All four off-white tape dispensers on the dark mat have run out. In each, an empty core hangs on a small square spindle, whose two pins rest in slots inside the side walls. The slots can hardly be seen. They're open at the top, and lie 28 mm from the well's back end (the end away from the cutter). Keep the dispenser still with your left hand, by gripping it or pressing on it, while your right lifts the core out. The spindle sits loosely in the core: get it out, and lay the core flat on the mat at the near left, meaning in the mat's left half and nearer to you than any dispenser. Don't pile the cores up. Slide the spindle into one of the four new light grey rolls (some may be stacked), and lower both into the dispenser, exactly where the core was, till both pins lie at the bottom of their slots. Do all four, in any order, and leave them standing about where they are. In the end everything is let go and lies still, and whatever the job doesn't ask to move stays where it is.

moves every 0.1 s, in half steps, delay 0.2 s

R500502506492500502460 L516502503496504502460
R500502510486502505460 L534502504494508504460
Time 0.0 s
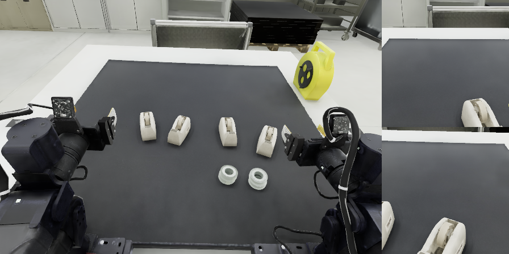C541 R576585349493510599600500507088 L446578354504501600600499496088

R501502526463504512467 L578504512484518509460
R500482540451506520486 L605500517479524517460
R501474558437512523493 L627492524477526523469
R501480568431518525500 L631490530479524525489
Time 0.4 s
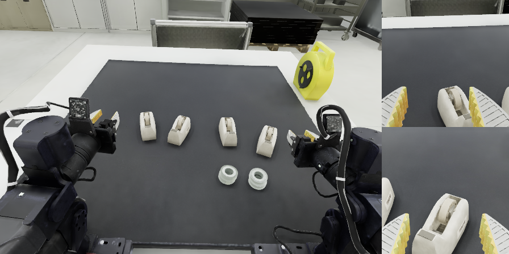C541 R576591352493532594600505506036 L461582355522512597598502478017

R500480576431522523500 L637494534479524527500
R502478582431526521500 L640496537481528527500
R502482588431530517500 L648494537485532527500
R502484594433532513500 L657492535489536526500
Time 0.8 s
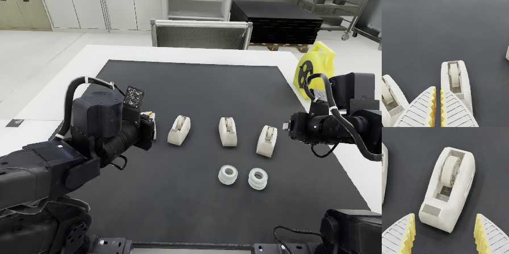C541 R576594359493571570599515494035 L484585358536531588591511459003

R500492594436532505500 L665494532489542526500
R499496596436532501500 L669500526489546526500
R500508588446528497500 L675504522489548526500
R500520580456526494500 L677508516491552526500
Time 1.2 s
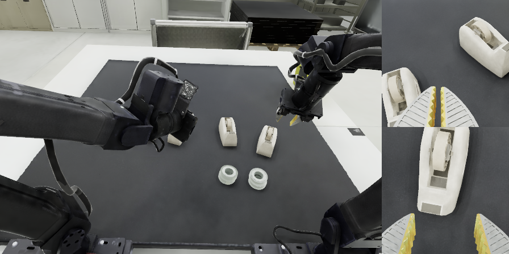C541 R576597371495598520595510471035 L512589364546551573576521438003

R501526556476518495500 L678512512491554526500
R500528542492512494500 L680516510493554526500
R501514524500508496500 L678520506495556526500
R499500520504504496500 L674526502495556526500
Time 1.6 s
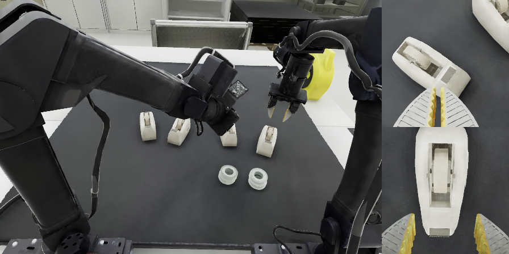C541 R576603379497600498592502461035 L537594367551564557556526421003

R499494520506504496500 L642532499497548520500
R499494520506502496500 L614538497501538512500
R499494518506502496500 L568534495502526506500
R499492518506502496500 L538530496502516500500
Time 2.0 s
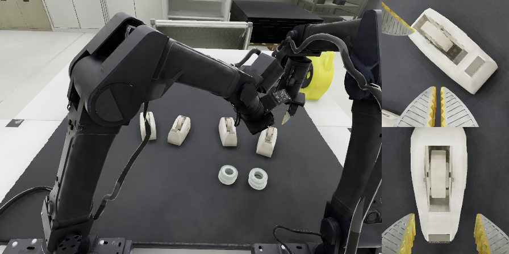C541 R576605379498600497591501459035 L563602368552576539527528408003

R499494518504502496500 L520514497500508498500
R499492516 L516504499500506496500
R500496510 L512506499
L512506499
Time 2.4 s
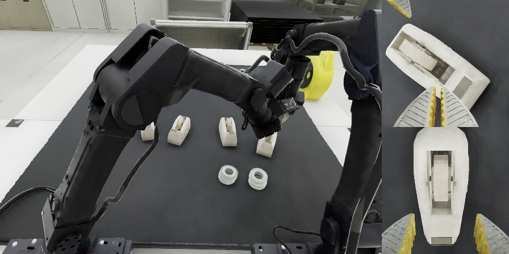C541 R576605381499600498591501459035 L566605368553576537522529407003

L512506499
L510506498
L508504498
L506500500
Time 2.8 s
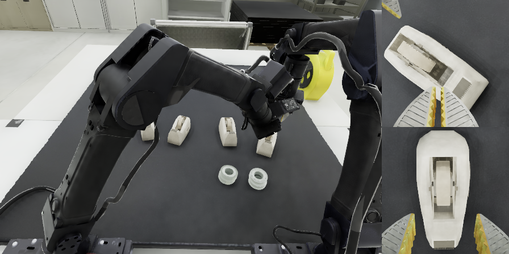C541 R576604382499600499591500458035 L567605368554576536522529407003

L506498500
L506496500
L504494502
L504494502
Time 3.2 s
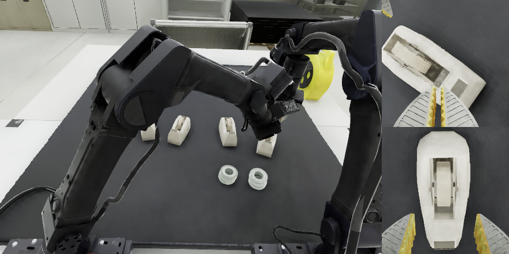C541 R576604382499600499591500458035 L567606367554576535521528406003

L502496500
hold
hold
hold
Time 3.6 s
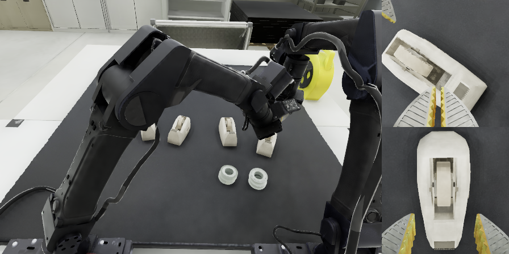C541 R576604382499600499591500458035 L568606368555576535521529406003

L502508498
R500502500 L506516498502498498500
R500514500 L508536496502498496500
R500526498502498500500 L504558494502498498500
R498542494 L490578490496498508500
R499558480 L480582489493496514500
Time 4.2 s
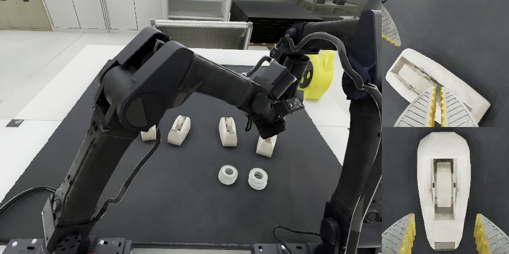C541 R576605384499600502591501458035 L572605369561570538522531408003

R499554480 L478570491493496514500
R501550480 L480558493493496512500
R501542482 L480548495494496510500
R501540482494498502500 L480542495496496508500
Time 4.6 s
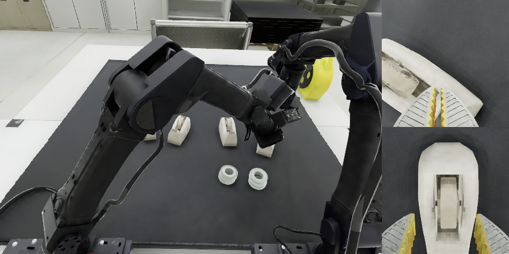C541 R576611383499600502591502458035 L572613367558573536520530407003

R501530482 L482532495496496506500
R501522482 L480530495496496508500
R501518484 L480530495496496508500
R501516486 L480530497496496508500
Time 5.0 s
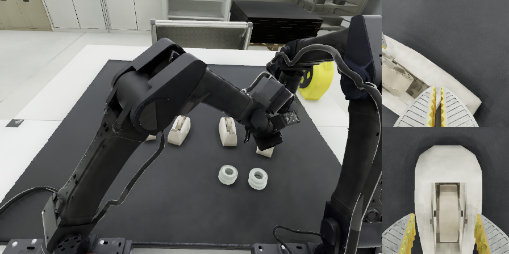C541 R576615383499600502591501458035 L572615367558573536520530407003

R501516484 L480530495496496508500
R501512488 L480528495496496508500
R500506494 L482528495496496508500
L482528495496496508500
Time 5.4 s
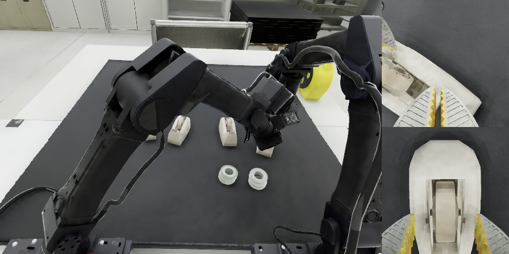C541 R576617381499600500591501459035 L572615367558573536520530407003

L482528495496496508500
L482526495496496508500
L482526495498498508500
L482526495498498508500
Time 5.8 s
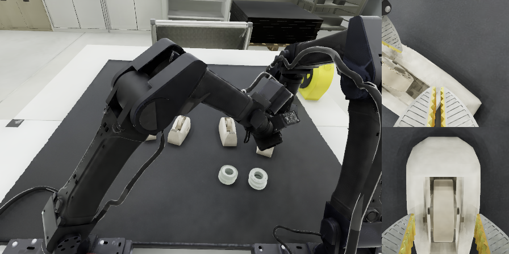C541 R576617381499600500591501459035 L572615367558573536521529407003

L484524495498498508500
L484524495498498508500
L484524497498498508500
L484524497498498508500
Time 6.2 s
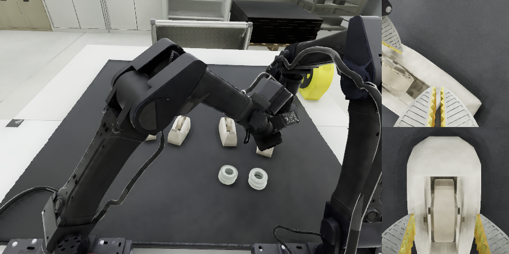C541 R576617381499600500591501459035 L572615367558573537521530407003

L484524497498498508500
L484524497498498508500
L484524497496498508500
L484524495498498508500
L486524495498498508500
L484524497498498508500
R500500500500500500471 L484524497496498508500
R500500500500500500471 L484524497496498508500
R500500500500500500488 L486524495496498508500
L486524495496498508500
L486524495498498508500
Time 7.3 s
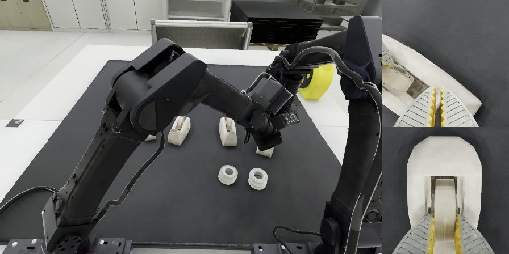C541 R576617381499600500591501459011 L572615367558573537522530407003

L486522495498498508500
R500496500 L484524497498498508500
R500494502 L486524497496498508500
R500486504 L486524495496500508500
R500476506 L486522495496500508500
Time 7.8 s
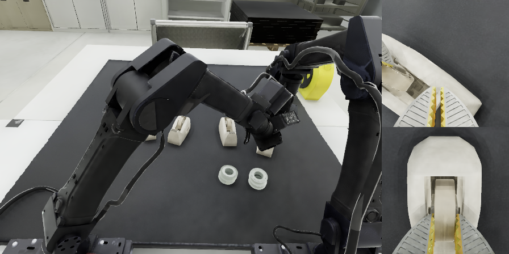C541 R576617381499600500591501459011 L572615367558573537522530407002

R500462510 L486522495496500508500
R499450516 L486524495496500508500
R499438514506500500490 L486522493496500508500
R499428512506500500490 L486522493496500508500
R499428514508500500490 L488518495498500506500
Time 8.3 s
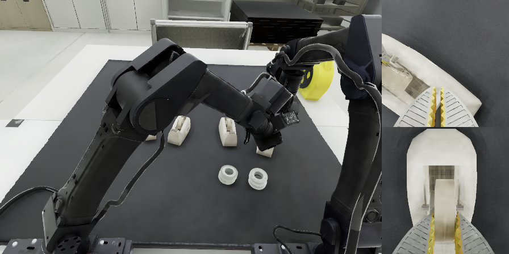C541 R576613380499600497591499459011 L572615367558573537522530407002

R499430516512500499490 L490514496498500506500
R499446514512500501490 L494496498500500504500
R501454512512500501490 L496478502500500500500
R504452510512506499490 L498448504504500496500
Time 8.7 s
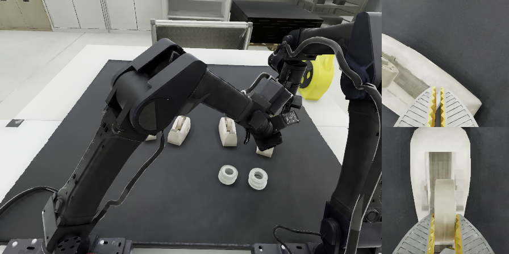C541 R576608380499600495591499459011 L572615367558573537522530407002

R504448506512510499490 L500418504506500490500
R513428487512540499490 L494400500507500488500
R524408467512568499490 L490384498507498486500
R537414444512602497490 L465372486507494482540
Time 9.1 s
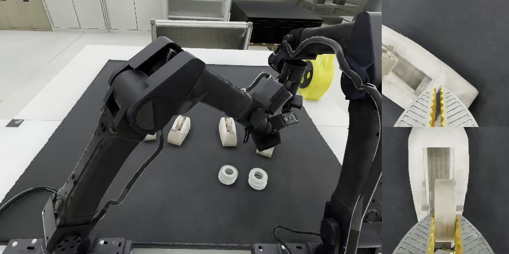C541 R576607379499600494591498458011 L569616366555576535521529407002

R544434426510624496490 L435372477505488482540
R542490414506634496490 L400382463499482484540
R540532414504636498490 L380392462495478488528
R536566424504626498490 L365398470490470490516
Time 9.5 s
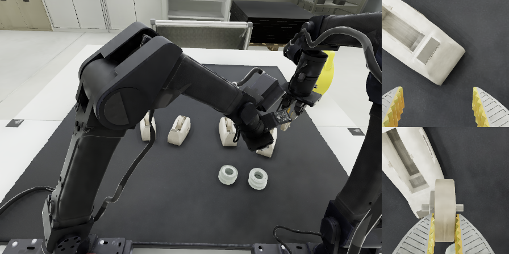C541 R581598369499600498563499422011 L558610360551579534523526406048

R533580429504616498490 L363398480489466487500
R523568447514586501490 L381396514482456489500
R514552459524562499490 L400396547478448493500
R507526472540538498490 L461398598478446491500
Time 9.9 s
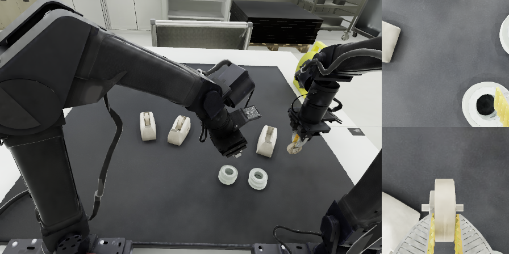C541 R586612356500600499509500400011 L532603351540586532536518408069

R503510476548522496490 L519388639485448487500
R503500476552514494490 L565404651489456485500
R503500478554510495490 L577426642491462486500
R501500480544508496490 L575432616497472484500
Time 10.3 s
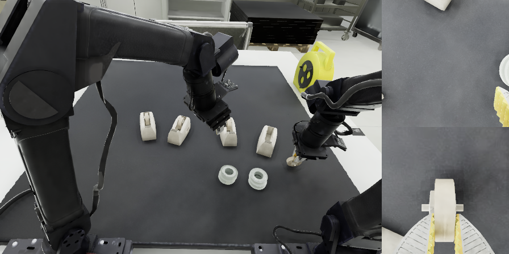C541 R586620351503597523491523403011 L521595364523594526560508420069

R501502482532506498490 L564434595501478482500
R504498490518506499490 L543436564507486482500
R504494496510506498490 L532442546509492480500
R506478508506506500490 L521446527509496482500
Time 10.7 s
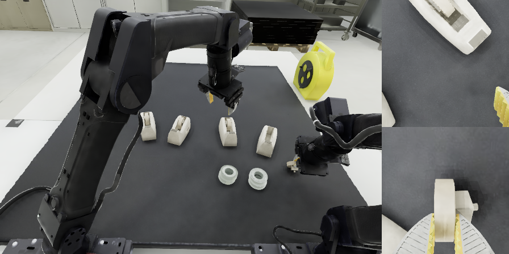C541 R586622348505589546490546412011 L530592381516596521572503430069

R505468514 L517448523511498482500
R507442520490504502490 L513452521509498484500
R507416528478504503490 L513454519509498484500
R508400542472504505490 L513452519509498484500
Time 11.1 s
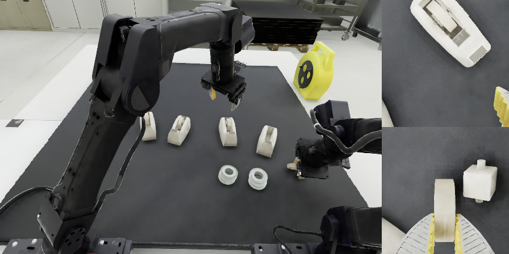C541 R586622346505590543490543410011 L531591382517596521573503431069

R508402540470504505490 L513454519509498484500
R508430532482504503490 L511460517509500486500
R509452528496504500490 L508470510506500490500
R507470516 L506476504504500494500
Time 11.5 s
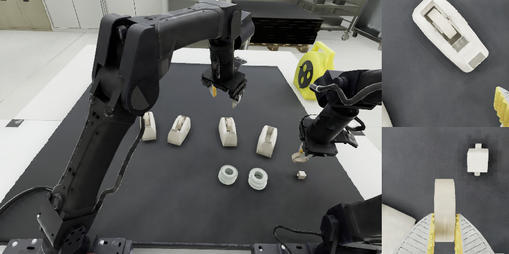C541 R586610349502598521489521403011 L532589384520595523573501432069

R507476514 L504480502
R507478514 L502486502
R505478512 L498492498
R505478512 L498494498
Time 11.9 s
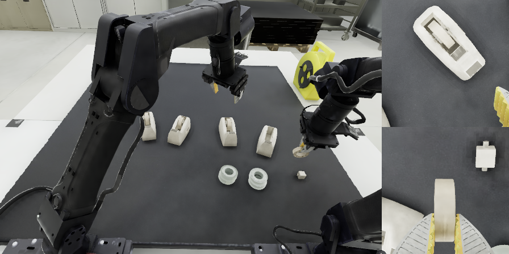C541 R586607350502598518488518402011 L533586385523594525573500432069

R505478512 L498496498
R506482510 L498496498
R504490504 L498496498
R502494502 L498496498
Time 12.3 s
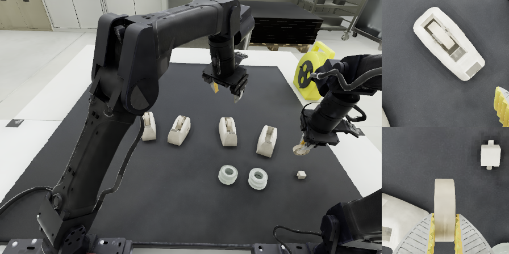C541 R586606351502598519488520403011 L533586385523594525573500432069

R502496502 L498496498
R502496502 L498496498
L498496498
hold
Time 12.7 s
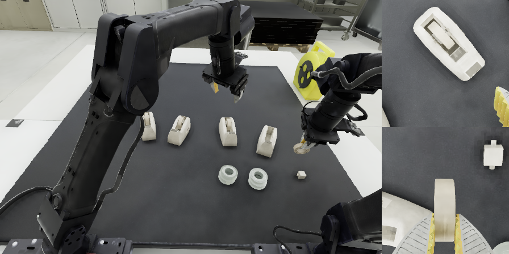C541 R586605352502598520487520403011 L533586385523594525574500432069

hold
hold
hold
hold
hold
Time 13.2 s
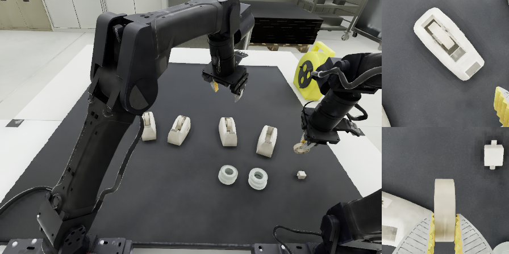C541 R587605352502598520487520403011 L533585385523594525574500432069

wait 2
R482502501504494500490
R462504504506488498490
R412512506514474499490
R372524504520464499490
R346534495522458501490
R344536491522458501490
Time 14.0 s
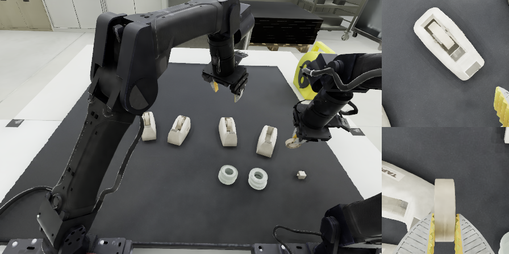C541 R574604355499595532501532405011 L533585385523594525574500432069

R344538487520458501490
R347542485520460501490
R349544483518460503490
R351552479516460501490
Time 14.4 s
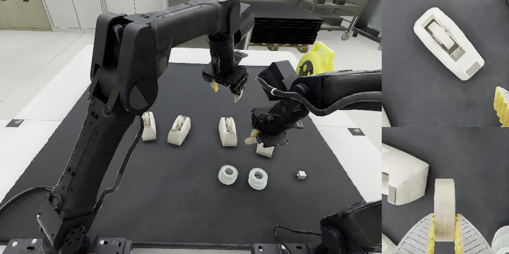C541 R544604358483586548525551418011 L533585385523594525574500432069

R353554477516458503490
R353554475516458503490
R355556469516456503490
R351554469518454505490
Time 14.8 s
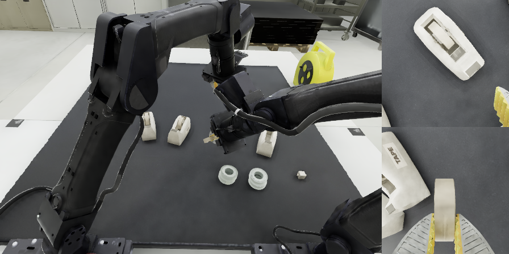C541 R516607358464576554538565435011 L533585385523594525574500432069

R345544471520450507490
R339536470520448509490
R351534469518450511490
R367540466514454509490
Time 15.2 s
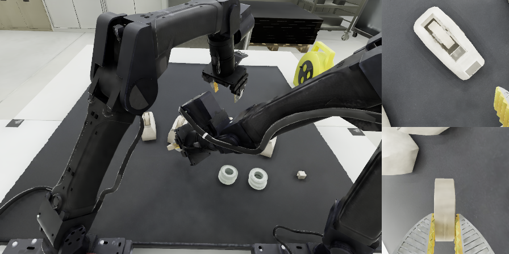C541 R489612356445565553545576453011 L533586385523594525574500432069

R411554470508466502490
R445560475504474498490
R473558481500482496490
R481552483500486496490
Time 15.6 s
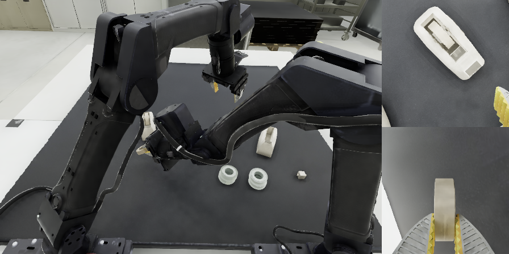C541 R474616355434558548546582465011 L533586385523594525574500432069

R487540483500490496490
R489530483500490496490
R491522484500492496490
R491520484500492496490
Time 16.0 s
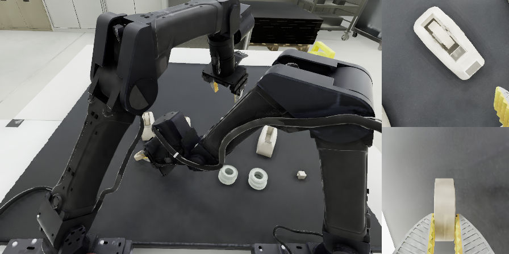C541 R472621355433558546547581466011 L533586385523594525574500432069

R491522484500492496490
R491522484500490496490
R493518486500492496490
R496510490
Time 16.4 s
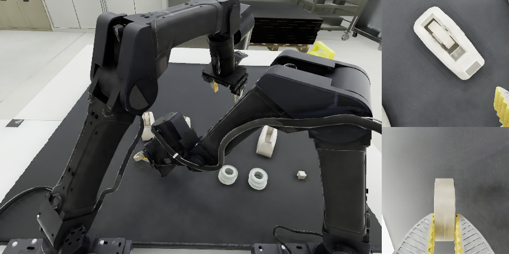C541 R471622354433558545548581467011 L533586385523594525574500432069

R498504494
R498502498
hold
hold
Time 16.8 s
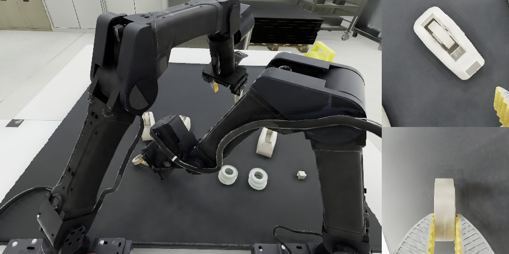C541 R471623353432559544550581469011 L533586385523594525574500432069

hold
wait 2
R500500500500500502514
R502500500500500500512
R502502500500500500509
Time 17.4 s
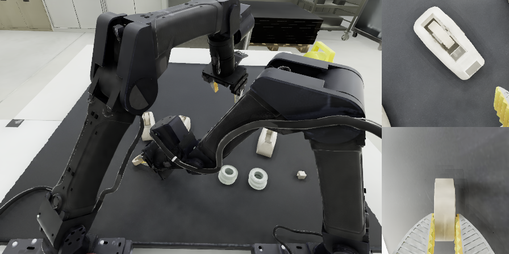C541 R471623353432559543550581469012 L533586385523594525574500432069

hold
hold
hold
R506500498
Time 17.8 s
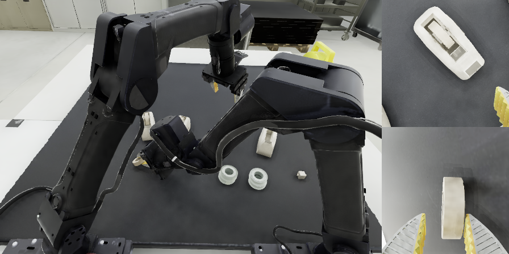C541 R470623353432559543550581469022 L533586385523594525574500432069

R508496496
R518486491
R527476485
R531444481500500500516
R529408483502502502516
R545388484502506502508
R565392483500512498500
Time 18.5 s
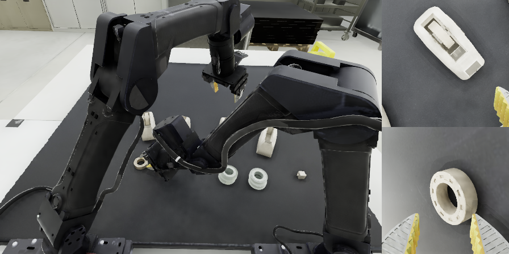C541 R474621351433562542552579467034 L533586385523594525574500432069

R609432477494524490500
R643466479493536484500
R669492478489544479500
R677498482487548479500
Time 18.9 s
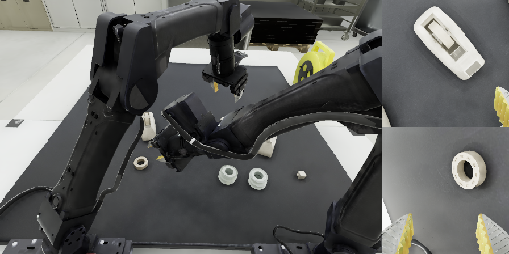C541 R488607344440568543556574462038 L533586385523594525574500432069

R681498486487552481500
R681498488485552481500
R681502490483552481500
R679504490481552483500
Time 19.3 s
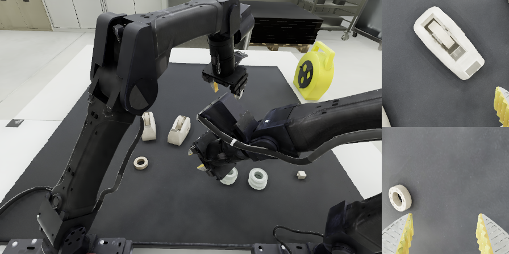C541 R517607338462580546556559443038 L533586385523594525574500432069

R677506492477552485500 L501508484498504502500
R673510492473552485500 L502518466496508504500
R668512496467550486500 L506532424492516510500
R662510502464546490500 L513538387489526512500
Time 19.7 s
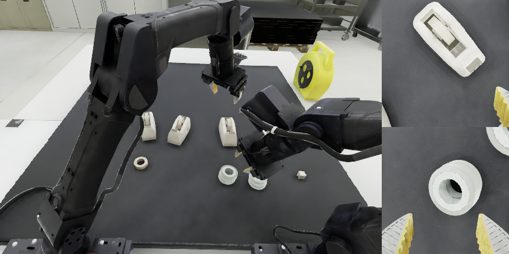C541 R548608337486590541541543419038 L531589382520595522573500432069

R655500519462544496500 L517544361489532514500
R651494531460542498500 L515550353487534515500
R637504534460538502500 L508556366489530516500
R622510536464536504500 L508562380489528516500
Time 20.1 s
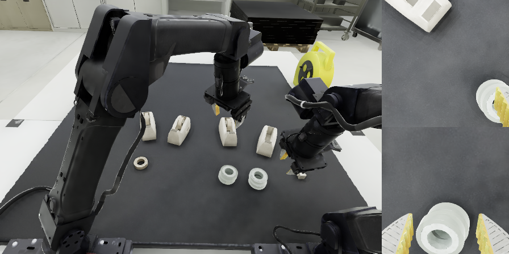C541 R576610338501598518511518402038 L532598360513598511563500422069

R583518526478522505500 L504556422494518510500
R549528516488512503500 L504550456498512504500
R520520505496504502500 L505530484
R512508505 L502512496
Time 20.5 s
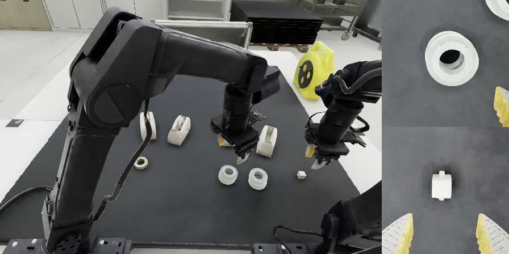C541 R592613342501600500495500400038 L533608344507600504553500415069

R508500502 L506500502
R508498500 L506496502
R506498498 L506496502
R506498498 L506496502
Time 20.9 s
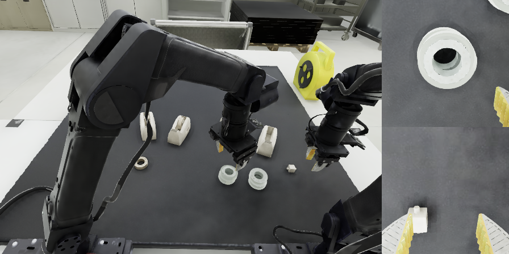C541 R593616343500600499495499400038 L532611343506600504552500415069

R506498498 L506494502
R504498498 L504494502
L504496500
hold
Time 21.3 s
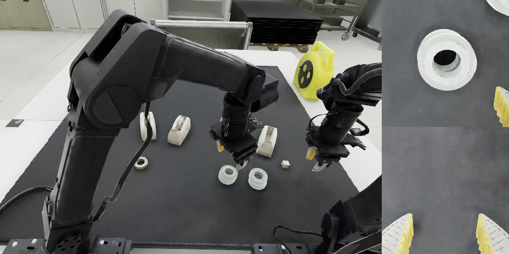C541 R593616343500600499494499400038 L533611343507600504552500415069

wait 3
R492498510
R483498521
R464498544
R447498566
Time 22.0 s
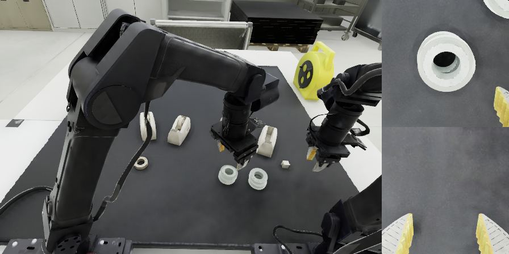C541 R593615343500600499494499400038 L533610343507600505552500414069

R451500558
R464502542498508500500
R481500523498508500500
R487502511498506500500
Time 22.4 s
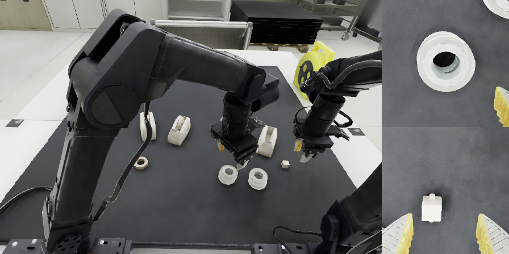C541 R586615352500600500495500400038 L533610343507600505552500414069

R492502506
R492502504
R494502504
R494502504
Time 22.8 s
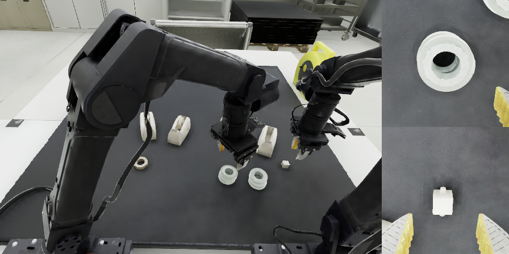C541 R585615353500600500493500400038 L533610343507600505552500414069

R496502504
R498502504
R498500502
hold
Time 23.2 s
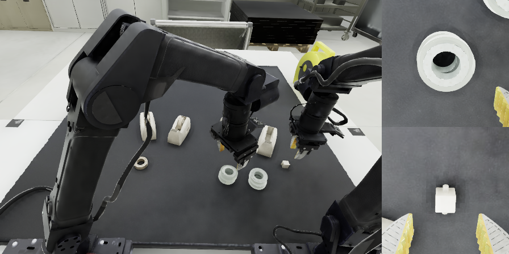C541 R585615354500600500492500400038 L533610343507600505552500414069

hold
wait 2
R500510498 L502510500
R500520498500502500500 L502518498
R502542492 L504542492
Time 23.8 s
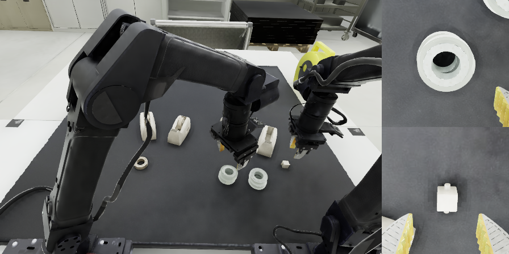C541 R585615354500600500492500400038 L533611343508600505552500414069

R501564486498504500500 L505562488
R499572474492504500500 L501570488
R499568472490504500500 L494572490496498508500
R501550476492502500500 L492566494494496508500
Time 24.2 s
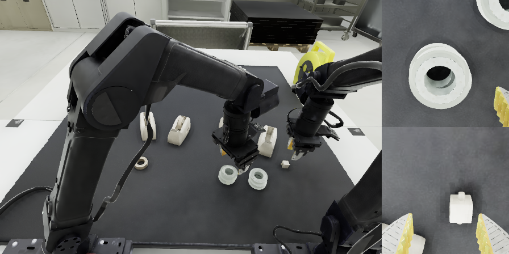C541 R585622356500600502491502400038 L535616342511599507550500413069

R501538476494502500500 L490564494494496510500
R501524478 L490552494494496510500
R501518480 L490540496496496510500
R501516480 L492534496496496508500
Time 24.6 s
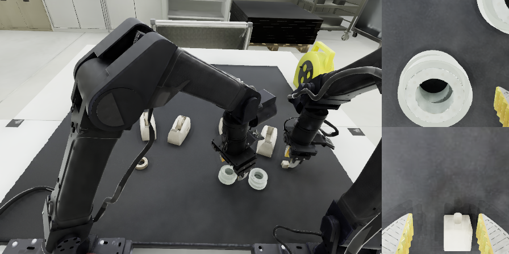C541 R585627355500600501490501400038 L535621342511599507550500413069

R501514480 L492534496496496508500
R501514480 L492532496494496508500
R501514480 L492532496494496508500
R501510486 L494526498496496506500
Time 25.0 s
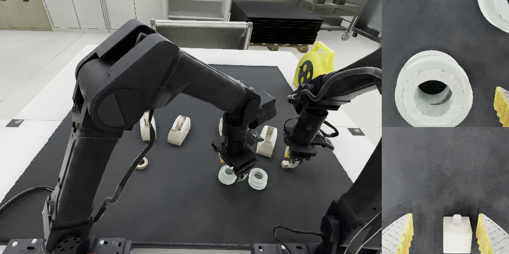C541 R585628354500600501490501401038 L535622342510599506550500413069

R502506492 L496512500
R502504496 L498504500
hold
hold
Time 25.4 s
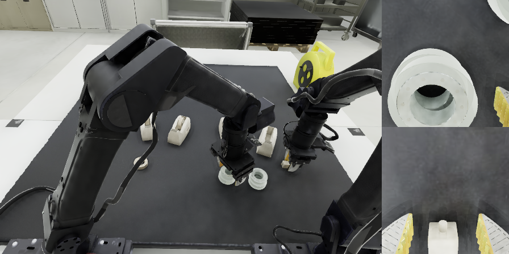C541 R584629353500600499490499401038 L534625341508600505551500414069

hold
hold
R502500500500500500470 L500502500500500500468
R502500500500500500470 L500502500500500500468
R502500500500500500486 L500500500500500500485
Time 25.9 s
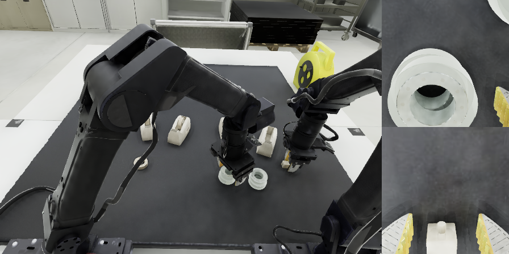C541 R584629353500600499490499401022 L534625341508600505551500414053

R500500500500500500492 L500500502500500500489
R500500500500498500492 L500500502500500500489
R500500500500498500492 L500500500500500500489
R500492500 L500494500
R500486500 L502486502
R496452510502496504490 L502456502
R489418520506492508490 L504428502
R477374557519484519490 L510406510507498476490
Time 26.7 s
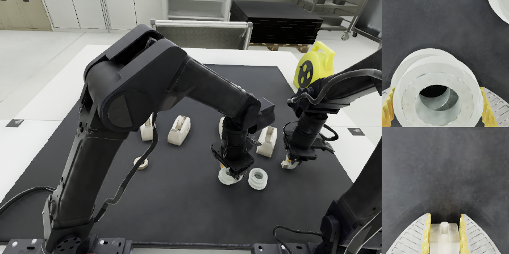C541 R584629351499600496490496401016 L533625340506600503551500414050

R464342584531478529490 L517394519512498455490
R454328592536472538490 L507396520517498433490
R446324590538468542490 L495410522518498419490
R442322585542464544490 L491426522518502417490
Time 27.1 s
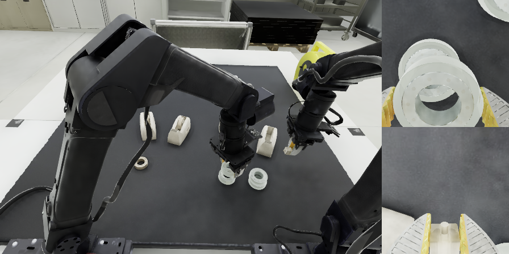C541 R581609358490600499497499400016 L535614342523597510553496415050

R438320581542462544490 L495434518518508419490
R443356567538464540490 L511436525522514421490
R449392558532468538490 L521436529524518425490
R462446534521476527490 L536436538529522429490
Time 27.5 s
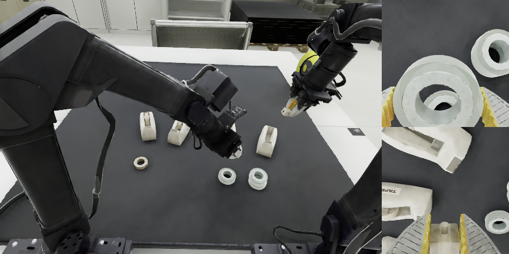C541 R574583370471595514512518402016 L536605350566571525549484414050

R475480523515484519490 L546438542531526435490
R483490511511490513490 L560456553535528442490
R488492507510494510490 L569466561539528446490
R490494502506496508490 L581460570544526448490
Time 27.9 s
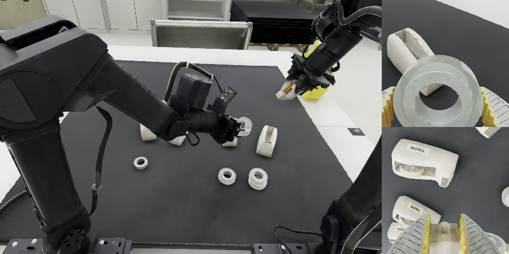C541 R571579374462591517518525405016 L545593361591529530535488407050

R492490500504496506490 L588442580548524450490
R494488500504496506490 L565446561536518464490
R494488502506496506490 L540460540523514477490
R494488502504498506490 L517466519515510487490
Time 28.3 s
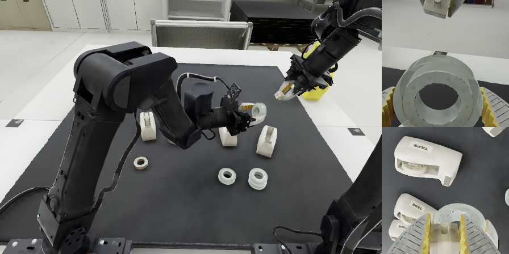C541 R570579374460590517518526405016 L558589373597496523523503403049

R496490500 L507468512510506492490
R498492500 L502474508506502496490
R500492500 L500474510506502496490
R500494500 L500474510506500496490
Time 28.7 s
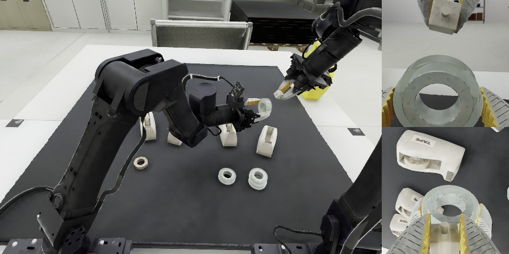C541 R570579375458589517518527406016 L561588374598492519519506402049

R500494500 L499474512506500496490
R500494502 L500476510506500496490
R502494500 L500482506
R502494502 L500488502
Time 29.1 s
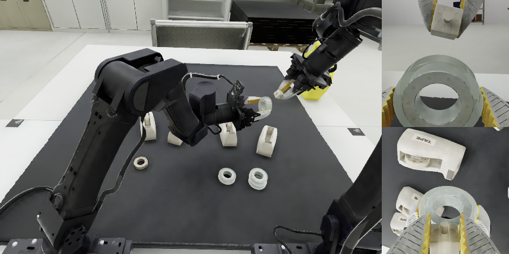C541 R570579375457589517518527406016 L561587375598491519519507402049

R502494502 L500492500
R500494502 L500492500
R500496502 L500492500
L500492500
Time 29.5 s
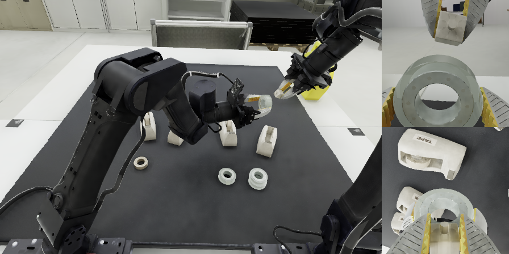C541 R570579375457589518518528406016 L561586376598490518519508402049

L500492500
L500494500
L500492500
L500494500
L500494500
L500494500
L500494500
L500494500
L500494500
L500496500
L500496500
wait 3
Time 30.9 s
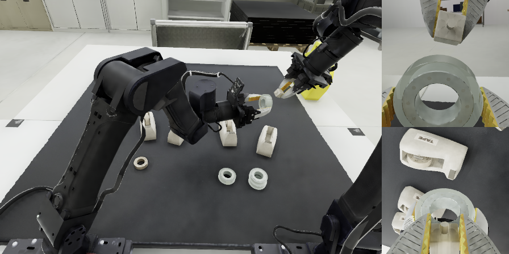C541 R570578375457589518518528406016 L561586376598490518519508402049

hold
R502510502
R504520506
R504534508
R504550508
R498550500494500500490
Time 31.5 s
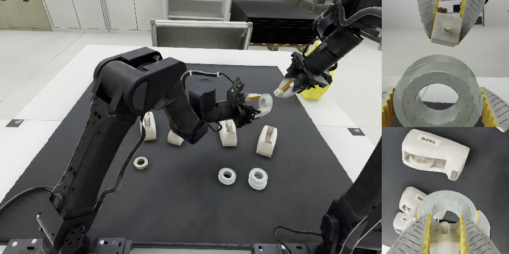C541 R570578377458588521518531407016 L561585376598490518519508402049

R492542494492500502490
R480534489492500502490
R471530487492500502490
R465526486492500500490
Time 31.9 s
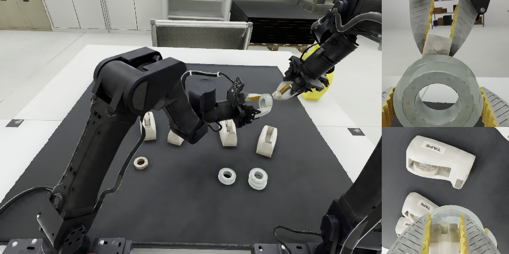C541 R570582378458588521518531407016 L561585376598490518519508402049

R469520489492502500490
R472524491492500502490
R472530495492498506490
R472538495492498508490 L502500496
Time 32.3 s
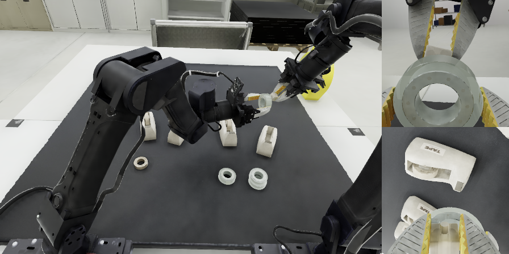C541 R568583378461589522518531407016 L560585376598490519520508402049

R472544493492498508490
R473542489492500496490
R473536485493504486490
R479522483498510468490
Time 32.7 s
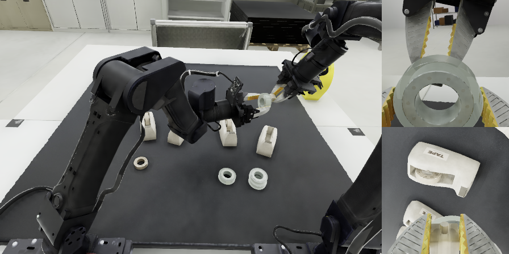C541 R567585379462590523518532407016 L560585376598490519520508402049

R481514479500514458490
R483510477502516456490
R483510477500516462490
R483514477497510476490 L502504498
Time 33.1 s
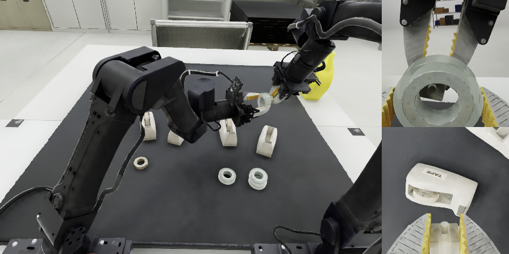C541 R566585379482594528519531407016 L560585377598490519520508402049

R483518481495506488490 L502506498
R481520481492502498490 L502506498
R479522481492498502490 L502506498
R479522483492496504490 L502506498
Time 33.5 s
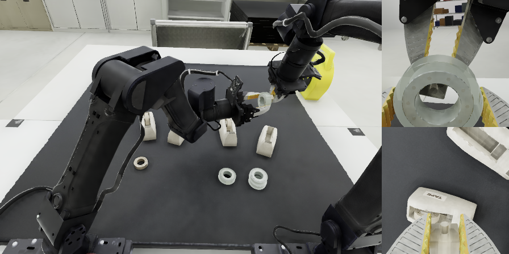C541 R567584378500595532518531407016 L560585377598489519520508402049

R479522483492496504490 L502506498
R479520485492496506490 L502506498
R481516487494496506490 L502506498
R496510494 L498504502
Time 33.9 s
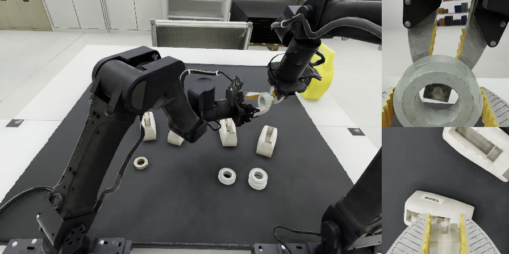C541 R566585377500595530518530406016 L560585376598490519520508402049

R496510496 L498504504
R496510498 L498504504
R496510498 L498504504
R496510498 L498504504
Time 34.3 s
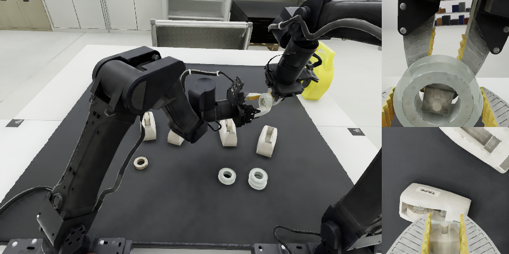C541 R565585376499595530518529406016 L560585376598490518518508402049

R496508498 L498502504
R496506498 L498502504
R496506498 L498502504
R498506500 L498500504
R496504500 L498500504
R496504500 L498500504
R498504500 L498500504
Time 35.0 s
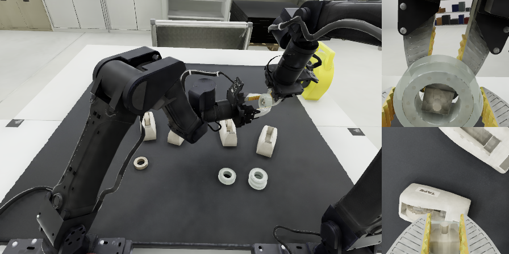C541 R565586376499596530518529406016 L560585376598490518518508402049

R498504500
R498504500
R498504500
R498504500
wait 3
R498502500500498500515
R498502500500498500515
R506500500500498500511
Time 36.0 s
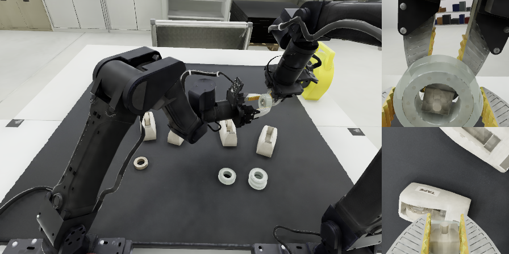C541 R564586376499596529518529406017 L560585376598490518519508402049

R516492505 L504502494
R524490507 L504502494
R530488507 L504502494
R530484507504500494514 L504502494
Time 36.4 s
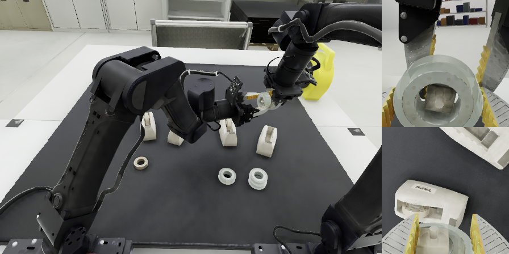C541 R564587376495596528518528406030 L560585377597489520521508403049

R530480505504502492514 L504502494
R532454504506504490507 L504502494
R532428500509504488500 L504502492
R528410503513492487500 L502502496
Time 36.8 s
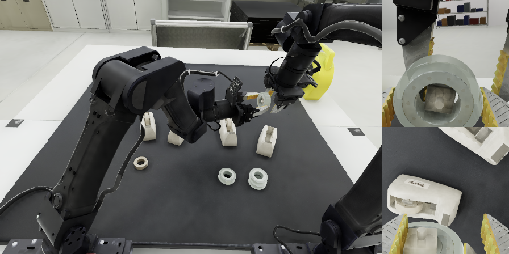C541 R564588374493597524518525405044 L560585377597489520521508403049

R522402509519480485500 L498504506
R513414517521440477500 L496506508
R505426522523404471500 L498506506
R495436524522368463500 L498506502
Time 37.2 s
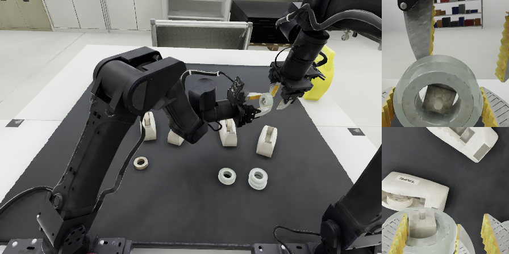C541 R566580371495598520527521406044 L560584376598489518519509402049

R493442524520350457500
R507446526522344449500
R515446529525340447500
R519460531524362451500
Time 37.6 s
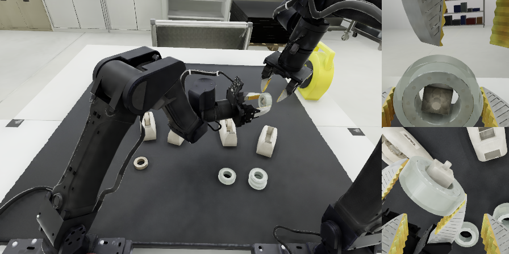C541 R560576371489598518583519448044 L560585376598490518519508402049

R522474535524384457500
R530488533522424465500
R537490532521458471500
R539486530521482477500
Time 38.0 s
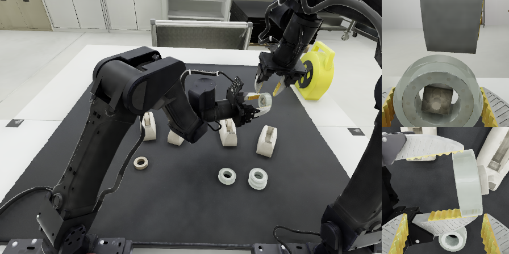C541 R557576373489598515599510510044 L560585376598490518519508402049

R541484520515494479500
R541478518515500481500
R541476520515504481500
R541476520515506481500
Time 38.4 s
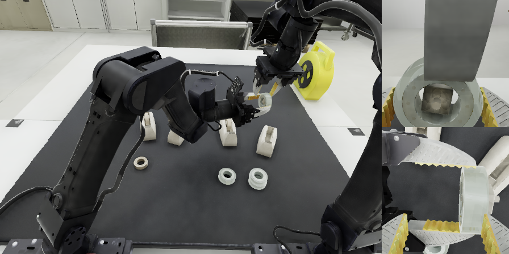C541 R556577374488598516598508520044 L560585376598490518519508402049

R541476520515506481500
R539476518515506483500
R533476518515506485500
R525476513513504489500
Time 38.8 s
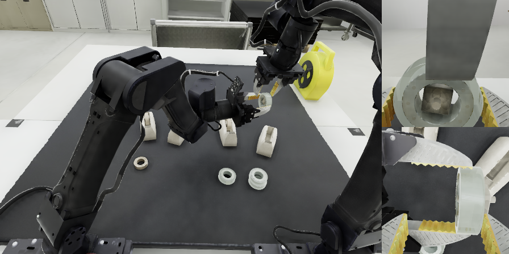C541 R557577374490598517598506521044 L560585376598489518519509402049

R520478509510504492500
R514482505508502496500
R508488502
R502494500
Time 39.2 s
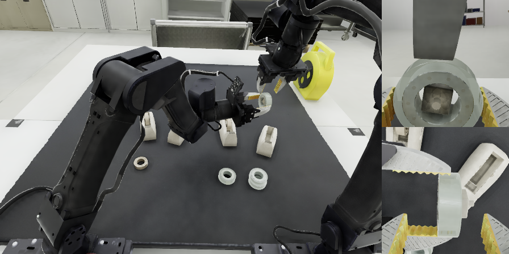C541 R560575376496598522598500520044 L560585376598489518519509402049

hold
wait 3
R498508502
R496514504
R496532506
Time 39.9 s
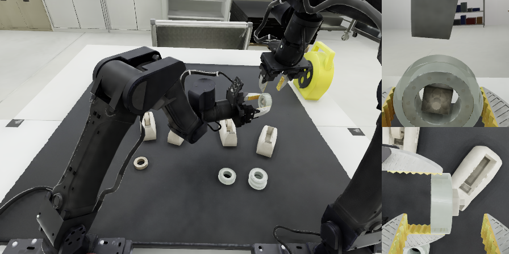C541 R561574376497597523598499520044 L560585376598490518519508402049

R496550504
R498560498490500500500
R498558494488500499500
R498548492490500500500
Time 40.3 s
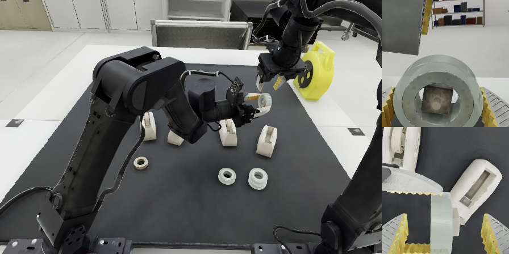C541 R560576380496596527598499520044 L560585376598490518519508402049

R498542490488500499500
R499536488488500499500
R499532488490500500500
R499532488490500500500
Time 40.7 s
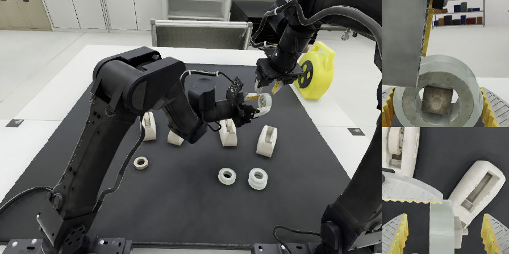C541 R560579380496596527598499520044 L560585376598490518519508402049

R501530488490500500500
R499528488490500500500
R498522492492500500500
R498518496494500502500
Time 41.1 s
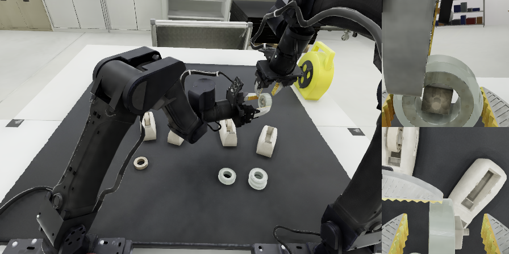C541 R560581379496597525598499520044 L560585376598490518519508402049

R498514498
R498512498
R498508500
R498504500
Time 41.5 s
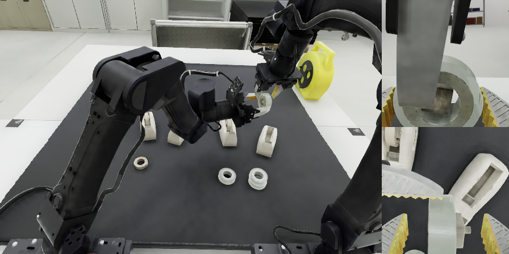C541 R560582379496597524598499520044 L560585376598490518519508402049

hold
hold
hold
hold
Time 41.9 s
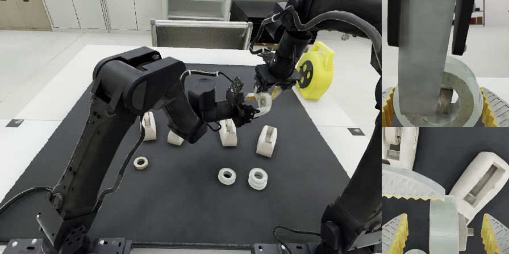C541 R560583379496597523598499520044 L560585376598490518519508402049

R502500502500502500464
R502500502500500498464
R502500502500500498483
R502498502500502498493
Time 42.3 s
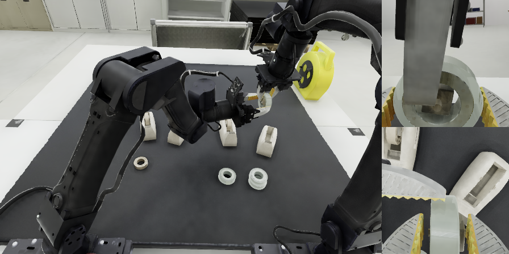C541 R560583379496597523598500520020 L560585376598490519519508402049

R502498500500500498493
R502498502500500500493
hold
hold
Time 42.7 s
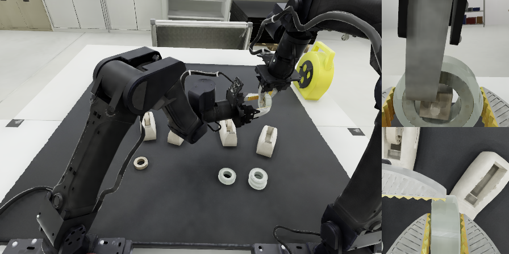C541 R560584379496597522598500520016 L560586376598490519520508402049

hold
hold
L500496500
R500496502
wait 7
L500496500500500500517
L500496500500500500517
L500496500500500500511
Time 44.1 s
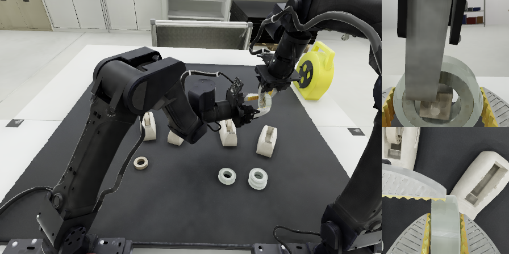C541 R560583379495597522598500520016 L560586376598490519520508402054

hold
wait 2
R500492496 L490498498
R500484494 L478500497
R502466490500504500490 L454506492500496504500
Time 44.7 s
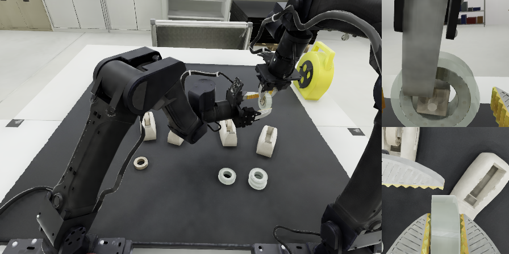C541 R560583379495597522598500519016 L560586376598490519520508402065

R506454490500508500490 L434504495502494506500
R526492505496528504490 L429510511507480522460
R545536520490550506490 L435520523510468541460
R565594529480574507490 L445530529517464559463
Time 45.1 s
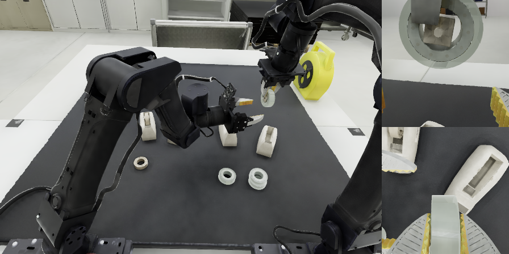C541 R561578377496598521599501517016 L552592375597499522522504403044

R572630535476588509490 L446528542529462569480
R563636521474582509490 L446530545534468580493
R550628508476570507490 L448530548538476586500
R524588497486544505490 L462508550540486576500
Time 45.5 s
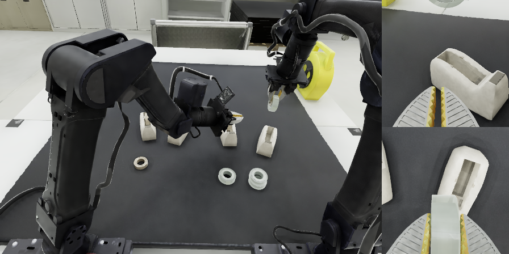C541 R572591384499599515599504484016 L544602376588534534532511406003

R508558490490526504490 L474488549539496562500
R501532486494514502490 L486476539532498540500
R499522488494508502490 L496468532525500519500
R499522486494506502490 L505466524520500507500
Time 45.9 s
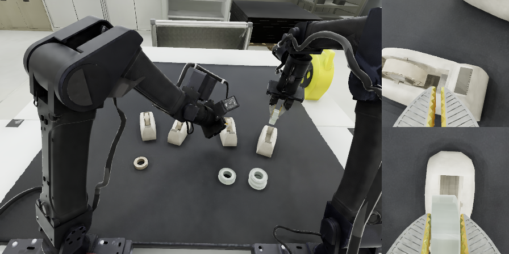C541 R576603386500600509592504462016 L535611380562565544527535410003

R499520488494504502490 L507468518514500501500
R499520486494504502490 L509468514510500498500
R499520488494504502490 L511468513508500496500
R498516490496504502490 L510472508506500496500
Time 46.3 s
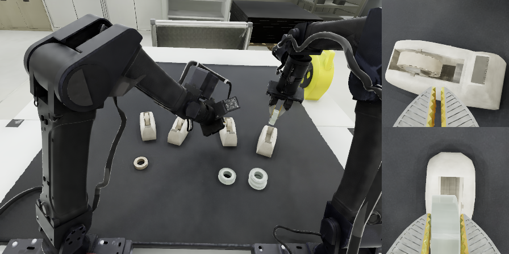C541 R576603385500600509592504461016 L534611381560565546525540412003

R500508496 L506482504
R500506496 L504492502
hold
hold
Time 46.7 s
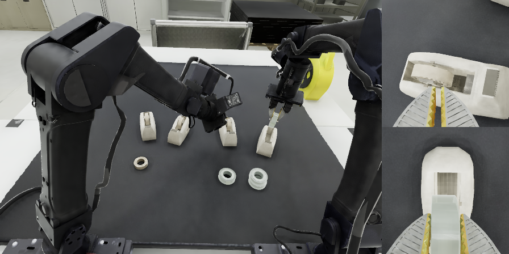C541 R576605384500600507591503459016 L535607383561563549526542413003

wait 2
R500504500498500500490
R500508500
R502514498494498500490
R502518496494498500490
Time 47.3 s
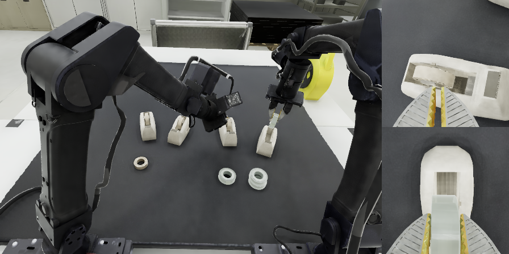C541 R576606384499600506591503459016 L536607383561563549526542413003

R502518498494498500490
R500514498
R500518500494498500490
R500520500494498500490
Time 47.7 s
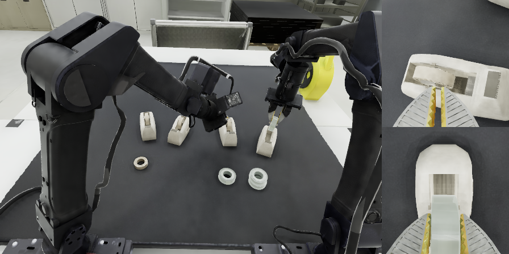C541 R577609383499600503591502459016 L536607383561563549526542413003

R500524500494498500490
R500520504
R500518504496498500490
R500522502
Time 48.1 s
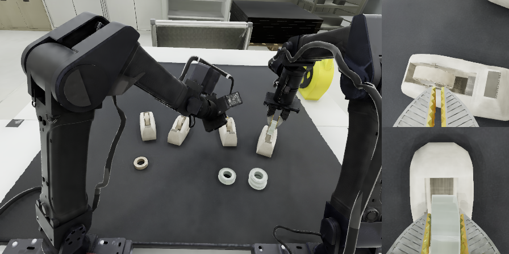C541 R577613383499600500591500459016 L536607383561563549526542413003

R500522502496498500490
R500518504496498500490
R500516502
R500516504
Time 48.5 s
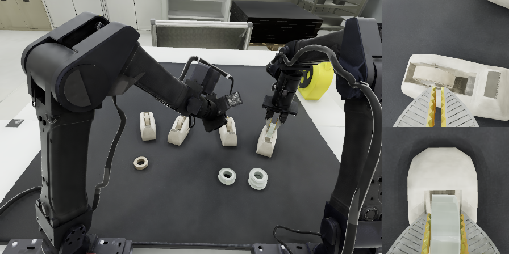C541 R577616383499600498591500459016 L536607383561563549526542413003

R500508506
R500506506
R500506506
R500506506
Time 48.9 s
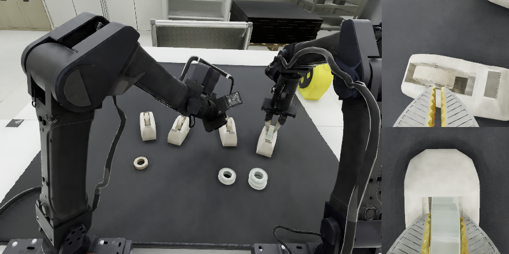C541 R577618383499600497591499459016 L536607383561563549526542413003

R500506506
R500506504
R500506504
R500506504
R500506504
R500506504
R500506504
R500506502
R500506502
R500506502
R500506502
R500506502498498500518
R500506502498498500518
R500506500498498500513
R504506494
R504506494
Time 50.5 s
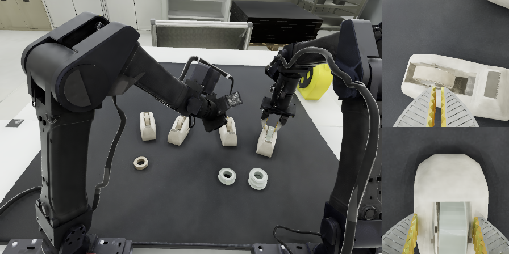C541 R576618385498600498591501459032 L536607383561563549526542413003

R504506494
R504498496 L500490500
R504492496 L500480500
R504464498 L500486500
R504436498 L500490500
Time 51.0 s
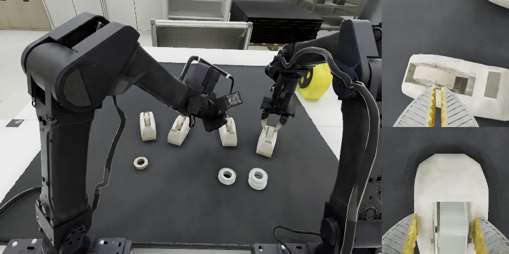C541 R576618385498600497591501459032 L536607383560563548525542413003

R504412502 L500498500
R503396512510500498500 L498504500
R503412512512500499500 L498504498
R504430510512500499500 L496508496
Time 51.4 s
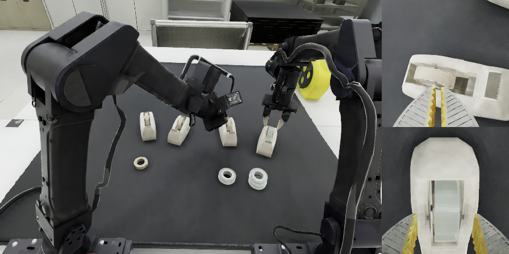C541 R576612383498600491591498459032 L536606383561563549526542413003

R485442511514494499500 L494510496
R469444515514488497500 L494510496
R425436526518472497500 L496510496
R380430536520456497500 L496510496
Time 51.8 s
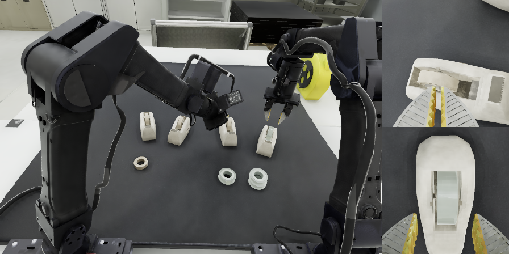C541 R576608384498600493592499460032 L536606383561562549526543413003

R350434539520446499500 L494510496
R344446535516444499500 L494510494
R379468526514456499500 L494510494
R409484520514466499500 L496510496
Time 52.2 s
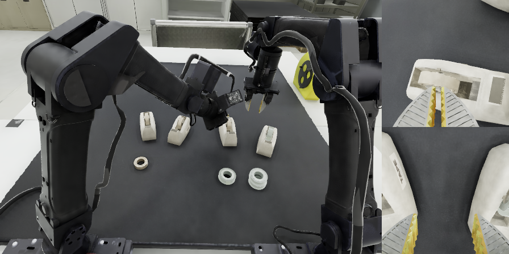C541 R553602391499600500599501485032 L536606383561562549526543413003

R453492510510480498500 L498504498
R480494509510490498500
R494484506508494498500
R496482496504496498500
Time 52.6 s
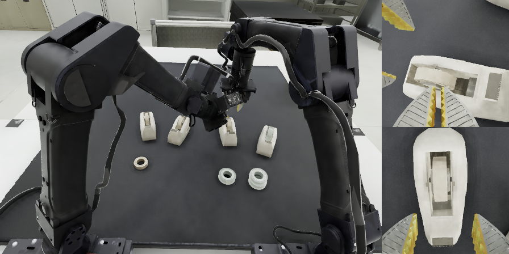C541 R542604394499600503600501499032 L536606383561563549526542413003

R496482492
R496482492
R496482492
R496482492
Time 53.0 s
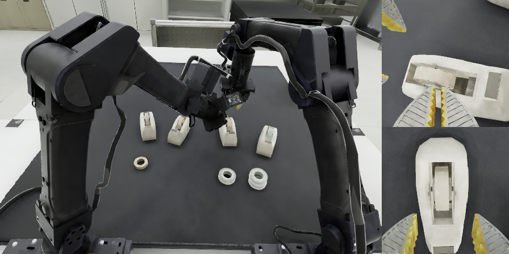C541 R542604394499600504600501500032 L536607383561563549526542413003

R496482492
R496482494
R498482496
R500484498
R500484498
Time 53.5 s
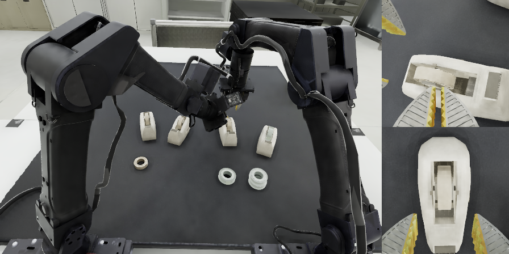C541 R541604394500600504600500501032 L536607383561563549526542413003

R500484500
R500486500
R500492500
hold
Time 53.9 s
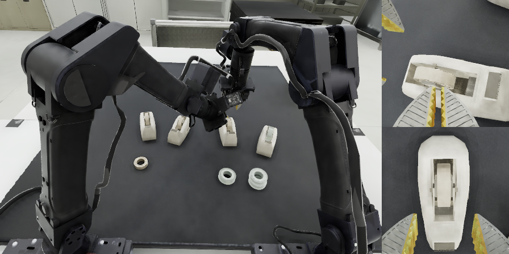C541 R541602394500600505600500501032 L536607383561563549526542413003

hold
hold
L502510500502500500500
L504518502
R500512500496500500500 L510540504504500498500
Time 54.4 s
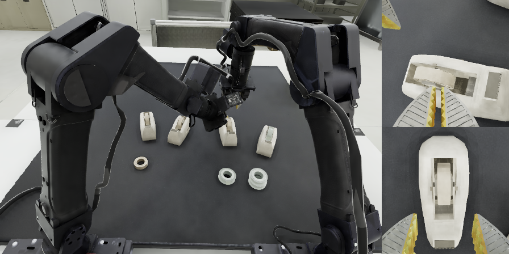C541 R541602394499600506600501501032 L536607383561563549526543413003

R500526500490500500500 L514562505504500496500
R500544502482498501500 L508580498
R498564508478498501500 L502580496496500504500
R495578512480500503500 L498562496494500506500
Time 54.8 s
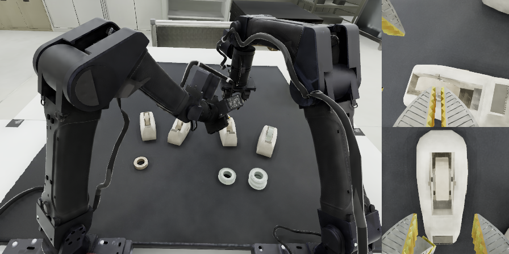C541 R542602392500600503600499501032 L538612384563558551527546415003

R496580508484500503500 L496552496494500506500
R496562508492502504500 L496542496494500506500
R500556508494502504500 L496540496494500506500
R502554500492502504500 L498532496496500504500
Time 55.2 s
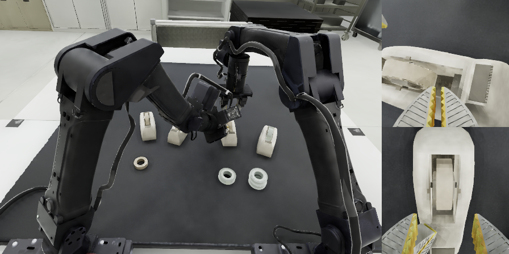C541 R541609393501600496600499503032 L538619384562560550526545414003

R502548498490502502500 L498530496496500504500
R502540498490502502500 L496528496496500504500
R502538500492502502500 L496530494494500504500
R502538502492502502500 L496528494494500504500
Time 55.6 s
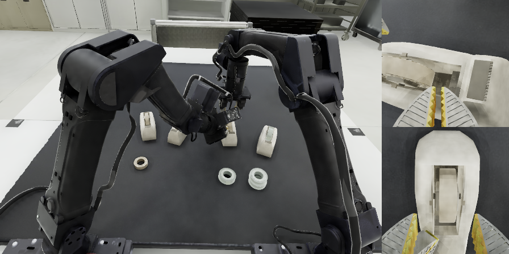C541 R541612393501600496600499503032 L538620384562560550526545414003

R504538500492502502500 L496528494494500504500
R504532500494502502500 L496528494494500506500
R502518502 L496528494494500506500
R502506500 L496526494494500504500
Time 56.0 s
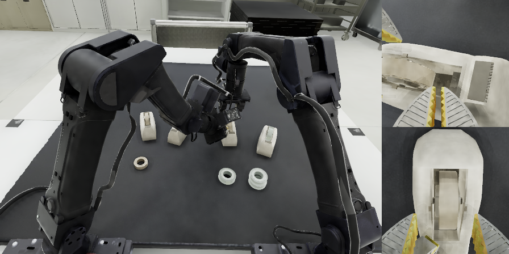C541 R541615393501600494600499503032 L538620384562560551526545415003

R500506498 L496526494494500504500
R500504500 L494526494494500506500
L494526492494500506500
L494522494496500504500
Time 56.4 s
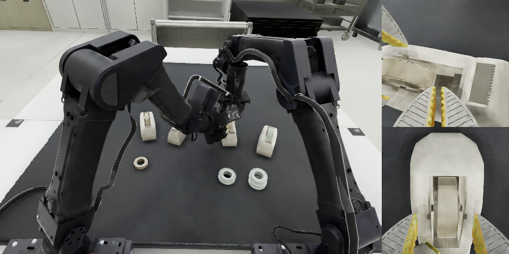C541 R541616393500600493600500503032 L538620384562560551526545415003

L494522494496500504500
L494524492494500506500
L494526492494500506500
L494522494496500504500
L494522494496500504500
L494524492494500506500
R500500500500500500473 L494524492494500506500
R500500500500500500473 L494524494496500504500
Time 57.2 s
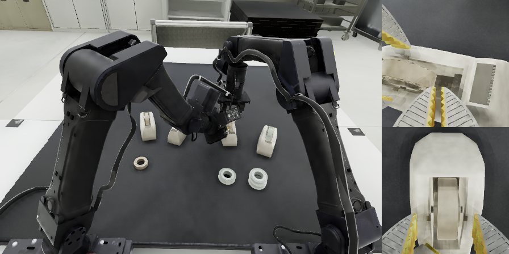C541 R541617393500600493600500503032 L538620384562560551526545415003

R500500500500500500489 L494522494496500504500
L494526492494500506500
L492526492494500506500
L494522494494500504500
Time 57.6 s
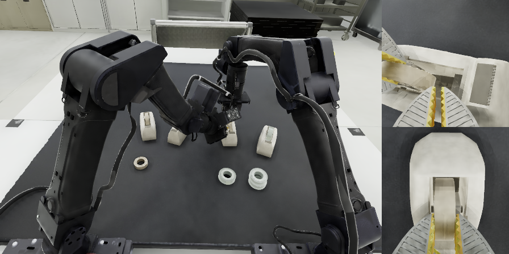C541 R541617393500600493600500502011 L538620384562559551527545415003

R500496502 L494522494496500504500
R500494502 L494522494496500504500
R498484506 L492524492494500506500
R498474510 L492524492494500506500
R498462510 L494524492494500506500
R498456510508500502490 L494522494496500504500
R498444506516500503490 L494522494496500504500
R498430502524500501490 L494524492494500506500
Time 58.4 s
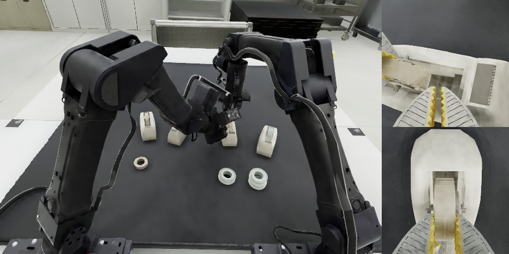C541 R541614393500600492600500502011 L538620384562559551527545415003

R500420496528500501490 L494522492494500506500
R500410498530500501490 L496514496496500504500
R504424496522504501490 L500496500500500500500
R506442494514508499490 L504480504502500498500
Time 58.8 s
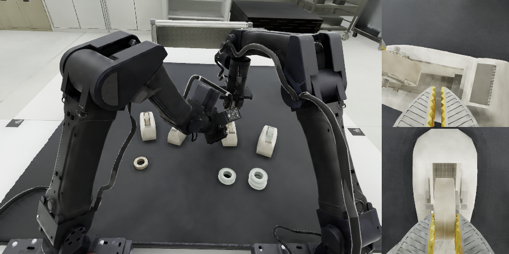C541 R542608393499600500600501503011 L538620384562559551527545415003

R523436481508528498490 L506450504506500494500
R542416468506546496490 L506420506510500490500
R564388451508570498490 L500398504509496488500
R585374446510590498490 L496376502507494486500
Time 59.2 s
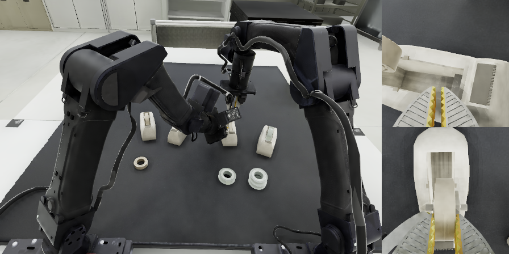C541 R543604391499600501600501497011 L538620384562560550526545415003

R599388435510606498490 L486346501491476482540
R602414427508616498490 L476326501475460477540
R602460419504622498490 L470322507463434468540
R602492415502624498490 L463326510458414462527
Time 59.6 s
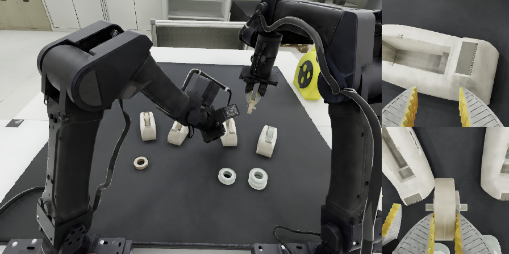C541 R556590382500600501590500456011 L533616379555570545529534411034

R594530420502618498490 L467362510464418464515
R586552426504612498490 L475392515476428467500
R575572429504602500490 L491410520493452472500
R567580431502594500490 L501416522505470476500
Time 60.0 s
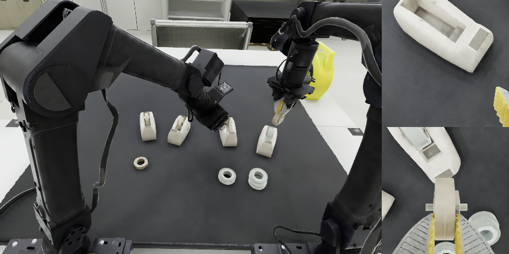C541 R574594366501600498543498410011 L525603376540582540565506424069

R555582439506582500490 L509412524513484479500
R545580444508570500490 L509412522515490481500
R528560457520550501490 L511412521517494483500
R514540467532534500490 L511414521517496485500
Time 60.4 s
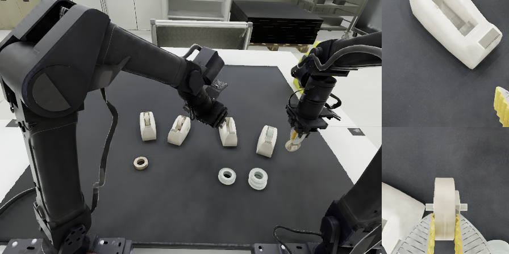C541 R584610357501600498506498400011 L523604376538583541573500431069

R501516474546518496490 L509422516517498487500
R497504474552512494490 L504450510510498492500
R497502474554508495490 L500480504
R497504474552506494490
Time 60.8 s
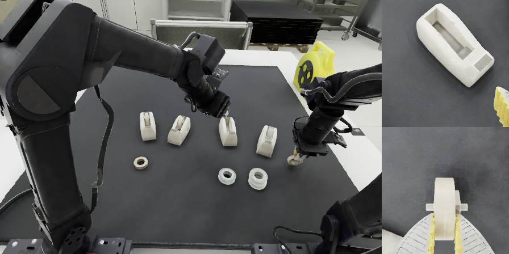C541 R587619352503597523490523403011 L525593378543577547574500433069

R497504478538504498490
R497502484526504499490
R498496494514504501490
R500492498508504500490
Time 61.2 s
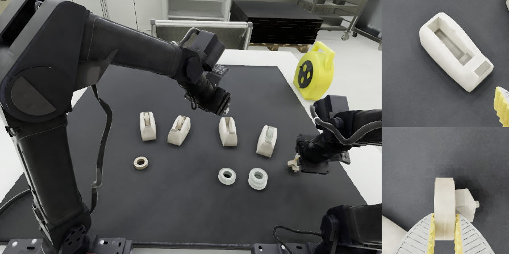C541 R586621349506589544490545411011 L525593379543577548574500433069

R502476508502504500490
R501462514500504500490
R503430524484504503490
R504406534472502505490
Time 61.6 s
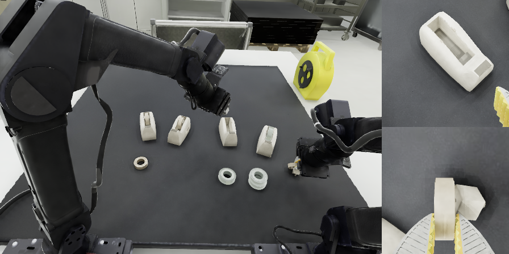C541 R586621347506590543490544411011 L525593379542577548574500433069

R504404540470502505490
R504414538474502505490
R503444526488502501490
R503466522
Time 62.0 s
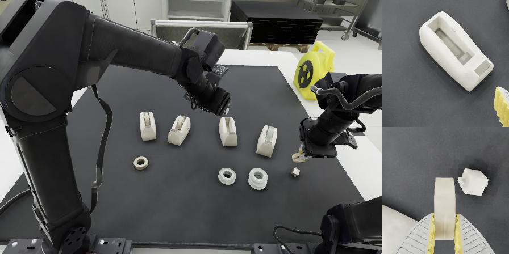C541 R586609349503598520488520403011 L525593379542577548574500433069

R501478512506502498490
R502480510506502500490
R502480510506502500490
R502480510506502498490
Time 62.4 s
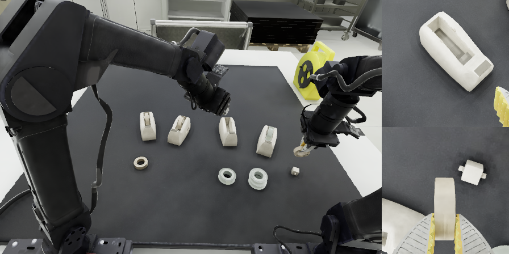C541 R587607350502598518488518402011 L525593379542577548574500433069

R502484508
R502490504
R500492502
R500492502
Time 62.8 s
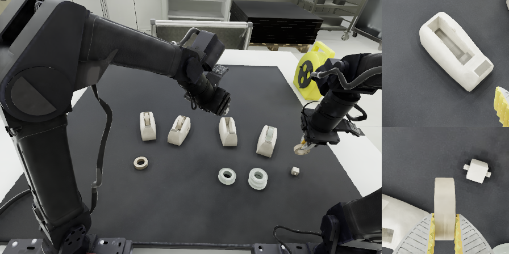C541 R587606351502598519488519403011 L525593379542577548574500433069

R500494502
hold
hold
hold
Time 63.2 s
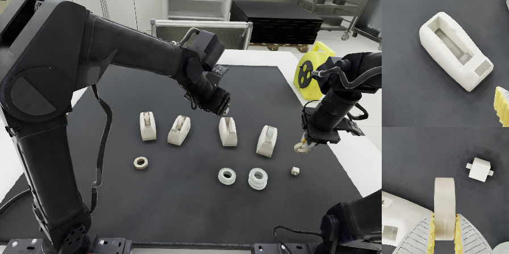C541 R587605352503598520487520403011 L525593379542577548574500433069

R482502499504494500490
R462504498506488500490
R412512494514472499490
R375526486520460499490
R349534475522454501490
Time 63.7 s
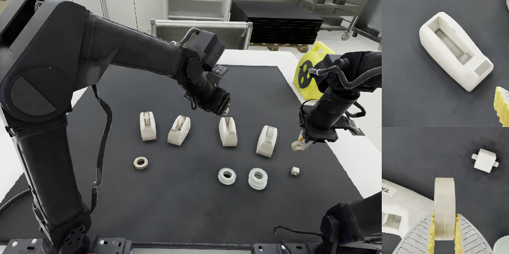C541 R583603353502597525492525403011 L525593379542577548574500433069

R347536471522454501490
R347538469520456503490
R351540467520458503490
R353540465520458503490
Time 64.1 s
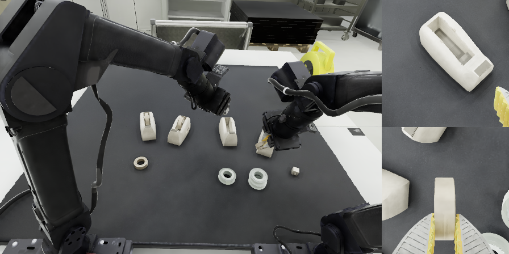C541 R551605352487590542523545414011 L525593379542577548574500433069

R358544461518458503490
R362550459516458503490
R364552458516456503490
R362552453516456503490
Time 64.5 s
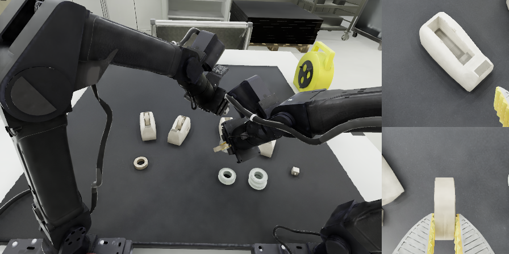C541 R525606349468580550539559430011 L525593379542577548574500433069

R364554452516452503490
R360550449518450507490
R356540451520448509490
R358534449518448511490
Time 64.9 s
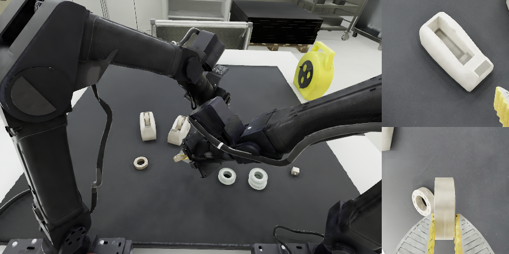C541 R499610343448570548548571449011 L525593379542577548574500433069

R364534452516448511490
R406544462510460506490
R439554471506470500490
R471556479504480496490
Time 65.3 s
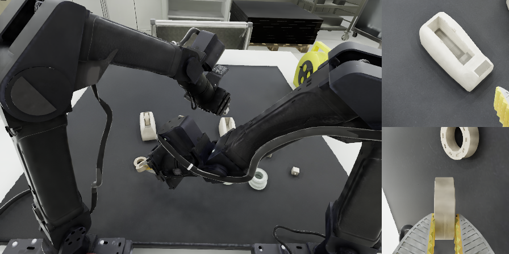C541 R475614338430559540550581468011 L525593379542577548574500433069

R483552485502486496490
R491540488502490496490
R495532488502492496490
R495522488502492496490
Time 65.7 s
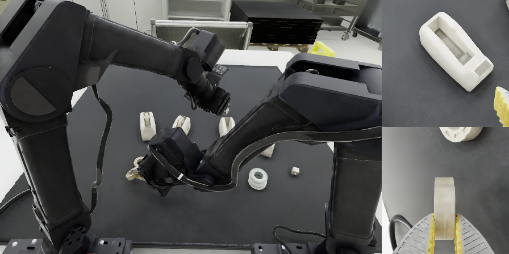C541 R470621337427558536551581472011 L525593379542577548574500433069

R497520488502492496490
R497520488502492496490
R497520488502492496490
R499520488502492496490
R498516490500494496490
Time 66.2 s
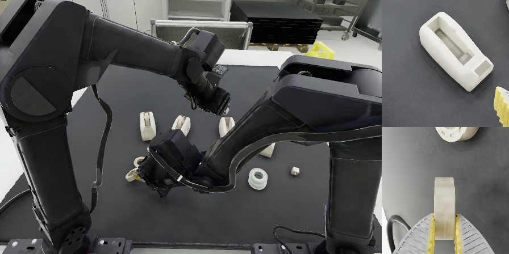C541 R470621337427558536551582473011 L525593379542577548574500433069

R500510494
R500506496
R500504498
hold
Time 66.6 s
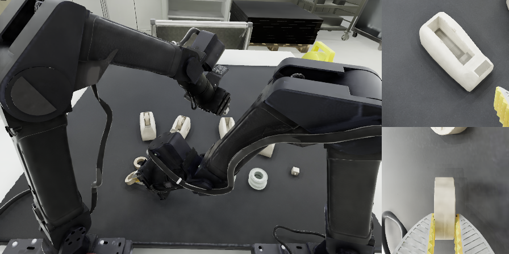C541 R469623336427559534553581475011 L525593379542577548574500433069

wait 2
R502500500500500500514
R502500500500500500512
R502500500500500500509
hold
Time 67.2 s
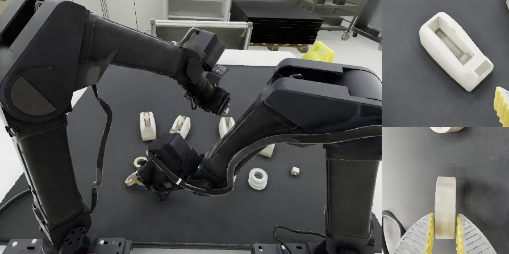C541 R469623335426559534553581475022 L525593379542577548574500433069

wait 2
R506498498
R508496496
R518486493
R527474489
R531440487502500500516
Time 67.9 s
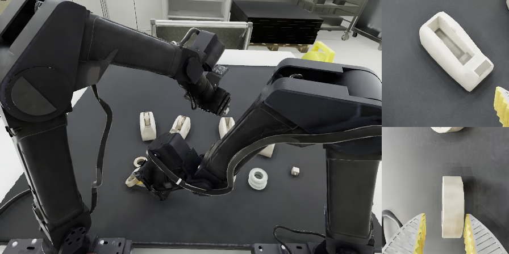C541 R469623335427559534553581475022 L525593379542577548574500433069

R529408489502500502516
R544394498506502500507
R564400505508506494500
R607436517511508482500
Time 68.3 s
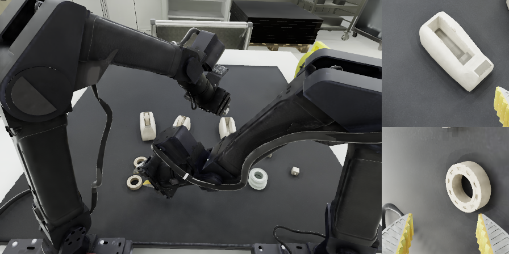C541 R474616333428561533555579474038 L525593379542577548574500433069

R645468531513512475500
R668494538515514469500
R672500536516512465500
R675502534514510463500
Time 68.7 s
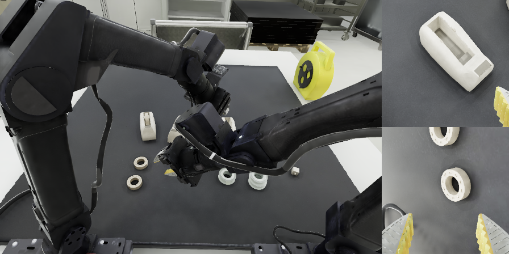C541 R491607334436567536563574474038 L525593379542577548574500433069

R675502532512508461500
R673502530508506460500
R669506526504502460500
R667508522498498460500 L505508482494504506500
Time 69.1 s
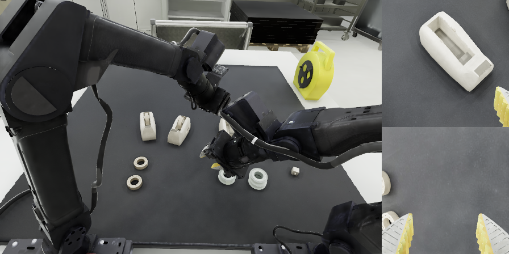C541 R521607339455578543575559470038 L525593379542577548574500433069

R663510518492494458500 L510516464487508511500
R659506520484488459500 L526534423475520525500
R655494529482486461500 L537548390466528536500
R650490539472480465500 L546556370462534544500
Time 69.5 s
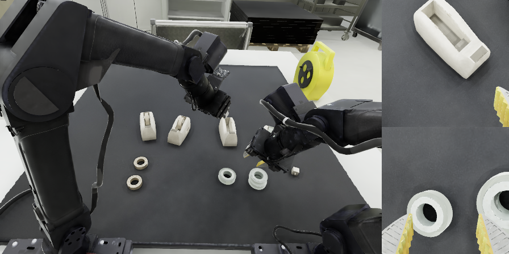C541 R552610342478590539583538460038 L525595374538583541573500431069

R652492537460478466500 L546558364462536546500
R628504536457478474500 L537558390470530539500
R609514531459478482500 L530560415479524529500
R571522517473484489500 L516550453487512517500
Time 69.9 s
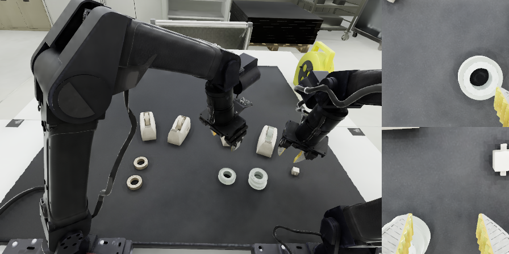C541 R577611347493599516589513455038 L530605351517598513558500419069

R544526510486488491500 L507540480494506508500
R522512503496492494500 L502520494
R516502503 L502510496
R514498501 L500508496
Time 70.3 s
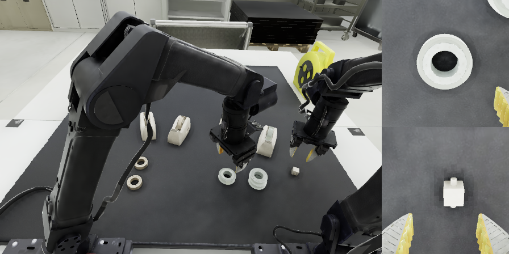C541 R587615350497600499592503461038 L533613343507600505552500414069

R514498503 L500508496
R514498501 L498508496
R510498500 L500508496
R506498502 L498508494
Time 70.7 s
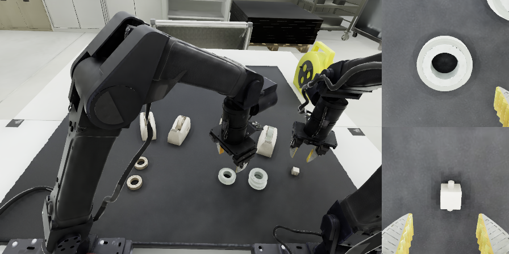C541 R587616350498600499593502463038 L533613343508600505552500414069

R504498502 L496508494
R502498502 L496508494
R502498502 L494508494
L496506494
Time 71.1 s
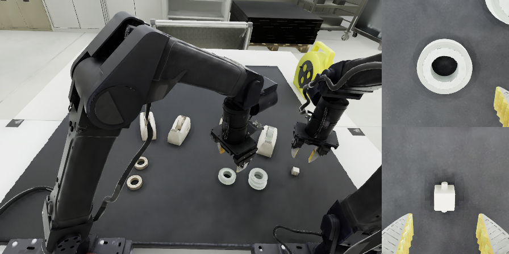C541 R588616350499600499593501462038 L533614344508600505552500414069

L498504496
hold
hold
hold
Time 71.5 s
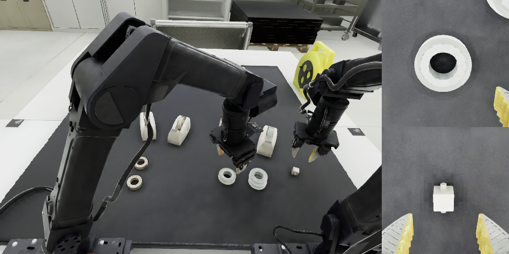C541 R589616350499600499593501462038 L533614343507600505551500414069

R498508502 L500510500
R500518502 L502520500
R498542498 L502542496
R496564490 L502560492
R495572476490502502500 L498564492
R494568468488502501500 L496560492
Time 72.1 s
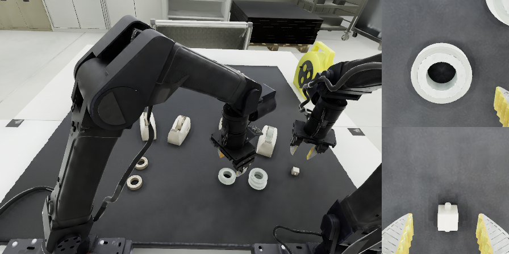C541 R589618354500600504593502462038 L534619343509599505551500414069

R493552470490502502500 L496542496
R495540470490502502500 L496530498
R495528472490502502500 L498516500
R495520474492502502500 L500508502
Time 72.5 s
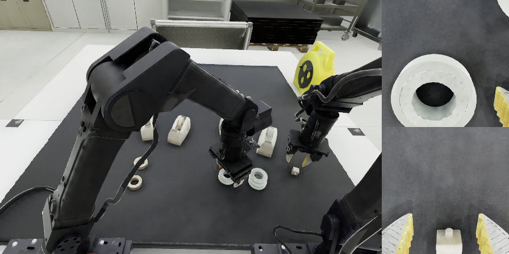C541 R589627353500600503593501462038 L534629342508600505550500413069

R495516474492502502500
R495516474492502502500
R495516474492502502500
R495516474492502502500
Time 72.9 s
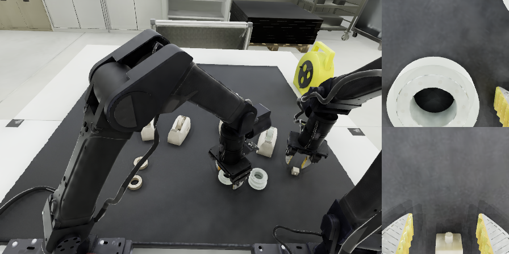C541 R589627353500600503593501462038 L534630342508600504550500413069

R495512480494502502500
R496506490
R498504494
hold
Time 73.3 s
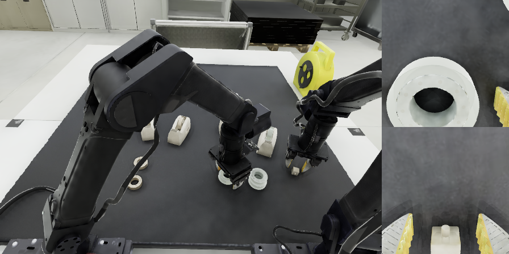C541 R589629350499600500592501462038 L534630342508600504550500414069

hold
hold
hold
hold
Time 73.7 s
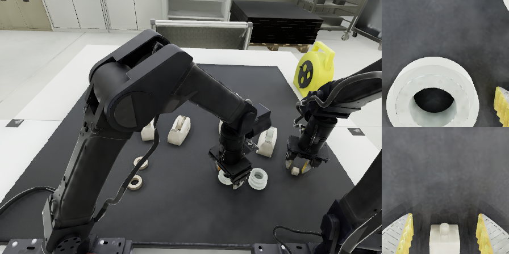C541 R589629350499600499592501461038 L534630342508600504551500414069

R500500500500500500470 L500500500502500500468
R500500500500500500470 L500500500502500500468
R500500500500500500487 L498500502502500500485
R500500500500500500493 L496500502502500502489
R500500500500500500493 L496500502502500502489
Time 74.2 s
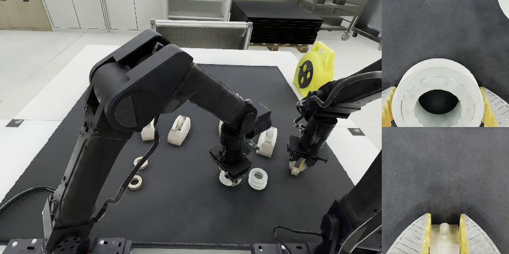C541 R589629350499600499592501461016 L534630341509600504551499414049

R500500500500500500492 L496500502502500502489
R500492502 L496492502
R500484502 L498484502
R493452512502508504490 L496458504502498492490
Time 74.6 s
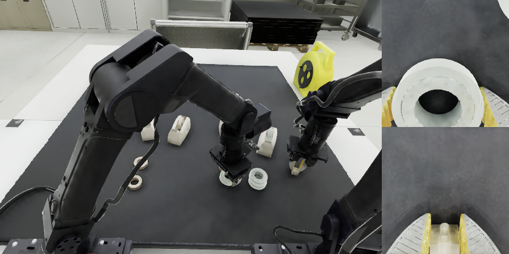C541 R589629350499600499592501461016 L534630341509600504551499414049

R489420524506516508490 L498432506505498480490
R475376565517540517490 L496404510510496454490
R462348590525558525490 L499378516515496429490
R447336602524574535490 L501368524518498415490
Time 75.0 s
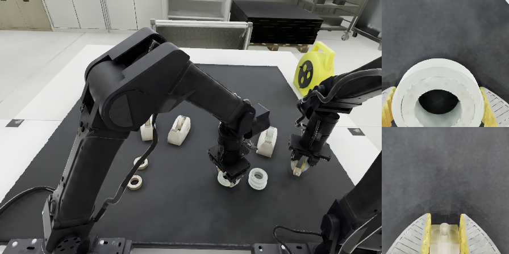C541 R588624348496600493590500457016 L533628341511599505552499414049

R437334599520584543490 L501378520518506413490
R431332595514586549490 L511394521518514415490
R428332589506586552490 L519404521522520419490
R430360577498578552490 L537410530526524423490
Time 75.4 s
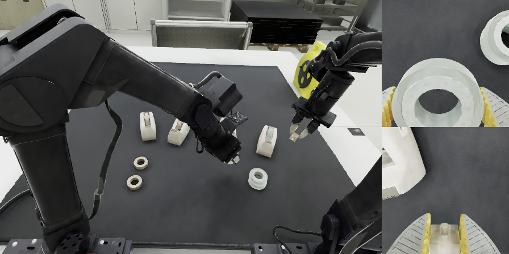C541 R581596363479598507563519425016 L534608349559577524552487415049

R433386567494568550490 L546414534529526427490
R448438546494548538490 L560426547535530432490
R461476528497530528490 L568454553535530440490
R471492513499516516490 L577472562539532448490
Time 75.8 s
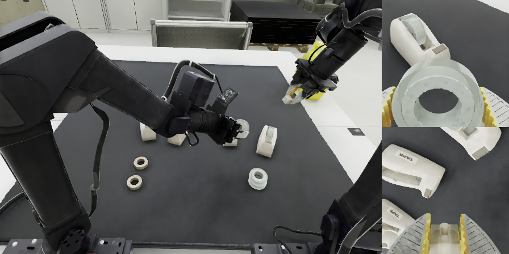C541 R574579374463591516527527408016 L544591361589533532538488408049

R478496507500506510490 L591458574546530448490
R482498499500502506490 L577450564542526458490
R484496499 L556460545531522469490
R484494499 L529464521519516483490
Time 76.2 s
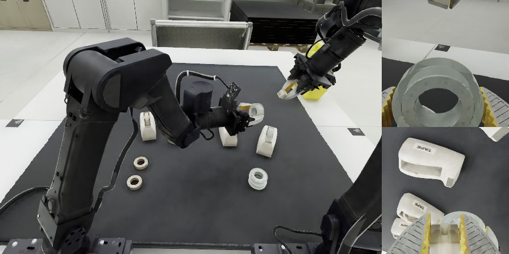C541 R572579375459589518518527405016 L556590372596502526526500404049

R484492499 L514468509510510490490
R484492501502496504490 L502470502508508494490
R488492499 L500470504508506494490
R494492500 L500470504508506494490
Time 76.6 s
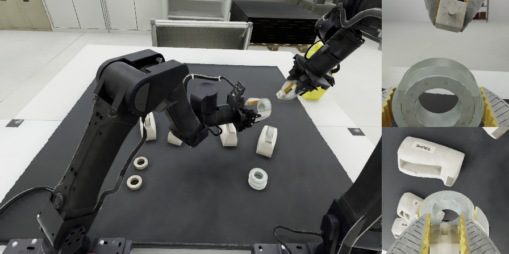C541 R571579375458589518517527405016 L561589375598492521521505402049

R496494500 L500472506506504494490
R498494500 L500478504506504496490
R500494500 L500486502
R500494500 L500490500
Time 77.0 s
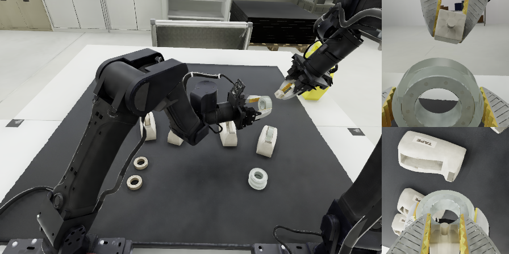C541 R570579375457589518518527405016 L561587376598490519520507402049

R502494502 L500494500
R502494502 L500496500
R502494504 L500496500
R502496502 L500496502
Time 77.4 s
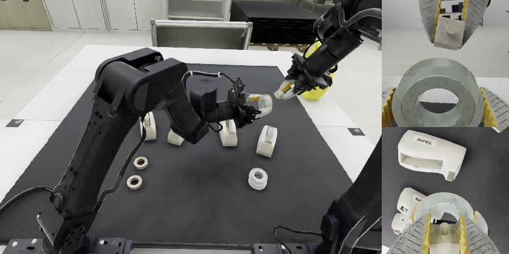C541 R570579375457589518518527405016 L561586376598490518518508402049

L500496502
L500496502
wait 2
R500508504
R500518506
R500534506
R500548506
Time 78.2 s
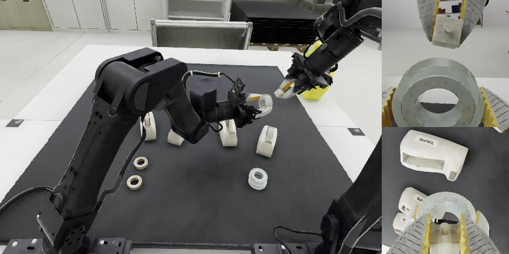C541 R570579375457588518518528406016 L561585376598490517518508402049

R492546496
R486536491494500500490
R474528489
R467522486494502500490
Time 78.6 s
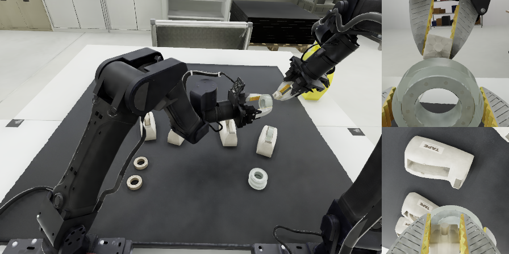C541 R570582377457588520519531407016 L561585376598490517518508402049

R471516487494504500490
R471512487494504500490 L502498496
R473518487494502502490 L504498494
R472524491494500504490 L504498494
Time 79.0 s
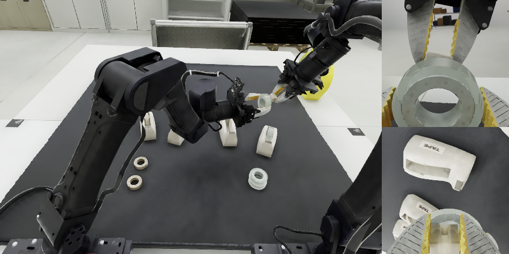C541 R568584378459589521519530407016 L561585376598490518519508402049

R473530489492500506490 L502498494
R473534489492500506490 L504498494
R475532487494504494490 L504498494
R475526485497508484490 L504498494
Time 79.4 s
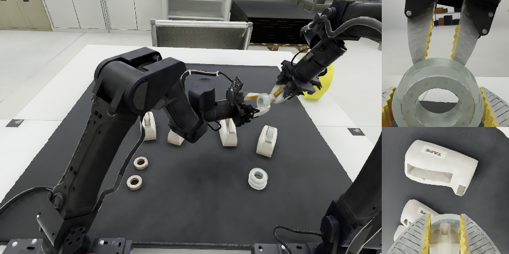C541 R567586379461590522518531407016 L560586377598490519519508402049

R487512483502514466490 L502498496
R493502482506520454490 L502496494
R497500480504520452490 L502496494
R503500480504522456490 L502496494
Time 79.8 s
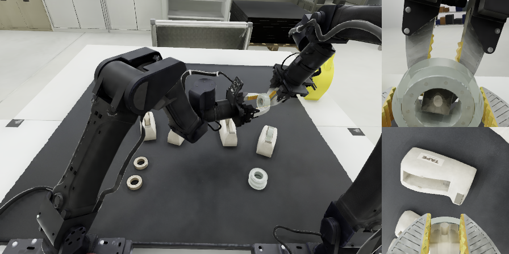C541 R564587378472593524521530407016 L560586377598490519520508402049

R505502484501518470490 L502498496
R503504486501514482490
R501506486500508492490
R501506488498506496490
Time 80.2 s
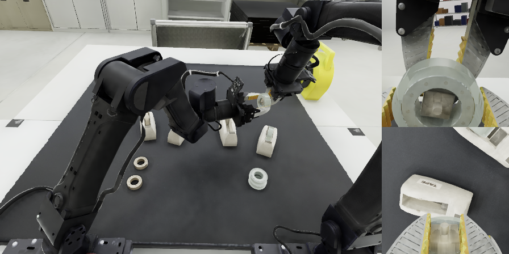C541 R564586377496596529520529406016 L561585377598489519520508402049

R499506488
R499506488
R499506488
R496506492
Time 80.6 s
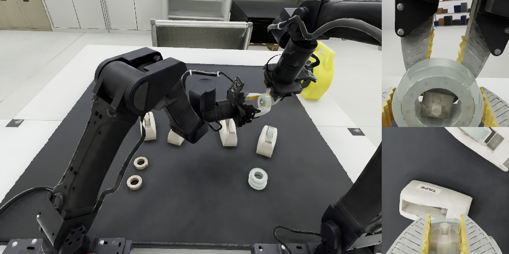C541 R564586377498596529518529406016 L561585376598489518519508402049

R494504496 L498498504
R494504498 L498498506
R494504498 L498500506
R494504498 L498498506
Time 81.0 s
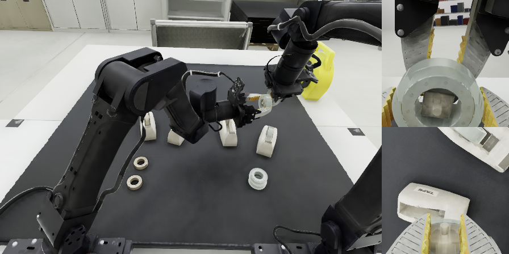C541 R564586376499596529517528406016 L561585376598490517518508402049

R494504498 L498498506
R496504498 L498498504
R496504498 L498498504
R496504498 L498498504
R496504498 L498498504
R496502498 L498498504
R496502498 L498498504
R496502498 L498498504
R496502498500498502515 L498498504
R496502498500498502515 L498498504
R504500500500498502511
R512494505
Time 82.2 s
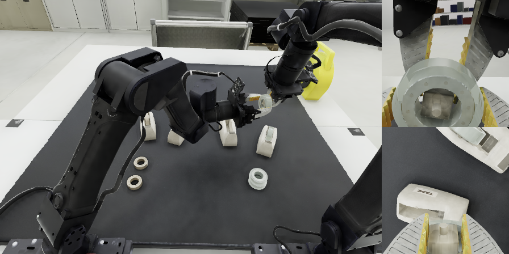C541 R564587375500596528517527405030 L561585376598490517518508402049

R518494505
R524492507
R524488505502500500514
R524484505502502498514
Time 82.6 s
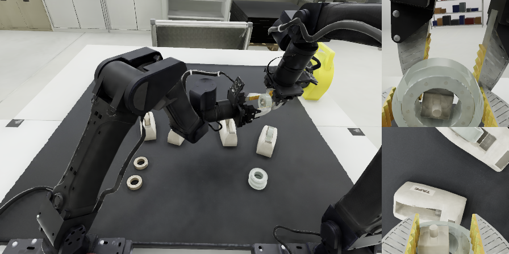C541 R564587375497596527518527406030 L561585376598490518519508402049

R524460499504504496507 L500504498
R526434495506504494500 L500504498
R524416501510492490500 L500504496
R520412505515480489500 L502512500
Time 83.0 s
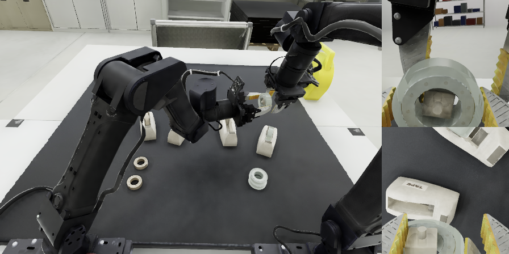C541 R565586373495597524519524405043 L561584376598489518519509402049

R514424511515440479500 L502518500
R505436518517404471500 L502518500
R493446522516370465500 L502518500
R487454521512348459500 L500516500
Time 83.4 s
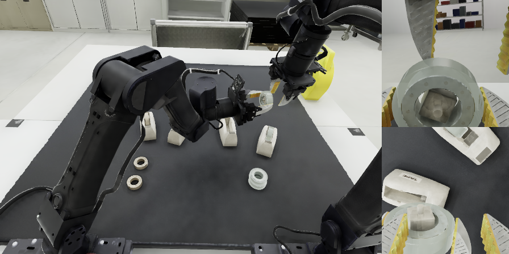C541 R565577371496597523540523411044 L561583376598488518519509402049

R501462526514342451500 L500514498
R507470530515340447500 L500514498
R511488531512362451500 L502514498
R514500535512382457500 L500514498
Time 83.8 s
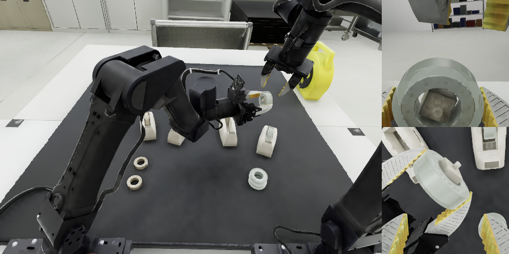C541 R559572371491597521593516466044 L561583376598488518519509402049

R524512533512424467500 L500510498
R528516533511456474500 L500504498
R531510529509480480500
R535508520505492482500
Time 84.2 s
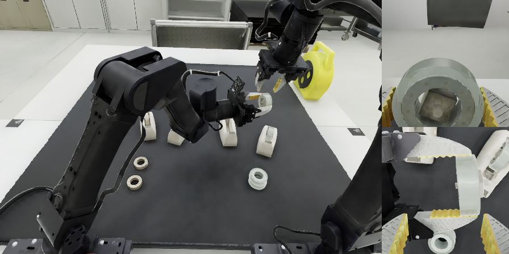C541 R557573374490597521599507515044 L561585376598489518519509402049

R535504520505500484500
R535504520505502484500
R535504520505504484500
R535504520505504484500
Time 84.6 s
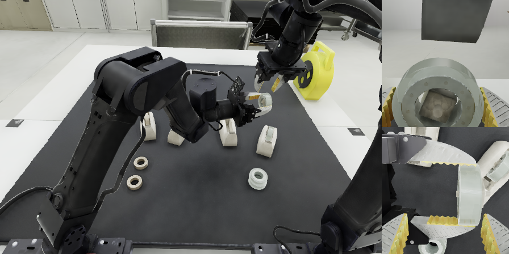C541 R557573374490597521598506520044 L561585376598489518519508402049

R533504520505506486500
R525502515505506488500
R520498511502504492500
R514496507
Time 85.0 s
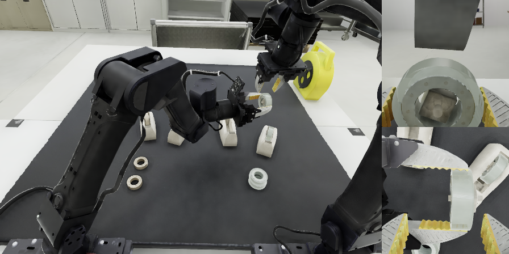C541 R558574375494597522598502520044 L561585376598489518519508402049

R506496504
R502492502
R498492502
R498492500
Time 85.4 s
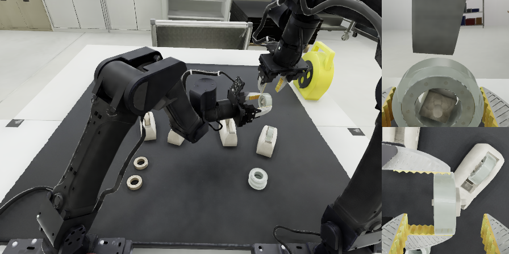C541 R560575376497598522598498519044 L561585376598489518519508402049

R498494500
R498496498
hold
hold
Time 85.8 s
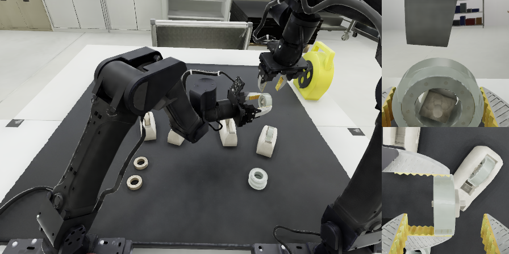C541 R560574376497597523598498519044 L561585376598489518519508402049

hold
R498506502
R498514504
R496530508
R496546510
R498554504
R498554500
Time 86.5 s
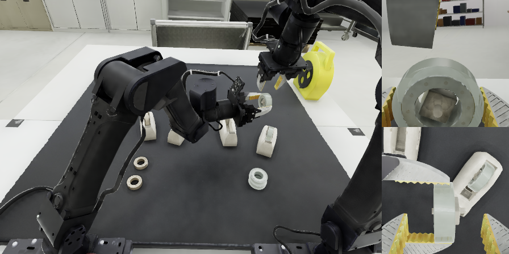C541 R560576378497597525598498519044 L561585376598489518519508402049

R500542498
R500534496
R500526496
R500524496
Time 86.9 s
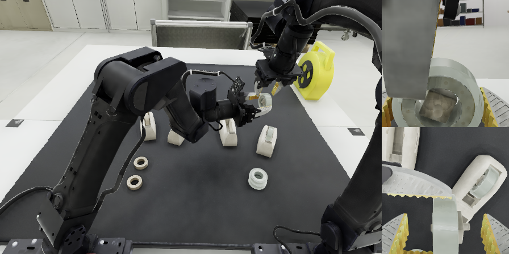C541 R560580379497597525598498519044 L561585376598489518519508402049

R500524496
R500524496
R500524496
R500518496
R500510498
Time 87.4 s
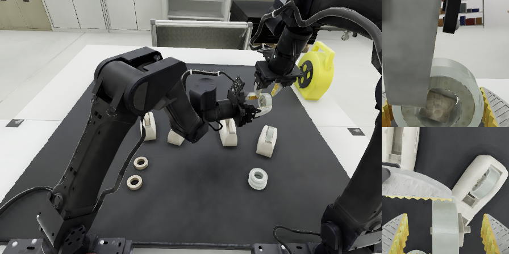C541 R560582379497597524598498519044 L561585376598489518519508402049

R500504500
hold
hold
R500502500500500500464
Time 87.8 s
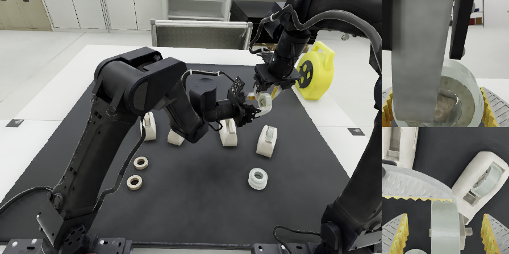C541 R560583379497597523598498519044 L561585376598489518519508402049

R500502500500500500464
R498500498500500500484
R498500500500500500492
R500500500500500500492
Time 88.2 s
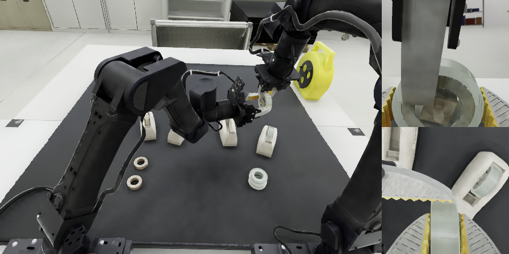C541 R560583379497597523598498519016 L561585376598489518519508402049

R500500500500500500492
R498500500
R498500500
R498498500
R500498500
L500500500500500500517
L500500500500500500517
L500500500500500500512
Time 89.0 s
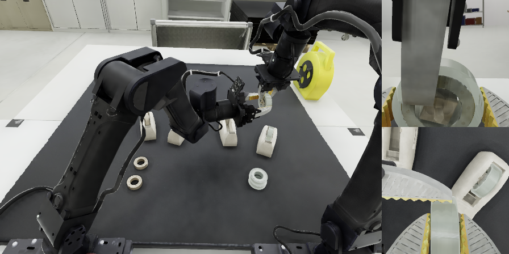C541 R560583379497597523598498519016 L561585376598489518519508402054

hold
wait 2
R500490498 L488500499
R500480496 L478502497
R496462494 L448506494500494504500
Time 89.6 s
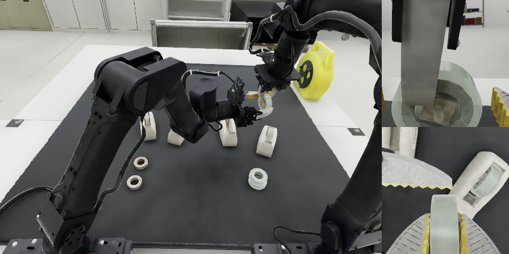C541 R560583379497597523598498519016 L561585376598489518519508402065

R492444500504502502490 L418504496504488506500
R473474527504508504490 L384494507513470517460
R454512550500512504490 L367476516527454527460
R431566569490518506490 L357476523536442544462
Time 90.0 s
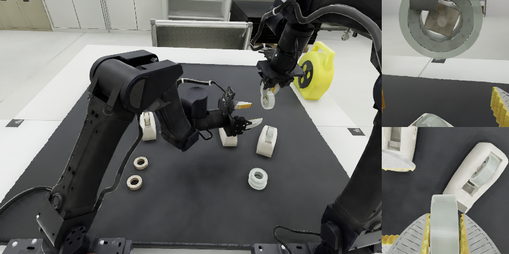C541 R560578378497598522598499518016 L549594373597499523523505403044

R418592582488524505490 L350488531543436556480
R420596582492526506490 L342498535545438570493
R427592573494526504490 L338504536544440580500
R450564550500522504490 L336502534544450588500
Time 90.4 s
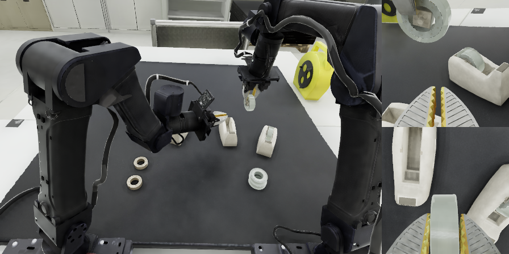C541 R550592388498599513599500513016 L529597373587521544541520411003

R468542533504516504490 L336504532540456592500
R483512517506510504490 L360500529534468582500
R490502510504506502490 L387496525527476569500
R492502502 L427492521520484545500
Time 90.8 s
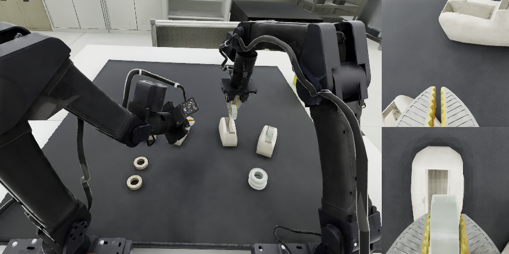C541 R543605396498599512600501504016 L502604374554550567541554426003

R492502502 L457484518517490525500
R492502502 L473480515514492511500
R492502502 L482480509510494504500
R494502502 L484480507508494502500
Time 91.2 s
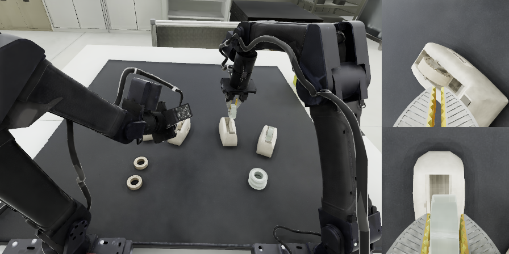C541 R543605396498599512600502503016 L495605376543555572533564431003

R496502502 L486478507506494500500
L490482508506496500500
L494492504
hold
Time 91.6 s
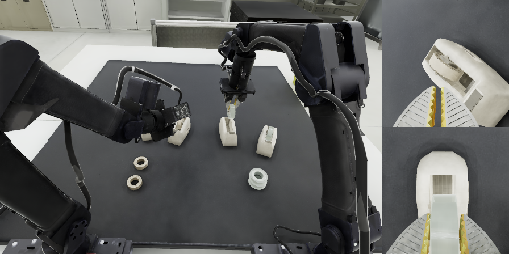C541 R542605396498599512600502502016 L494603377541553574533567433003

hold
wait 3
R500502500
R498506500498500500490
R498514494494498500490
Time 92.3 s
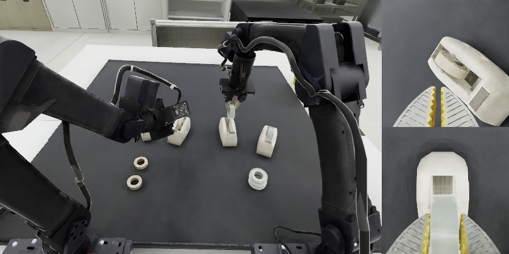C541 R542605396498599512600502502016 L493602377540553575533568434003

R498520492492498500490
R500518494494498500490
R500516494494498500490
R500516494
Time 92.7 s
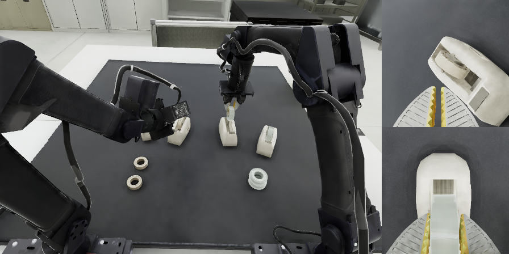C541 R542608396498599510600501502016 L493602377540553575533568434003

R500522496494498498490
R500526496494498498490
R500528496492498498490
R500526498494498498490
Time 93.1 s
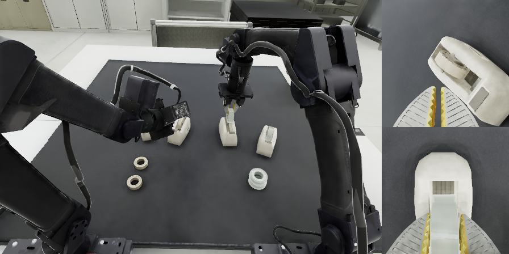C541 R542611396499600508600501502016 L493602377540553575533568434003

R500522500
R498518502498498500490
R500518500
R500520498496498500490
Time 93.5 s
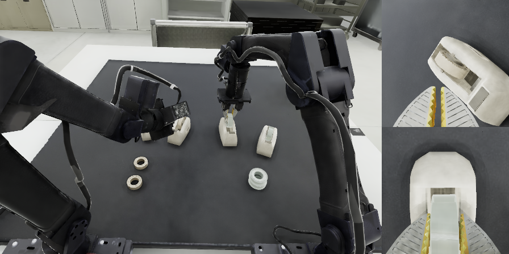C541 R542615396500600506600500502016 L493602377540553575533568434003

R502522496
R502520494494498498490
R500514496
R500514496
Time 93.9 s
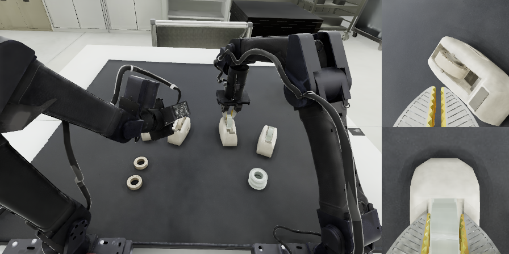C541 R541617397500600505600500502016 L493602377540553575533568434003

R502510498
R502510498
R502510498
R500512498
R502510498
R502510498
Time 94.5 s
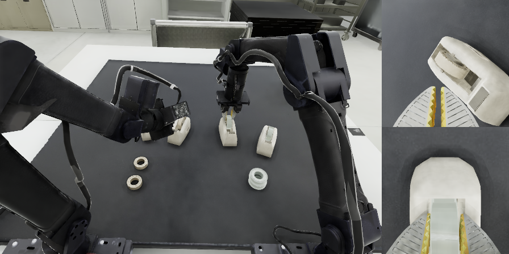C541 R541617396500600505600500502016 L493602377540553575533568434003

R502510498
R500510498
R500510498
R500510498
R502510498
R502510498
R502510498498500500518
R502510498498500500518
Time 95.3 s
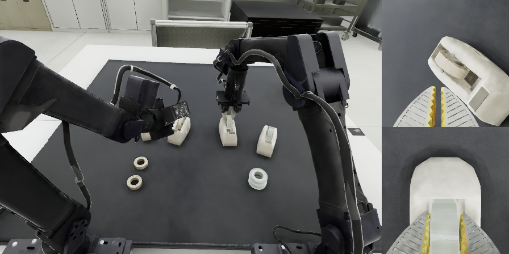C541 R541617396500600504600500502016 L493602377540553575533568434003

R502506496498500500512
R504502496
R506502496
R506502496
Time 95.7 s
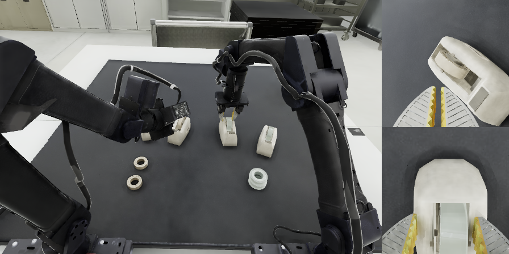C541 R541618396499600504600501503032 L493602377540553575533568434003

R504502496
R502502496
R502502496
R502502496
R502502496
R502502496
R502502496
R502502496
R502502496
R502502496
R502502496
R502502496
R502502496
R502494498 L500490500
R500486500 L500482500
R498460504 L502482504
R498432508 L506484508
R493408520508500502500 L506494510
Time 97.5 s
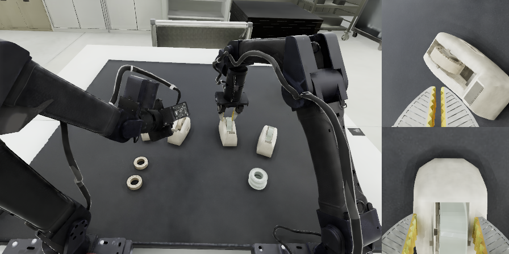C541 R541618396500600502600500503032 L492603376539555574532567433003

R491390526516500505500 L506500510
R491412524516500505500 L506502508
R493438520514502505500 L504510504
R477452515516506501500 L502512502
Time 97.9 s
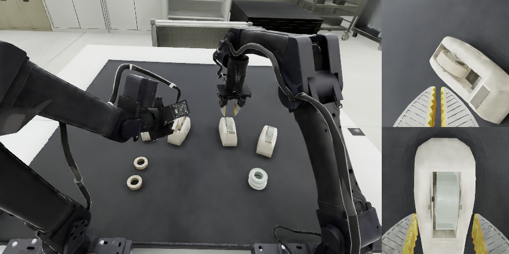C541 R541608395501600499600499503032 L493601377540552575533568435003

R459456512520510497500 L502510502
R412448508536524492500 L502510502
R370442502549536488500 L502510502
R344434493560550493500 L502508502
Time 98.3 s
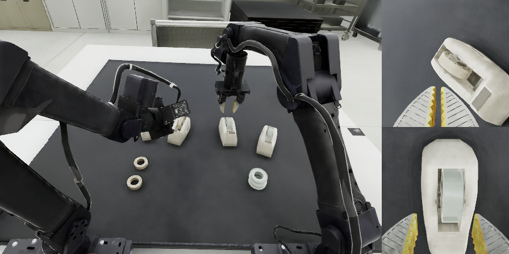C541 R538607395503600502600497502032 L493601377540552575533568435003

R342424491568560499500 L502504502
R368432498566562505500
R389440509564560511500
R435468519546548510500
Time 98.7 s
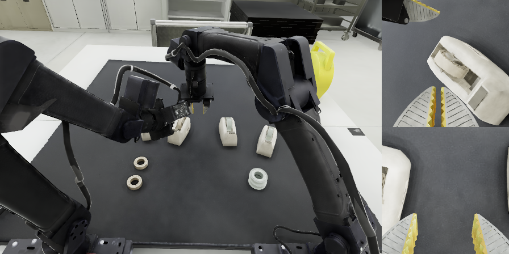C541 R511605390512596525599491488032 L493603377540553575533568434003

R471486521528536505500
R493478526520524507500
R497466522518516507500
R497456516516512507500
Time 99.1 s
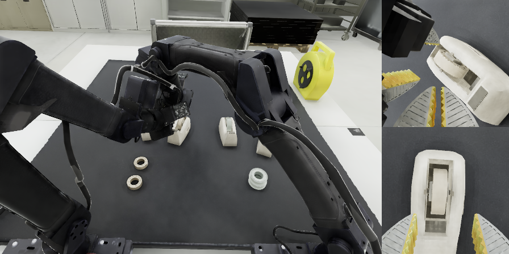C541 R499607389517591538595494470032 L493603377540553575533568434003

R497456514514510507500
R495458514514508509500
R495458516512506509500
R498464510510506506500
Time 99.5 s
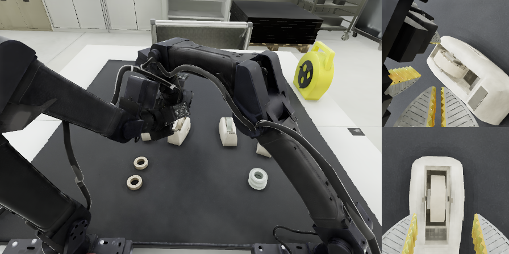C541 R499607390519590539594494467032 L493603377540553575533568434003

R496466508508504506500
R500480502
R500484502
R500486500
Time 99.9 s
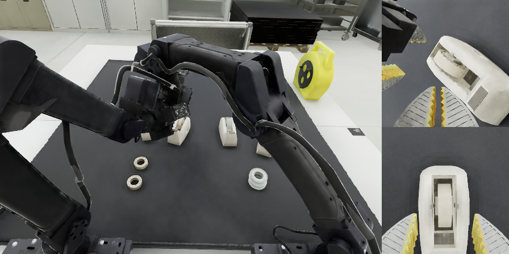C541 R498604392518589542593498464032 L493603377540553575533568434003

R500488500
R498488500
R498488500
R498488500
R500490500
R500492500
R500496498
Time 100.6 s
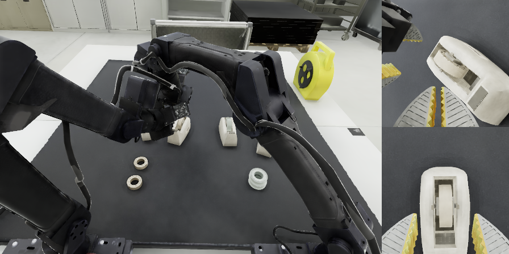C541 R498603392518589543593499464032 L493603377540553575533568434003

hold
R500504498
R502504498
R502504498
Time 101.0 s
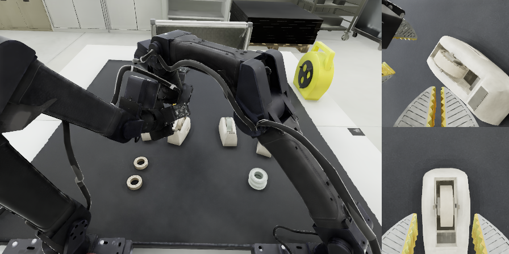C541 R498602392517588543593500464032 L493603377540553575533568434003

R502504498
R502504498
R502506498
R500504498
R500506498 L502508502500500498500
R500506498 L502516504502500496500
R502518500494498502500 L504542508502498496500
R502530500488498505500 L504566506502498496500
R502544502484498509500 L496590494494498502500
R502556508479498513500 L491592484490498506500
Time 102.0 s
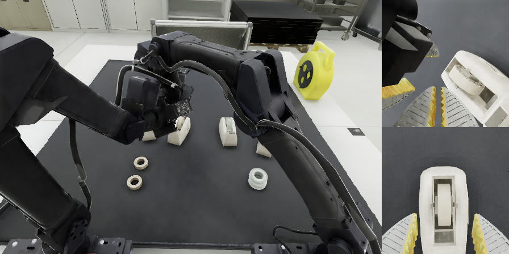C541 R499604391517589541593498464032 L496603382542544579537571440003

R500562506481496511500 L489576477488498507500
R498564504486496507500 L487566475486498507500
R496564496488496501500 L485556475486498507500
R494554496492496502500 L487550475488498507500
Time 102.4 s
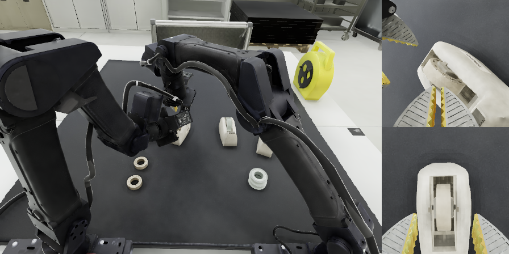C541 R500608393512592536593502464032 L496612382541547578537570439003

R496544500 L487540477490500508500
R498534498 L487534477490500506500
R498522502 L489532477490500506500
R498518502 L489532477490500506500
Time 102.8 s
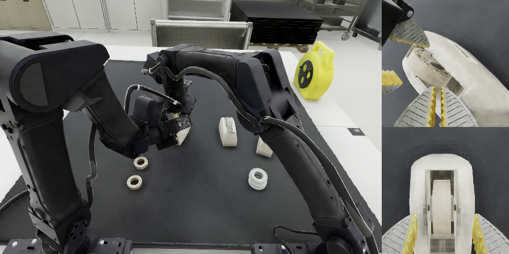C541 R500614392511594533594501465032 L495615382540549577537569437003

R498518502 L489532477490500506500
R500518502 L489532477490500506500
R500514502 L489532477492500506500
R502514500 L489530477492500506500
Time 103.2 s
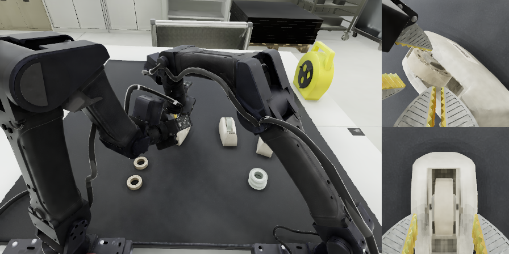C541 R499615392510594533594502465032 L495615382540549577537569437003

R502514500 L489530481490500506500
R502514500 L493524486492500506500
R502514498 L495520488494500504500
R502512498 L495520488494500504500
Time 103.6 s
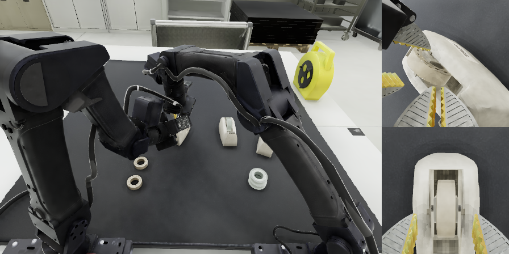C541 R499615392510594533594502465032 L495615381540548578537569438003

R502510498 L495520488494500504500
R500506500 L495520488494500504500
L495520488494500504500
L495520488494500504500
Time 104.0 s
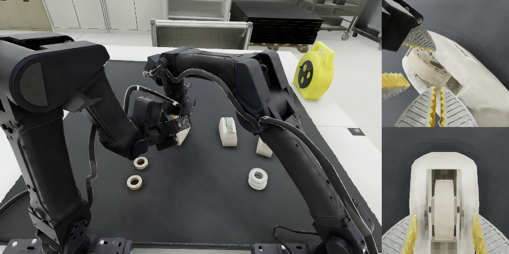C541 R499616392511594532594501465032 L495615381540548578537569438002

L495520488494500504500
R498494502 L495520488494500504500
R498496502 L495520488494500504500
R498494502 L495520488494500504500
R498494502 L495520488494500504500
R498494502 L495520488494500504500
R498496502 L495520488494500504500
R498496502 L495520488494500504500
L495520488494500504500
L495520488494500504500
L495520488494500504500
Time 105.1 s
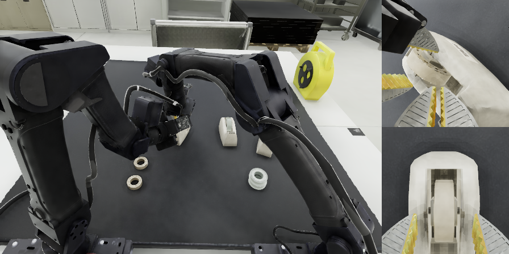C541 R499617392511594532594501465032 L495615381540548578537569438002

L495520488494500504500
L495520488494500504500
R500500500500500500473 L495520488494500504500
R500500500500500500473 L495520488494500504500
R500500500500500500489 L495520488494500504500
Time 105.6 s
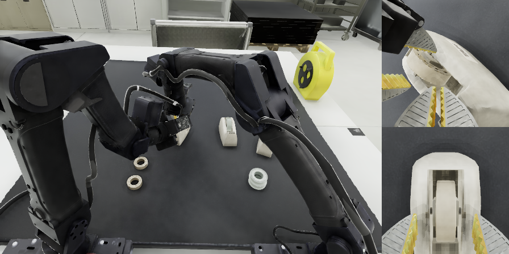C541 R499616392510594532594502465017 L495615381540548578537569438002

L495520488494500504500
L495520488494500504500
L495520488494500504500
R500496500 L495520488494500504500
R500494502 L495520488494500504500
R498486504 L495520488494500504500
R496482504 L495520488494500504500
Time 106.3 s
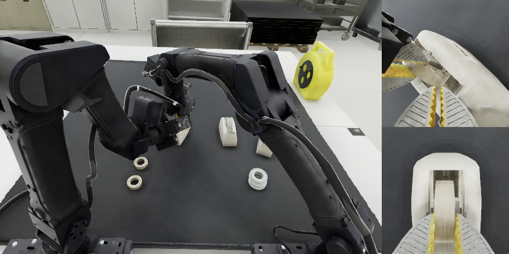C541 R499616393510594533594502465011 L495615381540548578537569438002

R498474504502500500490 L495520488494500504500
R498466504504502498490 L495520488494500504500
R500454500512502495490 L495520488494500504500
R500446498522502493490 L495520488494500504500
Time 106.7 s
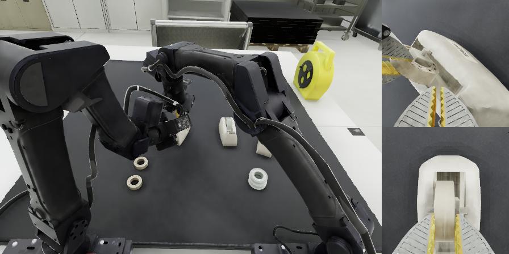C541 R499612393510594532594501465011 L495615381540548578537569438002

R504448494522502491490 L494516490494500504500
R502438490524502493490 L496510492496500504500
R504432492520504499490 L498492498500500500500
R512436493516506501490 L502474502506500498500
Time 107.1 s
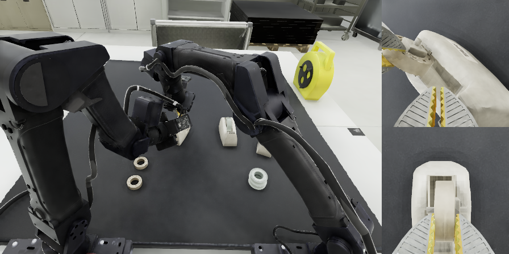C541 R499610393515592537594498466011 L495615381540548578537569438002

R541434478508516504490 L502444504512500495500
R568430461502526504490 L504418506518500491500
R594414450500536508490 L506402508521500489500
R611404447499544512490 L507390512523500487500
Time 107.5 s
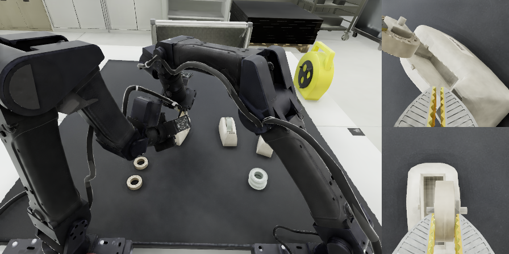C541 R502606390518590539593497463011 L494615379540551577536568436002

R621408444497548514490 L513392515521500483500
R621418440497550516490 L513404513517498481500
R621434438495552518490 L522412493493490470540
R623444438493554518490 L533408476474482457540
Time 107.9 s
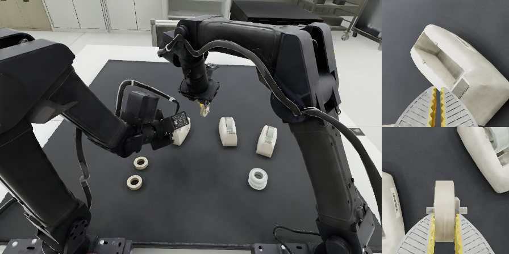C541 R522592381524592530582497443011 L492610376539551576537567436002

R625456440493556520490 L572378507465468440540
R627466442493558520490 L608352551459454428528
R629486448493560522490 L634358596461448432516
R628500454493560522490 L644378621461448438500
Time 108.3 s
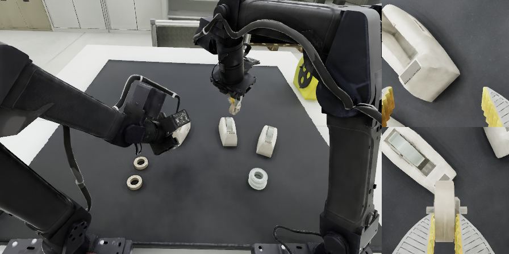C541 R544585373525595518562498422011 L498608369537570561552538424067

R624522466493560524490 L634398620470456449500
R619538474493560524490 L621404614480464455500
R609556487495558526490 L588410580496476464500
R602566493497556526490 L563416557506486468500
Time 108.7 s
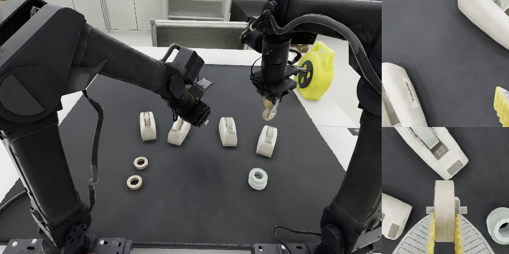C541 R565587369521598506536498407011 L513602382535579551573511432069

R592576500499554524490 L542422534511494476500
R586588504497552524490 L537424530513498479500
R572602505497548522490 L533428528515502483500
R560608503499544522490 L533428528515502483500
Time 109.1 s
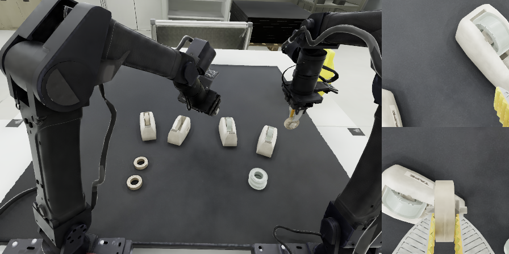C541 R587599371510599502502502400011 L519600388535580549580502440069

R532588492511530515490 L533428528517504483500
R511570480522520509490 L533428528517504483500
R494544468534510504490 L527438523515504487500
R488512465546506498490 L517454515510502490500
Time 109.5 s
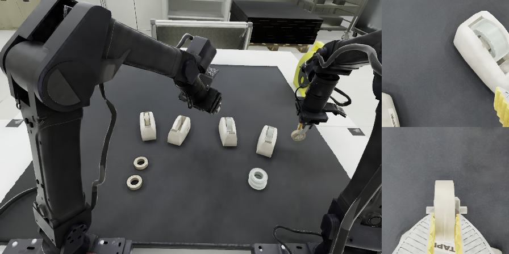C541 R597617373505600507483508402011 L521597389538578551580500440069

R490496465552504494490 L510472506508502494500
R490500463552504494490 L504482502
R490508463538502496490 L500486500
R490512463524502499490 L498488500
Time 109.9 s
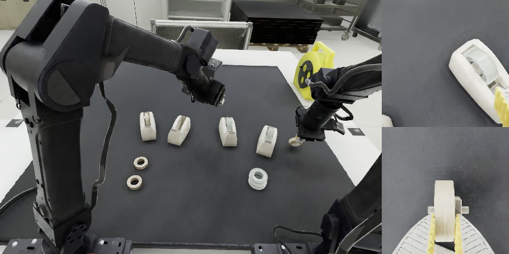C541 R596619371509592538483539410011 L523593391541574553579500439069

R493504476512502501490 L498488500
R493500484506502502490 L498490500
R496482496504502504490 L498492500
R498470502500502504490
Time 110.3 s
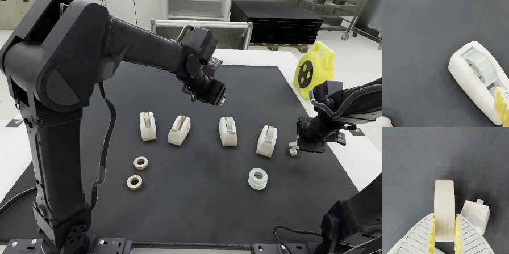C541 R595621368511588546484547413011 L523592391541574554579500439069

R498444508488502505490
R503416524482502507490
R503412530476502509490
R501426524469502511490 L498504500
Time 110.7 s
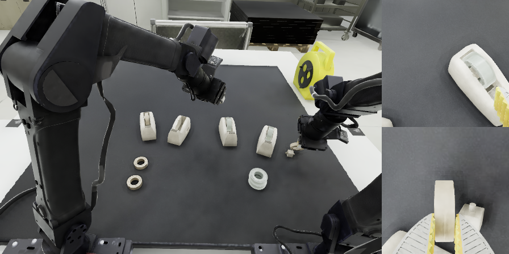C541 R595615367508593535483536408011 L523591391542573554579500439069

R501454518478502507490
R501472516492502506490
R500486508
R498492502 L498504498
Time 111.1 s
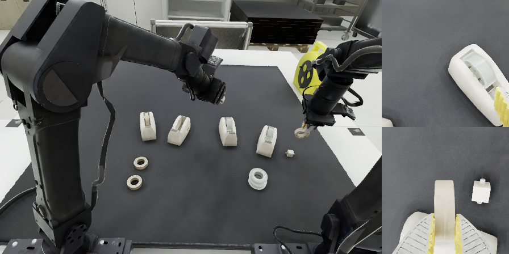C541 R595606370505598520482521404011 L523591391542573554579500439069

R498494502
R498496500 L498504500
R498496500 L498504498
R498496500 L498504498
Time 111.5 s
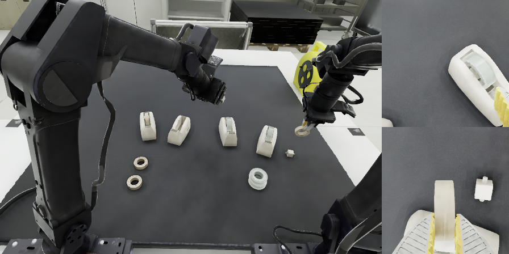C541 R595605371505598519482520404011 L523591391542573554579500439069

R498496500
R500496500 L498504498
L498504498
hold
hold
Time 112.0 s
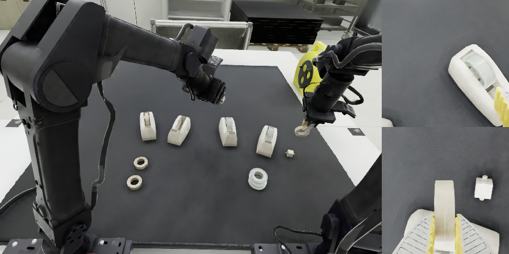C541 R595605370504598519481520404011 L523592391542573554579500439069

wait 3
R480492499504494498490
R462486498508488498490
R414476490518474497490
R371474482524462497490
R343476473526454499490
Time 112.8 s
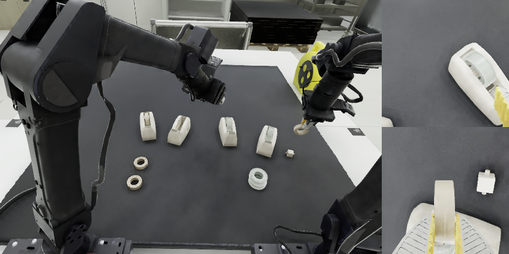C541 R592603371504597523484523404011 L523592391542573554579500439069

R337482468528452499490
R337496464526452501490
R340506460526452503490
R346520459524454503490
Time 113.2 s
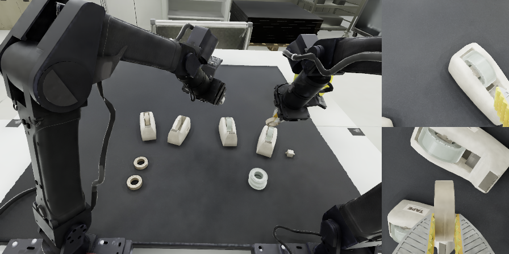C541 R562595369492590544513544411011 L523592391542573554579500439069

R348530455524454503490
R352544451524456505490
R356556449522456505490
R360570445520456507490
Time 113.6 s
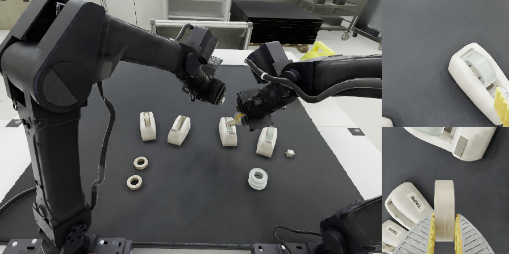C541 R536595365474580554532560426011 L523592391542573554579500439069

R365584444518456505490
R373604438514456505490
R375608436514456505490
R399608441510460500490
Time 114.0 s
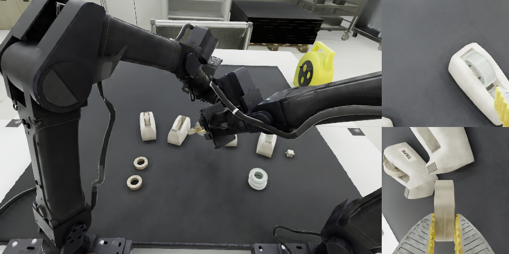C541 R505602359447563557540577451011 L523592391542573554579500439069

R422608446506466496490
R460596460502476492490
R485588471500484490490
R501572478498490490490
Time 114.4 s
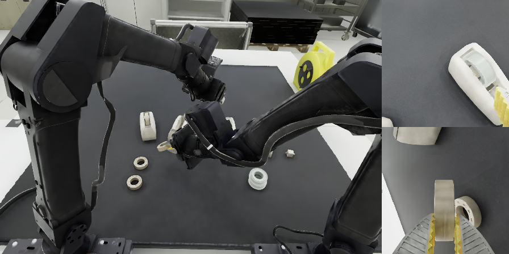C541 R489614354435556551542583463011 L523592391542573554579500439069

R505562478498492490490
R507548476498492490490
R507538476498494490490
R509532478498494490490
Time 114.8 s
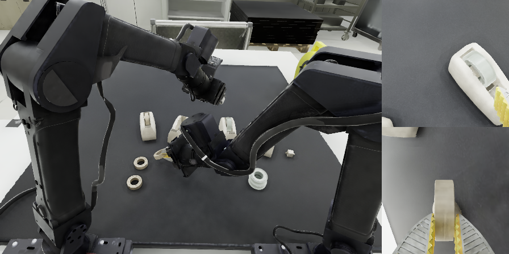C541 R488619354434556551543583464011 L523592391542573554579500439069

R509532478500494490490
R509532478500494492490
R509532478498494492490
R507528482498494492490
R504514490500496494490
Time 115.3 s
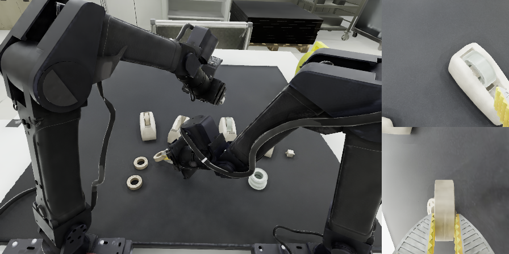C541 R488621353434557550544582464011 L523592391542573554579500439069

R502508494
R502504496
R502504498
hold
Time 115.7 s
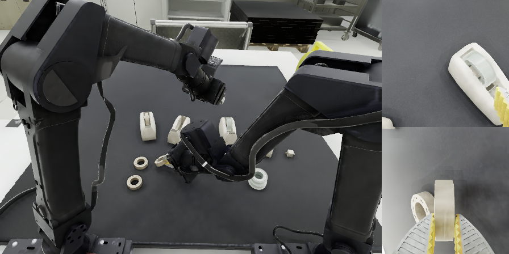C541 R488623351435559548547581466011 L523592391542573554579500439069

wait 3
R500500500500500500514
R500500500500500500512
R500500500500500500509
hold
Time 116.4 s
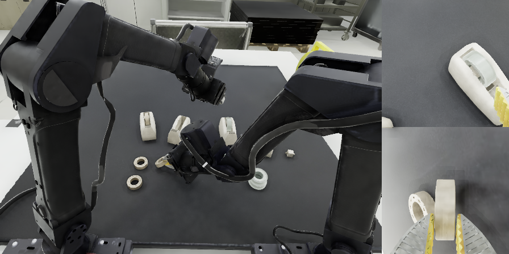C541 R489623351435559548548581466017 L523592391542573554579500439069

hold
hold
R502498498
R506494496
R512484491
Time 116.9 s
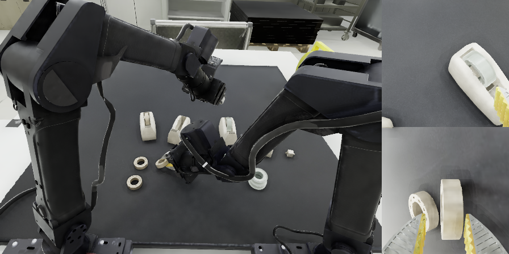C541 R489623351435559548548581465022 L523592391542573554579500439069

R519468487
R519430489502500506516
R512394493506500508516
R530382503504506506508
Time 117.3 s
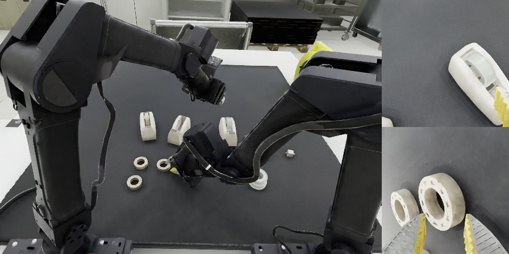C541 R493624348438563546551578463030 L523592391542573554579500439069

R551386512502512504500
R591412528498522500500
R622438540496530498500
R646462541490534494500 L489504485494504504500
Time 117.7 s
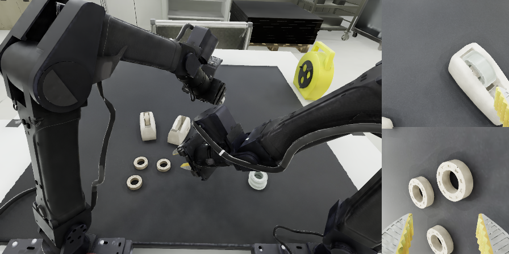C541 R501612346441567546553574459038 L523592391542573554579500439069

R659482532487534487500 L479510469490510510500
R657486529485534487500 L468520424477522521500
R657486529484534489500 L463528390469536529500
R655488531482536489500 L500530372466544532500
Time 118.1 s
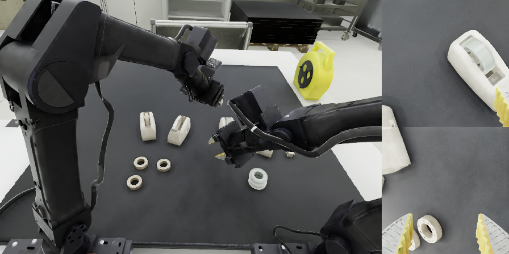C541 R530609351461578550547563438038 L520594385538580547577501436069

R652482537482536489500 L542528364468548533500
R648470547482538489500 L594524374473544531500
R652470553478542489500 L623518398479536527500
R650476555467552488500 L638530414483528527500
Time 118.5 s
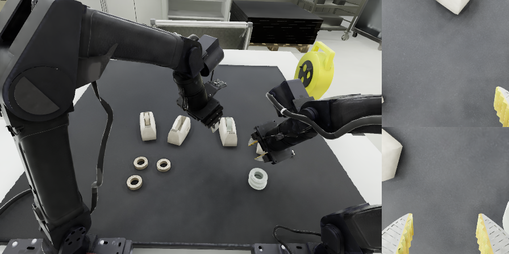C541 R559611353481589541534545417038 L521598360527594520559500419069

R649480557459562488500 L640534420485520527500
R629484560456570490500 L631536438489512524500
R617490558454576490500 L621538448493508520500
R584504546468564491500 L581548472495502514500
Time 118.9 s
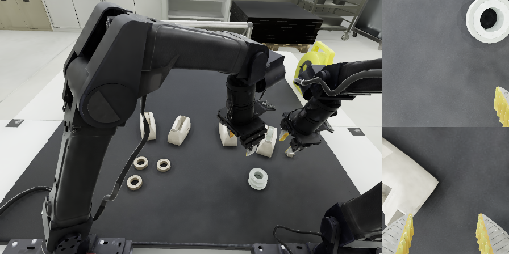C541 R581611359494599516508516402038 L544601343515599505542498409069

R560516539482550491500 L551558488498498508500
R537512522494532494500 L520550501500496506500
R527504517500522494500 L508538508500494504500
R521494515504516494500 L506528508500494504500
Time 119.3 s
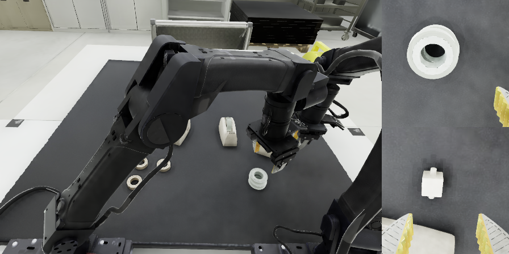C541 R590616363497600497484497401038 L554606337510599502538498408069

R519490515504512494500 L500530506500494506500
R517488515504510494500 L500530506500496506500
R517488515504510494500 L498530508500496506500
R519488515506508494500 L498530508500496506500
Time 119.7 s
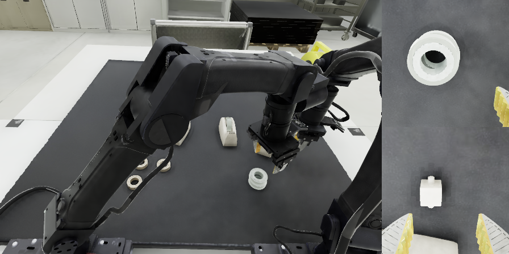C541 R590617363497600496481496402038 L555606338511599503539499408069

R519488515506508494500 L496530506498496508500
R515488513504506494500 L496530504498496508500
R510490510504504496500 L498522502
R506494506 L500504502
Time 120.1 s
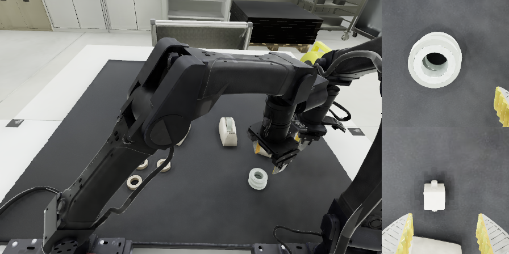C541 R592616364498600497479497402038 L555608338510599503540499408069

L502494502
L502494502
L504494502
L504494502
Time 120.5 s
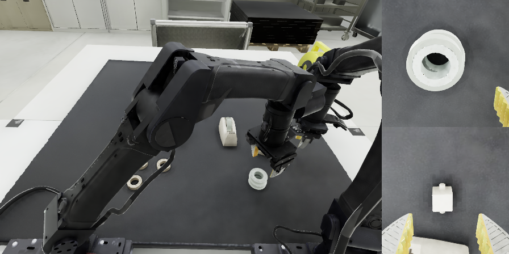C541 R593615364500600498477498403038 L555610338508600503541499409069

L502496502
hold
hold
hold
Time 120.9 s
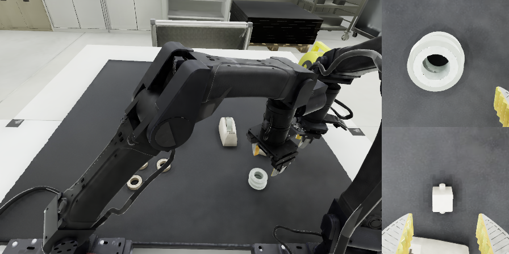C541 R593615364500600498477498403038 L555609338508600503541499409069

R500510500 L500512500
R500520502 L500522500
R498542498 L498546500
R499566488 L492570500
R495580474488500501500 L486578495
R494578468486500503500 L486572495
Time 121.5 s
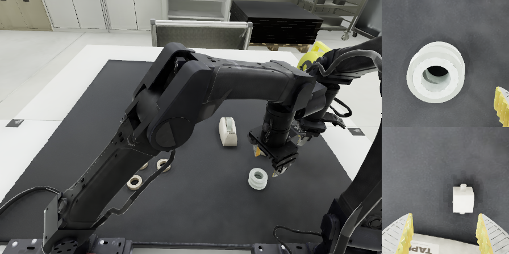C541 R593617368501600504477505403038 L557613339511599504540499409069

R495558472488500501500 L486558495
R495544472490500502500 L486546495
R495532474490500502500 L488532495
R493526472490500502500 L488522495
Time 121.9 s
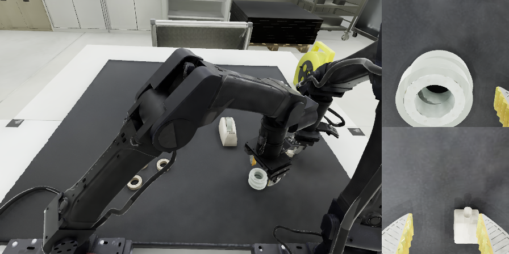C541 R593625368501600503477503403038 L556622339510599504540499409069

R495526472490500502500 L488518495
R495526472490500502500 L490516498
R493526472490500502500 L490516498
R495526472490500502500 L492510498
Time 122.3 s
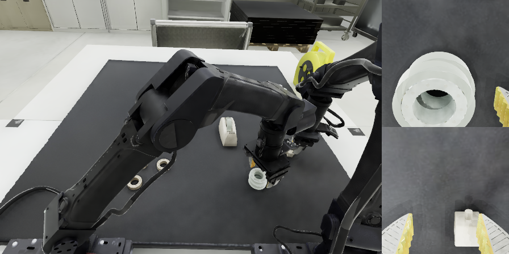C541 R593626368501600503477503403038 L556624339509600503540499409069

R495526472490500502500 L494506498
R493526472490500502500 L498502500
R493526472490500502500
R495526472490500502500
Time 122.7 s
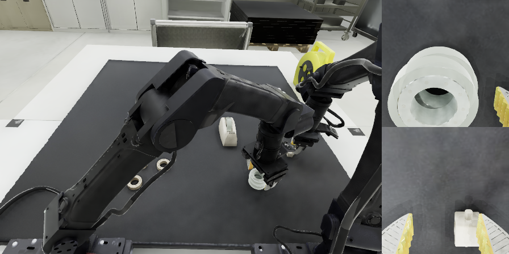C541 R593626368501600503477503403038 L555625338508600503541499409069

R495526472490500502500
R495526472490500502500
R495526472490500502500
R495526472490500502500
R495526472490500502500
R493516472490500502500
R493506472490500502500
R495478474490500502500
R495452476492500502500
R496436490
R501424514508500498500
R503440518510500498500
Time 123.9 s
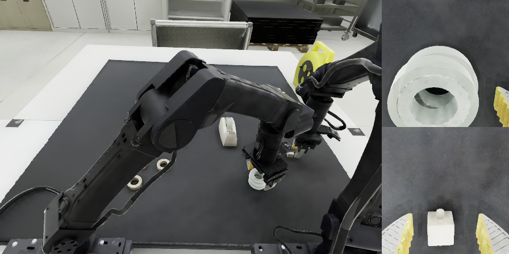C541 R592624363499600495477495403038 L555625338508600503541499409069

R501460512508500498500
R500474506
R500478504
R500478504
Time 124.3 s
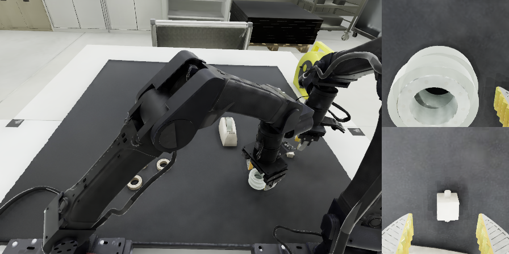C541 R593618365500600497477497403038 L555625338508600503541499409069

R500478504
R500480506
R500486504
R500494502
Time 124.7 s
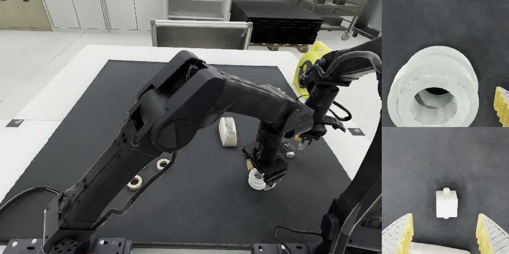C541 R593616365500600499477499403038 L555625338508600503541499409069

hold
L500490500
L500480500
L500452500
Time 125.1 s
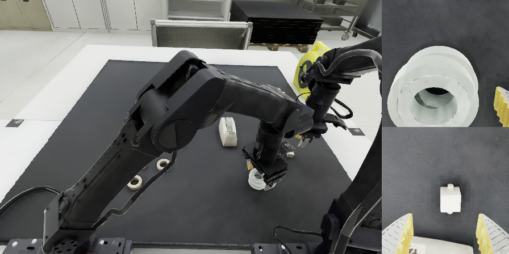C541 R593615365500600499477499403038 L555625338508600503541499409069

L502428502
L506422504
L508426504504502494500
L506446502502502494500
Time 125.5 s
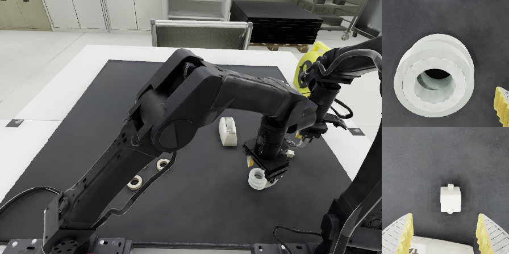C541 R593615365500600500477500403038 L555619338506600502541499409069

L504460502502502494500
L502470500
L500472500
L500472500
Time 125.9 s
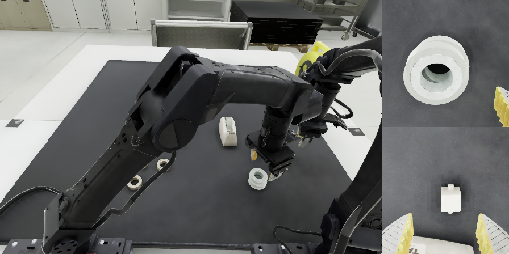C541 R593615365500600499477500403038 L555615339507600502541499409069

L502472500
L502474500
L504476500
L502480500
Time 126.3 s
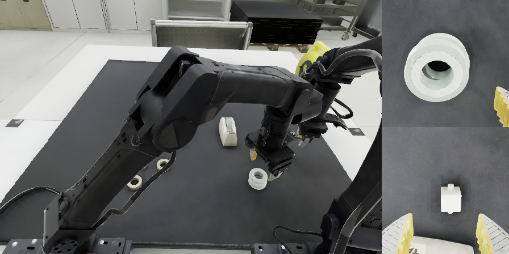C541 R593615365500600500477500403038 L555614338507600502540499408069

L500490500
hold
hold
hold
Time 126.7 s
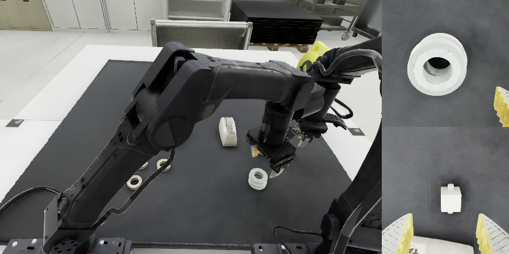C541 R593615365500600500477500403038 L555611339508600503540499408069

R500512498 L500512498
R500522496 L500522500
R498544490 L498546498
R497568482 L494568496
R493576474492500502500 L486576493498498508500
R493576472490500502500 L488572493498498508500
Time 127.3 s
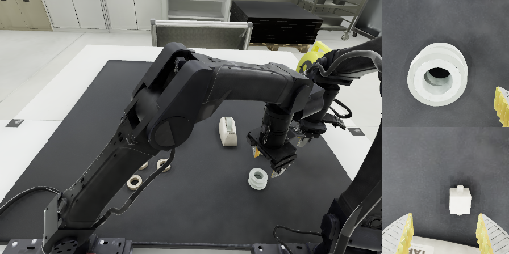C541 R593618367501600504477504403038 L557615339511599504540499408069

R495564474488500501500 L488562493498500508500
R495554474488500501500 L486558491498500508500
R497540478490500502500 L484552491496500510500
R497534478490500502500 L484546491496500510500
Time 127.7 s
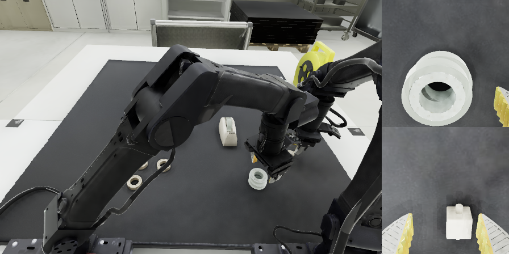C541 R593625366501600503477503403038 L557620339512599505540499408069

R497530478492500502500 L486540491496500510500
R497530478492500502500 L486540491496500510500
R495528478492500502500 L486540491496498510500
R495526480492500502500 L486540491496498510500
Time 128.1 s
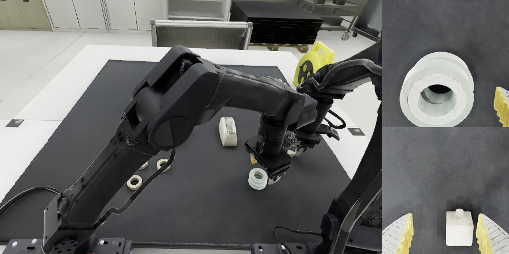C541 R593626366501600503477503403038 L557620339512599505540499408069

R497522484492500502500 L486540491496500508500
R498514490 L488534493498500508500
R500506494 L494522496
R500502498 L500508498
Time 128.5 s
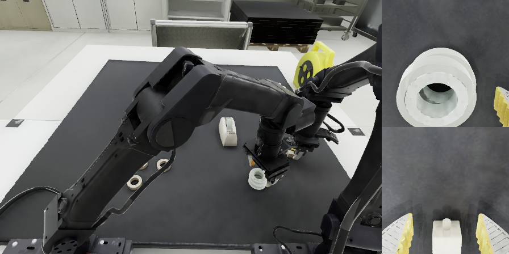C541 R593629364500600499477499403038 L555624339509600503540499408069

hold
hold
hold
R500500500500500500470 L502500500500500500468
R500500500500500500470 L502500500500498500468
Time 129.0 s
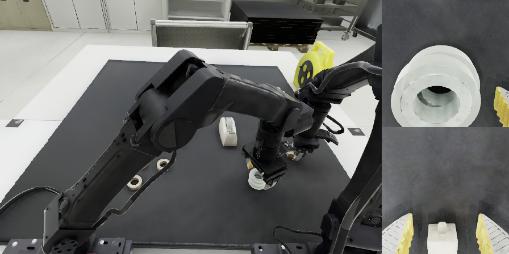C541 R593629363500600499477499403038 L555625338508600503540499408069

R500500500500500500487 L502500500500498500485
R500500500500500500493 L502500500500500500489
R500500500500500500492 L502500500500500500489
R500500500500500500492 L502500500500500500489
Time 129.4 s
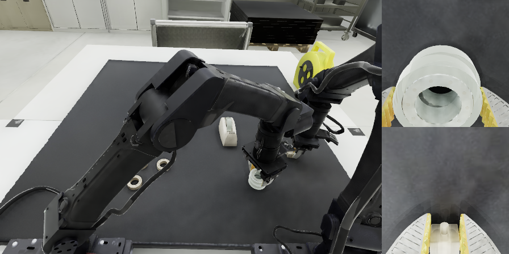C541 R593629363500600499477499403016 L555625339508600503541500409049

R500494500 L502492502
R500486502 L502484502
R492452506504496504490 L504456502
R485420513508490508490 L508428504502500496490
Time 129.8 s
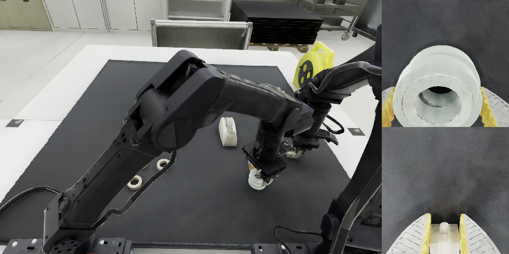C541 R593629363500600499477499403016 L555625339507600503541500409049

R466372536519478519490 L517410519505498476490
R449334562533468528490 L523406531506494458490
R431316569542458536490 L522404549507492434490
R417316562544452540490 L517402563508492418490
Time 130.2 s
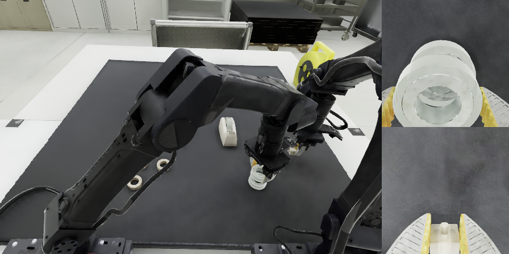C541 R591619362495600495481494402016 L556620339509599504541499409049

R409318556544448542490 L507410564508496414490
R408316550546446542490 L501424554510502418490
R416346542544452538490 L500430544514510423490
R424376534540458534490 L498430538518514425490
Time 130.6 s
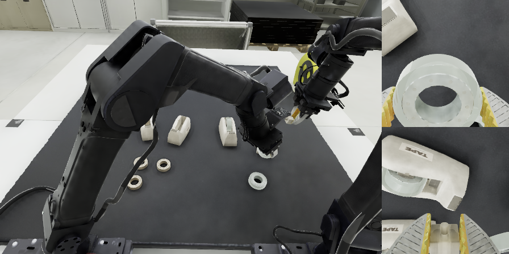C541 R581594370477597507500507400016 L561609354552584516545489411049

R445430519529468525490 L494426536523518427490
R461466512521478517490 L490422534527520429490
R474482505516486511490 L486422533535522434490
R478484501512490509490 L487436531539524438490
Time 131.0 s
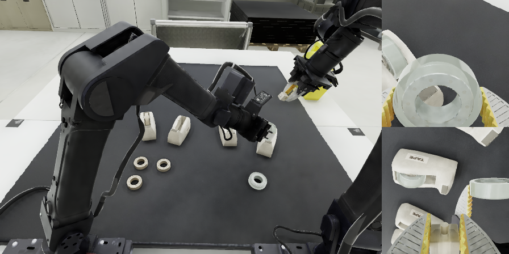C541 R573580374462591515514522403016 L563601365584548526537485408049

R480480497510492506490 L483468527538524450490
R482478497510492504490 L481488523538522460490
R484478497508492504490 L485492513527520473490
R484476497510492504490 L492488506519516485490
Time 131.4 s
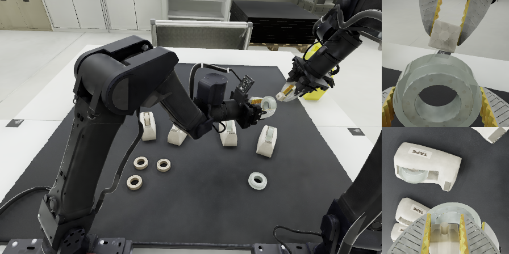C541 R572581375460590516516524404016 L561587375597499525525502403049

R488478497508494504490 L500474500512512491490
R492480498506496502490 L500466498510508492490
R494490498 L500474500506506494490
R498496500 L498476502506504496490
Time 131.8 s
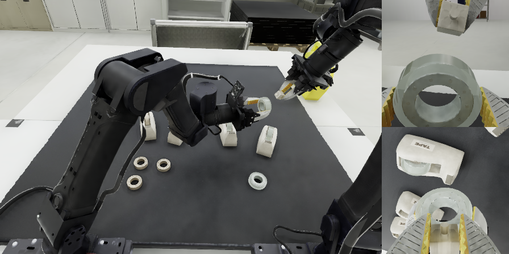C541 R571579375458589518518527406016 L561588375598493520521506402049

L498478502506504496490
L498478502506504496490
R502496502 L498480502506502496490
R502496502 L498484502
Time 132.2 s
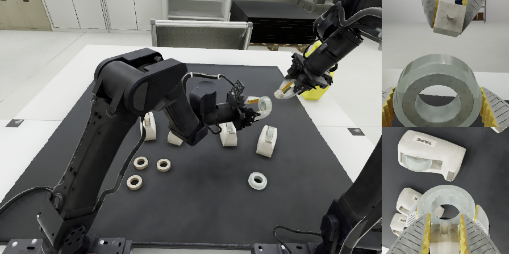C541 R570579375458589518519528406016 L561587375598492519520506402049

R502496502 L500488500
R502496502 L500490500
R502496502 L500492500
L500492502
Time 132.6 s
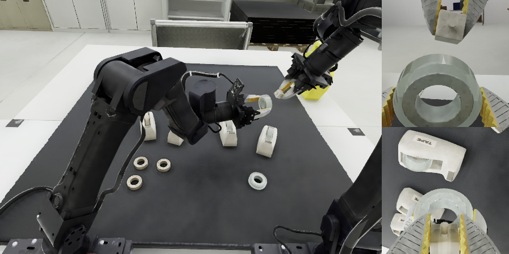C541 R570578375458589518519528406016 L560586376598491518519507402049

L500492502
L500494500
L500496500
L498496500
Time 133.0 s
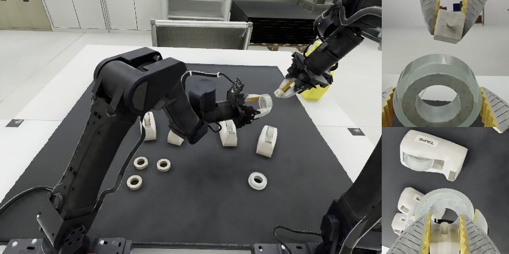C541 R570578375458589518519528406016 L561586376598490518519508402049

L500496500
L500496500
hold
L500496500
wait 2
L500496500
hold
R502512504
R502520506
R500536508
R500550510
R494550500494500502490
R490540494492500502490
R476532489492500502490
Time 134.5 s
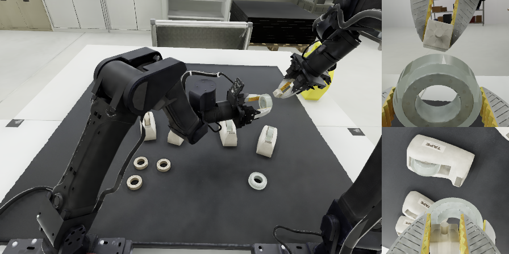C541 R570580377458588521519531407016 L561586376598490518519508402049

R465528488492500502490
R463524488492502502490
R470520491494504502490
R472522493494502504490
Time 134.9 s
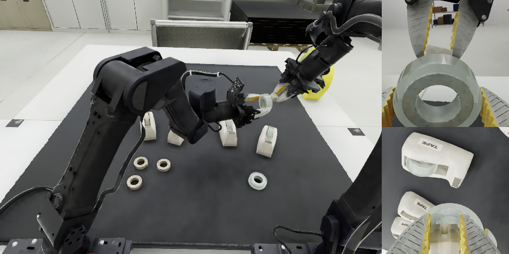C541 R568583377458589520520530407016 L560586376598490518519508402049

R472528493492500506490 L502500496
R472536493492498506490 L502500496
R472542493492498506490
R473540489492502496490 L502500496
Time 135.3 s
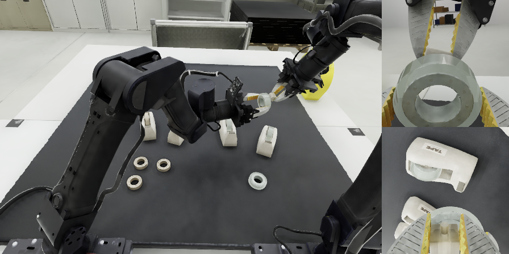C541 R567583378461589522519531407016 L560586377598490519520508402049

R473538485493506484490 L502496494
R475532479494512468490 L504496490
R475530475494516458490 L504496490
R477528473494516458490 L504496490
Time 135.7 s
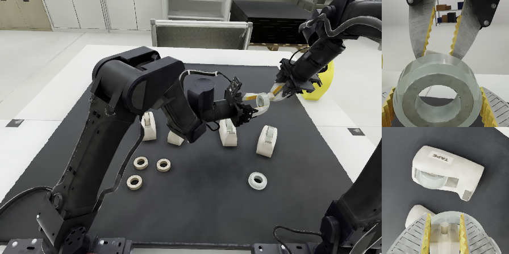C541 R567584380468591527519534408016 L559586378597491521521507403049

R477528471494516462490 L504496490
R475534475491510478490 L504498492
R475536477488506489490 L504500494
R473538479488502501490 L504500494
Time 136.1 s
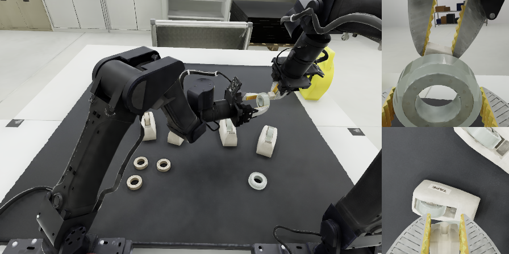C541 R567581379496594533519533408016 L559586377598490520521508402049

R473540481486498505490 L504500496
R471540481486498507490 L502500496
R469540481486496507490
R471538483488496507490
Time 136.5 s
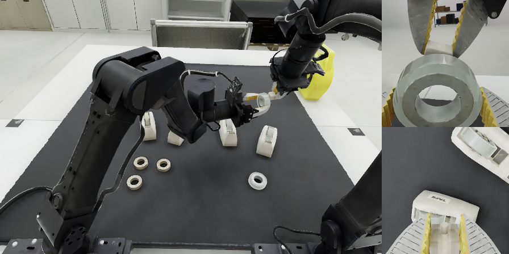C541 R568581378502594534518533407016 L560586377598491520521508402049

R473532487490494508490 L502492502
R473530487490494510490 L502490502
R473530487490492510490 L502490502
R473530489490492510490 L502490502
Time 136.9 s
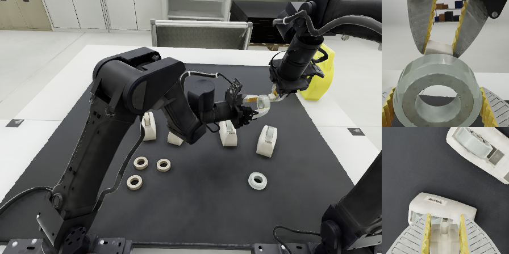C541 R568582377503594533517532407016 L559587376598492519520507402049

R471528489490492510490 L502490502
R471528489488492509490 L502490502
R473530489490492510490 L502492502
R471528489490492510490 L502492502
R471530489488492509490 L502492502
R471530489488492509490 L502492502
R471528489490492510490 L502492502
R500500500500500500490 L502492502
L502492502
L502492502
R496506500
R500510502494498504490 L498500502
R506508504492496506490
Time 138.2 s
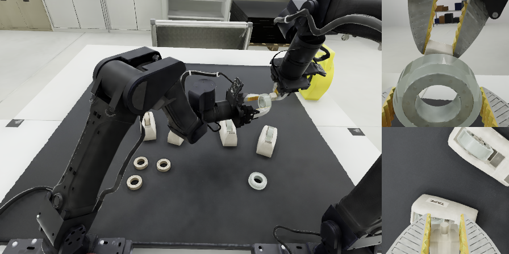C541 R568581377504594534517533407016 L560586376598491519520508402049

R518506509490494510490
R529508513487490511490 L496502502
R529508515490490510490 L496504504
R527508515494492504490 L494504504
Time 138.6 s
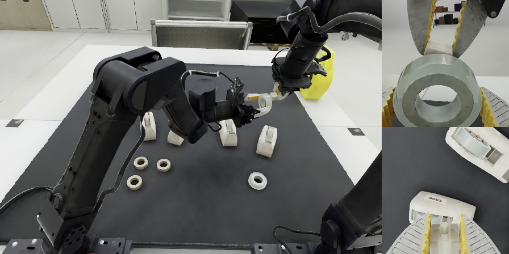C541 R569581377500595531516531406016 L560586376598490519520508402049

R526506511496496498490 L494504504
R526506511498498494490 L494504504
R527504511500500492490 L494504504
R528504509500500490490 L494504504
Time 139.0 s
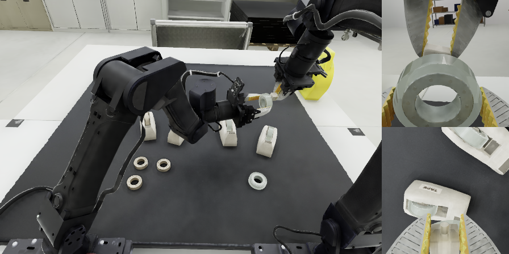C541 R569582377492596527518528406016 L561586376598490519520508402049

R528506509500502490490 L496504504
R526504509500502492490 L496504502
R522494507502502492490 L496522504494500506490
R516486505506502494490 L496540504490500508490
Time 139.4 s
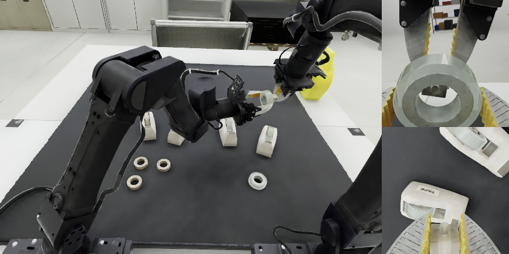C541 R570584378493597524520525405016 L561581376597486518519511403049

R510484504506502496490 L498540502490500508490
R506486504 L498538502492498508490
R502486504 L498536502492498508490
R500486502 L498532502494498506490
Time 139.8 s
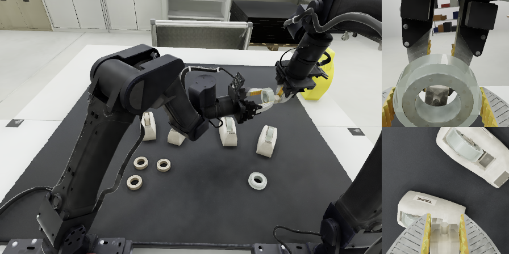C541 R572584378495597524520525405016 L561581376598487517519511402049

R498488502 L498528502494498504490
R498490500 L498526502496500504490
R498492500 L498522502
R498494500 L498512500
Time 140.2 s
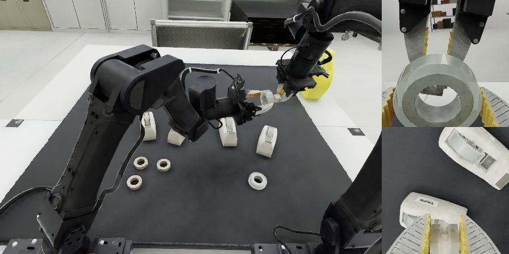C541 R572583379496597525520526405016 L561583375598489518519509402049

L498504502
hold
hold
R498492496498496510490
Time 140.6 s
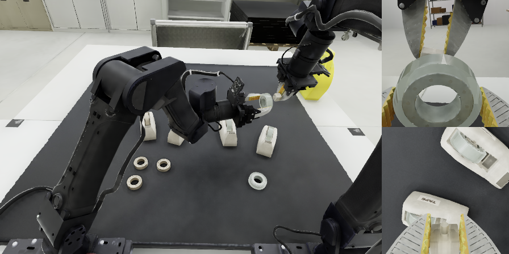C541 R572582379496596526520527406016 L561585375598490518519508402049

R498484492495494520490
R495468480490486542490
R485460471487478561490
R471476481489476562490
R458500494491476558490
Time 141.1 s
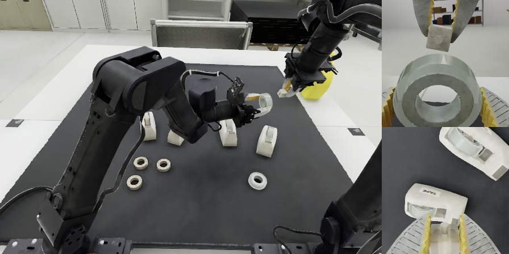C541 R575577376486596524517527405016 L560585376598490518519508402049

R456524500492480540490
R464530502495486526490
R472526499493490516490
R480528495491494512490
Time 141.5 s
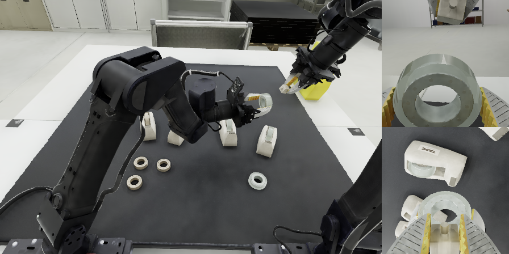C541 R572574375462590521518530406016 L560585376598490518519508402049

R484528493490494510490
R486530491490496510490
R488530491490496508490
R488530491488496507490
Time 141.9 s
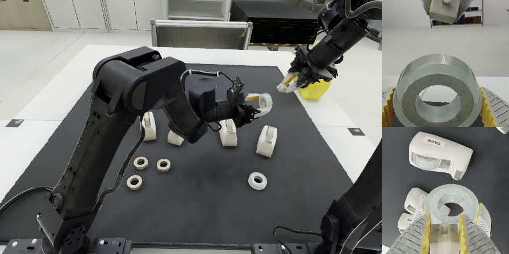C541 R571574376460589522518531407016 L560585376598490518519508402049

R490524496492496506490
R494518496492498504490
R496510496
hold
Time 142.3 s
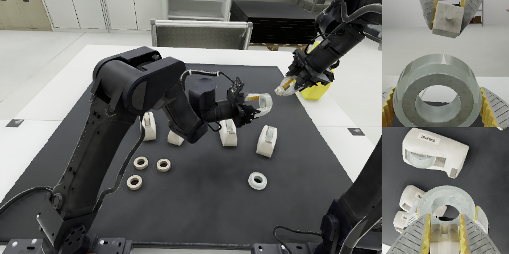C541 R570577375458589518519528406016 L560585376598490518519508402049

hold
hold
R500512502
R500522506
R500534508
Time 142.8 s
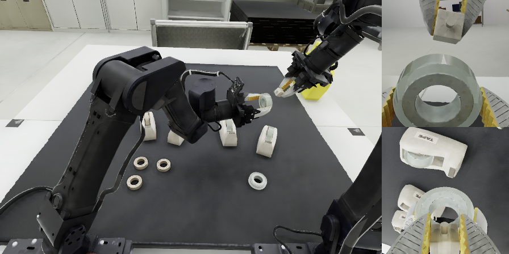C541 R570577375457589517519527406016 L560585376598490518519508402049

R501540514
R500530510
R500516506
R494504504
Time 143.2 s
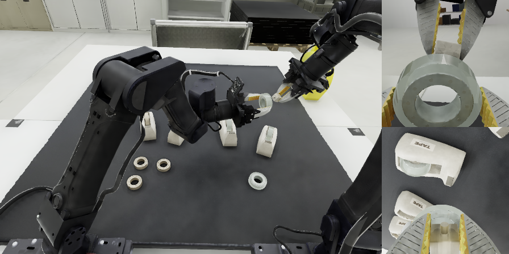C541 R570583376457589516519526405016 L560585376598490518519508402049

R488500503
R476500501
R468498498
R470496499
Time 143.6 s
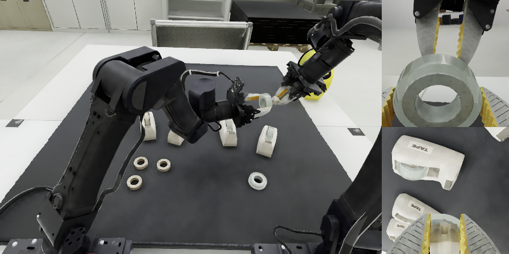C541 R569585376456589515520526405016 L560585376598490518519508402049

R476492499504506498490
R482490501504506500490
R484492501
R484496501 L502494498
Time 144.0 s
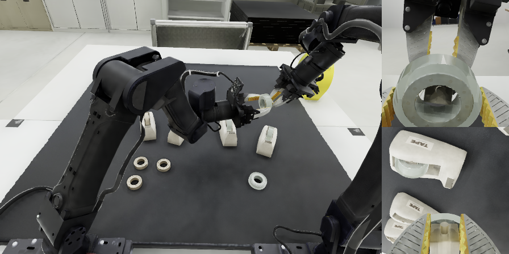C541 R566587377457589515519526405016 L560586376598490517518508402049

R484500501 L502494498
R484502499504502496490 L502492498
R484504499504502494490 L502490498
R484500495505506478490 L502488496
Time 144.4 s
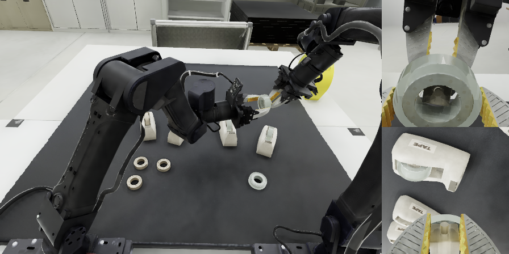C541 R565588378457589517518527405016 L560587376598491518519507402049

R486498489506510464490 L504488494
R487494485506516452490 L504488494
R487490483506518448490 L504488494
R487488481506518456490 L504488494
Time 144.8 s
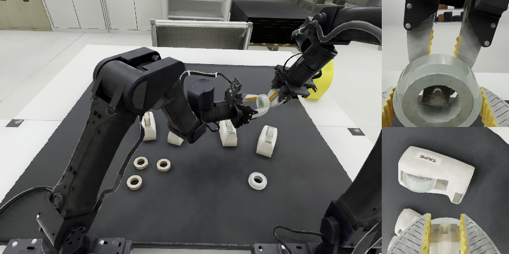C541 R565588378474594523520529406016 L559587377598491519519507402049

R491488484506516464490 L504488494
R501492488503514480490 L504490496
R498492492502510490490 L502490498
R496492492502508496490 L502490498
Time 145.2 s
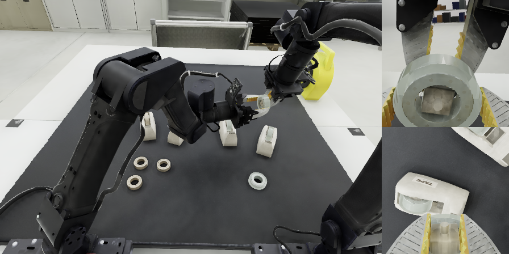C541 R564587377495596527521527406016 L560587376598491518519508402049

R496492492502506498490 L500490500
R496492494 L500490500
R494492492 L500490500
R494492494 L500492500
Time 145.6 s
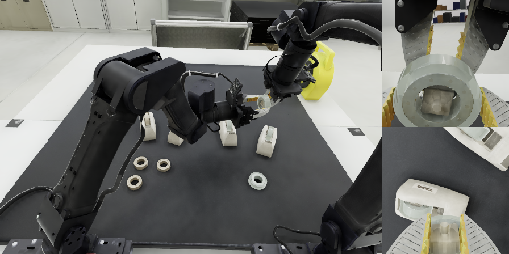C541 R564587377497596527520527406016 L560587376598491518519507402049

R494492496 L500492500
R494494498 L498492502
R492496498 L498494502
R494498498 L498496502
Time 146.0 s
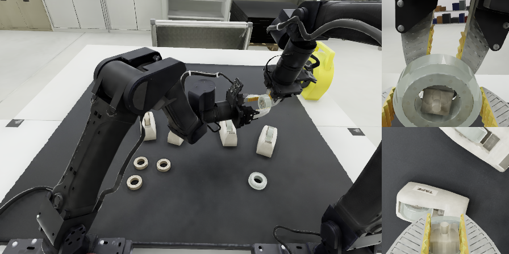C541 R564586376499596528518528406016 L560586376598491518519508402049

R494500498
R494502498
R494502500
R494502500
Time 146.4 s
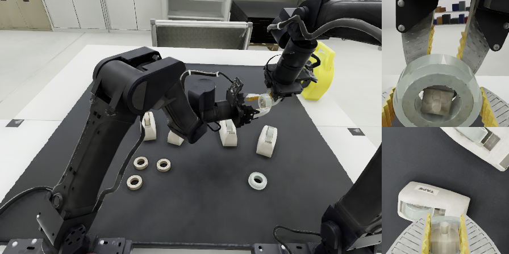C541 R564586376499596528518528406016 L560586376598490518518508402049

R494502500
R494502500
R494502500
R494502500
R494502500
R494500500500498502515
R496500500500498502515
R504500500500498502511
R510500502 L500502506
R516498503 L500502504
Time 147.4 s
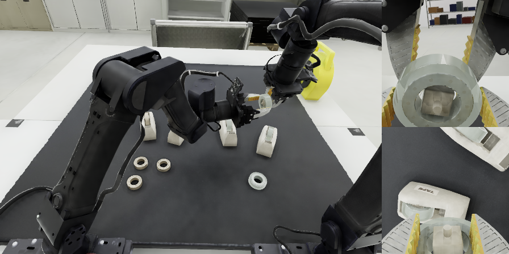C541 R564586376499596528518528406030 L560585375598490516517508402049

R524498503 L500502504
R524494503500500500514 L500502504
R522490501500502498514 L500502504
R524466495500502496507 L500504504
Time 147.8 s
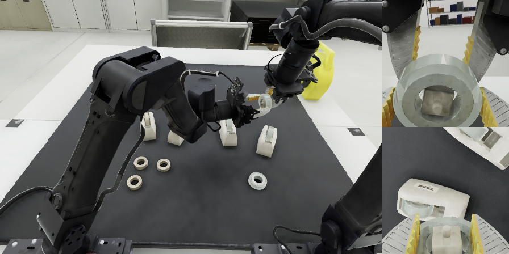C541 R564586376496596528519528406033 L560585375598490517518509402049

R524440493 L500504502
R522422501508492492500 L500506500
R520418507515480489500 L500510500
R512434511515440479500 L500522500
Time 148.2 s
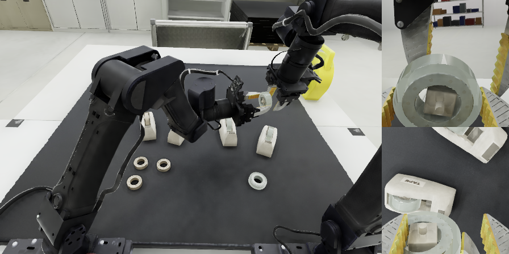C541 R565583373495597522519523405043 L560583376598489518519509402049

R505444516515402473500 L502524498494500504490
R497448520516368465500 L502524496496502504490
R487456521514346461500 L502524496496502504490
R499468526514340453500 L502522494
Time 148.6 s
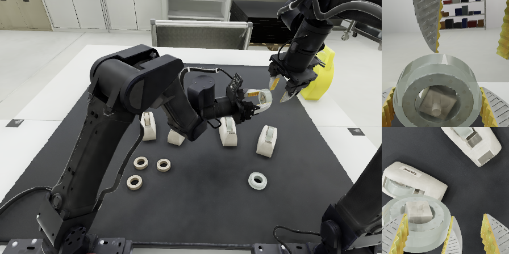C541 R564575371494597523547523415043 L560582377597488519520510403049

R511476529515338447500 L502520494
R516488533516360451500 L502518494
R522500535518382457500 L500512494
R530510535516424465500 L500508494
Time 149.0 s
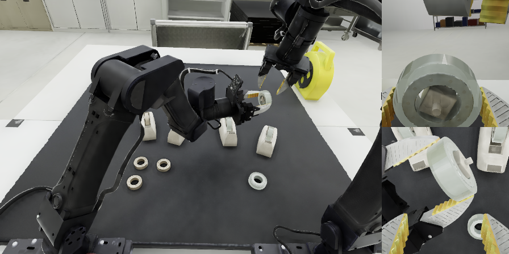C541 R557571372489598519598514485043 L560584377598489519520509402049

R534518536513456473500 L500506496
R539518528507482476500 L498506496
R541514522505494478500 L498504498
R541508522505500480500 L498504498
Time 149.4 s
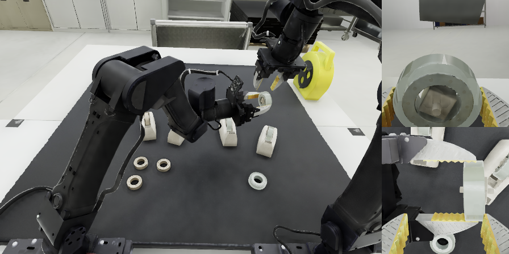C541 R555573374488597520598509517043 L560585377598489519520509402049

R541506522505502482500 L498504498
R541506522505504482500 L498504498
R541506522505506482500
R539504520505506484500
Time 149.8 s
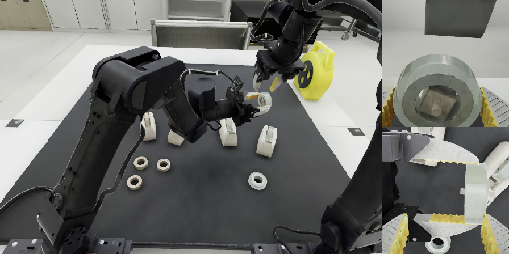C541 R555573374488597519597508522043 L560585376598490519520508402049

R533500516505506486500
R527496511505504488500
R518496509504504492500
R510494506
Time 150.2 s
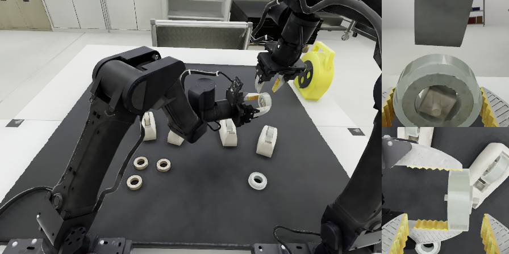C541 R558575375493598520598503521043 L560585376598490519519508402049

R504494504
R500496502
R498496502
R498496502
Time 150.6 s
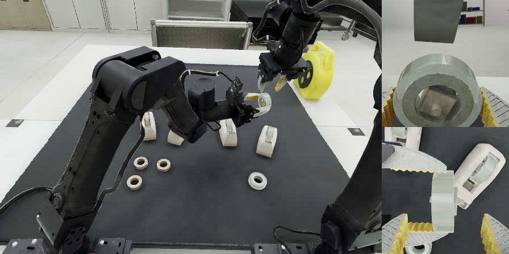C541 R560575376496598521598499520043 L560585376598490519519508402049

R498496502
R498496500
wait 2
R498506502
R496514504
R496530506
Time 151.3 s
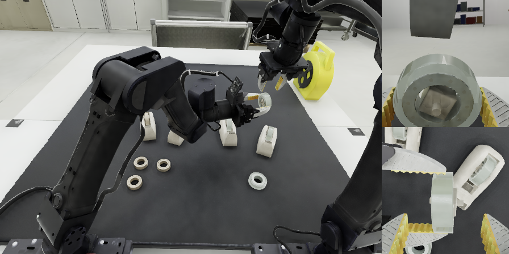C541 R560574376496597522598499520043 L560585376598490519519508402049

R496548504
R498558496492500500500
R498556492492500500500
R498546490492500500500
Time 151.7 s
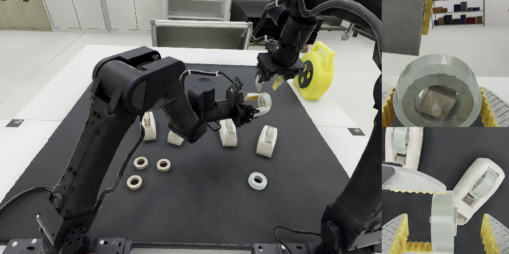C541 R559577380495596526598499520043 L560585376598490519519508402049

R501534488492500500500
R501524486492500500500
R501522486492500500500
R501522486492500500500
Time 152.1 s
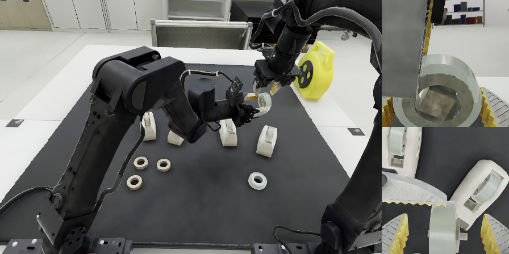C541 R559580380496597525598499520043 L560585376598490518519508402049

R501522486492500500500
R501522486492500500500
R498514490
R498508494
R498506498
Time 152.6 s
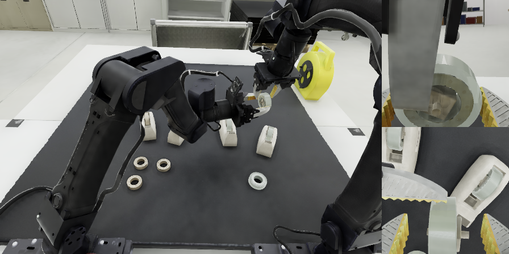C541 R560582379496597523598499520043 L560585376598490518519508402049

R500504498
hold
hold
hold
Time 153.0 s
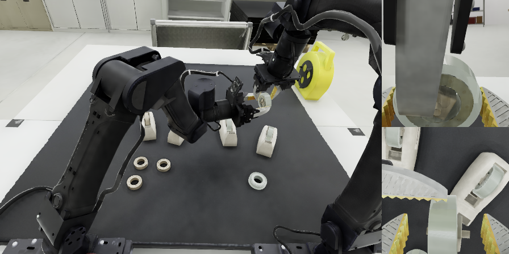C541 R560583379496597523598499520043 L560585376598490518519508402049

R498500500500500500464
R498500500500500500464
R500500500500500500484
R500500500500500500492
R500500500500500500492
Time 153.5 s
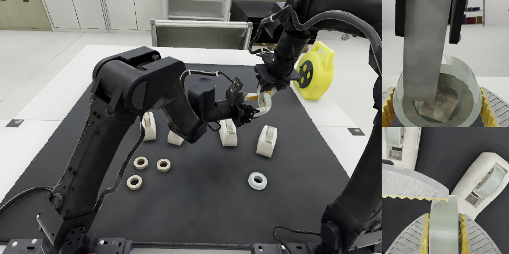C541 R560583379496597522598500520017 L560585376598490519519508402049

R500500500500500500492
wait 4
L500498500500500500517
L500498500500500500517
L500498500500500500512
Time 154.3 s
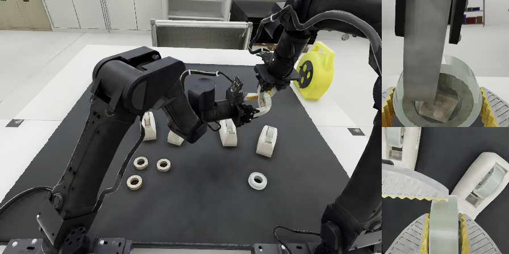C541 R560583379496597522598500520017 L560585376598490519519508402053

hold
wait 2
L490500498
L478502495
R500490498 L448504496500498504500
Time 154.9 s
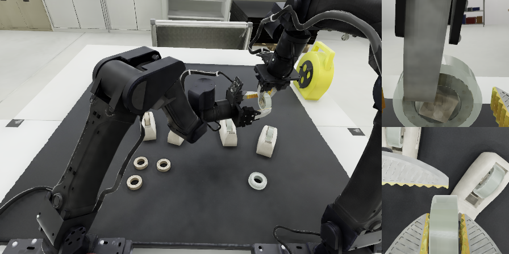C541 R560583379496597522598500520017 L560586376598490519519508402065

R500482496 L420502502498494506500
R496462494 L387494529497484520460
R490440498504502500490 L370482548497476530460
R453450520510512500490 L357476561498474538463
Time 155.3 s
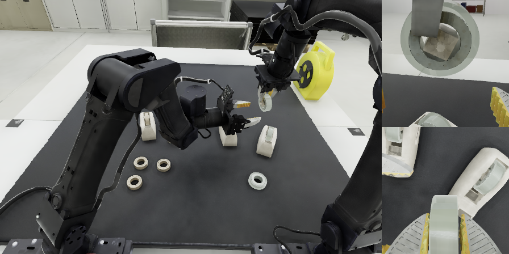C541 R560583376497598519598500520017 L549595376597501522522500403044

R418474536514522499490 L353480567498474542480
R380514546512534497490 L349488565496480544492
R367534556514544497490 L349488563494484542500
R363542562520552499490 L353474567496490536500
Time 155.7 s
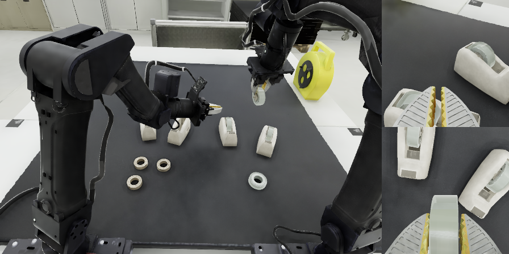C541 R551579379498598521599499516017 L526599385589530533537491408003

R363540562524556499490 L354460571496494532500
R363536562528558503490 L353458569493500528500
R359536561532558506490 L351462569491502524500
R371538556532554507490 L351476567487504515500
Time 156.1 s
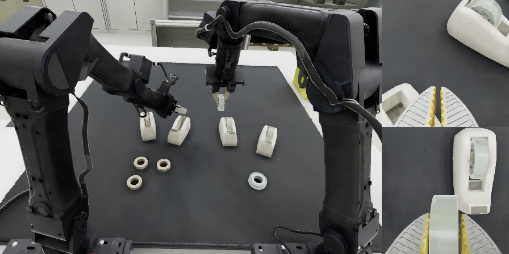C541 R523592387505596526600496494017 L495605393573561529552478417003

R381540550532548509490 L349496559479506511500
R424534534526538507490 L371496552484508505500
R459528524520528505490 L394490549494508502500
R483504521516518503490 L438486535504510498500
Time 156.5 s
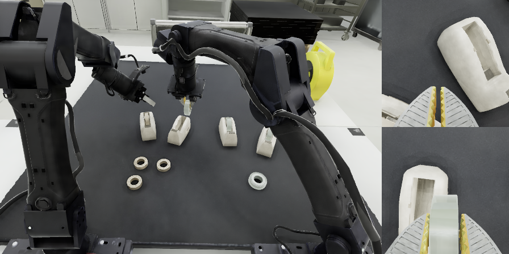C541 R504602393509594534597500475017 L472605399567572517556465425003

R493490518514510503490 L471484525510510498500
R495486514512506501490 L491484516512508499500
R498486510508502498490 L497484512510506496500
R500488506506502498490 L498484510508504496500
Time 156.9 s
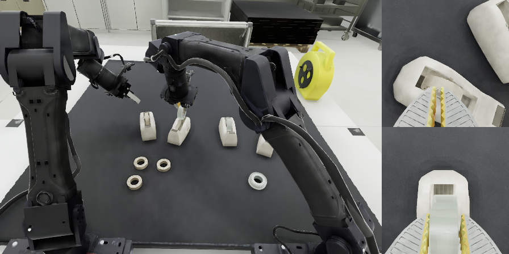C541 R500606395510592538594503466017 L462605403567573512555462426003

R498488506506500498490 L498484510506502496500
R498488506 L498486510506502496500
R496490504 L498488508
R496490504 L498494504
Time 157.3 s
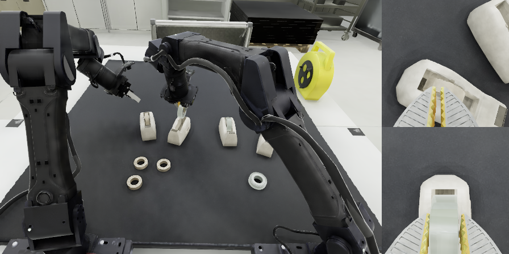C541 R501605395511591539594503465017 L462604404567573513554464424003

R496492502
R498496502
hold
hold
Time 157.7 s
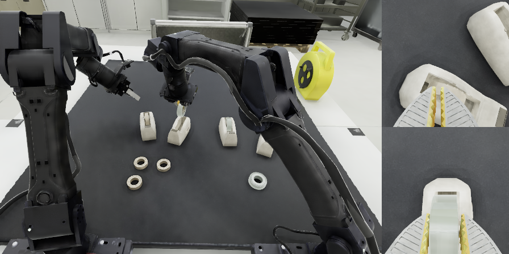C541 R500604396511591541594504465017 L461603405568572514553465423003

R498504498
R498508496498500498490
R498516494496500496490
R498524492494500496490
R500530492494500496490
R502530494494500496490
R504530494494500496490
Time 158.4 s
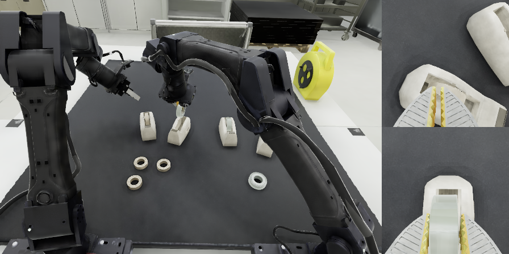C541 R500606395512591540594502466017 L461603405568572514553465423003

R504538494492500496490
R504542494492500496490
R504544494492500496490
R502544496492500496490
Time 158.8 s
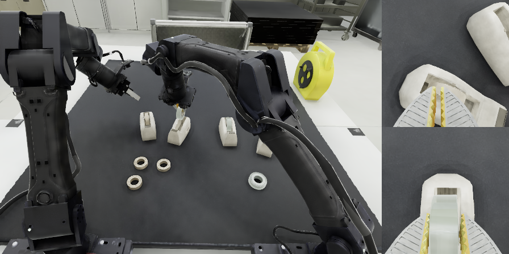C541 R500607395513591539594501466017 L461603405568572514553465423003

R504548494492500496490
R504548494492500496490
R504544494492500496490
R504544492492500496490
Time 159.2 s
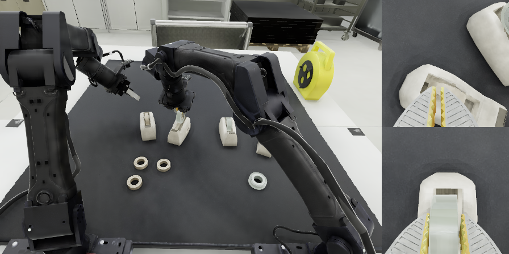C541 R499611396514592538594500466017 L461603405568572514553465423003

R504544494492500496490
R504536494492500496490
R504532494494500498490
R504526496
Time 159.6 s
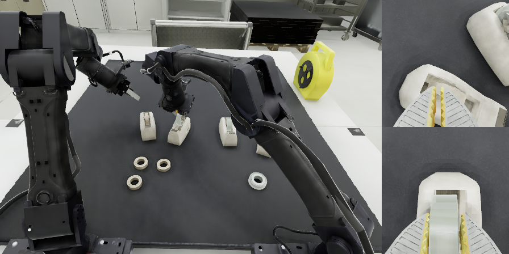C541 R499614396515592537594499466017 L461603405568572514553465423003

R506526496494502498490
R506526494494502498490
R506526494494502498490
R506526494494500498490
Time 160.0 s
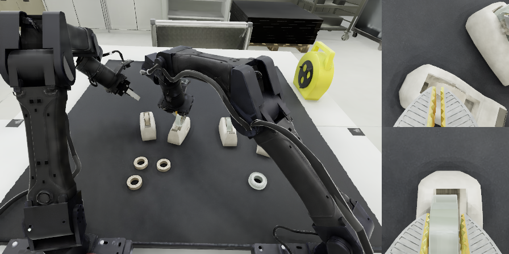C541 R499615396514592537594499466017 L461603405568572514553465423003

R506526494494502498490
R506526492494502498490
R506524494494500498490
R506524494494500498490
R506524492494500498490
R504522492494500498490
R504522492494500498490
R502522492492500498490
R502522490492500498490
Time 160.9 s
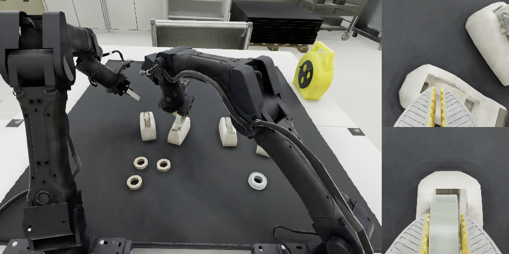C541 R499615396515592537594499466017 L461603405568572514553465423003

R502522492494500498490
R500522494
R502522492494500498490
R502522492494500498490
R502522492494500498490
R504522492494500498490
R504518492494500498490
R504514492494500500490
R504506494
R504496494496498500490
R504488496
R504482498498498504490
R504480498
R504480498
R504484498
R504486498
R504488498
R506490496
R506490496
R506490496
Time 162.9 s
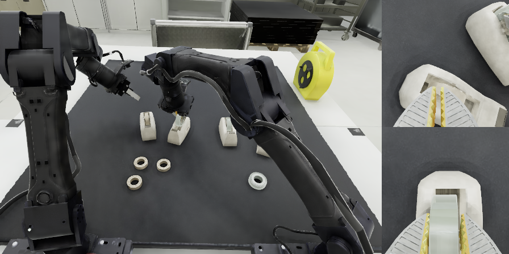C541 R499615396515592537594499466017 L461603405568572514553465423003

R506490496
R506490496
R506490496
R506490496
R506490496
R506490496
R506490496
R506490496
R506490496
R506490496
R506490496
R506492494496498500490
R506496494
R506500496494498500490
R506508494494498500490
R504512496494498500490
R504518496494498500490
R504522496494498500490
R504526496492498498490
R506526496492498498490
R504524496492498498490
R504524496492498498490
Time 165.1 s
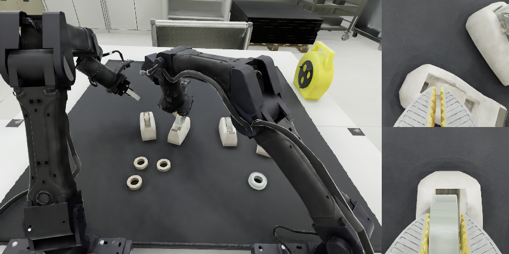C541 R499615396515592537594499466017 L461603405568572514553465423003

R504524498494498500490
R502524498494498500490
R504526496492498498490
R504526496492498498490
R504524496492498498490
R504524496492498498490
R502524498494498500490
R502524498494498500490
R504524496492498498490
R504526496492498498490
R504524496492498500490
R504524498494498500490
R504524496492498498490
R504522496492498498490
R504518496494498500490
R502508498
R504500494496498502490
R504492496
R504484494
R502482496
R502480498498498504490
R500482500
R498486500
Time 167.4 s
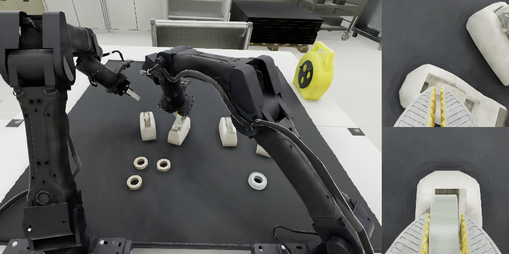C541 R499615395514592537594499466017 L461603405568572514553465423003

R500488500
R500490500
R502490498
R500490498
R502490498
R500490498
R500490498
R500490498
R500490498
R500492498
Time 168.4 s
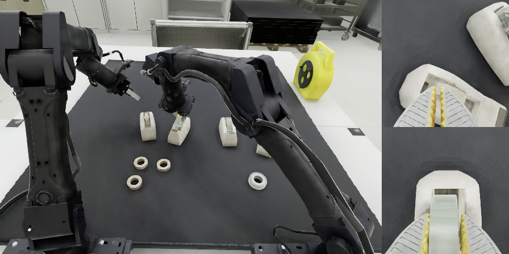C541 R499615395514592536594499466017 L461603405568572514553465423003

R500490500
R498490500
R498490500
R498490500
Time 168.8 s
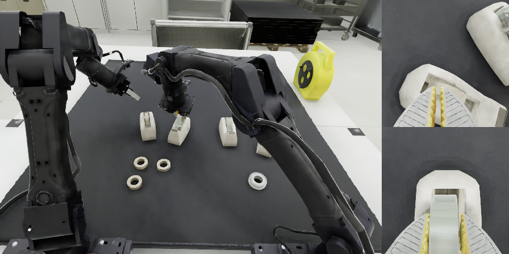C541 R499615395513592536594500466017 L461603405568572514553465423003

R498492500
R500494500
R500496500500500500490
R500504500498500498490
R500510500
R498514504
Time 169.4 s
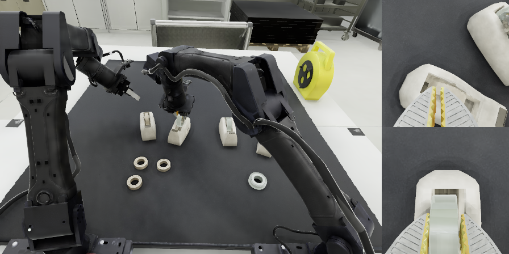C541 R500615395513593535594499467017 L461603405568572514553465423003

R497518512
R497518514
R497516516504502496490
R499514516504502496490
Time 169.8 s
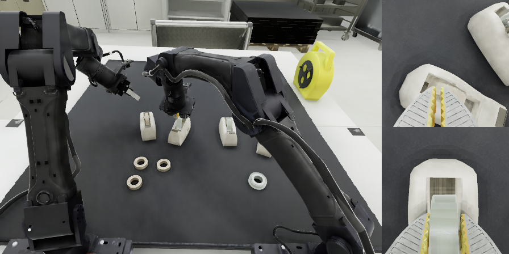C541 R500617393513594532595498467017 L461603405568572514553465423003

R497512516506502498490
R497512516506502498490
R499514514504502496490
R499512514504502496490
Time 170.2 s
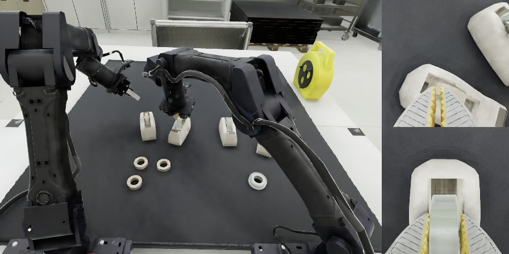C541 R500617393513594532595498467017 L461603405568572514553465423003

R499512514506502496490
R501512512
R502512510
R502512508
R502512504
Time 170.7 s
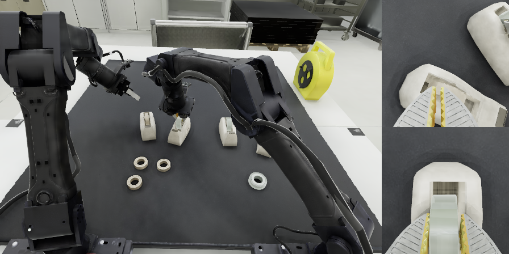C541 R499617394513593533594498467017 L461603405568572514553465423003

R502512500
R500506498
R500506496
R500506498
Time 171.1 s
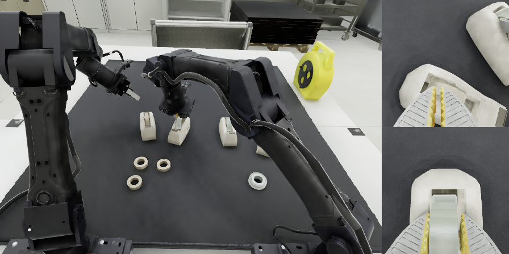C541 R500618395515593535594497467017 L461603405568572514553465423003

R500506496
R500506496
R500506496
R500506498
R500506498
R500506496
R500504498
R502506498498500500517
R500504498498500500517
R500506496498500502513
hold
R498502496
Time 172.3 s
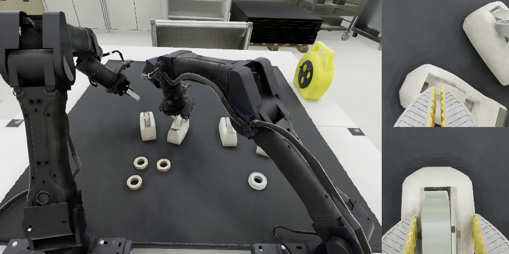C541 R500618396515592535594497467032 L461603405568572514553465423003

R498500494
R498494496 L500490500
R496486496 L500482500
R494458498 L500486504
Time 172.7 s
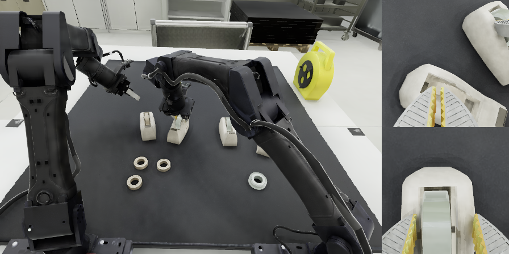C541 R500618396515592535594497467032 L461603405568572514553464423003

R490432502502500506500 L500494504
R488406505508500510500 L500504502
R486380509515500515500 L500510500
R485388511517500517500 L500510500
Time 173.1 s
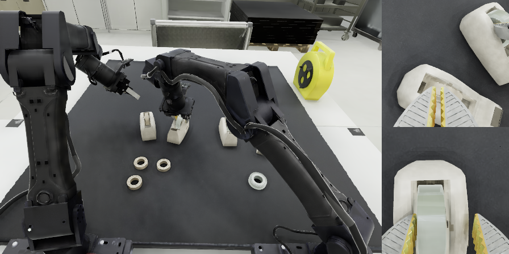C541 R500617394518593531594493467033 L461602404568572513553464423003

R490410510515500515500 L500510498
R478420507518492511500 L500510496
R462418504522482511500 L500510496
R414410504536456508500 L500510496
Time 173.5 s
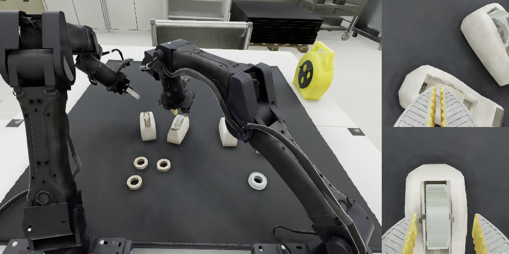C541 R499612395516593533594496467033 L461602405568572514553464423003

R374394498550432504500 L500510496
R356380493558422501500 L500510496
R359382483556422495500 L500506496
R408406488544442492500
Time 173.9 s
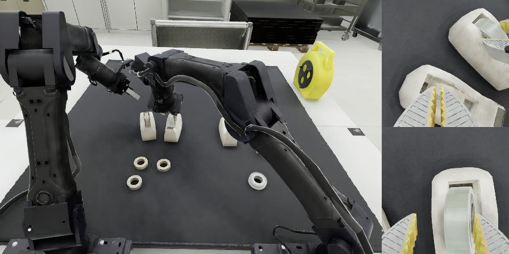C541 R481613397500585552600504492033 L461603405568572514553464423003

R454426496532464492500
R488424503522482495500
R499410512518492503500
R498402510516496507500
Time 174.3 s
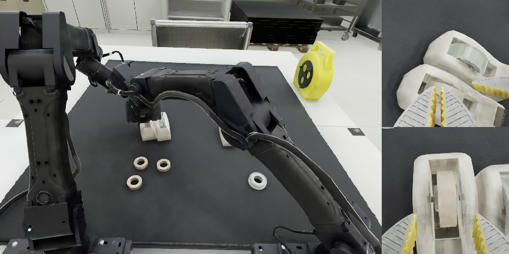C541 R469615394490578561598499517033 L461603404568572513553464423003

R496400510516496509500
R496396510516498511500
R496394510516498511500
R496392510516500511500
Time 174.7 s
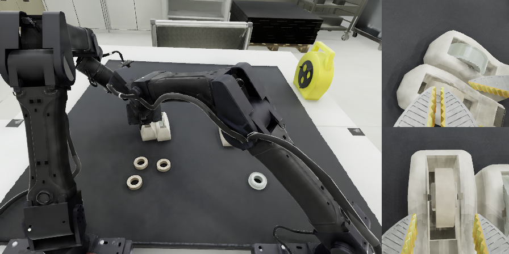C541 R469617394490578562598496520033 L461603404568572513553464423003

R493390512515500513500
R493396512515500513500
R494414508512500511500
R496444506508500506500
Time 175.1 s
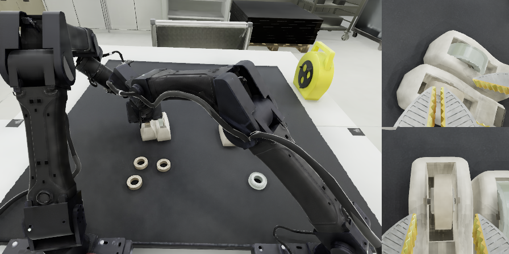C541 R469611395489576564598497520033 L461603404568572513553464423003

R496472504
R498492502
hold
hold
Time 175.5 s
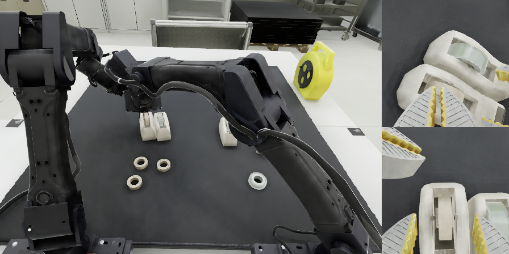C541 R469604395487573567598499520033 L461603404568572513553464423003

hold
hold
R500504500
R500504498
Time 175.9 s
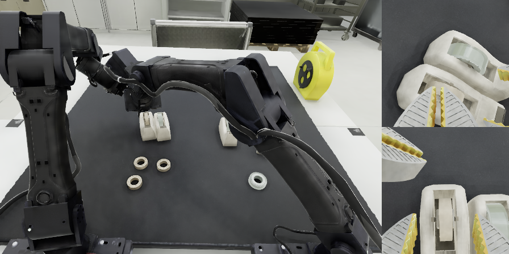C541 R468603396486573567598500520033 L461603404568572513553464423002

R500504500
R508510492494498498522
R515518485488498497522
R534532464474496495510
R553544446462496492500
R565550435454498494500
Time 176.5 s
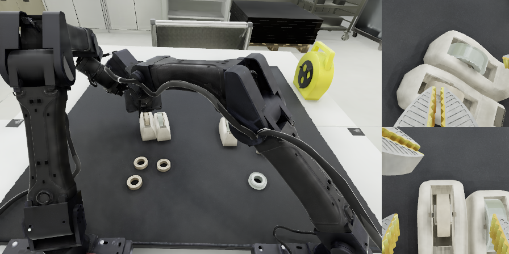C541 R470605393488576563598498521054 L461603404568572513553464423002

R565550431450500498500
R555548437454502500500
R545544442458502502500
R526532459470504505500
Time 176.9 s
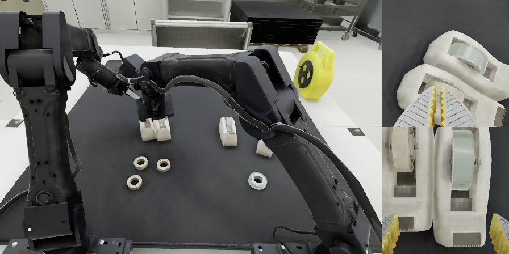C541 R482611384494590544597496523054 L461603404568572513553464423003

R515522471480504505500
R507512480488504505500
R509512484492504502500
R509510486492504502500
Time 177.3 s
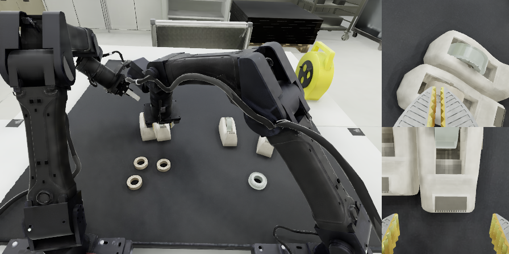C541 R484614380493594535597499523054 L461603404568572513553464423002

R511510488494504502500
R508506490494502502500
R504502496
hold
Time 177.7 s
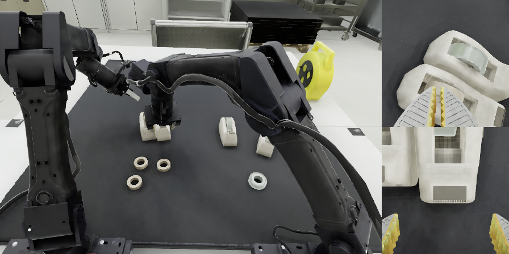C541 R485615379493594532597499522054 L461603404568572513553464423002

hold
hold
hold
R500506502
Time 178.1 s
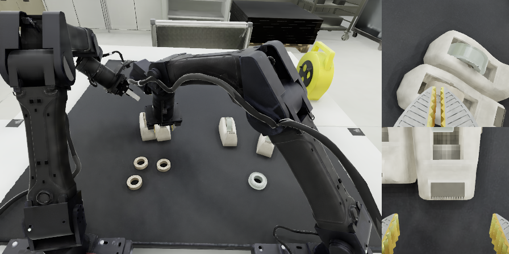C541 R485615379493595531598500522054 L461603404568572513553464423002

R502512502
R502528502
R502540504
R502542508
R499540512
R497534516
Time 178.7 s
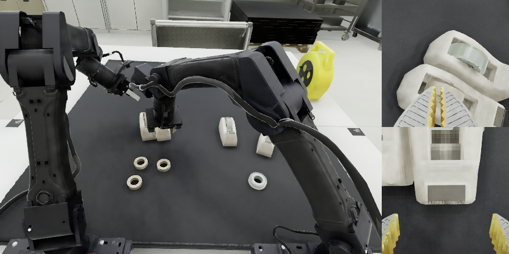C541 R485619379492594532598501522054 L461603404568572513553464423002

R497538518
R493538516
R491538514498498494500
R494536508498496494500
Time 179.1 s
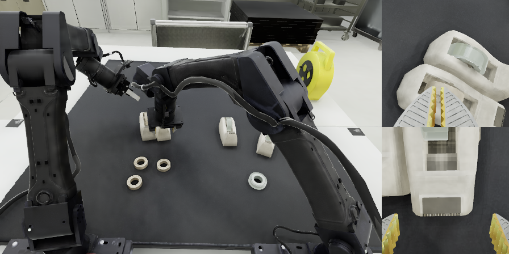C541 R485619381491594533598502520054 L461603404568572513553464423002

R496534506498496494500
R496534504498496494500
R496534504498496494500
R498530502498496494500
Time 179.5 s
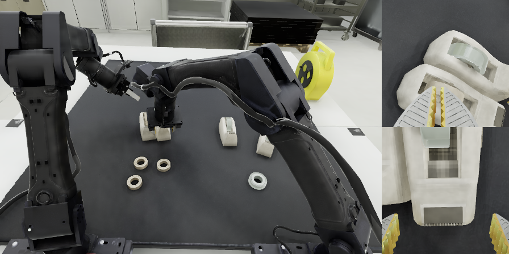C541 R485620382491594533598502520054 L461603404568572513553464423002

R498516502
R498502504
R498496504
hold
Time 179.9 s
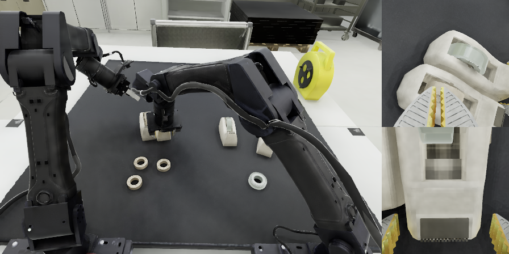C541 R485624382493595531598500522054 L461603404568572513553464423002

hold
hold
R500500500500502500477
R500502498500502500477
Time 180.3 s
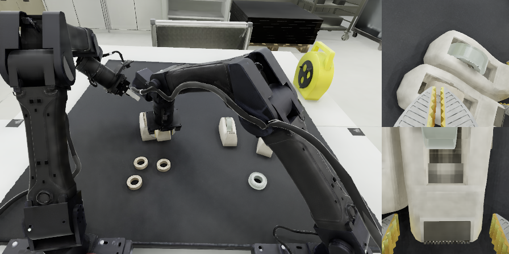C541 R485623382493594532598500522054 L461603404568572513553464423002

R500502498500502500489
R500502498500500500493
R502502500500500500493
R502502500500502500493
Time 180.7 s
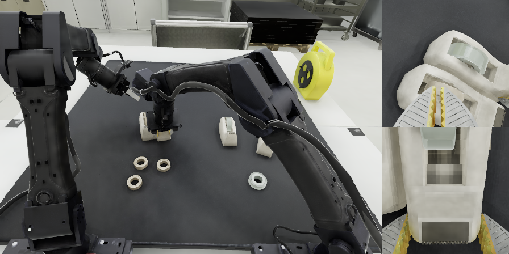C541 R485623382493594532598500522040 L461603404568572513553464423002

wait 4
R504500500
R504498500
R508496498500508500490
R512494497500514500490
R518494493500522500490
R522494491500530500490
R527494487498536498490
R529494487498538498490
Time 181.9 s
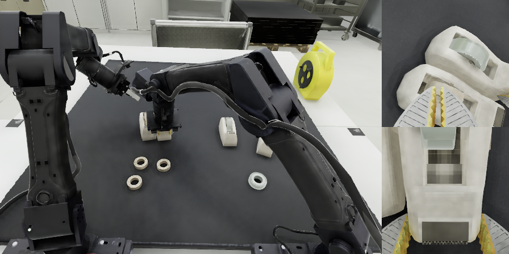C541 R485623383494594533599501515040 L461603404568572513553464423002

R529494485500540498490
R523492487502540500490
R523492485502540500490
R521494485500538500490
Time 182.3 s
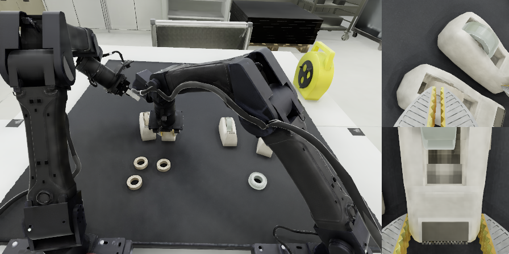C541 R489623381502594533600500494040 L461603404568572513553464423002

R521494485500538500490
R519492487502536500490
R516494491502530500490
R512494495502524498490
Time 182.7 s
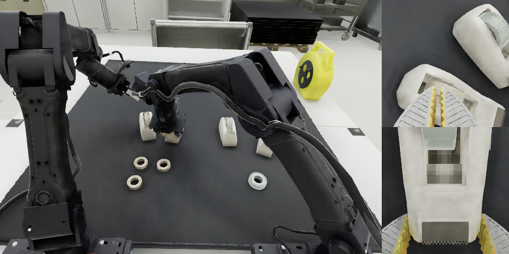C541 R492623380507594532598500478040 L461603404568572513553464423002

R508496496502516498490
R502498500502510498490
hold
hold
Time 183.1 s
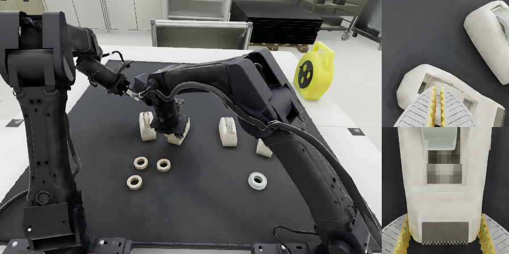C541 R494623378511595531594500467040 L461603404568572513553464423002

hold
hold
hold
hold
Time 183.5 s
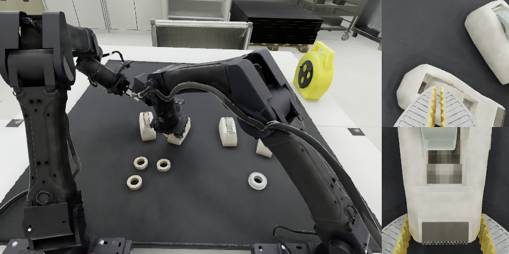C541 R494623378511595531594500465040 L461603404568572513553464423002

hold
hold
hold
R500498500502498500517
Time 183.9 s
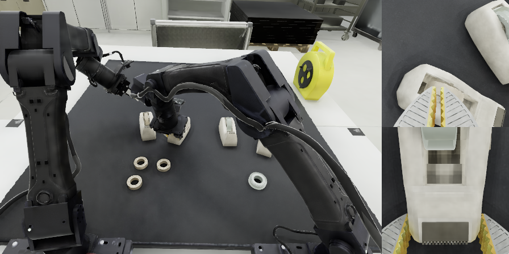C541 R494623378512594531594499465040 L461603404568572513553464423002

R500498500502498500517
R502498498500498500511
R498500494
R498500494
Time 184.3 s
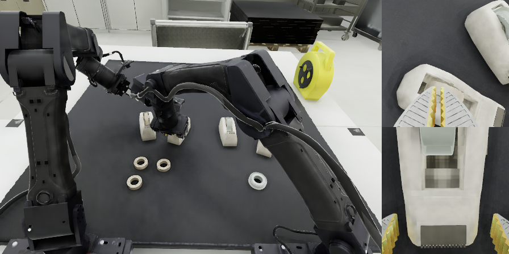C541 R494623379513594532594499465055 L461603404568572513553464423002

R498500494
R498492494
R498482494
R498460496
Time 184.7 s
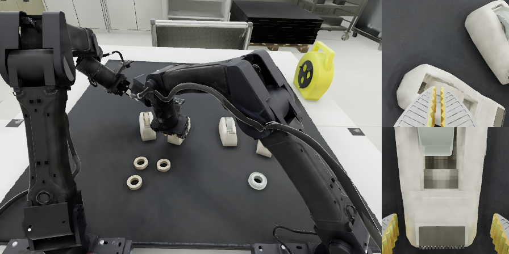C541 R494623379514594532594498465055 L461603404568572513553464423002

R496438500
R497424526502500508500
R498420550504500510500
R503436556504498510500
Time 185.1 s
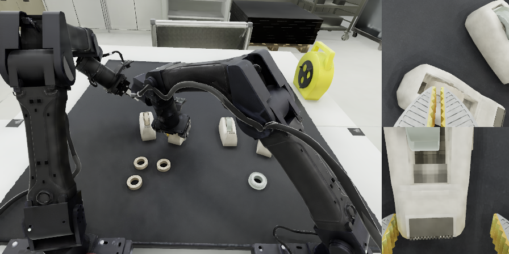C541 R496621378516594530594495465055 L461603404568572513553464423002

R513464559502500506500
R514498537
R507512518
R502510508
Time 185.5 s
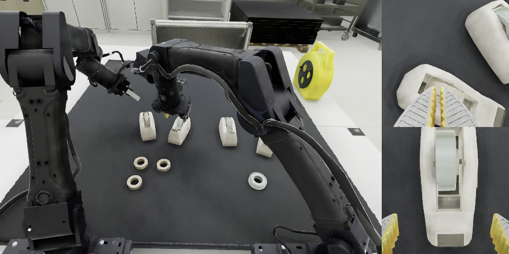C541 R496609386512593534594501465055 L461603404568572513553464423002

R500502506
R500502506
R502504506
R504506504
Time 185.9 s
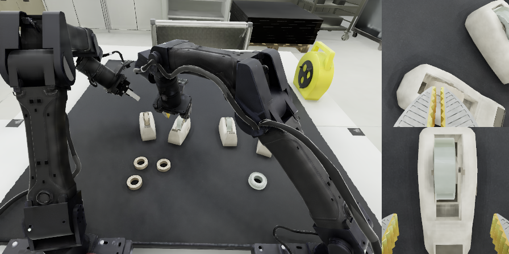C541 R496610387512594533594500466055 L461603404568572513553464423002

R504504504
hold
hold
hold
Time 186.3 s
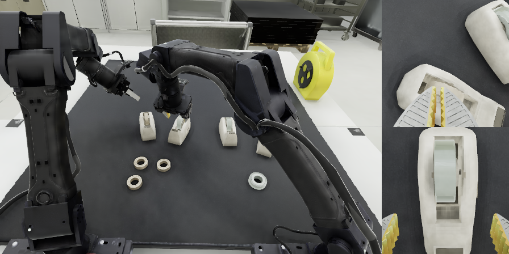C541 R496610387512594532594500466055 L461603404568572513553464423002

hold
R484496505506490500479
R467492510514480501479
R425480522532456500490
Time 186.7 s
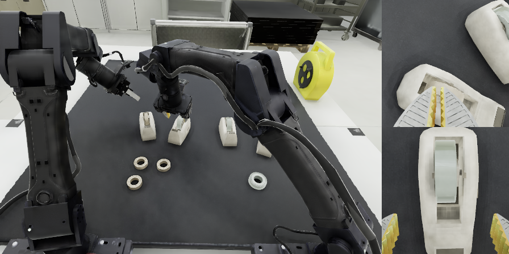C541 R496610387511594532594500467045 L461603404568572513553464423002

R393472529546434494500
R381464518553426484500
R387456513557426477500
R432462509543448476500
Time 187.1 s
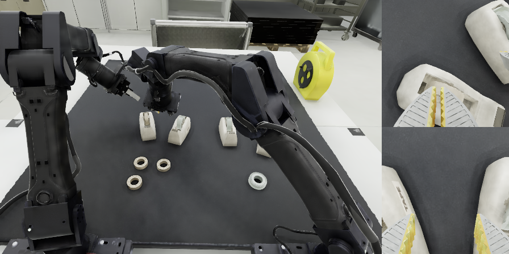C541 R479608395494584553599511494035 L461603404568572513553464423002

R470474503529466475500
R494482500517484483500
R504488498511492488500
R504490494506496492500
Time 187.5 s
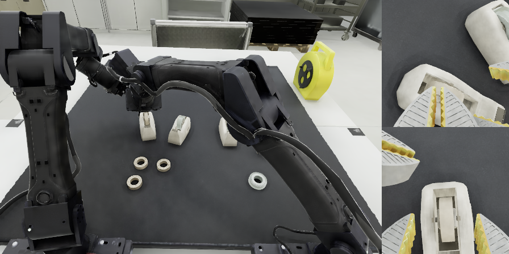C541 R469605397486575565598504517035 L461603404568572513553464423002

R502490492504498496500
R502486494
R502486494
R500484494
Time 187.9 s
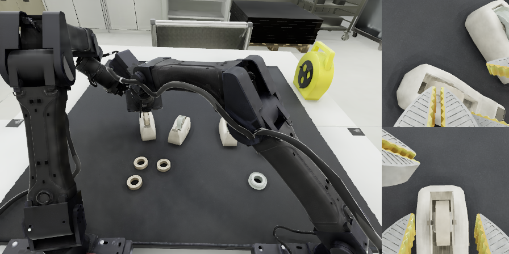C541 R469606397487574566598500520035 L461603404568572513553464423002

R498480494
R496476496
R496474498
R498478500
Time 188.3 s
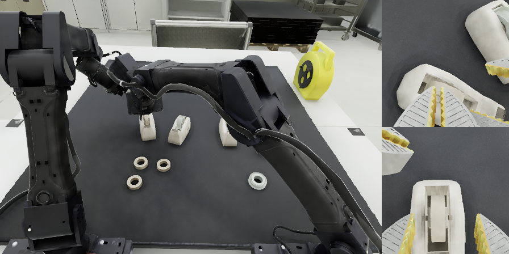C541 R470607396488574566598498520035 L461603404568572513553464423002

R498490502
hold
hold
hold
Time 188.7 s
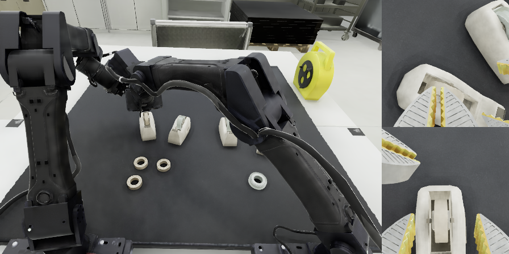C541 R469603396487573567598499520035 L461603404568572513553464423002

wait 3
L502510502502498500500
L502518502
R498516502492498500500 L506536500504500500500
R496528502486498499500 L508550500506500502500
R494550504480496499500 L510554496
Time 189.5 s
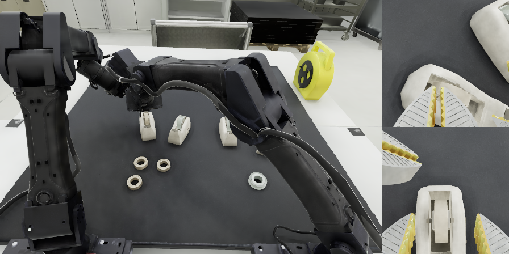C541 R469603396487573567598499520035 L461607405568572516553467422002

R494584502472494499500 L510552490
R498600500474496497500 L508546490494498500500
R504592502480498499500 L509546488488500499500
R506572502488500499500 L509544488486500499500
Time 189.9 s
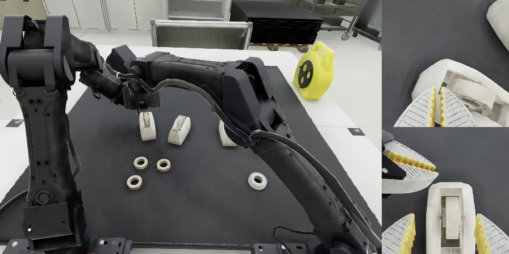C541 R467607396485578561597501523035 L461614406568571519554470421002

R506562502490500500500 L508544490486500499500
R514566499488502495500 L508532492490500500500
R516562499490502496500 L506522494492500500500
R516560499490502494500 L506520494492500500500
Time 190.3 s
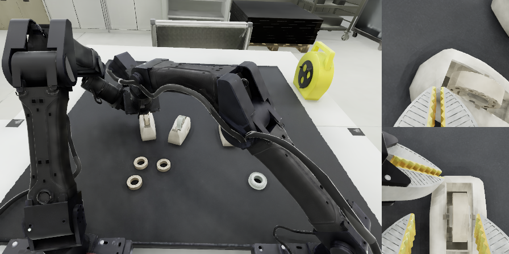C541 R466609396482578560597504524035 L461618405568571516553467422002

R518558497488502493500 L506520494492500500500
R516550499490502494500 L508520494492500500500
R516550499490502494500 L508520494492500500500
R516548497490502494500 L506520494494500500500
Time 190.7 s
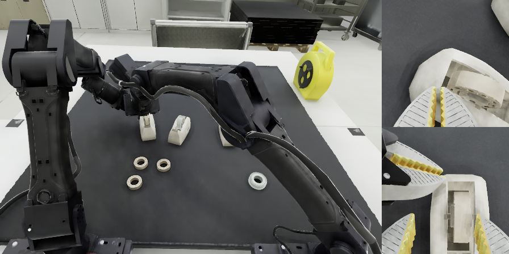C541 R466611396482578559597504524035 L461618405568571516553467422002

R512538497492502496500 L504520494
R506522496 L502520494494500504500
R502506498 L502520494496500504500
L500518496496500504500
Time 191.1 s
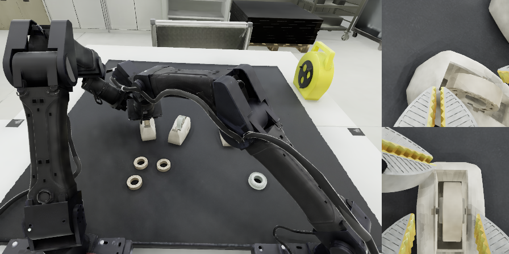C541 R468617396485581556597502523035 L462618405569570516553465423002

L500518494
R498496500 L500518496
R498496500 L500516496
R498496500 L500518494
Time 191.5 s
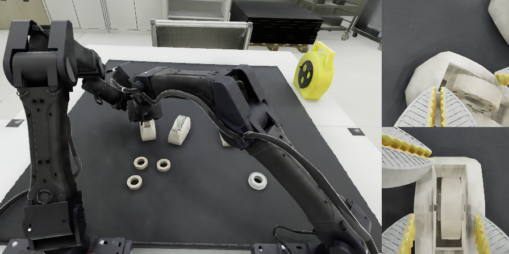C541 R468617396485582556597502523035 L462618405570570516553464423002

R500496500 L500518496
R498496500 L500516494
R498494500 L500518494
R498494502 L500518494
R498494502 L500516494
R498494502502500500471 L500516494
R498494502502500500471 L500518494496502504500
R498494502502500500488 L500518494496502504500
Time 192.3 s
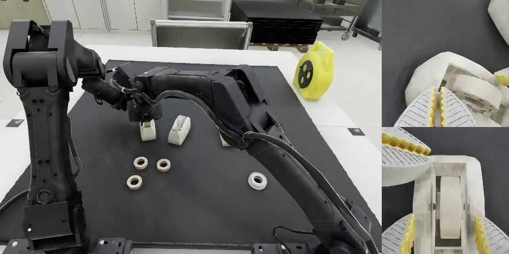C541 R468618396485582556597502523027 L462618405570570516553464423002

R498494502 L500516496
R498494502 L498516496498502506500
R498494502 L498516496498502506500
R498492502 L498516494498502506500
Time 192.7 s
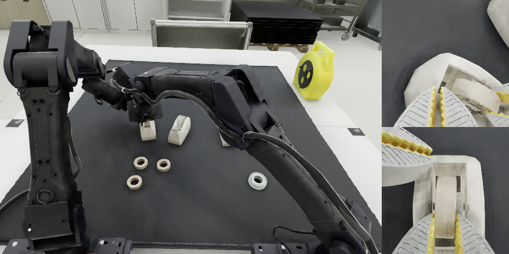C541 R468618396485582556597502523011 L462618405570569516553464423002

R498488504 L498516494498502506500
R496480506 L498516494498502506500
R494476506 L498516494498502506500
R496474506 L498516494498502506500
R498476502502500500490 L498516494498502506500
R500466500512500503490 L498516494498502506500
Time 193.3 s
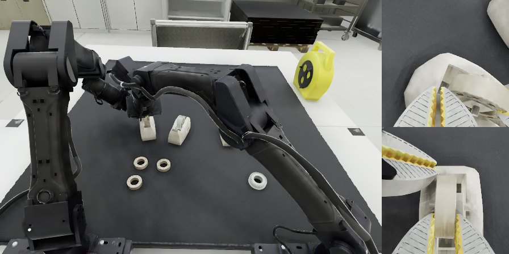C541 R467612396485581556597503523011 L462618405570569516553464423002

R504454496520500503490 L498516494498502506500
R506442494522500503490 L498512496498502506500
R505424488522498505490 L498506500500502506500
R507428486516500505490 L498488506506502508500
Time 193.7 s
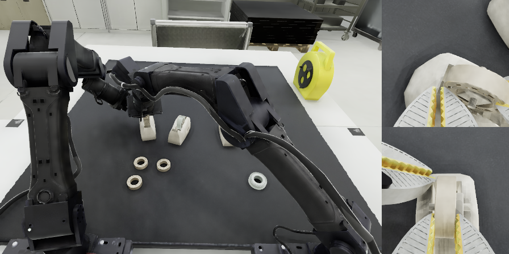C541 R469612397485578561598502521011 L462618405570569516553464423002

R515448483508502500490 L498468510510502508500
R546458468502512498490 L495438514516502509500
R572462449496520498490 L491410518522500509500
R597452433494530502490 L485386517524500507500
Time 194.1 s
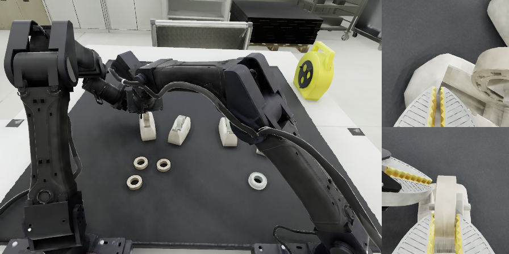C541 R471607395486575565598501520011 L463618405570570515553464423002

R608440427494538506490 L479366519526500505500
R616440425494542508490 L491350522526500503500
R618448425494544510490 L505346520526502505500
R622460426492546510490 L550374510517500519540
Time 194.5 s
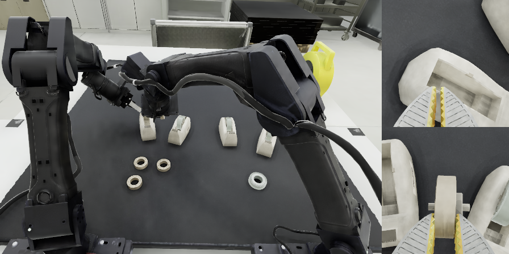C541 R486603385498579561600498506011 L462613403566574513555465424002

R626466428492548510490 L594402500509498530540
R625468432492550510490 L635430488502492540540
R631470436491552512490 L645444485504482544528
R635476440489556514490 L639452487512472545516
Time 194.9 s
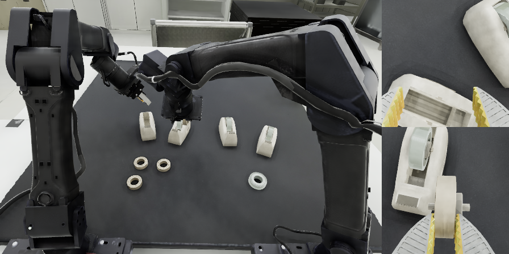C541 R508597370512584553598497482011 L476606401554584508555471422054

R635480438489556514490 L635454488520464543500
R633488440487558515490 L621454490526460535500
R631494442485558517490 L610452493531458529500
R633502448485562521490 L570446505527462515500
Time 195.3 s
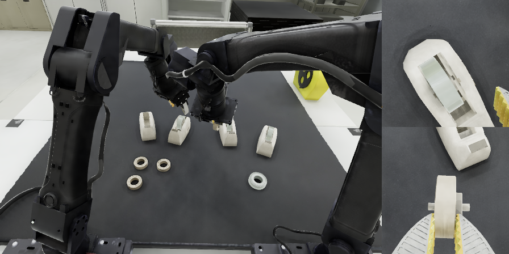C541 R530593361523588543590498456011 L504609395530595512564489424069

R632510452483564521490 L537444520526468507500
R632518462483566523490 L509448530520476499500
R629526472483568525490 L499450530516482495500
R627536488483570529490 L501452526512490493500
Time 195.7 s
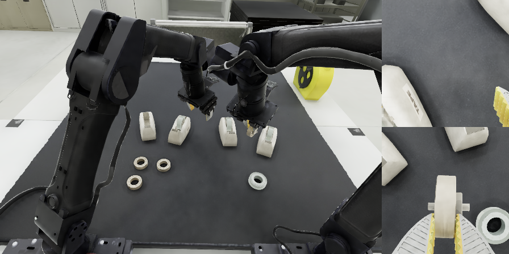C541 R551593356528592529572500430011 L515609392518596522572502431069

R620544500483570531490 L503452522510494490500
R607554519484570533490 L505452520510496490500
R594566534484568535490 L505452518511496488500
R581568558492568536490 L505458514508498490500
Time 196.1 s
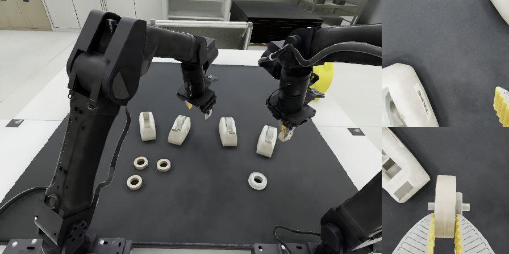C541 R578598357523597508532500405011 L514608394515596525575505434069

R575560576500570536490 L506462510506500492500
R555558569508560532490 L504466508506500492500
R539560558515550527490 L500474504504500494500
R513548527525530517490 L498482500
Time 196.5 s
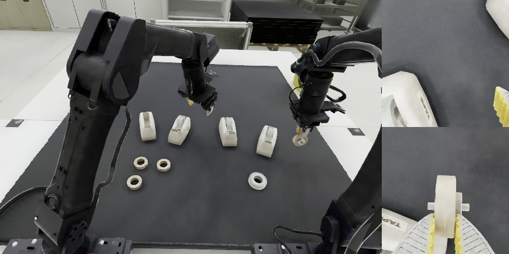C541 R592609366511599499498499400011 L515606395517595527576505435069

R498540502536516510490 L498488500
R486532467540508504490 L498496498
R486512461548504498490
R488502463548502496490 L498504498
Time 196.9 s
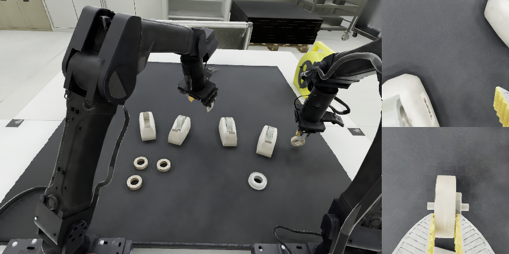C541 R596619373506599515482516403011 L515603396519594529576505435069

R488510461542502498490 L498504498
R490516465526500499490 L498504498
R489514471514500503490 L498504498
R493504484506500502490 L498504498
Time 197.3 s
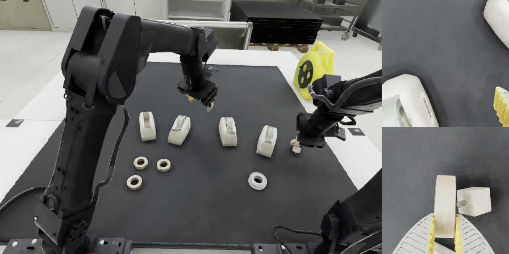C541 R595619370511589544483545412011 L515603396519594529576504435069

R494494490 L498504498
R496476500498500504490 L498504498
R498458506492498506490 L498504498
R499430520480500509490 L498504498
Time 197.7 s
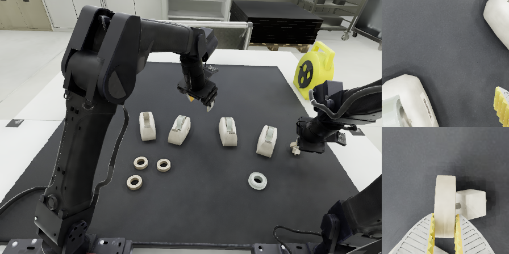C541 R595621367511588546483547413011 L515602396519594529576504435069

R501414528469500511490
R503428526469500511490
R501446524473500511490
R499470516486500507490
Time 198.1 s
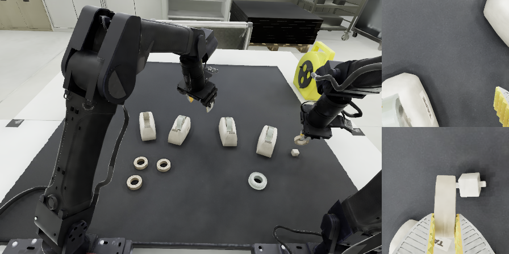C541 R595608368507596526481527406011 L515603395519594528576504435069

R499488512496500506490
hold
hold
hold
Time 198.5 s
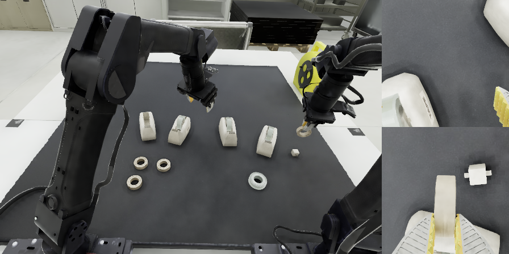C541 R595605370506598520481520404011 L515603395519594528576504435069

hold
hold
hold
hold
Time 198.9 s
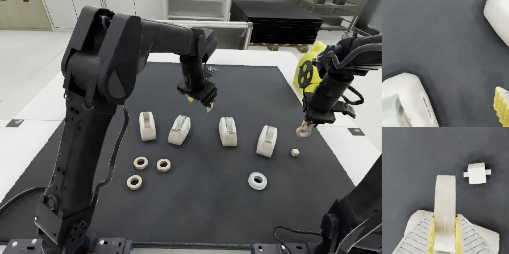C541 R595605370505598519480520404011 L515603395519594528576504435069

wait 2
R484498491504494498490
R467496484508488498490
R420496458514472497490
R379488440524458497490
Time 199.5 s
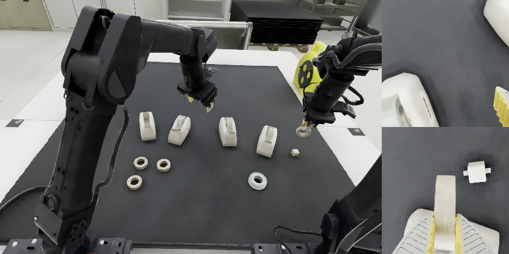C541 R595605370504598520480520404011 L515603395519594528576504435069

R351486429528448499490
R345488429530448501490
R343500431526448503490
R343506433524452503490
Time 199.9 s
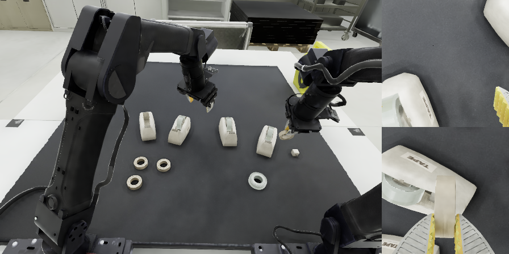C541 R572602361497593536507536407011 L515603395519594528576504435069

R345512441524458505490
R350514445524462505490
R356518453522468507490
R358522459520470507490
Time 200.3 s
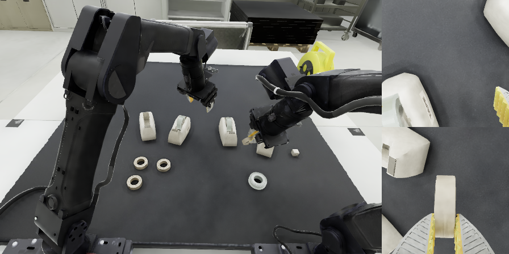C541 R542602352478586546534551421011 L515603395519594528576504435069

R357530467518470507490
R359538469516470505490
R361538473516470505490
R355532481516470507490
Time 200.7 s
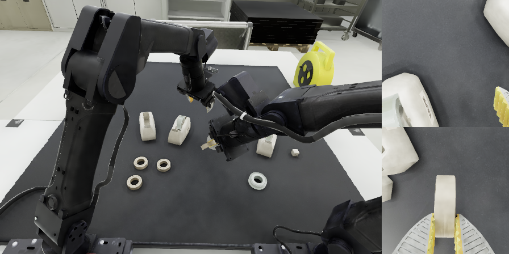C541 R513604348460578549545563437011 L515603395519594528576504435069

R344520491518468511490
R340514494519466513490
R338516492517462513490
R336520488515460513490
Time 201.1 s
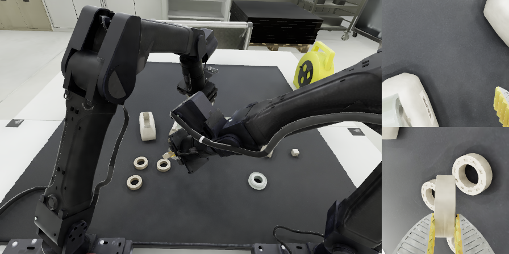C541 R487610347447570547551571451011 L515603395519594528576504435069

R341522484515460513490
R345522481513460515490
R383528480512466511490
R417532482508474506490
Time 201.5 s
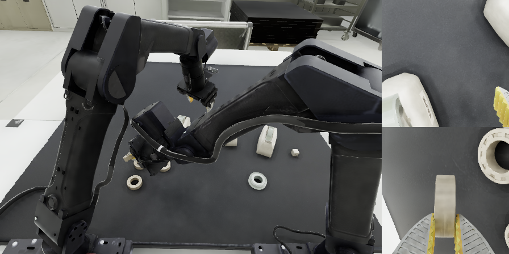C541 R463614348434563542552578464011 L515603395519594528576504435069

R455534484506484502490
R471532487504488502490
R483524485504492502490
R487514487504494502490
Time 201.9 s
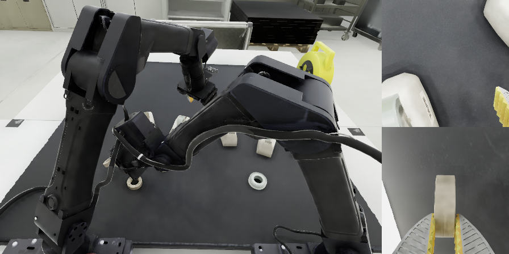C541 R451621347428560536552580472011 L515603395519594528576504435069

R489504487504494502490
R491500488504494500490
R491500486502494500490
R491500486
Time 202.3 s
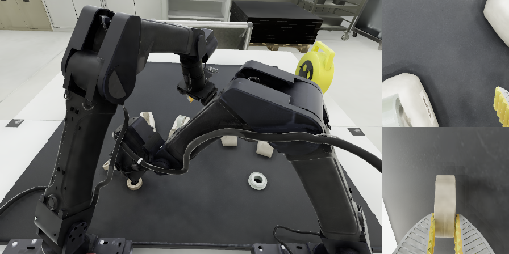C541 R450623348428559536552581472011 L515603395519594528576504435069

R491500488
R492502490
R494500494
R496498496
hold
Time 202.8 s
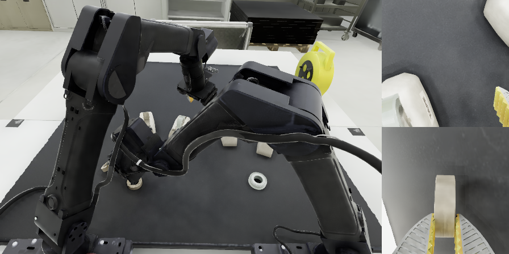C541 R449623346427559535553581474011 L515603395519594528576504435069

hold
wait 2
R500500502500500500514
R500500502500500500512
R502500502500500500509
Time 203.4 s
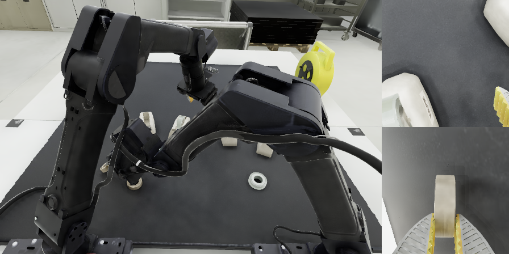C541 R449623346427559534553581474012 L515603395519594528576504435069

R502500500
hold
hold
R506498498
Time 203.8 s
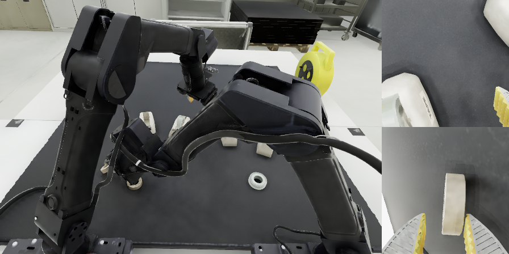C541 R449623346427559534553581475022 L515603395519594528576504435069

R508496496
R518486493
R529476489
R535444486500502500522
R533406488502502502522
R550386498506502500510
R570390505508502494500
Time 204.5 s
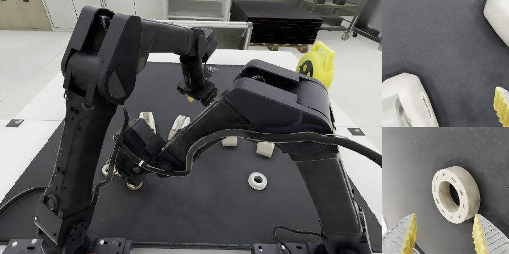C541 R452621344428561534555579474038 L515603395519594528576504435069

R615432515513504483500
R651466531517506475500
R676494538518508467500
R682502539520506461500
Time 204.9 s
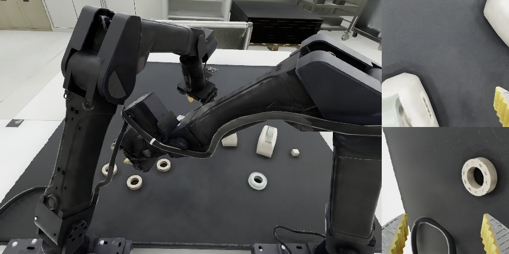C541 R466606344432564536560577477044 L515603395519594528576504435069

R680500537518504461500
R680500537518502461500
R681502535516498461500
R681506529512496459500
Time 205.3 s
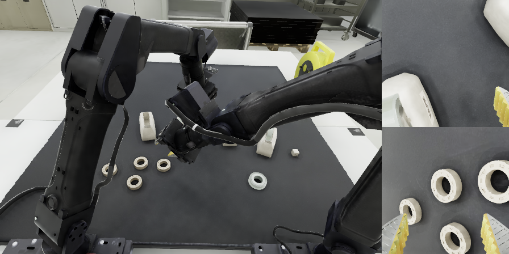C541 R492606350446573541572566478044 L515603395519594528576504435069

R679506524508492458500 L501502480500502502500
R675508522504490458500 L502502460498506502500
R671510520498486458500 L508504412494512504500
R669512516494482458500 L518502375492520504500
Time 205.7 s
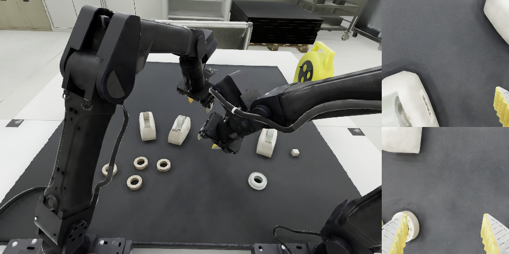C541 R522606356464582545584549478044 L514604394518594528576504435069

R667510518490478459500 L535504343490526506500
R661498528490476461500 L546506338488530507500
R657492535484470465500 L567514347488528509500
R657498535476468465500 L581520354485528513500
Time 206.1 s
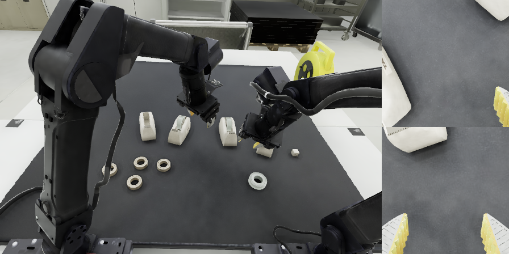C541 R555609360485592536594525476044 L517604370519596521566503425069

R657504535465464470500 L606524373483526515500
R656504537459460476500 L625524394485524515500
R631514532463462484500 L646528429489520514500
R605526525470466491500 L645538441489518516500
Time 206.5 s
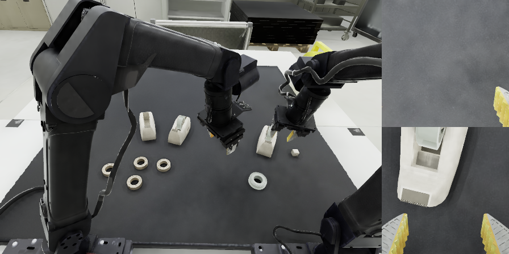C541 R582610367495599513598507483044 L533604347515598510550501414069

R562530509482474493500 L614548463491512512500
R534528502492484496500 L585558476496508508500
R516514495496492496500 L545554484496504506500
R512506493 L521548489498500506500
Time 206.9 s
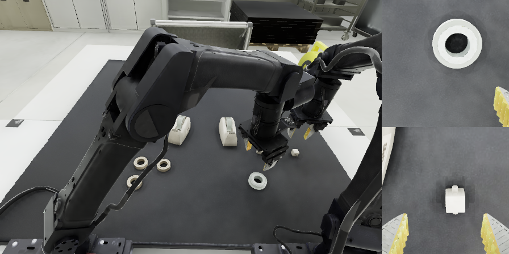C541 R593614370496600501600504495044 L551608340511599505541500409069

R510504490 L510536492
R510504490 L508532492
R510504490 L504532490496498506500
R510504490 L504532490496500506500
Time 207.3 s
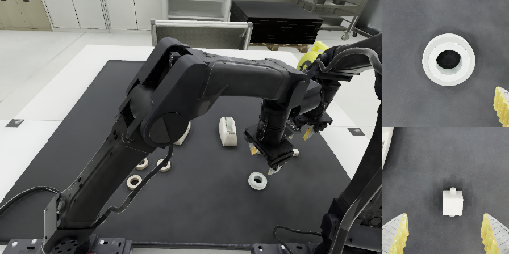C541 R593615371497600500600503499044 L554611340510599505540500409069

R508504492 L504528490
R506504492 L506516494
R502504494 L506502498
R500504494 L504496500
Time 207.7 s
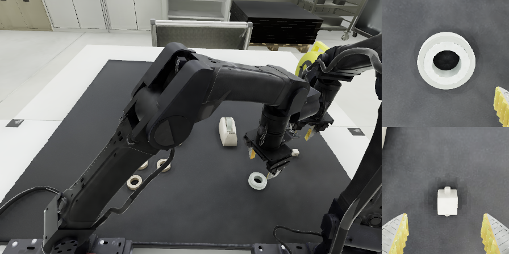C541 R595615370498600500600502498044 L554615339507600503541500409069

R498504494 L504496502
R498504494 L502496500
R498504496 L502496500
hold
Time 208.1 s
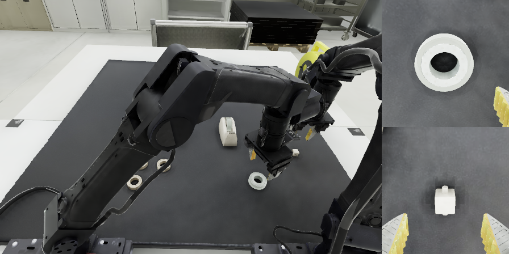C541 R595615370498600500600502498044 L555615339507600503541500409069

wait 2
R500510500 L502508498
R500520500 L502518498
R500542500 L502544494
R500556500 L496570490
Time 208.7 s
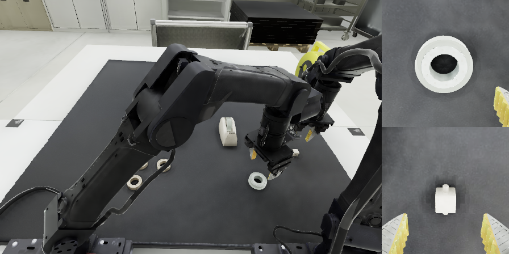C541 R595617370498600499600502498044 L556615339509599504540500409069

R498558498 L485584485496498508500
R498552496 L481582485496498510500
R498534498 L480564489496498510500
R498522498 L480552491498500508500
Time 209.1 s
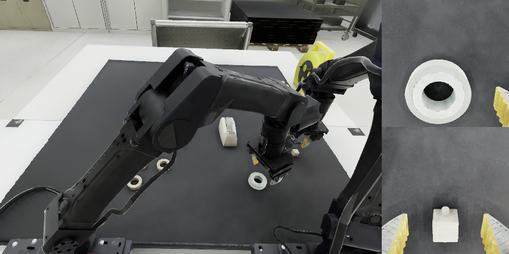C541 R595625370498600499600502498044 L558622339512599505540500409069

R500510502 L482536493498500508500
R500504502 L478528491498500508500
L480522491498500508500
L480520491498500508500
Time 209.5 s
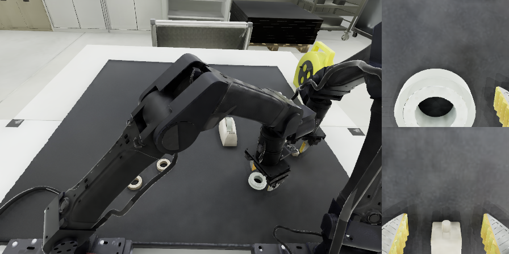C541 R595629369498600499600502498044 L558627339511599505541500409069

L482518493498500506500
L482518493498500506500
L486514495
L494506498
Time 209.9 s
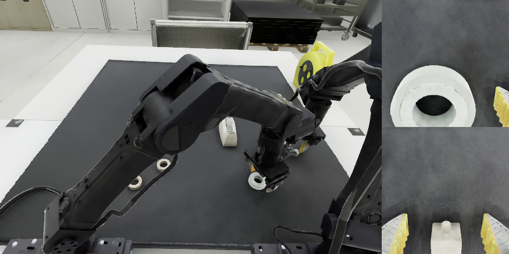C541 R595629369498600499600502498044 L557629338510599504541500409069

hold
hold
hold
hold
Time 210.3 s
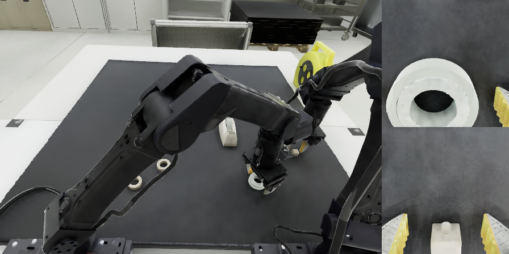C541 R595629369498600499600502498044 L556630338508600504541500409069

hold
R500500500500498500464 L500500500500500500468
R500500500500498500464 L500500500500500500468
R500500500500498500485 L498500502500500502485
R500500500500498500493 L498500502500500500490
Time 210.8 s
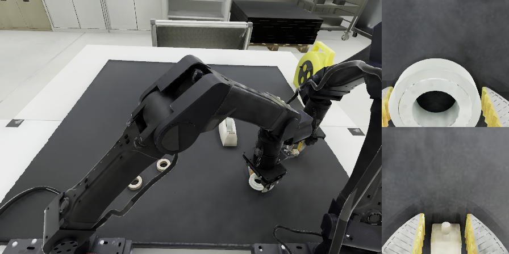C541 R595629370498600499600502498020 L556630337508600503541500409051

R500500500500498500493 L500500502500500500490
R500500500500500500493 L498500502500500502490
R500494500 L500492502
R500486502 L502484502
R492452504502512504490 L506456504
R484418509506524508490 L512428509502500494490
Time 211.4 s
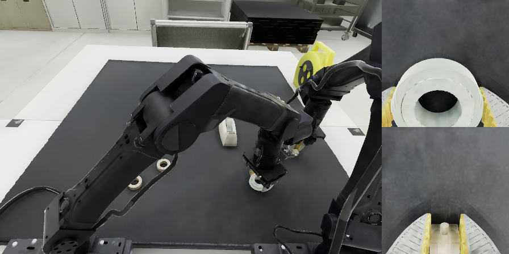C541 R595629370498600499600502498016 L555630337508600503541500409049

R463370530513560519490 L523410525505496474490
R444332549523590527490 L528398537506494458490
R427312555522614537490 L529392555509492432490
R412312550514626545490 L525392571510490416490
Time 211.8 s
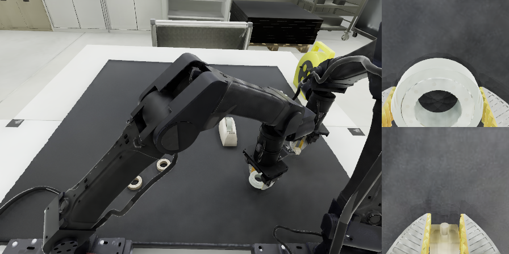C541 R592617367491600495597507477016 L556624338511599504541499409049

R402314541504628552490 L511404571510496414490
R400316535495630558490 L505416562510502416490
R411344528491614556490 L503422554514508421490
R421372522490600552490 L502420548518512423490
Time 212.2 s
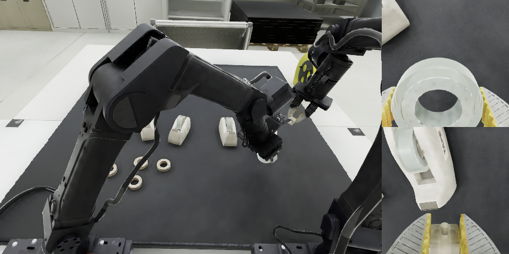C541 R580592372473596507563523426016 L562612354558580517544487411049

R441424511492568538490 L500414546526516425490
R460460506495542526490 L496412546531518427490
R472472499499522516490 L492412546539520430490
R480476497504512510490 L488426543543522436490
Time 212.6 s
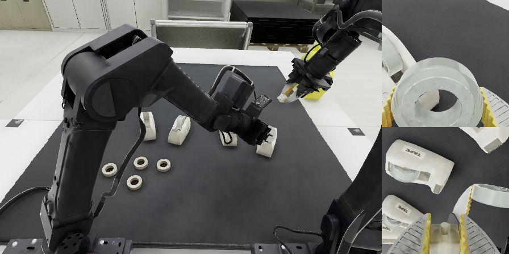C541 R573582375460591514527526407016 L563602364584547525536484408049

R482476495504506506490 L484462537540522450490
R484472495506502504490 L484476533540522460490
R484472495508502504490 L489482520529518473490
R484472495508500504490 L497476514519514483490
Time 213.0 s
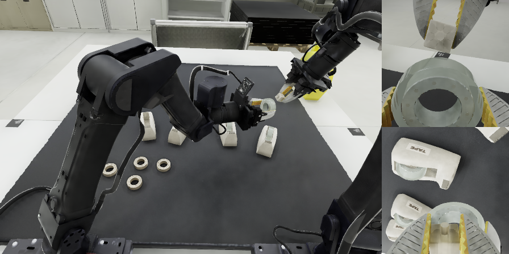C541 R572582375458590515519524405016 L562588374597498525525502403049

R488476495506500502490 L502470506512510491490
R492486498 L504470504508506492490
R496496500 L500474506506504494490
L500476508506502494490
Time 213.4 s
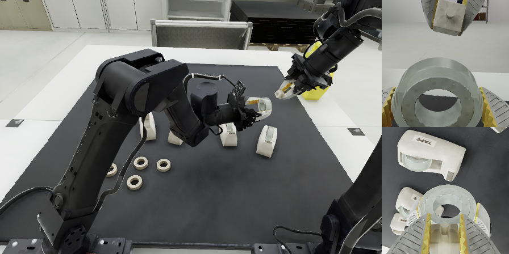C541 R570579375457589518519528406016 L561588375598492520521506402049

L500476508506502494490
L500478510506502494490
L500482508
L500490506
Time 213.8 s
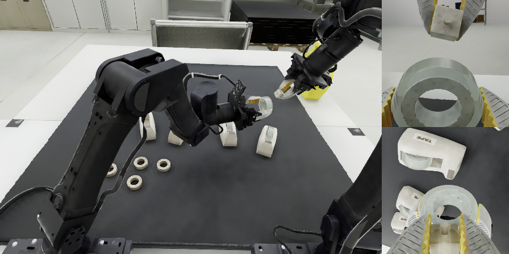C541 R570579375457589518518528406016 L561586375598490520520507402049

hold
hold
hold
hold
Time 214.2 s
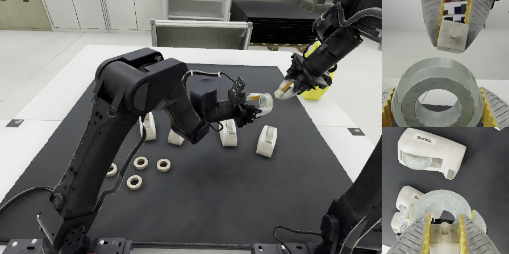C541 R570579375457589518518528406016 L561585376598489519520508402049

R502506504
R504516508
R503528512
R503542514
R502542506
R500538498492500502490
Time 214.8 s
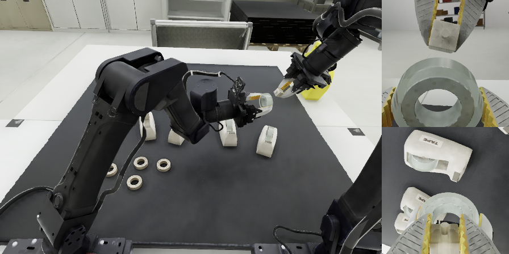C541 R570579377457588521519531407016 L561585376598489519520508402049

R494532498492500502490
R486532495492500502490
R476530493492500502490
R470528491492502502490
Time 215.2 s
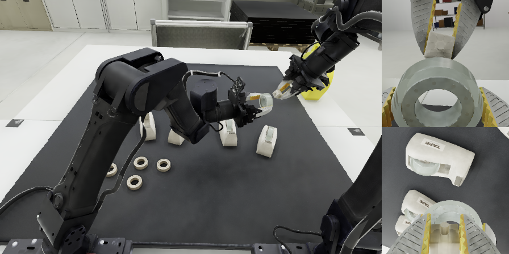C541 R569581377457588521519531407016 L561585376598489519520508402049

R474524493494502500490
R473520489492500502490 L502498496
R474520489492500504490 L504496492
R474524493494498506490 L504496494
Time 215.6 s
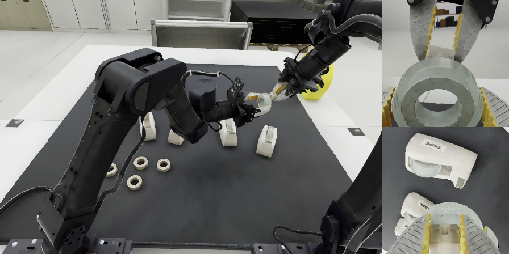C541 R567583378459589521518530407016 L561585377597489520520508402049

R472530493494496506490 L502496494
R472532493494496508490 L502496494
R472532491494498504490 L502498494
R473534489492498500490 L502496494
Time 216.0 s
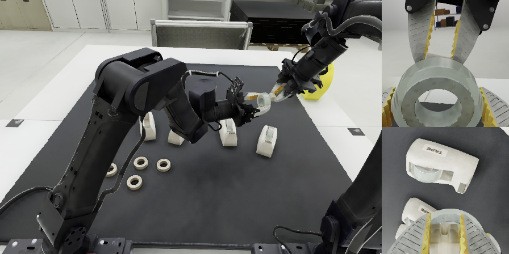C541 R567584379461589522518531407016 L560585377597489520521508403049

R473530485495504484490 L504494492
R473528481495508470490 L504494490
R475522475498512458490 L505492488
R477520473496514456490 L507494488
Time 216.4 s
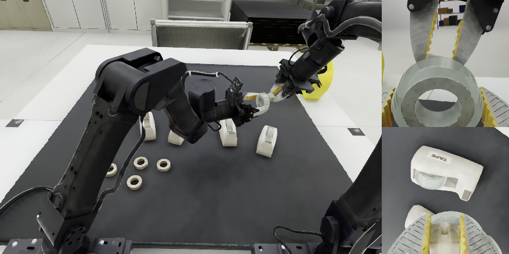C541 R567584380468591526518533407016 L560586378597489521522508403049

R475520475496512466490 L507494488
R475516479497510478490 L504496492
R481516481494506492490 L502496496
R479518483494500500490 L502496498
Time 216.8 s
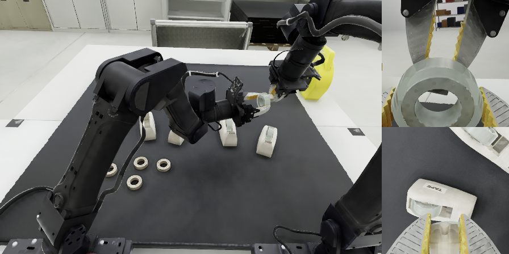C541 R567584378497595531519531407016 L560585377597489520521508403049

R477518485494498506490 L500496498
R477518485494496506490
R475518485494494508490
R475518487494494508490
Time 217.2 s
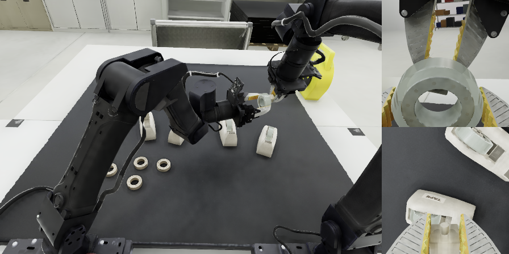C541 R567584378501595531517530406016 L561586377597489520521508403049

R474516489494494508490 L498496502
R474514491494494508490 L498494504
R474512491494494508490 L498494504
R474512491494494510490 L498494504
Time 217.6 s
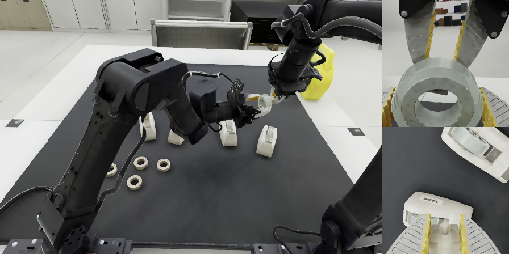C541 R567584377502595531517530406016 L561586376598489519520508402049

R474512491494494510490 L498494504
R474512491494494510490 L498492504
R474512491494494510490 L498494504
R474512491494494510490 L498494504
R474512493494494510490 L498494502
R474512491494494510490 L498494502
R474512491494494510490 L498494502
R474512493494492510490 L498494502
R480512493494492510490 L498494502
R488512493494492510490 L498494502
R504510498494492510490 L498494502
R522510501494492510490 L498496502
R534508504496494508490
R546508506496496502490 L500506502
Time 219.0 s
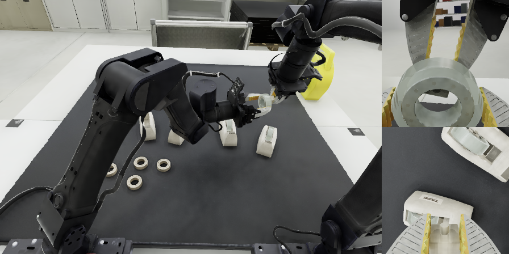C541 R567584377500595530517530406016 L561585376598489519520508402049

R552506508 L498512506
R552506508498502492490 L496512506
R546506508498502490490 L496512506
R544506508499504488490 L496512506
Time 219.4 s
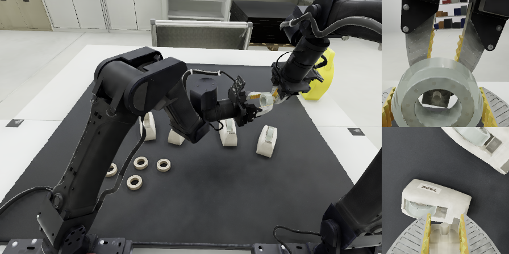C541 R568584377491595529519530406016 L561584376598488518519509402049

R542508508499504488490 L498512504
R544508508499506488490 L498512504
R544508508499506488490 L500512502
R536506508499504488490 L500512502
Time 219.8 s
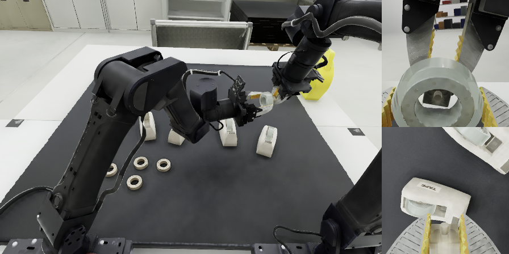C541 R568584377491595529519530407016 L561584376598488518519509402049

R526504505498504490490 L500512502
R516500505500502492490 L500510502
R510494506 L500510502
R506494506 L500510502
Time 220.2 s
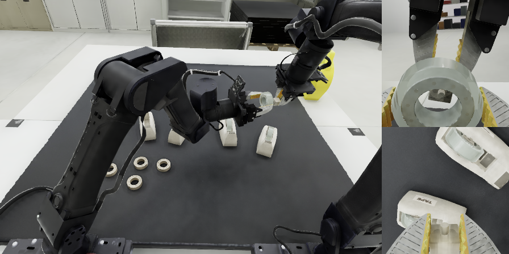C541 R572586377495596527519528406016 L561584376598488518519509402049

R502494504 L500510502
R500496502 L500510502
L500506500
hold
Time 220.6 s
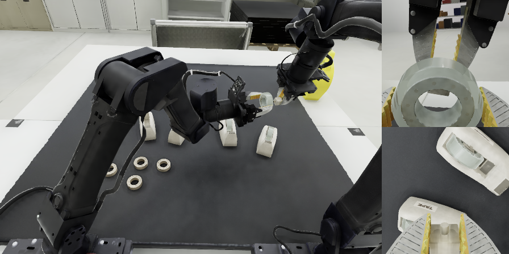C541 R573586378497596528519528406016 L561585376598488518519509402049

hold
hold
R496488496498498510490
R496478492495494520490
R491452488494486544490
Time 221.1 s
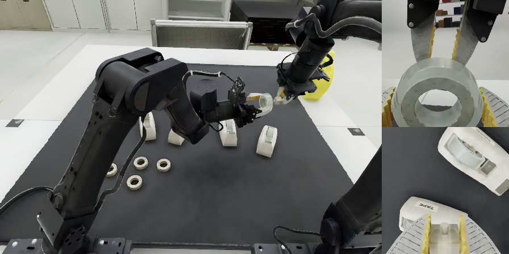C541 R573585378497596528519528406016 L561585376598489518519508402049

R481434483491480564490
R466446490495478564490
R452466502501476558490
R450492504502480540490
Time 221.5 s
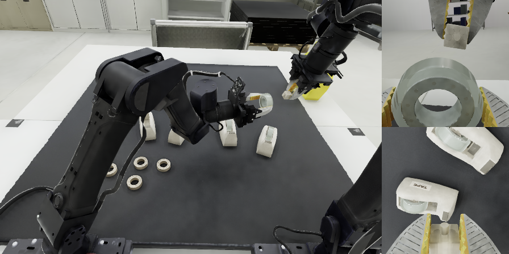C541 R576578374479596521516524404016 L561585376598489518519508402049

R460504504503486526490
R472504503503492516490
R478506499501496512490
R482508497500496510490
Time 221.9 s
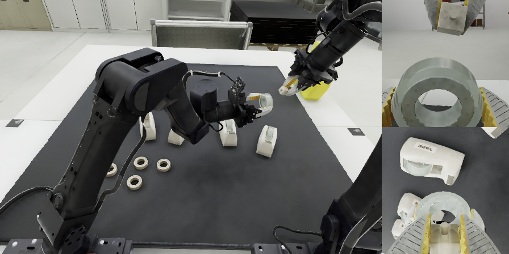C541 R572576375461590519518527406016 L561585376598489518519508402049

R484508495498496508490
R486508493498498508490
R486508493498498506490
R488508493498498506490
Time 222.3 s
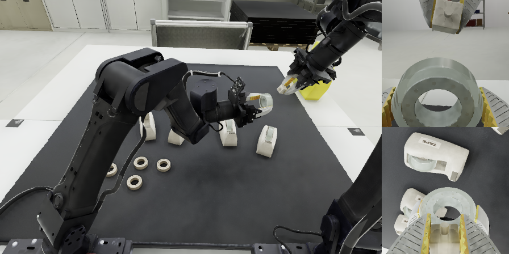C541 R571575375460589519519529406016 L561585376598489518519508402049

R492502498
hold
hold
hold
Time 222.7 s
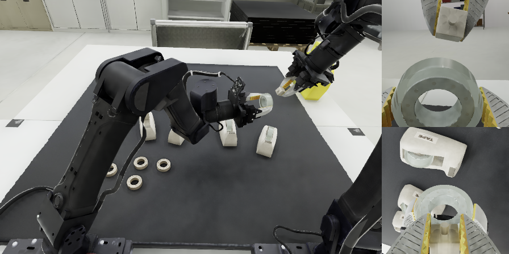C541 R570577375457589518518528406016 L561585376598489518519508402049

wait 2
R502510502
R502520506
R502532508
R502542510
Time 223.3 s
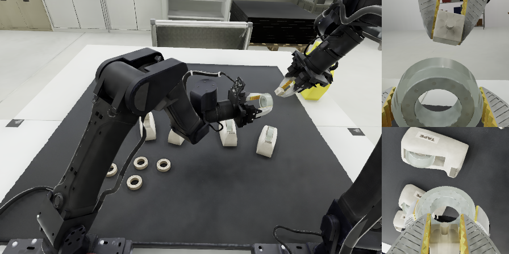C541 R570578375457588518518528406016 L561585376598489518519508402049

R502534506
R502524502
R496514500
R492512500
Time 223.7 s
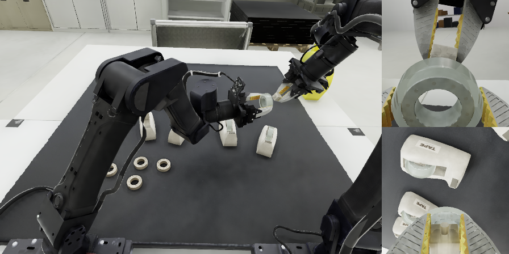C541 R570583377457588519518529406016 L561585376598489518519508402049

R480510497
R468506496
R466504494
R472500495
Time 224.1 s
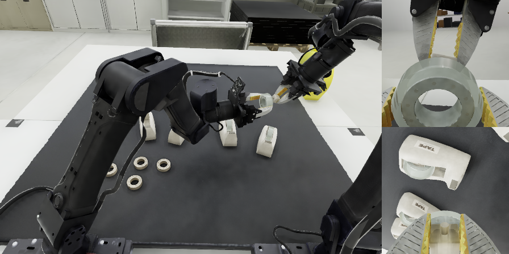C541 R569584377457588519519529406016 L561585376598489518519508402049

R474498497
R482498501
R484502503
R484506503
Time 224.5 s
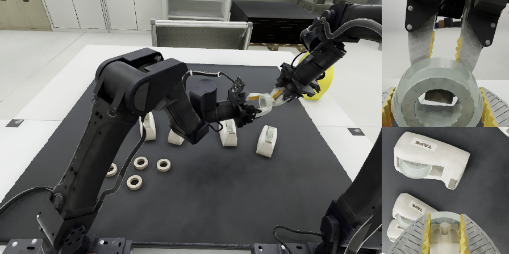C541 R566586377458589518519528406016 L561585376598488519520509402049

R484508501500502498490
R486512501498502496490
R488508497501508482490 L502496498
R490504492504512468490 L502494498
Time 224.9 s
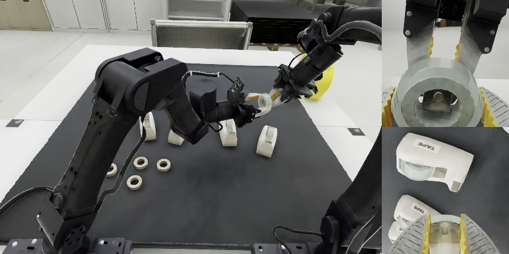C541 R565588378458589519519529406016 L561586377597489520521508403049

R493496488506518454490 L504492496
R497492486506522448490 L504490496
R499490486504522452490 L504490496
R503490488504522460490 L504492498
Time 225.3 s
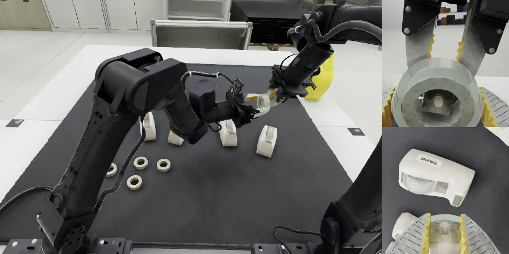C541 R564587378479594525522530407016 L560586377597490520521508402049

R502492490503516476490 L504492500
R500492492501510488490 L504492500
R500494492500506494490 L504494500
R498494494500506496490 L502494500
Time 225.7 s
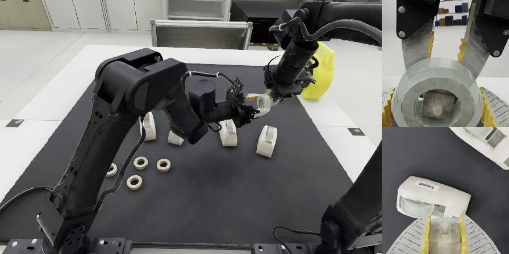C541 R564587377495596528521528406016 L560586377598489519520508402049

R496494494 L502494502
R496494494 L502494502
R498494494 L502494502
R496496496 L500496502
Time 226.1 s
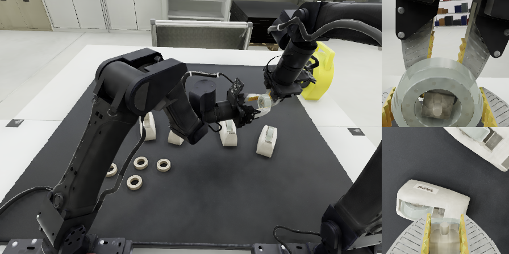C541 R564587377498596528519528406016 L561586376598489519520508402049

R496498498
R496498498
R494498498
R494498498
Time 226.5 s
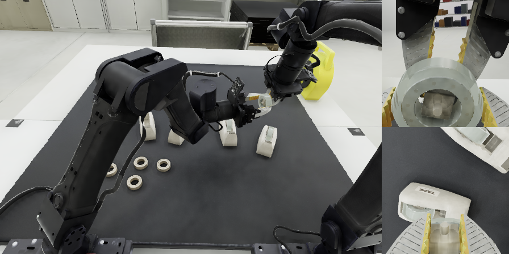C541 R564586377499596529518528406016 L561585376598489519520508402049

R494498500
R496498500
R496498500
R496498500
R496498500
R496498500
R496498500500498502515
R496498500500498502515
R504498502500498502511
R510496504
R516494505
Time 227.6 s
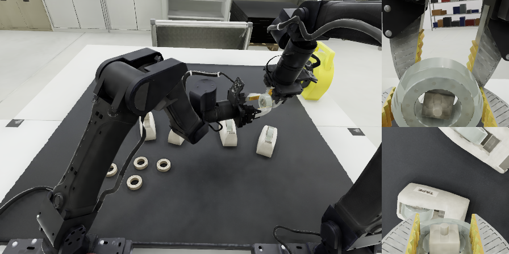C541 R564586376499596528518528406030 L561585376598489518519508402049

R524494507
R522488509504498500514
R522484509504500498514
R522460503504500496507
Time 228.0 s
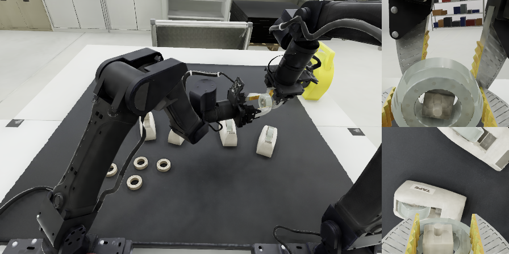C541 R565586376497596527519527405033 L561585376598489518519508402049

R524438497506502496500
R522428497508490492500 L500504498
R520430501510478490500 L500504498
R512446511511440478500 L500506496
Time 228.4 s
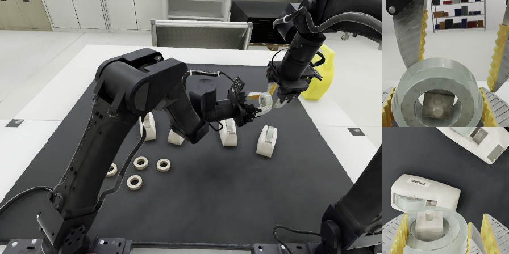C541 R565580373495597524520525405043 L561584377597488519520509403049

R509462516512406467500 L500504496
R507474518510372456500 L500504496
R505482520508352450500 L500502496
R503488524509342446500
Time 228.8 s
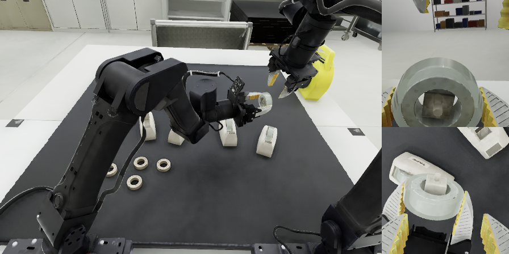C541 R563572372492596525548526416043 L561585377597488519520509402049

R503494524509338444500
R507506526508358450500
R511520531508380456500
R517532529504422466500
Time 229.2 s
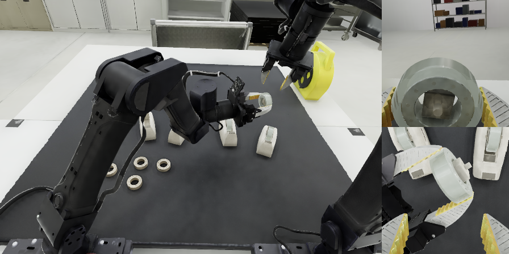C541 R559568372491597523598513484043 L561585377597488519520508402049

R523538531503454474500
R527532527503478480500
R529532519499490482500
R529528517499496484500
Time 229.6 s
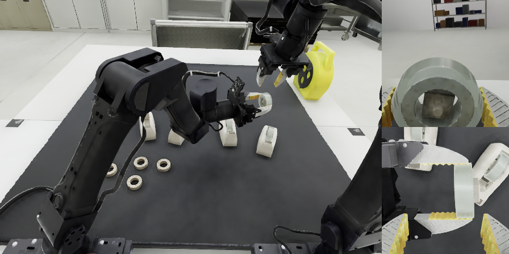C541 R557570375490597524598506518043 L561585377597488519520508402049

R529526517499500484500
R529526517499502486500
R529526515499502486500
R527522513497502486500
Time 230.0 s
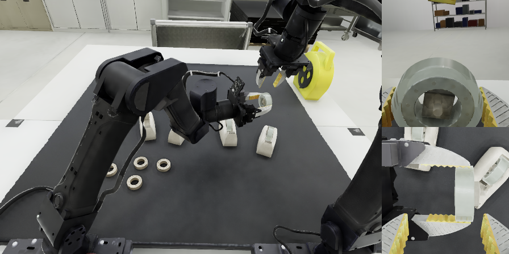C541 R557571375491597524598504520043 L561585377597488519520508402049

R522514509498502490500
R516504507500502494500
R510498502
R506498500
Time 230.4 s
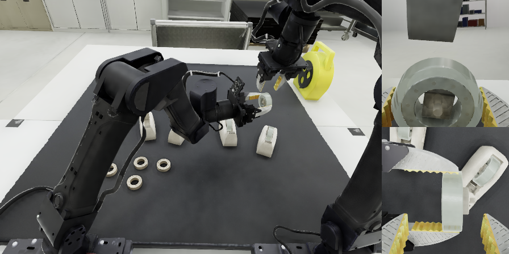C541 R559574376496597522598500521043 L561585377597489519520508402049

hold
hold
hold
R498506502
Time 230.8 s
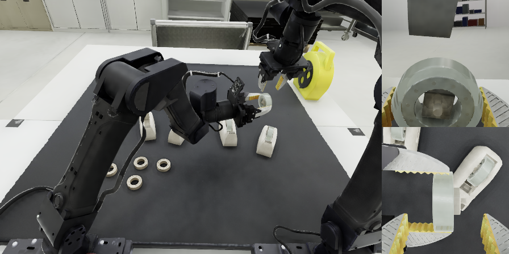C541 R560574376497597522598498520043 L561585377597489519520508402049

R498512504
R498526506
R498538510
R498540508
R500538504
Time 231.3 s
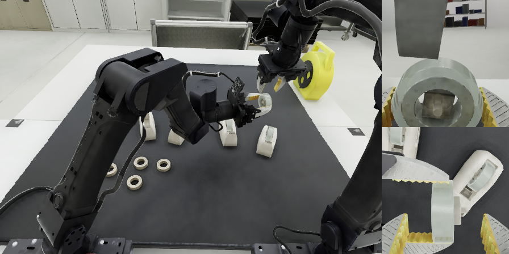C541 R560577378497597524598498520043 L561585377597489519520508402049

R500528502
R498518500
R498510500
R498508500
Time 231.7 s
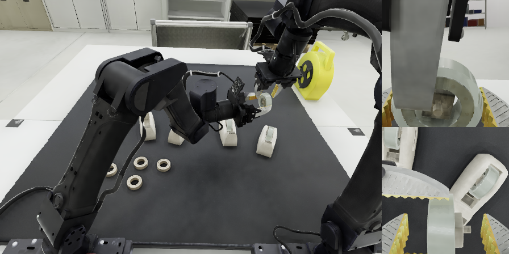C541 R560582379497597524598498520043 L561585377597489519520508402049

R498508500
R498506500
R498506498
R498506498
R498506500
R498504500
hold
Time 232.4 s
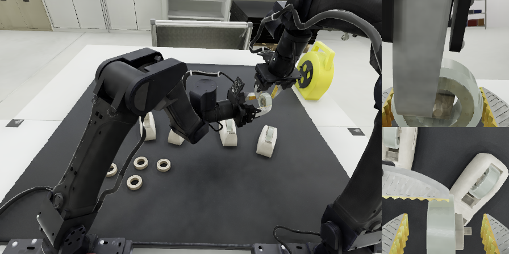C541 R560583379497597523598498520043 L561585377597489519520508402049

hold
hold
R500498500500500500464
R500498500500500500464
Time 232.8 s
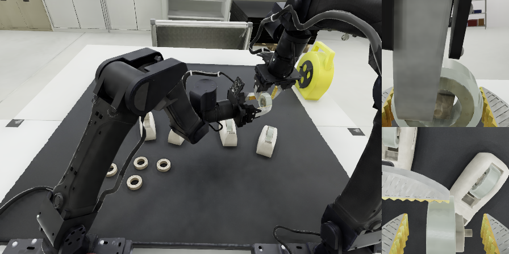C541 R560583379497597523598498520043 L561585377597489519520508402049

R500498500500500500484
R500498500502500500492
R500498500502500500492
R500498500500500500492
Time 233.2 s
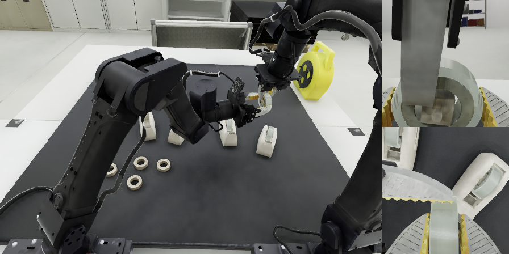C541 R560583379496597522598499520016 L561585376597489519520508402049

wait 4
L500500500500500500518
L500500502500500500518
L500500500500500500511
hold
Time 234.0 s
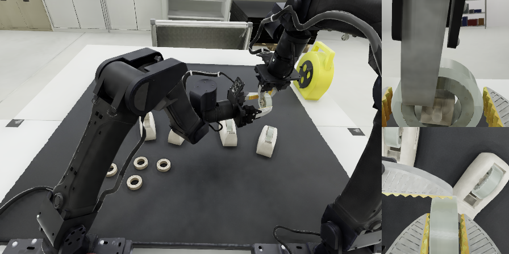C541 R560583379496597522598499520016 L561585376597489519520508402065

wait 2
R500488498 L488502499
R502480496 L478502497
R496460498 L446504489496496502500
R490444498506500500490 L416506490494492506500
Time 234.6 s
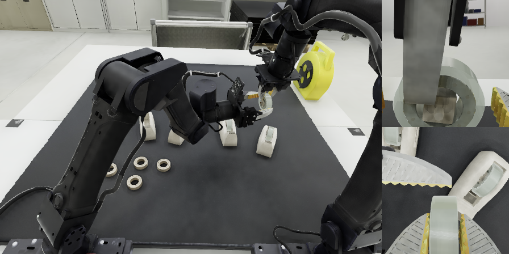C541 R560583378496598521598499520016 L560585375598489519520508402065

R451458512512500499490 L378500492479474513500
R417482524516500497490 L356494489469458521500
R374510536520502497490 L345486485463446526500
R356530547522506497490 L336480492463434528500
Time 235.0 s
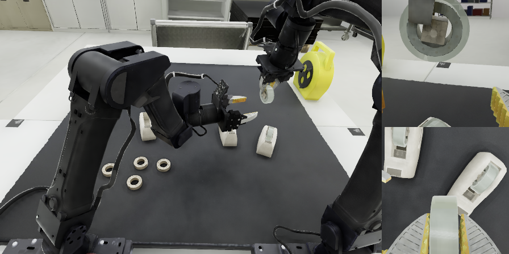C541 R555576379497597526597498523016 L543587370596501528528499404065

R350540549522508499490 L336484496467432528500
R352540547524510499490 L338490498469432529500
R352536547526512503490 L342498497469434531500
R352532545528512505490 L344500493468436533500
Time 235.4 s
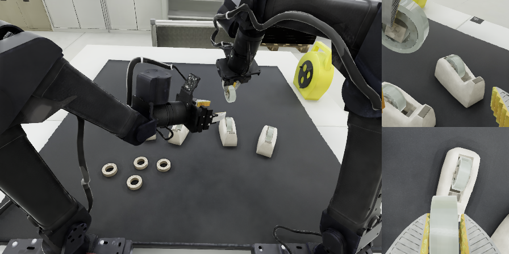C541 R531582386496593535596494526016 L520584365584526549553487416065

R350532543528512509490 L342500487470438535500
R348536541528512509490 L342492487472440535500
R346538539527512513490 L340476486474440537500
R346538535525510515490 L339474482472442539500
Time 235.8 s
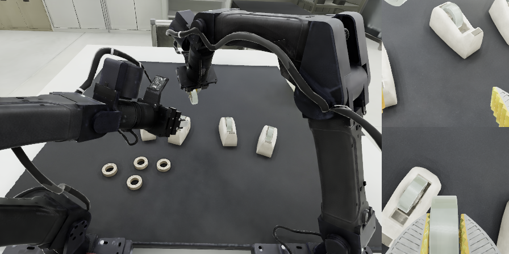C541 R505589393493588548596494526016 L494588357557556560578485439065

R354540531523510517490 L357478483476450535500
R363540528523508517490 L377480486480458533500
R403542519517508515490 L418484496489474524500
R439544511512508511490 L452484508497486516500
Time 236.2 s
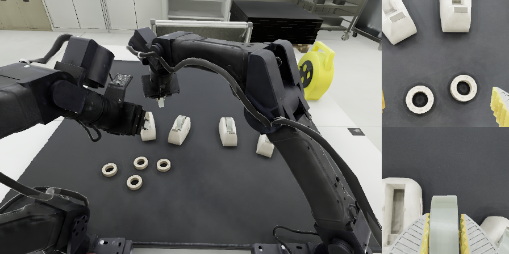C541 R476598399486579560597499525016 L467586349524578557595493469065

R472526507508508506490 L475488513502494510500
R486508507506508504490 L485490511502496508500
R490498502506506504490 L489490512502496506500
R490496500504504504490 L489490512502496506500
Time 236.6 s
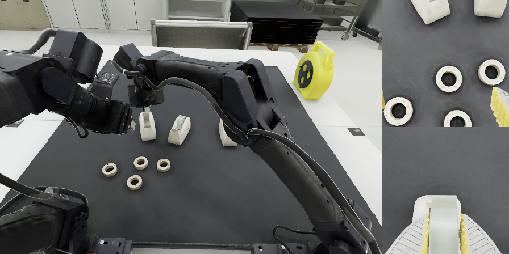C541 R469604401485577562597501523016 L462585348518580557596498474065

R490500498 L492490510502496504500
R492502496 L492496508
R492502496 L494502506
R492502496 L496502504
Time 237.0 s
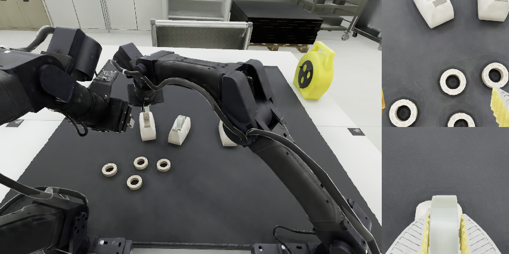C541 R469604401484576563597502522016 L461584349516579559597499475065

R494502496
R496502500
hold
hold
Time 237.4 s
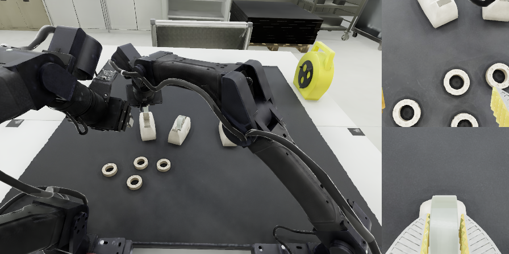C541 R468604400484575564598502522016 L460584350515580558597500476065

hold
hold
R500496502
hold
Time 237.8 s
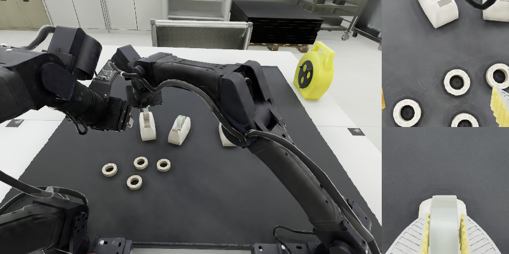C541 R468604401485575564598502521016 L460584350515580558597500476065

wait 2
R500502500
R500508498
R502516496498500496490
R506528492494500494490
R506532490494500492490
R506532492494500492490
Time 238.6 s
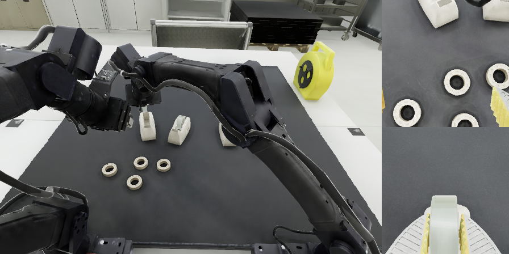C541 R467604401483574565598503521016 L460584350515580558597500476065

R504534492494500494490
R504532492494500494490
R502530494494498496490
R502530494494500496490
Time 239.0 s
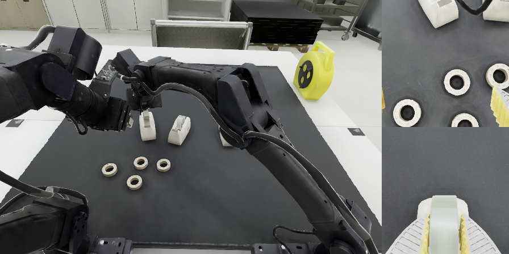C541 R468608401486576564598501521016 L460584350515580558597500476065

R500526494496500496490
R500522494
R500512494
R500508494
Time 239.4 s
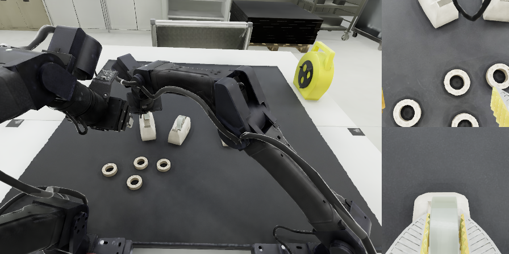C541 R468612401487577562598499521016 L460584350515580558597500476065

R500508494
R500508494
R500508494
R500508494
R500508494
R502508496
R502506496
R504508498
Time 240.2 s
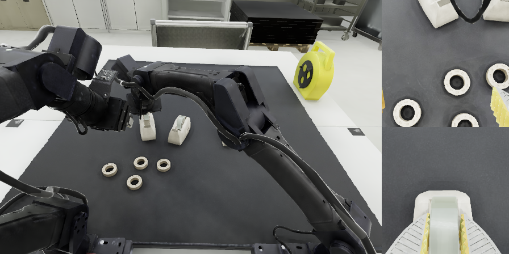C541 R468612400487577562598500521016 L460584350515580558597500476065

R504508498
R504506498
hold
hold
hold
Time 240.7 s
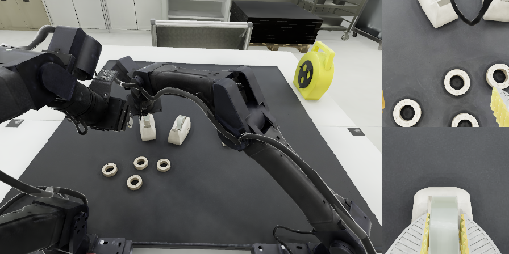C541 R468613400487578562598499521016 L460584350515580558597500476065

R500502500
R500504500
R500510500498500500490
R498514500
R498518502
R498524502498498498490
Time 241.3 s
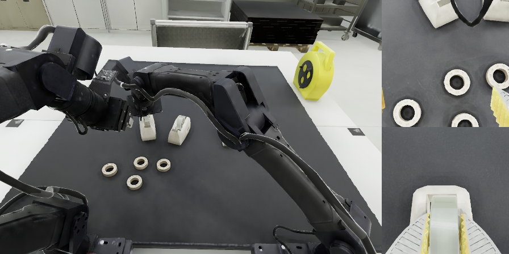C541 R468613400487578562598499521016 L460584350515580558597500476065

R498524500
R498524500
R498516502
R500512500
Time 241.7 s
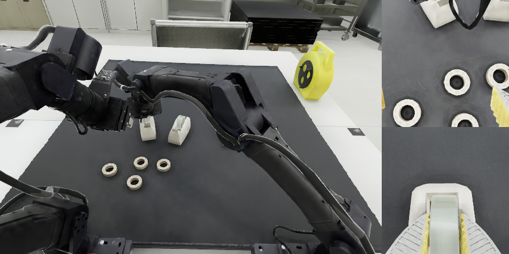C541 R468615400488578561598499521016 L460584350515580558597500476065

R500508500
R500508500
R498504500
hold
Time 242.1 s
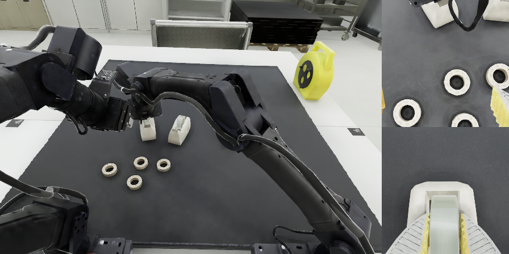C541 R468617400488578561598499521016 L460584350515580558597500476065

hold
hold
hold
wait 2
R498496502
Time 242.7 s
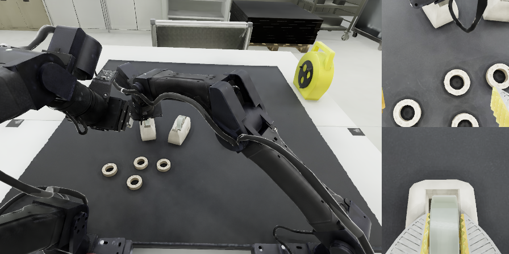C541 R468618400488578561598498521016 L460584350515580558597500476065

R498496502
R498496502500500502517
R498496502500500502517
R498496502500500502513
R498496502
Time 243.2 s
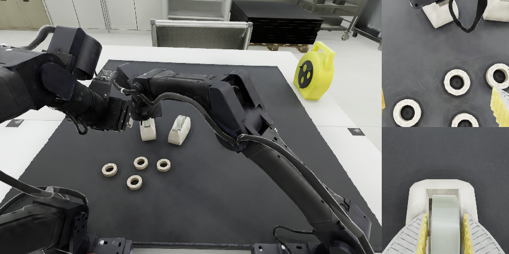C541 R468618400488578561598498522026 L460584350515580558597500476065

R500496502
R500496502
hold
hold
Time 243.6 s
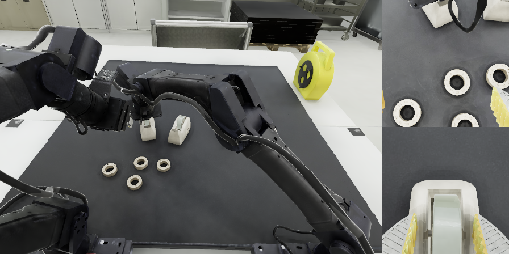C541 R468617400488578561598499522033 L460584350515580558597500476065

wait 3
R500492500
R498484502
R498458504
R498438504504500502500
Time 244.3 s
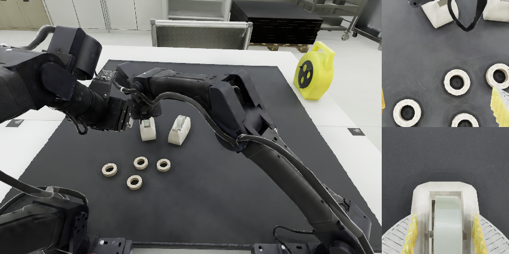C541 R467616400487578561598499522033 L460584350515580558597500476065

R498426502508500506500
R502426498508500506500
R504432498506500506500
R502428500508500506500
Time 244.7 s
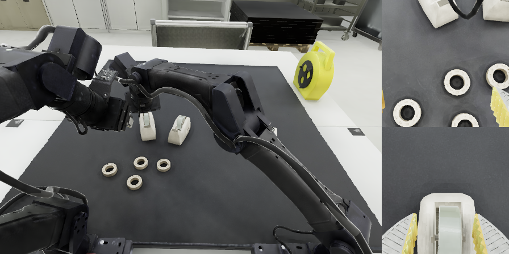C541 R467611401487578561598499522033 L460584350515580558597500476065

R514424499508502508500
R528422495508504508500
R571422483504506504500
R609426477502510502500
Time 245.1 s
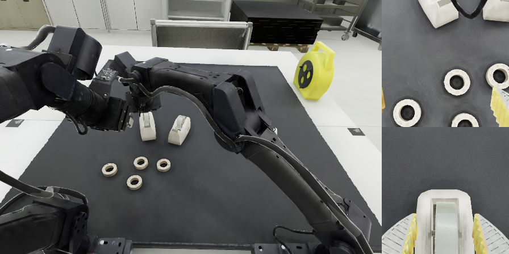C541 R468609400487578561598499522033 L460584350515580558597500476065

R648428471500514502500
R666430468500516502500
R670436460498516502500
R666444454498514502500
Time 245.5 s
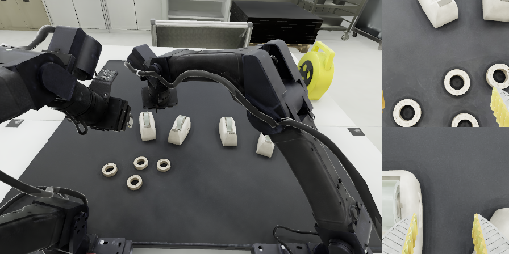C541 R489602395492579561599498515033 L460584350515580558597500476065

R665452448498512502500
R665458444498512502500
R663462442498510502500
R661466440500510502500
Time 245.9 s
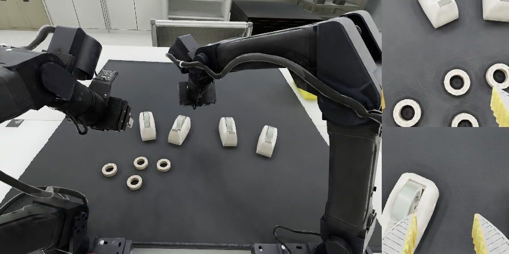C541 R517595387498581559600498506033 L460584350515580558597500476065

R657470435500510502500
R655476431498508502500
R654482427498508500500
R654488421496506500500
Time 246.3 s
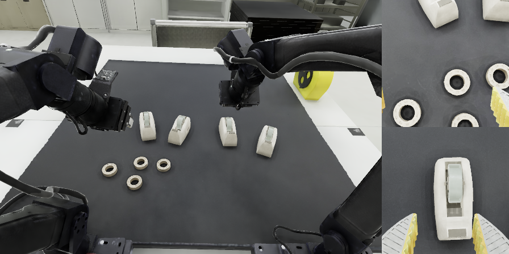C541 R544589379502581559600500496033 L460584350515580558597500476065

R650494419496506500500
R646496419496504500500
R630502422496500500500
R616506427496498502500
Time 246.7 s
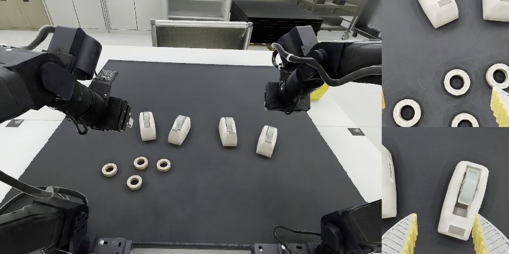C541 R569586369507581558599500487033 L460584350515580558597500476065

R571510447496492502500
R532514463496488502500
R501516476496488502500
R495516480498490502500
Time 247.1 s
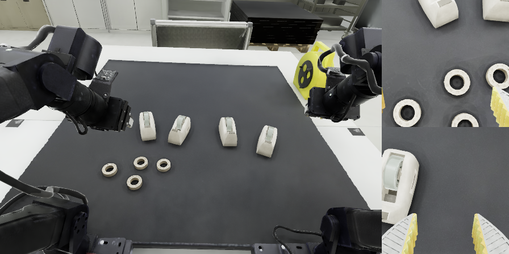C541 R589584360511581557598500480033 L460584350515580558597500476065

R493514482498494502500
R495514484
R497514484
R497514484
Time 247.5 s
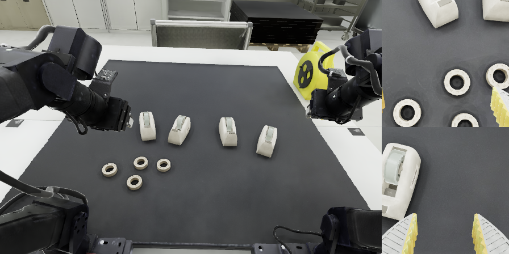C541 R590585359509582557599500484033 L460584350515580558597500476065

R499508488
R498504494
R500504496
R500504496
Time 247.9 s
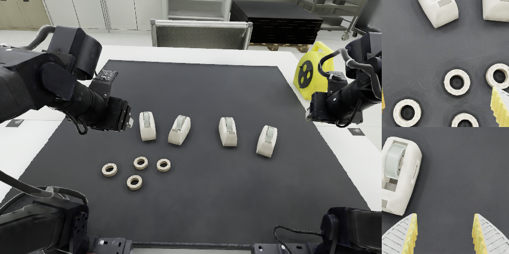C541 R589586358508582557599501485033 L460584350515580558597500476065

hold
hold
hold
hold
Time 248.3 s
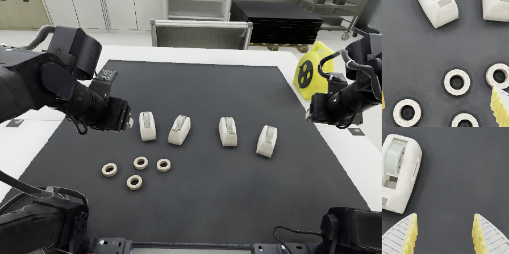C541 R589586357508582556599501485033 L460584350515580558597500476065

hold
hold
hold
hold
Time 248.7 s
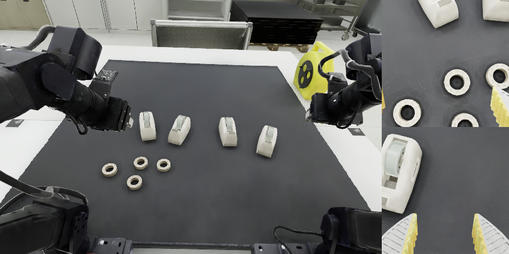C541 R589586357508582556599501485033 L460584350515580558597500476065

hold
hold
hold
hold
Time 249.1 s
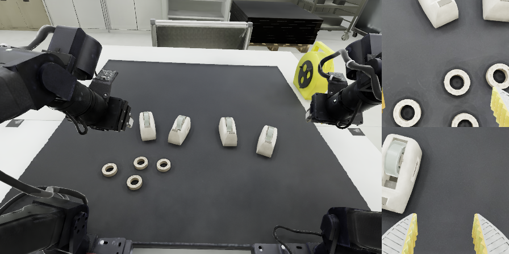C541 R589586357508582556599501485033 L460584350515580558597500476065

hold
hold
hold
hold
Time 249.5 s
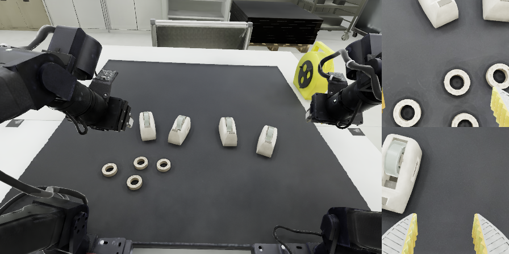C541 R589586357508582556599501485033 L460584350515580558597500476065

done
